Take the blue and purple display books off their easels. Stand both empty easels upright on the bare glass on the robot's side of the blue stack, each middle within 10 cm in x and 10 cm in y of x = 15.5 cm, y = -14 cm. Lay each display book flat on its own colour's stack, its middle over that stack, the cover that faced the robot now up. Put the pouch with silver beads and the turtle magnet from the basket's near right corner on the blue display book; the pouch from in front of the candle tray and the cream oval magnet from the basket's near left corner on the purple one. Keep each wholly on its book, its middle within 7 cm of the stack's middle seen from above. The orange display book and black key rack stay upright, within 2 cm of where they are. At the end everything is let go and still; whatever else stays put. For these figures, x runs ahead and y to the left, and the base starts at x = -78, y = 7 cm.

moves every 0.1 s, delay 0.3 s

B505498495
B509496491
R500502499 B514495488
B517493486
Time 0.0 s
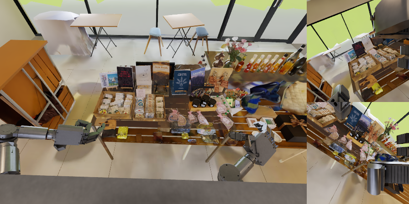C550 R617666336483569571401491486124e608630233 L407670350469545584595510530129e390625261 E500550

B518492485
B519492485
B519491485
B519491484
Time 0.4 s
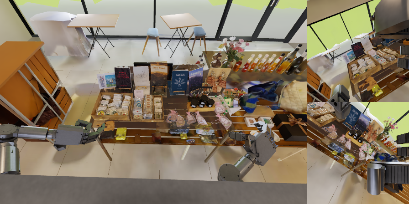C550 R618666336483569571401491486124e608630233 L408670351469545584595510529129e391625262 E500550

B518491484
B518491484
B518492484
B518492484
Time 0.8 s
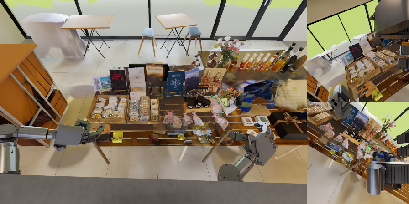C550 R614666336484569571401491487124e604629233 L405669352470545584595510529129e387625263 E500550

B519492484
B519492485
B519492485
B518492485
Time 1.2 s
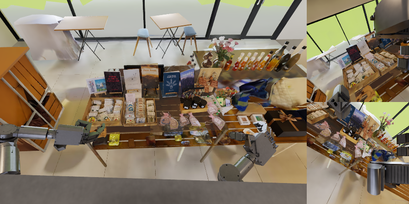C550 R614666335483569571401491486124e605630232 L404670349469545584595510530129e387625259 E500550

B518491484
B518491484
B518491484
B519492484
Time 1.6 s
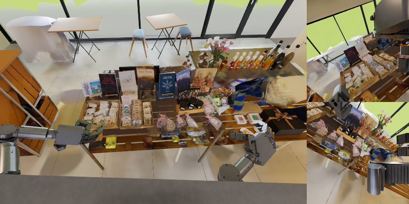C550 R614668337483569571401491486124e605631234 L404671351469545584595510530129e387627262 E500550

B519492484
B519492484
B518492485
B518492485
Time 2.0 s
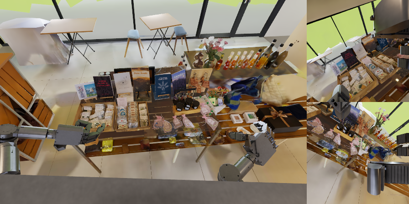C550 R618666334484569571401491486124e608630231 L408670350470545584595510529129e391625260 E500550

B518492485
B518492484
B519491484
B519491484
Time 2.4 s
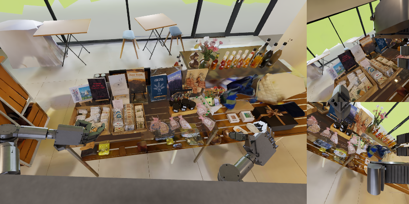C550 R616666338484569571401491486124e607630235 L407670353470545584595510529129e389625263 E500550

B519491484
B519492484
B518492484
B518492485
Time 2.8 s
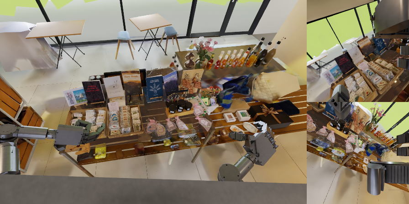C549 R617665338484569571401491486124e607628236 L407668354470545584595510529129e390624264 E500550

B518492485
B519492484
B519492484
B519492484
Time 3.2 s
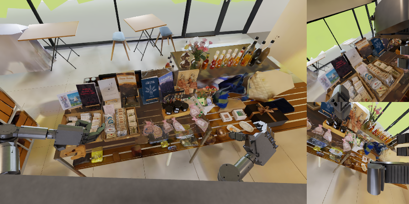C550 R617668341483569571402491485124e608632238 L407672354469545584595510530129e390627265 E500550

B519492484
B518492484
B518492485
B518492485
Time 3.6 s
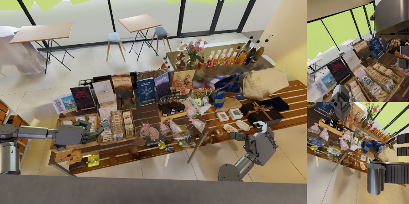C550 R617669337484569571401491486124e607632234 L408672353470545584595510529129e390628263 E500550

B519492485
B519492484
B519491484
B519491484
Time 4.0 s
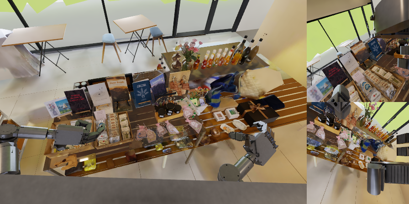C550 R615666336484569571401491486124e605630233 L405670352470545584595510529129e387625262 E500550

B519492484
B519492484
B519492484
B518492485
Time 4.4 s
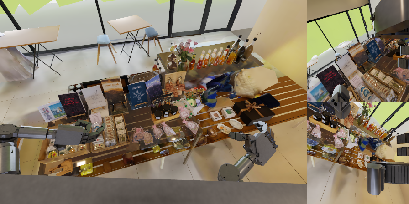C550 R615666338483569571402491485124e606629235 L405669351469545584595510530129e388625261 E500550

B518492484
B518492485
B518492484
B519492484
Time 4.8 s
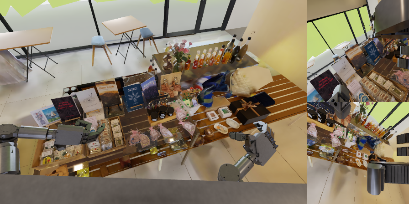C550 R613666337484569571401491486124e604629234 L403669352470545584595510529129e386625262 E500550

B519492484
B519492484
B519492484
B519492484
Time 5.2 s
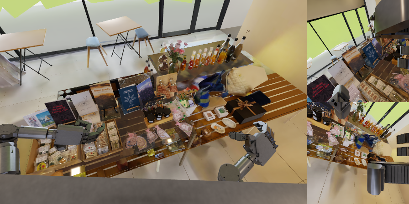C550 R617665340483569571401491486124e607629237 L407669354469545584595510529129e390624265 E500550

B519492484
B519492485
B519492485
B518492484
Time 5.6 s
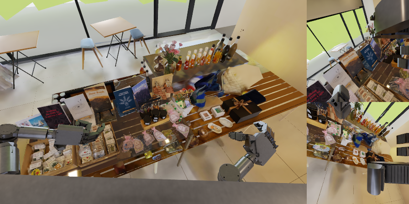C550 R613662339483569571402491485124e604625236 L404665353469545584595510530129e387621263 E500550

B518492484
B518492484
B519492484
B519492485
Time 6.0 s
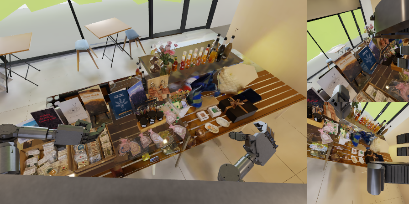C550 R617667339482569571402491484124e609631236 L407671351468545584595510531129e391626261 E500550

B519492485
B519492485
B519492484
B519492484
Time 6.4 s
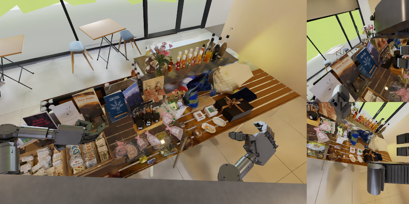C550 R615663333484569571401491486124e605626230 L406666348470545584595510529129e388622259 E500550

B519493484
B519493484
B518493484
B518492484
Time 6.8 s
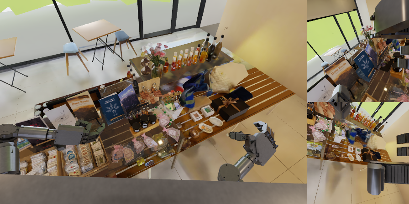C550 R617670339484569571401491486124e607634236 L407674354470545584595510529129e389629265 E500550

B518492485
B519492485
B519492485
B519492484
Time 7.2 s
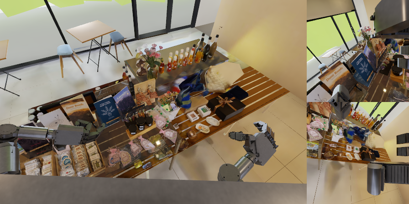C550 R614668335483569571401491485124e604632232 L404672349469545584595510530129e387627259 E500550

B519492484
B519492484
B519492484
B519493484
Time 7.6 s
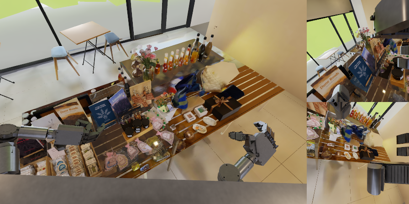C549 R613663339484569571401491487124e602626236 L403666356470545584595510528129e385622266 E500550

B519493484
B519493484
B519492484
B519492484
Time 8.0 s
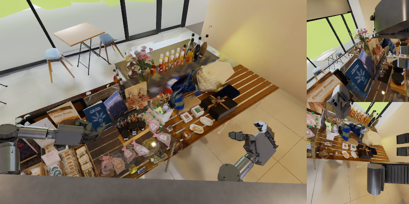C550 R614666337484569571401491486124e604630234 L404670352470545584595510529129e386625263 E500550

B519492485
B519492485
B519493485
B518493484
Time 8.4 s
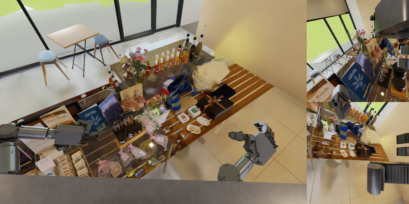C550 R616668336483569571401491486124e606632234 L406672351469545584595510529129e388627262 E500550

B518493484
B518492484
B519492484
B519492484
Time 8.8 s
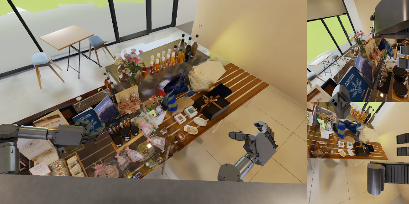C550 R619668330485569571401491488124e608632227 L410671349471545585596510527129e391627260 E500550

B519492484
B519493485
B519493485
B519493485
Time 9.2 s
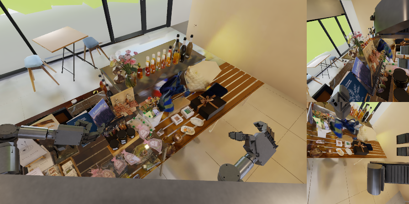C549 R614665338483569571402491485124e606628236 L404668351468545584595510530129e388624261 E500550

B519493484
B519492484
B519492484
B519492484
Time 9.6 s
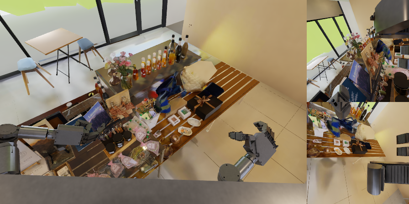C551 R619673339483569571402491485124e611637236 L409677351468545584595510530129e393633262 E500550

B519493484
B519493484
B519493484
B519493485
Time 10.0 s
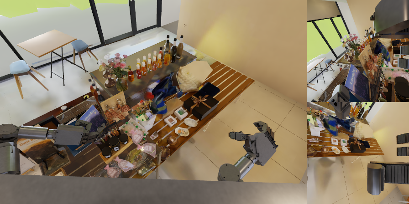C550 R616665339483569571401491486124e606629236 L406669354469545584595510529129e389624264 E500550

B519492485
B519492485
B519492484
B514495488
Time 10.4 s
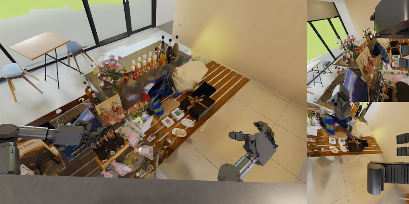C550 R614668337484569571401491486124e604631234 L404671352470545584595510529129e387627262 E500550

B509497493
B505499496
hold
hold
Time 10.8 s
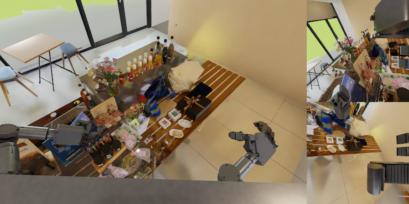C550 R619667337483569571402491485124e610631234 L409670351469545584595510530129e392626261 E500550

hold
E680508
E680508
E634503
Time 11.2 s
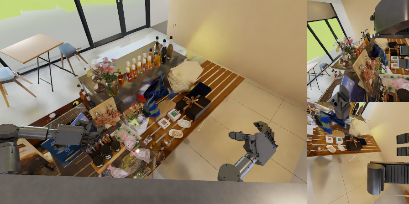C550 R614667336484569571401491486124e605631233 L405671351470545584595510529129e387626262 E504550

E564501
E515501
hold
hold
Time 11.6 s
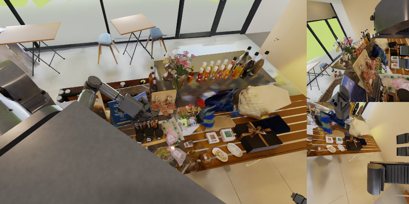C551 R653665259524569569409491541124e590629177 L484669384519545587596510474129e421625317 E533552

R491506506502501507495 L500494511509504503493
R483512512505502514495 L499489522518508506493
R474515520507501520493 L499485527522511508500
R467516525508500523492 L499483528524513508500
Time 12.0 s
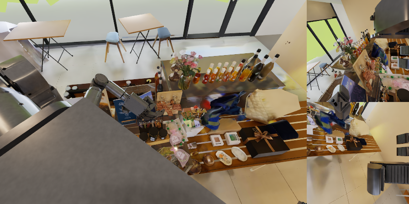C552 R654666252526569568412489546121e587629173 L492668386524542587594511468125e425624322 E536552

R457512531509499525493 L499479528527515509493
R450509536509497527492 L500477528528515511493
R441501541511495529491 L501474527530517512496
R434494543512494530491 L501472526532520512500
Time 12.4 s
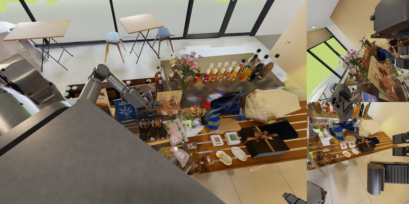C552 R642672261506566575420458544106e581629177 L492661397538513592585534460117e422621329 E536552

R428483544513491530491 L500471523532522514500
R424473545513489529491 L500470521533522516500
R425463540513488527491 L500471517533524517492
R426455536514488527492 L499472514533525518492
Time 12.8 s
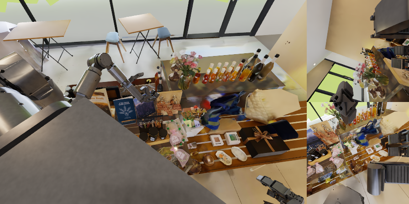C552 R615672279474548584444422527087e573629183 L493649408564481575564566462107e416616337 E536552

R433449529513488524493 L497475510532526520496
R438448522512487521493 L495477507531526521500
R449451515512489517494 L491481504530527522494
R457455510510490514495 L488484502529527523500
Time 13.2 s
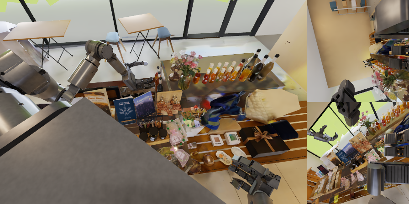C552 R583655296445514582478403502071e566627189 L493637414591474531532593485097e408608345 E536552

R477475505505494507500 L485487501528526525495
R494494501 L482488501527526526495
L477491500525525526496
L474492500523523526500
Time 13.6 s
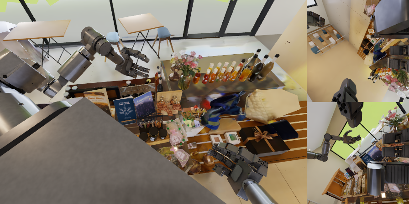C552 R562636303432487572502401485060e563626192 L489629416598504483500597524088e399599350 E536552

L471493500522522527493
L470495499520521527500
L469495499518520526500
L468494500517518525500
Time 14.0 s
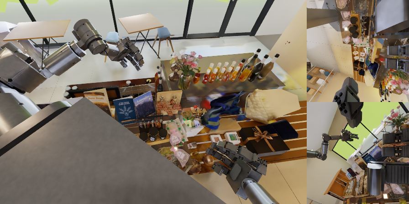C552 R561635303432486572503401484060e562625193 L479625416575552459481576562077e389587353 E536552

L467493499516517524493
L468494499514515523493
Re505501500 L471494499512513522500
Re505501500 L473493498511512520500
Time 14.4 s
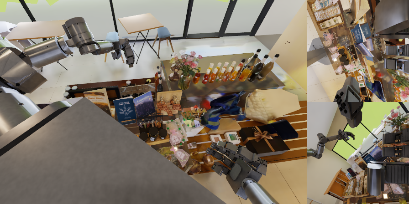C552 R561635303432486572503401484060e562625193 L466622415536586463479546586071e379571353 E536552

L476493498509511517495
L477493498508510516495
L487496499504505509500
L497499501
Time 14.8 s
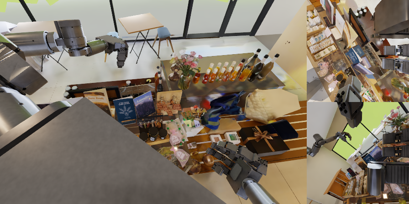C552 R561635303432486572503401484060e563626193 L455620415504597475486526596065e374557352 E536552

hold
hold
hold
hold
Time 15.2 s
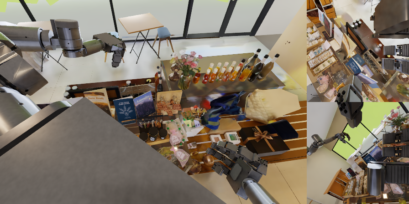C552 R561635303432486572503401484060e563626193 L449618414487598482491517598061e373548351 E536552

R500507500e500507500 L500508500e500507500
R500514500e500514500 L500514500e500514500
R500519500e500517499 L500518500e500518500
R500517500e499518501 L500517499e500517500
R500518500e500520501 L500519500e500518499
R500518500e500518500 L500518500e500518500
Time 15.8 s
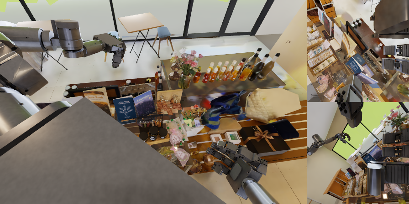C552 R559636301432486572503401484060e561627191 L449620413487597482492517598061e371550351 E536552

R500518500e500518500 L500518500e500518500
R500518500e500518500 L500517500e500517500
R501518500e500518500 L499518500e500517500
R500518500e500518500 L500519500e500518500
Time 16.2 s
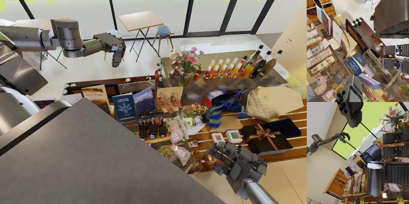C551 R562638299432487572503401484060e564629189 L450622411487598482491517598061e373552349 E536552

R500517500e500518500 L500518500e500518500
R500518500e500518500 L500518500e500518499
R500518500e500518500 L500517500e500518500
R500518500e500518500 L500518500e500518500
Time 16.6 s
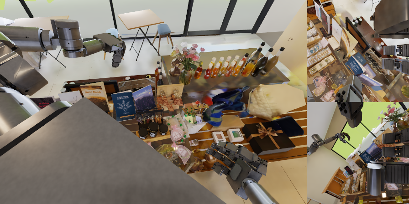C551 R561636302433487573503401484060e562627192 L451620415487598482493517598061e374550353 E536552

R500518500e500518500 L500518500e500518500
R500518500e500518500 L500518500e500518500
R500518500e500517500 L500518500e500518500
R500518500e500517500 L500518500e500518500
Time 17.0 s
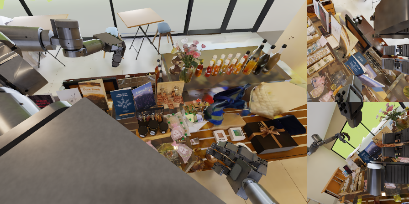C552 R561637299433487573503401484060e562628189 L451620412487598482493517598061e373550350 E536552

R500517500e500518500 L500517500e500518500
R500518500e500518500 L500517500e500518500
R500518500e500518500 L500518500e500518500
R500518500e500518500 L500518500e500518500
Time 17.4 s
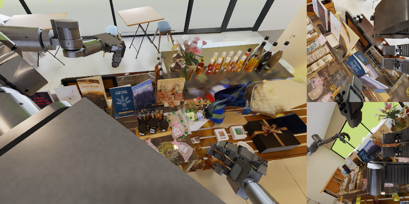C552 R563635298433487573503401484060e564626188 L453618411487598482492517598061e376548349 E536552

R501518500e500518500 L500518500e500518500
R501518500e500518500 L500518500e500517500
R500518500e500518500 L500518500e500517500
R500518500e500518500 L500518500e500518500
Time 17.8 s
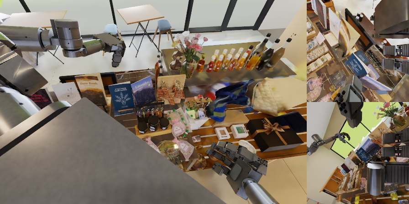C551 R561635306433487573502401484060e561626196 L451618420487598482493517598061e373548358 E536552

R500517500e500517500 L500518500e500518500
R500517500e500517500 L500518500e500518500
R500518500e500518500 L500517500e500518500
R500518500e500518500 L500518500e500518500
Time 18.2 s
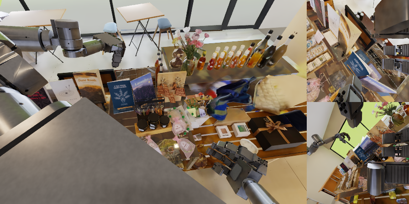C552 R558639301433487573503401484060e559630191 L447622414487597482492517598061e370552352 E536552

R500518500e500518500 L500518500e500518500
R500518500e500518500 L500517500e500518500
R500518500e500518500 L500518500e500518500
R500518500e500518500 L500518500e500518500
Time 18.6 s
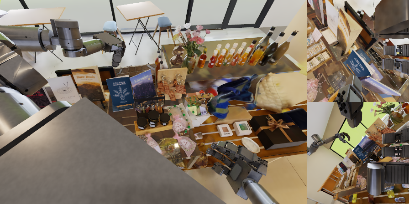C552 R561637302432487572503401484060e563628192 L449620414487598482491517598061e373550351 E536552

R500518500e500518500 L501517501e500518500
R500512500e500512500 L501511501e500512500
R500505500e500505500 L500506500e500505500
R500503500e500503500 L500503500e500502500
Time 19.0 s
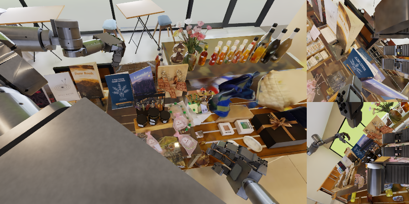C552 R560636298433487573502401484060e560627188 L450620412487598482493517598061e372549350 E536552

R500503500e500504500 L499503500e500502499
R500503500e499505501 L500503500e500503499
R500503500e499506501 L500503500e500503500
R500504500e500505500 L500504500e500504500
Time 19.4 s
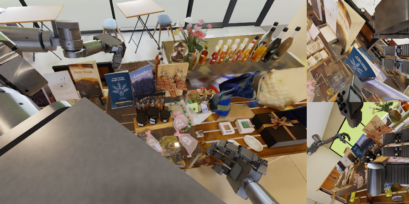C552 R559636302432486572503401484060e560627192 L447620414487597482492517598061e370550352 E536552

R500503500e500503500 L500503500e500503500
R500503500e500504500 L500503500e500503500
R500502500e499505501 L500503500e500503500
R500503500e499506501 L500503500e500503500
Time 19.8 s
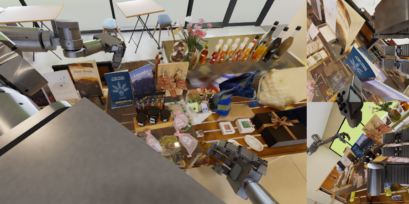C553 R557638300432486572503401484060e558629190 L446621413487598482492517598061e369551350 E536552

R500504500e500505500 L500504500e500503500
R500503500e500504500 L500502500e500503500
R500503500e500504501 L500503500e500503499
R500503500e499505501 L500503500e500503500
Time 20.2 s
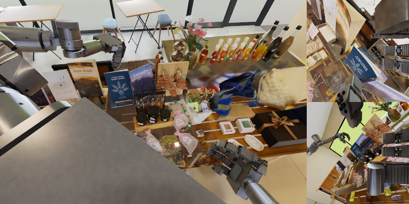C553 R557638300432487572503401484060e558629190 L446622413487597482492517598061e369551350 E536552

R500503500e499506502 L500503500e500502499
R500504500e500505500 L500504500e500504500
R500503500e500504500 L500503500e500503499
R500503500e500505501 L500503500e500503500
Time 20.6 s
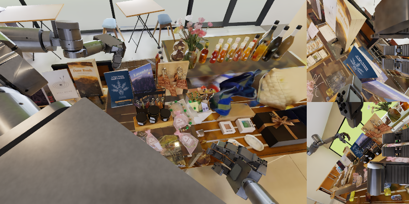C553 R557638300432487572503401484060e558629190 L446622413487597482492517598061e369552350 E536552

R500502500e499505501 L500503500e500502500
Re499505502 Le500501500
R500502500e500503500 Le500502499
Re500501500 Le500501499
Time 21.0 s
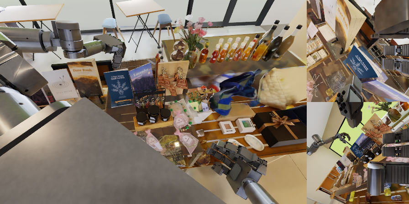C552 R560636305432487572503401484060e562626195 L450619418487598482492517598061e372549356 E536552

Re500501500 Le500500500
Re500501500 Le500500500
hold
hold
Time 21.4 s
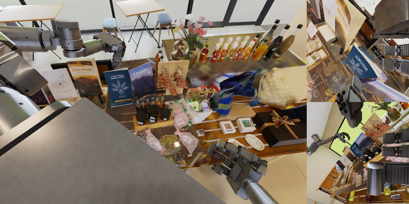C552 R560635305432487572503401484060e562626195 L450619418487598482492517598061e372548356 E536552

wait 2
L499504502
L499508504499500500500
L498515507497500499500
L497521510496500499500
L495527512496500500495
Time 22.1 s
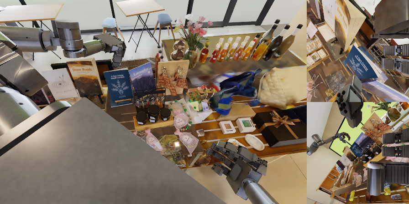C552 R560635305432487572503401484060e562626195 L450619418487598482492517598061e373549356 E536552

L495531513495500499495
L495530511495500499500
L496529507496500500500
L497527502
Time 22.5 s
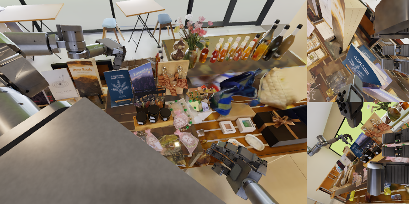C551 R560635305432487572503401484060e562626195 L448629423488596476492523597056e373555356 E536552

L498525498
L498521496
L498518495
L498513496
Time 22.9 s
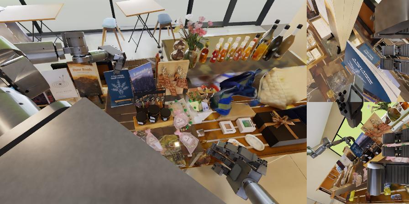C551 R560635305432487572503401484060e562626195 L446641426488595472492527596055e373564355 E536552

L499509497
L500504499499500500460
L500501500499500499460
L500500500500500499487
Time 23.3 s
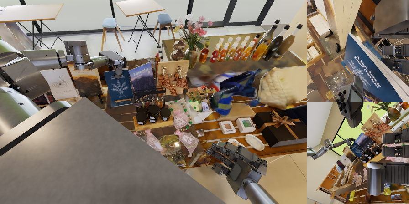C551 R560635305432487572503401484060e562626195 L446647424488595472492527596055e373569354 E536552

L500500500500500500484
L500501500500500500495
L500501500500500500495
L500501500500500501495
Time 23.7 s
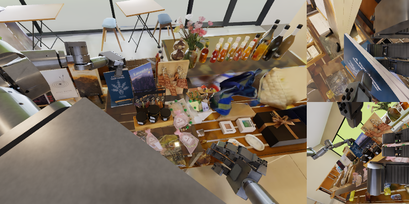C551 R560635305432487572503401484060e562626195 L445648424489595471492528596012e373569354 E536552

hold
hold
hold
hold
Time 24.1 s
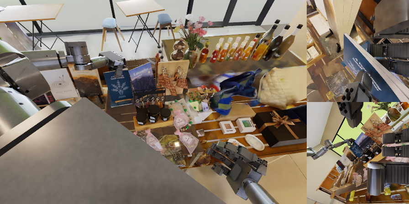C551 R560635305432487572503401484060e562626195 L445648424488595471492528596012e373569354 E536552

L498498500
L496495500
L494490500
L492486500
L490481500499500500495
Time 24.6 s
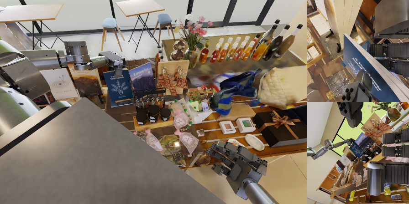C551 R560635305432487572503401484060e562626195 L445647424488595471492528596012e373567354 E536552

L490478499
L491478496495498499495
L492478493490496498495
L494479489484494496495
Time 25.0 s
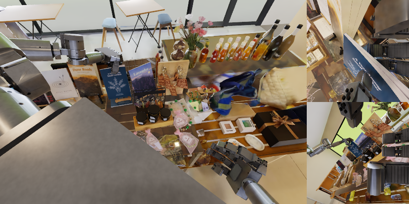C551 R560635305432487572503401484061e562626195 L441640424489595470492529595012e373555355 E536552

L496481485480492494495
L496482484479492493495
L496490480481494495495
L498490492488494495495
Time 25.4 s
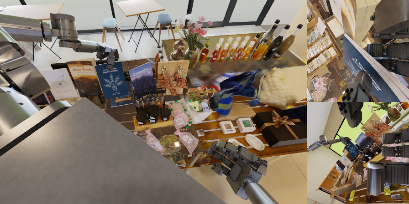C552 R560635305432487572503401484061e562626195 L438631420495588452487547587012e376536355 E536552

L502487492486493494495e489506496
L508488480480490490496e464531494
L520492469478489487496
L524497467479491489496
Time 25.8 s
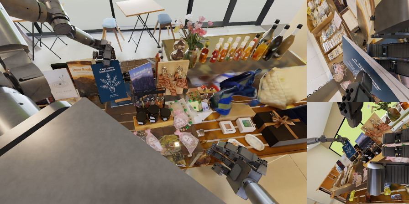C552 R560635305432487572503401484061e562626195 L436627414503575434485566574012e389517355 E536552

L529502464480492489496e491524504
L534505461481493489496e491526505
L537506461484494491496
L540506463487494492496
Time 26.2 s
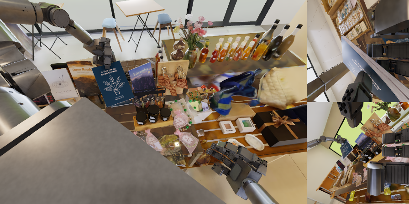C552 R560635305432487572503401484061e562626195 L443623401525546415487589544011e379528355 E536552

L543507464491496494496
L546507467495497496496e514506514
L547508469497498498496e523501518
L548509470498498499496
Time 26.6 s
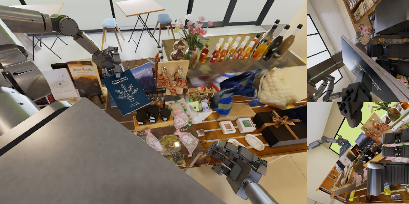C551 R560635305432487572503401484061e562626195 L460625385539521411496598522011e380534358 E536552

L549509469499498499496
L548509469499500499497
L548509469499500499497e550499516
L548509468499499499497e547507514
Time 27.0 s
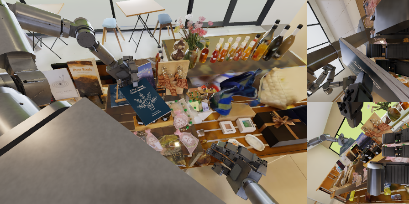C551 R560635305432487572503401484061e562626195 L482627371547514413500599516010e393532365 E536552

L548509469499499499497
L548508469499499499497
L542508473499499500497
L535507477499499500497
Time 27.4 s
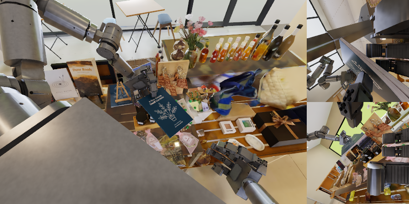C551 R560635305432487572503401484061e562626195 L504630358551510415501599513010e415530371 E536552

L524505483e523512501
L515503489500500499497e513510501
L508501496
L501501499
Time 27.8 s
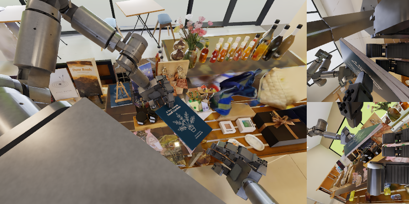C551 R560635305432487573503401484061e562626195 L521633346553508416502599511010e433533372 E536552

hold
hold
hold
R498502503499500501500
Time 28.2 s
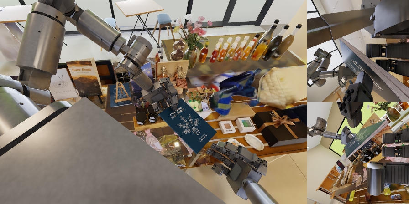C551 R560635305432487572503401484061e562626195 L523633345553508416503599511010e436535372 E536552

R496503505498500502500
R491503510496500503500
R488504514495499503500
R486504517495499503500
R484504518495500504500e505493525
R483501518497500503500e509494522
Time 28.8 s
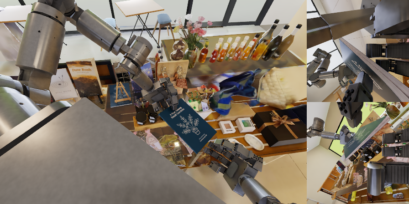C551 R558636308433488573506401489061e561624200 L523633345553508416503599511010e436536372 E536552

R485500516
R487499513
R489499511e508496514
R493499507e514498512
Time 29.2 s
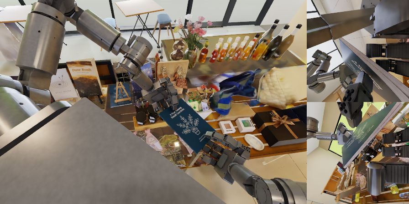C551 R551638316433489573510401494061e562621209 L523633345553508416503599511010e436536372 E536552

R496500504
R498501502499500500460
R499500501499500500460
R500500500500500500483
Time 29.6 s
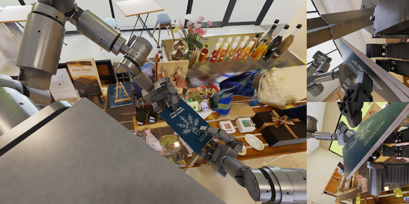C551 R548637320433489573510401494061e564619213 L523633345553508416503599511010e436536372 E536552

R501500500500500500479
hold
hold
hold
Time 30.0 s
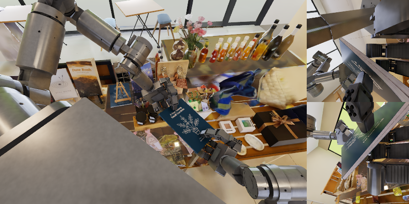C551 R547637320433490573510401495007e564619214 L523633345554507416503599511010e436536372 E536552

hold
hold
hold
hold
L500501500500500500514
L500501500500500500505
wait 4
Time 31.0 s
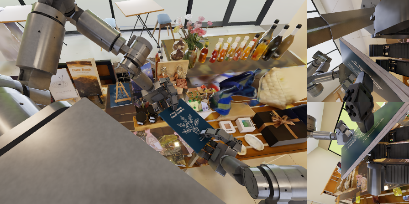C551 R547637320433490573510401495007e564619214 L523633345554507416503599510014e436536372 E536552

hold
L501500500500500500516
L500500500500500500516
hold
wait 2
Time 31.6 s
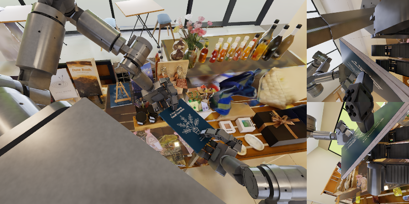C551 R547637320433490573510401495007e564619214 L523633345554507416503599511019e436536372 E536552

hold
L498500504500500500515
L496500507500500500515
L491499513500500501512
L487498518500500501508
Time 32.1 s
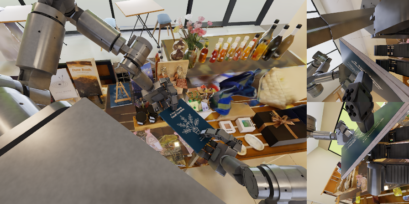C551 R547637320433489573510401495007e564619214 L523633345553507416503599511025e436535372 E536552

L479496524502499503500
L471495528504499506500
L463493530507499510500
L456492531510500513500
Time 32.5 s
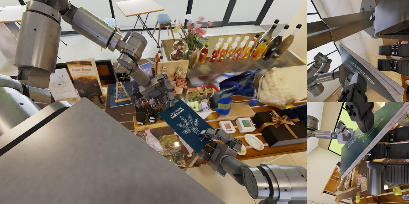C551 R547637320433490573510401496007e564619214 L519632351552509415501599512039e431533372 E536552

L453490531512501514500e480478491
L451490531512501516500e482480490
L450490531512501516500
L450490531513502516500
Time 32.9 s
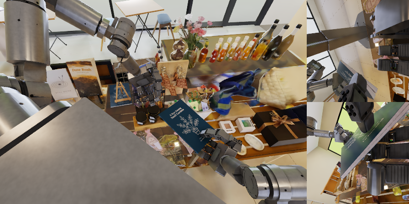C551 R547637320433490573510401496007e564619214 L504630363550525417488597522039e423525370 E536552

L451492531514504516500
L452493531514506515500
L454496530515509513500e486495494
L456499530516511512500e483500497
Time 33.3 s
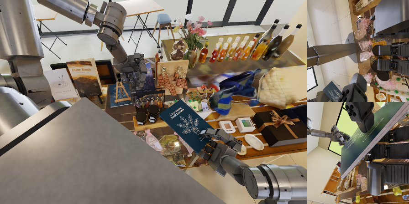C551 R547637320433490573510401496007e564619214 L480626378536554424465583543039e417515365 E536552

L458502530517514511500
L459503529517517510500
L464510529517516509500
L470517529517515507500
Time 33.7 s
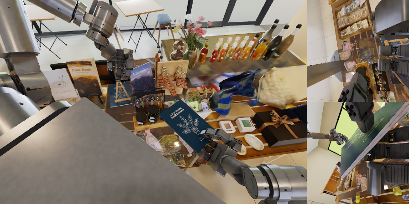C551 R547637320433490573510401496007e564619214 L460625392513577437459562567040e412513362 E536552

L478528529516514507500e483543518
L486537529516512506500
L493540523513509505500
L497540519511508504500
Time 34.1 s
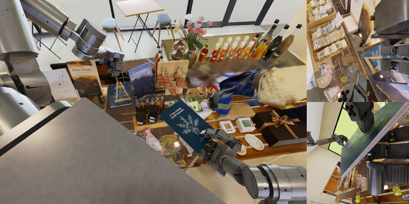C551 R547637320433490573510401496007e564619214 L446630405490591460471536589040e405520364 E536552

L498530513508505503500
L498520507504503502500
L499510503
L500503501
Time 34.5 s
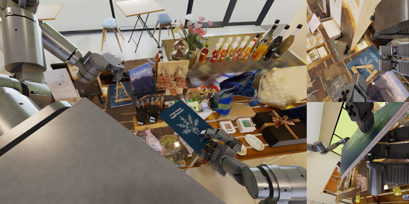C551 R547637320433490573510401496007e564619214 L443646415480596479482517597040e403541372 E536552

hold
hold
hold
L500503502
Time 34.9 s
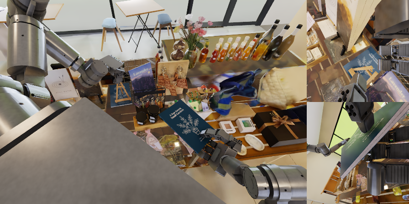C551 R547637320433490573510401496007e564619214 L443649417479596482483514598040e403546373 E536552

L500506504499499500500
L500512507497498500500
L501516510496497500500
L500520510496496499500
L500523510496496499500
L498524505497498500500
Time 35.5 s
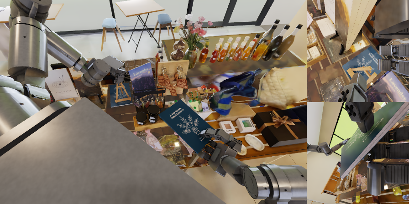C551 R547637320433490573510401496007e564619214 L443652420479596480481517597040e404548373 E536552

L498522501498499500500
L497518498
L497515496
L498510497
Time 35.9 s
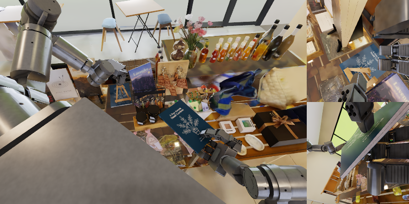C551 R547637320433490573510401496007e564619214 L443662423481595474477522595040e407554374 E536552

L499506498
L499503499500500500460
L500501500500500500460
hold
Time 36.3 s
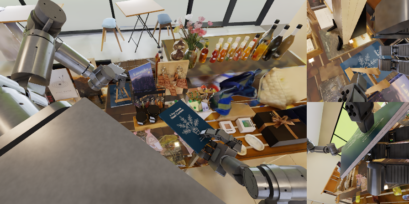C551 R547637320433490573510401496007e564619214 L442667422481594473477523595040e407559374 E536552

hold
hold
hold
hold
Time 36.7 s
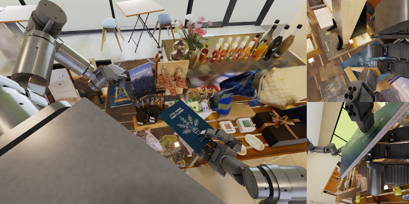C551 R547637320433490573510401496007e564619214 L442668422481594473477522595000e407559374 E536552

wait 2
L500498500
L499495500
L498490497
L498486495
L494487487
L490488480
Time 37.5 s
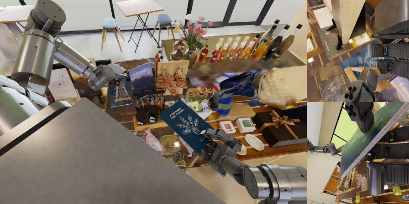C551 R547637320433490573510401496007e564619214 L443666422482595473477522595000e407558374 E536552

L486492471
L483496464
L484499461
L485501458
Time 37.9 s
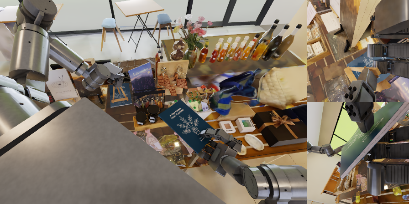C551 R547637320433490573510401496007e564619214 L439661414482595473477522595000e403554373 E536552

L489504456
L492505454
L493506453
L496507453
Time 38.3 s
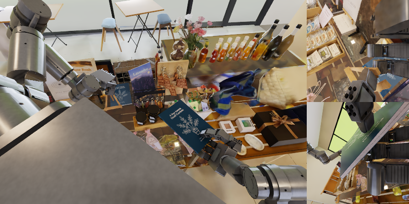C551 R547637320433490573510401496007e564619214 L431660397481595473477522595000e398557371 E536552

L496507460
L496506465
L498504476
L499503484
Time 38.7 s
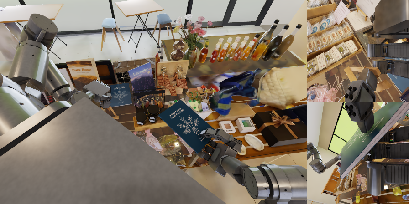C551 R547637320433490573510401496007e564619214 L429663378482595473476522595000e397570370 E536552

L499501492
L499501498
hold
hold
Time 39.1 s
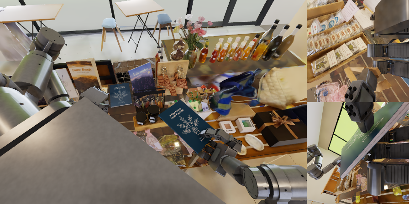C551 R547637320433490573510401496007e564619214 L427664368481595473476522595000e399579368 E536552

hold
L500503499502499500500
L500506499503499500500
L499509498503499500500
L500511498503499500500
L500511497503499501500e494517490
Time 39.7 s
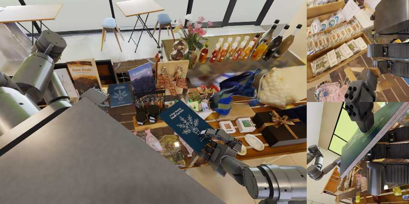C551 R547637320433490573510401496007e564619214 L427664368482595474476521595000e399580367 E536552

L499511497e490515489
L499508499
L500504500
hold
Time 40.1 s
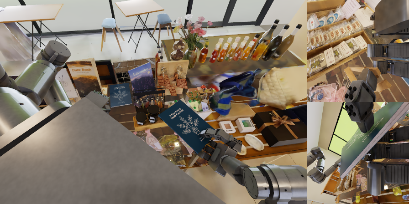C551 R547637320433490573510401496007e564619214 L428669367481596479475516595000e399588364 E536552

Le495501497
Le494501497
hold
hold
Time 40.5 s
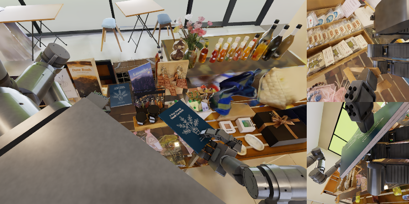C551 R547637320433490573510401496007e564619214 L428670368481596480475515596000e398589363 E536552

hold
L500500500500500500508
L500500500500500500508
L500501500500500500505
hold
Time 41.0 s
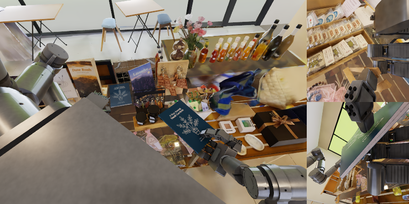C551 R547637320433490573510401496007e564619214 L428670367482596479475516595001e397589363 E536552

hold
hold
L500500500500500500516
L500499500500500500516
L501494501500500500520
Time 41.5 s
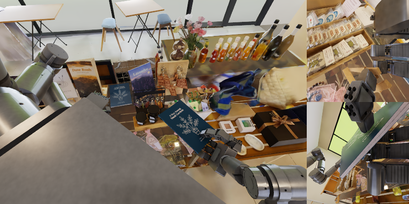C551 R547637320433490573510401496007e564619214 L428671367481596479475516595005e397589362 E536552

L502489502500500500515e489495498
L505480504499500499511e486488500
L508473506498499498506
L515466508494496496508
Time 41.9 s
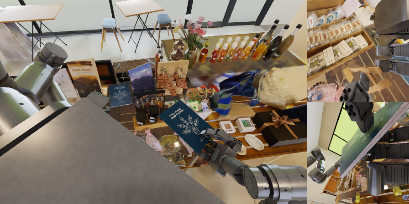C551 R547637320433490573510401496007e564619214 L428669368481596479475516595029e396588363 E536552

L521462508490494495506
R499498500 L529456509485492492512
L516472504490494492510
R500502499 L520470503490496493500
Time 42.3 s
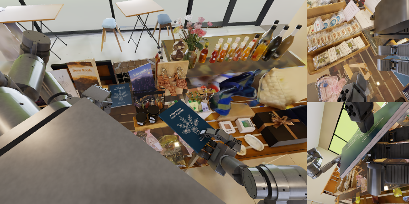C551 R547638321433489573510401495007e564618214 L433658370485595472472523593040e390580364 E536552

R500507499 L534465503482492490508
R500507499 L543462504480490488508e511460518
R500508500 L549474499480490487508e520469519
R500507500 L553483496481490487505
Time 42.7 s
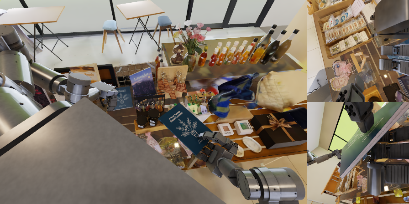C552 R548647316432490573510401495007e566623207 L444656366499588452467545583051e384579357 E536552

R500505500 L555492492481490488505
R500503500 L556499489481490487500
L557501488481491486500e529485512
L558501488481491486500e530485511
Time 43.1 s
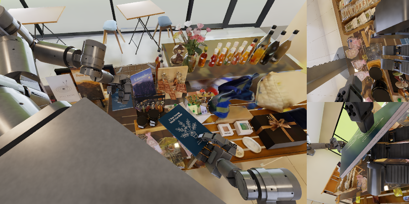C552 R548650316432490573510401495007e566623206 L466648365524567430467574559060e392568364 E536552

L557501489482491486505
L557501489483491485505
L550501490485493486500e522501504
L543501490488494487500e522497504
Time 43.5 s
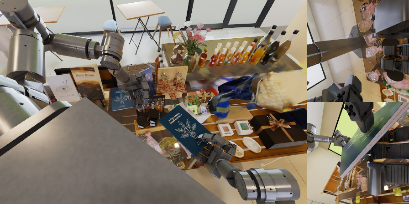C552 R548650316432490573510401495007e566623206 L488647361545541420476591533062e403564369 E536552

L531500492492496491500
L518501495495498495500
L509500498497499497500
L502499499e504492501
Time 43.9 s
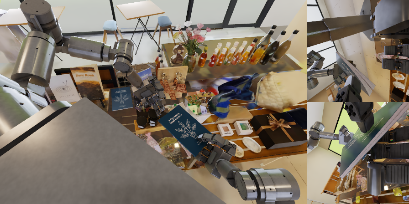C552 R548650316432490573510401495007e566623206 L512648356561509421495600508066e413566370 E536552

Le504490502
hold
hold
hold
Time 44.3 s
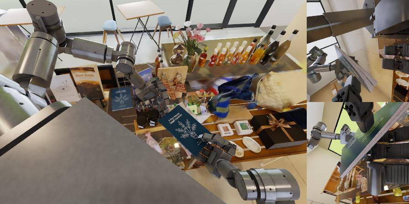C552 R548650316432490573510401495007e566623206 L515648356563504422499600504066e415567370 E536552

L502498497501500501500
L505497494
L509495488502501501500
L512494483503501502500e530473502
L515495480503501502500e537469501
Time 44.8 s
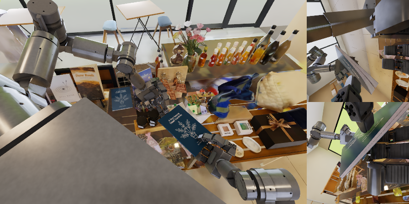C552 R548650316432490573510401495007e566623206 L516648355563504422498600504066e418564371 E536552

L515496480503502501500
L513499483
L511501486e526486496
L508501489e523482496
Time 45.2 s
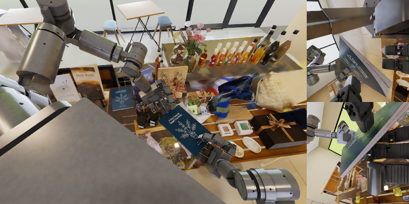C552 R548650316432490573510401495007e566623206 L522646347562508422496600507066e428557371 E536552

L505500493
L502499497500500501460
L500499500500500501460
L500500501500500500480
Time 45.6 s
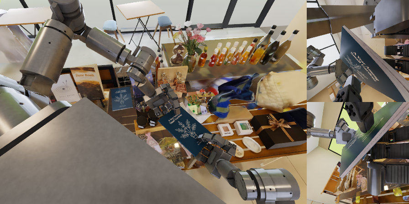C552 R548650316432490573510401495007e566623206 L526646342561509421497600508066e437553369 E536552

L500500500500500500472
L500499500500500500495
L500499500500500500495
L500500500500500500495
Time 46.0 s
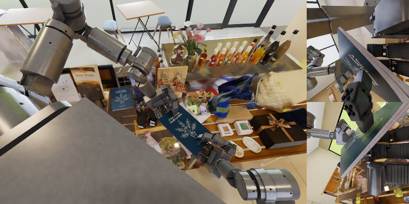C552 R548650316433489573511401495007e566623206 L526646341561509421495600508012e438553369 E536552

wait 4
R500499500500500500514
R500500500500500500507
R500500500500500500505
hold
hold
hold
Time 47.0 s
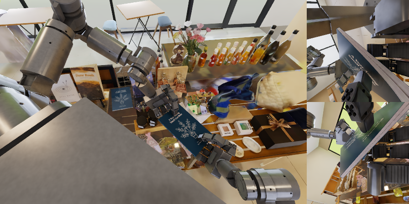C552 R548650316433489573510401495011e566623206 L526646341561510421495600508012e438552369 E536552

hold
R500499500500500500516
R500499500500500500516
hold
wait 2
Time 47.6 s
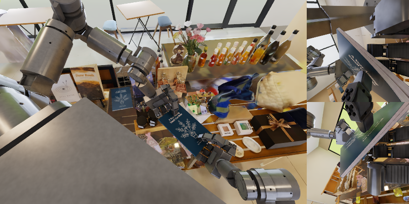C552 R548650316433489573510401495015e566623206 L526646341561509421495600508012e438552369 E536552

hold
R502500497500500500518
R505501494500500500518
R510502489500500500519 L498499501
R515502485500500500513 L497499502e503489498
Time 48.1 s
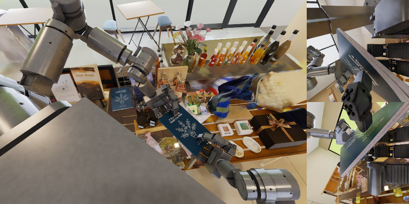C552 R548650316433489573510401495024e566624205 L526646341561509421495600508012e439552369 E536552

R518501480502500499512 L488498508501501500495e494485500
R520500477504501497508 L479496513503502500495
R519500479505501496507 L467495521504502499495
R516498481506501496505 L457494526505504500495
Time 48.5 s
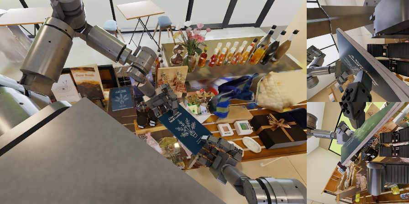C552 R553651311433489573510401494048e569626200 L525646342561510421495600509012e437550369 E536552

R510498486505501497500 L452493530506504500495
R507499491504500498500 L450492532506503499495
R503499496 L450492532505503499495
L450492533505503499495
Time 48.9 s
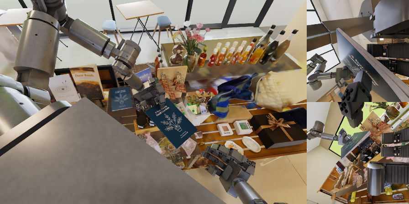C552 R560650302433487573505401486056e572630189 L509645351556515419496599516012e422546370 E536552

L450492533506502498495e441501478
L451491531505502498495e447501474
L452491532505502498495
L453490534506502498495
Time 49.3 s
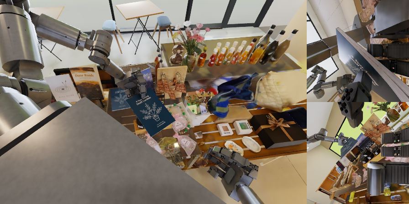C552 R561650300433486573503401484056e573631185 L486642366550523416498597526012e398542365 E536552

L456489536508503501495
L459489538510504503495
L462490540513506507495
L468488543515506508495
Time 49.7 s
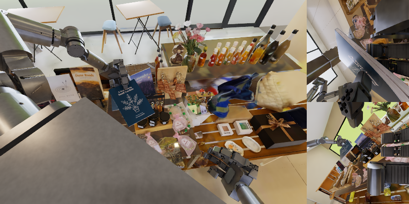C552 R561650300433486572503401484056e573631185 L464640379543532416499594535012e382539355 E536552

L470491542518508508495
L472493540518508508495
L479504535518508508495
L486514530519508508495e498513503
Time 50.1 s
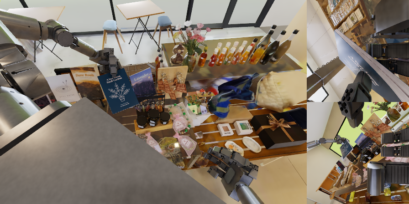C552 R561650300433486572503401484056e573631185 L448636398530554421495583555012e377537350 E536552

L493525520517509508495e486538498
L499519513512506505495
L503523513513506504495
L503533515516507506495
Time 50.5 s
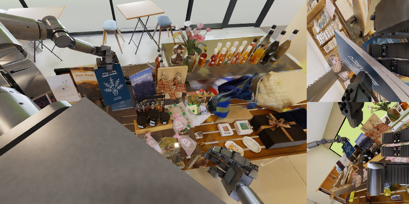C552 R561650300433486573503401484056e573631185 L440640411515575436494565576012e376541350 E536552

L504521510512505504495
L504521509511506504495
L503518508509505503495
L503520507510505503495
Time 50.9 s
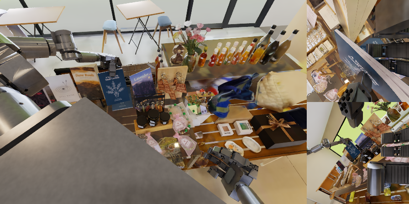C552 R561650300433486572503401484056e573631185 L441650416506586450497550586012e372558349 E536552

L503528510513506504495
L503522509511505503495
L502514505507504502495
L500506502503502501495
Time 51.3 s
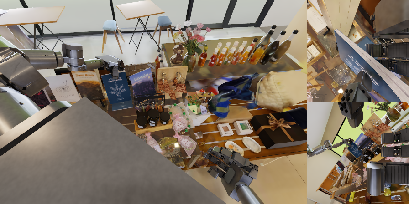C552 R561650300433486573503401483056e573631185 L443659421499594466503534594012e373569348 E536552

hold
hold
hold
hold
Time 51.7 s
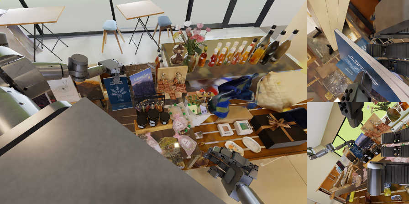C552 R561650300433486572503401484056e573631185 L443665422496596474506527596012e374579346 E536552

L500502500
L500504500
L500507500500500500506
L500510500
L499510498499499501514
L498510497498499501507
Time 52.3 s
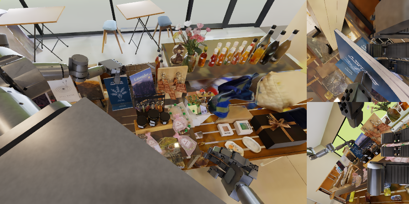C552 R561650300433486572503401483056e573631185 L444666422496596474506526596012e374580345 E536552

L499507500496498501518
L498505502494497502516
L498504508494496502517
L497506512494495502512
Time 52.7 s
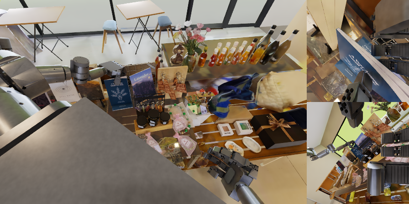C552 R561650300433486572503401483056e573631185 L443670423495596473504528596020e376583345 E536552

L499506517496495502516
L498508520498495502513
L499511519500495502520
L497517514501496502515
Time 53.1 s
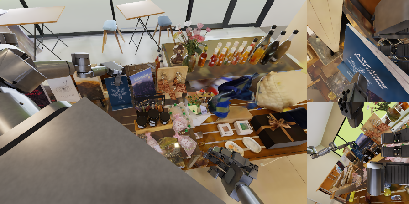C552 R561650300433486573503401484057e573631185 L441674426491593464497536593039e381582349 E536552

L497520509502498502518
L497523505502499502514
L496525501501500501515
L497525498501500500511
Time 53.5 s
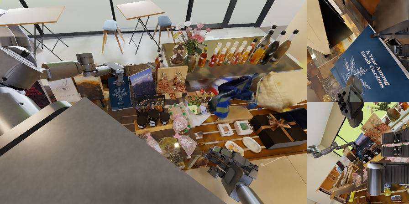C552 R561650300433486573503401483057e573631185 L440680433491593463490536593065e388587351 E536552

L498525496501500500513
L498525495501500500510
L498518496501500500512
L498512496500500500509
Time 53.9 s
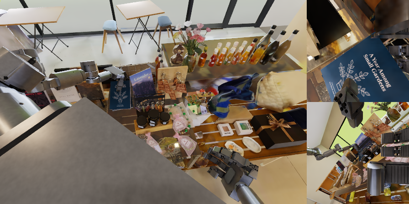C552 R561650300433486573503401483057e573631185 L438690434490593466489533594085e392597347 E536552

L498497498500500500506
L499484500
L499468499501500500494
L499455498502500499494
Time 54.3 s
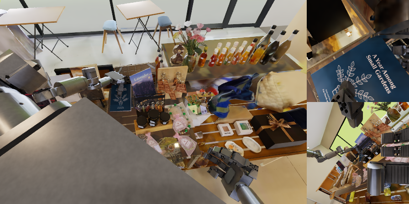C552 R561650300433486573503401483057e573631185 L438697432490594466489533594099e394603344 E536552

L499447494502500499484
L500443491502500499487
L505442491503499499494
L507442490504498500491
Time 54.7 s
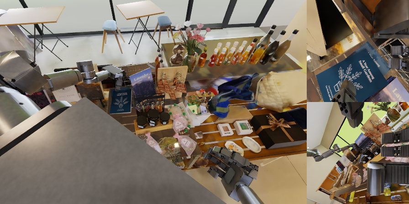C552 R561650300433486573503401483057e573631185 L438681431491594468490531595087e385593346 E536552

L512443490504498500493
L517442491505497500495
L526451493505494500495
L532459495504492500500
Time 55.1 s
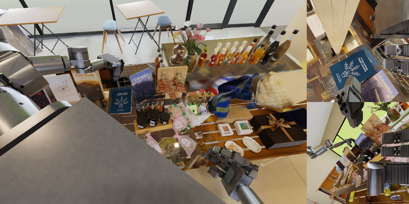C552 R561650300433486573503401484057e573631185 L441656427493596473489527596069e376577348 E536552

L545471498503488498500
L554482501503485498500
L554491500502485497500e572555507
L550493502502487497500e572536504
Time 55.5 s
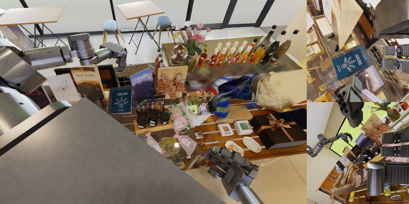C552 R561650300433486572503401484057e573631185 L453637424495598479479520596062e381577351 E536552

L536495502502491499500
L524498500501494499500
L511499500
L503499500
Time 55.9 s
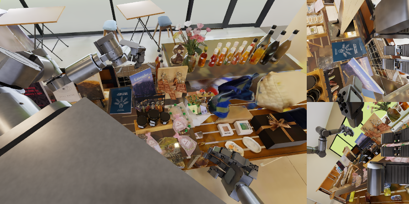C552 R561650300433486573503401484057e573631185 L474633424502598482460518590062e408598353 E536552

hold
hold
L500503502499500499500
L500507503
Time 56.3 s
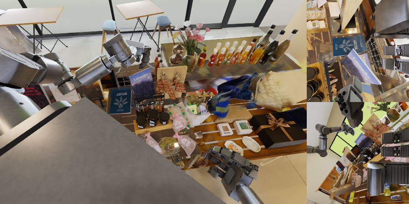C552 R561650300433486573503401484057e573631185 L478632424503598482457517589062e416601352 E536552

L500514505497500498500
L501520507495500497500
L502526509494501497494
L502529510493501497494
L502529508494500497500
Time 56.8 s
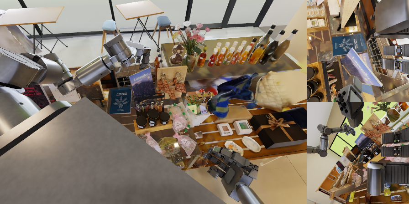C552 R561650300433486573503401484057e573631185 L478637426505598479457521588062e416602352 E536552

L503527505495500498500
L503524500497501499500
L503522496
L502520495
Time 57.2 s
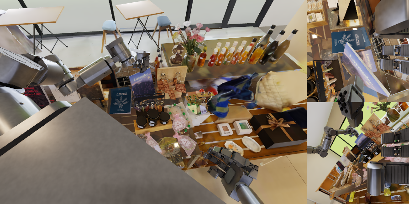C552 R561650300433486573503401484057e573631185 L479649430509595470459531586055e417603351 E536552

L501516494
L501511496
L501507497
L501503499500500500460
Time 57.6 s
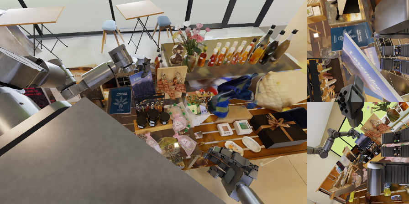C552 R561650300433486573503401484057e573631185 L480658429510594468459533585055e418606349 E536552

L500501500500500500460
L500499500500500499491
L500499500500500499485
hold
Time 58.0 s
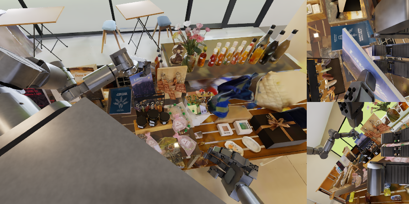C552 R561650300433486573503401484057e573631185 L480661428510594468459533585011e418607347 E536552

hold
hold
hold
hold
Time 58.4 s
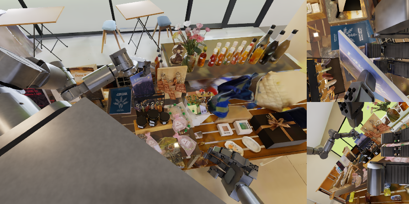C552 R561650300433486573503401484057e573631185 L480661428511594468459533585000e418607347 E536552

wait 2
L500497500
L499494500
L498487501
L498482501
L498476502498501499500
L497472503496502498500
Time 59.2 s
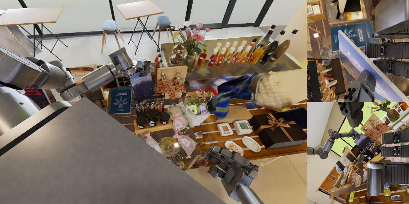C552 R561650300433486573503401484057e573631185 L480659427509594468460533585000e417606348 E536552

L497467506493504495500
L498465508490506493500
L499463508486508491500
L501463507482510489500
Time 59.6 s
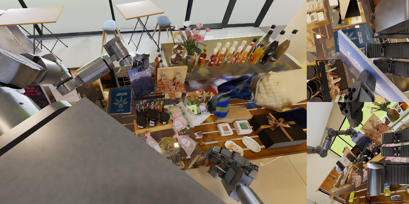C552 R561650300433486573503401484057e573631185 L479649428510592463463538585000e414600352 E536552

L504468500480506488500
L506472494480503488500
L508482485479500489500e507477510
L510489478478498488500e506480508
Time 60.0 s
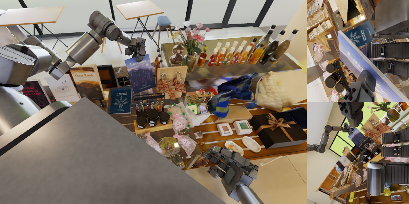C552 R561650300433486573503401484057e573631185 L478634431514579441479561577000e410587360 E536552

L511491476480497489500
L512495472480496490500
L516500466483496491500
L520504461486495492500
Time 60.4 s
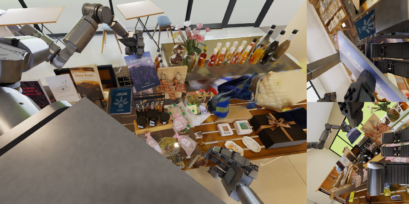C552 R561650300433486573503401484057e573631185 L481628424526553419491584553000e412580364 E536552

L524508455489494494500
L527512450491493495500
L527514448492493495500
L528514447493493496500
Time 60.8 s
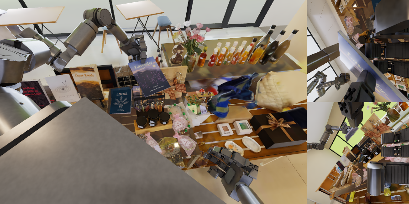C552 R561650300433486573503401484057e573631185 L489628408538528412500595530000e411583362 E536552

L528514448495494497500
L528515447496495497500
L527515447497496498500
L526515447498497499500
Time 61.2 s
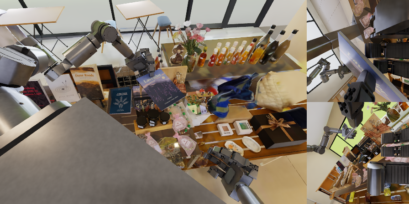C552 R561650300433486573503401484057e573631185 L501632386551514415504598519000e406590358 E536552

L526515448499498499500
L527515448500498499500
L524512453500498499500
L520511460499498500500
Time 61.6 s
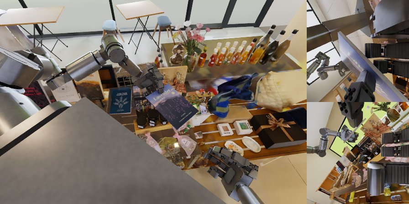C552 R561650300433486573503401484057e573631185 L513639363557509418506599515000e407598353 E536552

L515507472
L509504482
L505502492
L501500498
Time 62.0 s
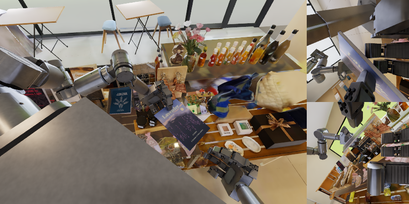C552 R561650300433486573503401484057e573631185 L522644344559507420506599514000e415607347 E536552

hold
hold
hold
hold
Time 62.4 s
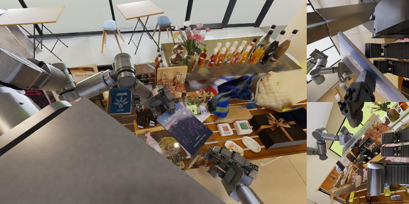C552 R561650300433486573503401484057e573631186 L524645340560507420506599514000e417608345 E536552

R498499503499500499500
R495498506498499499500
R491496511497498499500
R488494515496498498500
R484493518495498498500
R482493520495498498500
R482494519497498499500
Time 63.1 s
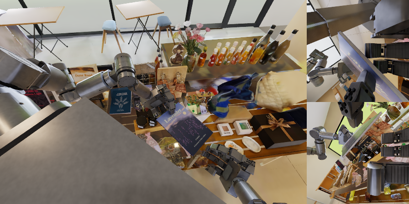C552 R559649304431489572502401487057e572630191 L524645340560507420506599514000e417608345 E536552

R483495517
R486497514
R489499511
R492499507
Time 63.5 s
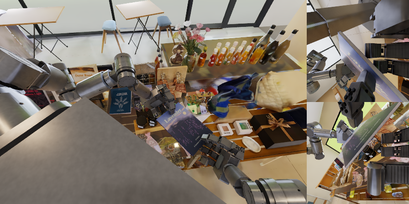C552 R551647312429495570500400493057e568625203 L524645340560507420506599514000e417608345 E536552

R495499505
R498499503499500499460e505498505
R500499501500500499460e506499504
R499499500500499500489
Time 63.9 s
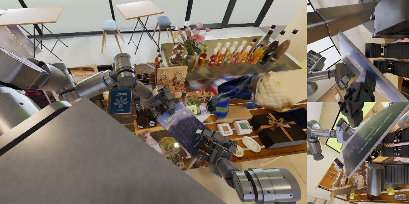C552 R547647316429495570500400493057e566623207 L524645340560507420506599514000e417608345 E536552

R500500499500500500482
hold
hold
hold
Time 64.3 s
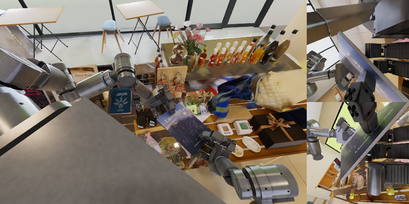C552 R547646317429496570499400494000e567623208 L524645340560507420506599513000e417609345 E536552

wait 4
L500500501500499499514
L501500501500499499508
L500500499
hold
hold
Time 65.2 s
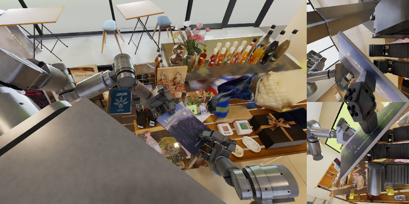C552 R547646317429496570499400493000e567623208 L524645340560507420507599513007e417609345 E536552

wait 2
L500500500500500500517
L500500500500500500517
L500499500500500500506
hold
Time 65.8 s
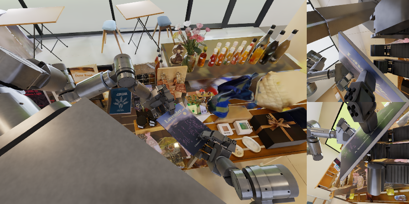C552 R547646317429496570499400493000e567623208 L524645340560507421506599513010e417609345 E536552

hold
hold
L498500504500500500517
L495499507500500500517
L489498513500500501513
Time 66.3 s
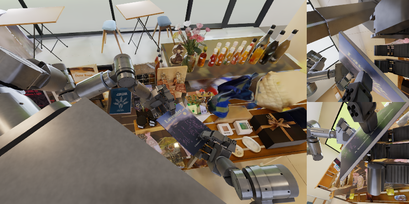C552 R547646317429496570499400493000e567623208 L524645340560507421507599513018e416609345 E536552

L485498518501500501508
L477496524503500504507
L469495527505500507505
L461493529509500512510
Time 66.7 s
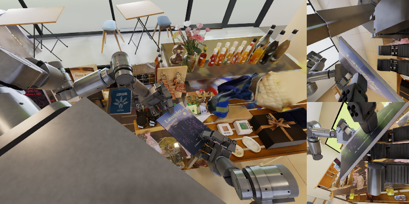C552 R547646317429496570499400493000e567623208 L521645343560507420506599514037e414607346 E536552

L456492529512501515509
L453491531514502517512
L451490532516502518510
L451491531517503518513
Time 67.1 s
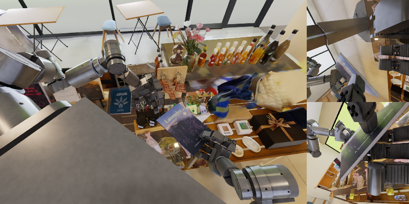C552 R547646317429496570499400493000e567623208 L506642356557524422493597524048e407598352 E536552

L451493530516504518510
L455498528517503517515
L457503527518503516512
L460510526519503514517
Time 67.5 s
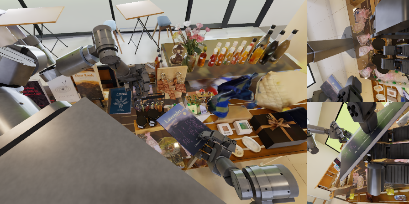C552 R547646317429496570499400493000e567623208 L485639370543556429470583548065e402589357 E536552

L463515525520503513514
L464519523521503514519
L465520522521503514514
L466522521520503513517
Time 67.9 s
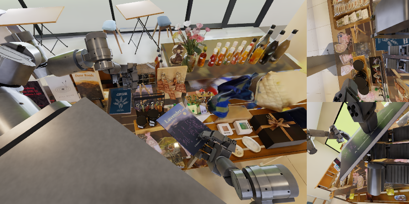C552 R547646317429496570499400493000e567623208 L467642382524582448457557570086e397586356 E536552

L467524519519503512513
L472531515517503511512
L477538512515503510508
L482545507513502509500
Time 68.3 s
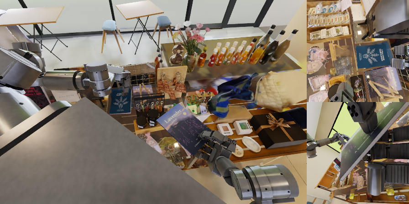C552 R547646317429496570499400493000e567623208 L452651392505597476452523585110e392592350 E536552

L487550503511502507500
L491552500507502505500
L494550499505501504500
L497547499503500502500
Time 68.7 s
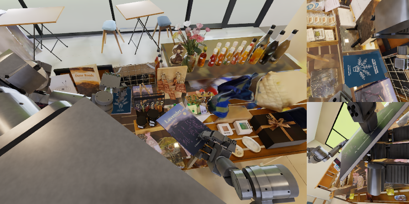C552 R547646317429496570499400493000e567623208 L443668398491600499453497588119e392604340 E536552

L500544499
L500538499
L501532499
L501524500
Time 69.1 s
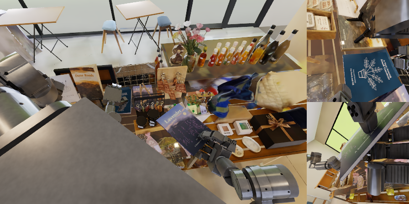C552 R547646317429496570499400493000e567623208 L440690397487599505454489588119e401616329 E536552

L501516500
L500510500
L501506500
L501503500
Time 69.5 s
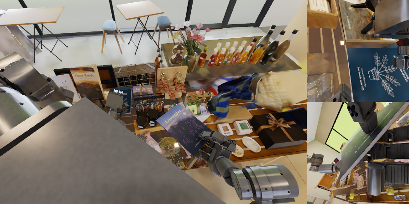C552 R547646317429496570499400493000e567623208 L440703397487599505455489588119e410621324 E536552

hold
hold
hold
L500499502
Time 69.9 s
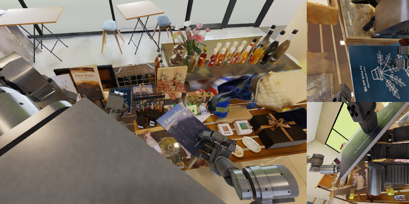C552 R547646317429496570499400493000e567623208 L440706397487599505455489588119e414622323 E536552

L499499503501500501500
L499499505
L499499507
L499499510
L498499512501500500500
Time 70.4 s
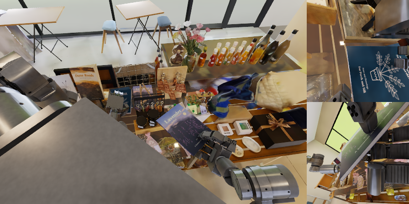C552 R547646316429496570499400493000e567623208 L440705398486599506455488588120e414622323 E536552

L498499512
L498499512501500501500
L499498510
L500499508
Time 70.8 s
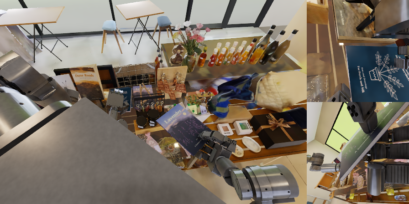C552 R547646316429496570499400493000e567623208 L439705403486599507455487588120e416622324 E536552

L500499506
L500499504
hold
hold
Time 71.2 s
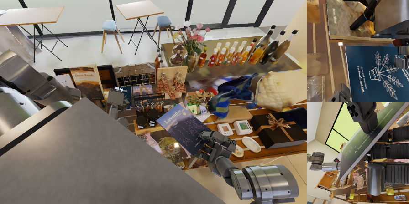C552 R547646316429496570499400493000e567623208 L439705406485599508455487588120e419621325 E536552

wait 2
L500497498
L500495497
L500487497
L500479496
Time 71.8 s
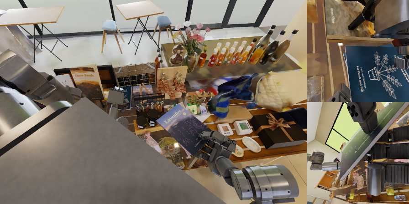C552 R547646316429496570499400493000e567623208 L439704407485599508455486588120e418621326 E536552

L498468495
L497459495
L499453498498500499500
L502450500496500499500
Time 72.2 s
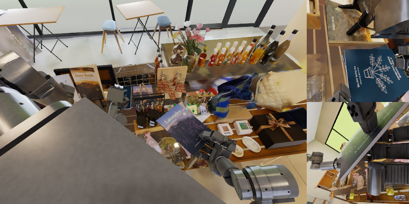C552 R547646316429496570499400493000e567623208 L440697406485599508455486588121e409618329 E536552

L508449503495501498484
L513450506494501498484
L520454509492501498486
L526458511490501498483
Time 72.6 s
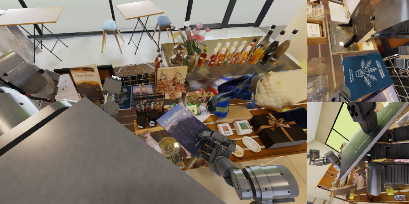C552 R547646317429496570499400493000e567623208 L440679405486599505455489589121e396609337 E536552

L533469513491501499486
L538479515492501499486
L544493516493502499487
L548505516493502500489
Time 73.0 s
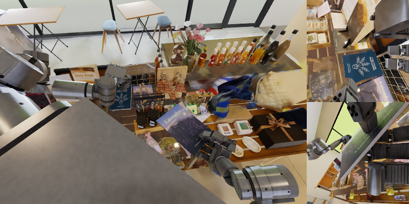C552 R547646317429496570499400493000e567623208 L450658409487599492457502590078e395597348 E536552

L544509515495502500492
L540512512496502500494
L528508508498501501494
L518504505499501500500
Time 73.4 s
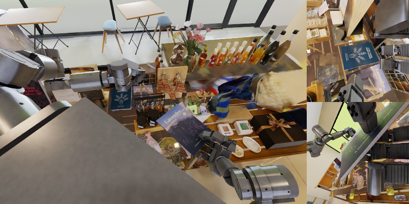C552 R547646316429496570499400493000e567623208 L468657415485597481459511591053e408598352 E536552

L509502503
L502500500
L499500500
hold
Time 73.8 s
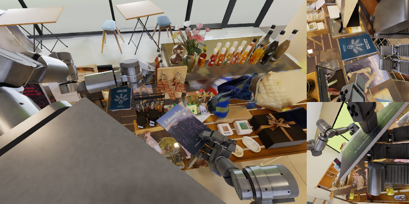C552 R547646316429496570499400493000e567623208 L479660418485596478461514591046e419601351 E536552

hold
L500503501499498500500
L500506503498496500500
L500511505497492499500
L499516507497489499500
L501519506496490499500
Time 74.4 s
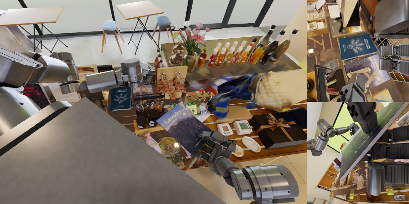C552 R547646316429496570499400493000e567623208 L479661419485596477459515590046e421602351 E536552

L500522505496490499500
L500521502498492499500
L501520498498495499500
L500517497
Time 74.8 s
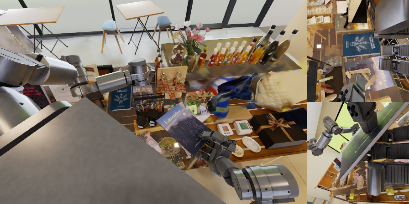C552 R547646316429496570499400493000e567623208 L478669421490595470446520582046e430603349 E536552

L499513496
L499508497
L499506498
L500502500500500500460
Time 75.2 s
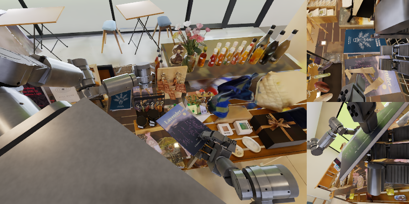C552 R547646316429496570499400493000e567623208 L478676421493594467441523577046e437605347 E536552

L500500500500500500460
hold
L500500499500500500496
hold
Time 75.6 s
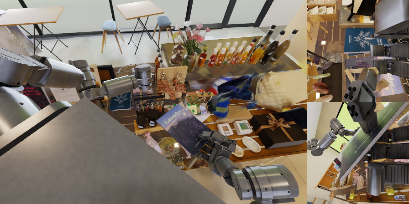C552 R547646316429496570499400494000e567623208 L478678420493594467441523577003e438605346 E536552

hold
hold
hold
hold
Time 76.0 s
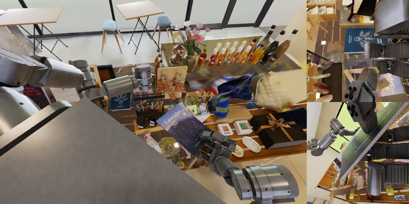C552 R547646316429496570499400493000e567623208 L478678420493594467441523577000e438605346 E536552

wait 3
L500497500
L500494500
L500488501
L500484501
L496481499
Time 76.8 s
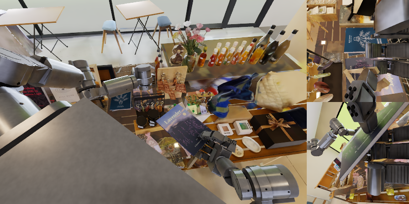C552 R547646316429496570499400493000e567623208 L478678420494594467441523577000e437605346 E536552

L493479498500501500500
L483482496500504500500
L475485494500506500500
L465491491500508500500
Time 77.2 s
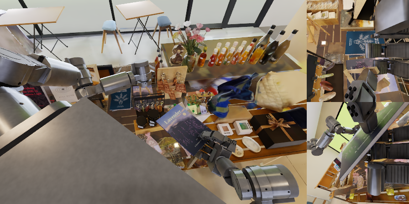C552 R547646316429496570499400493000e567623208 L477670420493594467441523578000e432604348 E536552

L457494489500509500500
L458497483500510501500
L459498479500511501500
L465501472500511501500
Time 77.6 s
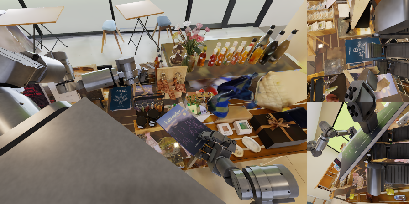C552 R547646316429496570499400493000e567623208 L466664418491595469450523584000e413600351 E536552

L470502467500511501500
L480506463500511501500
L487510460500510501500
L496514459500508500500
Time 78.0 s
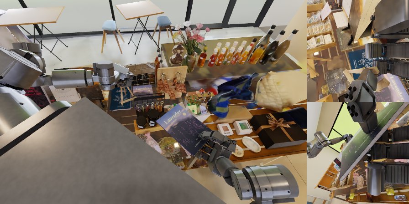C552 R547646316429496570499400493000e567623208 L450664407486595471464522591000e391591350 E536552

L500518459500506501500
L503517465500504501500
L505516470500503500500
L505512479
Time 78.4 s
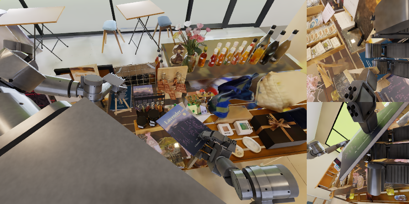C552 R547646317429496570499400493000e567623208 L446669391481595473476522595000e383588346 E536552

L503508487500501500500
L501504493
hold
hold
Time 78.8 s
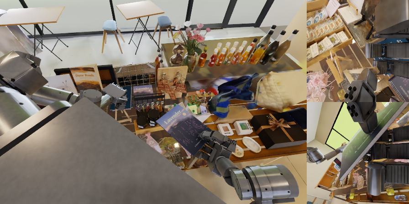C552 R547646317429496570499400494000e567623208 L447675379480594474480522595000e383594342 E536552

hold
L500503500501501501500
L500507499502501501500
L501511499503500501500
L501514499504500502500
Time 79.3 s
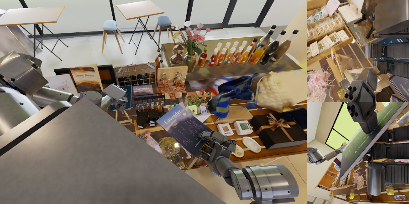C552 R547646317429496570499400494000e567623208 L448676378480595475481522596000e383596341 E536552

L501513499503501501500
L500512499502501501500
L500508500
L500504499
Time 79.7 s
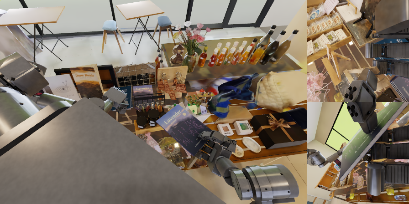C552 R547646317429496570499400494000e567623208 L448680378478595479480517597000e385600338 E536552

hold
hold
hold
hold
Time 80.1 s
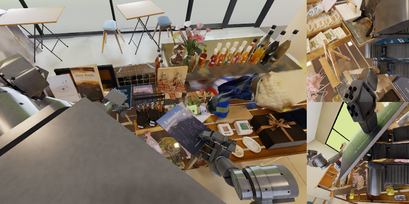C552 R547646317429496570499400494000e567623208 L448683378477595481481515597000e386603336 E536552

L500500500500500500514
L500500500500500500508
hold
hold
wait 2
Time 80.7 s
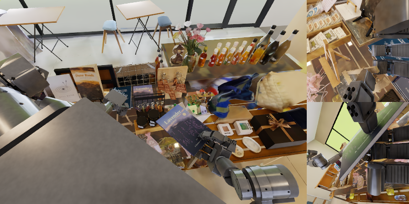C552 R547646317429496570499400494000e567623208 L448684378477595481481515597008e386603336 E536552

hold
L500499500500500500515
L500499500500500500515
L501495501500500500520
L503490502500500500515
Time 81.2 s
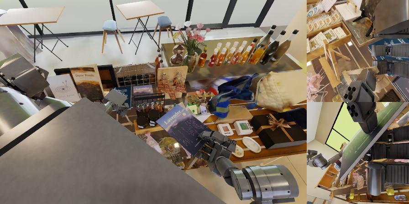C552 R547646317429496570499400494000e567623208 L447684378477595481481515597009e386603336 E536552

L505481504500499499512
L506475505499499499507
L510467504495496498507
L514461504491494496505
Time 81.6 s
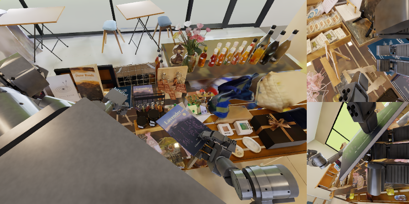C552 R547646317429496570499400494000e567623208 L448681378477595481481515597033e386602338 E536552

L519456503487491492510
L521452502484488490509
L524453500482488489511
L525456498481488489509
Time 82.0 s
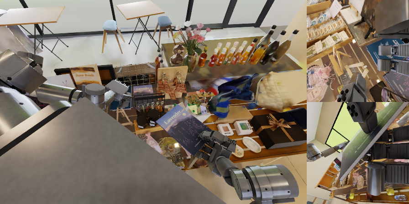C552 R547646317429496570499400494000e567623208 L453666379483594469475526593042e387594345 E536552

L529466495481488488508
L532476491482489487506
L535488486482489486505
L537499482482490486500
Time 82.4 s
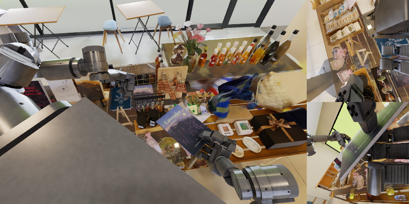C552 R547646316429496570499400494000e567623208 L464647379506582443466555576055e392584355 E536552

L539502481483491485500
L539503481483491485500
L538504480483491485505
L538504480484491484505
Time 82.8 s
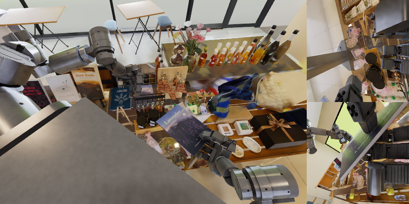C552 R547646316429496570499400494000e567623208 L479643372531560426470580552060e398585357 E536552

L538504480485492483505
L539504480486493483500
L533504483488494485500
L528504485489495486500
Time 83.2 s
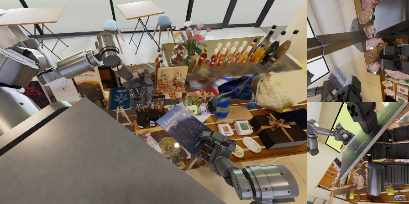C552 R547646316429496570499400494000e567623208 L496645364553530421485595526064e401592355 E536552

L520503489493497491500
L513501493496498494500
L506500497498499497500
hold
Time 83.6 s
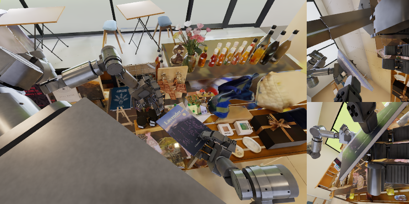C552 R547646316429496570499400494000e567623208 L509647357564503423505600508066e401599350 E536552

hold
hold
L503498496
L506497493500501501500
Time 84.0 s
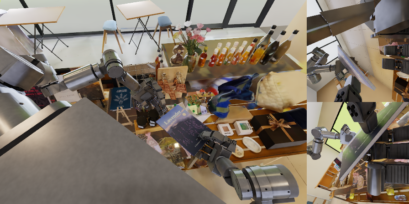C552 R547646316429496570499400494000e567623208 L512647356565499424509599506066e402601349 E536552

L511496488500502502500
L515495483499502502500
L517496480
L518497479500502501500
L515498482
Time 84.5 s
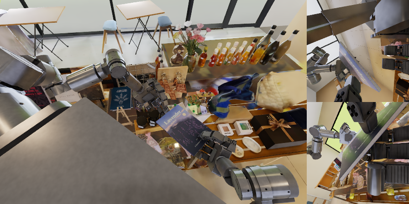C552 R547646316429496570499400494000e567623208 L515646352564499423507600504066e406603349 E536552

L513498486
L509499490
L506500493
L503500497500500500460
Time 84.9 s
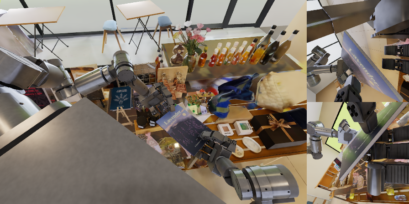C552 R547646316429496570499400494000e567623208 L522645343563500422506600504066e414606348 E536552

L501500499500500500460
L500500500500500500481
L500499500500500500473
hold
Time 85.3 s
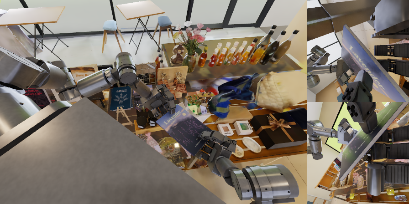C552 R547646317429496570499400493000e567623208 L524645341562500422506600504022e417607347 E536552

hold
hold
hold
hold
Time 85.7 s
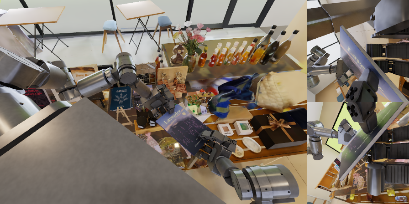C552 R547646317429495570499400493000e567623208 L524645341562500422505600504000e417607347 E536552

hold
hold
R500500500500500500514
R500500500500500500508
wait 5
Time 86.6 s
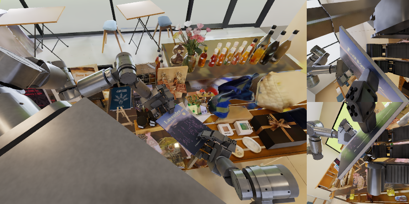C552 R547646317429496570499400493007e567623208 L524645341562500422505600504000e417607347 E536552

R500500501500500500516
R500500500500500500516
R500499500500500500506
hold
hold
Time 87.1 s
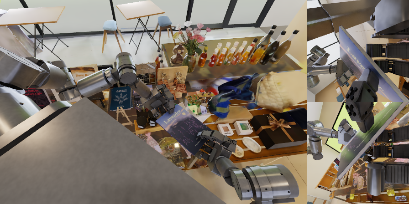C552 R547646317429496570499400493016e567623208 L524645341562500422505600504000e417607347 E536552

hold
R503500497500500500518
R506500495500500500518
R511501489500500500519 L499500502
R515502485500500500513 L497499504
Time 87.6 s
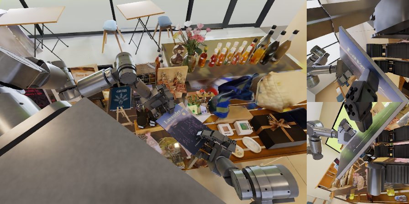C552 R547646317429496570499400493024e568623208 L524645341562500422505600504000e417607347 E536552

R518503480502501501512 L492495514503502501500
R521505477503502502508 L487492524506503502500
R518507478504502502508 L481488537509504503500
R514506480505503502506 L475486546511505504500
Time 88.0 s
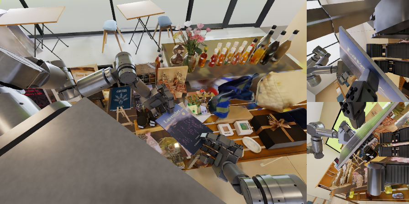C552 R552646311429495570499400492048e570626203 L523645342561501421505600505000e416606348 E536552

R509505485504502502500 L473484552511504503500
R505505491503501501500 L472483553511505503500
R502503496 L471483554512506504500
Re494500497 L472483553512506504500
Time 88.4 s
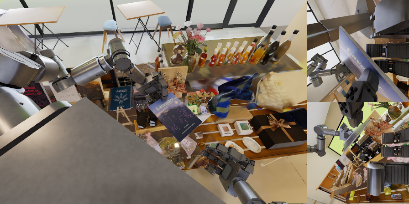C552 R559649302432488572502401486057e574630190 L514640359555515418501598519000e411598354 E536552

Re493499499 L472483552512507505500
L471483552512509506500
L471482552512510506500
L471483552512510507500
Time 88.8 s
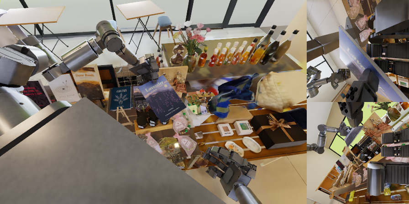C552 R560650301432486573503401484057e574631186 L502633382544534417498593537000e404588358 E536552

L476487551514510506500
L480492552515510506500
L486500551516510506500
L491506548517511505500
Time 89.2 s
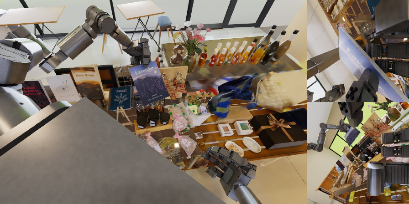C552 R560650301433486573503401484057e573631186 L490627405525554420497583555000e404581361 E536552

L494516536517510505500
L496524526517508504500
L498533512517506504500
L501537500516505503500
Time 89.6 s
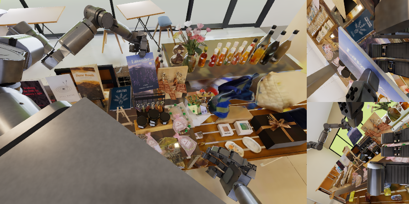C552 R560650301433486573503401484057e573631186 L484628427508575434501566575000e406578363 E536552

Re494499499 L501542493515505504500
Re494499499 L501546489514505504500
L500541490513505504500
L499537491511504503500
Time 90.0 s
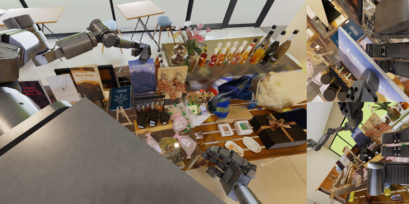C552 R560650301433486573503401484057e573631186 L485642430500589454506546588000e402576361 E536552

L499526494508503502500
L499517496505502502500
L500508498
L500502499
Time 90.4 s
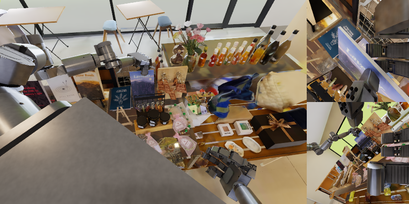C552 R560650301433486573503401484057e572631186 L485659427495595470510530595000e400588356 E536552

hold
hold
hold
R500502500e499503500 Le499502500
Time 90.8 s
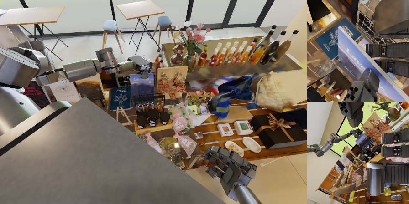C552 R560650301433486573503401484057e572631186 L485662426493596473511528596000e400592354 E536552

R500505500e499506500 Le498503501
R500507499e500509501 Le497503502
R501509500e500509501 Le498505502
R500507500e499509502 Le497503502
R500508500e500509501 Le497503502
R500508500e500509501 Le497502503
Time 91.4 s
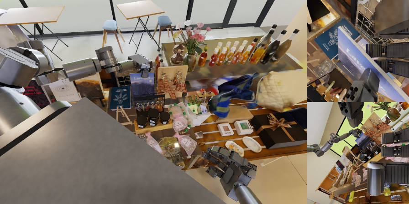C552 R560650301433486573503401484057e571631185 L485660426494596474511527596000e400592354 E536552

R500509500e500509501 Le497503502
R499507500e500509501 L500498499e497502503
R500507500e500507501 Le498502502
R500503500e499505501 L500497500e498500502
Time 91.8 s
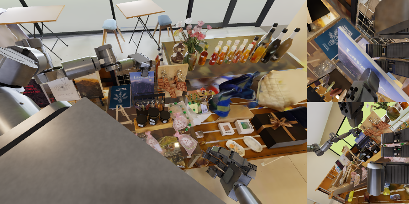C552 R559648298434486573502401483057e569629183 L485656425493596474512527596000e399588355 E536552

R500503500e499506502 L500497500e498500502
R500504500e500505501 Le498501501
R500503500e500504501 Le498500501
R500503500e500505501 Le498500502
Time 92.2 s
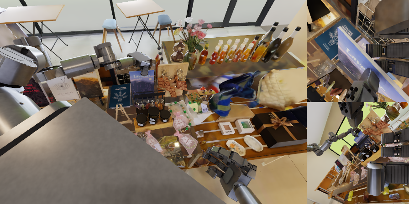C552 R557649302433486573503401484057e568630187 L483654428494596473511527596000e396587357 E536552

R500503500e499505502 Le498501502
R500504500e499504501 Le499502501
R500503500e500503501 Le499500501
R500503500e500504501 Le499500501
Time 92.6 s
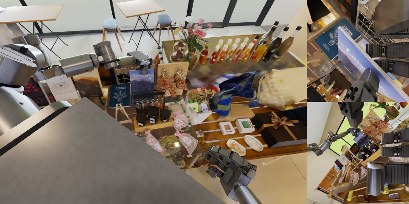C553 R555651300433486573503401484057e567631185 L481654426493596473511527596000e394588356 E536552

R500503500e500505502 Le498501501
R500503500e500506502 Le498502501
R500504500e499504501 Le499502501
R500503500e499503501 Le499500501
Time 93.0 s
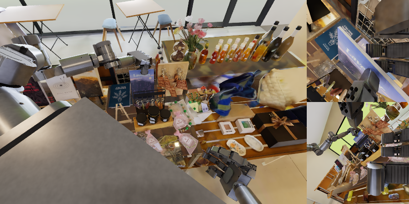C553 R556651300433486573502401484057e567631185 L481654426493596473511527596000e394588356 E536552

R500503500e500504501 Le499501501
R500503500e500505502 Le499501501
R500503500e499506502 Le498501502
R500504500e500505501 Le499502501
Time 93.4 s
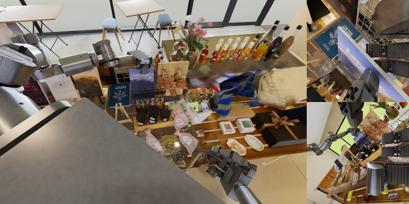C552 R559648305433486573502401483057e570628190 L485650431493596473511527596000e397584361 E536552

Re500502501 Le499501501
Re499502501 Le499500501
Re500502501 Le499500501
Re500502501 Le499500501
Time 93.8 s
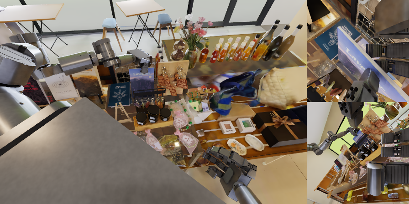C552 R559648305433486573503401484057e570628190 L485649431493596474511527596000e397584361 E536552

Re500502501 Le499501501
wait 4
L500503500
L500505501501500500500
L500507502502500500514
L500509501502501500506
L500510500500500500505
L499510500498499501507
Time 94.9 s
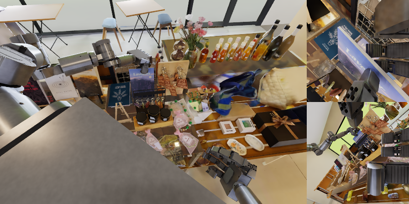C552 R559648305433486573503401484057e570628190 L485649431494596474511526596002e397584361 E536552

L497508500496499502519
L496505500494498502516
L496504506494497502517
L497504511494497502512
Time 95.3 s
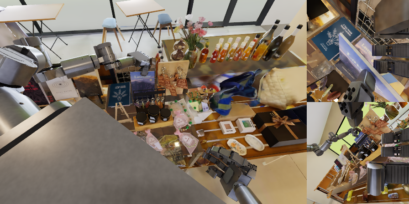C552 R559648305433486573503401484057e570628190 L484653431493596473511527596014e399586361 E536552

L497506516495497502514
L498507520497496502510
L498511518499496502516
L497514517501497503513
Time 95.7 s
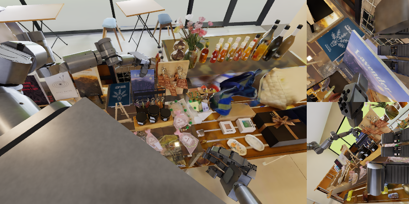C552 R559648305433486573503401484057e570628190 L482656435490593465505536593037e403583363 E536552

L496517513502498502518
L497521509502498501514e515503501
L496523506501499501516e514503500
L496523503502501502511
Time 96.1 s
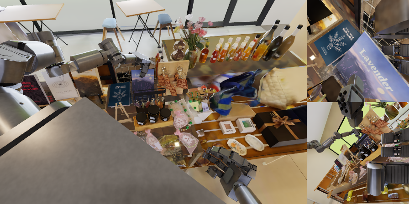C552 R559648305433486573503401484057e570628190 L480661442488592464499537593058e411584365 E536552

L498524500501500500513
L497525497501500501510
L496524496501500500511
L496524496501501500509
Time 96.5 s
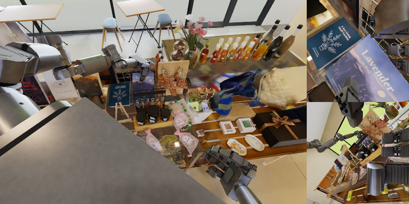C552 R559648305433486573503401484057e570628190 L479670445487593466498534594079e416587364 E536552

L497518497501500500511
L498510499501500500508
L499497499500500500505
L499484500
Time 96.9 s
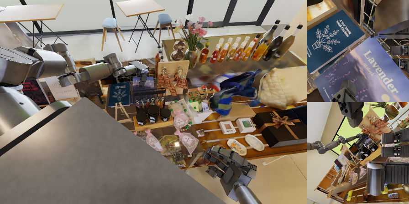C552 R559648305433486573503401484057e570628190 L477680444487594467498533594094e418593361 E536552

L500469499501498500493
L499458497502497499493
L498452492502497499484
L498448487502497499487e472480505
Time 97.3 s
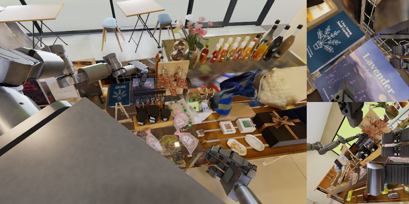C552 R559648305433486573503401484057e570628190 L477678443487594468498532595100e417594360 E536552

L497449480503499499496
L497451475503501499495
L496460474502502499500
L495467474502504500500
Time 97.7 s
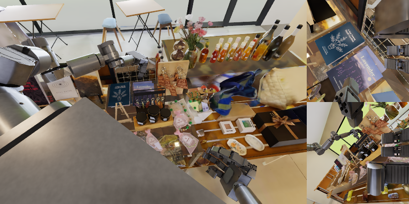C552 R559648305433486573503401484058e570628190 L478654439492595470494529595078e403587362 E536552

L497477481502503500500
L497486488501502500500
L498494495
hold
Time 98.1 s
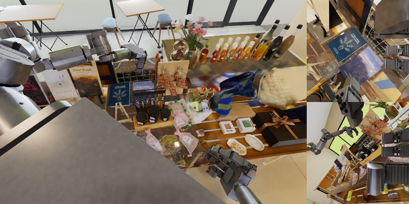C552 R559648305433486573503401484058e570628190 L477637428492596474499526597073e392578362 E536552

hold
hold
L499501492501502500500
L499501485502504499500
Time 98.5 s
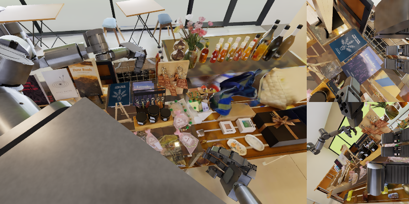C552 R559648305433486573503401484058e570628190 L476635425492596475500525597073e389575362 E536552

L497502472503508498500
L496502461504511498500
L494503450505514498500
L493503443506516497500
L492505441506517497505
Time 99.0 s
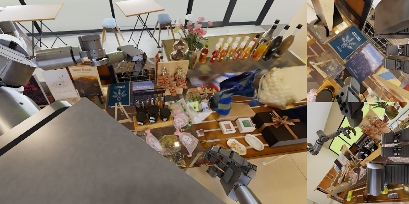C552 R559648305433486573503401484058e570628190 L476635416493597478510522597073e384572359 E536552

L493505441506517497505
L495509442506518498500
L497514443505518498500
L499521444503518499500
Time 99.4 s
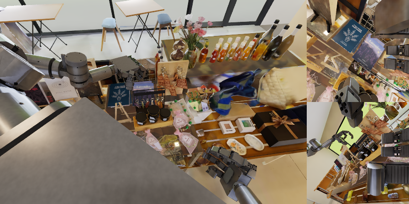C552 R559648305433486573503401484058e570628190 L473635391496599487533513593075e374565354 E536552

L502525446503518499500
L503529447502518499500
L503531448502518499500
L503535458503515499500
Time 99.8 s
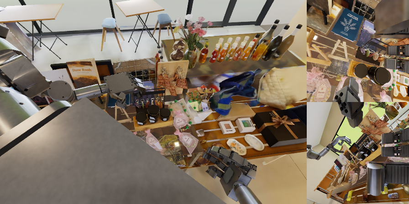C552 R559648305433486573503401484058e570628190 L472642367497600494558506581076e370565350 E536552

L503539467502513499500
L502543479502511498500
L501546488502509499500
L502542492503507499500
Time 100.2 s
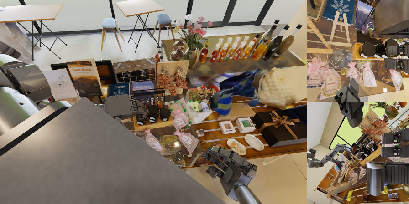C552 R559648305433486573503401484058e570628190 L473656347498600497576503565076e368578343 E536552

L501537495502506499500
L502525497501504499500
L501516499502503500500
L501507499
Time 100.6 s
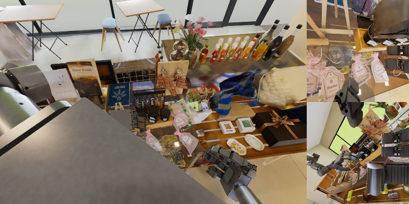C551 R559648305433486573503401484058e570628190 L473675342500600499583501556077e371592335 E536552

hold
hold
hold
L500504499
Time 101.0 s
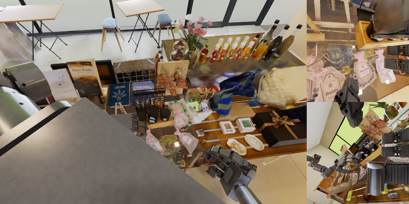C551 R559648305433486573503401484058e570628190 L473681341500600500585500553077e374597334 E536552

L501508499
L502513498500500499500
L503518498
L503521497501500499505
L503521498501500499505
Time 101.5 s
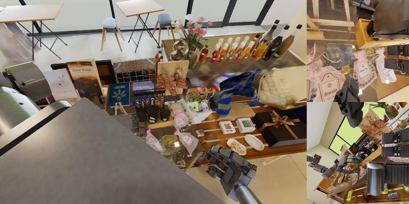C551 R559648305433486573503401484058e570628190 L474683341500600500585500553077e375599333 E536552

L502518498
L502514499
L502510499
L501508500
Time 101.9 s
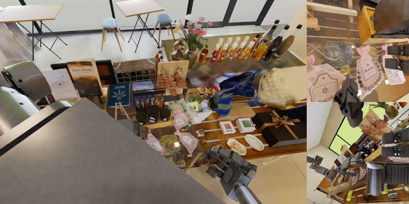C551 R559648305433486573503401484058e570628190 L474692340502600500585498553080e380605330 E536552

L500506500e508502506
L500503500e506500508
hold
hold
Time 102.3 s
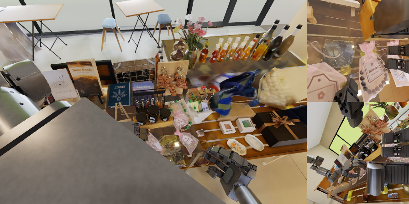C551 R559648305433486573503401484058e570628190 L475696339502600501585498553080e383608329 E536552

hold
hold
L500503500
L500505500
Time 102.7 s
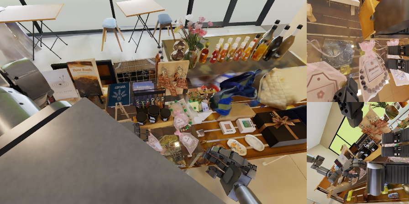C551 R559648305433486573503401484058e570628190 L475696339502600500585498552080e385608330 E536552

L500504501
L500503501
L500503501
L500503501
L500503501
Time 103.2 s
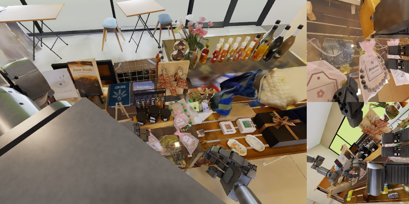C551 R559648305433486573503401484058e570628190 L475697339503600499585498553079e385608330 E536552

L499503501
L499503501
L500502501
hold
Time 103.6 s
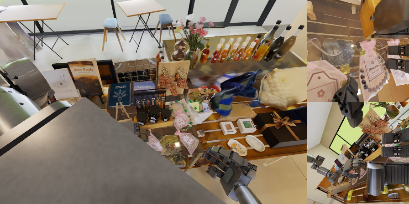C551 R559648305433486573503401484058e570628190 L475697339503600499585498553078e385608330 E536552

L499502501 B500500494
L499502501 B500500493
B500500492
B500500493
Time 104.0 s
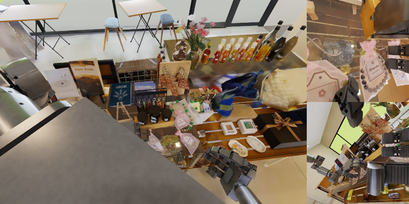C551 R559648305433486573503401484058e570628190 L476697339503600499585497553077e385609330 E536552

L499502501 B500500494
L499502501
L499502500
L500502500
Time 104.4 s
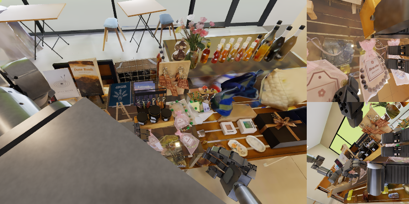C551 R559648305433486573503401484058e570628190 L476697339503600499585498552077e385608330 E536552

L500503501
L500503501
L500503501
L500503501
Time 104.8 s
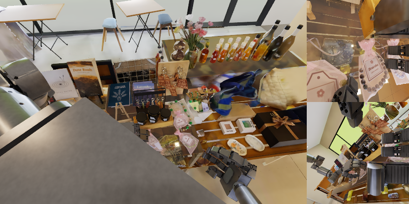C551 R559648305433486573503401484058e570628190 L475697338503600499585498552078e385608330 E536552

L501503501
L501503501500500502500
L501504501
L500504501500500501496
L501504500
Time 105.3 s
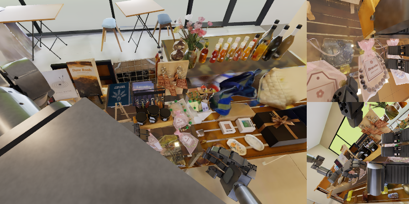C551 R559648305433486573503401484058e570628190 L475697338502600499585498552078e385608330 E536552

L502504500500500500492
L502505500501500499493
L502503499501500499493
L500500500500500500492 B500500500
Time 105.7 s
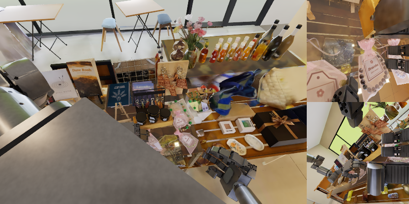C551 R559648305433486573503401484058e570628190 L475697338501600499585500552073e385608331 E536552

L500500500500500500500
L494500504
L496496502
L498499501e499499501
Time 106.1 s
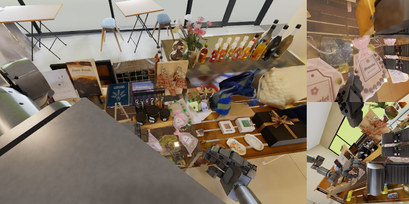C551 R559648305433486573503401484058e570628190 L476697338503600499585498552062e385608330 E536552

hold
hold
hold
L500500500500500500493
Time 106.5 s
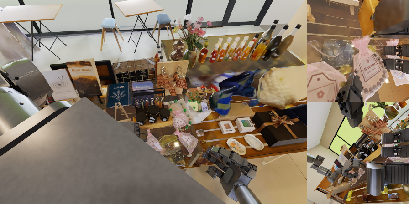C551 R559648305433486573503401484058e570628190 L475696339502600499585499552062e384607331 E536552

L500500500500500500493
L500498500
L500496500
L500492500
L500488499
L500483498
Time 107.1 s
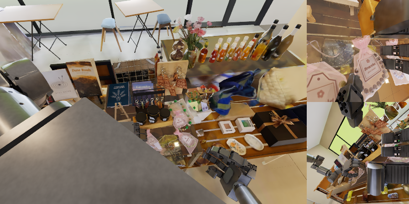C551 R559648305433486573503401484058e570628190 L475695339502600499585499552057e383607331 E536552

L500479498
L499482499
L499484499
L499489499
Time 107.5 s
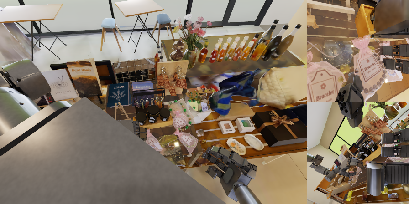C551 R559648305433486573503401484058e570628190 L475689338502600499585499552057e380603333 E536552

L500493500
L500497500
hold
hold
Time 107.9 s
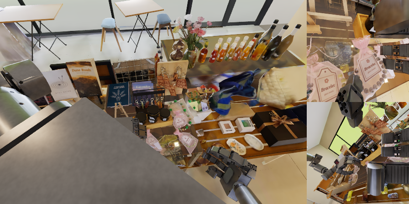C551 R559648305433486573503401484058e570628190 L475683338502600499585499552057e377599335 E536552

hold
L500495500500498500500
L501489500500495500500
L502479501500490500500
L501471500499487501500
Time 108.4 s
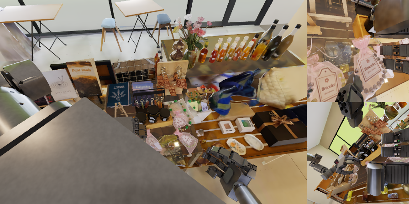C551 R559648305433486573503401484058e570628190 L475682338502600499585499553057e376598335 E536552

L499466504498483501500
L496463509498479501500
L492465516496477501500
L489469523495476501500
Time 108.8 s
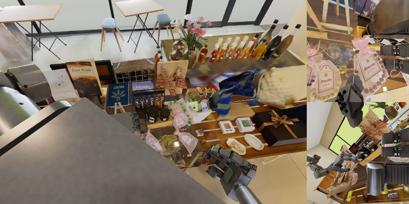C552 R559648305433486573503401484058e570628190 L475671339501600502575498566057e371595333 E536552

L487471529495476501500
L487471532496476500500
L485473535496476500500
L484475537496477500500
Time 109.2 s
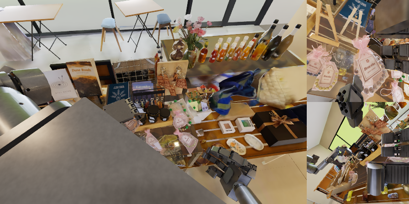C552 R559648305433486573503401484058e570628190 L472656348499600498548502588057e369592332 E536552

L482483540496480501500
L481490541495482501500
L478497545495485501500
L476502548496489500500
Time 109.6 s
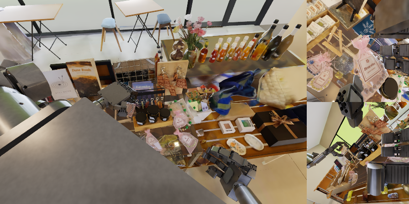C552 R559648305433486573503401484058e570628190 L465645364499600492514508599057e372591339 E536552

L474505550496490501500
L474506549495490501500
L475509546495490501500
L477511544496491501500
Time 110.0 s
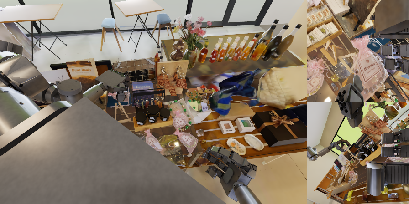C552 R559648305433486573503401484058e570628190 L456645384501599484494516599057e375580349 E536552

L482519536497493500500
L486526529499494500500
L491535520501497501500
L495541513502499501500
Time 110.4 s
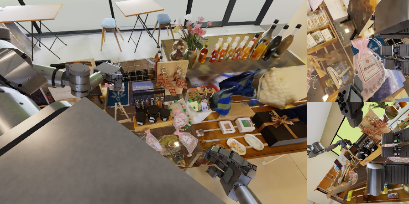C552 R559648305433486573503401484058e570628190 L446649404502598478480522595057e374573352 E536552

L497544510
L497545510502500501500
L497540508
L499536507502500500500
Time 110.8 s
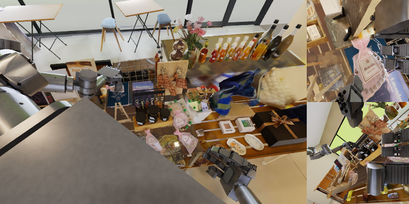C552 R559648305433486573503401484058e570628190 L443665413502598479475521594057e377583350 E536552

L500529505
L499524503
L499518502
L500513501
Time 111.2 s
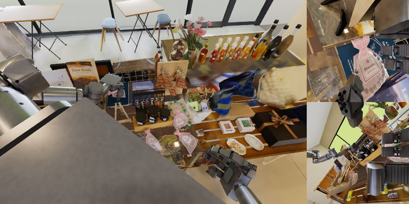C551 R559648305433486573503401484058e570628190 L441681416502598482474518595057e382596344 E536552

L500509501
L500506501
L501503500
hold
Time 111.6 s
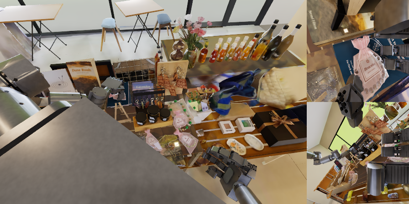C551 R559648305433486573503401484058e570628190 L441688418502598482474518595057e385601342 E536552

hold
hold
L500500500
L500499500
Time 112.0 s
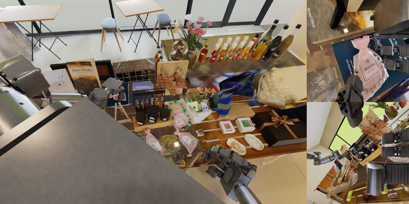C551 R559648305433486573503401484058e570628190 L441689418502598482474518595057e386603341 E536552

L500499501500500500518
L500499501500500501518
L500495499500500500518
L500491499500499500514
L500484498500500500507
L501478497
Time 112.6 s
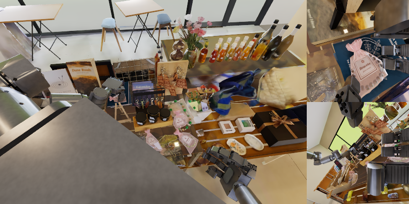C551 R559648305433486573503401484058e570628190 L441688418502598483474517595070e386602342 E536552

L501468495499501500500
L502460493
L503453490498501499500
L504447488497502499500
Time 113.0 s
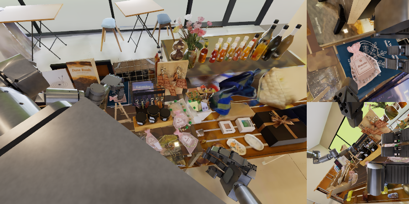C552 R559648305433486573503401484058e570628190 L442680417502598482475518595080e382595345 E536552

L503451490497502500500
L503457491497502499500
L502471493
L501481496
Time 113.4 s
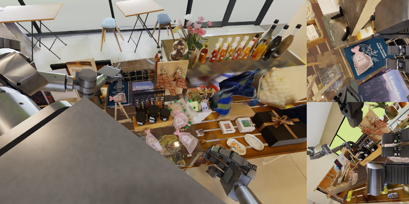C552 R559648305433486573503401484058e570628190 L444662413503598479477521595080e377580351 E536552

L501491498
L500498499
hold
hold
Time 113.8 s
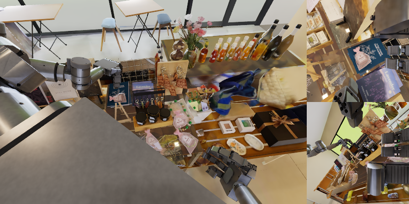C552 R559648305433486573503401484058e570628190 L445648410503597477479523595080e374568353 E536552

L504499493500502500500
L509498487500504500500
L517496476502507500500
L524493467504509500500
L529492458505511500493
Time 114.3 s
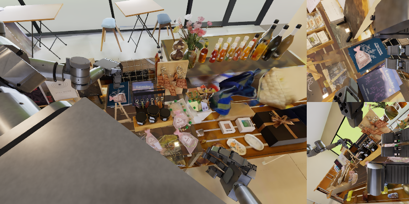C552 R559648305433486573503401484058e570628190 L446647408503597476481524595081e374568353 E536552

L534491453505513499493
L536490451505513499494
L536490451505513499500
L536497451504514498500
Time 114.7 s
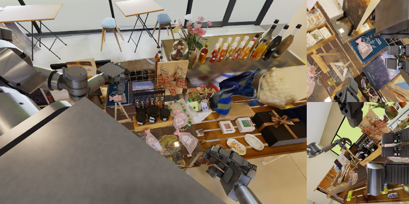C552 R559648305433486573503401484058e570628190 L457644392499599483495517598077e375574352 E536552

L536503452504515498500
L535512453503517498500
L535519454502519498500
L534525457502519499500
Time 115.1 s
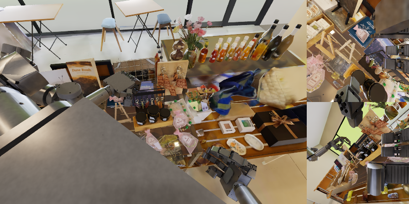C552 R559648305433486573503401484058e570628190 L472641371498600491517509598072e378587347 E536552

L533528459502519499500
L527533467502516499500
L521538475503513499500
L514543486503509498500
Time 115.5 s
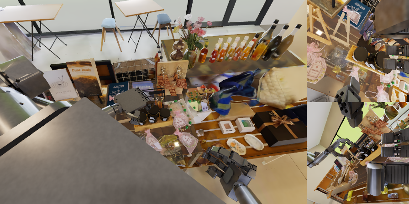C552 R559648305433486573503401484058e570628190 L486650352498600495543505590072e380599339 E536552

L508546494503507498500e510517483
L505542496503505499500e512515487
L504537499503504500500
L503526500502503500500
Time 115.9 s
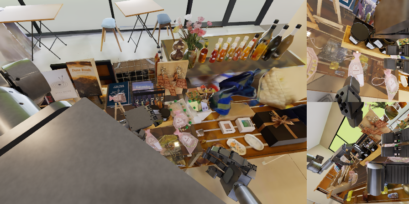C552 R559648305433486573503401484058e570628190 L494668342501600498558501581072e384607331 E536552

L502516501
L501507500
hold
hold
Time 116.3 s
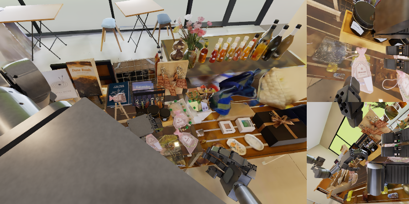C551 R559648305433486573503401484058e570628190 L495682342501600501562499578072e388612327 E536552

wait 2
L500504500
L500509499
L500515499500501500500
L501519499
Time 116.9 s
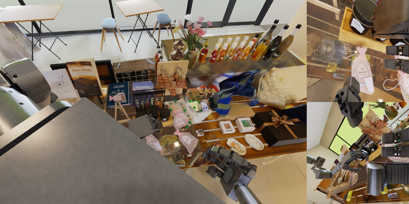C551 R559648305433486573503401484058e570628190 L496683342502600501562498578072e389613326 E536552

L501520499
L501521498501501500500
L501516499
L501511500
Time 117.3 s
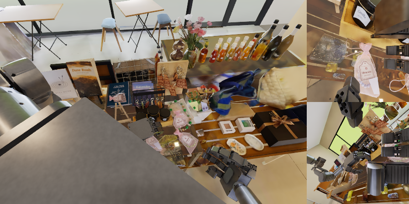C551 R559648305433486573503401484058e570628190 L496690341502600501563499578072e392615324 E536552

L501508500500500500492
L501506500500500500492
L501504501501500499494
L500502501502500498492
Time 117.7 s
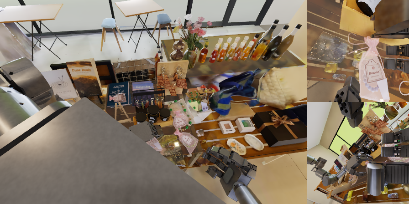C551 R559648305433486573503401484058e570628190 L496697341502600501564498577067e397617323 E536552

L500503500503500498489
L501503500504500498489
L501502500504500498494
L501502499504500497493
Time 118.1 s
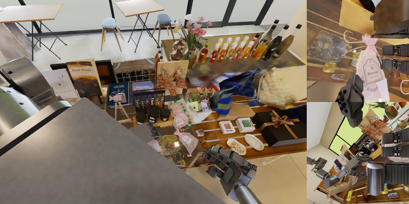C551 R559648305433486573503401484058e570628190 L496698340504600503564495577051e399619322 E536552

L500501500503500498500
hold
L500494498
L500489498
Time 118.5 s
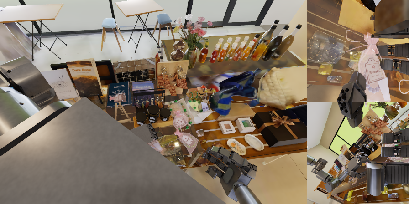C551 R559648305433486573503401484058e570628190 L497698340509599508564488576037e402620319 E536552

L500485498500500499500
L500481498
L500482498
L500484498
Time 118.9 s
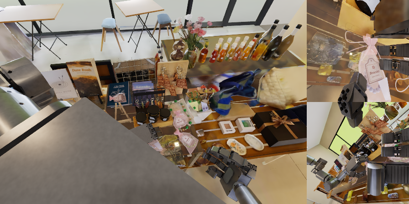C551 R559648305433486573503401484058e570628190 L497696340508599509564487576037e400620320 E536552

L499489498
L499493499
L499498500
hold
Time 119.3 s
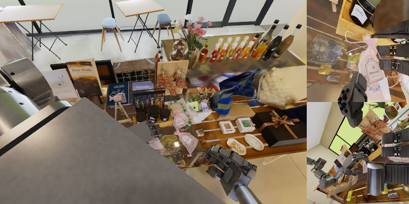C551 R559648305433486573503401484058e570628190 L497687339509599510564487576037e395617322 E536552

hold
hold
L500495499
L500490499
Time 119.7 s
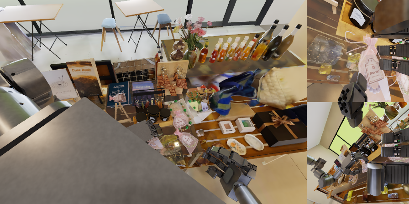C551 R559648305433486573503401484058e570628190 L497686338509599509564487576037e393616322 E536552

L498482498498499502500
L497475497497499503500
L496468496496499502500
L496463495495499503500
L495463498495499503500
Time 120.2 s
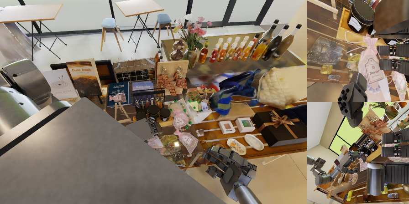C552 R559648305433486573503401484058e570628190 L497680338507599509563489577037e389614323 E536552

L494464501495499503500
L492465510496499502500
L491467517496499502500
L488467527497499502500
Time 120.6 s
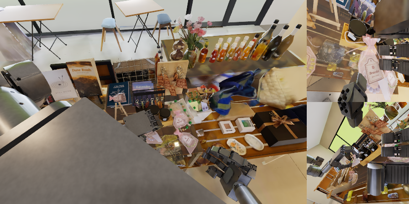C552 R559648305433486573503401484058e570628190 L494664337502600504562496578037e382607329 E536552

L487469533497498501500
L486469536499498502500
L485470536498499502500
L486474539
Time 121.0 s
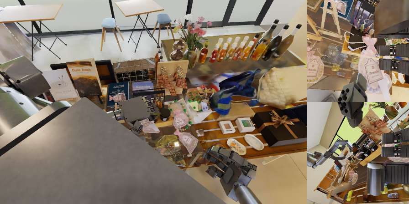C552 R559648305433486573503401484058e570628190 L490649346499600498561502579037e378594342 E536552

L487478541499499501500
L487484543
L487489545500499501500
L488495548
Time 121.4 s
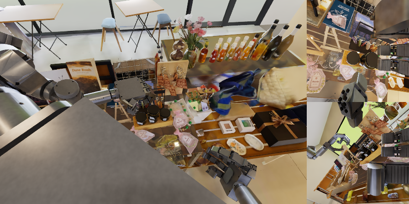C552 R559648305433486573503401484058e570628190 L486638360498600495560505580036e375576351 E536552

L489498548
L488500549500499501500
L489501548
L492504545500500501500
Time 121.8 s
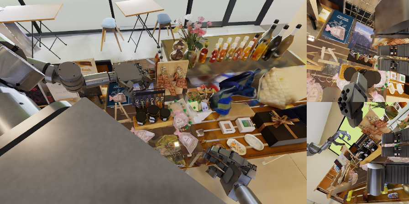C552 R559648305433486573503401484058e570628190 L480634381497600493559508581036e372562353 E536552

L494509543500500502500
L498518538498499503500
L502524534497500503500
L507528530495500502500
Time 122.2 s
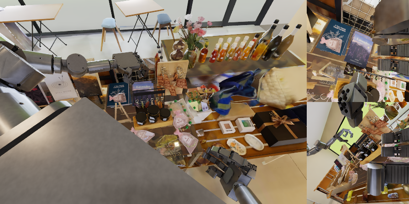C552 R559648305433486573503401484058e570628190 L477634402496600492558509581036e373564354 E536552

L506534529496500504500
L508534523495500503500
L508534520494500502500
L509535514494500502500
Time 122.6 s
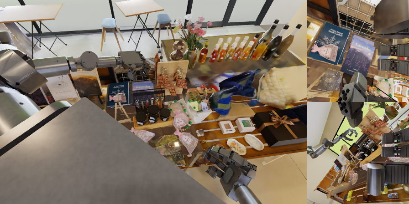C552 R559648305433486573503401484058e570628190 L478645418491599488557515581036e380580354 E536552

L509535508495500502500
L506536504496500502500
L506536501495500502500
L506534499495500502500
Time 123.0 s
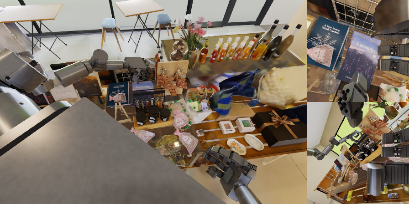C551 R559648305433486573503401484058e570628190 L481661425486597480556524579036e395597353 E536552

L504533500496500502500
L505528500497500501500
L504524499
L504516500
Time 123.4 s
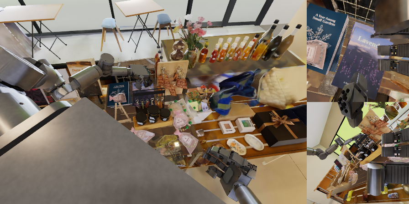C551 R559648305433486573503401484058e570628190 L483675426482595475555531578036e407603353 E536552

L503512500
L504507499
L502505499
L501503500e509495505
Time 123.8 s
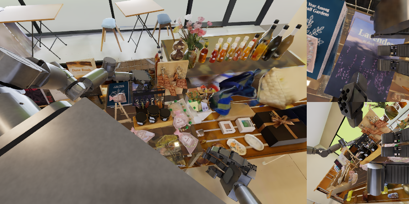C551 R559648305433486573503401484058e570628190 L483686426480594473554533577036e421604354 E536552

Le505497503
L501498501
hold
hold
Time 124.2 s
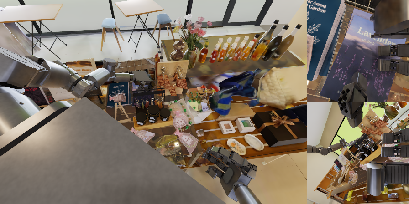C551 R559648305433486573503401484058e570628190 L484688426481594473554533577036e425602356 E536552

hold
hold
hold
L499496500
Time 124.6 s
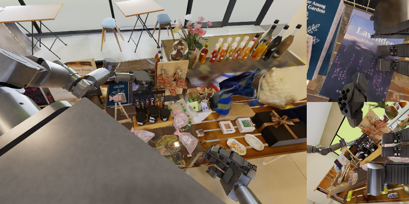C551 R559648305433486573503401484058e570628190 L485687426481594473555533577036e424602355 E536552

L499492500
L496482500
L495472499501500500500
L493461498503500498500
L491451499506500497500
L490447493507500497508
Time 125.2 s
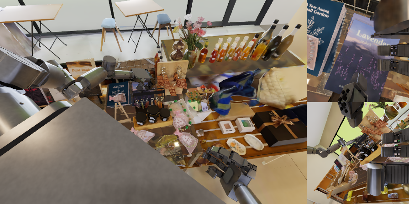C551 R559648305433486573503401484058e570628190 L484681426482594472554533577036e415602354 E536552

L489446488508500497508
L489449478508501497509
L488451470508500496507
L490460463507500497509
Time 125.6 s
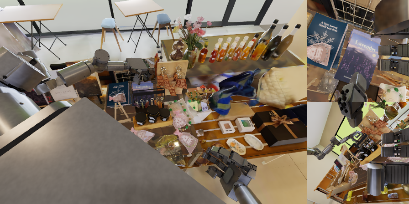C552 R559648305433486573503401484058e570628190 L482658424488597480556523580039e393593354 E536552

L491466459507501498507
L498477452506502498509
L505488446505503500507
L508497443504503501509
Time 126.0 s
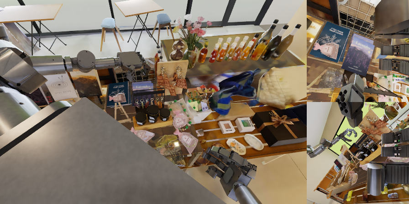C552 R559648305433486573503401484058e570628190 L478639410493599491558511581050e376572354 E536552

L512503439504505500507
L514507441505506500509
L515509442505506501507
L517518450506508500511
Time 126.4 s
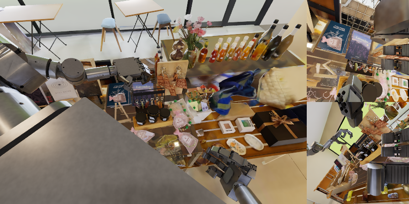C552 R559648305433486573503401484058e570628190 L479634386493600501562503578061e372563353 E536552

L520526457508510499509
L522536465511513499511
L524542471512515498508
L516539482511512498509
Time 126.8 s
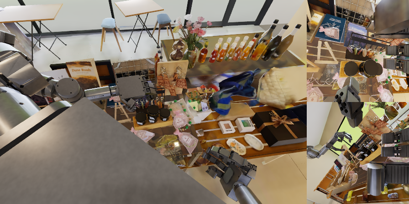C552 R559648305433486573503401484058e570628190 L486640363494599512571496571074e373576349 E536552

L510528488508509499507e508528479
L511535485508511499500
L511542489509512497500
L509543493510512496500
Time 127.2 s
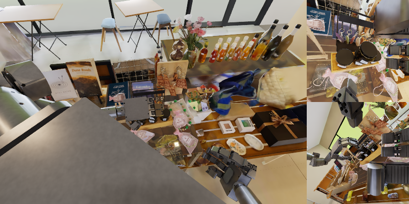C551 R559648305433486573503401484058e570628190 L493656353500596526582485556086e376596338 E536552

L506537497507509496500
L504531499504506497500
L502523499503504498500
L501514499502503498500e517505506
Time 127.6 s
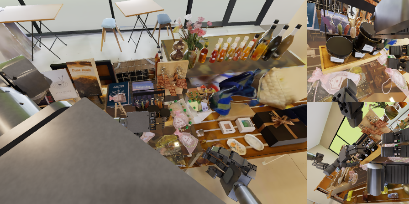C551 R559648305433486573503401484058e570628190 L496674350509593537588476540088e386604337 E536552

L500507500e510500507
hold
hold
hold
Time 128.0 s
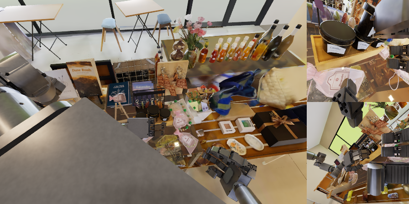C551 R559648305433486573503401484058e570628190 L497683349514591540590472533088e394609337 E536552

hold
L500501500
L500502501
L500504502
L499507503
L499508503e510501505
L499509503e512501506
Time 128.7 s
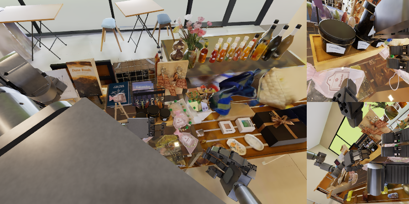C551 R559648305433486573503401484058e570628190 L497684349514591539590472534088e395609338 E536552

L499509503
L500507503
L500505502
L500503501
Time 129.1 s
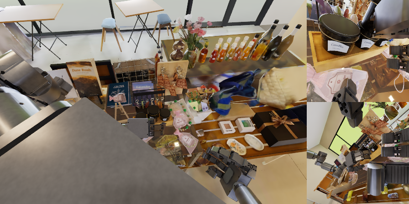C551 R559648305433486573503401484058e570628190 L496687351514591540590471534088e399610339 E536552

hold
hold
hold
hold
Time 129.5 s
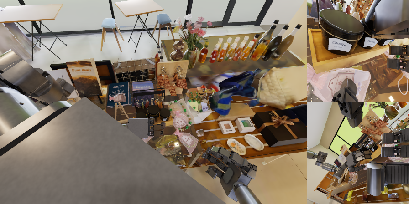C551 R559648305433486573503401484058e570628190 L496689352514591540590471534088e401611338 E536552

L500502500
L500504500
L500502500
hold
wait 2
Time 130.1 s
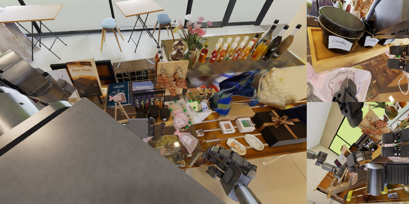C551 R559648305433486573503401484058e570628190 L496690352514591540590471534088e401611338 E536552

L500503500
L500504500
L500502501
hold
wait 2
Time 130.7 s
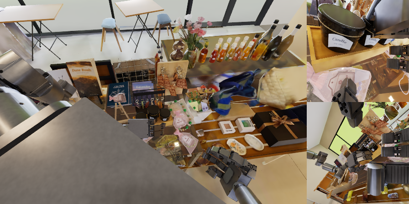C551 R559648305433486573503401484058e570628190 L496690352514591539590471534087e402612337 E536552

L500502500
L500503500
L500502500
hold
hold
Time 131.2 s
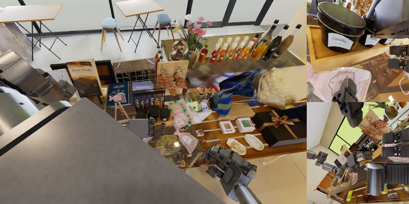C551 R559648305433486573503401484058e570628190 L497691352514591539590471534087e403612337 E536552

hold
L500502500
L500503500
L500502500
hold
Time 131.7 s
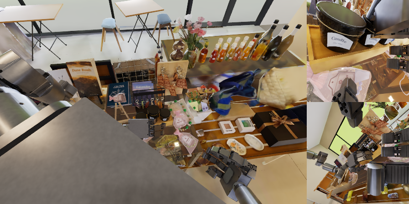C551 R559648305433486573503401484058e570628190 L497691352515591539589471534086e403612337 E536552

hold
L499501500500500501505
L500501498500500501505
L501501497
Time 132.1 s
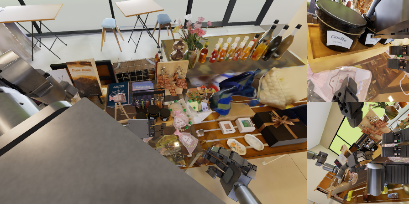C551 R559648305433486573503401484058e570628190 L497691352515591539589471534085e404613337 E536552

L501501494
L502501491
L503501489
L503501487
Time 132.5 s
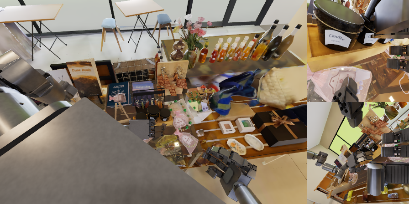C551 R559648305433486573503401484058e570628190 L497691351514590540590471533085e403613337 E536552

L503501486e503501500
L503501486e503501501
L504500487
L503501488
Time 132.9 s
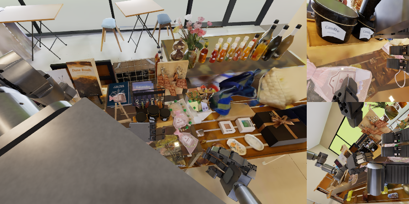C551 R559648305433486573503401484058e570628190 L498691347514590541590471533084e403613335 E536552

L502500490
L502497492
L500493495499499500500
L498490497498497500500
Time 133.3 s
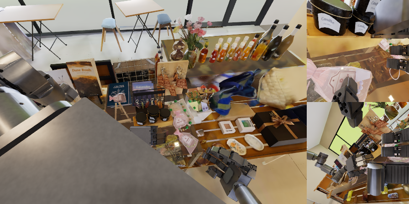C551 R559648305433486573503401484058e570628190 L500691341514590541590471533084e403614335 E536552

L494490498496492501496
L490491499494487502500
L486494498490483502491
L483497498488479501494
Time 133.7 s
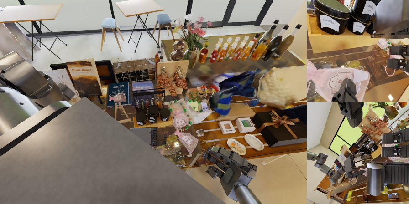C551 R559648305433486573503401484058e570628190 L499688338512591539589473537089e399613334 E536552

L482499498487477500493
L481500497486478500492
L483500496488481499496
L486500498490483498495
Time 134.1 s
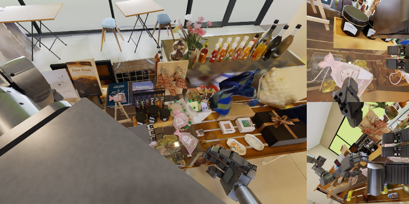C551 R559648305433486573503401484058e570628190 L493685339501596527575481563074e391613327 E536552

L491499499493488499500
L494499499495492499500
L497500499498496499500
hold
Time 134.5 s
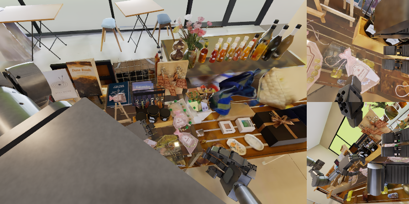C551 R559648305433486573503401484058e570628190 L487685338496599511555493583063e387614318 E536552

hold
hold
hold
L500502500500497500500
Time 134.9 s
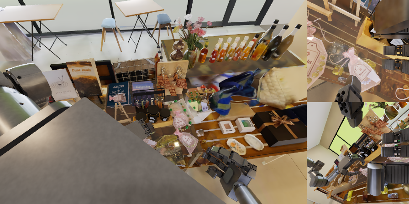C551 R559648305433486573503401484058e570628190 L486685338497600508550495586063e387615316 E536552

L500503499500494500500
L501506497499488499500
L501509497499483499500
L502511495500479499500
L502512495500477499500
L502512495499480499500
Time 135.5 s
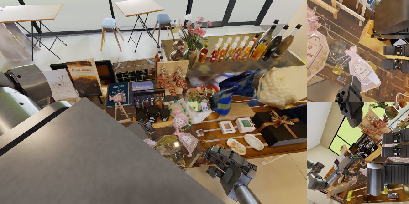C551 R559648305433486573503401484058e570628190 L486687338496600507538495592063e391618309 E536552

L502512496499483499500
L502511497499490499500
L501511499499495500500
L500509500500498500494
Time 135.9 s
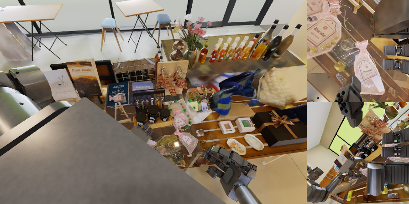C551 R559648305433486573503401484058e570628190 L485693336495600505508496600063e404624293 E536552

L500507500500500500495
L500505501501500500494
L501503500501500500495
L500502500502500501491
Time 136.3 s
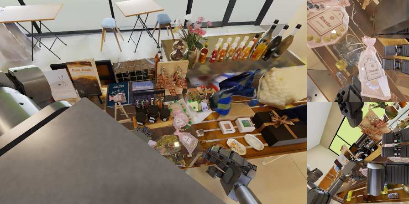C551 R559648305433486573503401484058e570628190 L486697335495600504501496600061e412624289 E536552

L500502501502500500493
L500502501503500500494
L500502500503500501493
L500501500502500501496
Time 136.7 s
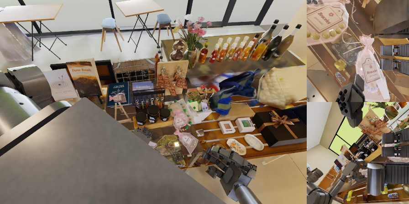C551 R559648305433486573503401484058e570628190 L486698335496600506501494600048e414625289 E536552

L500501500502500500493
L500501501502500500495
hold
L500498500
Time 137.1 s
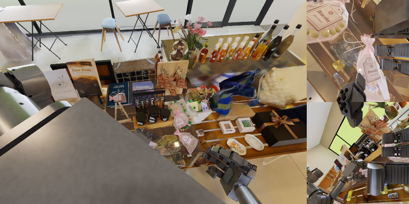C551 R559648305433486573503401484058e570628190 L487698335496599510501490600035e417625288 E536552

L499496499
L499492498
L500489498
L501488498
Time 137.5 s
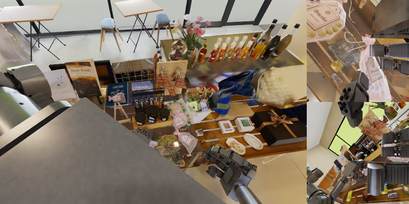C551 R559648305433486573503401484058e570628190 L487697336496599511501489599025e417625288 E536552

L500489498
L500493499
L500495499
L500498499
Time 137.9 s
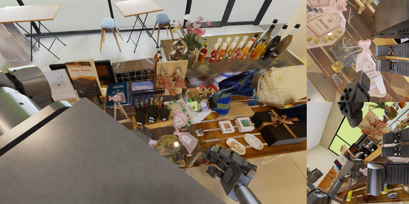C551 R559648305433486573503401484058e570628190 L486693335495599511500489599025e414624288 E536552

hold
hold
hold
hold
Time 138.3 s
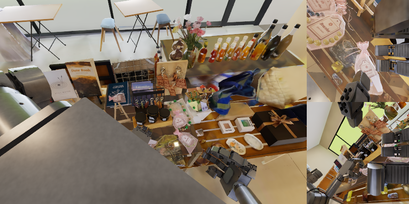C551 R559648305433486573503401484058e570628190 L486691335495599511500489599025e412624288 E536552

L500500500499500500505
L500501501498500500505
L502503501497500500517
L502505501496500500515
L502508501496500500515
L501510501496500500510
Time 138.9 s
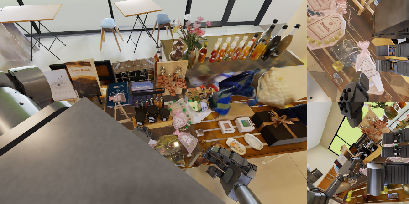C551 R559648305433486573503401484058e570628190 L486691335495599509501491600032e411624288 E536552

L501510501
L501510501
L501507500500500500493
L500504500501500500493
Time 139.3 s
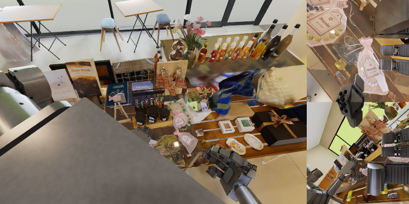C551 R559648305433486573503401484058e570628190 L487695335495600504501496600049e412624289 E536552

L500502500
hold
hold
hold
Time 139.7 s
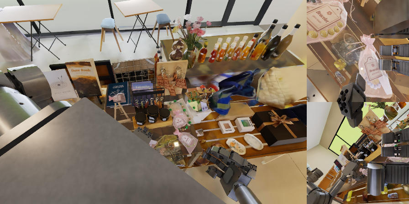C551 R559648305433486573503401484058e570628190 L487698335495600505501495600043e414625289 E536552

L500501501495499500500
L500503501491499500500
L500502501495500500500
hold
hold
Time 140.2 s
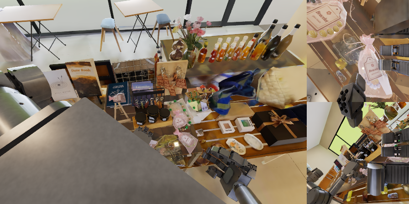C551 R559648305433486573503401484058e570628190 L488697335495600501500499600043e413625289 E536552

hold
L500500499501500500500
L500499499
L500498500502500500509
L499498501503500500509
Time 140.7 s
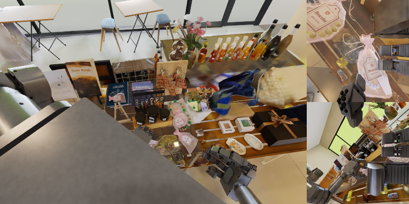C551 R559648305433486573503401484058e570628190 L488697336495600499500501600042e412625290 E536552

L500498500501500500512
L501500500500500500510
L500502500499500500509
L500502500498500500506
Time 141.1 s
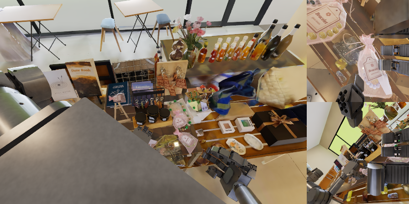C551 R559648305433486573503401484058e570628190 L487697336495600502500498600050e412625289 E536552

L500502500
L500502500
hold
hold
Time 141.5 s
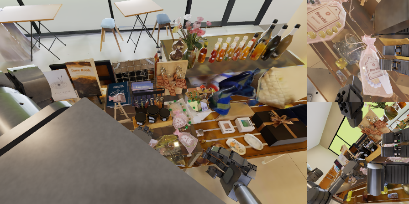C551 R559648305433486573503401484058e570628190 L488697336495600501500499600058e413625289 E536552

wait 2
L500501499
L500501498
L500500495498500500500
L500500493
L500500492498500500500
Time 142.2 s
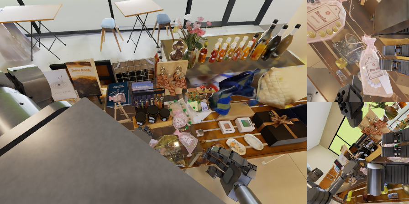C551 R559648305433486573503401484058e570628190 L488697336495600501500499600057e413625289 E536552

L500500491
L500498492
L500495495501500500500
L500494497503500500505
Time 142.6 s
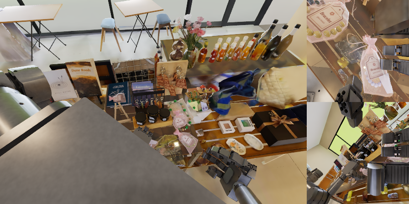C551 R559648305433486573503401484058e570628190 L487697334495600499499501600058e412624288 E536552

L501492499504500500505
L500494500503500500509
L500495501501501500508
L500497502499500500509
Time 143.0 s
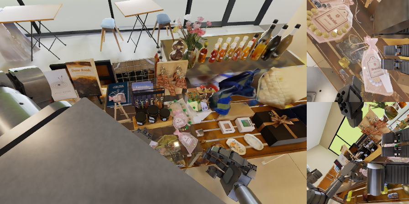C551 R559648305433486573503401484058e570628190 L487695331495600501499499600062e412624287 E536552

L500499502499500500507
hold
hold
hold
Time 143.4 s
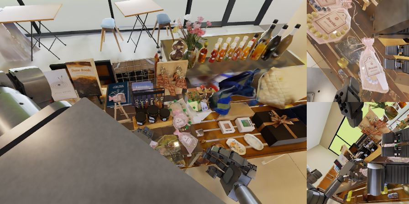C551 R559648305433486573503401484058e570628190 L487693332495600502500498600074e411624287 E536552

hold
L500501501
L499501503
L499501505
L499502505499500500500
L500504505
L500505505499500500500
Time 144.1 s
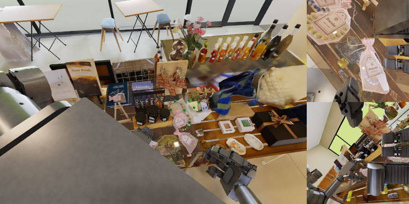C551 R559648305433486573503401484058e570628190 L487694332495600502501498600075e411624287 E536552

L500505503498500500500
L500506501
L500506500499499500500
L500505501499499500500
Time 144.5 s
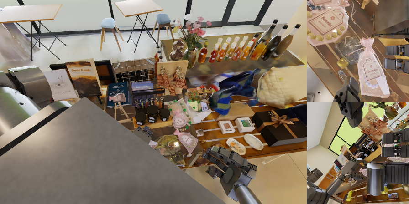C551 R559648305433486573503401484058e570628190 L487695334494600500501500600075e411624289 E536552

L500504501
L499504499
L499502500
L499503498
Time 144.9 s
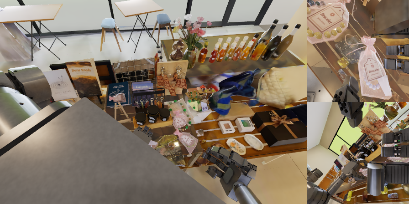C551 R559648305433486573503401484058e570628190 L487697334496600499500501600074e411624289 E536552

L500502498
hold
hold
hold
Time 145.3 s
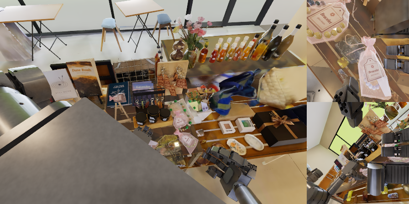C551 R559648305433486573503401484058e570628190 L487697334496600499500501600074e411624289 E536552

L500500500501500500496
L500499500503501500500
L500500500503501500495
L501501500502500500500
L500501500502500501492
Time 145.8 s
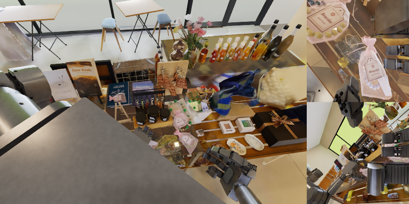C551 R559648305433486573503401484058e570628190 L487697334496600500500500600072e412624289 E536552

L499502499502500501494
L499502500502500500496
L500501501502500500495
L500501501501500500492
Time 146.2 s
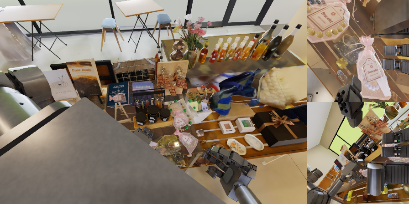C551 R559648305433486573503401484058e570628190 L487697333496600503501497600060e413625288 E536552

L499501501501500500495
L499501500
hold
hold
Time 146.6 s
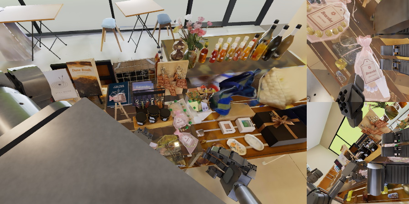C551 R559648305433486573503401484058e570628190 L487697333495600505501495600050e415625288 E536552

hold
L500500500497500500500
L500500499495499500500
L500501499497500500500
hold
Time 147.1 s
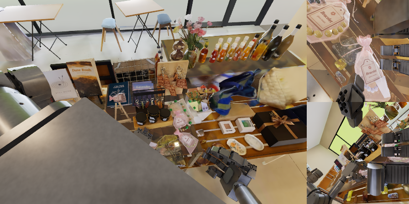C551 R559648305433486573503401484058e570628190 L487697334495600505501495600050e415625288 E536552

L500500500500500500491
L500500500501500500491
hold
L500500500500500500496
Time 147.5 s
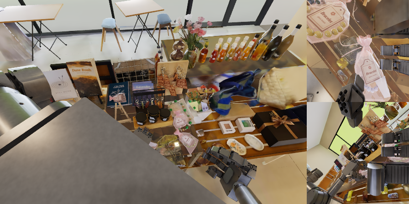C551 R559648305433486573503401484058e570628190 L487697334495600502501498600047e413625288 E536552

L500500500500500500494
hold
hold
hold
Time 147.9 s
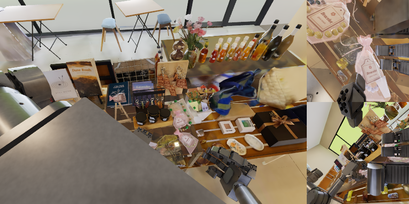C551 R559648305433486573503401484058e570628190 L487697334495600502500498600038e413625288 E536552

hold
hold
hold
hold
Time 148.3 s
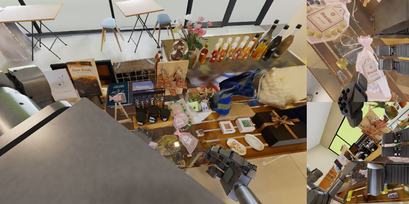C551 R559648305433486573503401484058e570628190 L487697334495600502500498600035e413625288 E536552

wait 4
L501499499507500500500
L502498500513500500500
L502496500507500500515
L500496500500500500515
L499497501496500500522
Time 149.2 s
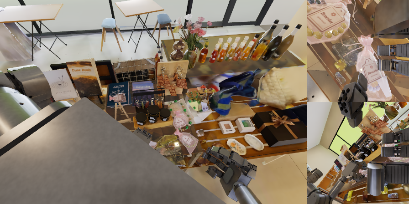C551 R559648305433486573503401484058e570628190 L486698334495599509500491600034e415625288 E536552

L500497502494500500517
L500500501494500500509
L500503501495500500500
L500504500497500500500
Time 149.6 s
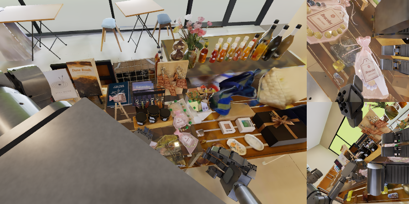C551 R559648305433486573503401484058e570628190 L487696334495599509500491600058e416625287 E536552

L500504500498500500500
L500503500
L500503500498500500500
hold
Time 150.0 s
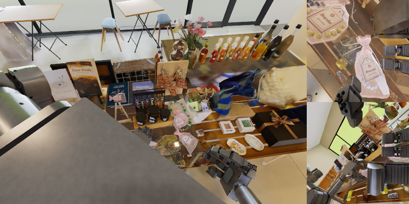C551 R559648305433486573503401484058e570628190 L487697334495600503501497600063e413625288 E536552

hold
hold
hold
L500501500500500500494
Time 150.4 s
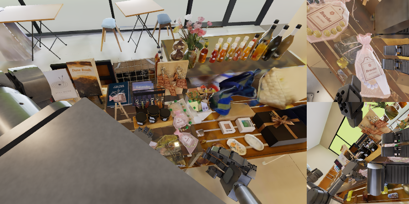C551 R559648305433486573503401484058e570628190 L488697334496600501501499600062e413625288 E536552

L500501500499500500494
L499501500499500500492
L499502500500500500495
L500502500500500500496
L499502500
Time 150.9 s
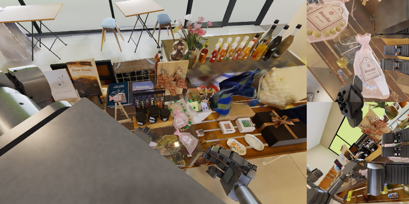C551 R559648305433486573503401484058e570628190 L488697334496600500501500600057e413625289 E536552

L499502500501500500496
L499502500
L500502499502500501500
L500502499503500501500
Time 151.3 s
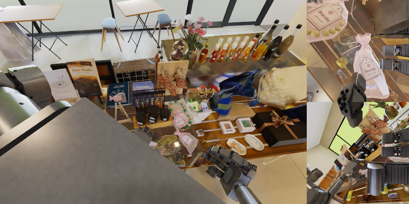C551 R559648305433486573503401484058e570628190 L488697335496600501501499600043e413625289 E536552

L500502499502500500494
L500502499502500500494
hold
hold
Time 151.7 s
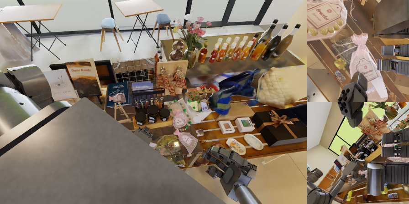C551 R559648305433486573503401484058e570628190 L488698335496600505500495600038e415625288 E536552

hold
hold
L500498500
L500494499498500500500
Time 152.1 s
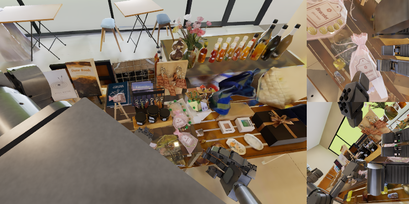C551 R559648305433486573503401484058e570628190 L488698335496600506500494600034e416625288 E536552

L500493499500500501500
L500494500502500502500
L499494496501498504521
L497495492499496505521
L498497491498495505523
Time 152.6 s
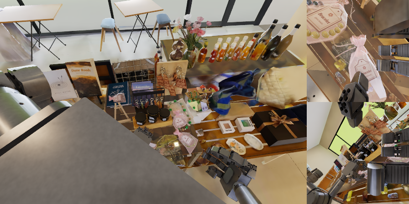C551 R559648305433486573503401484058e570628190 L487697335493600506500494600033e415625287 E536552

L498498491498495505516
L500498495499497502507
hold
hold
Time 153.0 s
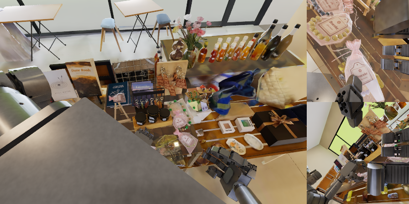C551 R559648305433486573503401484058e570628190 L486695332486599505497494600059e416624284 E536552

hold
L500496500
L500492500499500500500
L500491500
L500492500
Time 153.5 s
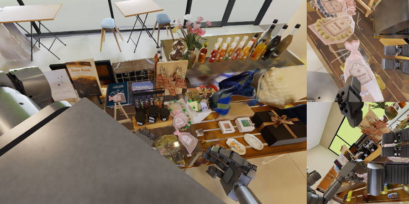C551 R559648305433486573503401484058e570628190 L486694330484599504494495600065e417624282 E536552

L500496494499497499505
L500500487499494498505
L500502486500493498500
L500502486500493498500
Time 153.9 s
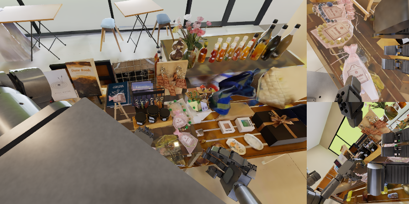C551 R559648305433486573503401484058e570628190 L486690331484599503492496600067e416623281 E536552

L500501492500496498500
hold
hold
hold
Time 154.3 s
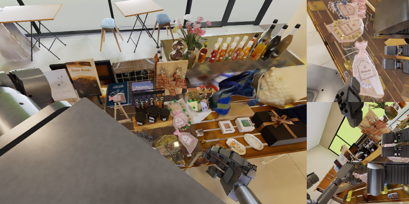C551 R559648305433486573503401484058e570628190 L486691325488599500483498599069e421622277 E536552

hold
L499506500
L498511499
L499511499
Re499500501 L500505500e504502505
L500504501
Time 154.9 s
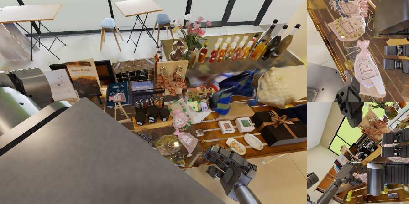C551 R559648305433486573503401484058e570628190 L485693324488599500483498599069e422622277 E536552

Re500500501 L501504500e503502506
Re500500501 Le502502508
Re500500501 Le500502509
Re500500501 Le500502509
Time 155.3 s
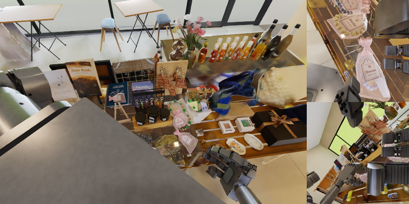C551 R559648305433486573503401484058e570628190 L485696324488599501483497598069e424623279 E536552

L500502501
Re500500501 L500502501e501501505
Re500500501 Le501502509
Re500500501 Le501502511
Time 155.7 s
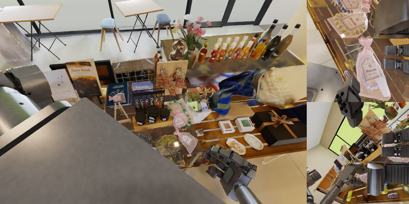C551 R559648305433486573503401484058e570628190 L486696324488599500483498598069e425623282 E536552

Re499500501 Le502502511
Re499500501 Le502502511
Re500500501 Le502502510
Re500500501 Le503502511
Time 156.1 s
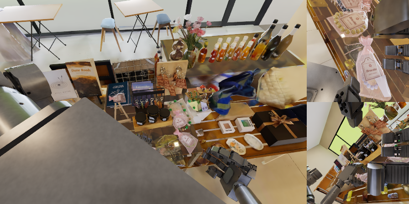C551 R559648305433486573503401484058e570628190 L486696324488599500483498598069e426624284 E536552

Re500500501 Le503501512
L499503500
L499503500499500500491
L499501500499500501492
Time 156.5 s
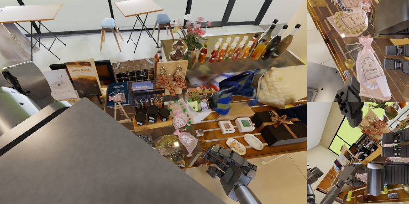C551 R559648305433486573503401484058e570628190 L486696324489599500483498598069e427624287 E536552

hold
hold
hold
Re499500501 L500500501500500500494e503501507
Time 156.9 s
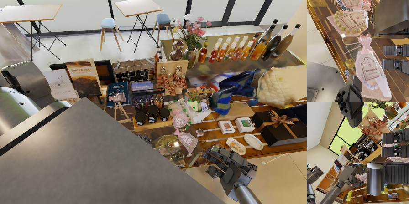C551 R559648305433486573503401484058e570628190 L486697324488599500483498599061e428624288 E536552

Re499500501 L500500501500500500494e505501509
Re500500501 Le505500509
Re500500501 Le505500508
Re500500501 Le506500509
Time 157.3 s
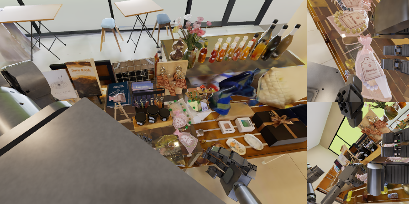C551 R559648305433486573503401484058e570628190 L486697324488599499483499598059e428624289 E536552

hold
hold
hold
hold
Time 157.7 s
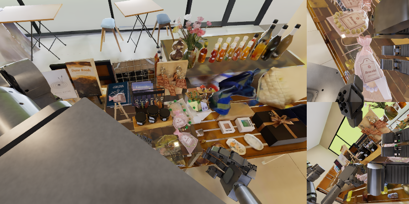C551 R559648305433486573503401484058e570628190 L485697324487599500483498598055e430625292 E536552

hold
Re499500501 L500500500500500500494e503500504
L500500500500500500494
hold
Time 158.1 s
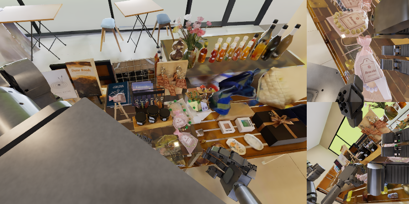C551 R559648305433486573503401484058e570628190 L485697324487599500483498599055e430625293 E536552

hold
hold
hold
Re499500501 L500500500500500500493e503500503
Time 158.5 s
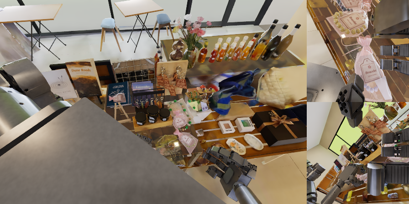C551 R559648305433486573503401484058e570628190 L485697324487599500483498599050e431625294 E536552

L500500500500500500493
hold
hold
hold
hold
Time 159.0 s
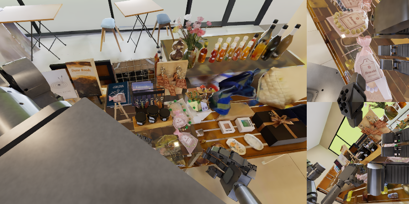C551 R559648305433486573503401484058e570628190 L485697324487599500483498599043e431625295 E536552

Re499500501 L500500500500500500495e503500502
L500500500500500500495
hold
hold
hold
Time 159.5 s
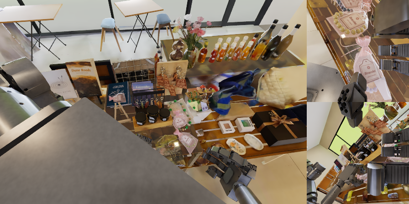C551 R559648305433486573503401484058e570628190 L485697324487599500483498598040e431625295 E536552

Re499500501 Le503500502
hold
hold
hold
hold
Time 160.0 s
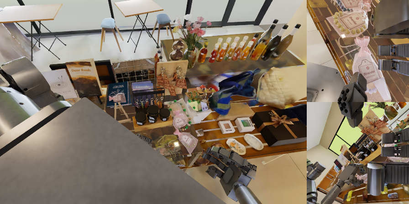C551 R559648305433486573503401484058e570628190 L485697324487599500483498599038e432625296 E536552

L499496500
L499491501
L500490501
L500490501
L501493499501506499515
L501496498501512498515
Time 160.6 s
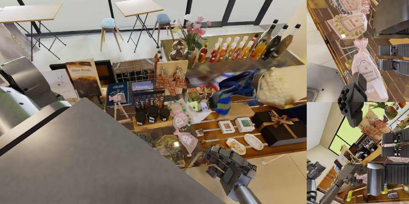C551 R559648305433486573503401484058e570628190 L485695324488599500483498599038e430625297 E536552

L501500496500513498526
L500503495500513499522
L499502497500508500508
hold
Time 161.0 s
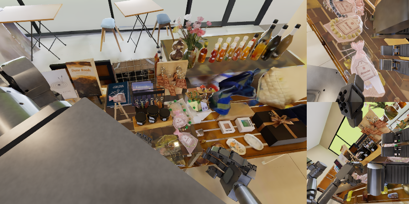C551 R559648305433486573503401484058e570628190 L486692324489599501494498600056e425625301 E536552

hold
hold
hold
L501505502
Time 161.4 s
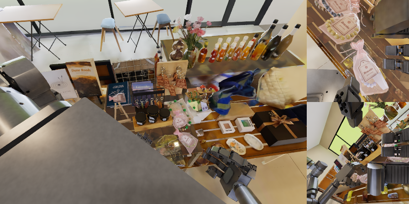C551 R559648305433486573503401484059e570628190 L485693323490599502503498600070e421625305 E536552

L502509504
L502509502
L500508500
L500507500500500500496
L501505500
L500504501500500500492
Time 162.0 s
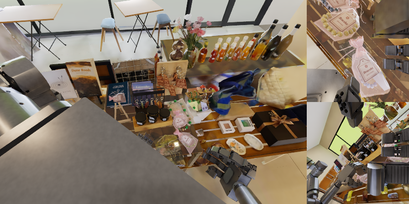C551 R559648305433486573503401484058e570628190 L486696324490600502504498600070e423625304 E536552

L500503502501500500493
L500502503501500501496
L500502503501500501495
L499502503
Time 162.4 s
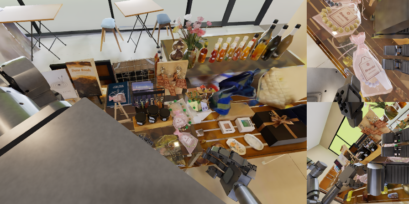C551 R559648305433486573503401484059e570628190 L487697323492600502504498600063e424625303 E536552

L499501503
L499502502
L499502502
L500502503
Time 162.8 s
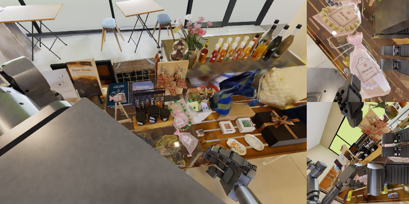C551 R559648305433486573503401484059e570628190 L488697323492600503504497600057e424625302 E536552

L500502503
L500502503 B500500505
L500502503 B500500507
L501502503 B500500508
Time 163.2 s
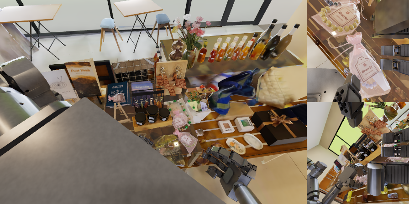C551 R559648305433486573503401484059e570628190 L487697323491600503504497600057e424625302 E536552

L501502503 B500500509
L501503503 B500500509
L501502503 B500500509
L501502503 B500500509
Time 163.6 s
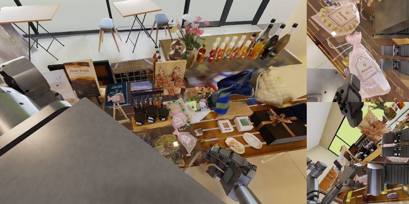C551 R559648305433486573503401484059e570628190 L487697323491600503504497600057e424625302 E536552

L501502500 B500500509
L501502497 B500500508
L500501496 B500500508
L500500494 B500500507
L499501494 B500500506
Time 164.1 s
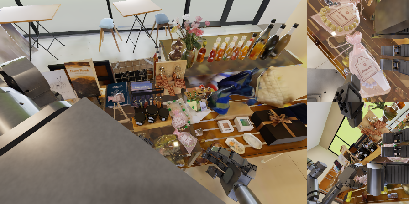C551 R559648305433486573503401484059e570628190 L487698323491600504504497600056e424625302 E536552

hold
hold
hold
hold
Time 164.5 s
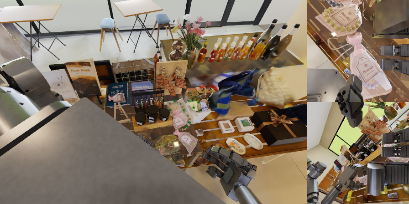C551 R559648305433486573503401484059e570628190 L487698322490599504504496600056e425625300 E536552

hold
L499501498
L499501496502501500500
L499502495505501500500
L499503496507501500500
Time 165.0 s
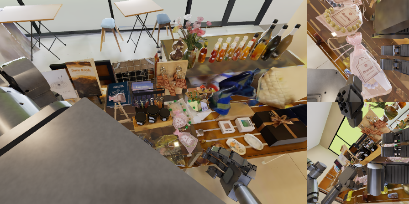C551 R559648305433486573503401484059e570628190 L486698322490599504504496600056e425625300 E536552

L500501497505501500494
L500500497502501500494
L500501497502500500496
L499501497502500500495
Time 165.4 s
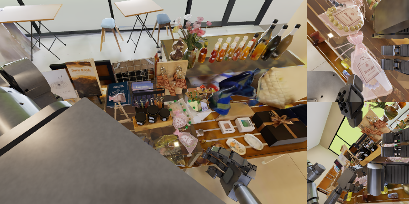C551 R559648305433486573503401484059e570628190 L486698320491599512505489599054e428625295 E536552

L500500497
L500501499502500500500
hold
hold
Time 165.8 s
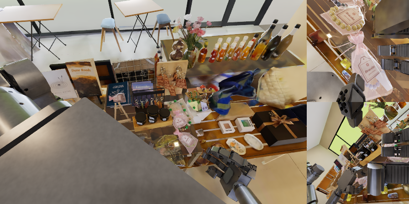C551 R559648305433486573503401484059e570628190 L486699319491599514506486599046e431624292 E536552

hold
hold
hold
hold
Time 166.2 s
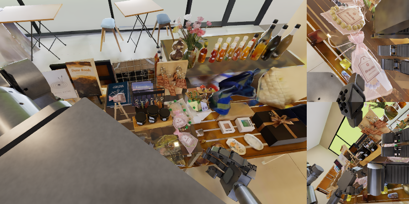C551 R559648305433486573503401484059e570628190 L486699318491598516506485599046e432624290 E536552

L500498499
L500496499
L500492501
L500488501
L500486504499500499500
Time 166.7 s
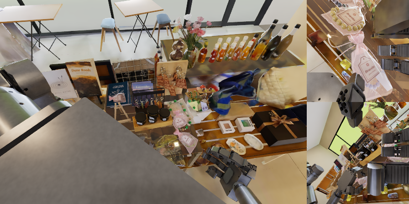C551 R559648305433486573503401484059e570628190 L486698318491598516505485599046e431624291 E536552

L500484508498501499500
L499483514497501500500
L499483519497501500500
L499486519497501500500
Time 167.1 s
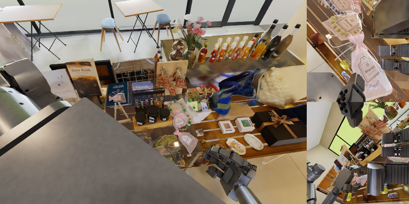C551 R559648305433486573503401484059e570628190 L486693319491599515506486599046e426625296 E536552

L499488518497501500500
L500491513
L500494509499501500500
L500497505
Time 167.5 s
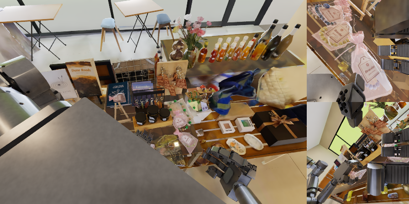C551 R559648305433486573503401484059e570628190 L485686327491599510507491599046e419625308 E536552

hold
hold
hold
L500495502
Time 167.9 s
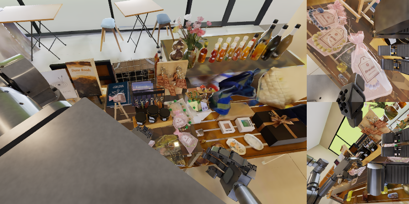C551 R559648305433486573503401484059e570628190 L485684330491599509508492599046e417624313 E536552

L500490504499499499500
L501481509498498499500
L501473513498497499500
L501466516497497498500
L502460517497497498500
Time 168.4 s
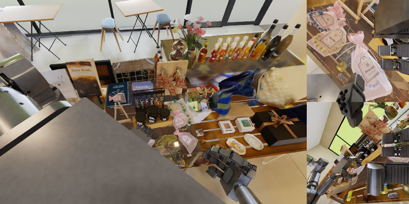C551 R559648305433486573503401484059e570628190 L486681331491599507507493599046e416623316 E536552

L501461521497495498500
L501463523496494498500
L501465527495493498500
L502468530494492498500
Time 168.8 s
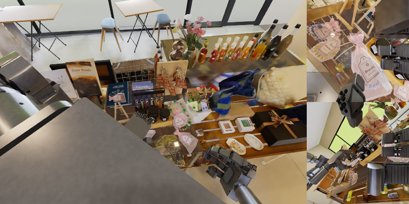C551 R559648305433486573503401484059e570628190 L486665338493600503503497600046e415621324 E536552

L502471533493491498500
L501472537492489497500
L500474538493489497500
L501475537493490497500
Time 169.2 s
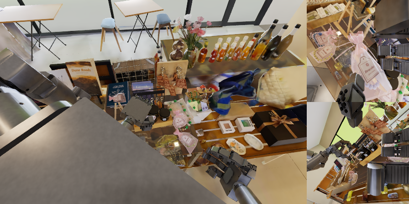C552 R559648305433486573503401484059e570628190 L487650350495600494491506599046e417617334 E536552

L500479539493490497500
L499483541494491497500
L498490542495493497500
L497495544495494498500
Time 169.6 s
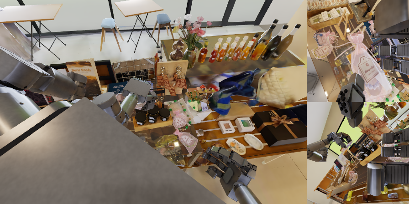C552 R559648305433486573503401484059e570628190 L488640366501598482476518595046e420610344 E536552

L496498545495494498500e492480519
L496500546495493498500
L497500545495494498500
L497501545495495497500
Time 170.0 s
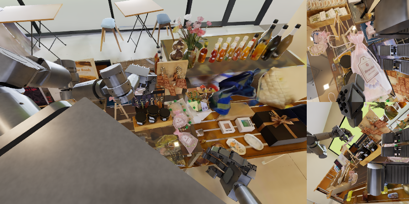C552 R559648305433486573503401484059e570628190 L487636385506596474467527591046e419603353 E536552

L497507542495495498500
L496512540496495498500
L497520537496497498500
L498526534496498498500
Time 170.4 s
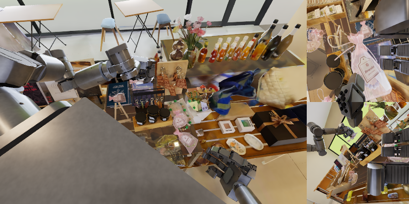C552 R559648305433486573503401484059e570628190 L486636402511594468461534586046e417597358 E536552

L498529531497498498500
L498532529498498499500
L499532522
L501532516498499499500
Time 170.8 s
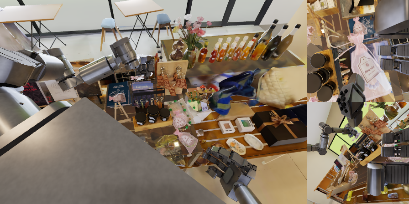C551 R559648305433486573503401484059e570628190 L485646421516591463457541581046e418596359 E536552

L500532510
L501531505
L501532502
L502532501
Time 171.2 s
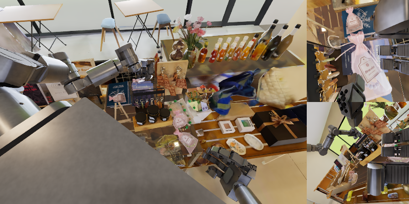C551 R559648305433486573503401484059e570628190 L485660429518590460456544579046e422599357 E536552

L501528500
L501524500
L501516501
L501510501
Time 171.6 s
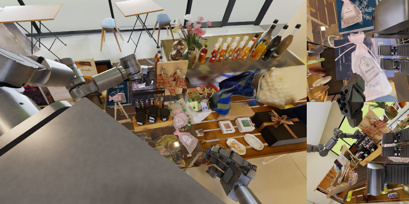C551 R559648305433486573503401484059e570628190 L486673430518590460456544578046e427603354 E536552

L501505500
hold
hold
hold
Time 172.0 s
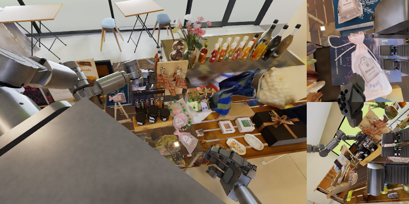C551 R559648305433486573503401484059e570628190 L486680430518590460456544578046e430604352 E536552

L499502500
L499504500
L499507500
L498509500
L498511500
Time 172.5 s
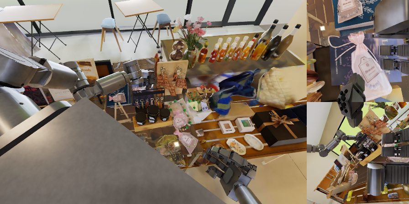C551 R559648305433486573503401484059e570628190 L486680430518590460456544578046e430604351 E536552

L499512500
L499510500
L499508499
L500505499
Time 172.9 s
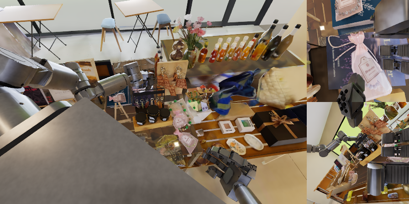C551 R559648305433486573503401484059e570628190 L486684431518590460456544578046e432605351 E536552

L500503500
hold
hold
hold
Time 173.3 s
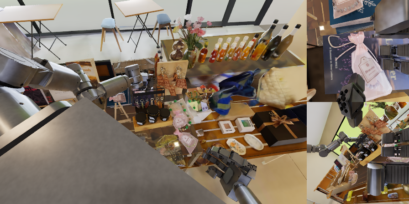C551 R559648305433486573503401484059e570628190 L485687431518590460456544579046e433605350 E536552

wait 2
L500500499
L501499498500500500505
L500498498500500500505
L500497497500500500512
L501496497500500500511
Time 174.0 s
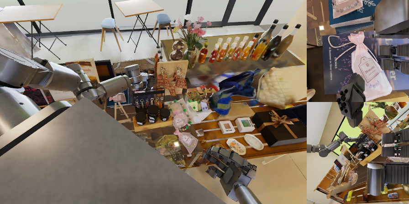C551 R559648305433486573503401484059e570628190 L485687431518590460456544579046e433605350 E536552

L501494498500500500513
L500494498500500500510
L499490498500500500510
L499487499500500500507
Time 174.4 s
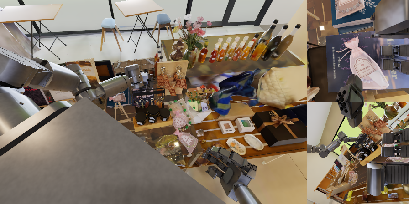C551 R559648305433486573503401484059e570628190 L486686430518590460456544579054e432606350 E536552

L499480499500500500505
L498474499
L498467498
L497463497
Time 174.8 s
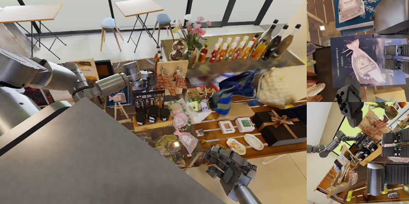C551 R559648305433486573503401484059e570628190 L485680429518590460456544579068e428605351 E536552

L497466497
L498469497
L499478498
L499486499
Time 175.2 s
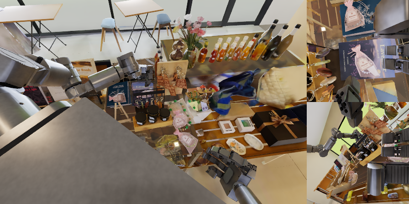C551 R559648305433486573503401484059e570628190 L484668428518590460456544579070e422602354 E536552

L500494499500500500505
hold
hold
hold
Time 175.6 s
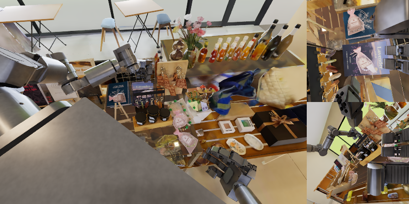C551 R559648305433486573503401484059e570628190 L484658427518590460456544579071e419599357 E536552

hold
L496495496501501500500
L492490494502503501500
L485481489503505503511
L479473483504507505511
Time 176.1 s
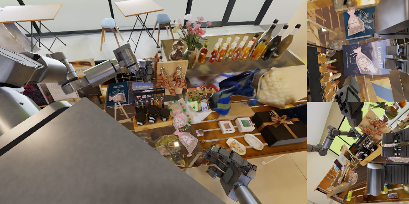C551 R559648305433486573503401484059e570628190 L484657427518590461457543579073e418598357 E536552

L472470477505508506514
L467468473506509506511
L462477469506509507511
L460486466506507507508
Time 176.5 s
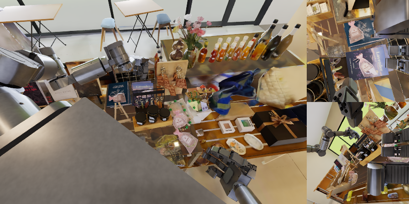C552 R559648305433486573503401484059e570628190 L478649423512592464461538584082e409595359 E536552

L457495463506506507508
L455501460506506506506
L455506458505505506507
L456507459505504506506
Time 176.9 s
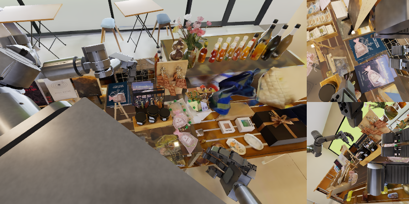C552 R559648305433486573503401484059e570628190 L461638407498596473470526592099e388582358 E536552

L457508459505502505507
L458510458505501505505
L459513457504499504506
L460514457503498503505
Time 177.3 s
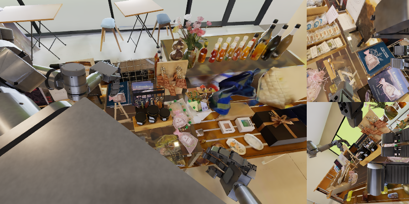C552 R559648305433486573503401484059e570628190 L442640390490598482475515595107e376574353 E536552

L462515457503498503506
L462516457503497503505
L463516458502497503505
L464516459502497503500
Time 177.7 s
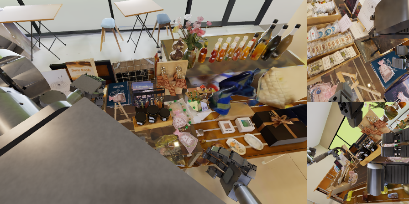C552 R559648305433486573503401484059e570628190 L424646372485598488472508596114e370576346 E536552

L468516464501497503500e496517479
L471516466501497503500e498516480
L473517467501497502500
L473517469500496502500
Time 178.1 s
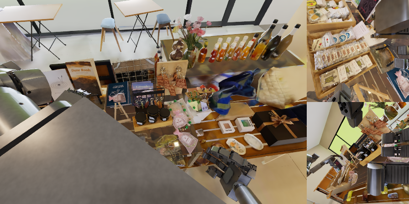C552 R559648305433486573503401484059e570628190 L407653355481598490467503594119e365584334 E536552

L473517469500496503500
L473517469500497503500
L473517468500497503500e492505466
L473517468500496503500e492504463
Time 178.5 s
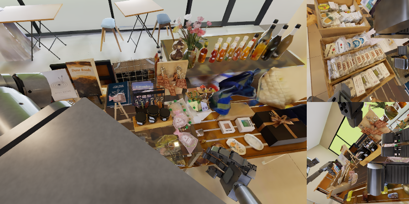C552 R559648305433486573503401484059e570628190 L395660342478597491462500593119e364589325 E536552

L472516468500496503500
L473516469500497503500
L473517469500497503500
L473517470500497503500e500502463
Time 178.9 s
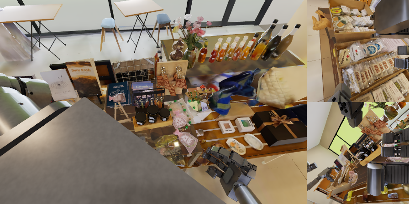C552 R559648305433486573503401484059e570628190 L382667328475596490457498590119e361592311 E536552

L476515473500497503500e500499465
L479512476500497503500
L486508483
L492505489
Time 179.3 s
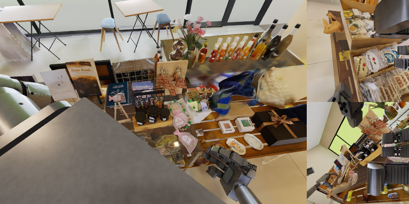C552 R559648305433486573503401484059e570628190 L371675316471595489453496588119e361594298 E536552

L496503495
hold
hold
hold
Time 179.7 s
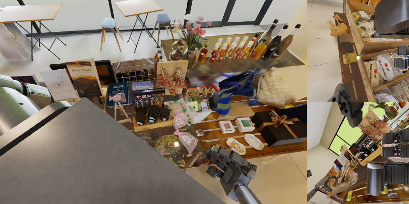C552 R559648305433486573503401484059e570628190 L365678310470595489452495588119e362595291 E536552

L501502500
L501505500
L501509500
L501512500
L501516500
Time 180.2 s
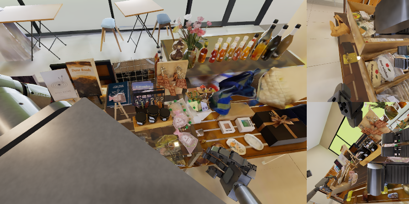C552 R559648305433486573503401484059e570628190 L365678309470595489452495588119e362595290 E536552

L502519500500499501500
L502517500
L502514500e506505491
L500510500e504502493
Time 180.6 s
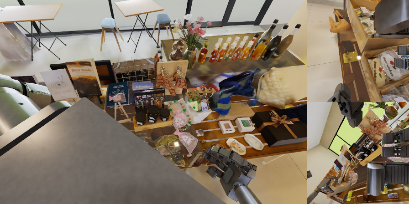C551 R559648305433486573503401484059e570628190 L365684309469595489452495587119e365598288 E536552

L500506500
L501503501
hold
hold
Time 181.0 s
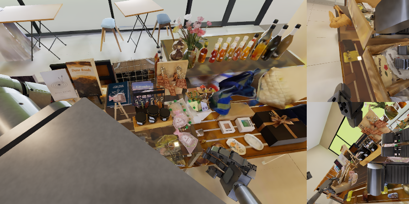C551 R559648305433486573503401484059e570628190 L366690309469594488451495587119e368601285 E536552

hold
L500501500
L500502500
L501504500
L501505500
L501505500
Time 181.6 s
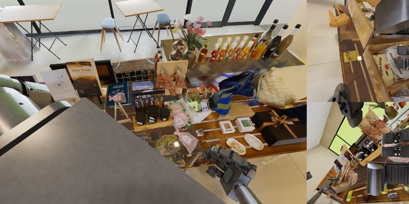C551 R559648305433486573503401484059e570628190 L366690309469594488451495587119e368601285 E536552

L501505500
L501504500
L501503500
L501502500
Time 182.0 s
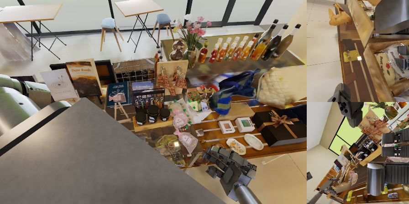C551 R559648305433486573503401484059e570628190 L366692309469594489451494587119e370602284 E536552

hold
hold
hold
L500502500
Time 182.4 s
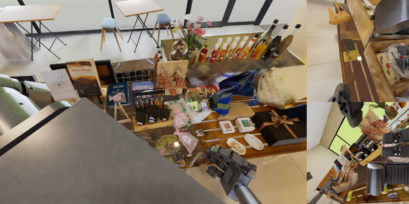C551 R559648305433486573503401484059e570628190 L366693309468594489451494587119e370603284 E536552

L500503500
hold
hold
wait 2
L500502500
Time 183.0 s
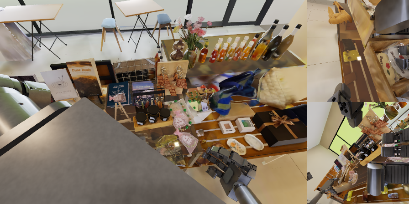C551 R559648305433486573503401484059e570628190 L366693310468594489451493587119e371603283 E536552

L500503500
L501502500
L501502499
L500502499
hold
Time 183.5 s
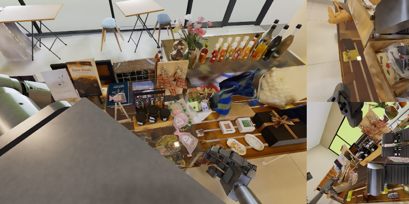C551 R559648305433486573503401484059e570628190 L366693310469594490451493587119e371603283 E536552

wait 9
L500503500
L500504500
L500504499
L500503499 B500500495
L499503499 B500500493
L499503498 B500500493
B500500494
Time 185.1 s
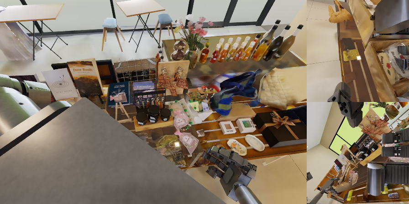C551 R559648305433486573503401484059e570628190 L367693310469595490451493587119e371604283 E536552

hold
hold
hold
hold
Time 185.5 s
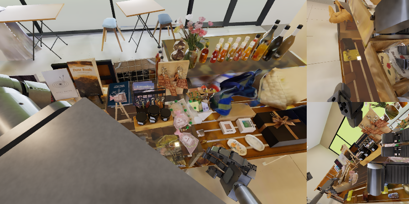C551 R559648305433486573503401484059e570628190 L367694310469595490451493587119e371604283 E536552

B500500493
L499501499 B500500492
L499501499 B500500491
L500502499 B500500495
hold
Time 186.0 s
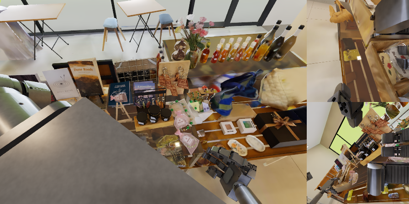C551 R559648305433486573503401484059e570628190 L367694311470595490451493587120e371604283 E536552

hold
hold
L500500499
L500499499
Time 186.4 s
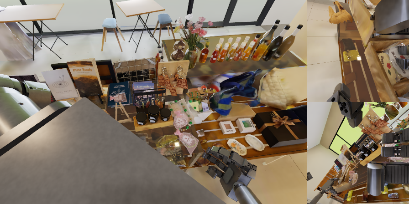C551 R559648305433486573503401484059e570628190 L367694310469594490451493587121e371603283 E536552

L500498497 B500500493
L500497496 B500500493
L501498494 B500500494
L501499493
L501499491
L502500491
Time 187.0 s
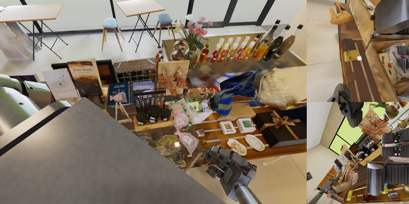C551 R559648305433486573503401484059e570628190 L367693309469594489451494587122e371603283 E536552

L501500492
L501500492
L501500494
L501500497
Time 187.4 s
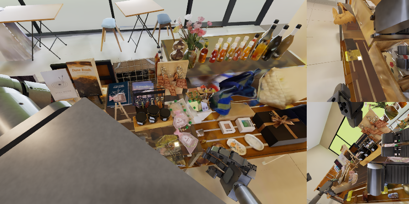C551 R559648305433486573503401484059e570628190 L367693306469594489451494587122e372603280 E536552

hold
hold
hold
hold
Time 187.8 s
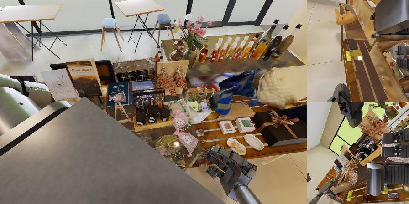C551 R559648305433486573503401484059e570628190 L367693304469594489451494587123e373603279 E536552

hold
L500500499
L500498499
L500497498
L500496498
L500496498
L500496498
L500495498
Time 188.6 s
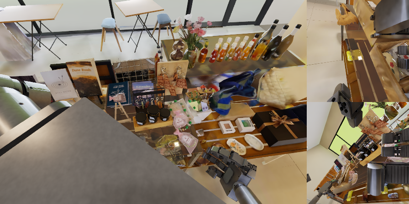C551 R559648305433486573503401484059e570628190 L368692303469594489450494587123e372603279 E536552

L500495498
L500495498
L500496498
L501497498
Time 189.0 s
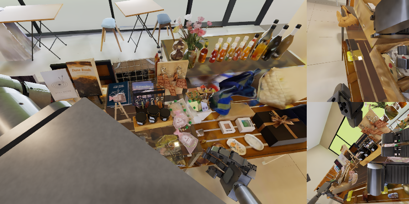C551 R559648305433486573503401484059e570628190 L368690302469594489450494587122e371602279 E536552

L501498498
hold
hold
hold
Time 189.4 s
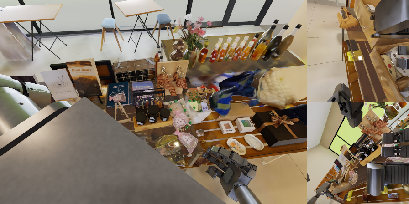C551 R559648305433486573503401484059e570628190 L368688301469594489451494587122e370601279 E536552

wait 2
L498499501500502500500
L496500502500504500500
L492500505500507500500
L489500506499509500500
L487500507499512500500
L485500509500514500500
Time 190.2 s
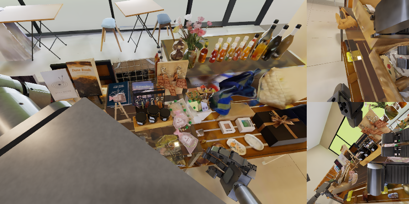C551 R559648305433486573503401484059e570628190 L367688302469594490454494589122e370600279 E536552

L488502508500511501500
L491504506500509501500
L494507503500506500500
L496509502
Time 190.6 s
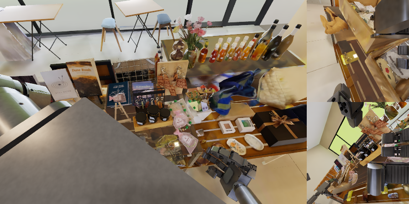C551 R559648305433486573503401484059e570628190 L361688305467594495471495595122e368599281 E536552

L498508502
L500507501
L500505499
L500503499
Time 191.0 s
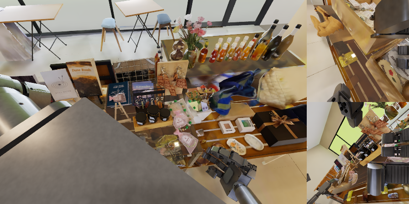C551 R559648305433486573503401484059e570628190 L359691306467594497478495597122e371601280 E536552

L501501498
L501500496
L501500496
L501500496
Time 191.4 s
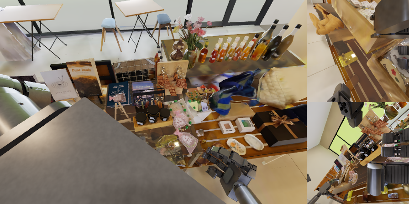C551 R559648305433486573503401484059e570628190 L359693306467594497478495597122e373603278 E536552

L501500497
L501501498
hold
hold
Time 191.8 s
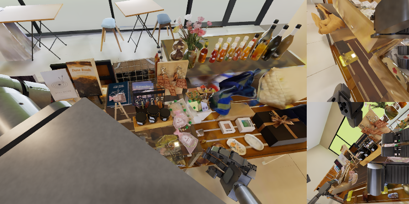C551 R559648305433486573503401484059e570628190 L359693304467594497478495597123e374604277 E536552

hold
hold
hold
hold
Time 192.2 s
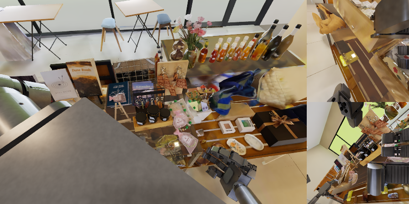C551 R559648305433486573503401484059e570628190 L359693304467594497478495597123e374604276 E536552

L500501500
hold
L500501498
L500501498
L500500498
L500500497
L500500497
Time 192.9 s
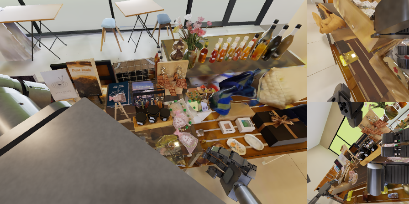C551 R559648305433486573503401484059e570628190 L359693304467594497478495597123e375604276 E536552

hold
hold
hold
hold
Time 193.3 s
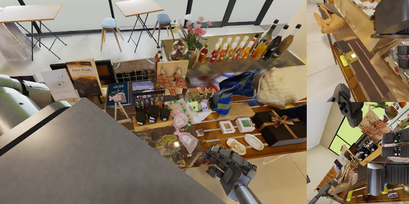C551 R559648305433486573503401484059e570628190 L359693303467594498478495597123e376605275 E536552

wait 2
L500499499
L500498499
L500497499
L500495498
L500494498
L500495498
L500496499
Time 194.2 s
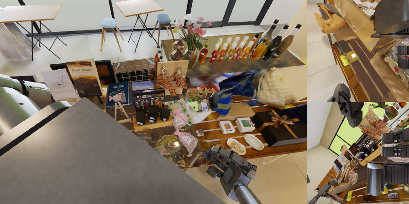C551 R559648305433486573503401484059e570628190 L360692302467594497478495597123e375604275 E536552

L500497499
hold
hold
hold
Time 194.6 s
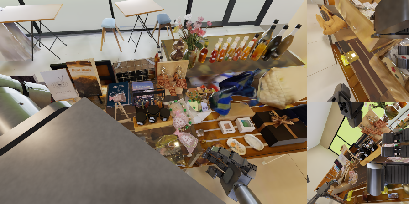C551 R559648305433486573503401484059e570628190 L360691302467595497478495597122e373602276 E536552

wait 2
L500500502
L500500503
L499501504
L499502506
L499504505
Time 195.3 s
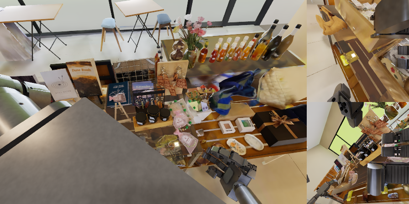C551 R559648305433486573503401484059e570628190 L360690302467595498478495597122e373602276 E536552

L499506504
L500506502
L500505501
L500503501
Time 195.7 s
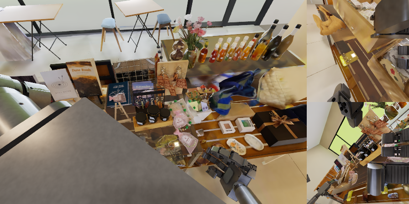C551 R559648305433486573503401484059e570628190 L359691304467594497478495598122e372602277 E536552

L500502501
L500502502
L500501503
L499500504
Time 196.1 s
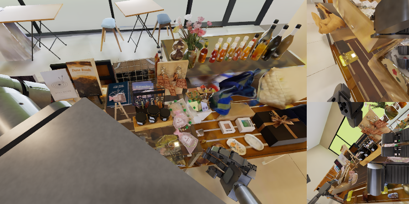C551 R559648305433486573503401484059e570628190 L359693304467594497478495597122e374604277 E536552

L499501505
L499501505
L499500505
L499500505
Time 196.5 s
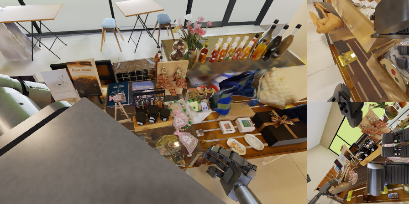C551 R559648305433486573503401484059e570628190 L359693306467594498478495597121e374604277 E536552

L499501504
L499501502
hold
L500500500
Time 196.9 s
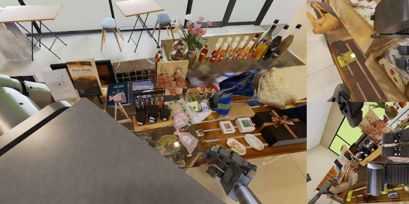C551 R559648305433486573503401484059e570628190 L359693308467594498478495597120e373603279 E536552

L500499500
hold
L500499499
hold
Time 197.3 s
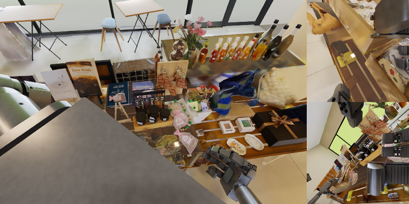C551 R559648305433486573503401484059e570628190 L359693309467594498478495597120e372603280 E536552

hold
hold
hold
hold
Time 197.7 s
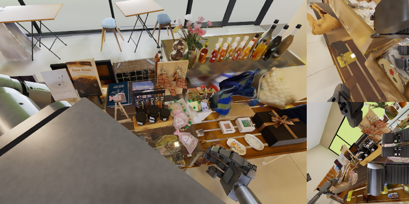C551 R559648305433486573503401484059e570628190 L359693309467594498478495597120e372603280 E536552

L500500499
L500500498
L501500498
hold
L500500498
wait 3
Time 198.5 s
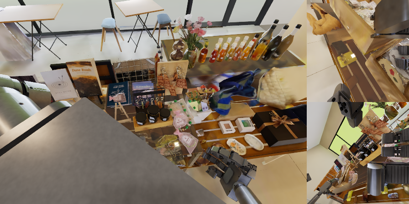C551 R559648305433486573503401484059e570628190 L359693308467594498478495597121e372603280 E536552

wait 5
L500500501
L500500502
hold
L499500501
hold
L500499501
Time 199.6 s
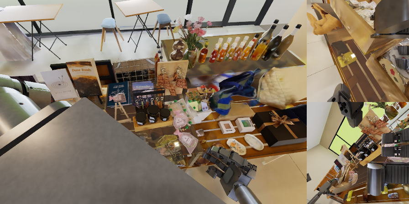C551 R559648305433486573503401484059e570628190 L359693308467594498478495597121e372603279 E536552

hold
L500500500
L500500498
L500500498
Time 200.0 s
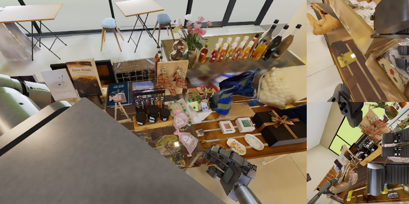C551 R559648305433486573503401484059e570628190 L359693308467594498478495597121e372603280 E536552

L501500498
L501499498
L501499498
hold
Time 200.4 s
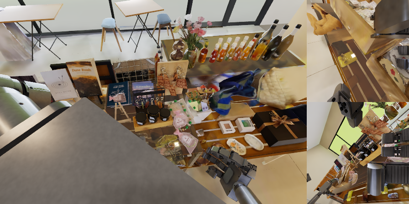C551 R559648305433486573503401484059e570628190 L359693307467594497478495597121e372603279 E536552

hold
hold
hold
hold
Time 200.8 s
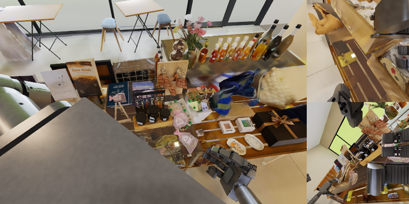C551 R559648305433486573503401484059e570628190 L359692307467594497478495597122e372603279 E536552

L500500500
L500500499
hold
L500500499
L500501498
L500501498
L500500498
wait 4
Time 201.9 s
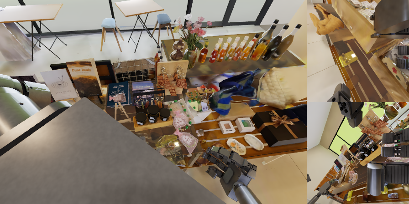C551 R559648305433486573503401484059e570628190 L359692306467594497478495597122e373603278 E536552

hold
L501500499
hold
L500499499
L500498499
L500498499
L500498498
L501498499
L500499500
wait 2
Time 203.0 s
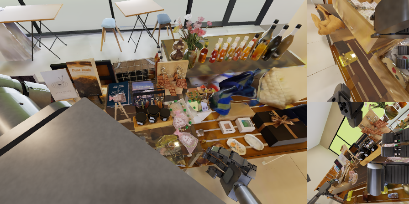C551 R559648305433486573503401484059e570628190 L359692305467594497478495597122e372603278 E536552

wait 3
L500500501
L500500502
L500501503
L500502503
L499502502
L499502501
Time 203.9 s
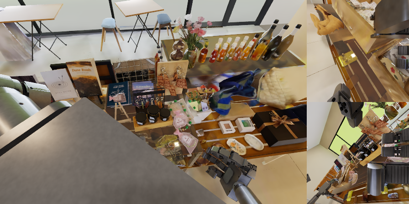C551 R559648305433486573503401484059e570628190 L359691306467594498478495597122e372602278 E536552

L500502501
L501502500
L501501499
L500500498
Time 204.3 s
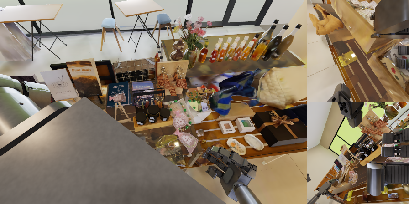C551 R559648305433486573503401484059e570628190 L359692306467594497478495598122e372603279 E536552

L500500497
L501500497
L501500497
L501500497
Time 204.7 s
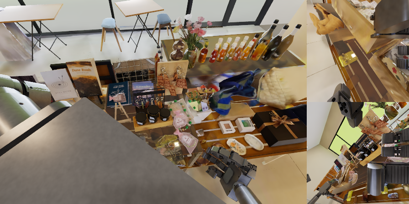C551 R559648305433486573503401484059e570628190 L359693306467594497478495597122e373603278 E536552

L501500497
L500500498
L500500499
hold
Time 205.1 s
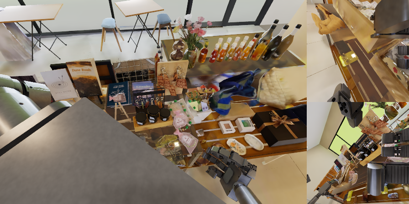C551 R559648305433486573503401484059e570628190 L359692304467594497478495597122e374603277 E536552

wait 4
L501500499
hold
L500499499
L500498499
L500498499
L500498498
L500498498
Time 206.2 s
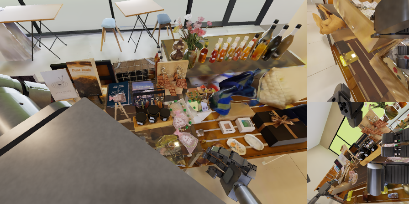C551 R559648305433486573503401484059e570628190 L359692304467594497478495597122e374603276 E536552

hold
hold
hold
hold
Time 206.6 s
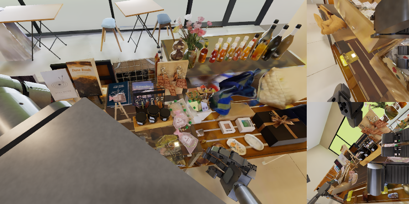C551 R559648305433486573503401484059e570628190 L359692303467594497478495597122e373603276 E536552

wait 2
L502500501
L503499501500498500500
L505499502500494500500
L508500503500491500500
L510500504500489500500
L511499504500487500500
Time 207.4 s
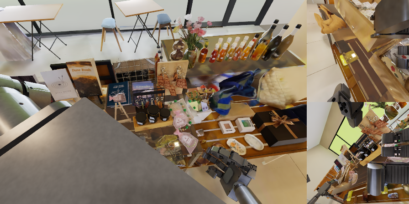C551 R559648305433486573503401484059e570628190 L361691304467594497475495597122e372602277 E536552

L511500504500489499500
L509501503500491499500
L506503503500493500500
L504504502500495500500
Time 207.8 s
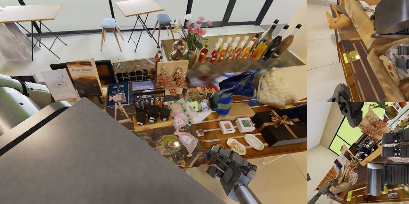C552 R559648305433486573503401484059e570628190 L365691304468594491460495591122e370601280 E536552

L503504501
L501504501
L500503500
hold
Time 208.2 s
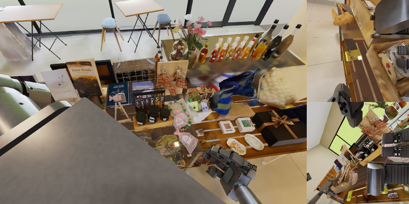C552 R559648305433486573503401484059e570628190 L367692306469594488452495587122e371602281 E536552

L500501498
L500500497
L501500497
L501500497
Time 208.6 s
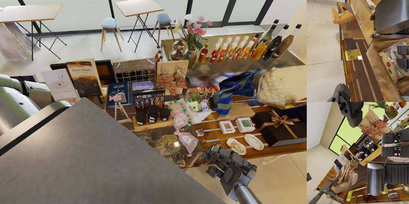C552 R559648305433486573503401484059e570628190 L368693306469594488451495587122e371603281 E536552

L501500497
L501501497
L500501497
hold
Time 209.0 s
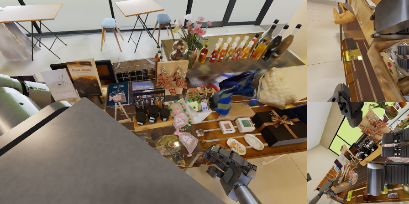C552 R559648305433486573503401484059e570628190 L368693305469594488451495587123e372603280 E536552

hold
hold
hold
hold
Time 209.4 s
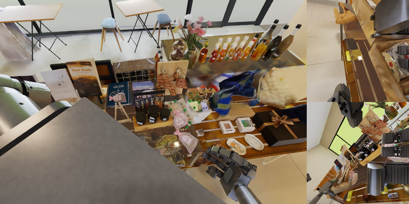C552 R559648305433486573503401484059e570628190 L367693304469594488451494587123e372603279 E536552

hold
L500499500
hold
hold
L500500499
L500499499
L501499499
hold
L500500499
L500500498
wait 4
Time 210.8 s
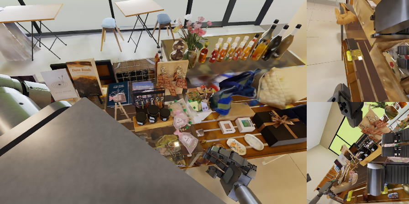C552 R559648305433486573503401484059e570628190 L368693303469594488451495587123e372603279 E536552

hold
hold
hold
L500500499
L500500498
hold
L500500499
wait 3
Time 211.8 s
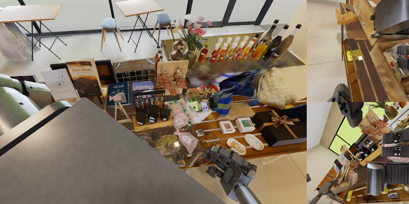C552 R559648305433486573503401484059e570628190 L368693303469594488451495587123e373603279 E536552

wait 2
L500500499
hold
L501500499
L501499498
L500498498
L500497498
L500496498
L500497498
L500498499
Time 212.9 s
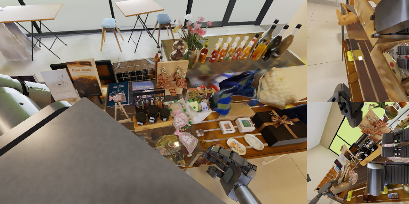C552 R559648305433486573503401484059e570628190 L368692302469594488451495587123e373603278 E536552

L500498500
hold
hold
hold
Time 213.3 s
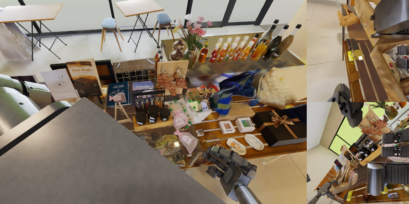C552 R559648305433486573503401484059e570628190 L368691301469594488450495587122e372602278 E536552

hold
L501500501500498500500
L502500502500497500500
L503501504500495500500
L504501506500492500500
L504503506501492500500
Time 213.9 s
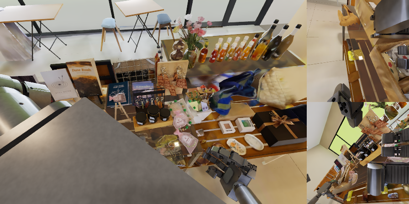C552 R559648305433486573503401484059e570628190 L368691301469594487450495586122e372602278 E536552

L503505505500494500500
L502505502500496500500
L501505501
L501503501
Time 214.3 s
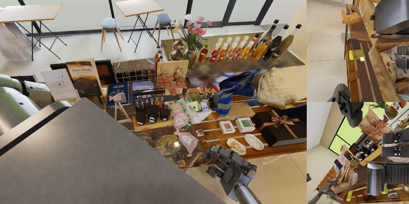C552 R559648305433486573503401484059e570628190 L370692303471594485442495581122e372603279 E536552

L500502502
L500501503
L500501505
L499501506
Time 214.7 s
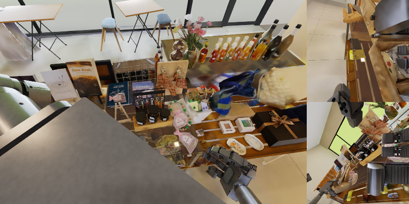C552 R559648305433486573503401484059e570628190 L370693304471594485440494580122e374605279 E536552

L499500507
L499501507
L499501507
L500500506
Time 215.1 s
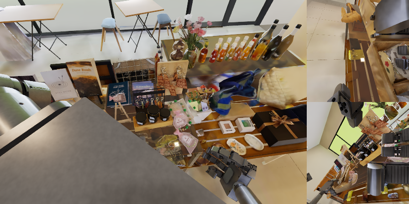C552 R559648305433486573503401484059e570628190 L370693306470594485440494580120e373605281 E536552

L500501505
L500501503
L500500501
L501499500
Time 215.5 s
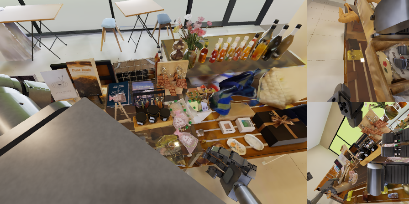C552 R559648305433486573503401484059e570628190 L369693309470594485440494580119e372604283 E536552

L501499499
L501500498
L501500497
L501500495
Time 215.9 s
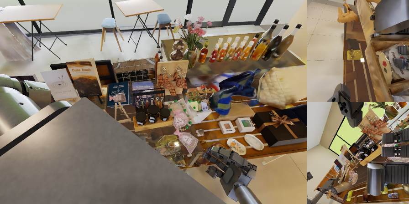C552 R559648305433486573503401484059e570628190 L369693309470594485440494580119e372604283 E536552

L502500494
L502500494
L501500495
L501500497
L501501498
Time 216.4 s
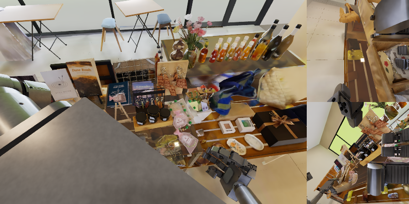C552 R559648305433486573503401484059e570628190 L369693308471594485439494579121e372604282 E536552

hold
hold
hold
hold
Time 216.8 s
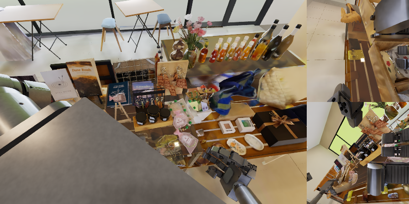C552 R559648305433486573503401484059e570628190 L370693307471594485439494579122e373604281 E536552

L500500498
L501500496
L501500495
L501500495
L501500496
L501499496
L501497497
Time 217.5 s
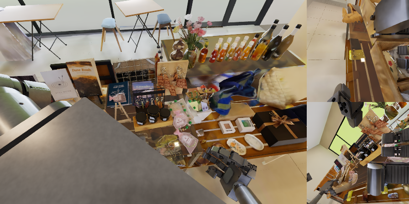C552 R559648305433486573503401484059e570628190 L370693305471594485439494579122e373605280 E536552

L501496497
L500494497
L500493497
L501493496
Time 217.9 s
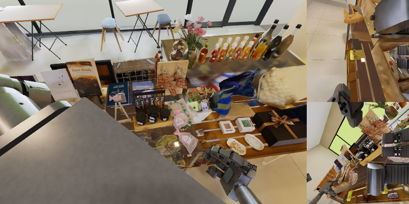C552 R559648305433486573503401484059e570628190 L370692303471594484439494579123e373604279 E536552

L501494496
L500496498
hold
hold
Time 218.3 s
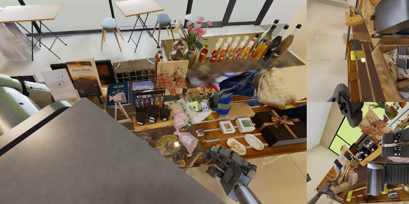C552 R559648305433486573503401484059e570628190 L370690302471594484439494579123e372603279 E536552

hold
L500499502498498501500
L501498503497496502500
L502497506494493504500
L504495509491489506500
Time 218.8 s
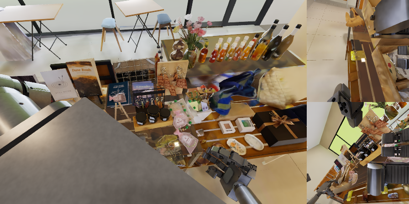C552 R559648305433486573503401484059e570628190 L371688302471594484439494579122e372603280 E536552

L505496511490487507500
L506498512489486507500
L507501510491488505500
L507503507493490503500
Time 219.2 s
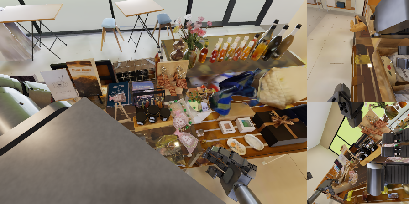C552 R559648305433486573503401484059e570628190 L372687304466589469430497571122e370603285 E536552

L505505505495493502500e504505501
L503506504498496501500e503503496
L501505501
L500504500
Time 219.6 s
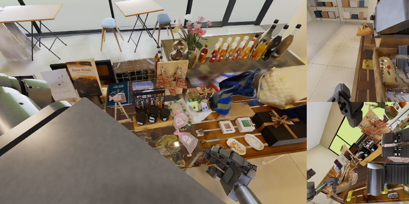C552 R559648305433486573503401484059e570628190 L374687308465581453419500559122e371606292 E536552

L500502499
L500502499
L501501499
L501500498
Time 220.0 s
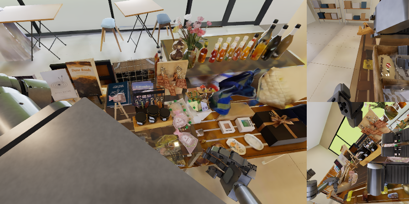C552 R559648305433486573503401484059e570628190 L374689308466580451418500557122e372607291 E536552

L501501497
L500501497
L500500498
hold
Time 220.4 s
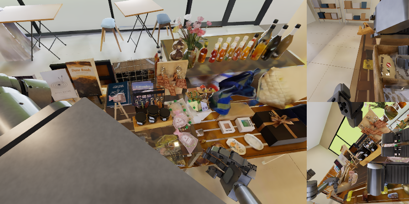C552 R559648305433486573503401484059e570628190 L375689308466580451418499557122e373607290 E536552

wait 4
L500501499500501500500
L500501499500502500500
L500500499500503500500
L499500499500504500500
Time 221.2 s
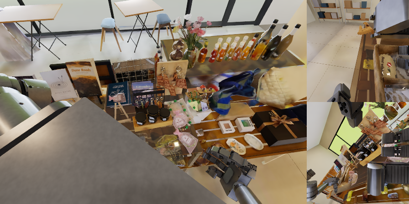C552 R559648305433486573503401484059e570628190 L375689308466580451418499557123e373607290 E536552

L499501499500504500500
L500501498500504500500
L501501498
L501500498
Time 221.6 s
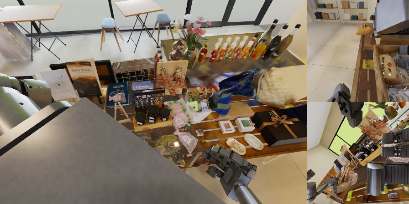C552 R559648305433486573503401484059e570628190 L374689307464580452420499560123e372607289 E536552

hold
hold
hold
hold
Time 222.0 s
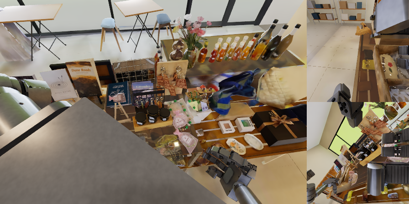C552 R559648305433486573503401484059e570628190 L374689306462580454422499562123e372606288 E536552

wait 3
L500501499
L500501497
L500501497
L500502498
L500502499
L501501498
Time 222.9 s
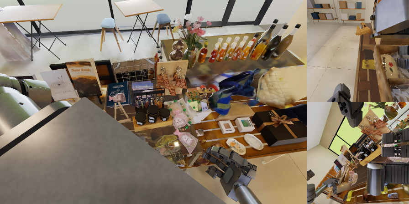C552 R559648305433486573503401484059e570628190 L374689306462580454422499563124e373606288 E536552

L501498497
L501497497
L500496497
L500494497
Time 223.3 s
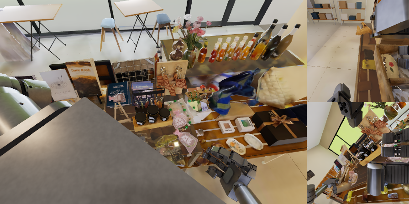C552 R559648305433486573503401484059e570628190 L374690305462580454422499563124e373607287 E536552

L500494497
L500494497
L500495497
L500496497
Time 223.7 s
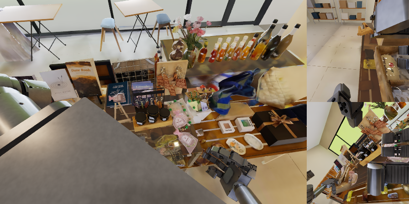C552 R559648305433486573503401484059e570628190 L375688303463580454422500562124e372606287 E536552

L500497498
Le499498495
Le499498495
hold
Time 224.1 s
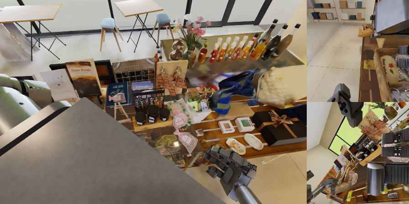C552 R559648305433486573503401484059e570628190 L375686302463580454422500562123e372605286 E536552

hold
hold
L499498499
L500497498
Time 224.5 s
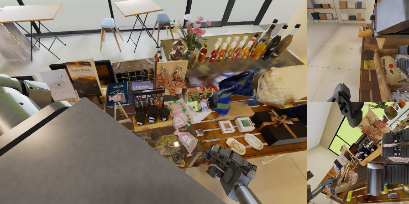C552 R559648305433486573503401484059e570628190 L375686302462580454422500563123e371605285 E536552

L500495496
L501494496
L501495496
L501495496
L500497497e498496492
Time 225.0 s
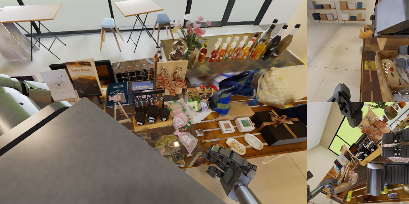C552 R559648305433486573503401484059e570628190 L375684301462580453422500562123e371604285 E536552

Le499497493
hold
hold
hold
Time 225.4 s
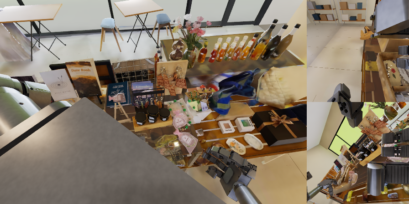C552 R559648305433486573503401484059e570628190 L375682299462580453422500562123e370603283 E536552

L500500503
L500500505499499500500
L500501508498498499500
L500501511497497499500
L499502513497497500500
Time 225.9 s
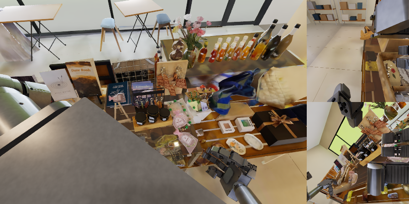C552 R559648305433486573503401484059e570628190 L375682300462580453422500562123e370603283 E536552

L500504513498497499500
L500506509e499500503
L499507506499499500500e500501500
L499509503
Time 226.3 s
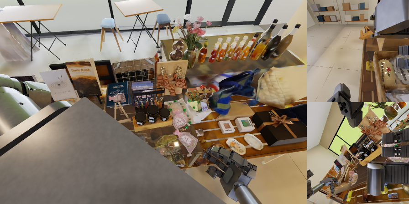C552 R559648305433486573503401484059e570628190 L375683304465578448419503559123e369603288 E536552

L500510501
L501508501
L500507501
L500505501
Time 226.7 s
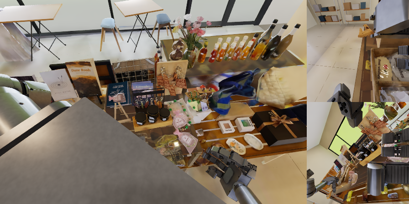C552 R559648305433486573503401484059e570628190 L375686307466577447418504558123e369604289 E536552

L500503501
L499502503
L499501504
L499501505
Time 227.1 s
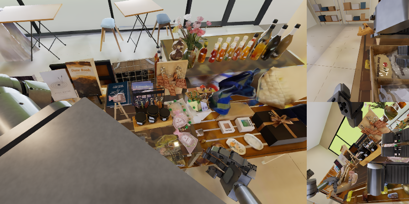C552 R559648305433486573503401484059e570628190 L375688308466578447418503558121e370605289 E536552

L499501507
L499501508
L499501507
L499500506
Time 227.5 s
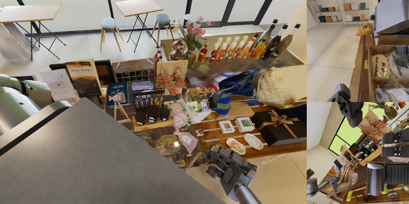C552 R559648305433486573503401484059e570628190 L374689310465577447418503558118e370605290 E536552

L499500505
L500500503
hold
L501500499
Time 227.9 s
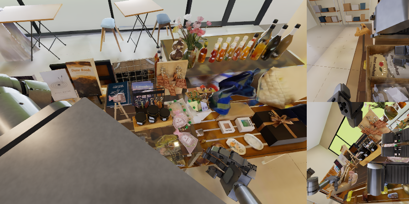C552 R559648305433486573503401484059e570628190 L373689312465577446418503558116e369605292 E536552

L500499498501501500500
L500500496502502500500
L500502495502503500500
L500502494502503501500
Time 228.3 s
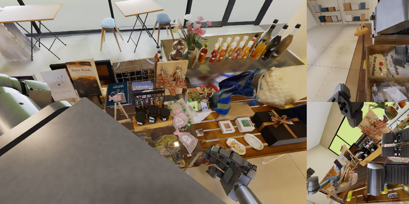C552 R559648305433486573503401484059e570628190 L374688313466577447418504558118e369605292 E536552

L500502494503503501500
L500502495502502500500
L500501495501501500500
L501501495
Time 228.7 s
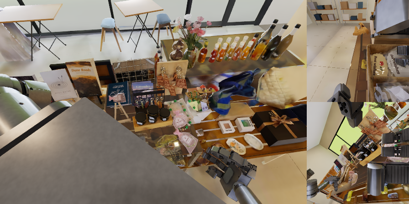C552 R559648305433486573503401484059e570628190 L374689311463579452421501561120e370605289 E536552

L501501496
L500501497
L500501498
hold
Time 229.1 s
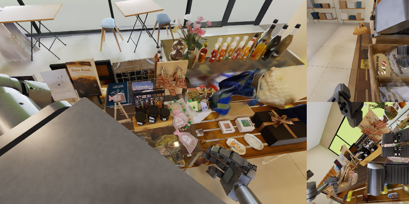C552 R559648305433486573503401484059e570628190 L374689309462580454422499562122e371605287 E536552

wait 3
L500500499
L500500498
L500500496
L501500495
L501500494
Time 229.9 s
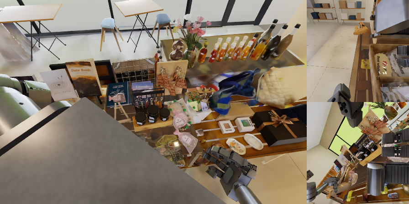C552 R559648305433486573503401484059e570628190 L374689309462580454422499562122e371605286 E536552

L500500494
L500500496
L500501497
L500501498
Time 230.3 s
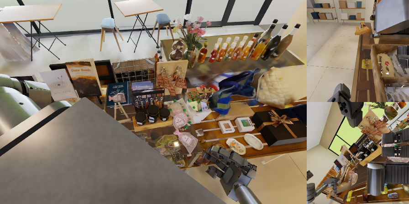C552 R559648305433486573503401484059e570628190 L374689307462580454422499562124e371605285 E536552

hold
hold
hold
L500500501
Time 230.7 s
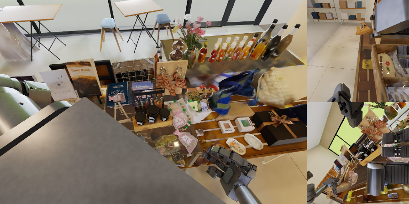C552 R559648305433486573503401484059e570628190 L374689306462580454422499562124e372605284 E536552

hold
L500501502
L500501504
L500501505
L499501505
L500501506
L500501507
L500501506
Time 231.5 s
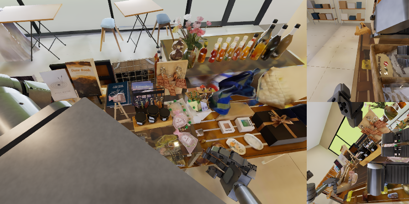C552 R559648305433486573503401484059e570628190 L373690307462580453422499562122e371605285 E536552

L500501506
L500500506
L500499505
L501498504
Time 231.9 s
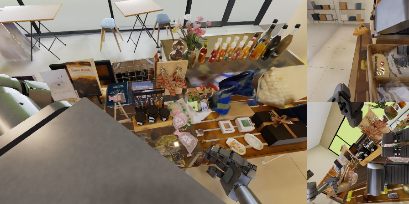C552 R559648305433486573503401484059e570628190 L373690309461579453422499562120e371605287 E536552

L501498503
L500498501
hold
hold
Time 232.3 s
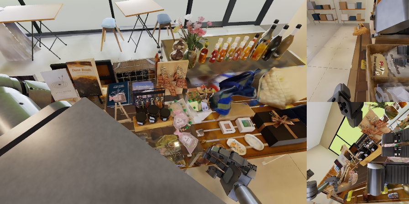C552 R559648305433486573503401484059e570628190 L373689311462579453422500562119e370605288 E536552

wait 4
L500501500
L500502501
L500502502
L500502504
L500502504
L500502505
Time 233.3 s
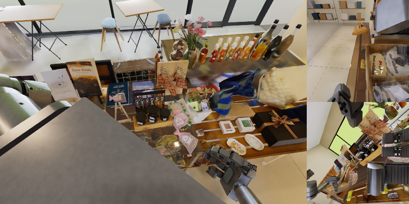C552 R559648305433486573503401484059e570628190 L374689311462580453422500562120e370605289 E536552

L500501507
L500500506
L500499504
L499497501
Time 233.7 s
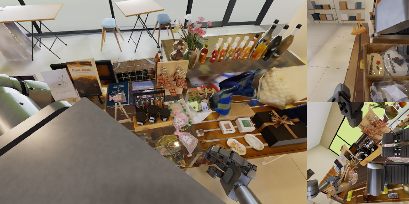C552 R559648305433486573503401484059e570628190 L373690313462579453422500562118e370605290 E536552

L499497499
L500498497
L500498494
L500499493
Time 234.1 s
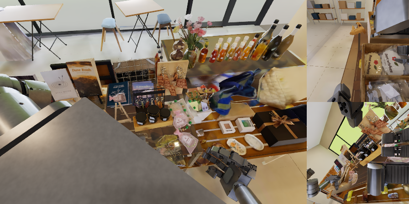C552 R559648305433486573503401484059e570628190 L373689315463580453422500562120e370605291 E536552

L500501494
L500501496
L500500497
hold
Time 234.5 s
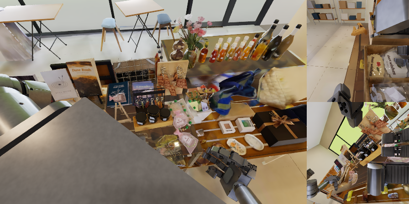C552 R559648305433486573503401484059e570628190 L373688313463580453422500562120e369604290 E536552

hold
hold
hold
L500500501
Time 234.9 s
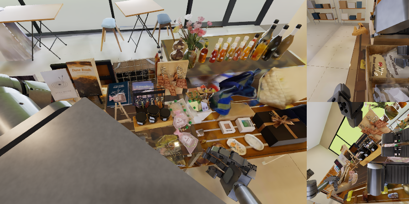C552 R559648305433486573503401484059e570628190 L373688312463580453422500562120e369604290 E536552

L499499501
L498499503500500500492
L497498505500500500492
L497498506500500500489
L497499508500500500490
L497500508500500500491
L497501508500500500491
L497501506500500500494
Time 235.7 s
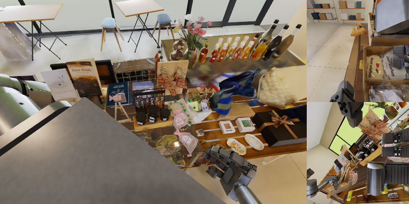C552 R559648305433486573503401484059e570628190 L372688314463580453422500562102e368603291 E536552

L498501504
L499501503
hold
hold
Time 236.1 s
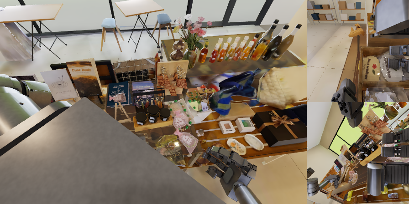C552 R559648305433486573503401484059e570628190 L371688316462580453422500562088e368603293 E536552

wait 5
L501500499
L501500497
L502499495500500500512
L503499493500500500512
L504500490500500500518
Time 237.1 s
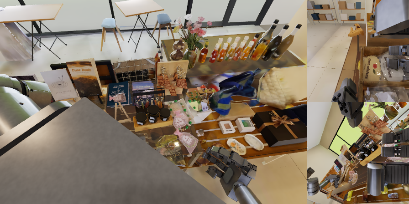C552 R559648305433486573503401484059e570628190 L371688317463580453422500562086e368603294 E536552

L504500488500500500514
L503500488500500500514
L503501490500500500510
L503502492500500500508
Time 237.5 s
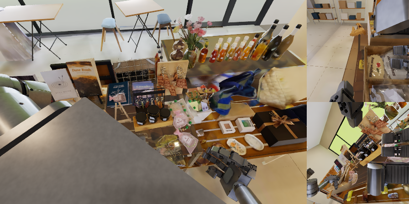C552 R559648305433486573503401484059e570628190 L372688314463580453422500562105e369604291 E536552

L502503494500500500505
L501504495
L501503496
L501502497
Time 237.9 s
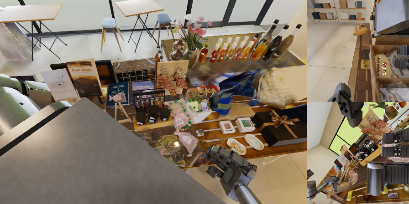C552 R559648305433486573503401484059e570628190 L373688310463580453422500562118e370604288 E536552

L500501497
L500500498
L501500498
hold
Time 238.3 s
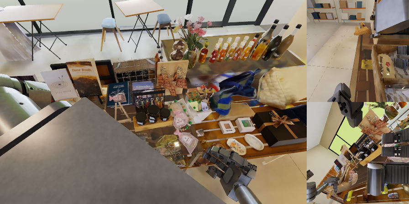C552 R559648305433486573503401484059e570628190 L373689309463580453422500562119e371605287 E536552

hold
hold
hold
hold
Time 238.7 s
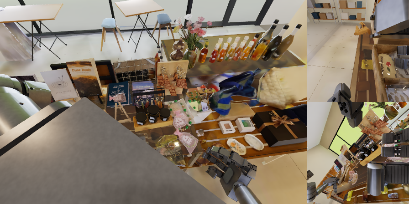C552 R559648305433486573503401484059e570628190 L373689309463580454422499562119e371605286 E536552

L500501499
L500501498
L501500498
L501500497
L500500497
L500500498
hold
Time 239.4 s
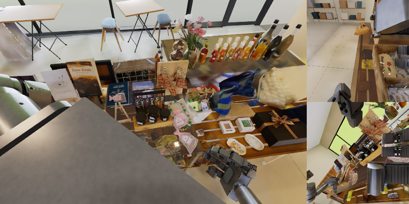C552 R559648305433486573503401484059e570628190 L374689308463580454422499562120e371605286 E536552

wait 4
L500501497
L501501495
L501501496
L500502497
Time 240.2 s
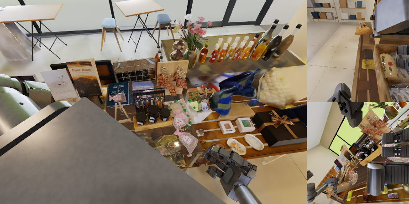C552 R559648305433486573503401484059e570628190 L374689307463581454422499562121e371605285 E536552

L500502498
hold
L501498498
L501496497
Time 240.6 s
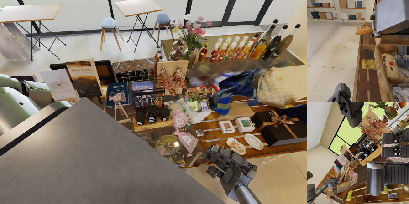C552 R559648305433486573503401484059e570628190 L374690306462581454422499562121e372605284 E536552

L500495497
L500494498
L500494498
L500494498
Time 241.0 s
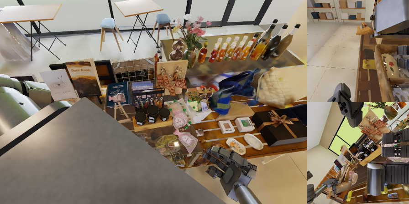C552 R559648305433486573503401484059e570628190 L374689305463580454422500562122e371605284 E536552

L500494498
L500495498
L500495497
L500494496
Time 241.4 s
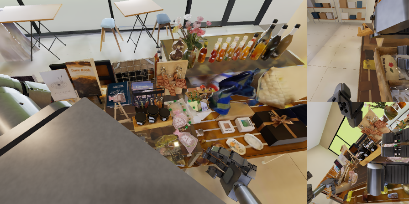C552 R559648305433486573503401484059e570628190 L374687304463581454422500562122e371604283 E536552

L500494496
L500494497
L501495497
L501495496
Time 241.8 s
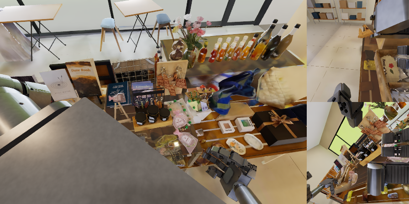C552 R559648305433486573503401484059e570628190 L374684302463581454422500562122e370603283 E536552

L500495496
L500495496
L501496496
L501496496
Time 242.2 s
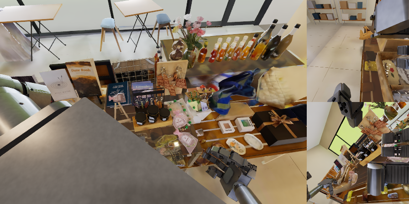C552 R559648305433486573503401484059e570628190 L374682300463580453422500562121e369602282 E536552

L500497496e500496491
L500498496e500496490
L500499498
hold
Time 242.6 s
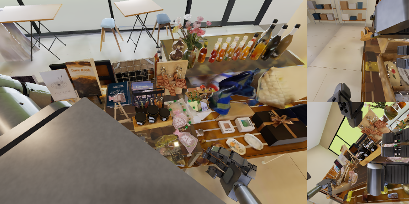C552 R559648305433486573503401484059e570628190 L375680298463580453422500562121e369601281 E536552

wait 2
L501500502500499501500
L501500503499497501500
L502501506499493500500
L502502509500490500500
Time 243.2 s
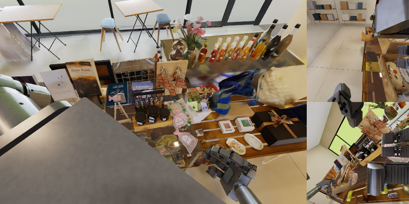C552 R559648305433486573503401484059e570628190 L375680298463580453422500562121e369600279 E536552

L502503511500489500500
L503504512499488500500
L503505511499489500500e508509500
L502506510500490500500e508508498
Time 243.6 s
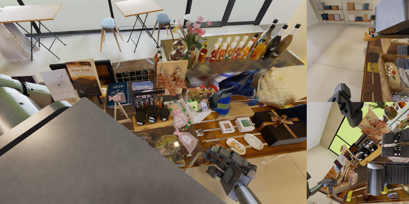C552 R559648305433486573503401484059e570628190 L376680300468579448415500553121e371603280 E536552

L501507509500491500500
L501507509499493501500
L500506508499494501500
L500506507500494500500
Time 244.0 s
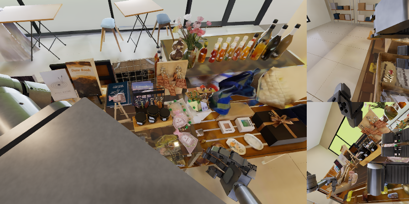C552 R559648305433486573503401484059e570628190 L377682305476579443408500539121e374607282 E536552

L500504505500496500500e504503497
L501503503e504502494
hold
hold
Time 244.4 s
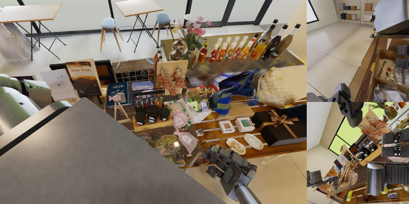C552 R559648305433486573503401484059e570628190 L377685308481578440405500530121e376610284 E536552

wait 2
L499500501
L499501503
L499502505
L499503507
L499503509
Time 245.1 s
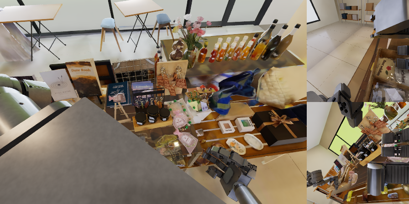C552 R559648305433486573503401484059e570628190 L377686309482578440404500529121e377610283 E536552

L498503509
L499502508
L499501507
L499500507
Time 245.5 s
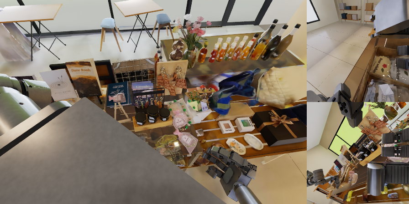C552 R559648305433486573503401484059e570628190 L377687312481578440404500529121e377611285 E536552

L500500507
L500501506
L500501504
L500501500
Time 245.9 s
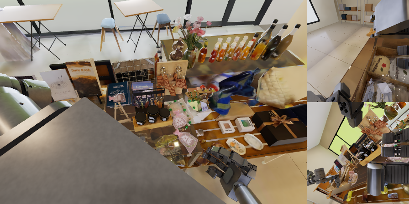C552 R559648305433486573503401484059e570628190 L376687315481577439404499529121e377611287 E536552

L500502497
L500503496
L501503496
L501502497
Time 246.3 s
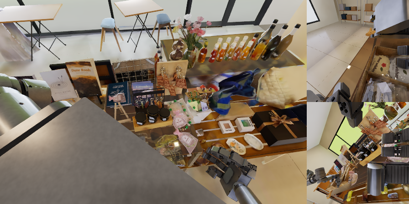C552 R559648305433486573503401484059e570628190 L376687316481578440404499529121e377611287 E536552

L501502495
L501500498
hold
hold
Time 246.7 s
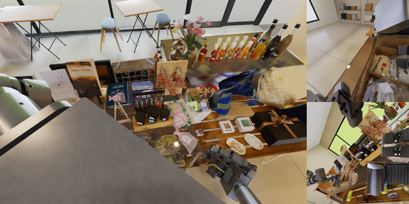C552 R559648305433486573503401484059e570628190 L376687315480578441404499530120e377611286 E536552

hold
L501500499
L502500499
L503499499
L503499499
L503501498
L503501497
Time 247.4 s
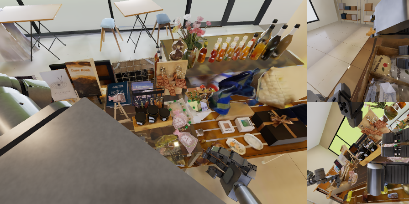C552 R559648305433486573503401484059e570628190 L376687315481578440404499530122e378611286 E536552

L503502498
L502503499
L501503499
hold
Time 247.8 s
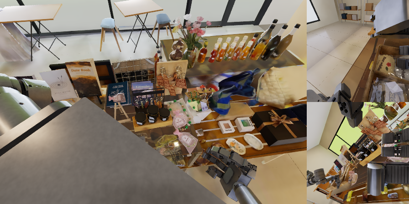C552 R559648305433486573503401484059e570628190 L378688313481578440404500529122e378612285 E536552

hold
hold
hold
hold
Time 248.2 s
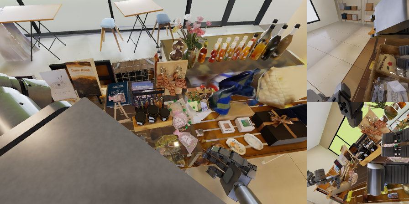C552 R559648305433486573503401484059e570628190 L378688313481578440404499529122e379612285 E536552

L500500500
L499499500
L499497499500502500500
L499496499500503500500
L497497499500505500500
L497499499501506499500
L498501498501505499500
L498502497500505500500
L498503498500503500500
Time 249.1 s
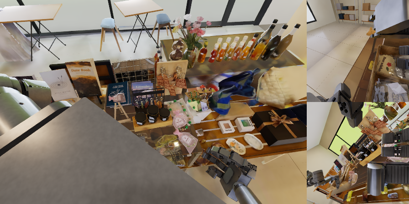C552 R559648305433486573503401484059e570628190 L378687312479578441406500534122e377611284 E536552

L499503499
hold
L500501500
hold
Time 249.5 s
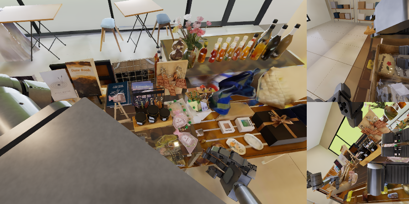C552 R559648305433486573503401484059e570628190 L377688312476579443408501539122e376609283 E536552

hold
hold
hold
L500501500
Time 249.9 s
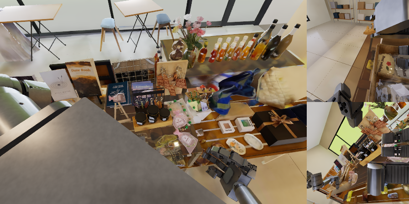C552 R559648305433486573503401484059e570628190 L377689312476579443408500540122e376609283 E536552

hold
L500501499
hold
L500501499
L501502498
L501502498
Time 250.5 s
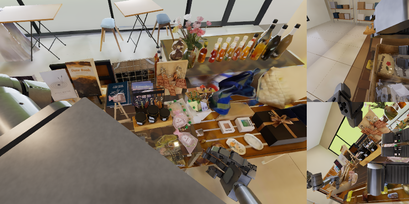C552 R559648305433486573503401484059e570628190 L377689312475579444408500540122e376609283 E536552

hold
hold
hold
hold
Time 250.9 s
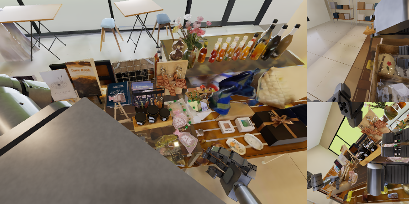C552 R559648305433486573503401484059e570628190 L377689312475579444408499540122e376609283 E536552

hold
L500500499
L500499499
L501498500500501500500
L501497500
L502498500499502501500
hold
L501502500500501500500
L501503500500501500500
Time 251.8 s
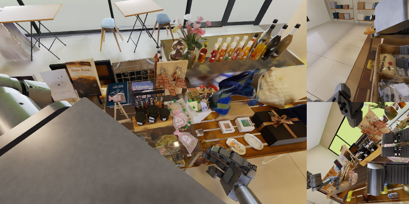C552 R559648305433486573503401484059e570628190 L377688311475578443409500541122e376609283 E536552

L500503500
L500502500
hold
hold
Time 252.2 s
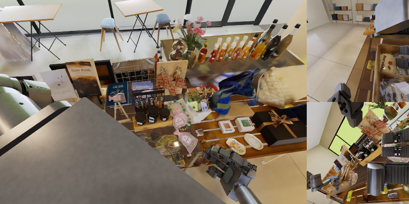C552 R559648305433486573503401484059e570628190 L377689311473578443410500543122e376609282 E536552

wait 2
L501501499
hold
L500501499
L500501498
L500501498
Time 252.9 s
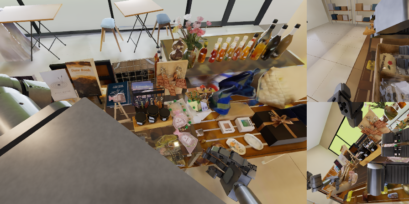C552 R559648305433486573503401484059e570628190 L377689311473578444410499543122e377609282 E536552

L501501498
hold
hold
hold
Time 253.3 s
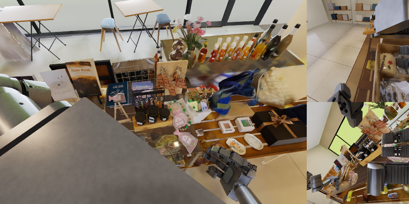C552 R559648305433486573503401484059e570628190 L377689311472578444410499543122e377609282 E536552

hold
L500500498
L500500496
L501499497
L501497497
L500493496
L500490497
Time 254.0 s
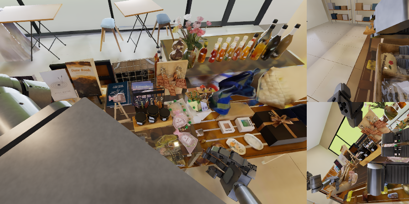C552 R559648305433486573503401484059e570628190 L378689310473578444410499543123e377609281 E536552

L501490496
L501490495
L501491494
L500492494
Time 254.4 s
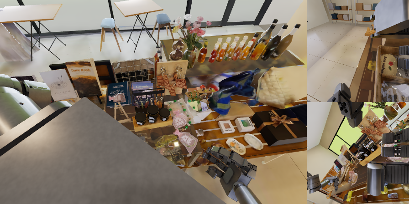C552 R559648305433486573503401484059e570628190 L378686308473578444410500543123e376608281 E536552

L500495497
hold
hold
hold
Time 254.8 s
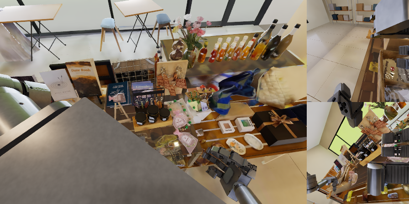C552 R559648305433486573503401484059e570628190 L378683306473578443410500543122e375607280 E536552

L499501501
L499502503
L499505504
L499507506
L499508507
L498509506
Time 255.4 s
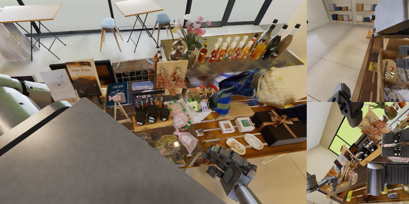C552 R559648305433486573503401484059e570628190 L378683306473578443410500543122e375607280 E536552

L499508504
L500507503
L500505502
L500504500
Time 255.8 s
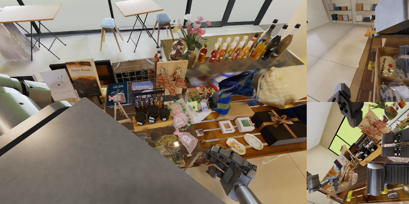C552 R559648305433486573503401484059e570628190 L378687308473578443410500543122e376608281 E536552

L500503500
hold
hold
hold
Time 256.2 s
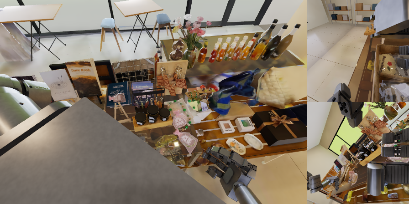C552 R559648305433486573503401484059e570628190 L377689309473578444410500543122e376609282 E536552

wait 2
L500501499
hold
L501500498
L501501497
L500501497
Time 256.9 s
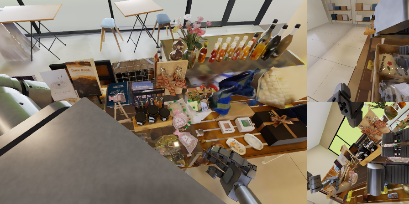C552 R559648305433486573503401484059e570628190 L377689309473578444410499543122e377609281 E536552

L500501497
L500501498
L500501498
hold
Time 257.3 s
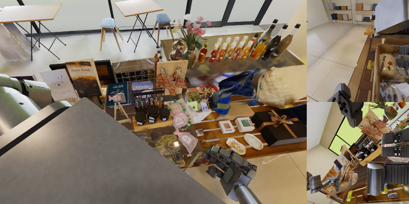C552 R559648305433486573503401484059e570628190 L378689309473578444410499543122e377609281 E536552

hold
hold
hold
L501500498
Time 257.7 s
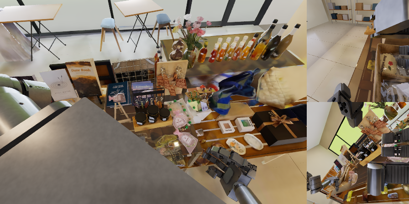C552 R559648305433486573503401484059e570628190 L378689309473578444410499543123e377609281 E536552

L501500497
L501492495
L501483493
L500483491
L501485489
L502488487
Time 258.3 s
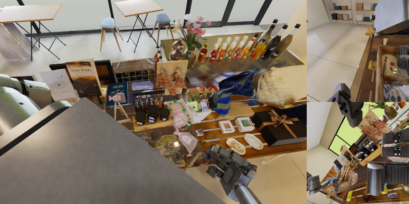C552 R559648305433486573503401484059e570628190 L378687307473578444410500543123e377608280 E536552

L502490486
L501495492
L500499498
hold
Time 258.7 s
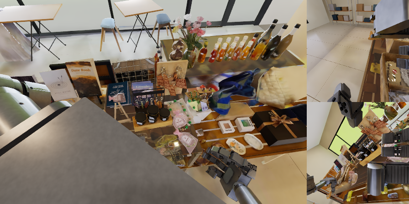C552 R559648305433486573503401484059e570628190 L379681301473578443410500543122e375606277 E536552

hold
L499500501
L498500503499501500500
L495501505499502500489
L493501507500502500489
L493502509499502501500
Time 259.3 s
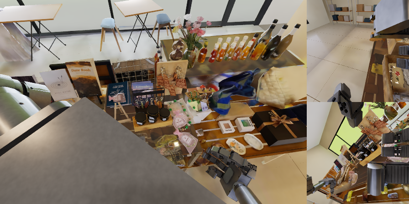C552 R559648305433486573503401484059e570628190 L379680300473578443410500543122e374605276 E536552

L492503510499502501500
L492505510499502500500
L493506510499502500500
L494506509499502501510
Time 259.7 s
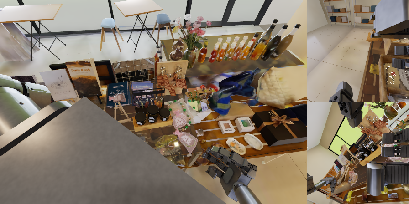C552 R559648305433486573503401484059e570628190 L376681303471577443411500546109e372604279 E536552

L495507508499502501510
L497508506500501500507
L498509504
L499508503
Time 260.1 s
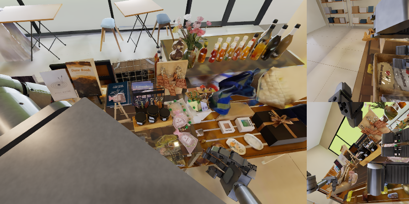C552 R559648305433486573503401484059e570628190 L374683307468576443413500549115e371604282 E536552

L500507502
L500507500
L501507499
L501508500
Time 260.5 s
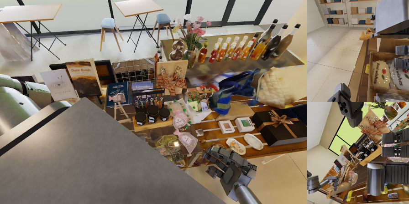C552 R559648305433486573503401484059e570628190 L372686310466575444413498549118e371605284 E536552

L501508500
L501508500
L501508500 B500500505
L501507500 B500500506
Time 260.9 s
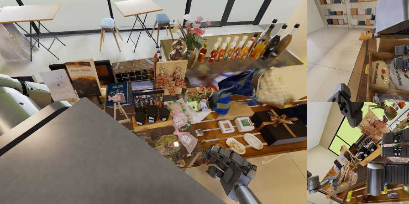C552 R559648305433486573503401484059e570628190 L372686310466575443413498549117e372605283 E536552

L502507500 B500500507
L502507500 B500500509
L503507501 B500500510
L503507501 B500500510
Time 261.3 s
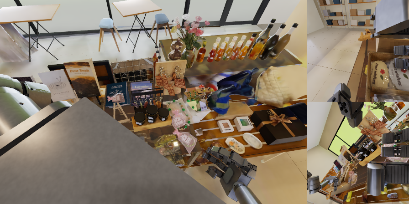C552 R559648305433486573503401484059e570628190 L371686309465574443413497550116e372605283 E536552

L503507501 B500500510
L503507501 B500500510
L503507501 B500500509
L503507500 B500500509
L503507500 B500500508
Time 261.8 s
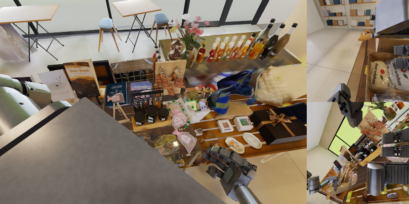C552 R559648305433486573503401484059e570628190 L371686309465574443413497549116e372605283 E536552

L503507501 B500500508
L503505500 B500500507
L503504500 B500500507
L503500500 B500500506
L504496500 B500500506
L504494500 B500500506
L503493500 B500500505
L501494501 B500500506
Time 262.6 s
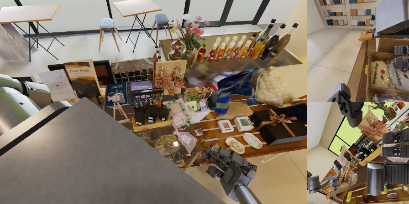C552 R559648305433486573503401484059e570628190 L371686309466575443413498549117e372605283 E536552

L500496500 B500500505
L500498500
hold
hold
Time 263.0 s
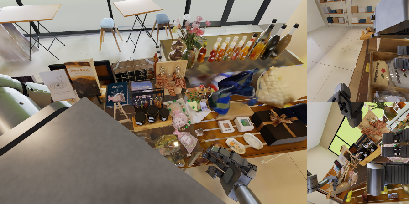C552 R559648305433486573503401484059e570628190 L373684309468576443413500549120e371605283 E536552

hold
L501500500
L502501501500499500500
L504501503501497500500
L507502503502495499500
L507503503502495499500
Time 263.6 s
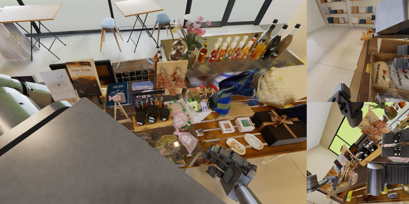C552 R559648305433486573503401484059e570628190 L374683309468576443413500549120e371605284 E536552

L507504504501495499500
L506505503501496499500
L504505502
L502505501
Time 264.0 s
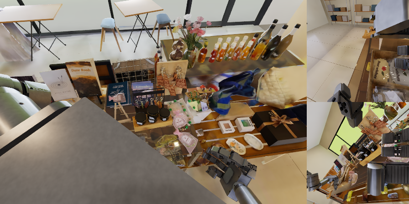C552 R559648305433486573503401484059e570628190 L376684311473577443410500543120e373607283 E536552

L501505500
L501504500
L501503500
L500501500
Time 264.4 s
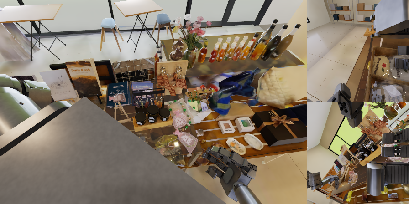C552 R559648305433486573503401484059e570628190 L377686311474578443409500541120e375609283 E536552

hold
hold
hold
L501501500
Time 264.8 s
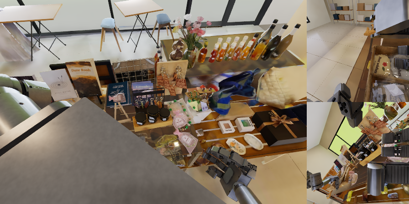C552 R559648305433486573503401484059e570628190 L378687311474578443409500541120e376609283 E536552

L500502501
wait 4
L500501500
L500501499
L501501500
hold
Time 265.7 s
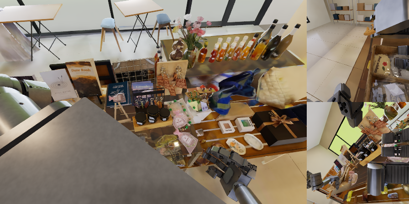C552 R559648305433486573503401484059e570628190 L378688311474578443409500541120e376609283 E536552

hold
hold
hold
L500501500
L500502500
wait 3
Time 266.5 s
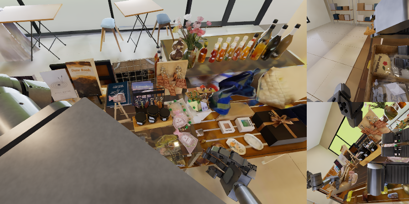C552 R559648305433486573503401484059e570628190 L378688311474578443409500541120e376610283 E536552

hold
hold
L500501500
hold
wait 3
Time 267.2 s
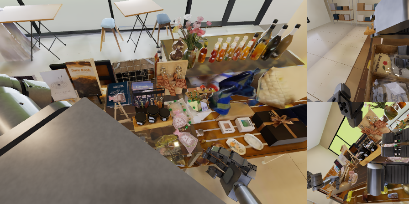C552 R559648305433486573503401484059e570628190 L378689311474578443409500541120e377610283 E536552

L500501500
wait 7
L501499500
L502499501
L502499501
L502499501
hold
L501500500
hold
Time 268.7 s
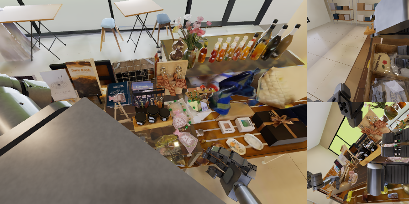C552 R559648305433486573503401484059e570628190 L378689312475578443409500541120e377610283 E536552

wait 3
L501501500
L500501500
hold
hold
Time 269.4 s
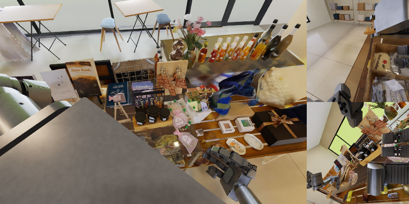C552 R559648305433486573503401484059e570628190 L379689312475578443408500540120e377610283 E536552

hold
hold
L500501500
L500502500
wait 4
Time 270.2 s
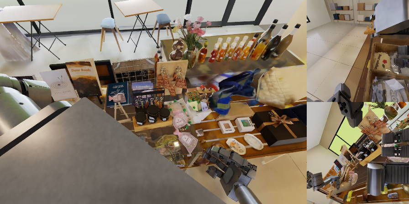C552 R559648305433486573503401484059e570628190 L379689312474578443409500540120e378610283 E536552

L500499500
L500498500
hold
L501500499
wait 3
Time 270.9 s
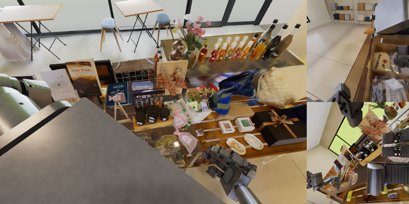C552 R559648305433486573503401484059e570628190 L379689312475578443409500540120e378610283 E536552

hold
L500500499
L500500498
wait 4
L500500498
L500500498
hold
hold
hold
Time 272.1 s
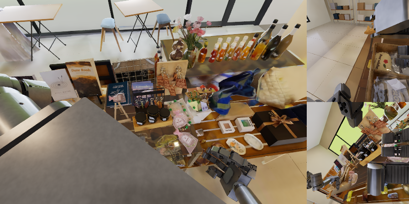C552 R559648305433486573503401484059e570628190 L379689311475578443409500540120e378610283 E536552

hold
L501500499
L501500498
hold
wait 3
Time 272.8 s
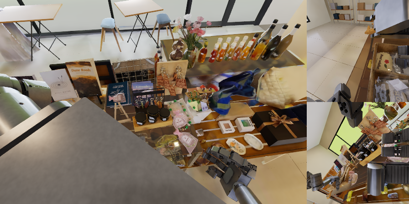C552 R559648305433486573503401484059e570628190 L379689311475578443409500540120e378610282 E536552

L500500498
L500500497
hold
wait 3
L500500499
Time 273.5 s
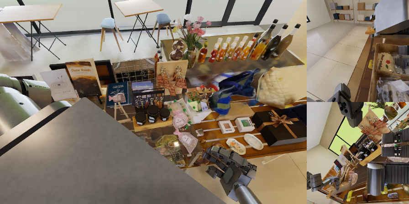C552 R559648305433486573503401484059e570628190 L379689310475578443409500540121e378610282 E536552

L500500498
L500500499
hold
hold
hold
L501500499
L501500498
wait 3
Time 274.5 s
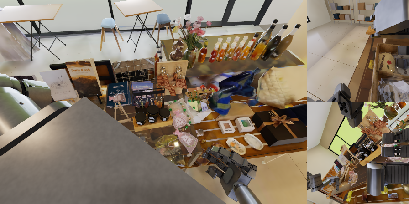C552 R559648305433486573503401484059e570628190 L379689309475578443409500540121e378610281 E536552

hold
L499499501
L499498503
L499499504500500500492
L499500505500500500492
L500500503500500500495
L500500501500500500495
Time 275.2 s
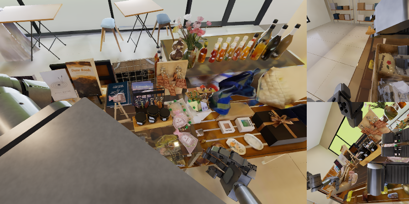C552 R559648305433486573503401484059e570628190 L379688309475578443409500541119e378610282 E536552

hold
hold
hold
hold
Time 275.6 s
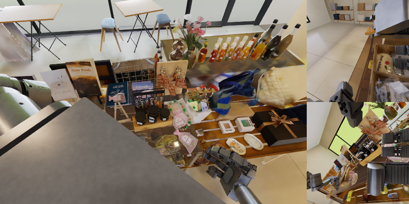C552 R559648305433486573503401484059e570628190 L379688310475578443409500541110e377610282 E536552

hold
L500500500500500500513
L500500500500500500513
L500501499500499500506
L500502499
hold
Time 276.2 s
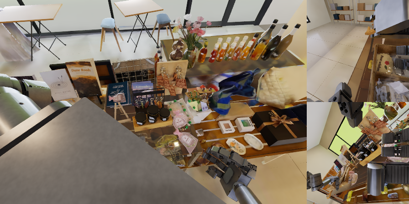C552 R559648305433486573503401484059e570628190 L379688310475578443409500541117e377610282 E536552

hold
hold
hold
L501500499
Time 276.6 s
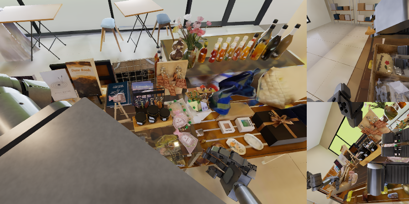C552 R559648305433486573503401484059e570628190 L379689310475578442408500540119e378610282 E536552

L501500497
hold
hold
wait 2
L500501500
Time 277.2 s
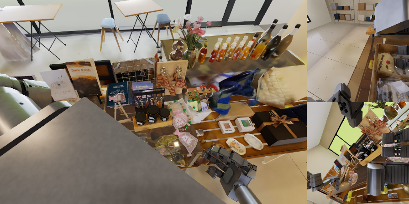C552 R559648305433486573503401484059e570628190 L379689310475578442408500540120e378610282 E536552

L500502500
L500502499
hold
L501495498
L501490498
L501490497
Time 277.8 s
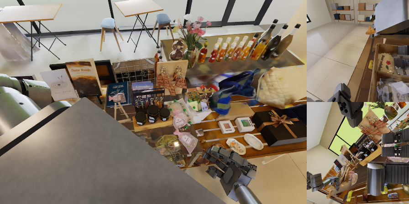C552 R559648305433486573503401484059e570628190 L379689309475578443408500540120e378610282 E536552

L501490496
L502491495
L501491494
L501492493
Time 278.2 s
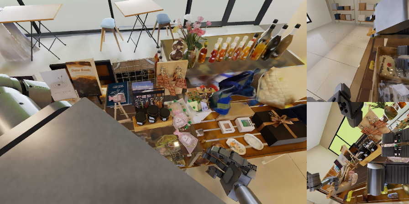C552 R559648305433486573503401484059e570628190 L380686308476578442408500539121e377609281 E536552

L501493492
L501497495
hold
hold
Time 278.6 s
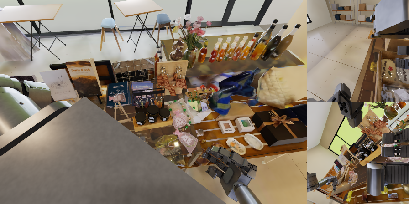C552 R559648305433486573503401484059e570628190 L380682305475578442408500540121e376608280 E536552

hold
L498504506500501500492
L496508512500501500492
L497510513500500500495
L498511512
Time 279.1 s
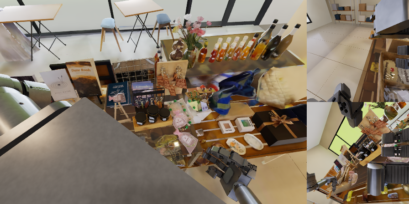C552 R559648305433486573503401484059e570628190 L380681305475578442408500540119e376608280 E536552

L499510508500500500512
L500509504500500500514
L500508501500500500506
L500506499
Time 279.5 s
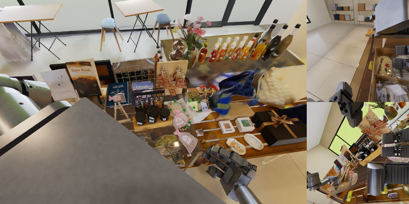C552 R559648305433486573503401484059e570628190 L379686310475578442409500541113e376609282 E536552

L500503499
L500501499
hold
hold
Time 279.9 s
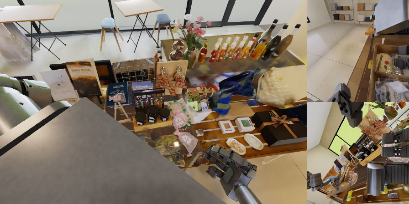C552 R559648305433486573503401484059e570628190 L379688310474578443409500541120e377610282 E536552

hold
hold
L501501499
L501501497
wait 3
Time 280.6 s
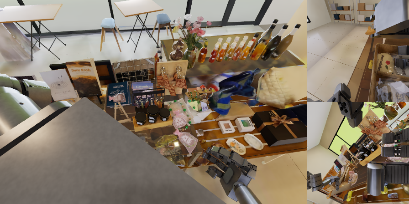C552 R559648305433486573503401484059e570628190 L379689310475578442408500540120e378610282 E536552

hold
hold
L500501500
L500502499
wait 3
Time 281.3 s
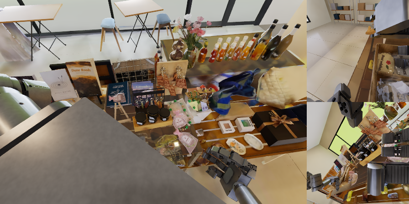C552 R559648305433486573503401484059e570628190 L379689309475578443408500540120e378610282 E536552

hold
hold
L500497499
L500494499
L500497499
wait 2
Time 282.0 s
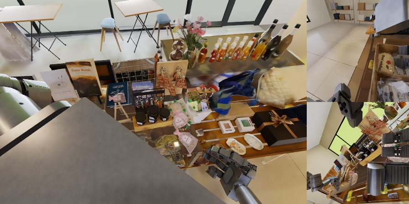C552 R559648305433486573503401484059e570628190 L379689309475578443408500540120e378610282 E536552

hold
L500497500
L500495499
L500498499
hold
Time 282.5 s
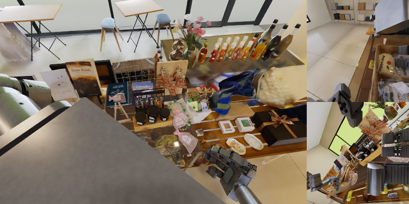C552 R559648305433486573503401484059e570628190 L379688309475578443408500540121e378610281 E536552

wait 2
L500497499
L501495498
L500497498
hold
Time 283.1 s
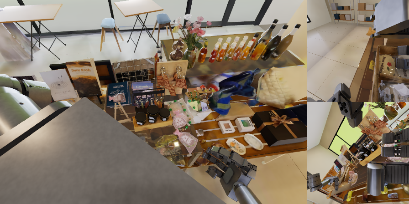C552 R559648305433486573503401484059e570628190 L379687308475578442408500540121e377609281 E536552

hold
hold
hold
L501499498501501499500
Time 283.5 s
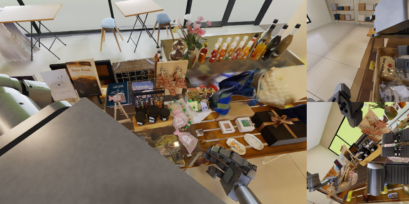C552 R559648305433486573503401484059e570628190 L379686308475578442408500540121e377609281 E536552

L501497497503501498500
L500495494506503495500
L499494491509505492500
L496495488510508490500
L496496487512509488500
L494498487512510486500
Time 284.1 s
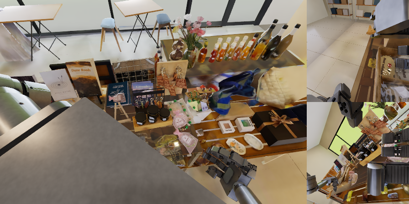C552 R559648305433486573503401484059e570628190 L380684306478583449410503543121e374605278 E536552

L493500488511511485500
L492501488509511484500
L492503488508511483500
L492505489507510484500
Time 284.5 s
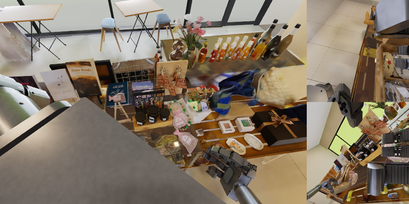C552 R559648305433486573503401484059e570628190 L378683302493595469418512556121e367595274 E536552

L492507490505510486500
L493508492503507490500
L495508494501505493500
L498505497500503496500
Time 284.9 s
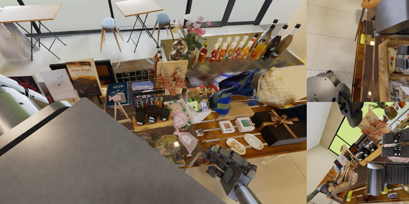C552 R559648305433486573503401484059e570628190 L375685297515597480432524570121e362588273 E536552

L498504499
L500502500
hold
hold
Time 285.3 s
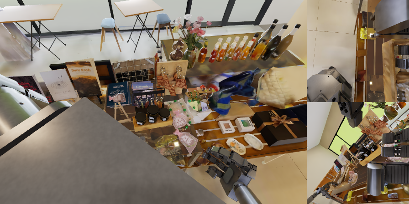C552 R559648305433486573503401484059e570628190 L373687295522596480440529574121e362588273 E536552

hold
L500502500
L500504500
L500505500
L500505500
L500503499
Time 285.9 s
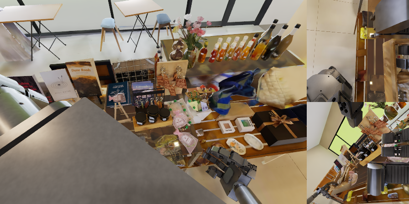C552 R559648305433486573503401484059e570628190 L373688295522596480440529574121e363588273 E536552

L501502499
L501502500
hold
hold
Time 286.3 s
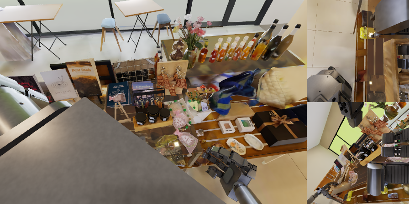C552 R559648305433486573503401484059e570628190 L373689296522596481440528575121e363589272 E536552

hold
L500502498
L501503497
L501502498
L500502498
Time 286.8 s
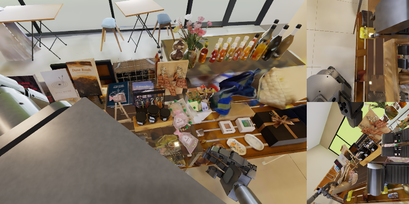C552 R559648305433486573503401484059e570628190 L373689296522596482440528575121e364589272 E536552

L500502498
L500502499
L501502499
L501502498
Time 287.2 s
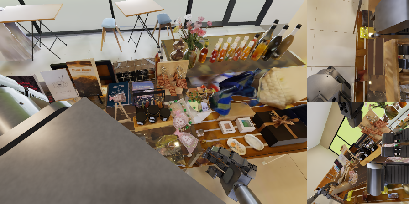C552 R559648305433486573503401484059e570628190 L373689295522596482440528575121e364590272 E536552

L500502499
hold
L500502499
L500502499
L500501498
L500501498
L501502499
L500499499
L500497499
L501497497
L500498496
L500499497
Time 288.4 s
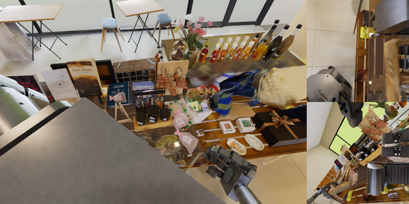C552 R559648305433486573503401484059e570628190 L373689295522596481440529575122e364589272 E536552

L500500498
hold
hold
hold
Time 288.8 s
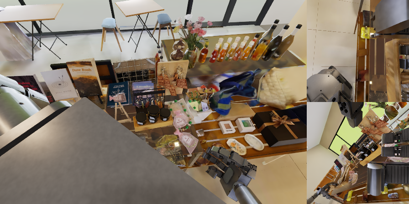C552 R559648305433486573503401484059e570628190 L374689294522596481440529575123e364589272 E536552

hold
L501499500500500504500
L501498500499499508500
L502499500497499512500
L502500500496500516500
L502500501497500513500
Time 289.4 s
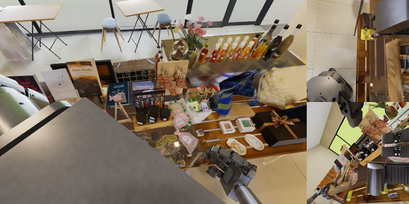C552 R559648305433486573503401484059e570628190 L374689294518596480439527575123e364589271 E536552

L501500501499500509500
L500500500500500504500
hold
hold
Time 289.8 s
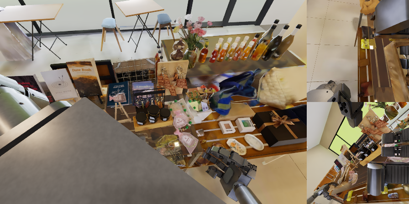C552 R559648305433486573503401484059e570628190 L374688293498597475435517574124e366590270 E536552

hold
L500502500
L500503500
L500502501
L500502500
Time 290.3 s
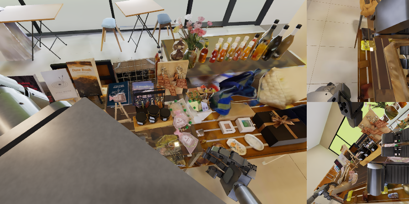C552 R559648305433486573503401484059e570628190 L374688293496597475434516573124e366591269 E536552

hold
hold
hold
hold
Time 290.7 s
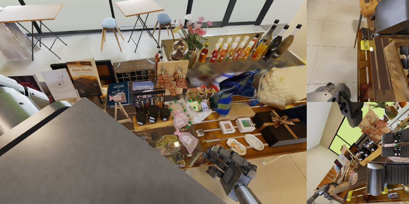C552 R559648305433486573503401484059e570628190 L374689293496597476434515574124e367592269 E536552

L500501500
L500502500
L500502500
L500502500
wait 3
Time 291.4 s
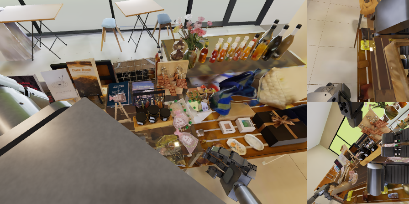C552 R559648305433486573503401484059e570628190 L374690293495597476434515574124e367592269 E536552

hold
L500498501
L500495501
L498490503499502499500
L496486505498504498500
L491483506496508497500
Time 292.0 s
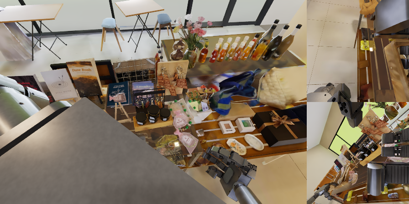C552 R559648305433486573503401484059e570628190 L374689294496597476434515574123e366591270 E536552

L488480507494512497500
L485481509493516497500
L483484511492519496500
L482488511492521497500
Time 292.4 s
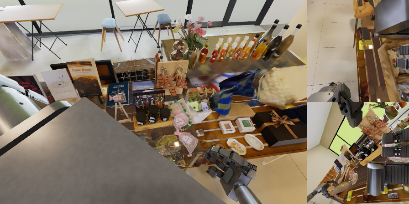C552 R559648305433486573503401484059e570628190 L373684296497596473440519577123e361586275 E536552

L482491512492522498500
L481493512493523498500
L481495513493523498500
L482496512493523499500
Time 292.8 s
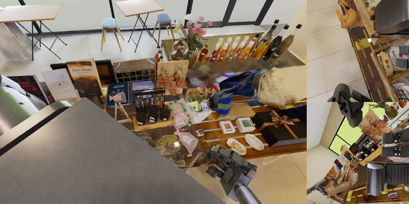C552 R559648305433486573503401484059e570628190 L365677301492592462467533588123e352574296 E536552

L481495514493523500500
L482496514493523501500
L483497514494524501500
L485499515495524501500
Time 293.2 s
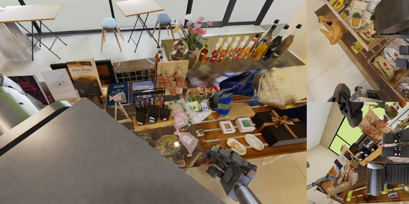C552 R559648305433486573503401484059e570628190 L358674307481588457499544590123e351569312 E536552

L487501516495523501500
L488503518495524502500
L490504519495525502500
L492506517496521501500
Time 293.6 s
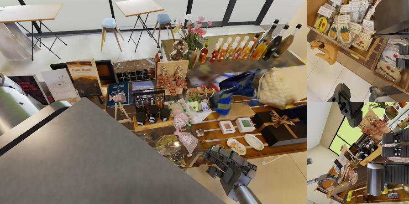C552 R559648305433486573503401484059e570628190 L351674313464584459529552581123e354567323 E536552

L493507515498518501500
L495507511499513501500
L497508507499508501500
L499506503499504501500
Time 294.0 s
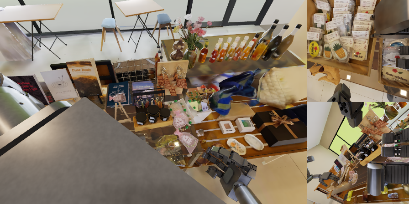C552 R559648305433486573503401484059e570628190 L347675320449580468552558563123e356566330 E536552

L500504501
L500503501
hold
hold
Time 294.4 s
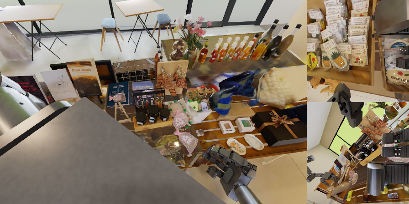C552 R559648305433486573503401484059e570628190 L346678322445579473557560556123e356567330 E536552

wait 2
L500502500
L500505500
L500506500
L500506500
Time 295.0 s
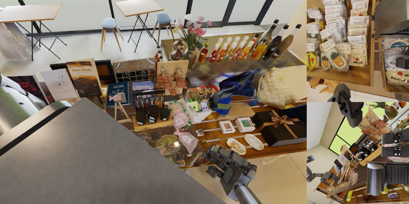C552 R559648305433486573503401484059e570628190 L346679322445579473558560556123e356568329 E536552

L499505499
L499505499
L499504500
L498504499
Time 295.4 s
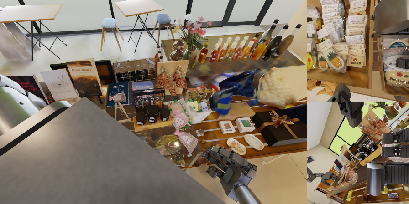C552 R559648305433486573503401484059e570628190 L347680323446580473558559556122e356569328 E536552

L498504499
L498504500
L498504500
L498504500
L498504499
L498504499
L498504500
L498504500
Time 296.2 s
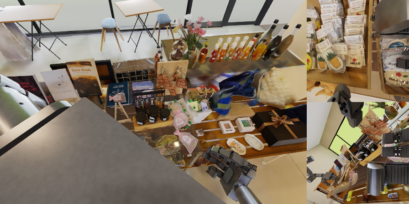C552 R559648305433486573503401484059e570628190 L347681323446580474559558556121e355569328 E536552

L498504499
L499504499
L498504500
L498503500
L498504500
L498498499500499500500
L497493498500498500500
L496493497500495501500
L495496496500493500500
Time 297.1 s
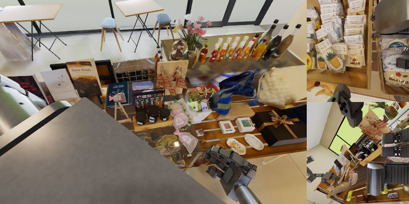C552 R559648305433486573503401484059e570628190 L347681323446580473559558556121e355569327 E536552

L495500497500495500500
L497503498
L499504499
L500505500
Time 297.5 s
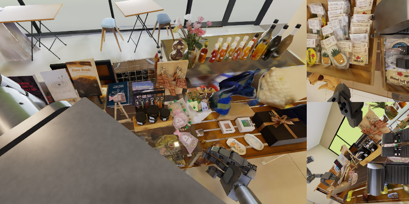C552 R559648305433486573503401484059e570628190 L345679321447579469554559560122e355568327 E536552

L500504500
hold
hold
hold
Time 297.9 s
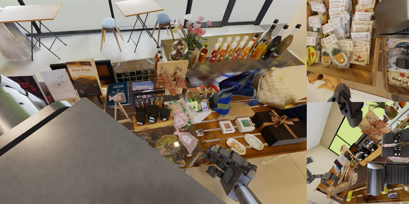C552 R559648305433486573503401484059e570628190 L344680321448579469553559561122e355569325 E536552

hold
L500501499
L500503499
L499503500
L499503500
L499502499
L499501499
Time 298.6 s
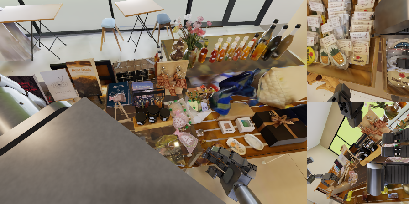C552 R559648305433486573503401484059e570628190 L345681321448580469553559561121e354570324 E536552

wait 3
L499501500
L499501500
L498501499
L498501499
hold
hold
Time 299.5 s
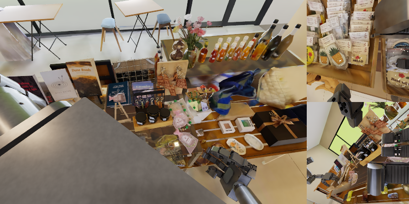C552 R559648305433486573503401484059e570628190 L345681321448580469554558561121e354570324 E536552

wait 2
L500499497502498501500
L501496495505497502500
L504498492510496503500
L506501489514496503500
L507503488514495502500
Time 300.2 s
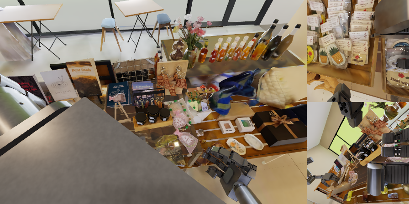C552 R559648305433486573503401484059e570628190 L345681321448580470553558562121e354570324 E536552

L507505488513495501500
L505505494507497501500
L502505498
L500504500
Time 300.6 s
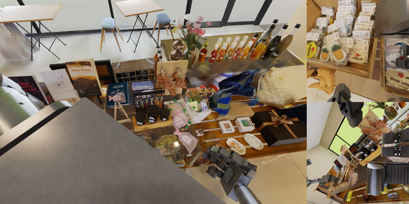C552 R559648305433486573503401484059e570628190 L347681316446583484546545576122e352570318 E536552

L501504500
L501502500
hold
hold
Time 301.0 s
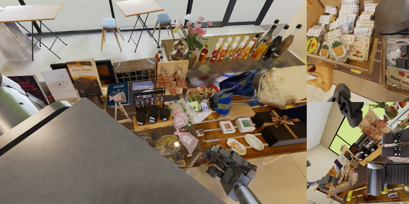C552 R559648305433486573503401484059e570628190 L348683315446583486544542579122e352571313 E536552

hold
L500501501
L499501502
L499502501
L500503501
L501502501
hold
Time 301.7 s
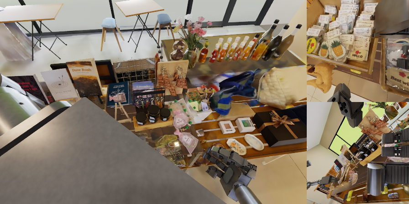C552 R559648305433486573503401484059e570628190 L347684315446583486544542579122e352571313 E536552

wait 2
L499501499
L499502499
L500502500
L500502500
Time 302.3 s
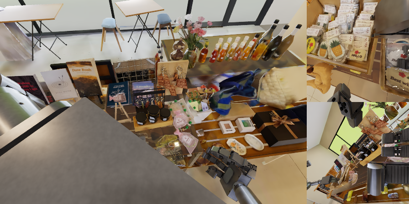C552 R559648305433486573503401484059e570628190 L348684315446583486544542579121e352572313 E536552

hold
hold
hold
hold
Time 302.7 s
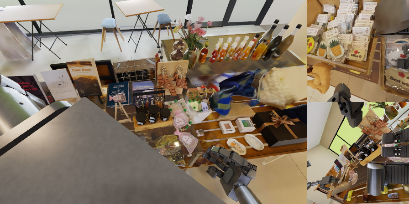C552 R559648305433486573503401484059e570628190 L348685316446583486544542579120e352572312 E536552

L498501499504502501500
L497502497507503501500
L498502496507502501500
L498502497508502502500
L498502498504501501500
hold
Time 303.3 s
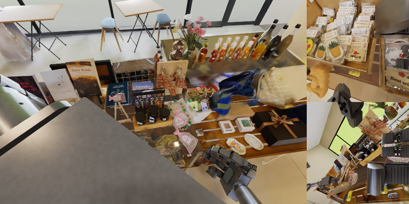C552 R559648305433486573503401484059e570628190 L348685315446584493547537580120e352574307 E536552

hold
hold
hold
L500501499
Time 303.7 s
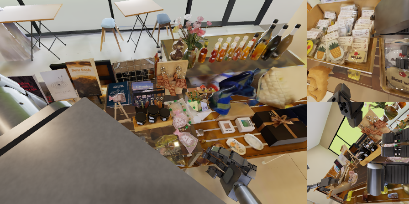C552 R559648305433486573503401484059e570628190 L347685314445583499547533582120e352576303 E536552

L500502498
L500502498
L500501498
L499500497
L499500497
L500501498
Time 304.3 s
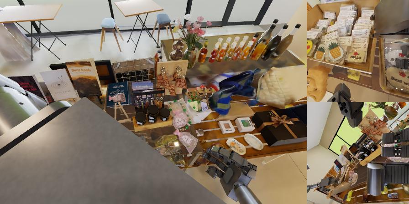C552 R559648305433486573503401484059e570628190 L347686314445583499548532582120e352576303 E536552

hold
hold
hold
hold
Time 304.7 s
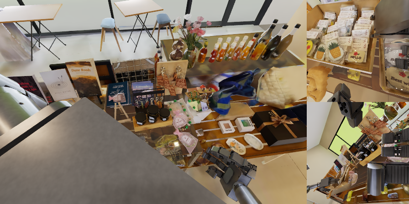C552 R559648305433486573503401484059e570628190 L347686314445583499547532582120e352576302 E536552

L500501498
L500501497
L500501497
L499500497
L500500497
L500501498
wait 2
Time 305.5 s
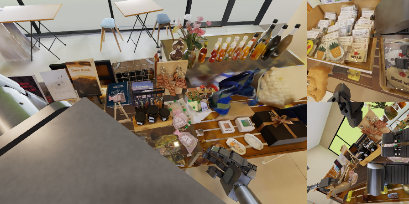C552 R559648305433486573503401484059e570628190 L347686313444583500547532582120e352577302 E536552

hold
L501500499
L503499499
L502499499
L502499499
hold
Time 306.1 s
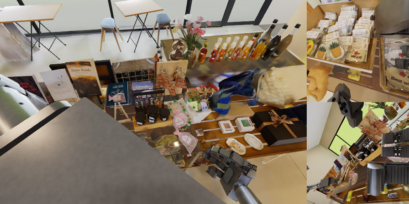C552 R559648305433486573503401484059e570628190 L347685313444583500547532582120e352576302 E536552

hold
hold
hold
hold
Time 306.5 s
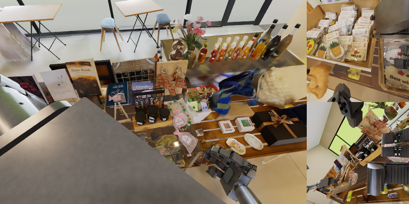C552 R559648305433486573503401484059e570628190 L348685312444583499547532582120e352576302 E536552

L501501499
L501501498
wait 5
L500500499
L500500498
L500499498
L501498499
L500497500499500500500
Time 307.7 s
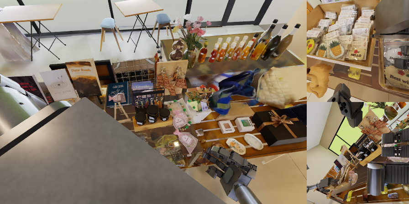C552 R559648305433486573503401484059e570628190 L348685312444583499547533582120e351575302 E536552

L499497501497500499500
L499496501495500498500
L499495502494501498500
L499495503493501498500
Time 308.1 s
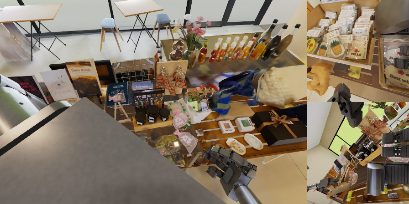C552 R559648305433486573503401484059e570628190 L348685311445583498547534581120e351575304 E536552

L499495502492500498500
L498495502492500498500
L498494502492500497500
L499494503492501497500
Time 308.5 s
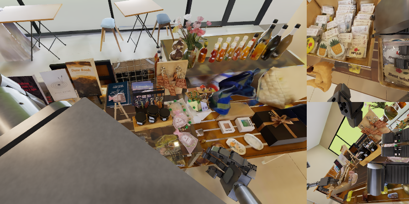C552 R559648305433486573503401484059e570628190 L348683311447584489549541577120e351572310 E536552

L499495502492501498500
L500497502495500499500
hold
hold
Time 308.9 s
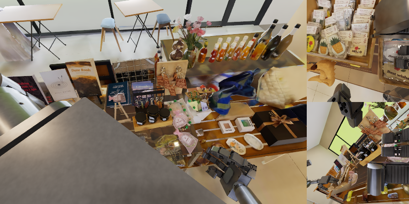C552 R559648305433486573503401484059e570628190 L348680312451584477550549572120e352570316 E536552

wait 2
L498496502503500500500
L498492504505500500500
L498491505504500500500
L498491505504500500500
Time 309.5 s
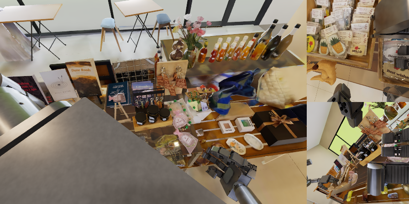C552 R559648305433486573503401484059e570628190 L348679313451584476551550570120e352570318 E536552

L499495503
L499499500
hold
hold
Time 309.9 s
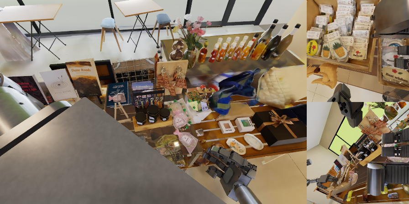C552 R559648305433486573503401484059e570628190 L347676314451585481551546573120e352568318 E536552

L505501501 B497503500
L510500502 B493507500
L511500502 B490510500
L510500502 B487513500
L510500502 B487513500
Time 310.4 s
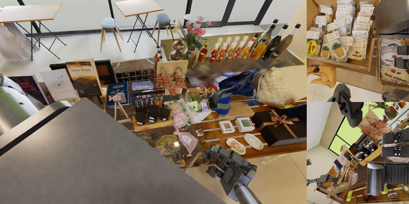C552 R559648305433486573503401484059e569628190 L348676314451585481551545573120e352568319 E536552

L511500502 B486514500
L511500502 B486513500
L510500502 B486513500
L510501502 B486513500
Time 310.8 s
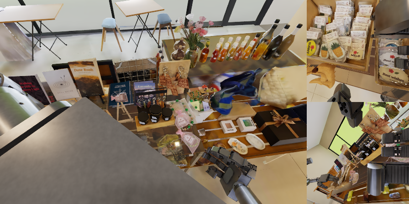C551 R557647301434486574502401484059e566628186 L351675314451585482552545573120e352567322 E536552

L511501502 B486513500
L511500502 B486513500
L511500501 B486513500
L511500502 B486513500
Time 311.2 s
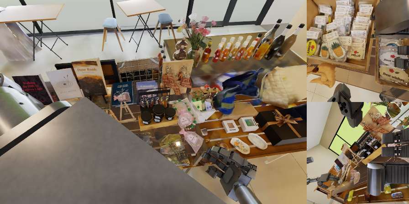C553 R558651300433486573503401484059e568632184 L357679311451585481551545573120e354570322 E536552

L510500502 B486513500
L510500502 B486513500
L511500502 B486513500
L511500502 B486513500
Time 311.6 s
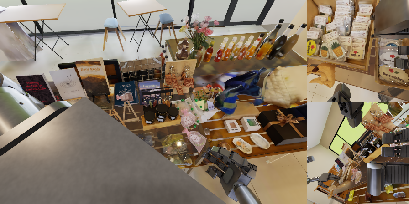C552 R559651303433486573503401484059e570631187 L362679313451585481551545573120e356569327 E536552

L510500502 B486513500
L511500502 B485513500
L511501502 B485513500
L510501502 B485513500
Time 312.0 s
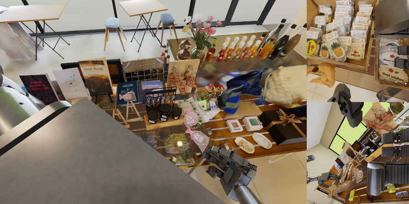C552 R558647302433486573503401484059e568627187 L366675314451585481551545573120e356565330 E536552

L510500502 B486513500
L511500502 B486512500
L506500501 B489509500
B493506500
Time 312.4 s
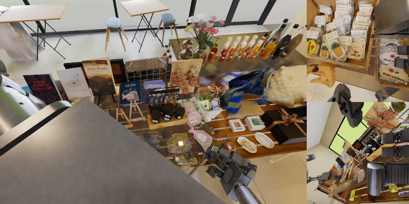C552 R560653298433486573503401484059e571633183 L373681311451585481551545573121e360570328 E536552

B496503500
hold
hold
hold
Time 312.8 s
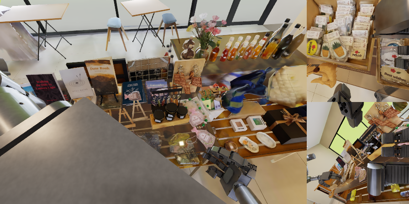C552 R558649300433486573503401484059e568630185 L373677314451585481551545573121e358567332 E536552

L498505500498501500500
L496510500497502500500
L496514500496502499500
L496517501495501498500
L496515503495501499500
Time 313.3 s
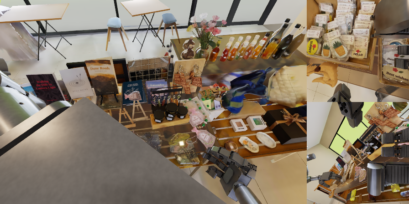C552 R558649300433486573503401484059e568630185 L372679314451585480552547571121e358567332 E536552

L497511504496501499500
L499506506
L498502508
L497501510
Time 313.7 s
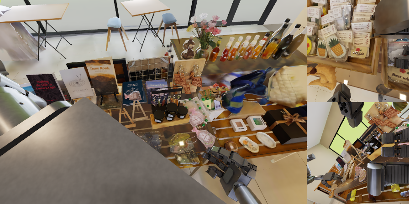C552 R558649300433486573503401484059e568630185 L371685314453584474554551567120e357568330 E536552

L497500508
L498501507
L497501507
L497500506
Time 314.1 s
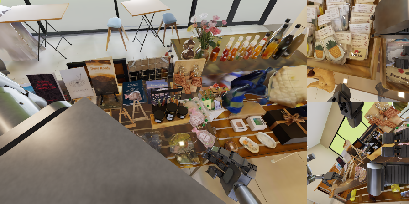C552 R558649300433486573503401484059e568630185 L371685317453584473555552566119e358569330 E536552

L498500505
L499501503
hold
hold
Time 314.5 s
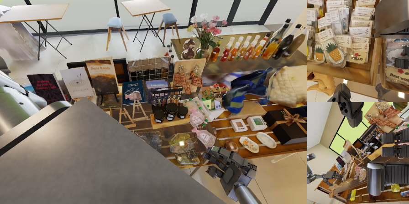C552 R558649300433486573503401484059e568630185 L370685319453584473555552566119e358568331 E536552

hold
L500499497502499500500
L500498495504497500500
L501498493507495499500
L502499491509494497500
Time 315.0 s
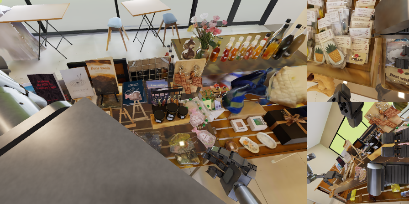C552 R558649300433486573503401484059e568630185 L370685320453584473555552566119e358568332 E536552

L501503492509495494500
L500507495510496493500
L498509497507498494500
L500509499504500495500
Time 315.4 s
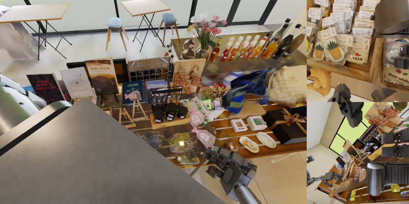C552 R558649300433486573503401484059e568630185 L370685318456587479551543574120e355570325 E536552

L500507501503500497500
L501505501502500498500
L500502500
hold
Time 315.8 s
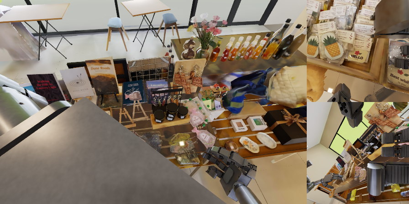C552 R558649300433486573503401484059e568630185 L369688316465593488552530580121e352577309 E536552

hold
hold
L501501500503501501500
L501501499507501503500
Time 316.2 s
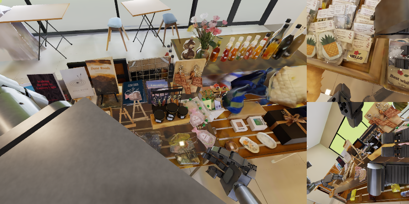C552 R558649300433486573503401484059e568630185 L370689317467594489553528580121e352579306 E536552

L501501499509501504500
L502501499510501504500
L501502499505500502500
L501502500
hold
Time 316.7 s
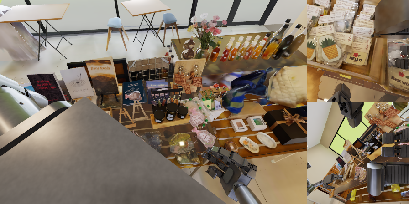C552 R558649300433486573503401484059e568630185 L370689317463593499553523582121e352580303 E536552

hold
hold
hold
L500501503501503500500
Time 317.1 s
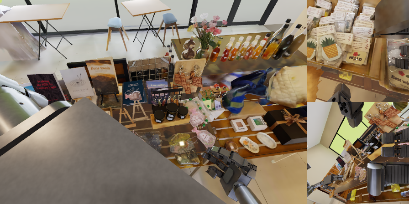C552 R558649300433486573503401484059e568630185 L370690316461592503553520583121e352581301 E536552

L500501506501506501500
L501501505501506501500
L501501504501505500500
L501502503
L500503501
hold
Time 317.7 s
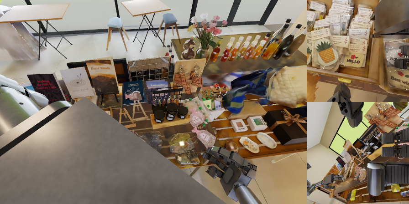C552 R558649300433486573503401484059e568630185 L371690318461592507559519579120e352582302 E536552

hold
hold
hold
L499499500498500500500
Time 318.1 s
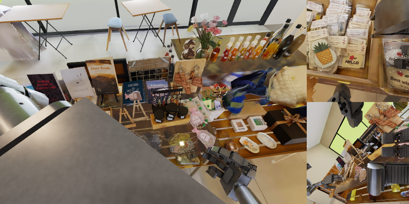C552 R558649300433486573503401484059e568630185 L371691319462592508560518578119e353583302 E536552

L498498500496500499500
L497499500496500499500
L498499501496500499500
L499500500
L500500499
hold
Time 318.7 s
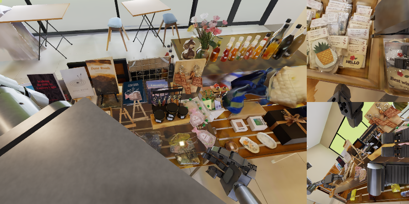C552 R558649300433486573503401484059e568630185 L370690319463593503560521577119e353582304 E536552

hold
hold
hold
L500500499
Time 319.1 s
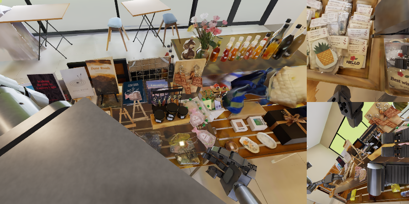C552 R558649300433486573503401484059e568630185 L370690319463593502560522577120e353582305 E536552

L500500498
L499500498
L500500497
L501500498
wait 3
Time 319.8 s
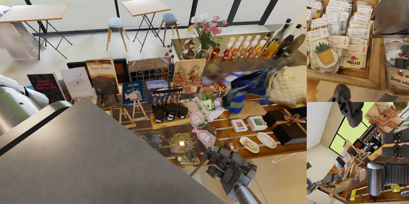C552 R558649300433486573503401484059e568630185 L370690319463593503560522577120e353582304 E536552

hold
L500500499
L500500498
hold
hold
hold
hold
hold
L500499499
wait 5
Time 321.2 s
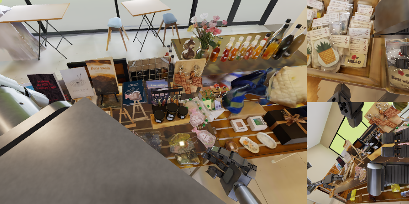C552 R558649300433486573503401484059e568630185 L370690318463593502560522577120e352581304 E536552

hold
L500500499
hold
L500500499
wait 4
L501500499
L501500499
L500500498
L500501498
hold
hold
hold
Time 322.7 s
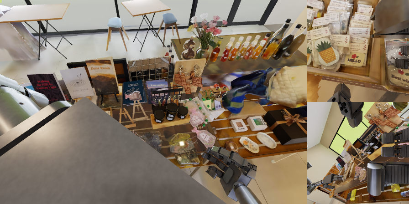C552 R558649300433486573503401484059e568630185 L370690317463593502560522577120e352581304 E536552

hold
L500499499
hold
L500500499
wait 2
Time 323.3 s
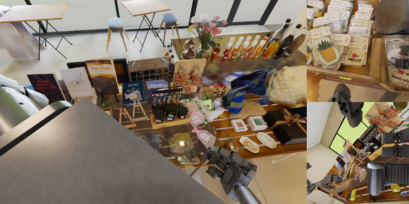C552 R558649300433486573503401484059e568630185 L370690317463593502560522577121e352581303 E536552

hold
hold
hold
L500499499
L500499499
L500499498
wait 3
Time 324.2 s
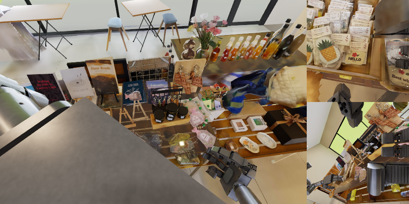C552 R558649300433486573503401484059e568630185 L370690316463593502560522577121e352581303 E536552

hold
hold
hold
L500499500
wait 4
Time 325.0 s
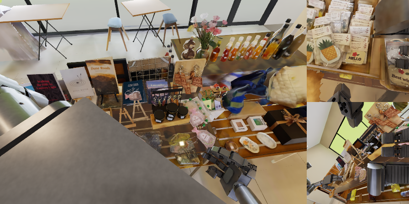C552 R558649300433486573503401484059e568630185 L370689316463593502560522577121e352581303 E536552

L500500499
hold
L500500499
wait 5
L501501499
hold
L500500499
L500501498
hold
hold
hold
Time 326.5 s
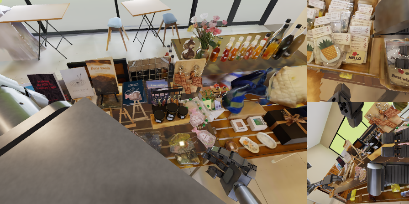C552 R558649300433486573503401484059e568630185 L370689315463593502560522577121e352581303 E536552

hold
L500496499498500499500
L501492498495500498500
L501490498491500497500
L500490497488500496500
L500490497487501496500
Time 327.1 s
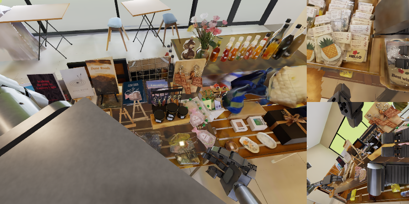C552 R558649300433486573503401484059e568630185 L370688314464593500560524576121e352580304 E536552

L501490497488501496500
L502492496490501497500
L502494495492500497500
L501497498496500498500
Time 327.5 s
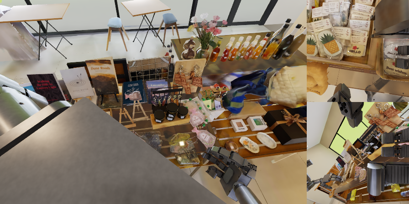C552 R558649300433486573503401484059e568630185 L371684312470594482562534570121e352576312 E536552

hold
hold
hold
L500497498
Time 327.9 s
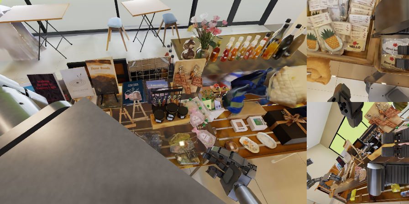C552 R558649300433486573503401484059e568630185 L372682311473592472563539567121e353575316 E536552

L501493496500502500500
L503492485
L505491476500502500500
L506496467
L507501460
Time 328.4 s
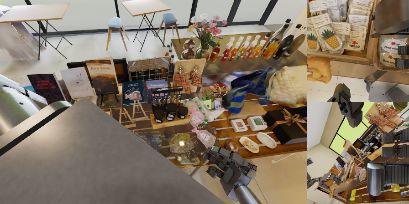C552 R558649300433486573503401484059e568630185 L372680310472592473565539566121e353574317 E536552

L507508467
L505514477
L502517489
L501517499
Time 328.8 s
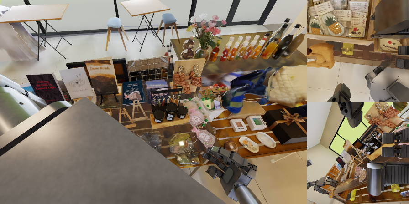C552 R558649300433486573503401484059e568630185 L374679295472592474566539565121e352574311 E536552

L500511506
L500506510
L498503510
L498501509
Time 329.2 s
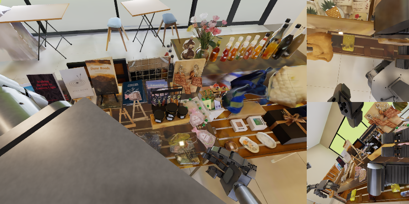C552 R558649300433486573503401484059e568630185 L375686290472592473565539565121e352578304 E536552

L499500508
L499500508
L499500506
L500500504
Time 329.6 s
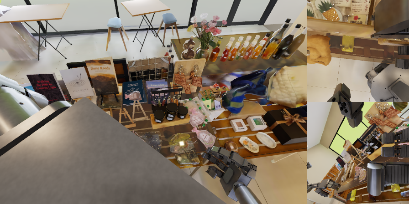C552 R558649300433486573503401484059e568630185 L374687294472592472566540564121e352579305 E536552

L500501503
hold
hold
hold
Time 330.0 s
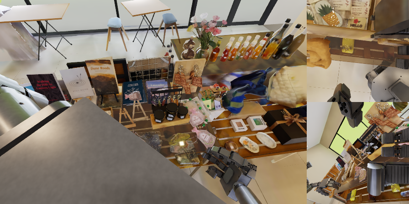C552 R558649300433486573503401484059e568630185 L374687296472592472566540564121e352579306 E536552

hold
L500498498
L501496496
L502489493501496501500
L502483490503492501500
L504480491504487500500
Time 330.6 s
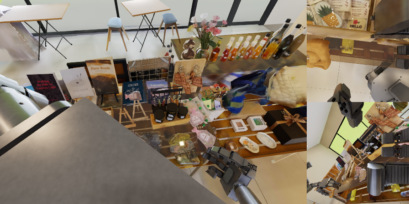C552 R558649300433486573503401484059e568630185 L374686296472592473566539565121e352578306 E536552

L505479494506483501500
L507486498507480502500
L509494501506479502500
L510498502507479503500
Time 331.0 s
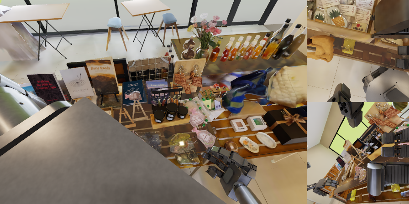C552 R558649300433486573503401484059e568630185 L376679294475594476555534576121e351575304 E536552

L511500503507478504500
L512500504506478504500
L511500504506479504500
L511501504506479505500
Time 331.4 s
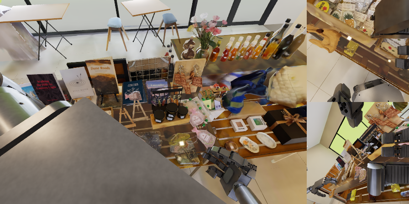C552 R558649300433486573503401484059e568630185 L380676294478595479527526593121e350574294 E536552

L512501504506478506500
L512501505505479506500
L512501506504479506500
L513504511503479506500
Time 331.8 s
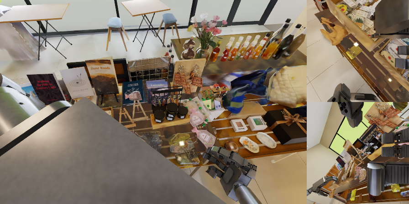C552 R558649300433486573503401484059e568630185 L384676296476595482494517598121e353578281 E536552

L514507516503480506500
L515510522503480507491
L517512525502480507491
L514514522501484504500
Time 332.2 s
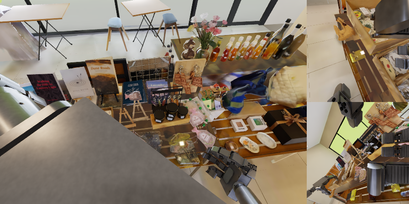C552 R558649300433486573503401484059e568630185 L389677299472594480466509594121e358584269 E536552

L511515519501488503500
L507515512501494502495
L504515507501498500495
L501511503
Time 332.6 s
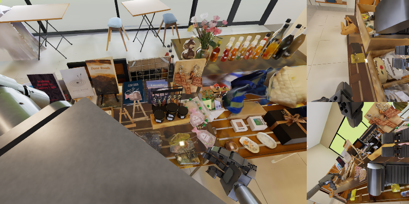C552 R558649300433486573503401484059e568630185 L395682309468591474439501580111e372598261 E536552

L500506502
L500503501
hold
hold
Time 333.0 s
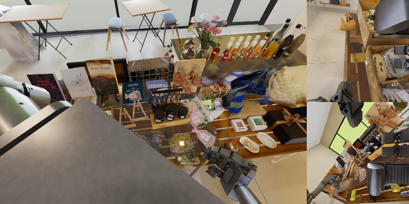C552 R558649300433486573503401484059e568630185 L396687312468591474437500577107e377603261 E536552

hold
L499504500
L498507500
L498507500
L498507500
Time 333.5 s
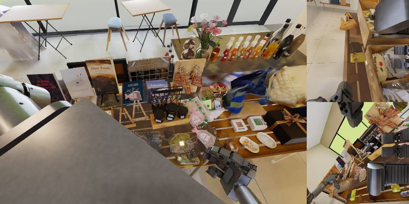C552 R558649300433486573503401484059e568630185 L396688312468591474437500577107e377604262 E536552

L500505500
L501504501
L500502500
hold
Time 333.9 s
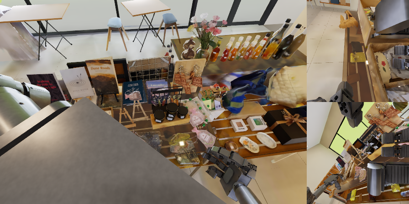C552 R558649300433486573503401484059e568630185 L395691312468591474437500577107e378605262 E536552

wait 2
L501502501
L501503500
L501503500
L500502500
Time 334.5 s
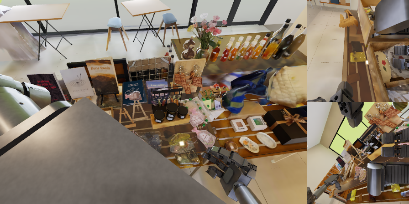C552 R558649300433486573503401484059e568630185 L396692312468591474437500577107e378605262 E536552

L500502499
L500502498
hold
hold
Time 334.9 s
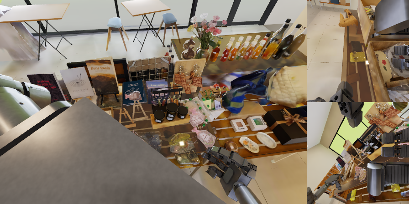C552 R558649300433486573503401484059e568630185 L396693313468591474436499577107e379606262 E536552

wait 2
L500500499
L501499499
L500499499499500500492
L500499498499500500492
hold
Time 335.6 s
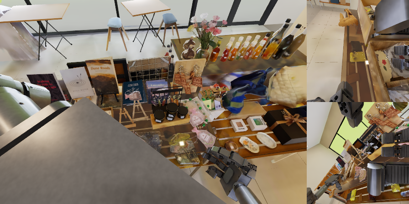C552 R558649300433486573503401484059e568630185 L396693313468591475436499577107e379606262 E536552

hold
hold
hold
hold
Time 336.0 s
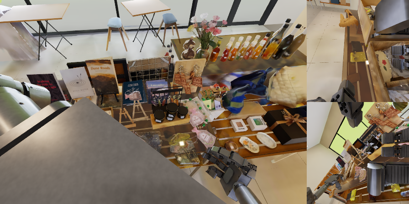C552 R558649300433486573503401484059e568630185 L396693312468591474436500577099e379606262 E536552

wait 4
L500500501500500500490
L500500501500500500490
L499500500500500500496
L500499500500500500494
L499496500500500500493
L498494500500500500493
L498493499500500500492
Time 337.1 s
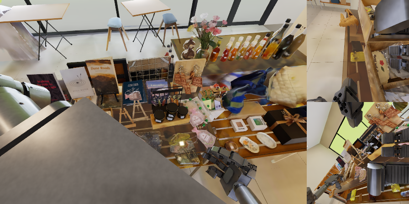C552 R558649300433486573503401484059e568630185 L396693312468591474436500577084e379606262 E536552

L499492498500500500493
L499492498500500500492
L498493498501500500492
L498495497501500500492
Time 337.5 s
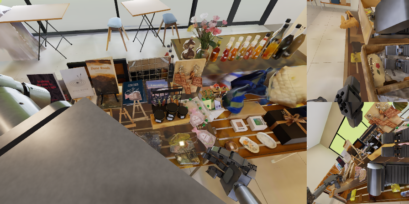C552 R558649300433486573503401484059e568630185 L395690311468591473436500577067e377604262 E536552

L499497497500500500493
L499498499
hold
hold
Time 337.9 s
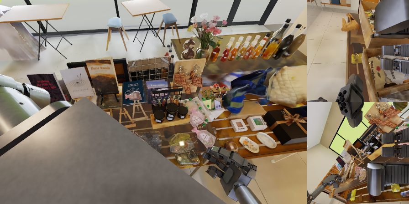C552 R558649300433486573503401484059e568630185 L394688310468591473436500577052e376603261 E536552

hold
L499502502
L499504503
L498505505
L498506508
L498505510
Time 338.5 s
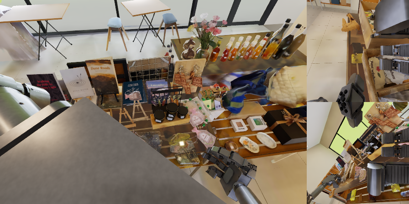C552 R558649300433486573503401484059e568630185 L394688310468591474436500577049e376603261 E536552

L498502510
L498501509
L499501509
L499500509
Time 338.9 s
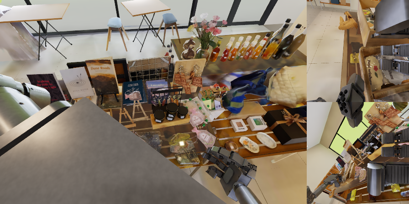C552 R558649300433486573503401484059e568630185 L393690313468591473436500577049e376604263 E536552

L499499507
L501497501500500500511
L502495496500500500511
L503495492500500500527
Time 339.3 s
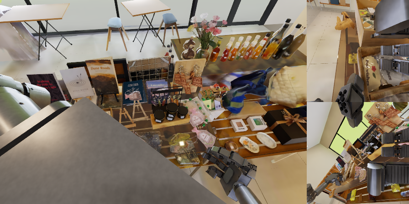C552 R558649300433486573503401484059e568630185 L393690317468591473436500577051e375604265 E536552

L503496488500500500523
L503496487500500500531
L503497488500500500524
L502501492500500500519
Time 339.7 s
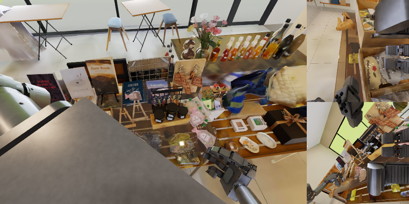C552 R558649300433486573503401484059e568630185 L394688315468591474436500577076e375604264 E536552

L501504495500500500511
L500506498500500500505
L500506500
L500503501
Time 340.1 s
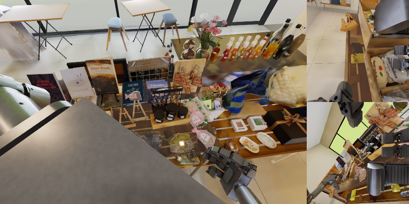C552 R558649300433486573503401484059e568630185 L394688311468591473436500577107e376603262 E536552

hold
hold
hold
L501502500
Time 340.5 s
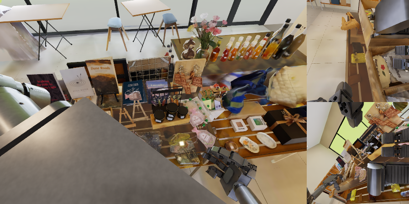C552 R558649300433486573503401484059e568630185 L394690311468591473436500577111e377604262 E536552

L503505500
L503505501
L502504501
L501503500
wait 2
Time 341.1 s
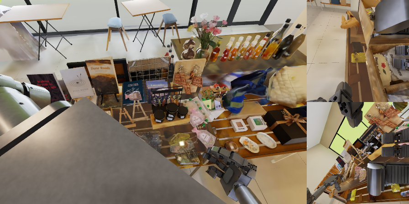C552 R558649300433486573503401484059e568630185 L395691311468591473436500577111e378605262 E536552

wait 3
L500501498
L501501496
L501501495
L501500495
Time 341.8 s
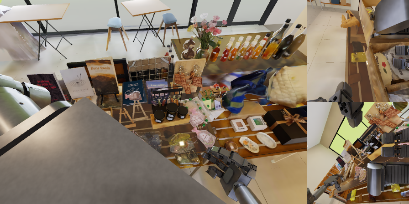C552 R558649300433486573503401484059e568630185 L395692310468591473436500577111e379605262 E536552

L500500498
hold
hold
hold
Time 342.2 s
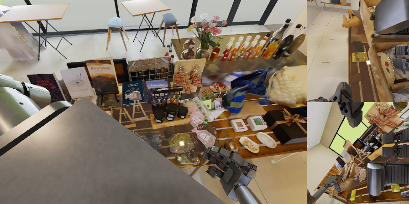C552 R558649300433486573503401484059e568630185 L396692309468591473436500577112e379605261 E536552

L500500499
L500501499
L500502498
L500502498
L501501497
L501500496
L501500496
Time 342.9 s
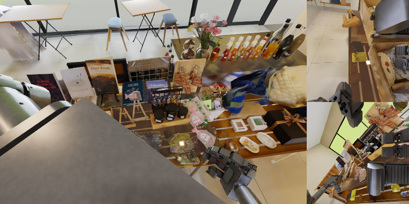C552 R558649300433486573503401484059e568630185 L396692309468591474436499577112e380605261 E536552

L501501496
L501501498
L500500499
hold
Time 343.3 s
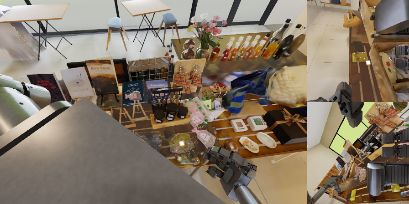C552 R558649300433486573503401484059e568630185 L396692308468591474436499577113e380605260 E536552

hold
L500499499499500500493
L500498499498500500493
L500494500494500499495
L500490502490500498495
L500489502488500498494
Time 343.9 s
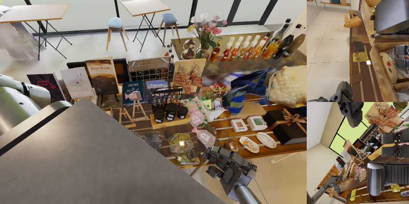C552 R558649300433486573503401484059e568630185 L396692307468591473436500577109e379605260 E536552

L500488503487500497495
L500489502490500497495
L500491502492500498500
L500496501495500499500
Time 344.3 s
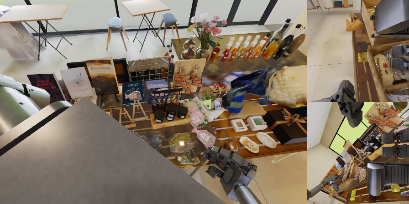C552 R558649300433486573503401484059e568630185 L396688307470586459436514576097e372601264 E536552

hold
hold
hold
hold
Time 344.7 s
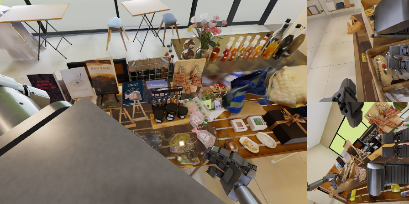C552 R558649300433486573503401484059e568630185 L396686308471582451437522574090e367599269 E536552

hold
L500500498500498503500
L499500496502497505500
L500501494504494508512
L500501491505492511512
L502503491505492509514
L502505491504492508511
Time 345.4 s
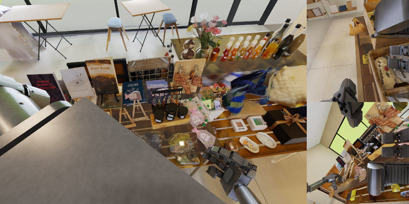C552 R558649300433486573503401484059e568630185 L395686307468581451433517572092e371601266 E536552

L502507493503494506508
L502508496502497503500
L501506498
L500505499
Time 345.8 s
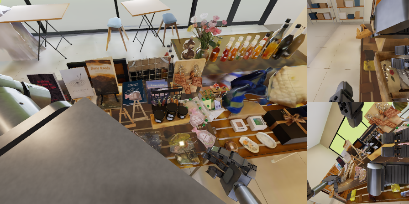C552 R558649300433486573503401484059e568630185 L396687303463580453424502565109e384607258 E536552

L500503499
L501502499
L501502499
L501502499
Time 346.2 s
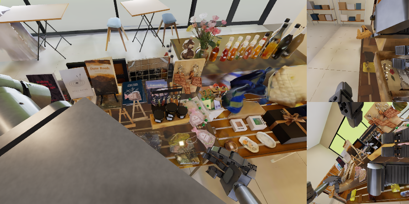C552 R558649300433486573503401484059e568630185 L395688303460580454423498564111e388609258 E536552

L501502499
L501501499
hold
L501502499
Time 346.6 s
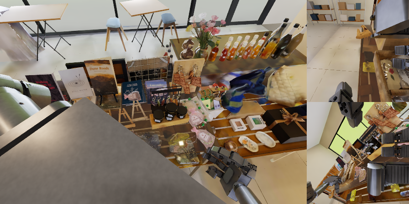C552 R558649300433486573503401484059e568630185 L395689303461580454423498563111e388609258 E536552

L501502499
hold
hold
hold
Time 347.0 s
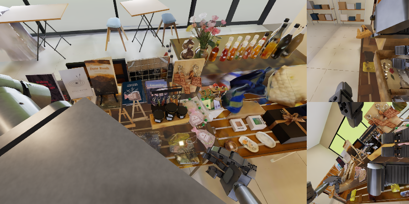C552 R558649300433486573503401484059e568630185 L395689303461580454423499563111e388609258 E536552

hold
L501501501
L501501504
L501501506
L501501508
L501501508
L501501508
L501501507
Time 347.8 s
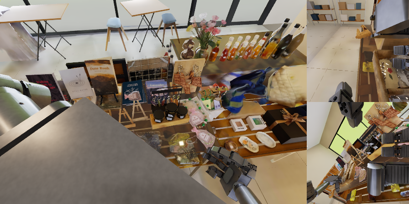C552 R558649300433486573503401484059e568630185 L396689304461580454423499563110e387610259 E536552

L500501506
L501496504
L502492501
L504493502
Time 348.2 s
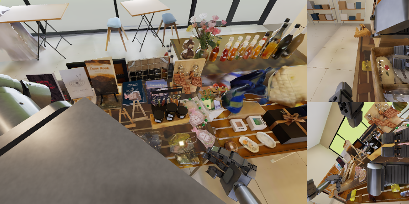C552 R558649300433486573503401484059e568630185 L396690307462580453423500563110e387610260 E536552

L506495504
L504498503
hold
hold
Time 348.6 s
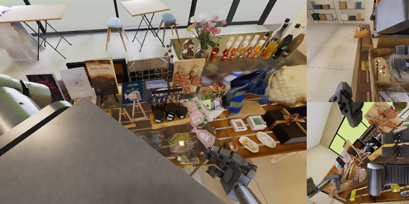C552 R558649300433486573503401484059e568630185 L397687308462580453422500563111e387610260 E536552

hold
L498500499501503499500
L496500499502506498500
L492501497503512497500
L489502496504517496500
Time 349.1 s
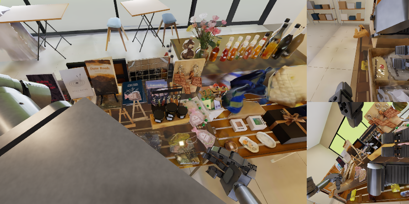C552 R558649300433486573503401484059e568630185 L398687309462580453422500563111e387611260 E536552

L488502496503518495500
L488502497502518495500
L488503498502516496500
L489504499502514496500
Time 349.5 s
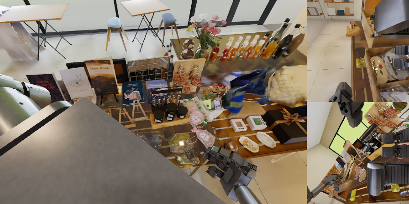C552 R558649300433486573503401484059e568630185 L395688308460585466436501577112e377604262 E536552

L491504500502513496500
L491504500501513496500
L493503500501509498500
L495502500501506499500
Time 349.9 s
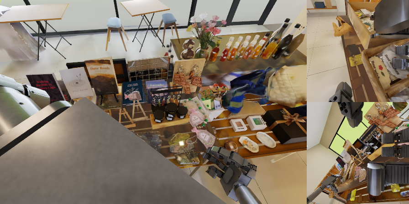C552 R558649300433486573503401484059e568630185 L391689308461589478456503590112e368598267 E536552

L498501500500503499500
hold
hold
hold
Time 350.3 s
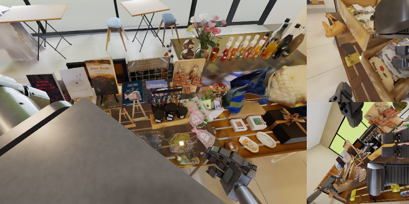C552 R558649300433486573503401484059e568630185 L388690308462591484467503594112e365596271 E536552

hold
L501503498
L501505496
L500505497
L500505499
L501503500
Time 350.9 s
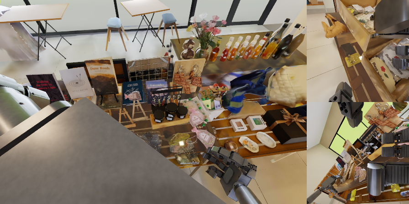C552 R558649300433486573503401484059e568630185 L388691307461591484467503594112e365596271 E536552

L501502500
L500502502
L501501505
L501500507
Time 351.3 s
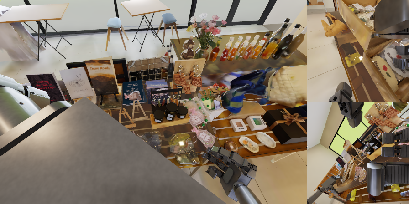C552 R558649300433486573503401484059e568630185 L388692307461591484468502595112e366597270 E536552

L501501508
L501501508
L500501508
L500500507
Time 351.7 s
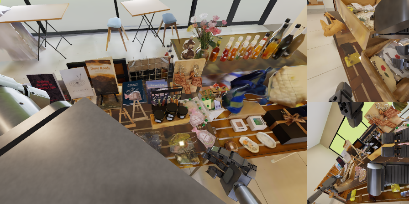C552 R558649300433486573503401484059e568630185 L388692308461591484468503595110e365597271 E536552

L500500506
L501501503
hold
hold
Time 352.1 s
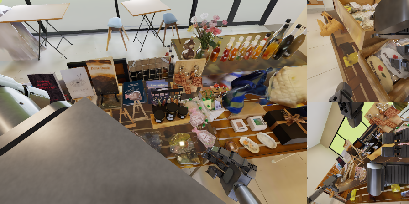C552 R558649300433486573503401484059e568630185 L389693311461591484468503595108e365597273 E536552

hold
L500500502
L500500504
L500501504
L500501503
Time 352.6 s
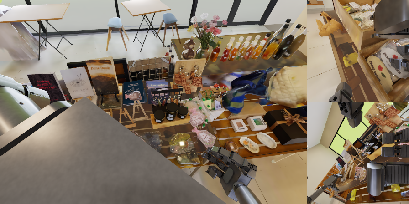C552 R558649300433486573503401484059e568630185 L389693312461591484468503595108e364597274 E536552

L500499502
L500497501
L501498497
L501499495
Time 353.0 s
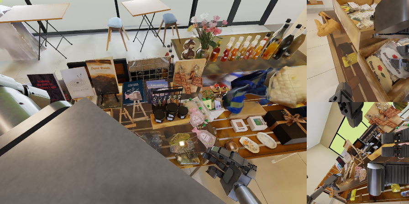C552 R558649300433486573503401484059e568630185 L389693314461591484468503595108e364597274 E536552

L501499497
hold
hold
hold
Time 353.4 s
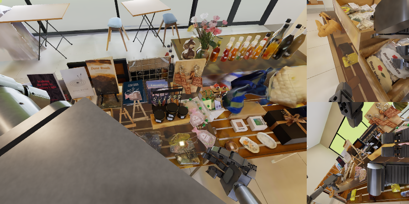C552 R558649300433486573503401484059e568630185 L389692313461591484468503595111e364597274 E536552

L500500497
L500500494
L500500493
L501500492
L501500493
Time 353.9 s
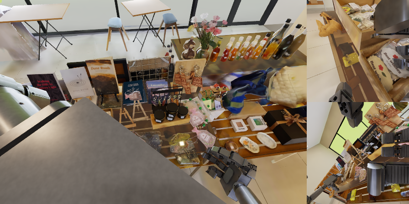C552 R558649300433486573503401484059e568630185 L389692312462591484467503595112e364597274 E536552

L500500495
L500500497
L501500497
hold
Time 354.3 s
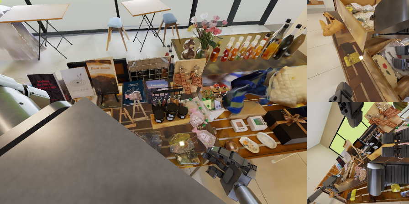C552 R558649300433486573503401484059e568630185 L389692310461591484467503595112e365597272 E536552

hold
hold
hold
L500502500
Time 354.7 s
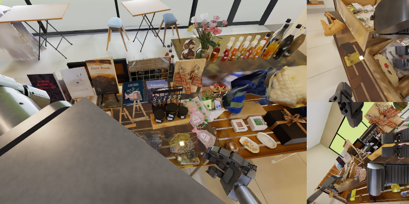C552 R558649300433486573503401484059e568630185 L389692309461591484467503594112e365597271 E536552

L500502500
L500502499
L500503499
L500503499
L500503499
hold
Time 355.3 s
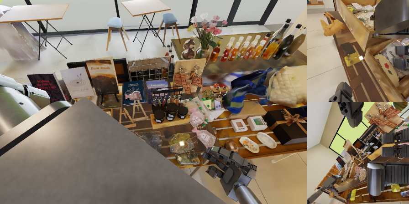C552 R558649300433486573503401484059e568630185 L389692308461591484468502595112e366597271 E536552

hold
hold
hold
L500498500
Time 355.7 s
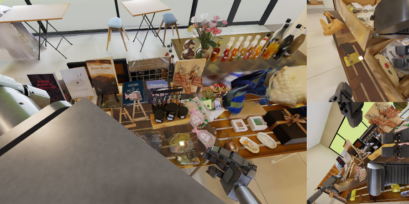C552 R558649300433486573503401484059e568630185 L389693309461591485468502595112e366597271 E536552

L500495500
L500497502
L499499505
L499501504
L500502502
hold
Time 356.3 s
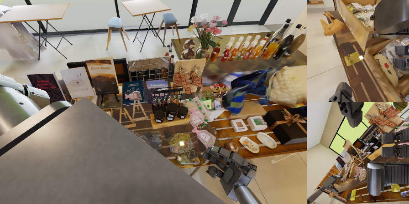C552 R558649300433486573503401484059e568630185 L389692309462591484468503595113e365597271 E536552

hold
hold
hold
L500501498
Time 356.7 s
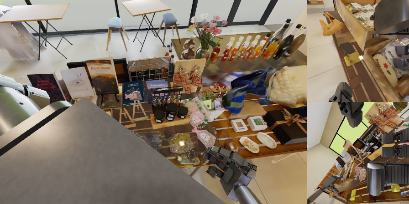C552 R558649300433486573503401484059e568630185 L389692309462591484468503595112e365597272 E536552

L500501496
L501500495
L501500494
L501500494
L501500495
L501501497
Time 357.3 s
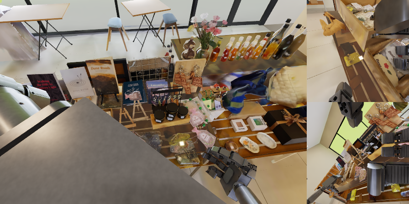C552 R558649300433486573503401484059e568630185 L389692309461591484468502595113e366597271 E536552

hold
hold
hold
L499500503
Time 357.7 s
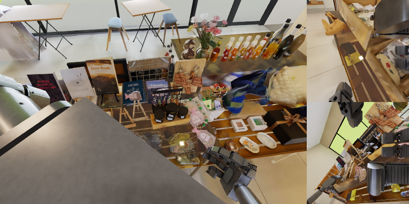C552 R558649300433486573503401484059e568630185 L390692307461591485468502595114e366597270 E536552

L499500506
L499500507
L499500507
L499498504
L499497502
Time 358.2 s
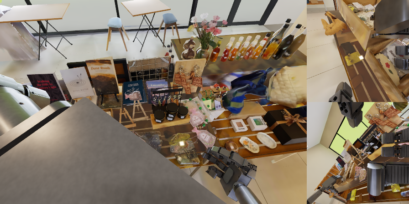C552 R558649300433486573503401484059e568630185 L390692308462591484468503595113e366597271 E536552

L499498505
L499499508
L499501506
L499503503
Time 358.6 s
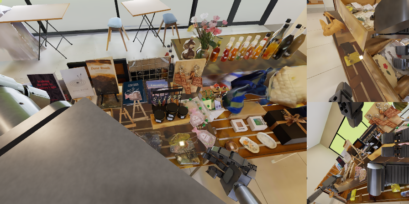C552 R558649300433486573503401484059e568630185 L389692310462591484468504595112e365597272 E536552

L500503501
L500503500
hold
hold
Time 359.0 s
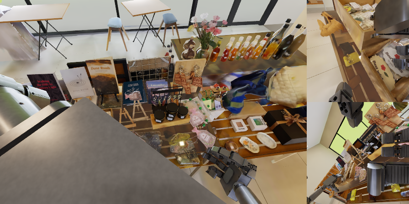C552 R558649300433486573503401484059e568630185 L389692311462591484468504595112e364597273 E536552

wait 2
L500500498
L500499496
L501500495
L501500495
L501500495
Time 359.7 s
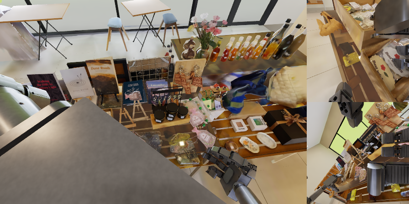C552 R558649300433486573503401484059e568630185 L389692312462591484468503595111e365597273 E536552

L501500496
hold
hold
hold
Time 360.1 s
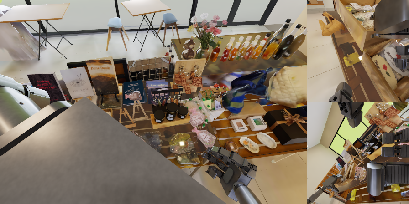C552 R558649300433486573503401484059e568630185 L389692310461591485468502595113e365597272 E536552

hold
L501500498
L501500496
L501500495
L501500495
L500500498
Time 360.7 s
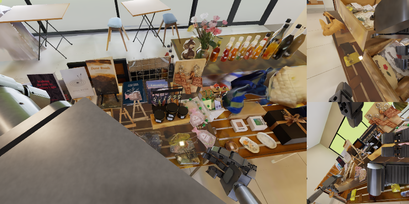C552 R558649300433486573503401484059e568630185 L389692309461591485468502595113e366597271 E536552

hold
hold
hold
L500499499
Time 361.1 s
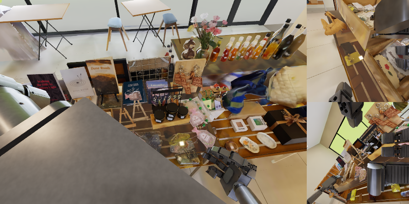C552 R558649300433486573503401484059e568630185 L390692308461591484468503595114e366597270 E536552

L500499498
L500499496
L501499495
L501500498
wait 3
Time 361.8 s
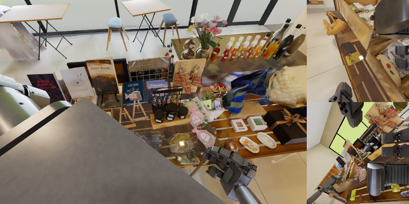C552 R558649300433486573503401484059e568630185 L390692306461591484468503595114e366597269 E536552

L500500498
L500500497
hold
hold
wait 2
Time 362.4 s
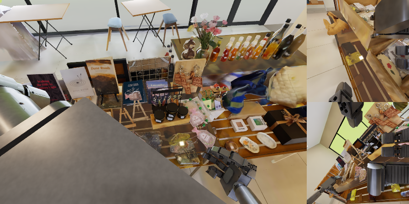C552 R558649300433486573503401484059e568630185 L390692305461591484468503595115e367597269 E536552

L500499500
L500499499
L500499499
L500498499
L500498498
L500498499
L501498499
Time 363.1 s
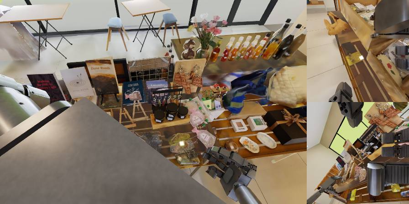C552 R558649300433486573503401484059e568630185 L390692305461591484468503595115e366597269 E536552

L501498498
L500497498
L500497499
L500497499
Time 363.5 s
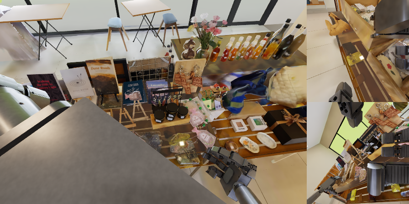C552 R558649300433486573503401484059e568630185 L390691304461591484468503595114e366596269 E536552

L500496498
L500496498
L500496498
L500497498
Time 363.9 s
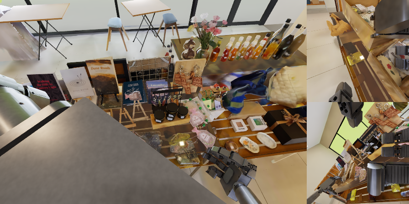C552 R558649300433486573503401484059e568630185 L390690303462591483467503594114e366596268 E536552

L501497498
L501496497
L500496497
L500497498
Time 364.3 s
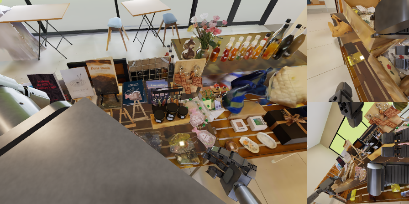C552 R558649300433486573503401484059e568630185 L390689302462591483467503594114e365595268 E536552

L500497498
L500497497
L500497497
L501497497
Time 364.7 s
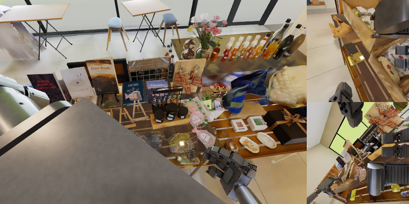C552 R558649300433486573503401484059e568630185 L390687301461591484468503595114e365594267 E536552

L501497497
L500497497
L500497497
L501497497
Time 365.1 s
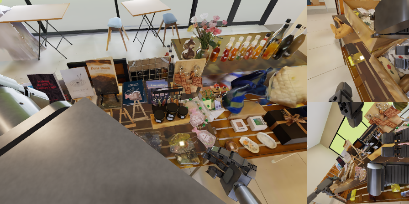C552 R558649300433486573503401484059e568630185 L390686300461591484468503595114e365593267 E536552

L501497497
L500497497
L500497497
L500497497
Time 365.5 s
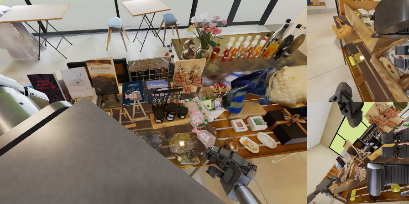C552 R558649300433486573503401484059e568630185 L390685299461591484468503595114e365593266 E536552

L501497497
L501498497
L500498497
L500498497
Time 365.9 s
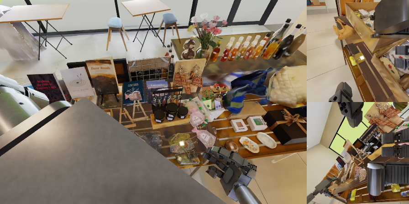C552 R558649300433486573503401484059e568630185 L390684297461591484468503595114e365592265 E536552

L501498497
L501498497
L501498497
L500498497
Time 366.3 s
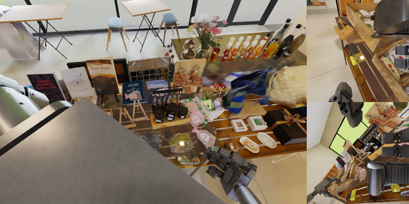C552 R558649300433486573503401484059e568630185 L391683296462591484467503595114e365592265 E536552

L500499496
L501499496
L501499497
L500499497
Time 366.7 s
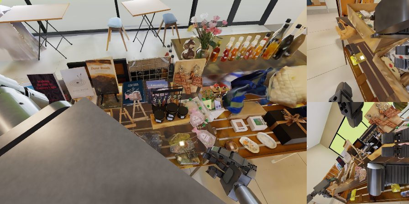C552 R558649300433486573503401484059e568630185 L391682295461591484468503595114e365591264 E536552

L500499497
L501499497
L501499497
L500499498
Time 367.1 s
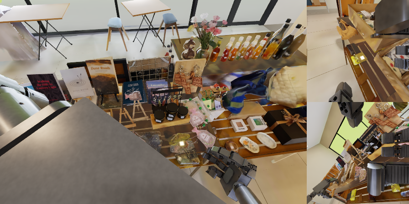C552 R558649300433486573503401484059e568630185 L391682293461591484468503595114e366591263 E536552

hold
hold
hold
hold
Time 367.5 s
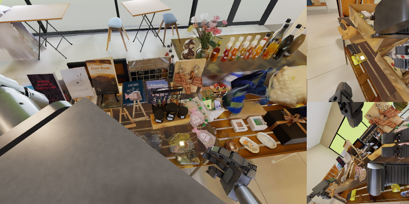C552 R558649300433486573503401484059e568630185 L391682292461591484468503595114e366591262 E536552

hold
L502500502500497501500
L503499504500494502500
L507497509499488503500
L509497513499483505500
L511498517498480505500
L512499520497477506500
L514502522497476505500
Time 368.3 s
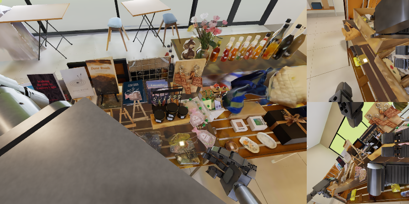C552 R558649300433486573503401484059e568630185 L393680295459589478456502590114e370593260 E536552

L514505522496476504500
L512508521496480504500
L510511518497483503500
L506512512498488502500
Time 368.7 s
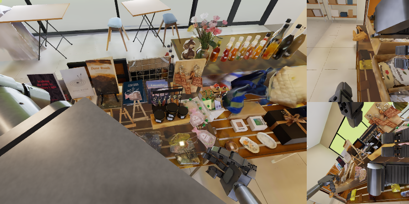C552 R558649300433486573503401484059e568630185 L398680303461583460428500570114e382604256 E536552

L504513507499493500500
L502512503
L501510501
L500507500
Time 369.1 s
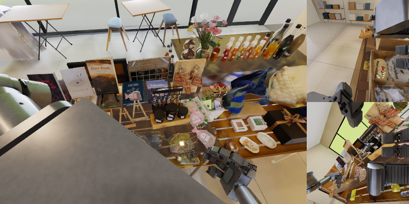C552 R558649300433486573503401484059e568630185 L402685310468580449415499552114e396614259 E536552

L500505500
L500503500
hold
hold
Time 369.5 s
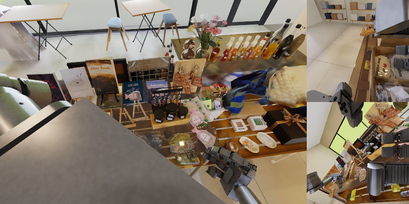C552 R558649300433486573503401484059e568630185 L402689310469579448414499551114e398616260 E536552

hold
L502502501
L503503501
L502503500
L501503500
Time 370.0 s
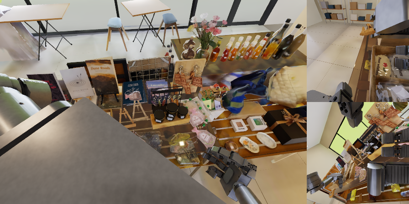C552 R558649300433486573503401484059e568630185 L402689310469579448414499551114e398616260 E536552

hold
hold
hold
hold
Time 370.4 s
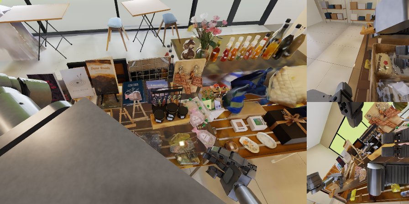C552 R558649300433486573503401484059e568630185 L403691310469579448414499551114e399616261 E536552

L500501499
L500502498
hold
hold
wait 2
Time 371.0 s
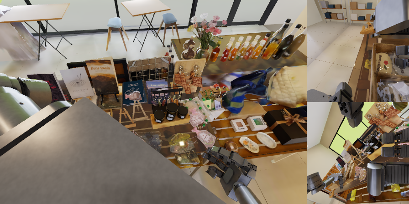C552 R558649300433486573503401484059e568630185 L403691310469579448414499550114e399616260 E536552

L500500498
L501500496
L501501495
L501500495
L501500496
L500500497
hold
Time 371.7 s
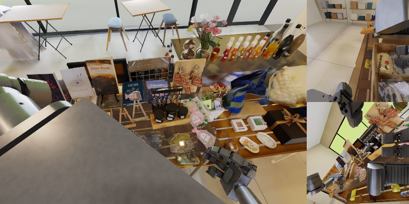C552 R558649300433486573503401484059e568630185 L403691309469580448414499550114e400616260 E536552

hold
hold
hold
L500500499
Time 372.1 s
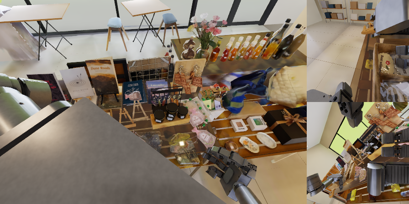C552 R558649300433486573503401484059e568630185 L403691308469580448414499550115e400616259 E536552

L500500498
L501500498
L501500497
hold
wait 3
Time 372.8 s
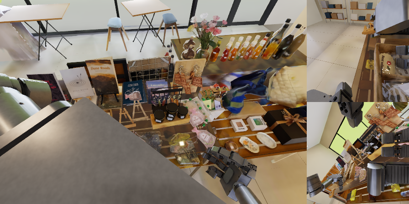C552 R558649300433486573503401484059e568630185 L403691307469580448414499550115e400616259 E536552

L500499500
L500499499
L500498499
L500497499
L500497499
L500497499
L500497498
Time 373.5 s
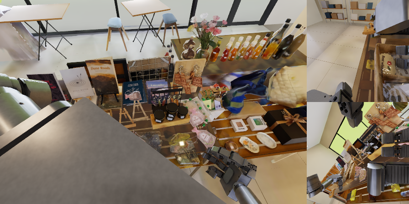C552 R558649300433486573503401484059e568630185 L403690306469580448414499550115e400615259 E536552

L500497499
L500498500
hold
hold
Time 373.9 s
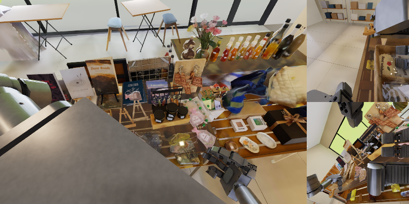C552 R558649300433486573503401484059e568630185 L403689306469580448414499550115e400615258 E536552

hold
L500498499
L500496498
L500496498
L500496498
L500496498
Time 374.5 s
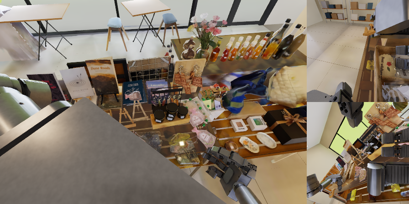C552 R558649300433486573503401484059e568630185 L403688305469580448414499550115e399615258 E536552

L501496497
L501496497
L500497497
L500497497
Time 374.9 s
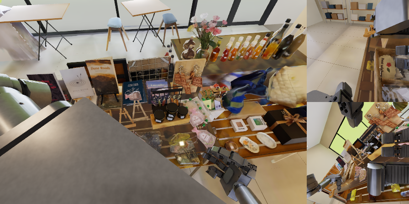C552 R558649300433486573503401484059e568630185 L403687305469580448414499550115e399614257 E536552

L500496498
L500496497
L501497497
L501498498
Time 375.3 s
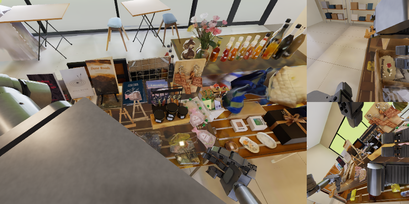C552 R558649300433486573503401484059e568630185 L403685303469580448414499550115e398613256 E536552

L500499500
hold
hold
hold
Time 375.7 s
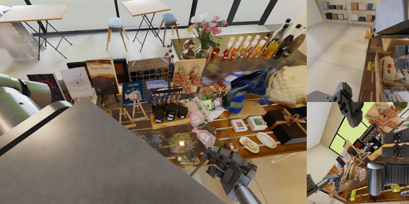C552 R558649300433486573503401484059e568630185 L404684302469580448414499550115e398613255 E536552

L500499498
L501497496
L501497496
L501497496
L501497495
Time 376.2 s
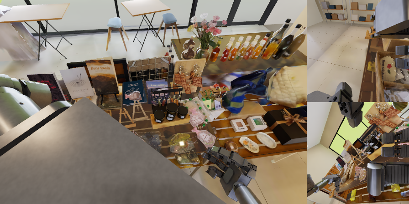C552 R558649300433486573503401484059e568630185 L404684302469580448414499550115e398612255 E536552

L500497495
L500498496
L501498496
L501498495
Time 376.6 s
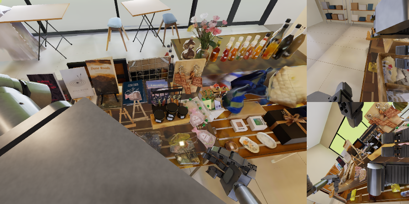C552 R558649300433486573503401484059e568630185 L404682300469580448414499550115e398611254 E536552

L501498495
L501499497
hold
hold
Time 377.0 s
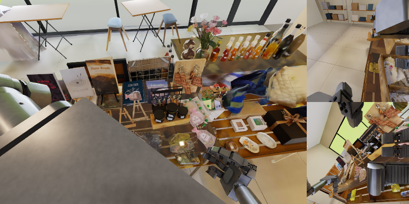C552 R558649300433486573503401484059e568630185 L404681299468580448414499550115e398611253 E536552

hold
L499500499500501500500
L498499498500503499500
L498499497500504498500
L497500497500503498500
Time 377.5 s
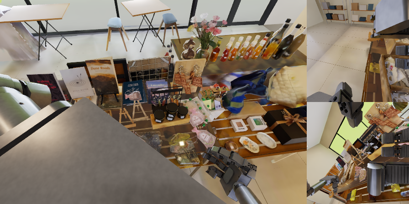C552 R558649300433486573503401484059e568630185 L404681298469580448414499550115e398610253 E536552

L497499498500504498500
L497499497500504497500
L497500497500504497500
L497500497500505497500
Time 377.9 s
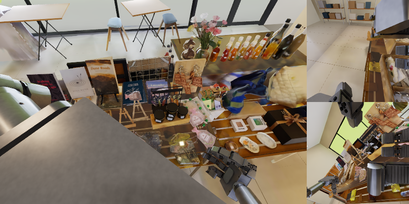C552 R558649300433486573503401484059e568630185 L403681296468580450416501554115e394608252 E536552

L497499497500505497500
L496499498500505497500
L496500498501505497500
L496500498500505497500
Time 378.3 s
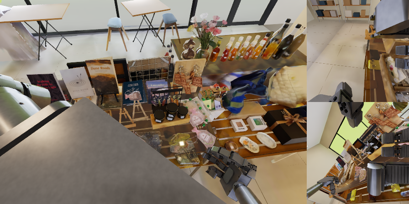C552 R558649300433486573503401484059e568630185 L402680296469582452420504560115e388605253 E536552

L496499498500505497500
L496499498500505497500
L496499498500506497500
L496500498500506497500
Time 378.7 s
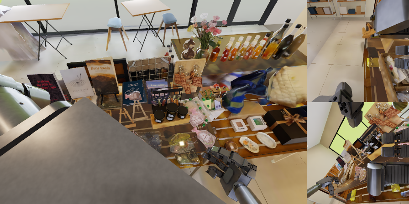C552 R558649300433486573503401484059e568630185 L401680295469584455425508565114e382602254 E536552

L495500499500506497500
L496500499500505497500
L496500498500505497500
L495500498500506496500
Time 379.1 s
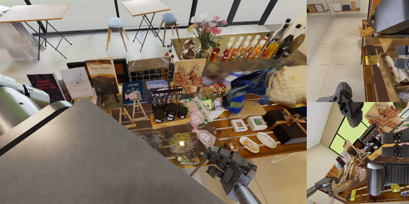C552 R558649300433486573503401484059e568630185 L399680294470585457431511571114e376598256 E536552

L495500499500506496500
L496500499500506497500
L496500499500506497500
L496500499500505497500
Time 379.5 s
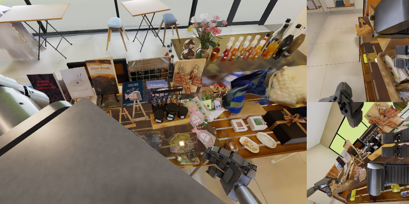C552 R558649300433486573503401484059e568630185 L397680294471587460437514577114e370595259 E536552

L496500499500505497500
L496500499500505497500
L496500499500505497500
L496500499500505497500
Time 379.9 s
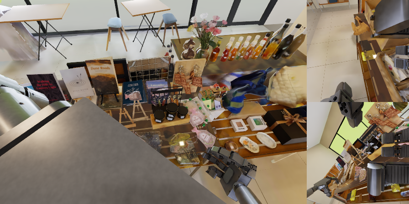C552 R558649300433486573503401484059e568630185 L396680294473589463444517581114e366591263 E536552

L496500499500505497500
L497500499500505497500
L497500500500505497500
L497500500500504497500
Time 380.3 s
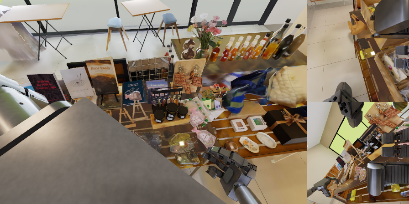C552 R558649300433486573503401484059e568630185 L394680294475590465451520585114e362589267 E536552

L497501499500504498500
L497501499500504498500
L497500500500504498500
L498500499500503498500
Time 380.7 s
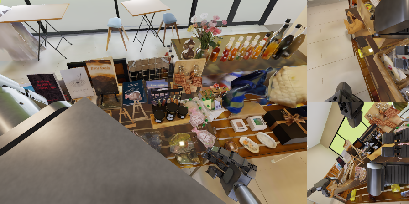C552 R558649300433486573503401484059e568630185 L393680294476591466458521588114e359586270 E536552

hold
hold
hold
hold
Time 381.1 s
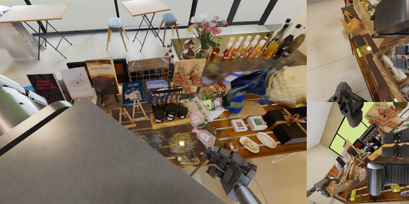C552 R558649300433486573503401484059e568630185 L392680294477592468462522590114e358585272 E536552

L500500500
L500501501
L500501502500500500494
L501501503500500500494
L500501504500500500495
L500501504500500500495
L501502503500501500495
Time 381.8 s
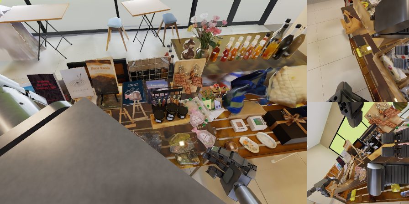C552 R558649300433486573503401484059e568630185 L392680294477592468462522590110e357585273 E536552

L501502504
L501502504500500500496
L500502504500500500495
L500502504
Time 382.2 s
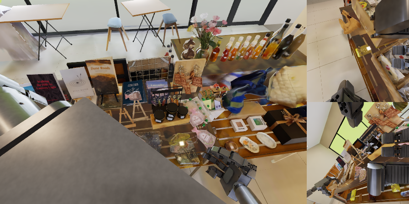C552 R558649300433486573503401484059e568630185 L392680296477592468463522590100e357585274 E536552

L500502503
L500502503500500500491
L500502503500500500491
L500503503
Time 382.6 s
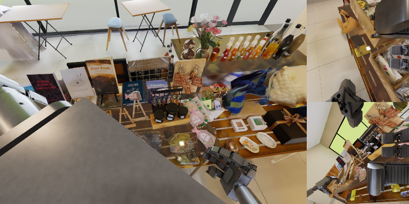C552 R558649300433486573503401484059e568630185 L392681298477592468463522590094e357586275 E536552

L500503503
L500502503499500500492
L500502503499500500492
L499502501
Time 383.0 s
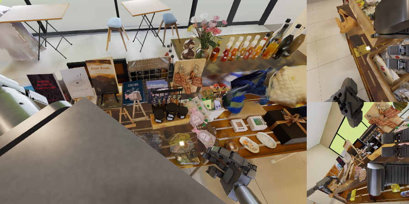C552 R558649300433486573503401484059e568630185 L392682300477592469463522590083e357587276 E536552

hold
hold
hold
hold
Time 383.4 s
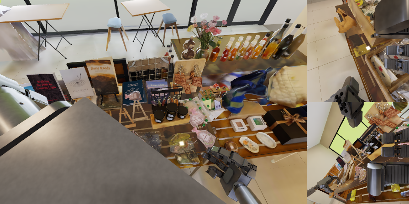C552 R558649300433486573503401484059e568630185 L392683301477592468463522590075e357587277 E536552

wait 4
L500501501
L500502502
L500502502500500500492
L500502502500500500492
L500502502500500500495
L500501502
L500502501500500500494
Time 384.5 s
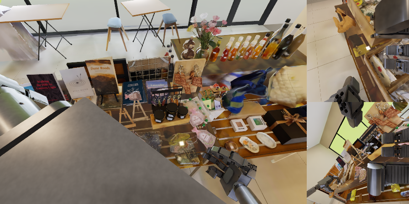C552 R558649300433486573503401484059e568630185 L392683302477592468463522590069e357587278 E536552

L500502501
L500502502
L500502502
L499502502500500500492
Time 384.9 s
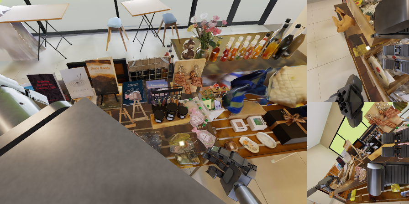C552 R558649300433486573503401484059e568630185 L393684302477592468463522590059e357588278 E536552

L500502502500500500492
L500502501
L500502502
L500501502500500500493
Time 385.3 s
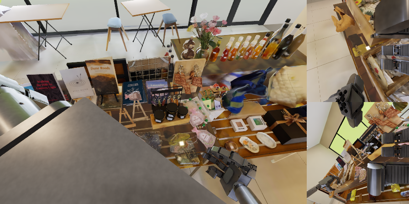C552 R558649300433486573503401484059e568630185 L392685303477592468463522590050e357588278 E536552

L500500501500500500493
hold
hold
hold
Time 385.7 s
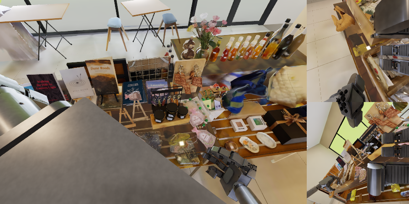C552 R558649300433486573503401484059e568630185 L392685303477592467463523590044e357589278 E536552

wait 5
L500502501500499500500
L500504502500498500500
L500505502500497500500
L500505502
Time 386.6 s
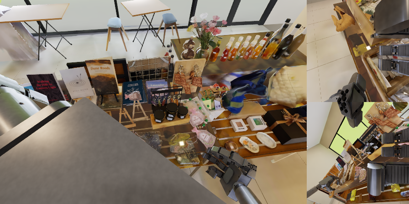C552 R558649300433486573503401484059e568630185 L392686303477592467463523590041e358589278 E536552

L501505503501496498494
L501505504502493498494
L501505504502493498495
L502505504501494498500
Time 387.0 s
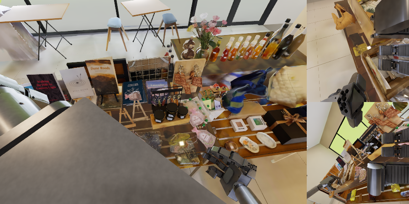C552 R558649300433486573503401484059e568630185 L393688304479592467460523589041e359590278 E536552

L502505504501494498494
L502505504502493498500
L501505503502493498496
L501506503502493497500
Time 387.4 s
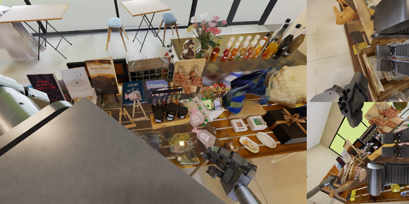C552 R558649300433486573503401484059e568630185 L393689307485594468452522585030e361593276 E536552

L501504501500496498500
hold
hold
hold
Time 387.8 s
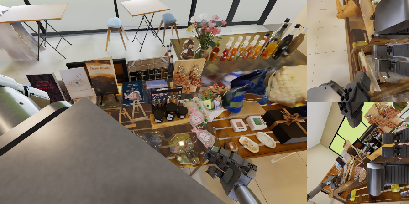C552 R558649300433486573503401484059e568630185 L393691309491595470445520581022e363596274 E536552

hold
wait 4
L500502499500500500493
L500503500500500500494
L501504500500500500494
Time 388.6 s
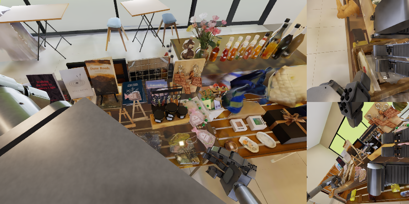C552 R558649300433486573503401484059e568630185 L393691309491595469444521581022e363596274 E536552

L501504500500499499495
L501502499
hold
hold
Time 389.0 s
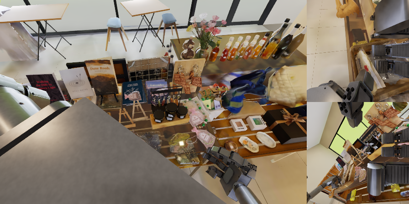C552 R558649300433486573503401484059e568630185 L394693309491595470444521580010e364597274 E536552

hold
L499500501
L499501502
L500501501500500500490
L500500501500501501490
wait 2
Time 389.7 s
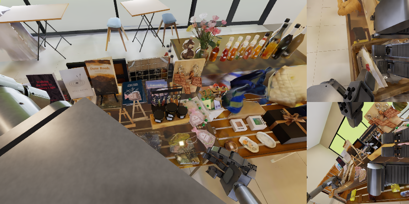C552 R558649300433486573503401484059e568630185 L394693308493595469444522580005e364597273 E536552

hold
hold
hold
hold
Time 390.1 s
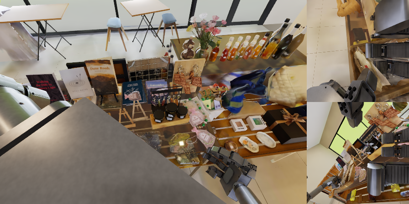C552 R558649300433486573503401484059e568630185 L394693308491595469444521580000e364597274 E536552

L500498501
L500495501
L500491502
L499487502
L499482502
L499479502
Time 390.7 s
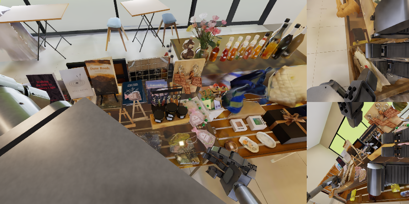C552 R558649300433486573503401484059e568630185 L394692309491595469444521580000e363596274 E536552

L499480502
L500482501
L500491500
hold
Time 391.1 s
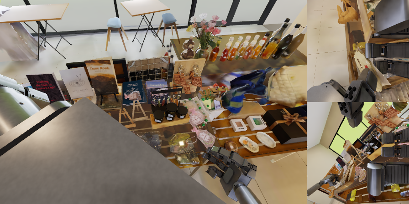C552 R558649300433486573503401484059e568630185 L394685310491595469444521580000e360593276 E536552

hold
hold
B502497500
B506493500
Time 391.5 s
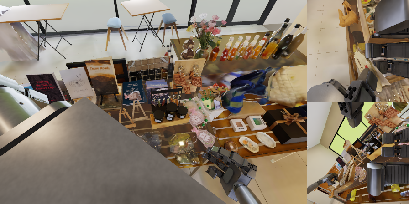C552 R558649300433486573503401484059e568630185 L394680310492595469444522580000e359590277 E536552

B509490500
B512487500
B513486500
B513486500
B513486500
B513486500
B513486500
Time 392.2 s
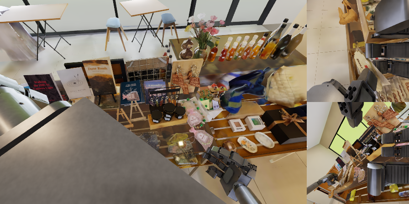C552 R560653298433486573503401484059e571633183 L396684307492595469444522580000e361594274 E536552

B514486500
B514486499
B514486499
B514486499
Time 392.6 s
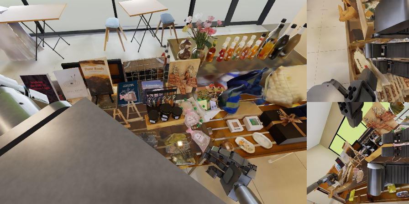C552 R559647302433486573503401484059e570628186 L394678310492595469443522580000e359588277 E536552

B514487500
B514487500
B514487500
B514487500
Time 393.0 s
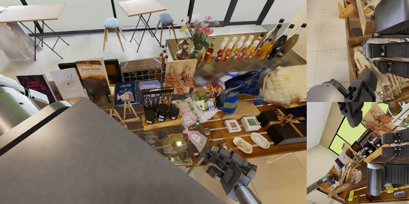C552 R558648302432486572503401484059e569629187 L393679310492595469443522579000e358589277 E536552

B514487500
B514487500
B514487500
B514487500
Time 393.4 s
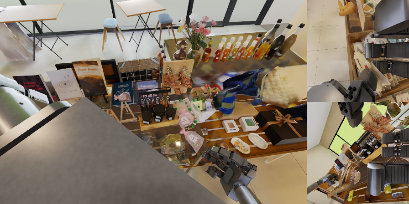C551 R555649302433486573503401484059e565630187 L390680311492595469444522580000e355590279 E536552

B514487499
B511490499
B508494500
B504497500
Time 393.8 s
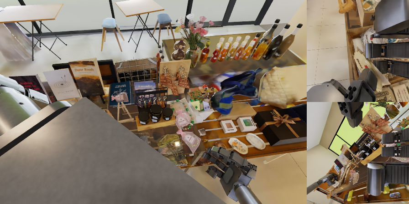C552 R560653301433486573503401484059e570634185 L395684310492595469444522580000e361594277 E536552

hold
hold
hold
L500495504
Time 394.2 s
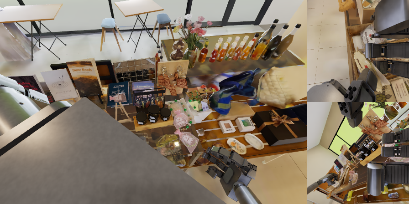C551 R558647301434486574502401484059e566628186 L393678312491595469445522581000e357588280 E536552

L499491507501501500500
L499483513502502499500
L499475518503503500500
L501471526504504500500
L503469532505505500500
L510472538505506500500
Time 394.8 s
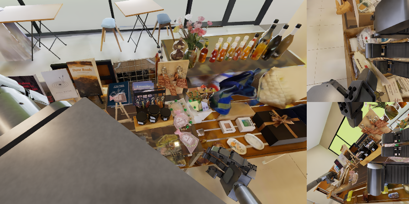C551 R558647301434486574502401484059e566628186 L393674315491595470446521582000e356586283 E536552

L515477543504507500500
L521482550504507500500e504503557
L526485554504507500500e510504563
L528485555504508499500
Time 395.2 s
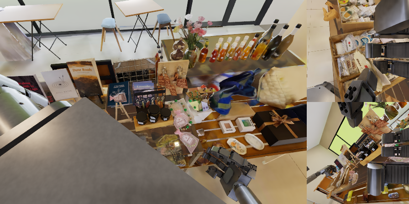C551 R558647301434486574502401484059e566628186 L396660331489597478454514588000e352582299 E536552

L528485555503508499500
L530484554502507499500e526481564
L534482553501505498500
L537481551499504498500
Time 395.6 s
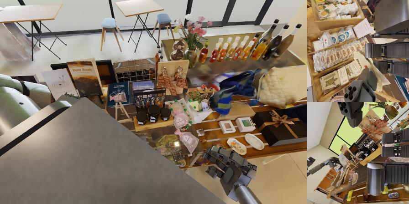C551 R558647301434486574502401484059e566628186 L408654353487598484464510593000e358582325 E536552

L537482548498504498500
L539481548498504497500
L540481547497504497500
L541484546496503496500
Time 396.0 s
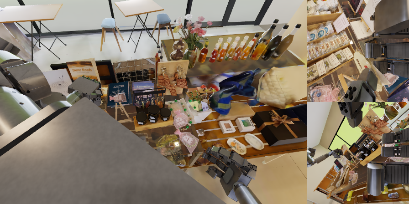C552 R559648305433486573503401484059e569628190 L424647376488598484471512595000e369573347 E536552

L543486546496503495500
L545489544495504494500
L545492543495504494500
L545495543495504494500
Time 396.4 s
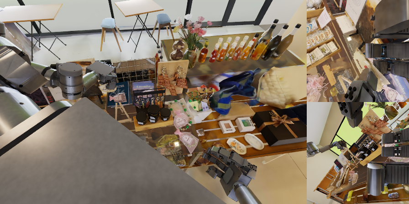C552 R559648305433486573503401484059e569628190 L442640396490597480477518596000e374568353 E536552

L545498542495504494500
L540505540496503494500
L535513537497502494500
L527522535500501495500
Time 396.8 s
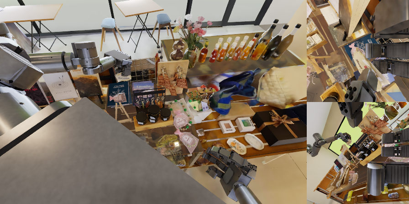C552 R559648305433486573503401484059e569628190 L461638415495596473484526595000e382575357 E536552

L521531533501501496500
L515535528501501496500
L513536523502500496500
L508536516
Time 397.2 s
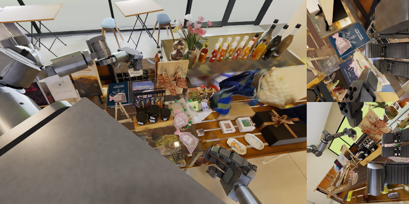C551 R559648305433486573503401484059e569628190 L474645431502595470489530595000e394586359 E536552

L505536510501500499500
L503537506
L501538503501501499500
L500533502
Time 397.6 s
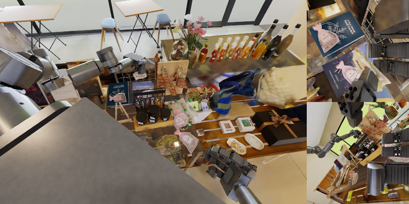C551 R559648305433486573503401484059e569628190 L479660440506596473490528596000e404597356 E536552

L500528501
L501520500
L501514499
L501506501
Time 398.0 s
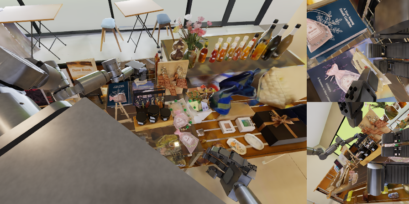C551 R559648305433486573503401484059e569628190 L479675442507596473491527596000e411605352 E536552

L501501500
hold
hold
hold
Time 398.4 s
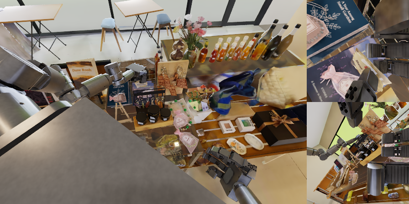C551 R559648305433486573503401484059e569628190 L479680442506596473491527596000e416607350 E536552

hold
L500503500
L500506499
L500509499
L500513499
L501513498
L500512498
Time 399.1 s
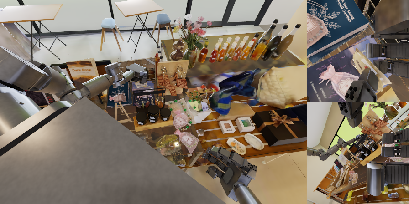C551 R559648305433486573503401484059e569628190 L479681442507596474491527596000e417608349 E536552

L500508499
L500505499
hold
hold
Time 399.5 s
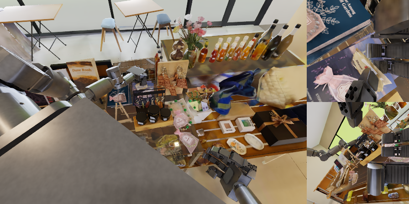C551 R559648305433486573503401484059e569628190 L479686442507596474491527596000e421611346 E536552

hold
hold
L500501500501500500514
L500501501501500500508
L499503501500500500510
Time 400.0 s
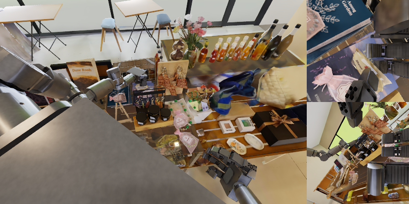C551 R559648305433486573503401484059e570628190 L479687442507596474491527596000e422611346 E536552

L498503502500500500508
L498503504500500500517
L497502507500500500515
L497498508500500500514
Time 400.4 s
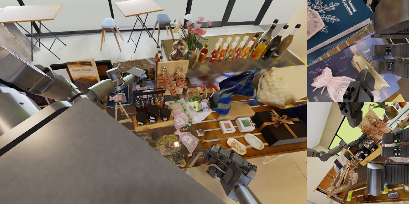C551 R559648305433486573503401484059e570628190 L479688442507596474491527596010e423612345 E536552

L497495508501500500509
L498490505501500500508
L499485503500500500505
L498480501500500500505
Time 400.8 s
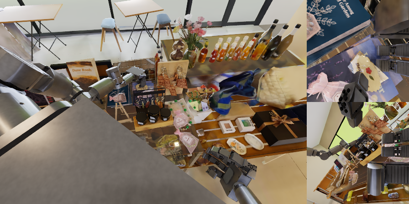C551 R559648305433486573503401484059e570628190 L477688445507596474490527596032e425610347 E536552

L499475498
L500477497
L500480497
L501484498
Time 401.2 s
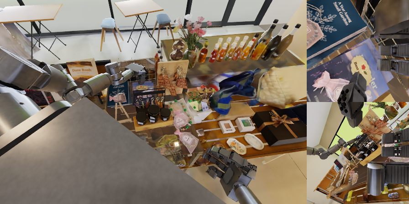C551 R559648305433486573503401484059e570628190 L477681445507596474490527596039e417606351 E536552

L501490499
L501495501
L501497502
L502498502
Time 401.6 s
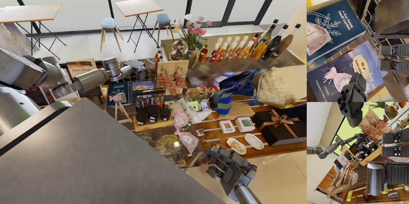C551 R559648305433486573503401484059e569628190 L476673444507596473490527596039e410602354 E536552

L502499501
L502499501
L501499502
L501499501
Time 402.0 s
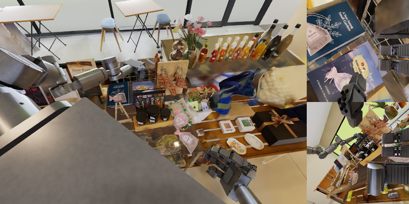C551 R559648305433486573503401484059e569628190 L476673444507596474490527596039e409601354 E536552

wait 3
L500493499499500501505
L500487498499499501505
L500474495498499502510
L499464493497498503509
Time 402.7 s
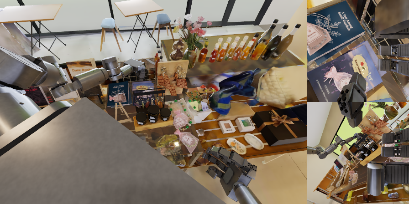C551 R559648305433486573503401484059e569628190 L477672444507596474490527596040e409600355 E536552

L497459485497496503515
L495454478497495503512
L492460467498493503516
L489466458498491503513
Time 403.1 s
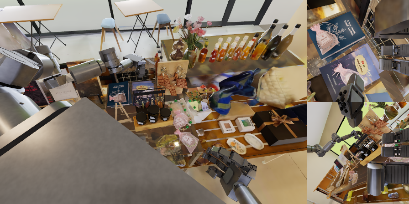C551 R559648305433486573503401484059e569628190 L476659441504596471487529595053e404592359 E536552

L482475454500492504516
L480480451501494504512
L470488453503497505514
L465494455504501506511
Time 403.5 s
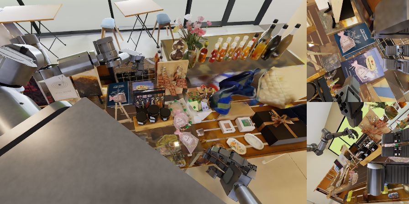C552 R559648305433486573503401484059e569628190 L473643425503595468475531592075e397584361 E536552

L459500457505503507513
L456504459506505506510
L455507458506504506512
L455508457505503506509
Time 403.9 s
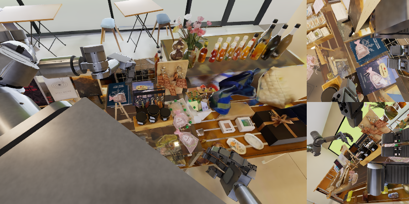C552 R559648305433486573503401484059e569628190 L459638405497596473471525592093e387579359 E536552

L457510457504501505509
L458512457504498504506
L459514456504497503506
L460515455503496503505
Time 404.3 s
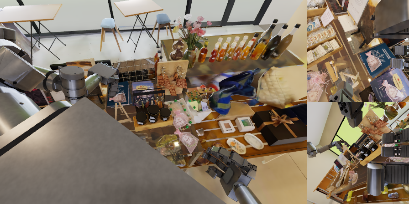C552 R559648305433486573503401484059e569628190 L440641388488598482474515596108e376573353 E536552

L460516455503496503506
L461517454503496503505
L463517454503496503505e495524474
L465517455503496503500e497523472
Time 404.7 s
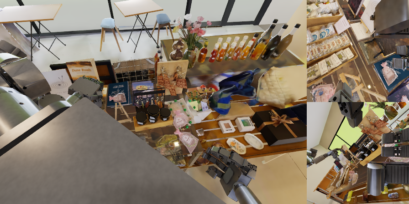C551 R559648305433486573503401484059e570628190 L422647369485598487469507595115e370579344 E536552

L468517455504497503500
L469519454504498503500
L470519455504498503500
L470519455503497503500
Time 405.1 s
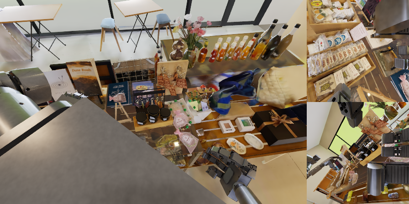C551 R559648305433486573503401484059e570628190 L407653353482598491463502593119e367588333 E536552

L470518456503497504500e492506446
L470519456504497504500e494503441
L468520458505497504500
L470521462505498505500
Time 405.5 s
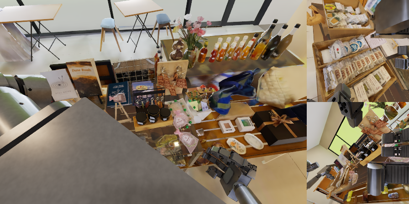C551 R559648305433486573503401484059e570628190 L391663332477597497459493591120e365596313 E536552

L473521469505498505500
L474523473505498505500e517506450
L479523480504499504500e520506456
L484522484503499504500
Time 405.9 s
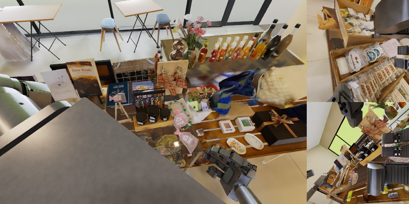C551 R559648305433486573503401484059e570628190 L378672315472596504457484589120e366599291 E536552

L492520493502499502500
L496517498
L499512499
L500507500
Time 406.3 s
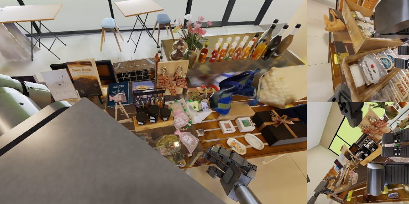C551 R559648305433486573503401484059e570628190 L370680308467594509457476587120e373603276 E536552

L500503500e504500493
Le502499494
hold
hold
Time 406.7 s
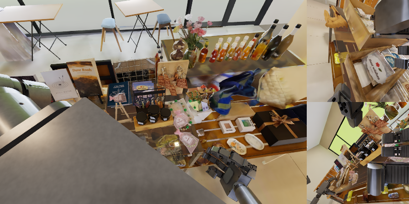C551 R559648305433486573503401484059e570628190 L369686307466594509457476587120e379607273 E536552

hold
L500500501
L500500503
L499500505
L498500507
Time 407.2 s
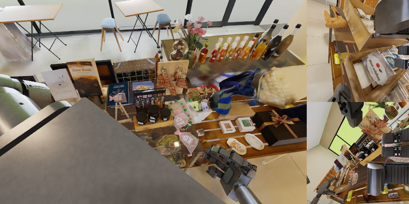C551 R559648305433486573503401484059e570628190 L369686307466594509457476587120e379606272 E536552

L497500509
L496500510
L496500510
L495500510e495497501
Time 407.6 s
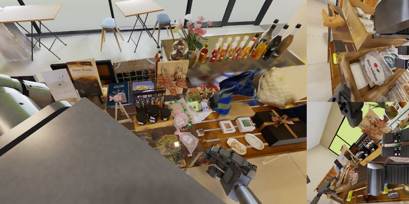C551 R559648305433486573503401484059e570628190 L368686310467594510457476587121e378606274 E536552

L495500510e496497501
L495500510
L496500509
L496500509
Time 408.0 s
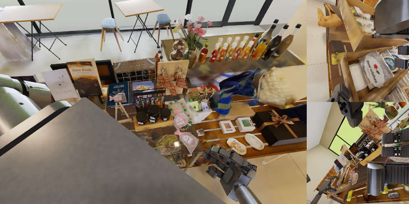C551 R559648305433486573503401484059e570628190 L367686314467594509456476587123e375605276 E536552

L496500508
L496500507
L498500505
L499500504
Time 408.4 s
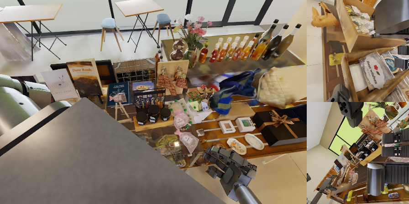C551 R559648305433486573503401484059e570628190 L365686318467594509457476587123e373604278 E536552

L499500502
hold
hold
hold
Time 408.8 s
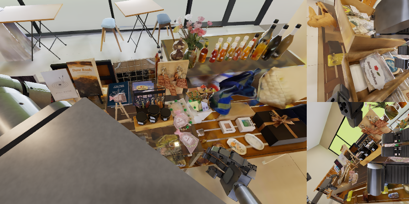C551 R559648305433486573503401484059e570628190 L364686320467594509457476587123e372604279 E536552

L500500501
L500500503
L499500504
L498500505
L499500506
L499500506
L499500505
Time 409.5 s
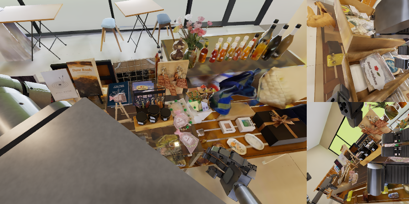C551 R559648305433486573503401484059e570628190 L364686321466594509457476587124e372603280 E536552

L499500504
hold
hold
hold
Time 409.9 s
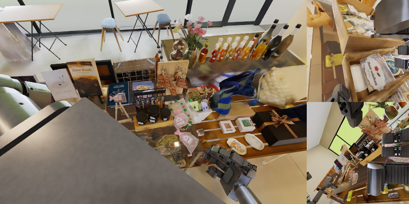C551 R559648305433486573503401484059e570628190 L363686323466594509457476587124e371603282 E536552

hold
L501498498
L501497496
L504491496
L507485496
L514482500501501499500
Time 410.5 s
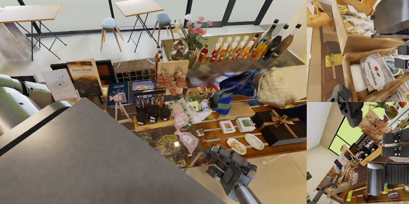C551 R559648305433486573503401484059e570628190 L363685323466594509456476587124e370603282 E536552

L520480504501502497500
L530484512501503494500
L537488518502504492500
L541494521502504491500
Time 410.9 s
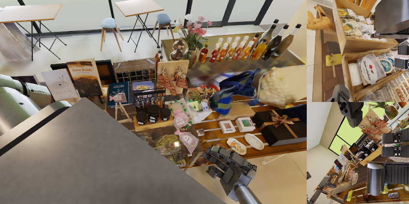C552 R559648305433486573503401484059e570628190 L368679323467594510457475587123e367600284 E536552

L544500523501505490500
L540505522501505490500
L535509520502505492500
L526511516501504494500
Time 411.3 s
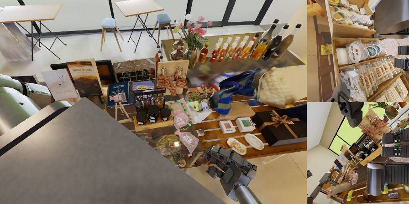C552 R559648305433486573503401484059e570628190 L384675330479597513459479589123e366599289 E536552

L518512512500503495500
L511509508500502497500
L506506505
L503503502
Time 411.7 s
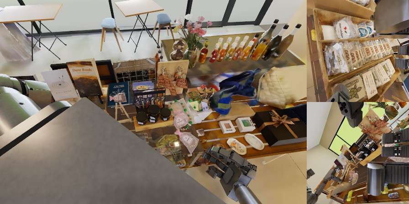C552 R559648305433486573503401484059e570628190 L398679337492598516463482591123e368603292 E536552

hold
hold
hold
L501502500
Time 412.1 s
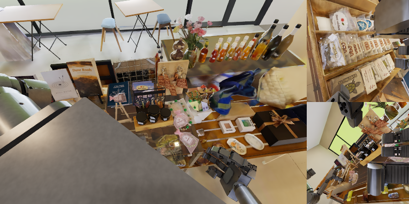C551 R559648305433486573503401484059e570628190 L401681339494599516464483592123e370605292 E536552

L502504501
L503507501
L503509501
L503509501
L503508502
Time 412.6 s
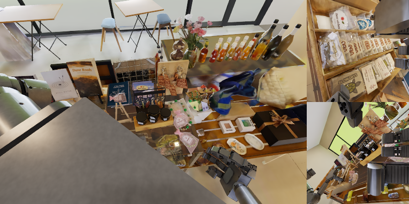C551 R559648305433486573503401484059e570628190 L401682339494599516464483592123e371605292 E536552

L502506501
L501504500
hold
hold
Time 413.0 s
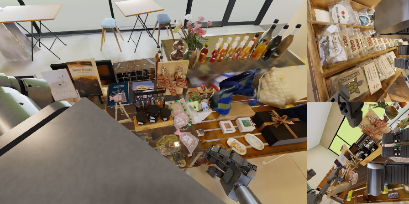C551 R559648305433486573503401484059e570628190 L402686339494599516464483592123e373608291 E536552

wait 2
L500502500
L500504500
L500502500
hold
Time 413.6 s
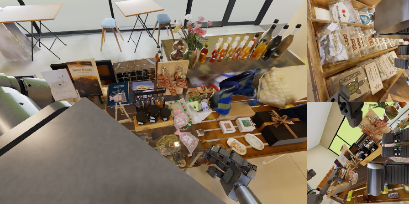C551 R559648305433486573503401484059e570628190 L402687339494599516464483592123e374608291 E536552

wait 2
L500500501
L500500503
L499500505
L498500508
L498499510
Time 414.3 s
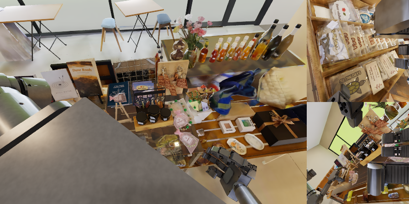C551 R559648305433486573503401484059e570628190 L403687339494599516464483592122e375609291 E536552

L498497511
L498498510
L498498509
L498498507
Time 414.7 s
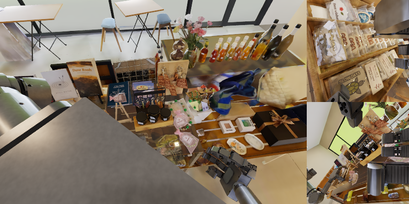C551 R559648305433486573503401484059e570628190 L402687343494599516464483592123e374608293 E536552

L498499505
L499500502
hold
hold
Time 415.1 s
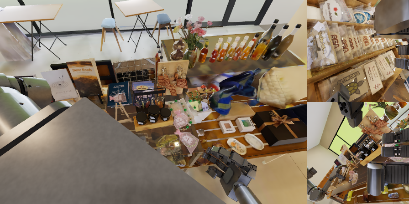C551 R559648305433486573503401484059e570628190 L401686346494599516464483592124e373607295 E536552

hold
L500500502
L500500503
L499499506
L498498508
L498498509
L498498510
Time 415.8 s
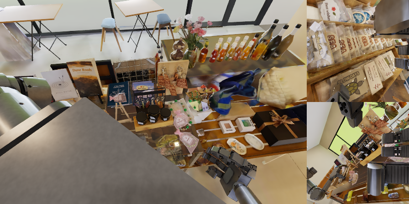C551 R559648305433486573503401484059e570628190 L401686347494599516464484592124e372607296 E536552

L498498507
L499499504
L500500502
hold
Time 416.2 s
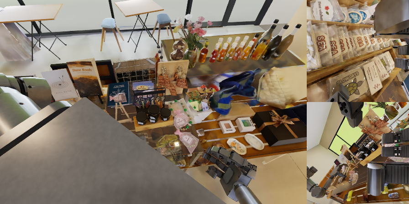C551 R559648305433486573503401484059e570628190 L401685351495599516464484592124e371606299 E536552

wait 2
L499500502
L499499503
L499499506
L498499509
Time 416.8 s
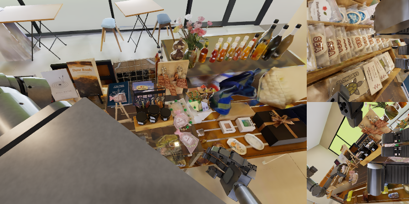C551 R559648305433486573503401484059e570628190 L401685352495599516464484592124e371606300 E536552

L498498511
L497498512
L497498511
L498498510
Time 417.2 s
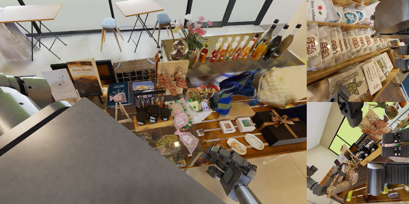C551 R559648305433486573503401484059e570628190 L400685355495599515464484592124e370605302 E536552

L499495506
L500493501
L500493496
L501492493
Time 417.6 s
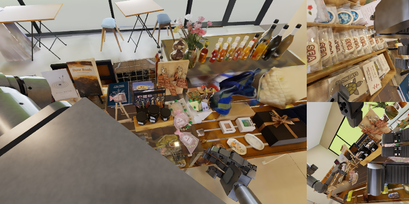C551 R559648305433486573503401484059e570628190 L399684359495599516464483592124e369604305 E536552

L501493494
L501495496
L501498498
hold
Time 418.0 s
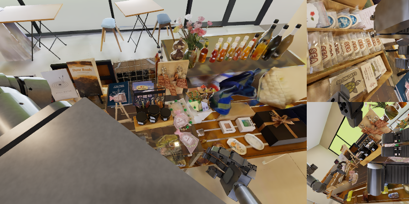C551 R559648305433486573503401484059e570628190 L399681359494599516464483592123e368603305 E536552

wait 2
L501500497500499501500
L503501494499499502500
L506504489497497504487
L507505485496496507487
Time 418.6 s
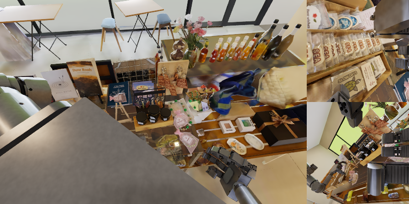C551 R559648305433486573503401484059e570628190 L399679357493599516463483591123e367602305 E536552

L509509483496496507492
L509512483497496507490
L507514488498497505496
L505515492499498502500
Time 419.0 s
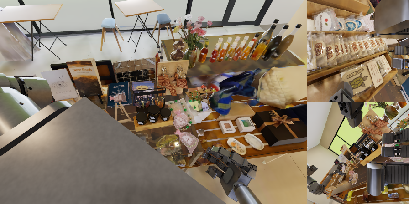C551 R559648305433486573503401484059e570628190 L402681352484598512461483591104e369605302 E536552

L503513496
L501511499
L500507500
L501504500
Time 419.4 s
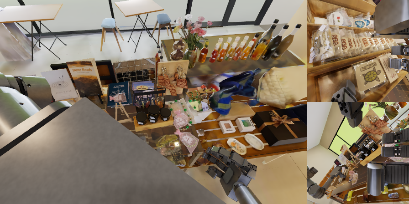C551 R559648305433486573503401484059e570628190 L404687347477597508459483589094e375609297 E536552

L501502499
hold
hold
hold
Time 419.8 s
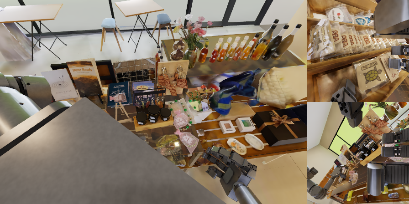C551 R559648305433486573503401484059e570628190 L404689347478597509459482589094e377611295 E536552

L500502499501500501493
L501502498502501501493
L502502496503501502489
L502503495505501503487
L503503494505501503491
L503503494505501503488
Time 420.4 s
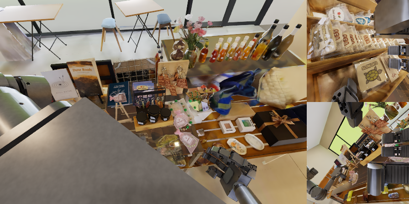C551 R559648305433486573503401484059e570628190 L405689347477597512460479589080e378612294 E536552

L502503496504501502493
L502501497502500501500
L501501498
L502503496e503501498
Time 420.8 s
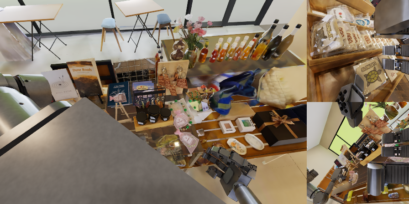C551 R559648305433486573503401484059e570628190 L405690345473594520462470587055e384615290 E536552

hold
L500500500500500500500 B500500500
hold
hold
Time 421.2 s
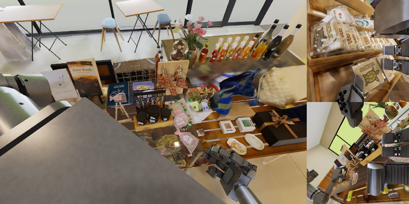C551 R559648305433486573503401484059e570628190 L406689345474594522461469587055e385616289 E536552

hold
L500499500
L500497500
L499496501498500499508
L499495502497500499508
L498494502495500499519
L497493503494500498517
L497494504493499497521
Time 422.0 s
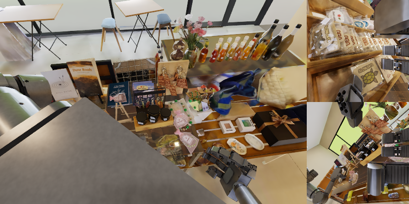C551 R559648305433486573503401484059e570628190 L405688346474594521461470587059e383614290 E536552

L497496503493499497516
L498497502495500498512
L498498502497500499507
hold
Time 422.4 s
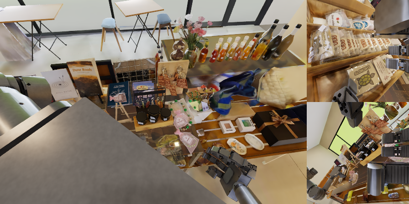C551 R559648305433486573503401484059e570628190 L404685347477597512459480589087e376610295 E536552

hold
hold
hold
L500500499500500500507
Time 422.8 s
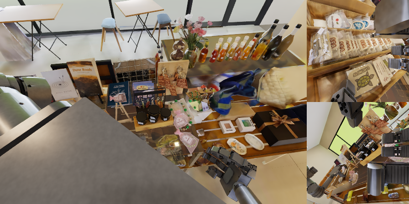C552 R559648305433486573503401484059e570628190 L404684348478597508459484590095e373608297 E536552

L500500498500500500507
L500500496500500501513
L500501495501500501511
L500504496502500501510
L500505497502501501508
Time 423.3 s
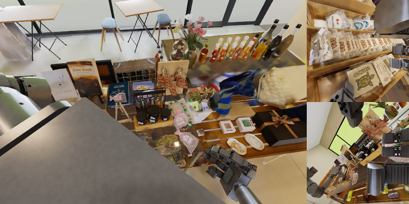C552 R559648305433486573503401484059e570628190 L404685347478597507459484590103e373608297 E536552

L501505500502501501500
L500505503503500501500
L499504505
L500502507501500501500
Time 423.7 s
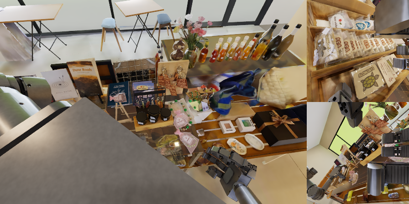C551 R559648305433486573503401484059e570628190 L403686345476597510460481590116e375609295 E536552

L499500508
L499500508
L499500508
L498500509
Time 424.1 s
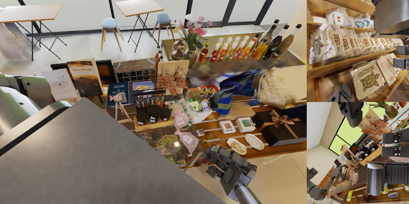C551 R559648305433486573503401484059e570628190 L404688347476596512460479589117e377611294 E536552

L498500508
L499500506501501501500
L499500504
L499500503
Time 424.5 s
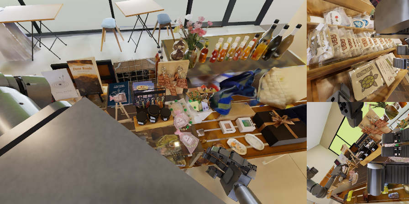C551 R559648305433486573503401484059e570628190 L403687351476596512460479589119e376611296 E536552

hold
hold
hold
hold
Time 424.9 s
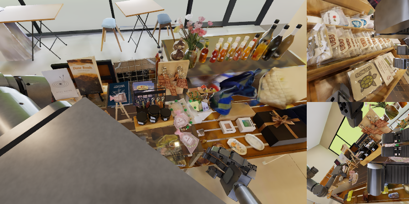C551 R559648305433486573503401484059e570628190 L403687353476596514461477589120e376611297 E536552

L499501500498499499500
L499501501496499498500
L499501501494499497500
L498502501493498496500
L498502501495499497500
L499502501496500498500
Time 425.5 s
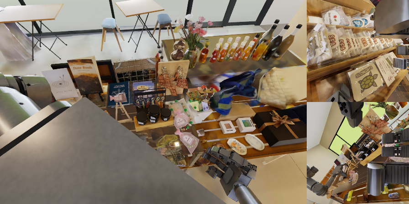C551 R559648305433486573503401484059e570628190 L403688353477597509460482590119e374609299 E536552

hold
hold
hold
hold
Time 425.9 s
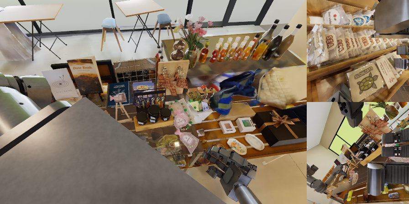C551 R559648305433486573503401484059e570628190 L402688354480598503458489590119e371607303 E536552

hold
hold
L499500500499499500500
L499501500
L500501500499500499500
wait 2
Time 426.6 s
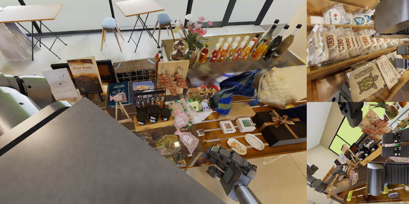C551 R559648305433486573503401484059e570628190 L402688354481598501458491590119e371606303 E536552

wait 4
L500500499
L501500498501500501492
L502500498501500501492
L502500498501500501496
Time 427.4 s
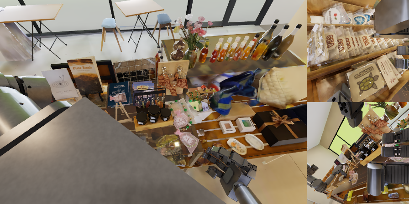C551 R559648305433486573503401484059e570628190 L402689354482598500458492590119e371606304 E536552

L502500498
L502500498501500500495
L501500498
hold
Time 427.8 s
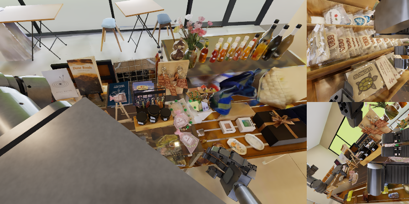C551 R559648305433486573503401484059e570628190 L402688354480598502457490590108e372607303 E536552

hold
hold
hold
hold
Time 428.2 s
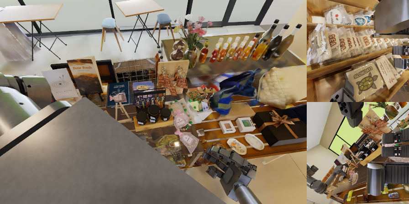C551 R559648305433486573503401484059e570628190 L403688353480598503457489590104e372608302 E536552

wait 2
L501500500501501500500
L502500499502501501492
L501500498501500501492
L502500497501500500496
L502500498502500501494
L501500499
L501500499
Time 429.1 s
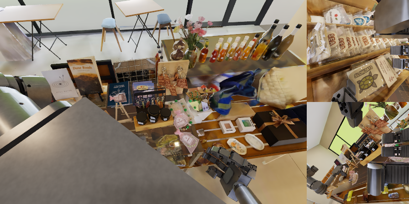C551 R559648305433486573503401484059e570628190 L403688353479598505458487590092e373608301 E536552

hold
hold
hold
hold
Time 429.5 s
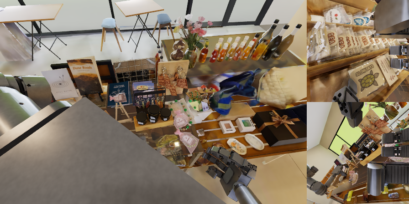C551 R559648305433486573503401484059e570628190 L404688352478597506458485590089e374609299 E536552

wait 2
L500499500501501500500
hold
L500499499502500502500
L501498499504501502500
L501498499504501501500
L501498498503501502500
L501498499
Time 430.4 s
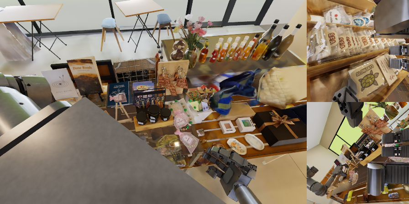C551 R559648305433486573503401484059e570628190 L404688352477597509459483590088e375610298 E536552

L500499500502500501500
hold
hold
hold
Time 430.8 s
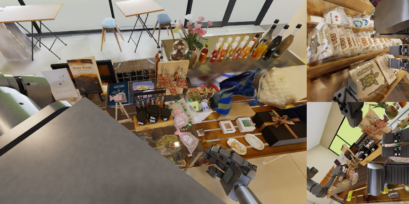C551 R559648305433486573503401484059e570628190 L404687351475596512460479589088e376611296 E536552

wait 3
L500500501
L499499502499500499500
L498499503498500499514
L498499505497500499513
L496499505497499498519
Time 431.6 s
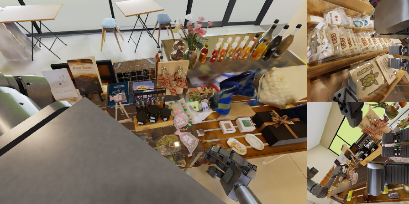C551 R559648305433486573503401484059e570628190 L404687351475596513460478589088e377611296 E536552

L496499505497499498516
L497500504495499498514
L497502504494499497510
L497503503495499497506
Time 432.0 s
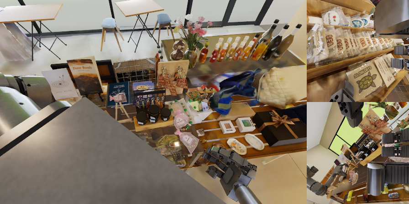C551 R559648305433486573503401484059e570628190 L403687353478597509459483590107e374609300 E536552

L498503501495499497500
L499502501496500498500
L499502501496500499500
hold
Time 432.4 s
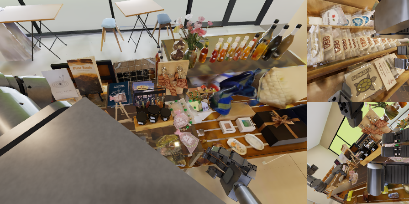C551 R559648305433486573503401484059e570628190 L402688354482598500457492590117e371606304 E536552

hold
hold
hold
L501500500
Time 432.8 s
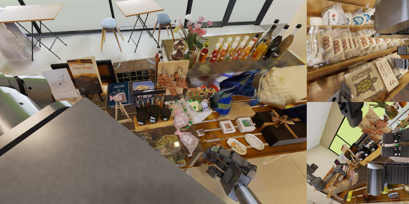C552 R559648305433486573503401484059e570628190 L402688355483598496457496590118e369604307 E536552

hold
L501500499501500500494
L502500497502500500494
L502500497501500501491
L502500498501500501495
L502500498
L502500498
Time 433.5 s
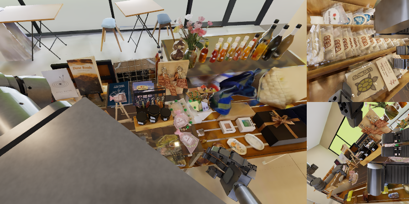C552 R559648305433486573503401484059e570628190 L402688354483599497457495590114e370605305 E536552

L501500498501500500496
hold
hold
hold
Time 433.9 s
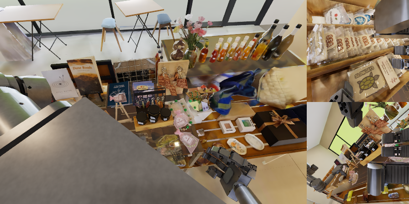C552 R559648305433486573503401484059e570628190 L403688353482598498457494590105e370606304 E536552

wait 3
L500501500
L501502499500500500493
L501502498500500500493
L501501498501501501495
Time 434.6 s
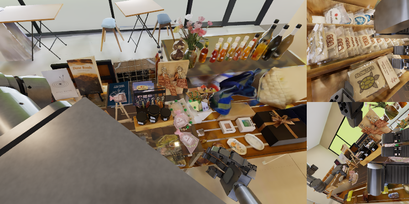C552 R559648305433486573503401484059e570628190 L403688353482598499457493590104e371606303 E536552

L502501497501501501494
L502501497
L501501499
hold
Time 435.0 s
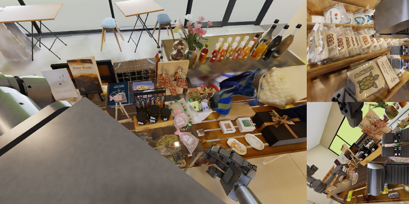C552 R559648305433486573503401484059e570628190 L403688352481598500458491590090e371607303 E536552

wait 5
L501500499501500500494
L501500499501500500494
L501500498501500501494
L501499498502500501500
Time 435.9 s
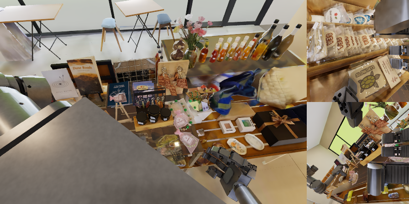C552 R559648305433486573503401484059e570628190 L403689352481598501458491590088e372607302 E536552

L501497498503500501500
L501496498503501502500
L501497499502501501494
L501497500502500501494
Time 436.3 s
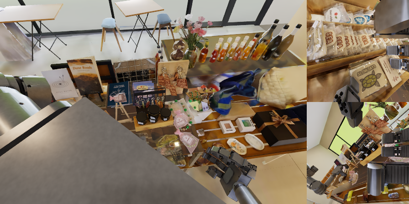C551 R559648305433486573503401484059e570628190 L404689351480598503458489590079e373608300 E536552

L500498499
hold
hold
hold
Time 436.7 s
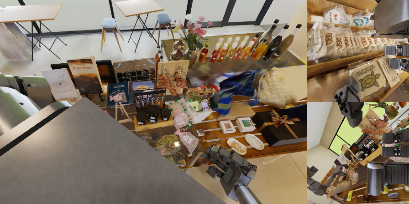C551 R559648305433486573503401484059e570628190 L404688351478598505458486590076e373609299 E536552

hold
hold
hold
L500499500
L501498500
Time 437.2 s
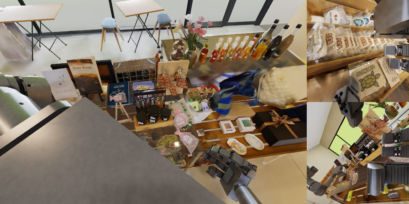C551 R559648305433486573503401484059e570628190 L404687351478597506458486590076e374609299 E536552

L500497500
L500496500
L500495500
L500493500
L500492500
L500491500
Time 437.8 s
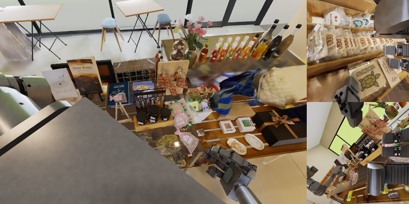C552 R559648305433486573503401484059e570628190 L404686350478597506458485590076e373608299 E536552

L499489500
L499488500
L500490500
L500492500
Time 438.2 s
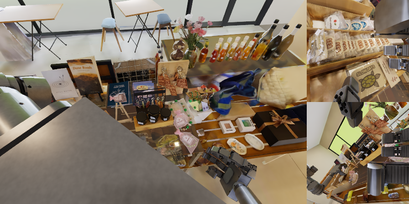C552 R559648305433486573503401484059e570628190 L405682351478597506459485590076e371606300 E536552

L500494500
L500496500
hold
hold
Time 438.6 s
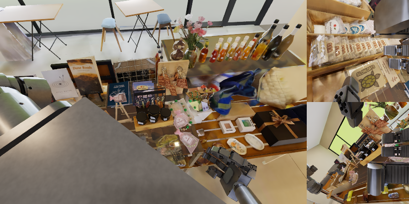C552 R559648305433486573503401484059e570628190 L404678351478597506459485590076e369604302 E536552

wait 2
L500496500
L501491501
L503483502498500499500
L503476502498500498500
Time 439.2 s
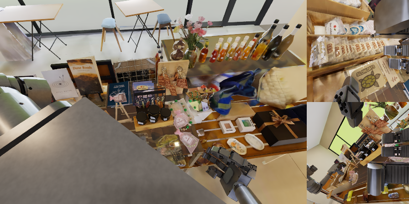C552 R559648305433486573503401484059e570628190 L404677351478597506459485590076e368604303 E536552

L503470503498500498500
L504465503497501499500
L507467506497501498500
L510469509497500498500
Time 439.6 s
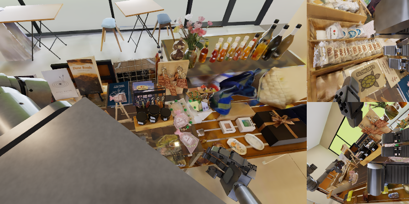C552 R559648305433486573503401484059e570628190 L406668351480598504458488590076e365600307 E536552

L515476515497500498500
L521481520497501498500
L526487526496501498500
L532491531496500497500
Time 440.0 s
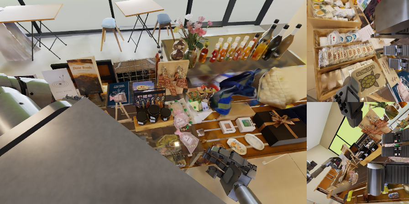C552 R559648305433486573503401484059e570628190 L409655354482598499459493591076e363594316 E536552

L533493533496500498500
L533493533497501497500e522501537
L533492533497501497500e523498537
L533491534496500498500
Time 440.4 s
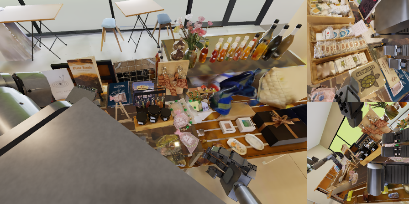C552 R559648305433486573503401484059e570628190 L421650365484598492459500591076e368594328 E536552

L530493534496500498500
L527495535497500497500
L519499537497500498500
L511502539497500499500
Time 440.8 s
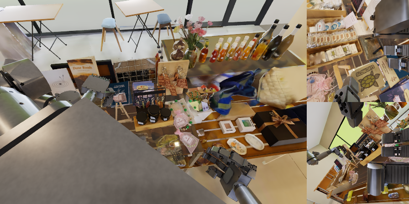C552 R559648305433486573503401484059e569628190 L435647379487598486460507591076e377594341 E536552

L503505542498499499500e502481516
L498507544498499498500e500482513
L496508545498499499500
L495509544498498499500
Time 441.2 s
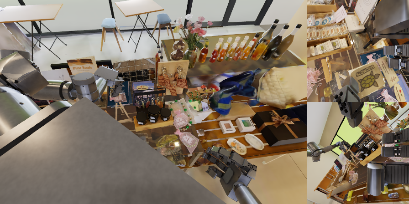C552 R559648305433486573503401484059e569628190 L443647395489598482460512591076e382590349 E536552

L495510542
L496511539499499499500
L494514532
L493517525
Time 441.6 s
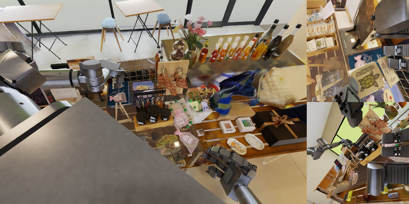C552 R559648305433486573503401484059e569628190 L441651415491597479458516590076e382586353 E536552

L491520517
L491522512501500501500
L491524510
L491524509501500501500
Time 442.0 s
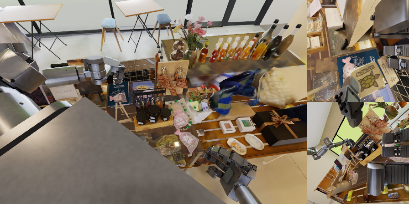C551 R559648305433486573503401484059e569628190 L439657427492597478458517589076e384587353 E536552

L490524508
L491524508502501500500
L492521508
L492518506
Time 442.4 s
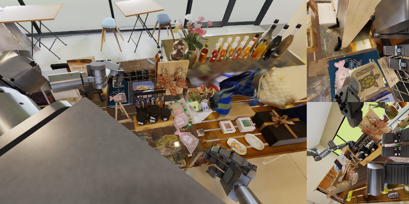C551 R559648305433486573503401484059e570628190 L435668432491597479457515589076e386593351 E536552

L495512505501500501500
L498508503
L499504501
hold
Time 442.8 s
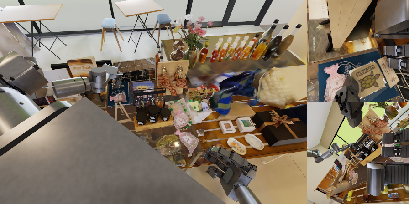C551 R559648305433486573503401484059e570628190 L431677435490598481458513590076e389598348 E536552

hold
hold
L500501501
L499503501
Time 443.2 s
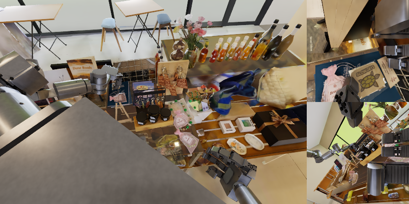C551 R559648305433486573503401484059e570628190 L431678436490598482458512590076e390600347 E536552

L499505500
L498508501
L498510501501500501500
L498511501
L498511501
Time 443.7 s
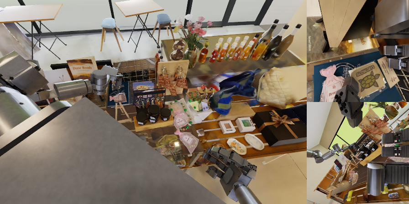C551 R559648305433486573503401484059e570628190 L430680436490598482458512590076e390601347 E536552

L498510501
L500507501
L500505500
L500504500
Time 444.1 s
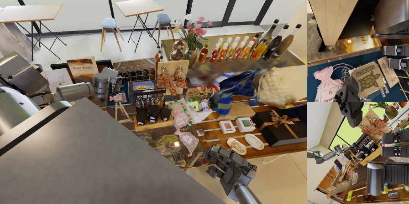C551 R559648305433486573503401484059e570628190 L429684437489598483458511590076e393604345 E536552

L500503500
hold
hold
hold
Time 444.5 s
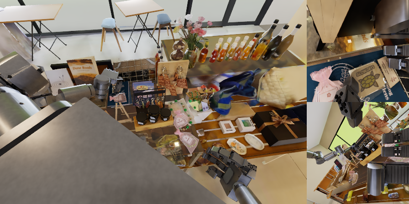C551 R559648305433486573503401484059e570628190 L429686437489598483458511590076e394605344 E536552

hold
L499500500501501500505
L500500500501500500505
hold
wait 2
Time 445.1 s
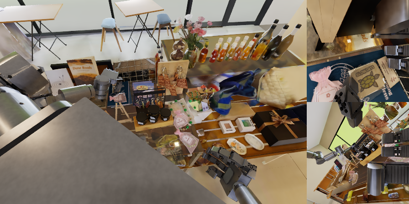C551 R559648305433486573503401484059e570628190 L429687437489598483458511590079e394605344 E536552

hold
L500500500500500500516
L500500500500500500516
L499500501500500500520
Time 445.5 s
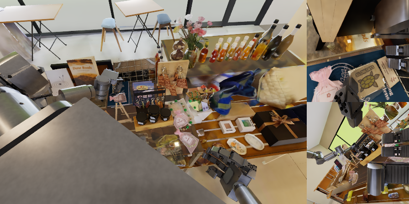C551 R559648305433486573503401484059e570628190 L429687437489598483458511590079e395606344 E536552

L500500501500500500516
L500499500500500500512
L500499500500500500507
hold
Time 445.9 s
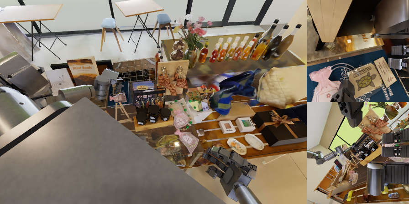C551 R559648305433486573503401484059e570628190 L429687437489598483458511590099e395606344 E536552

hold
hold
hold
hold
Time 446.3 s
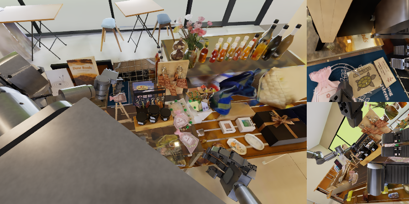C551 R559648305433486573503401484059e570628190 L429687437489598483458510590107e394605344 E536552

hold
L500498500
L501496500
L502490500
L503486500
L504481498
L505478497
L508473494498500499500
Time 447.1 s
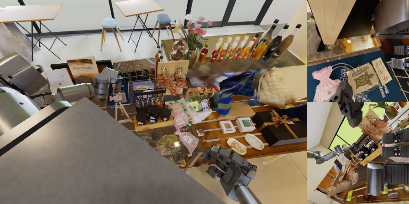C551 R559648305433486573503401484059e570628190 L430684437489598484458510590107e393604345 E536552

L511469490
L513465486498499499500
L515463484497499498500
L514465480497500498500
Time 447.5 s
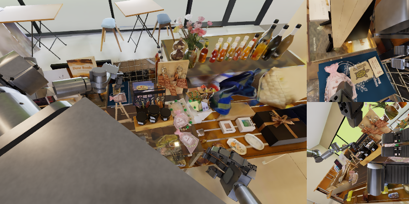C551 R559648305433486573503401484059e570628190 L433672435490598482458512590108e388597349 E536552

L511467475498500498500
L506473467499500498500
L503479462499501498500
L501482457499502498507
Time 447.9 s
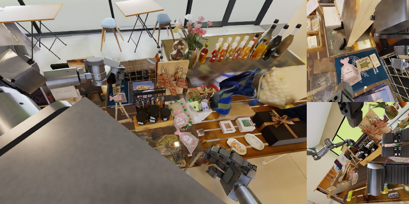C552 R559648305433486573503401484059e570628190 L438659428492597479458516589108e384589352 E536552

L498485453500501498508
L497486453500501498507
L496486454500502498505
L490489458500502498505
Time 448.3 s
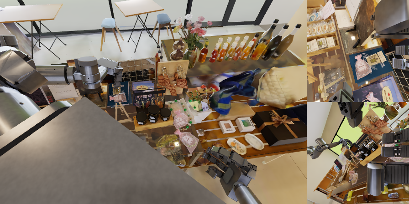C552 R559648305433486573503401484059e570628190 L440648409496597477460519590112e379580353 E536552

L485494462499501498500
L475500469498501498500
L468504474498502497500
L462506478498502498500
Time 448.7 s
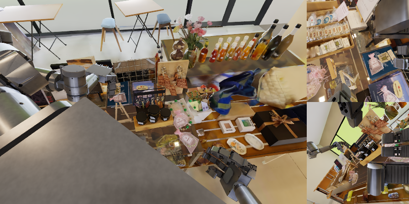C552 R559648305433486573503401484059e570628190 L437643389499597477463521590119e374573352 E536552

L458508481498502498500
L458511481498502498500
L459512481497502499500
L467517486498502499500
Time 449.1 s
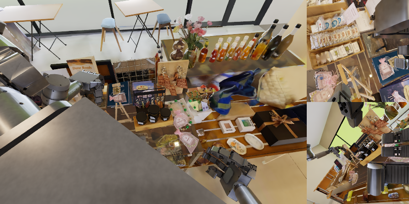C552 R559648305433486573503401484059e570628190 L423645379505596474466527590119e370559351 E536552

L473521491499502500500
L482527497
L487532501
L491534502
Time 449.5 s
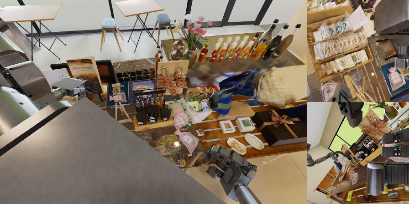C552 R559648305433486573503401484059e570628190 L408651373507595471469530590120e369551350 E536552

L493534504
L495530504
L497527503
L498524503
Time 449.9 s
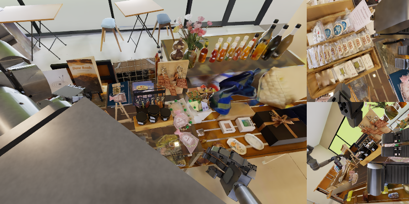C552 R559648305433486573503401484059e570628190 L402665373506595470469530590120e368560348 E536552

L498520503
L499516503
L500514503
L500510502
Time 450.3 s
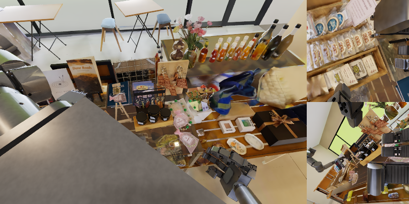C552 R559648305433486573503401484059e570628190 L400676375506595470469530590120e367569345 E536552

L501506501
L500503500
hold
Le503498504
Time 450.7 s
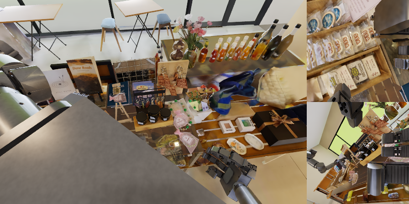C551 R559648305433486573503401484059e570628190 L400681376506595470469531590120e367574344 E536552

Le503498504
L502499502
hold
hold
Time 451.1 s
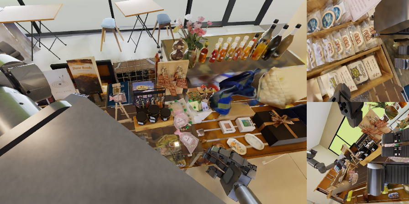C551 R559648305433486573503401484059e570628190 L400682376506595470469531590120e367574344 E536552

hold
hold
hold
hold
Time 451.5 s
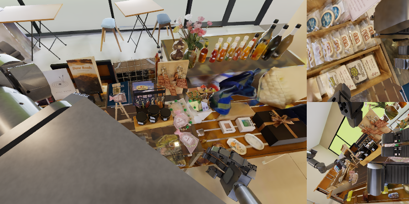C551 R559648305433486573503401484059e570628190 L401682376507595470469530590120e368574344 E536552

L500500501
L499501502
L499502503
L500502505
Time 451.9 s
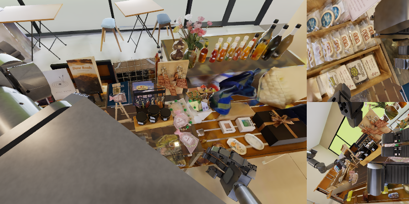C551 R559648305433486573503401484059e570628190 L401681376507595470469530590120e368574344 E536552

L499504505
L499504505
L500504504
L500504503
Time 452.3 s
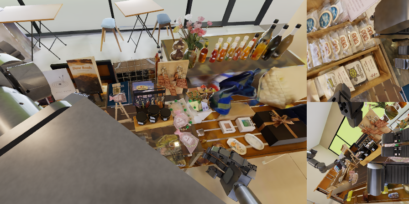C551 R559648305433486573503401484059e570628190 L400682378506595470470530590120e368574344 E536552

L500503501
hold
hold
hold
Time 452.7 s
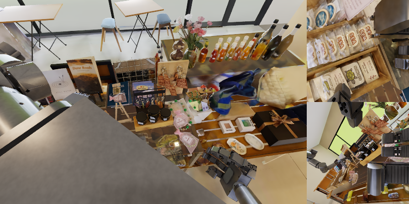C551 R559648305433486573503401484059e570628190 L400684379506595470470530590120e368575344 E536552

hold
hold
L500501500
L500502500
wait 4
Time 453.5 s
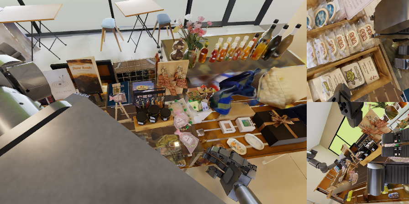C551 R559648305433486573503401484059e570628190 L400685379506595470469531590120e368576344 E536552

L500502500
L500503500
hold
hold
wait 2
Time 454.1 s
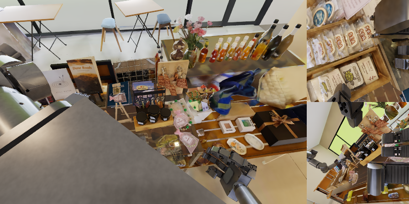C551 R559648305433486573503401484059e570628190 L400685380506595471470530591119e368576343 E536552

hold
L501501500
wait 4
L500501499
hold
L500501498
L500501497
L501500496
L501500495
L500501496
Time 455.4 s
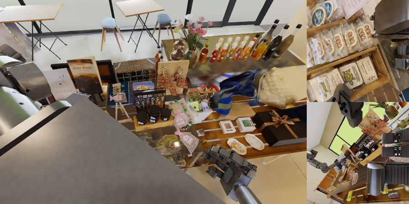C551 R559648305433486573503401484059e570628190 L400685380506596471470529591119e368577343 E536552

L500501497
L501500497
L501500498
hold
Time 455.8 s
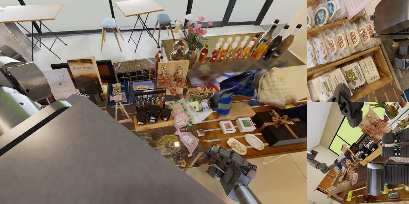C551 R559648305433486573503401484059e570628190 L400685379506596471469529591120e368577343 E536552

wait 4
L500499500
L500498501
L499497502
L499498504
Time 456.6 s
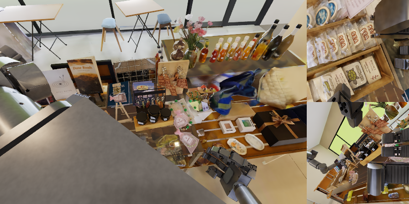C551 R559648305433486573503401484059e570628190 L400685378506596471469529591121e368577343 E536552

L499499505
L499500505
L499502505
L499503503
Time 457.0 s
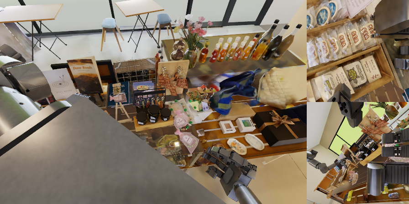C551 R559648305433486573503401484059e570628190 L401685378507595470470530590121e368577343 E536552

L499503501
hold
hold
hold
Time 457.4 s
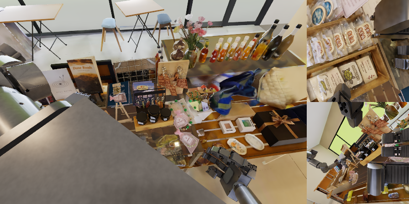C551 R559648305433486573503401484059e570628190 L401685380507595471470530591119e368577343 E536552

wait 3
L499502499
L499502499
hold
hold
L500501499
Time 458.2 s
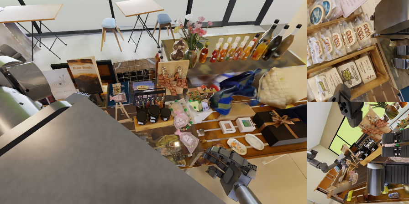C551 R559648305433486573503401484059e570628190 L401685381508596472470529591118e368577343 E536552

L500501499
L499501499
L499501498
L500501498
hold
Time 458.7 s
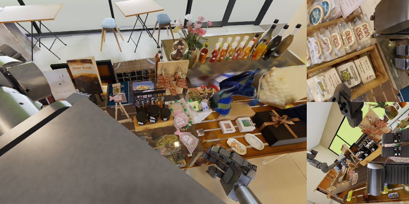C551 R559648305433486573503401484059e570628190 L401685381507596472470529591118e368577343 E536552

hold
hold
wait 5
B500500506
B500500506
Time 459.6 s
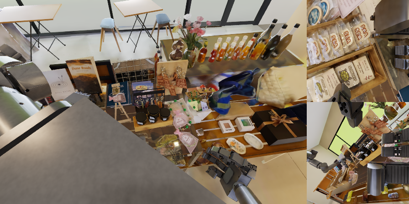C551 R559648305433486573503401484059e570628190 L400685382506596472470528591117e368577343 E536552

L500502499 B500500506
L500502499 B500500507
L501502498 B500500507
L501502498 B500500507
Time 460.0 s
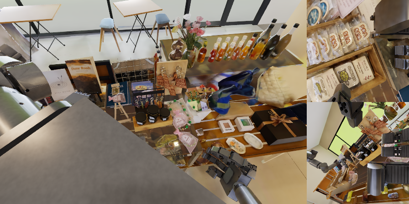C551 R559648305433486573503401484059e570628190 L400685382506596472469528591117e368577343 E536552

L500502499 B500500507
L501502499 B500500507
L501502498 B500500508
L501502498 B500500509
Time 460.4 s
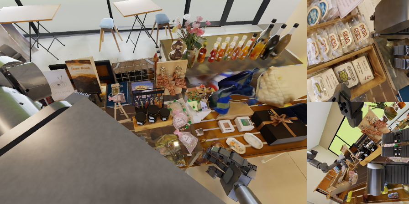C551 R559648305433486573503401484059e570628190 L400685382506596473469528591116e368577343 E536552

L501502499 B500500508
L501502499 B500500508
L501502498 B500500508
L501502498 B500500507
L501502499 B500500506
L501502498 B500500506
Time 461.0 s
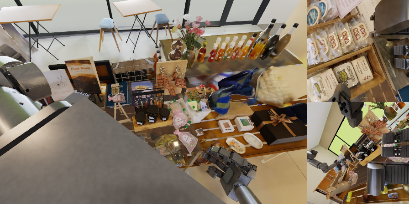C551 R559648305433486573503401484059e570628190 L399685382506596473469528591116e368577343 E536552

L500502498
L499501498
L500501498
L500502498
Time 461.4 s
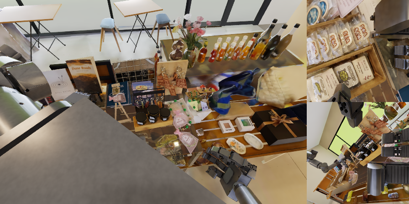C551 R559648305433486573503401484059e570628190 L400685382506596473470528591117e368578343 E536552

L499502498
L498501499
L498501498 B500500494
L495504495 B500500493
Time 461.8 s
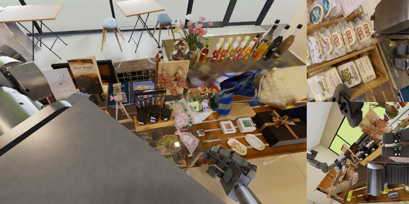C551 R557647301434486574502401484059e566628186 L401685380508596472471529591119e367577342 E536552

L497502499 B500500493
L490508494497500503500
L497502499
L494503495
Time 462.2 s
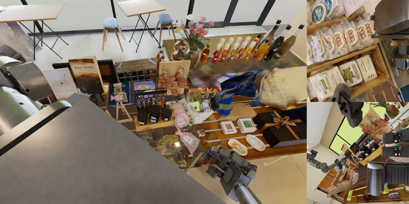C551 R558647301434486574502401484059e566628186 L402685379509596472472529591120e367577342 E536552

L499500498
L499501498
L498501498
L499501499
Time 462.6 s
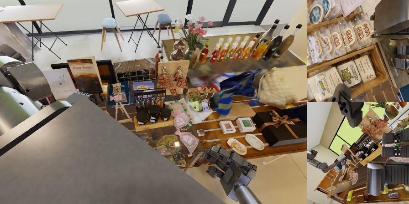C552 R559648305433486573503401484059e570628190 L401685381508596472470530591119e368577343 E536552

L499501498
L499501497
L499500497
L500500496
L500501495
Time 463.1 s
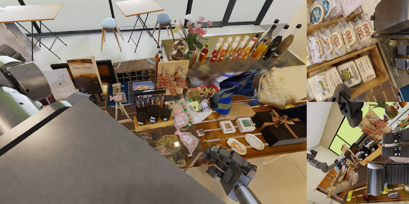C552 R559648305433486573503401484059e570628190 L401685381508596472470529591119e368577343 E536552

L501500494
L501500495
L501500496
L501500497
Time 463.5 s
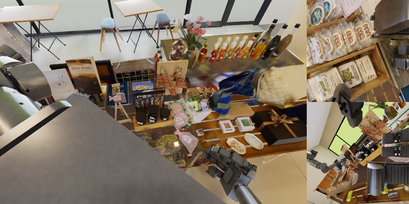C552 R559648305433486573503401484059e570628190 L400685380506596472469529591120e368577343 E536552

L500501497
hold
hold
hold
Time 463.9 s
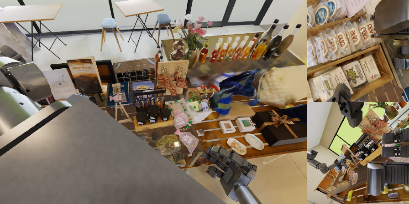C552 R559648305433486573503401484059e570628190 L401685378506596471470529591122e368577343 E536552

hold
L500498500
L500497499
L500494499
L500490499
L500485498
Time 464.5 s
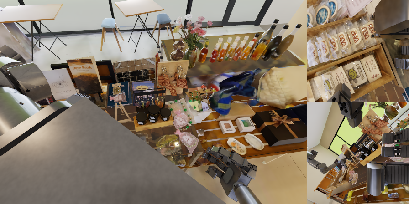C552 R559648305433486573503401484059e570628190 L401685377507595471470530590122e368577343 E536552

L500482497
L500482497
L500483497
L500487498
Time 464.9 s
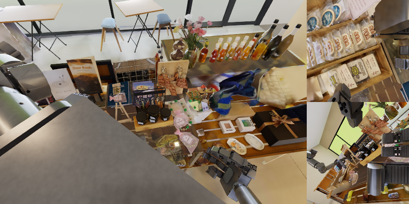C552 R559648305433486573503401484059e570628190 L401681376507595470470531590122e368574344 E536552

L500491499
L499496500
hold
hold
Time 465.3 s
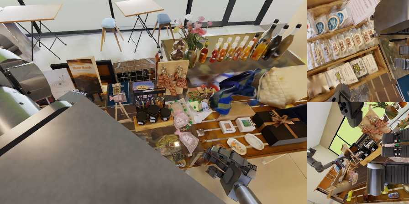C552 R559648305433486573503401484059e570628190 L401674374507595470470531590122e367569346 E536552

hold
L500498500499503499500
L500497500498505498500
L501495500498510497500
L501494500497515497500
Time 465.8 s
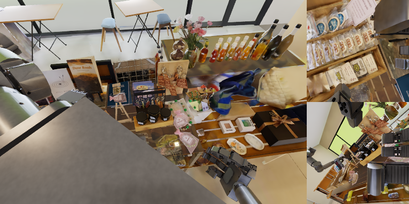C552 R559648305433486573503401484059e570628190 L401674374507595470470531590122e367568346 E536552

L502494500496520497500
L504494500495522497500
L506495499495524498500
L507497499496524499500
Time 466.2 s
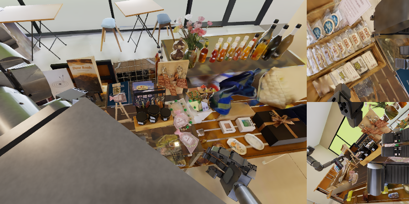C552 R559648305433486573503401484059e570628190 L402671374507593464489537592122e368560348 E536552

L506500499496523500500
L506501500496521499500
L505504501498516499500
L505508501499512500500
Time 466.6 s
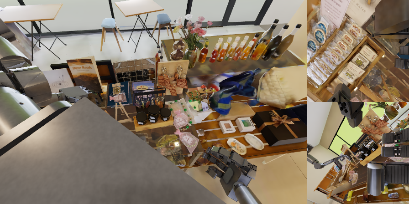C552 R559648305433486573503401484059e570628190 L405670373496590456522544587122e369554350 E536552

L504513501499506500500
L503516502
L503514502
L503512502
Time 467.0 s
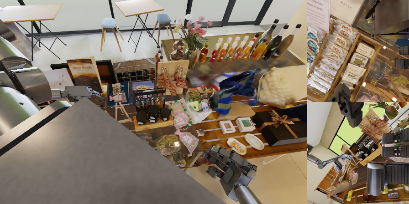C552 R559648305433486573503401484059e570628190 L407672374488588455540546579122e369556350 E536552

L502509502
L501506501
L500503500
hold
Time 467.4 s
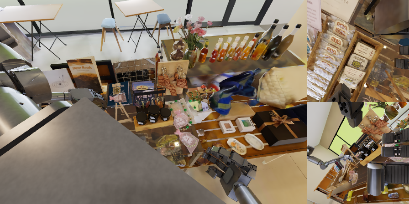C551 R559648305433486573503401484059e570628190 L408678375487588455541546579122e368561348 E536552

hold
hold
L500501500
L500503500
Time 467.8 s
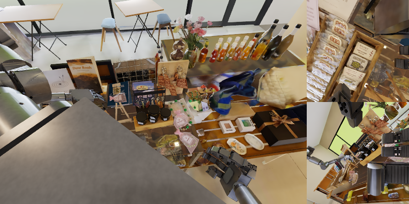C551 R559648305433486573503401484059e570628190 L409679375487588455541546579122e367563347 E536552

L500505500
L499508499
L499509499
L499510499
L499508500
L499506501
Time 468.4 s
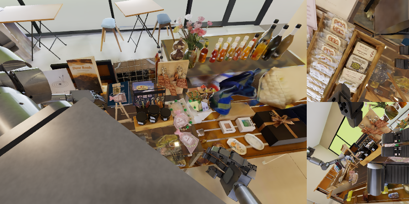C551 R559648305433486573503401484059e570628190 L408681375487588455541546579122e367565346 E536552

L499504502
L499502503
L499501503
L499500503
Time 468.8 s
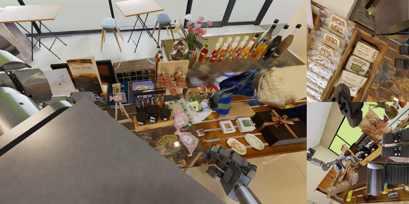C551 R559648305433486573503401484059e570628190 L408684375487588455541546579122e367569345 E536552

L500500503
L499501504
L499501503
L500500502
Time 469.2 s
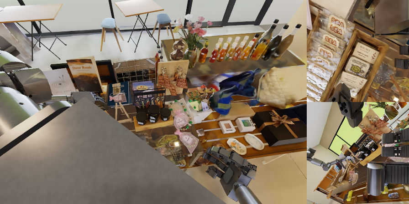C551 R559648305433486573503401484059e570628190 L408685376487588454541547578122e367569345 E536552

L500500502
hold
hold
hold
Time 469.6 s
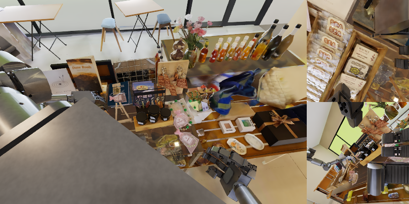C551 R559648305433486573503401484059e570628190 L408685377487588454541547578121e367570345 E536552

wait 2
L500500501
hold
L501501501
L502502502
L502502501
L501502501
hold
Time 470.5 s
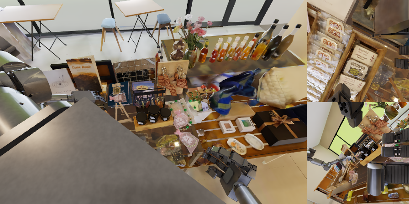C551 R559648305433486573503401484059e570628190 L408685378487588455541547578121e367570345 E536552

hold
hold
hold
hold
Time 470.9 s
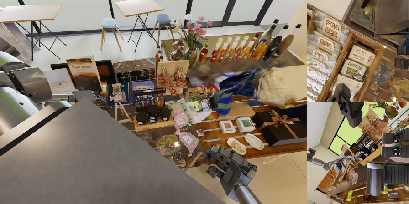C551 R559648305433486573503401484059e570628190 L409685379488588455541546579120e367571344 E536552

hold
L500501500
L500502500
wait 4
L499501500
L499502500
hold
hold
hold
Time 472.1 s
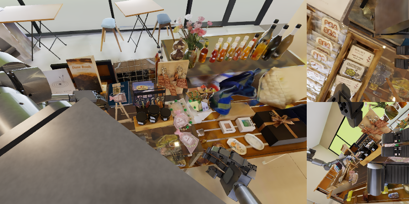C551 R559648305433486573503401484059e570628190 L409685379488589455542545579119e367572344 E536552

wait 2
L499502500
L499502500
hold
L498501499
L498501499
L499501500
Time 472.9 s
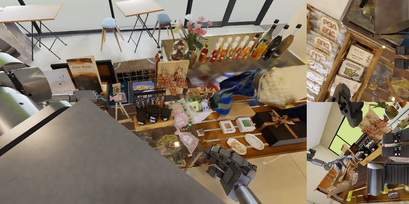C551 R559648305433486573503401484059e570628190 L410686379489589455542545579119e367572344 E536552

hold
L498501500
L498502499
L498502499
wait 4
L498500500
hold
L498500499
L498499499
L498499498
L499499498
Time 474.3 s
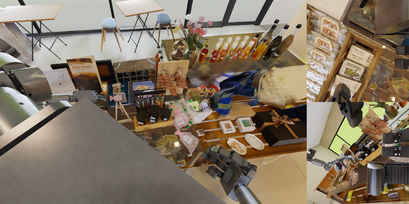C551 R559648305433486573503401484059e570628190 L410686379488589455542545579119e367572344 E536552

L500499497
L499500497
L499500497
L500500496
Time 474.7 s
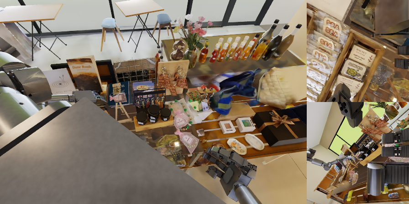C551 R559648305433486573503401484059e570628190 L409685378488589455541545579120e367571344 E536552

L500500497
L500500498
hold
L500500498
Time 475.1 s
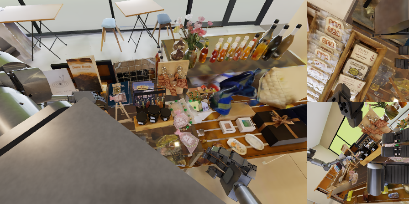C551 R559648305433486573503401484059e570628190 L408685377487589456541545579121e367571344 E536552

hold
hold
hold
hold
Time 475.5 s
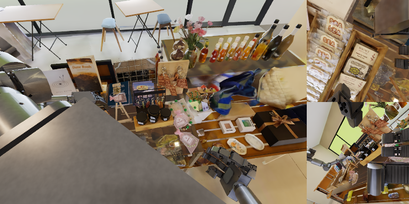C551 R559648305433486573503401484059e570628190 L408685377487589456541545579121e367571345 E536552

L500499500
hold
L500498501
L500497502
L499497504
L499498504
L500499504
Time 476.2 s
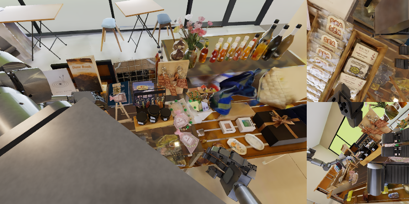C551 R559648305433486573503401484059e570628190 L408685377487589455541546579121e367570345 E536552

L500500504
L500502503
L500503502
L500503501
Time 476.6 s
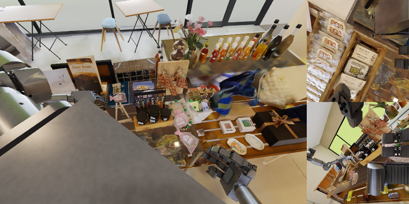C551 R559648305433486573503401484059e570628190 L408684377487588454541547579121e367570345 E536552

L500503501
L500503500
L500502500
L499502499
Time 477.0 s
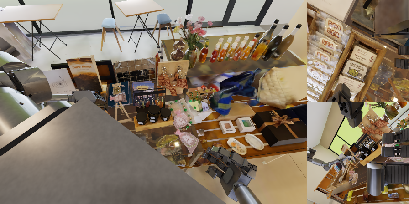C551 R559648305433486573503401484059e570628190 L408685379488588455541546579120e367571344 E536552

L498502498
L499501498
L499501497
L499501496
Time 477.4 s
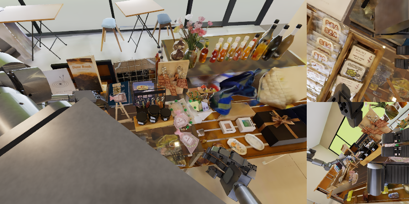C551 R559648305433486573503401484059e570628190 L409686379488589456542545579119e367572344 E536552

L499501496
L498501496
L498501496
L499501496
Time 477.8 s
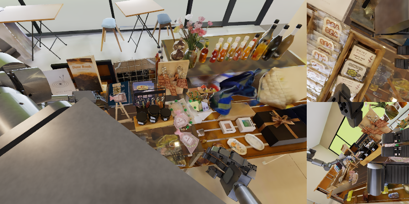C551 R559648305433486573503401484059e570628190 L409686379488589456541544580120e367572344 E536552

L499500496
L499500496
L499501497
L500501497
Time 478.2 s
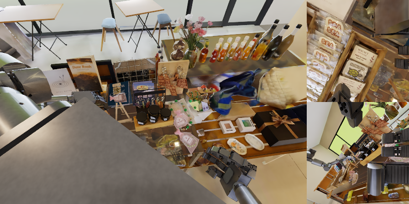C551 R559648305433486573503401484059e570628190 L408686378488589457541544580121e367572344 E536552

L500501497
L500501498
hold
L500500498
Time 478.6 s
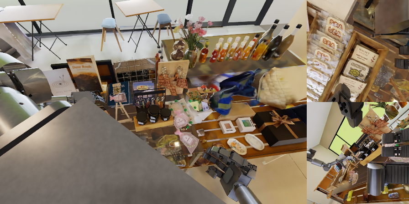C551 R559648305433486573503401484059e570628190 L408686377487589457541544580122e366571344 E536552

L499500498
L499501498
L500501498
L500500498
hold
L500501498
hold
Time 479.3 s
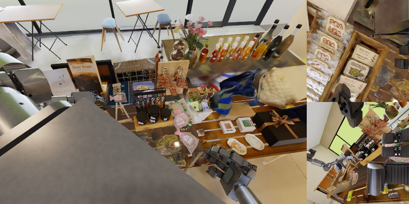C551 R559648305433486573503401484059e570628190 L408686377487589457541544580122e366571344 E536552

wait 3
L500500498
L500500498
L500501497
L499501496
L500501496
L500500495
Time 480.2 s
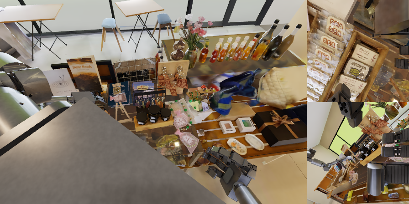C551 R559648305433486573503401484059e570628190 L408686377487589457541544580122e366571344 E536552

L500500495
L500501495
L500501496
L500500496
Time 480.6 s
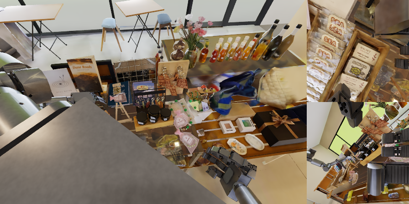C551 R559648305433486573503401484059e570628190 L408686376487589457541544580122e366571344 E536552

L500500496
L500501497
L499501498
L499501498
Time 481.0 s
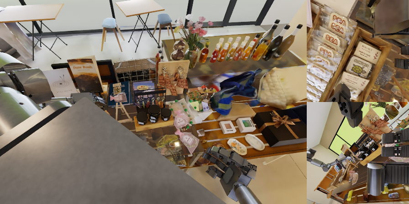C551 R558647301434486574502401484059e566628186 L407686373487589457542544579123e365571343 E536552

hold
hold
hold
hold
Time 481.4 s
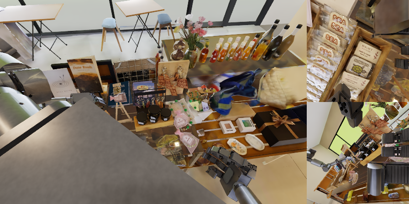C551 R559648305433486573503401484059e570628190 L408686375487589457541544580123e366571344 E536552

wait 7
L500500498
L500500497
L500501496
L501501495
L501501495
L500501495
L500501495
L500501496
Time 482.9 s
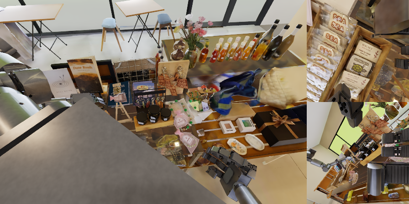C551 R559648305433486573503401484059e570628190 L408686374487590457541544580123e366571344 E536552

L499500497
L499500498 B500500494
hold
L500501498
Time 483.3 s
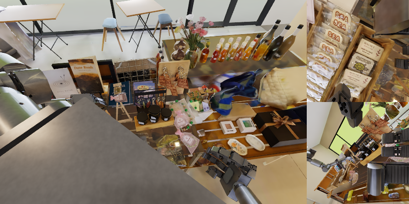C551 R558647301434486574502401484059e566628186 L407686371487590457542544579124e365571343 E536552

L500501498
L500501498
hold
hold
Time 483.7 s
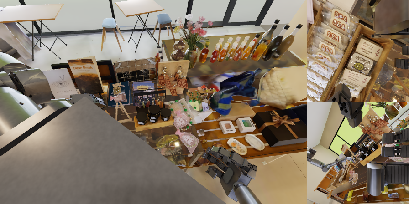C551 R559648305433486573503401484059e570628190 L408686373488589457541544580124e366571344 E536552

L500500498
L500500498
L499501498
L499501498
L500501498
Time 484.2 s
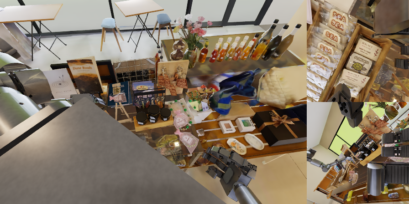C551 R559648305433486573503401484059e570628190 L408686373487590457541544580123e366571344 E536552

L500501497
L500501497
L500501496
L500500495
L499501494
L499501494
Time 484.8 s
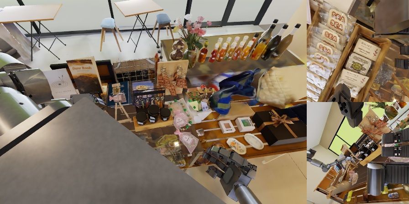C551 R559648305433486573503401484059e570628190 L408686373487590458541544580122e366571344 E536552

L500500495
L500501496
L500501497
L500500497
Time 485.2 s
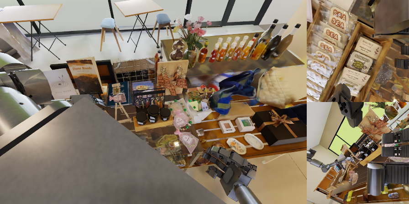C552 R559648305433486573503401484059e570628190 L408686371487590457541544580123e366571344 E536552

L499501497
L499501498
hold
L500501498
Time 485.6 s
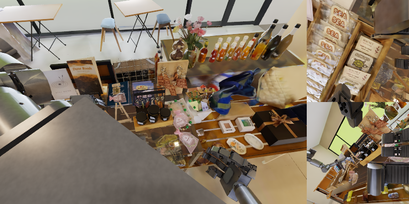C552 R559648305433486573503401484059e570628190 L408686371488590457541544580123e366570344 E536552

L500501498
L499500498
L499501498
L500501498
L500501498
L499501498
L499500498
L500499498
L500499498
L500497499
L500494499
L500488500
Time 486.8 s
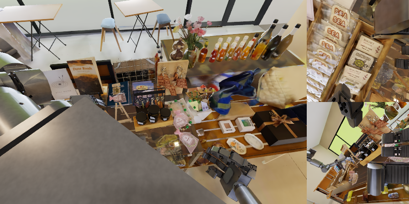C552 R559648305433486573503401484059e570628190 L408686371487589457541544580124e366570344 E536552

L501483502
L501477502
L501472501
L499464499
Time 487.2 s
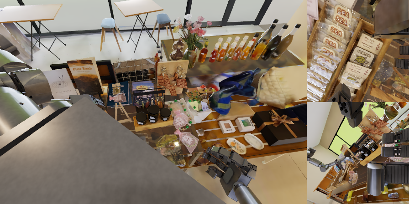C552 R559648305433486573503401484059e570628190 L408683369487588455541546579122e367566346 E536552

L497459497
L493455491
L490453486
L486457475
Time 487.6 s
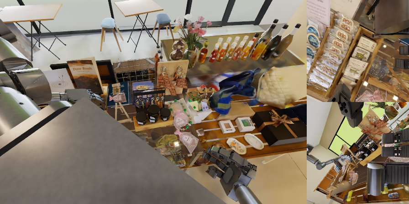C552 R559648305433486573503401484059e570628190 L409669368487588455541546579122e370553350 E536552

L483462466
L479470456
L477476449
L477480445
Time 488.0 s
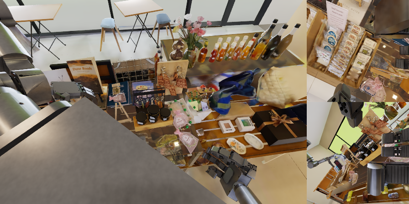C552 R559648305433486573503401484059e570628190 L403650360487589455541546579122e376538354 E536552

L476480443
L479483450
L482485456
L487489469
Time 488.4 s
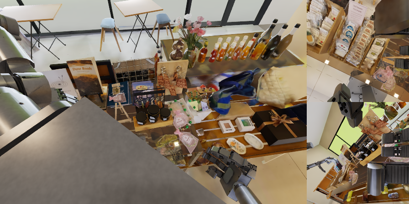C552 R559648305433486573503401484059e570628190 L393640338487589456541545579122e376541354 E536552

L492493480
L497497491
L500500497
hold
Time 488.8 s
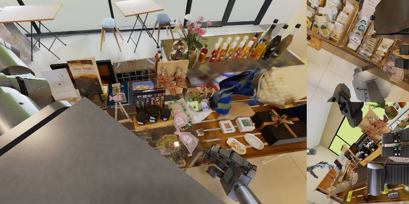C552 R559648305433486573503401484059e570628190 L385634322487588455540546579122e371552352 E536552

hold
hold
hold
hold
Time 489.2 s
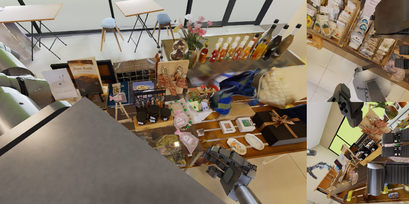C552 R559648305433486573503401484059e570628190 L385634320487588455540546579122e370554351 E536552

hold
hold
hold
hold
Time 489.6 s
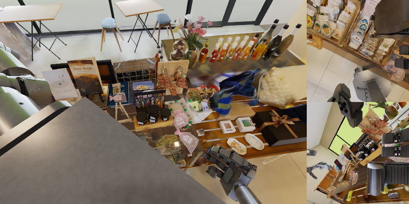C552 R559648305433486573503401484059e570628190 L385634320487588455540546579122e370554351 E536552

hold
hold
hold
hold
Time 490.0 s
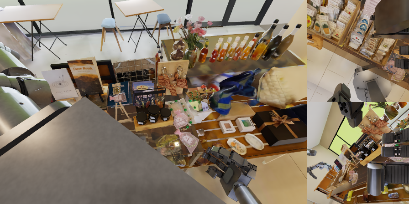C552 R559648305433486573503401484059e570628190 L385634320487588455540546579122e370554351 E536552

done
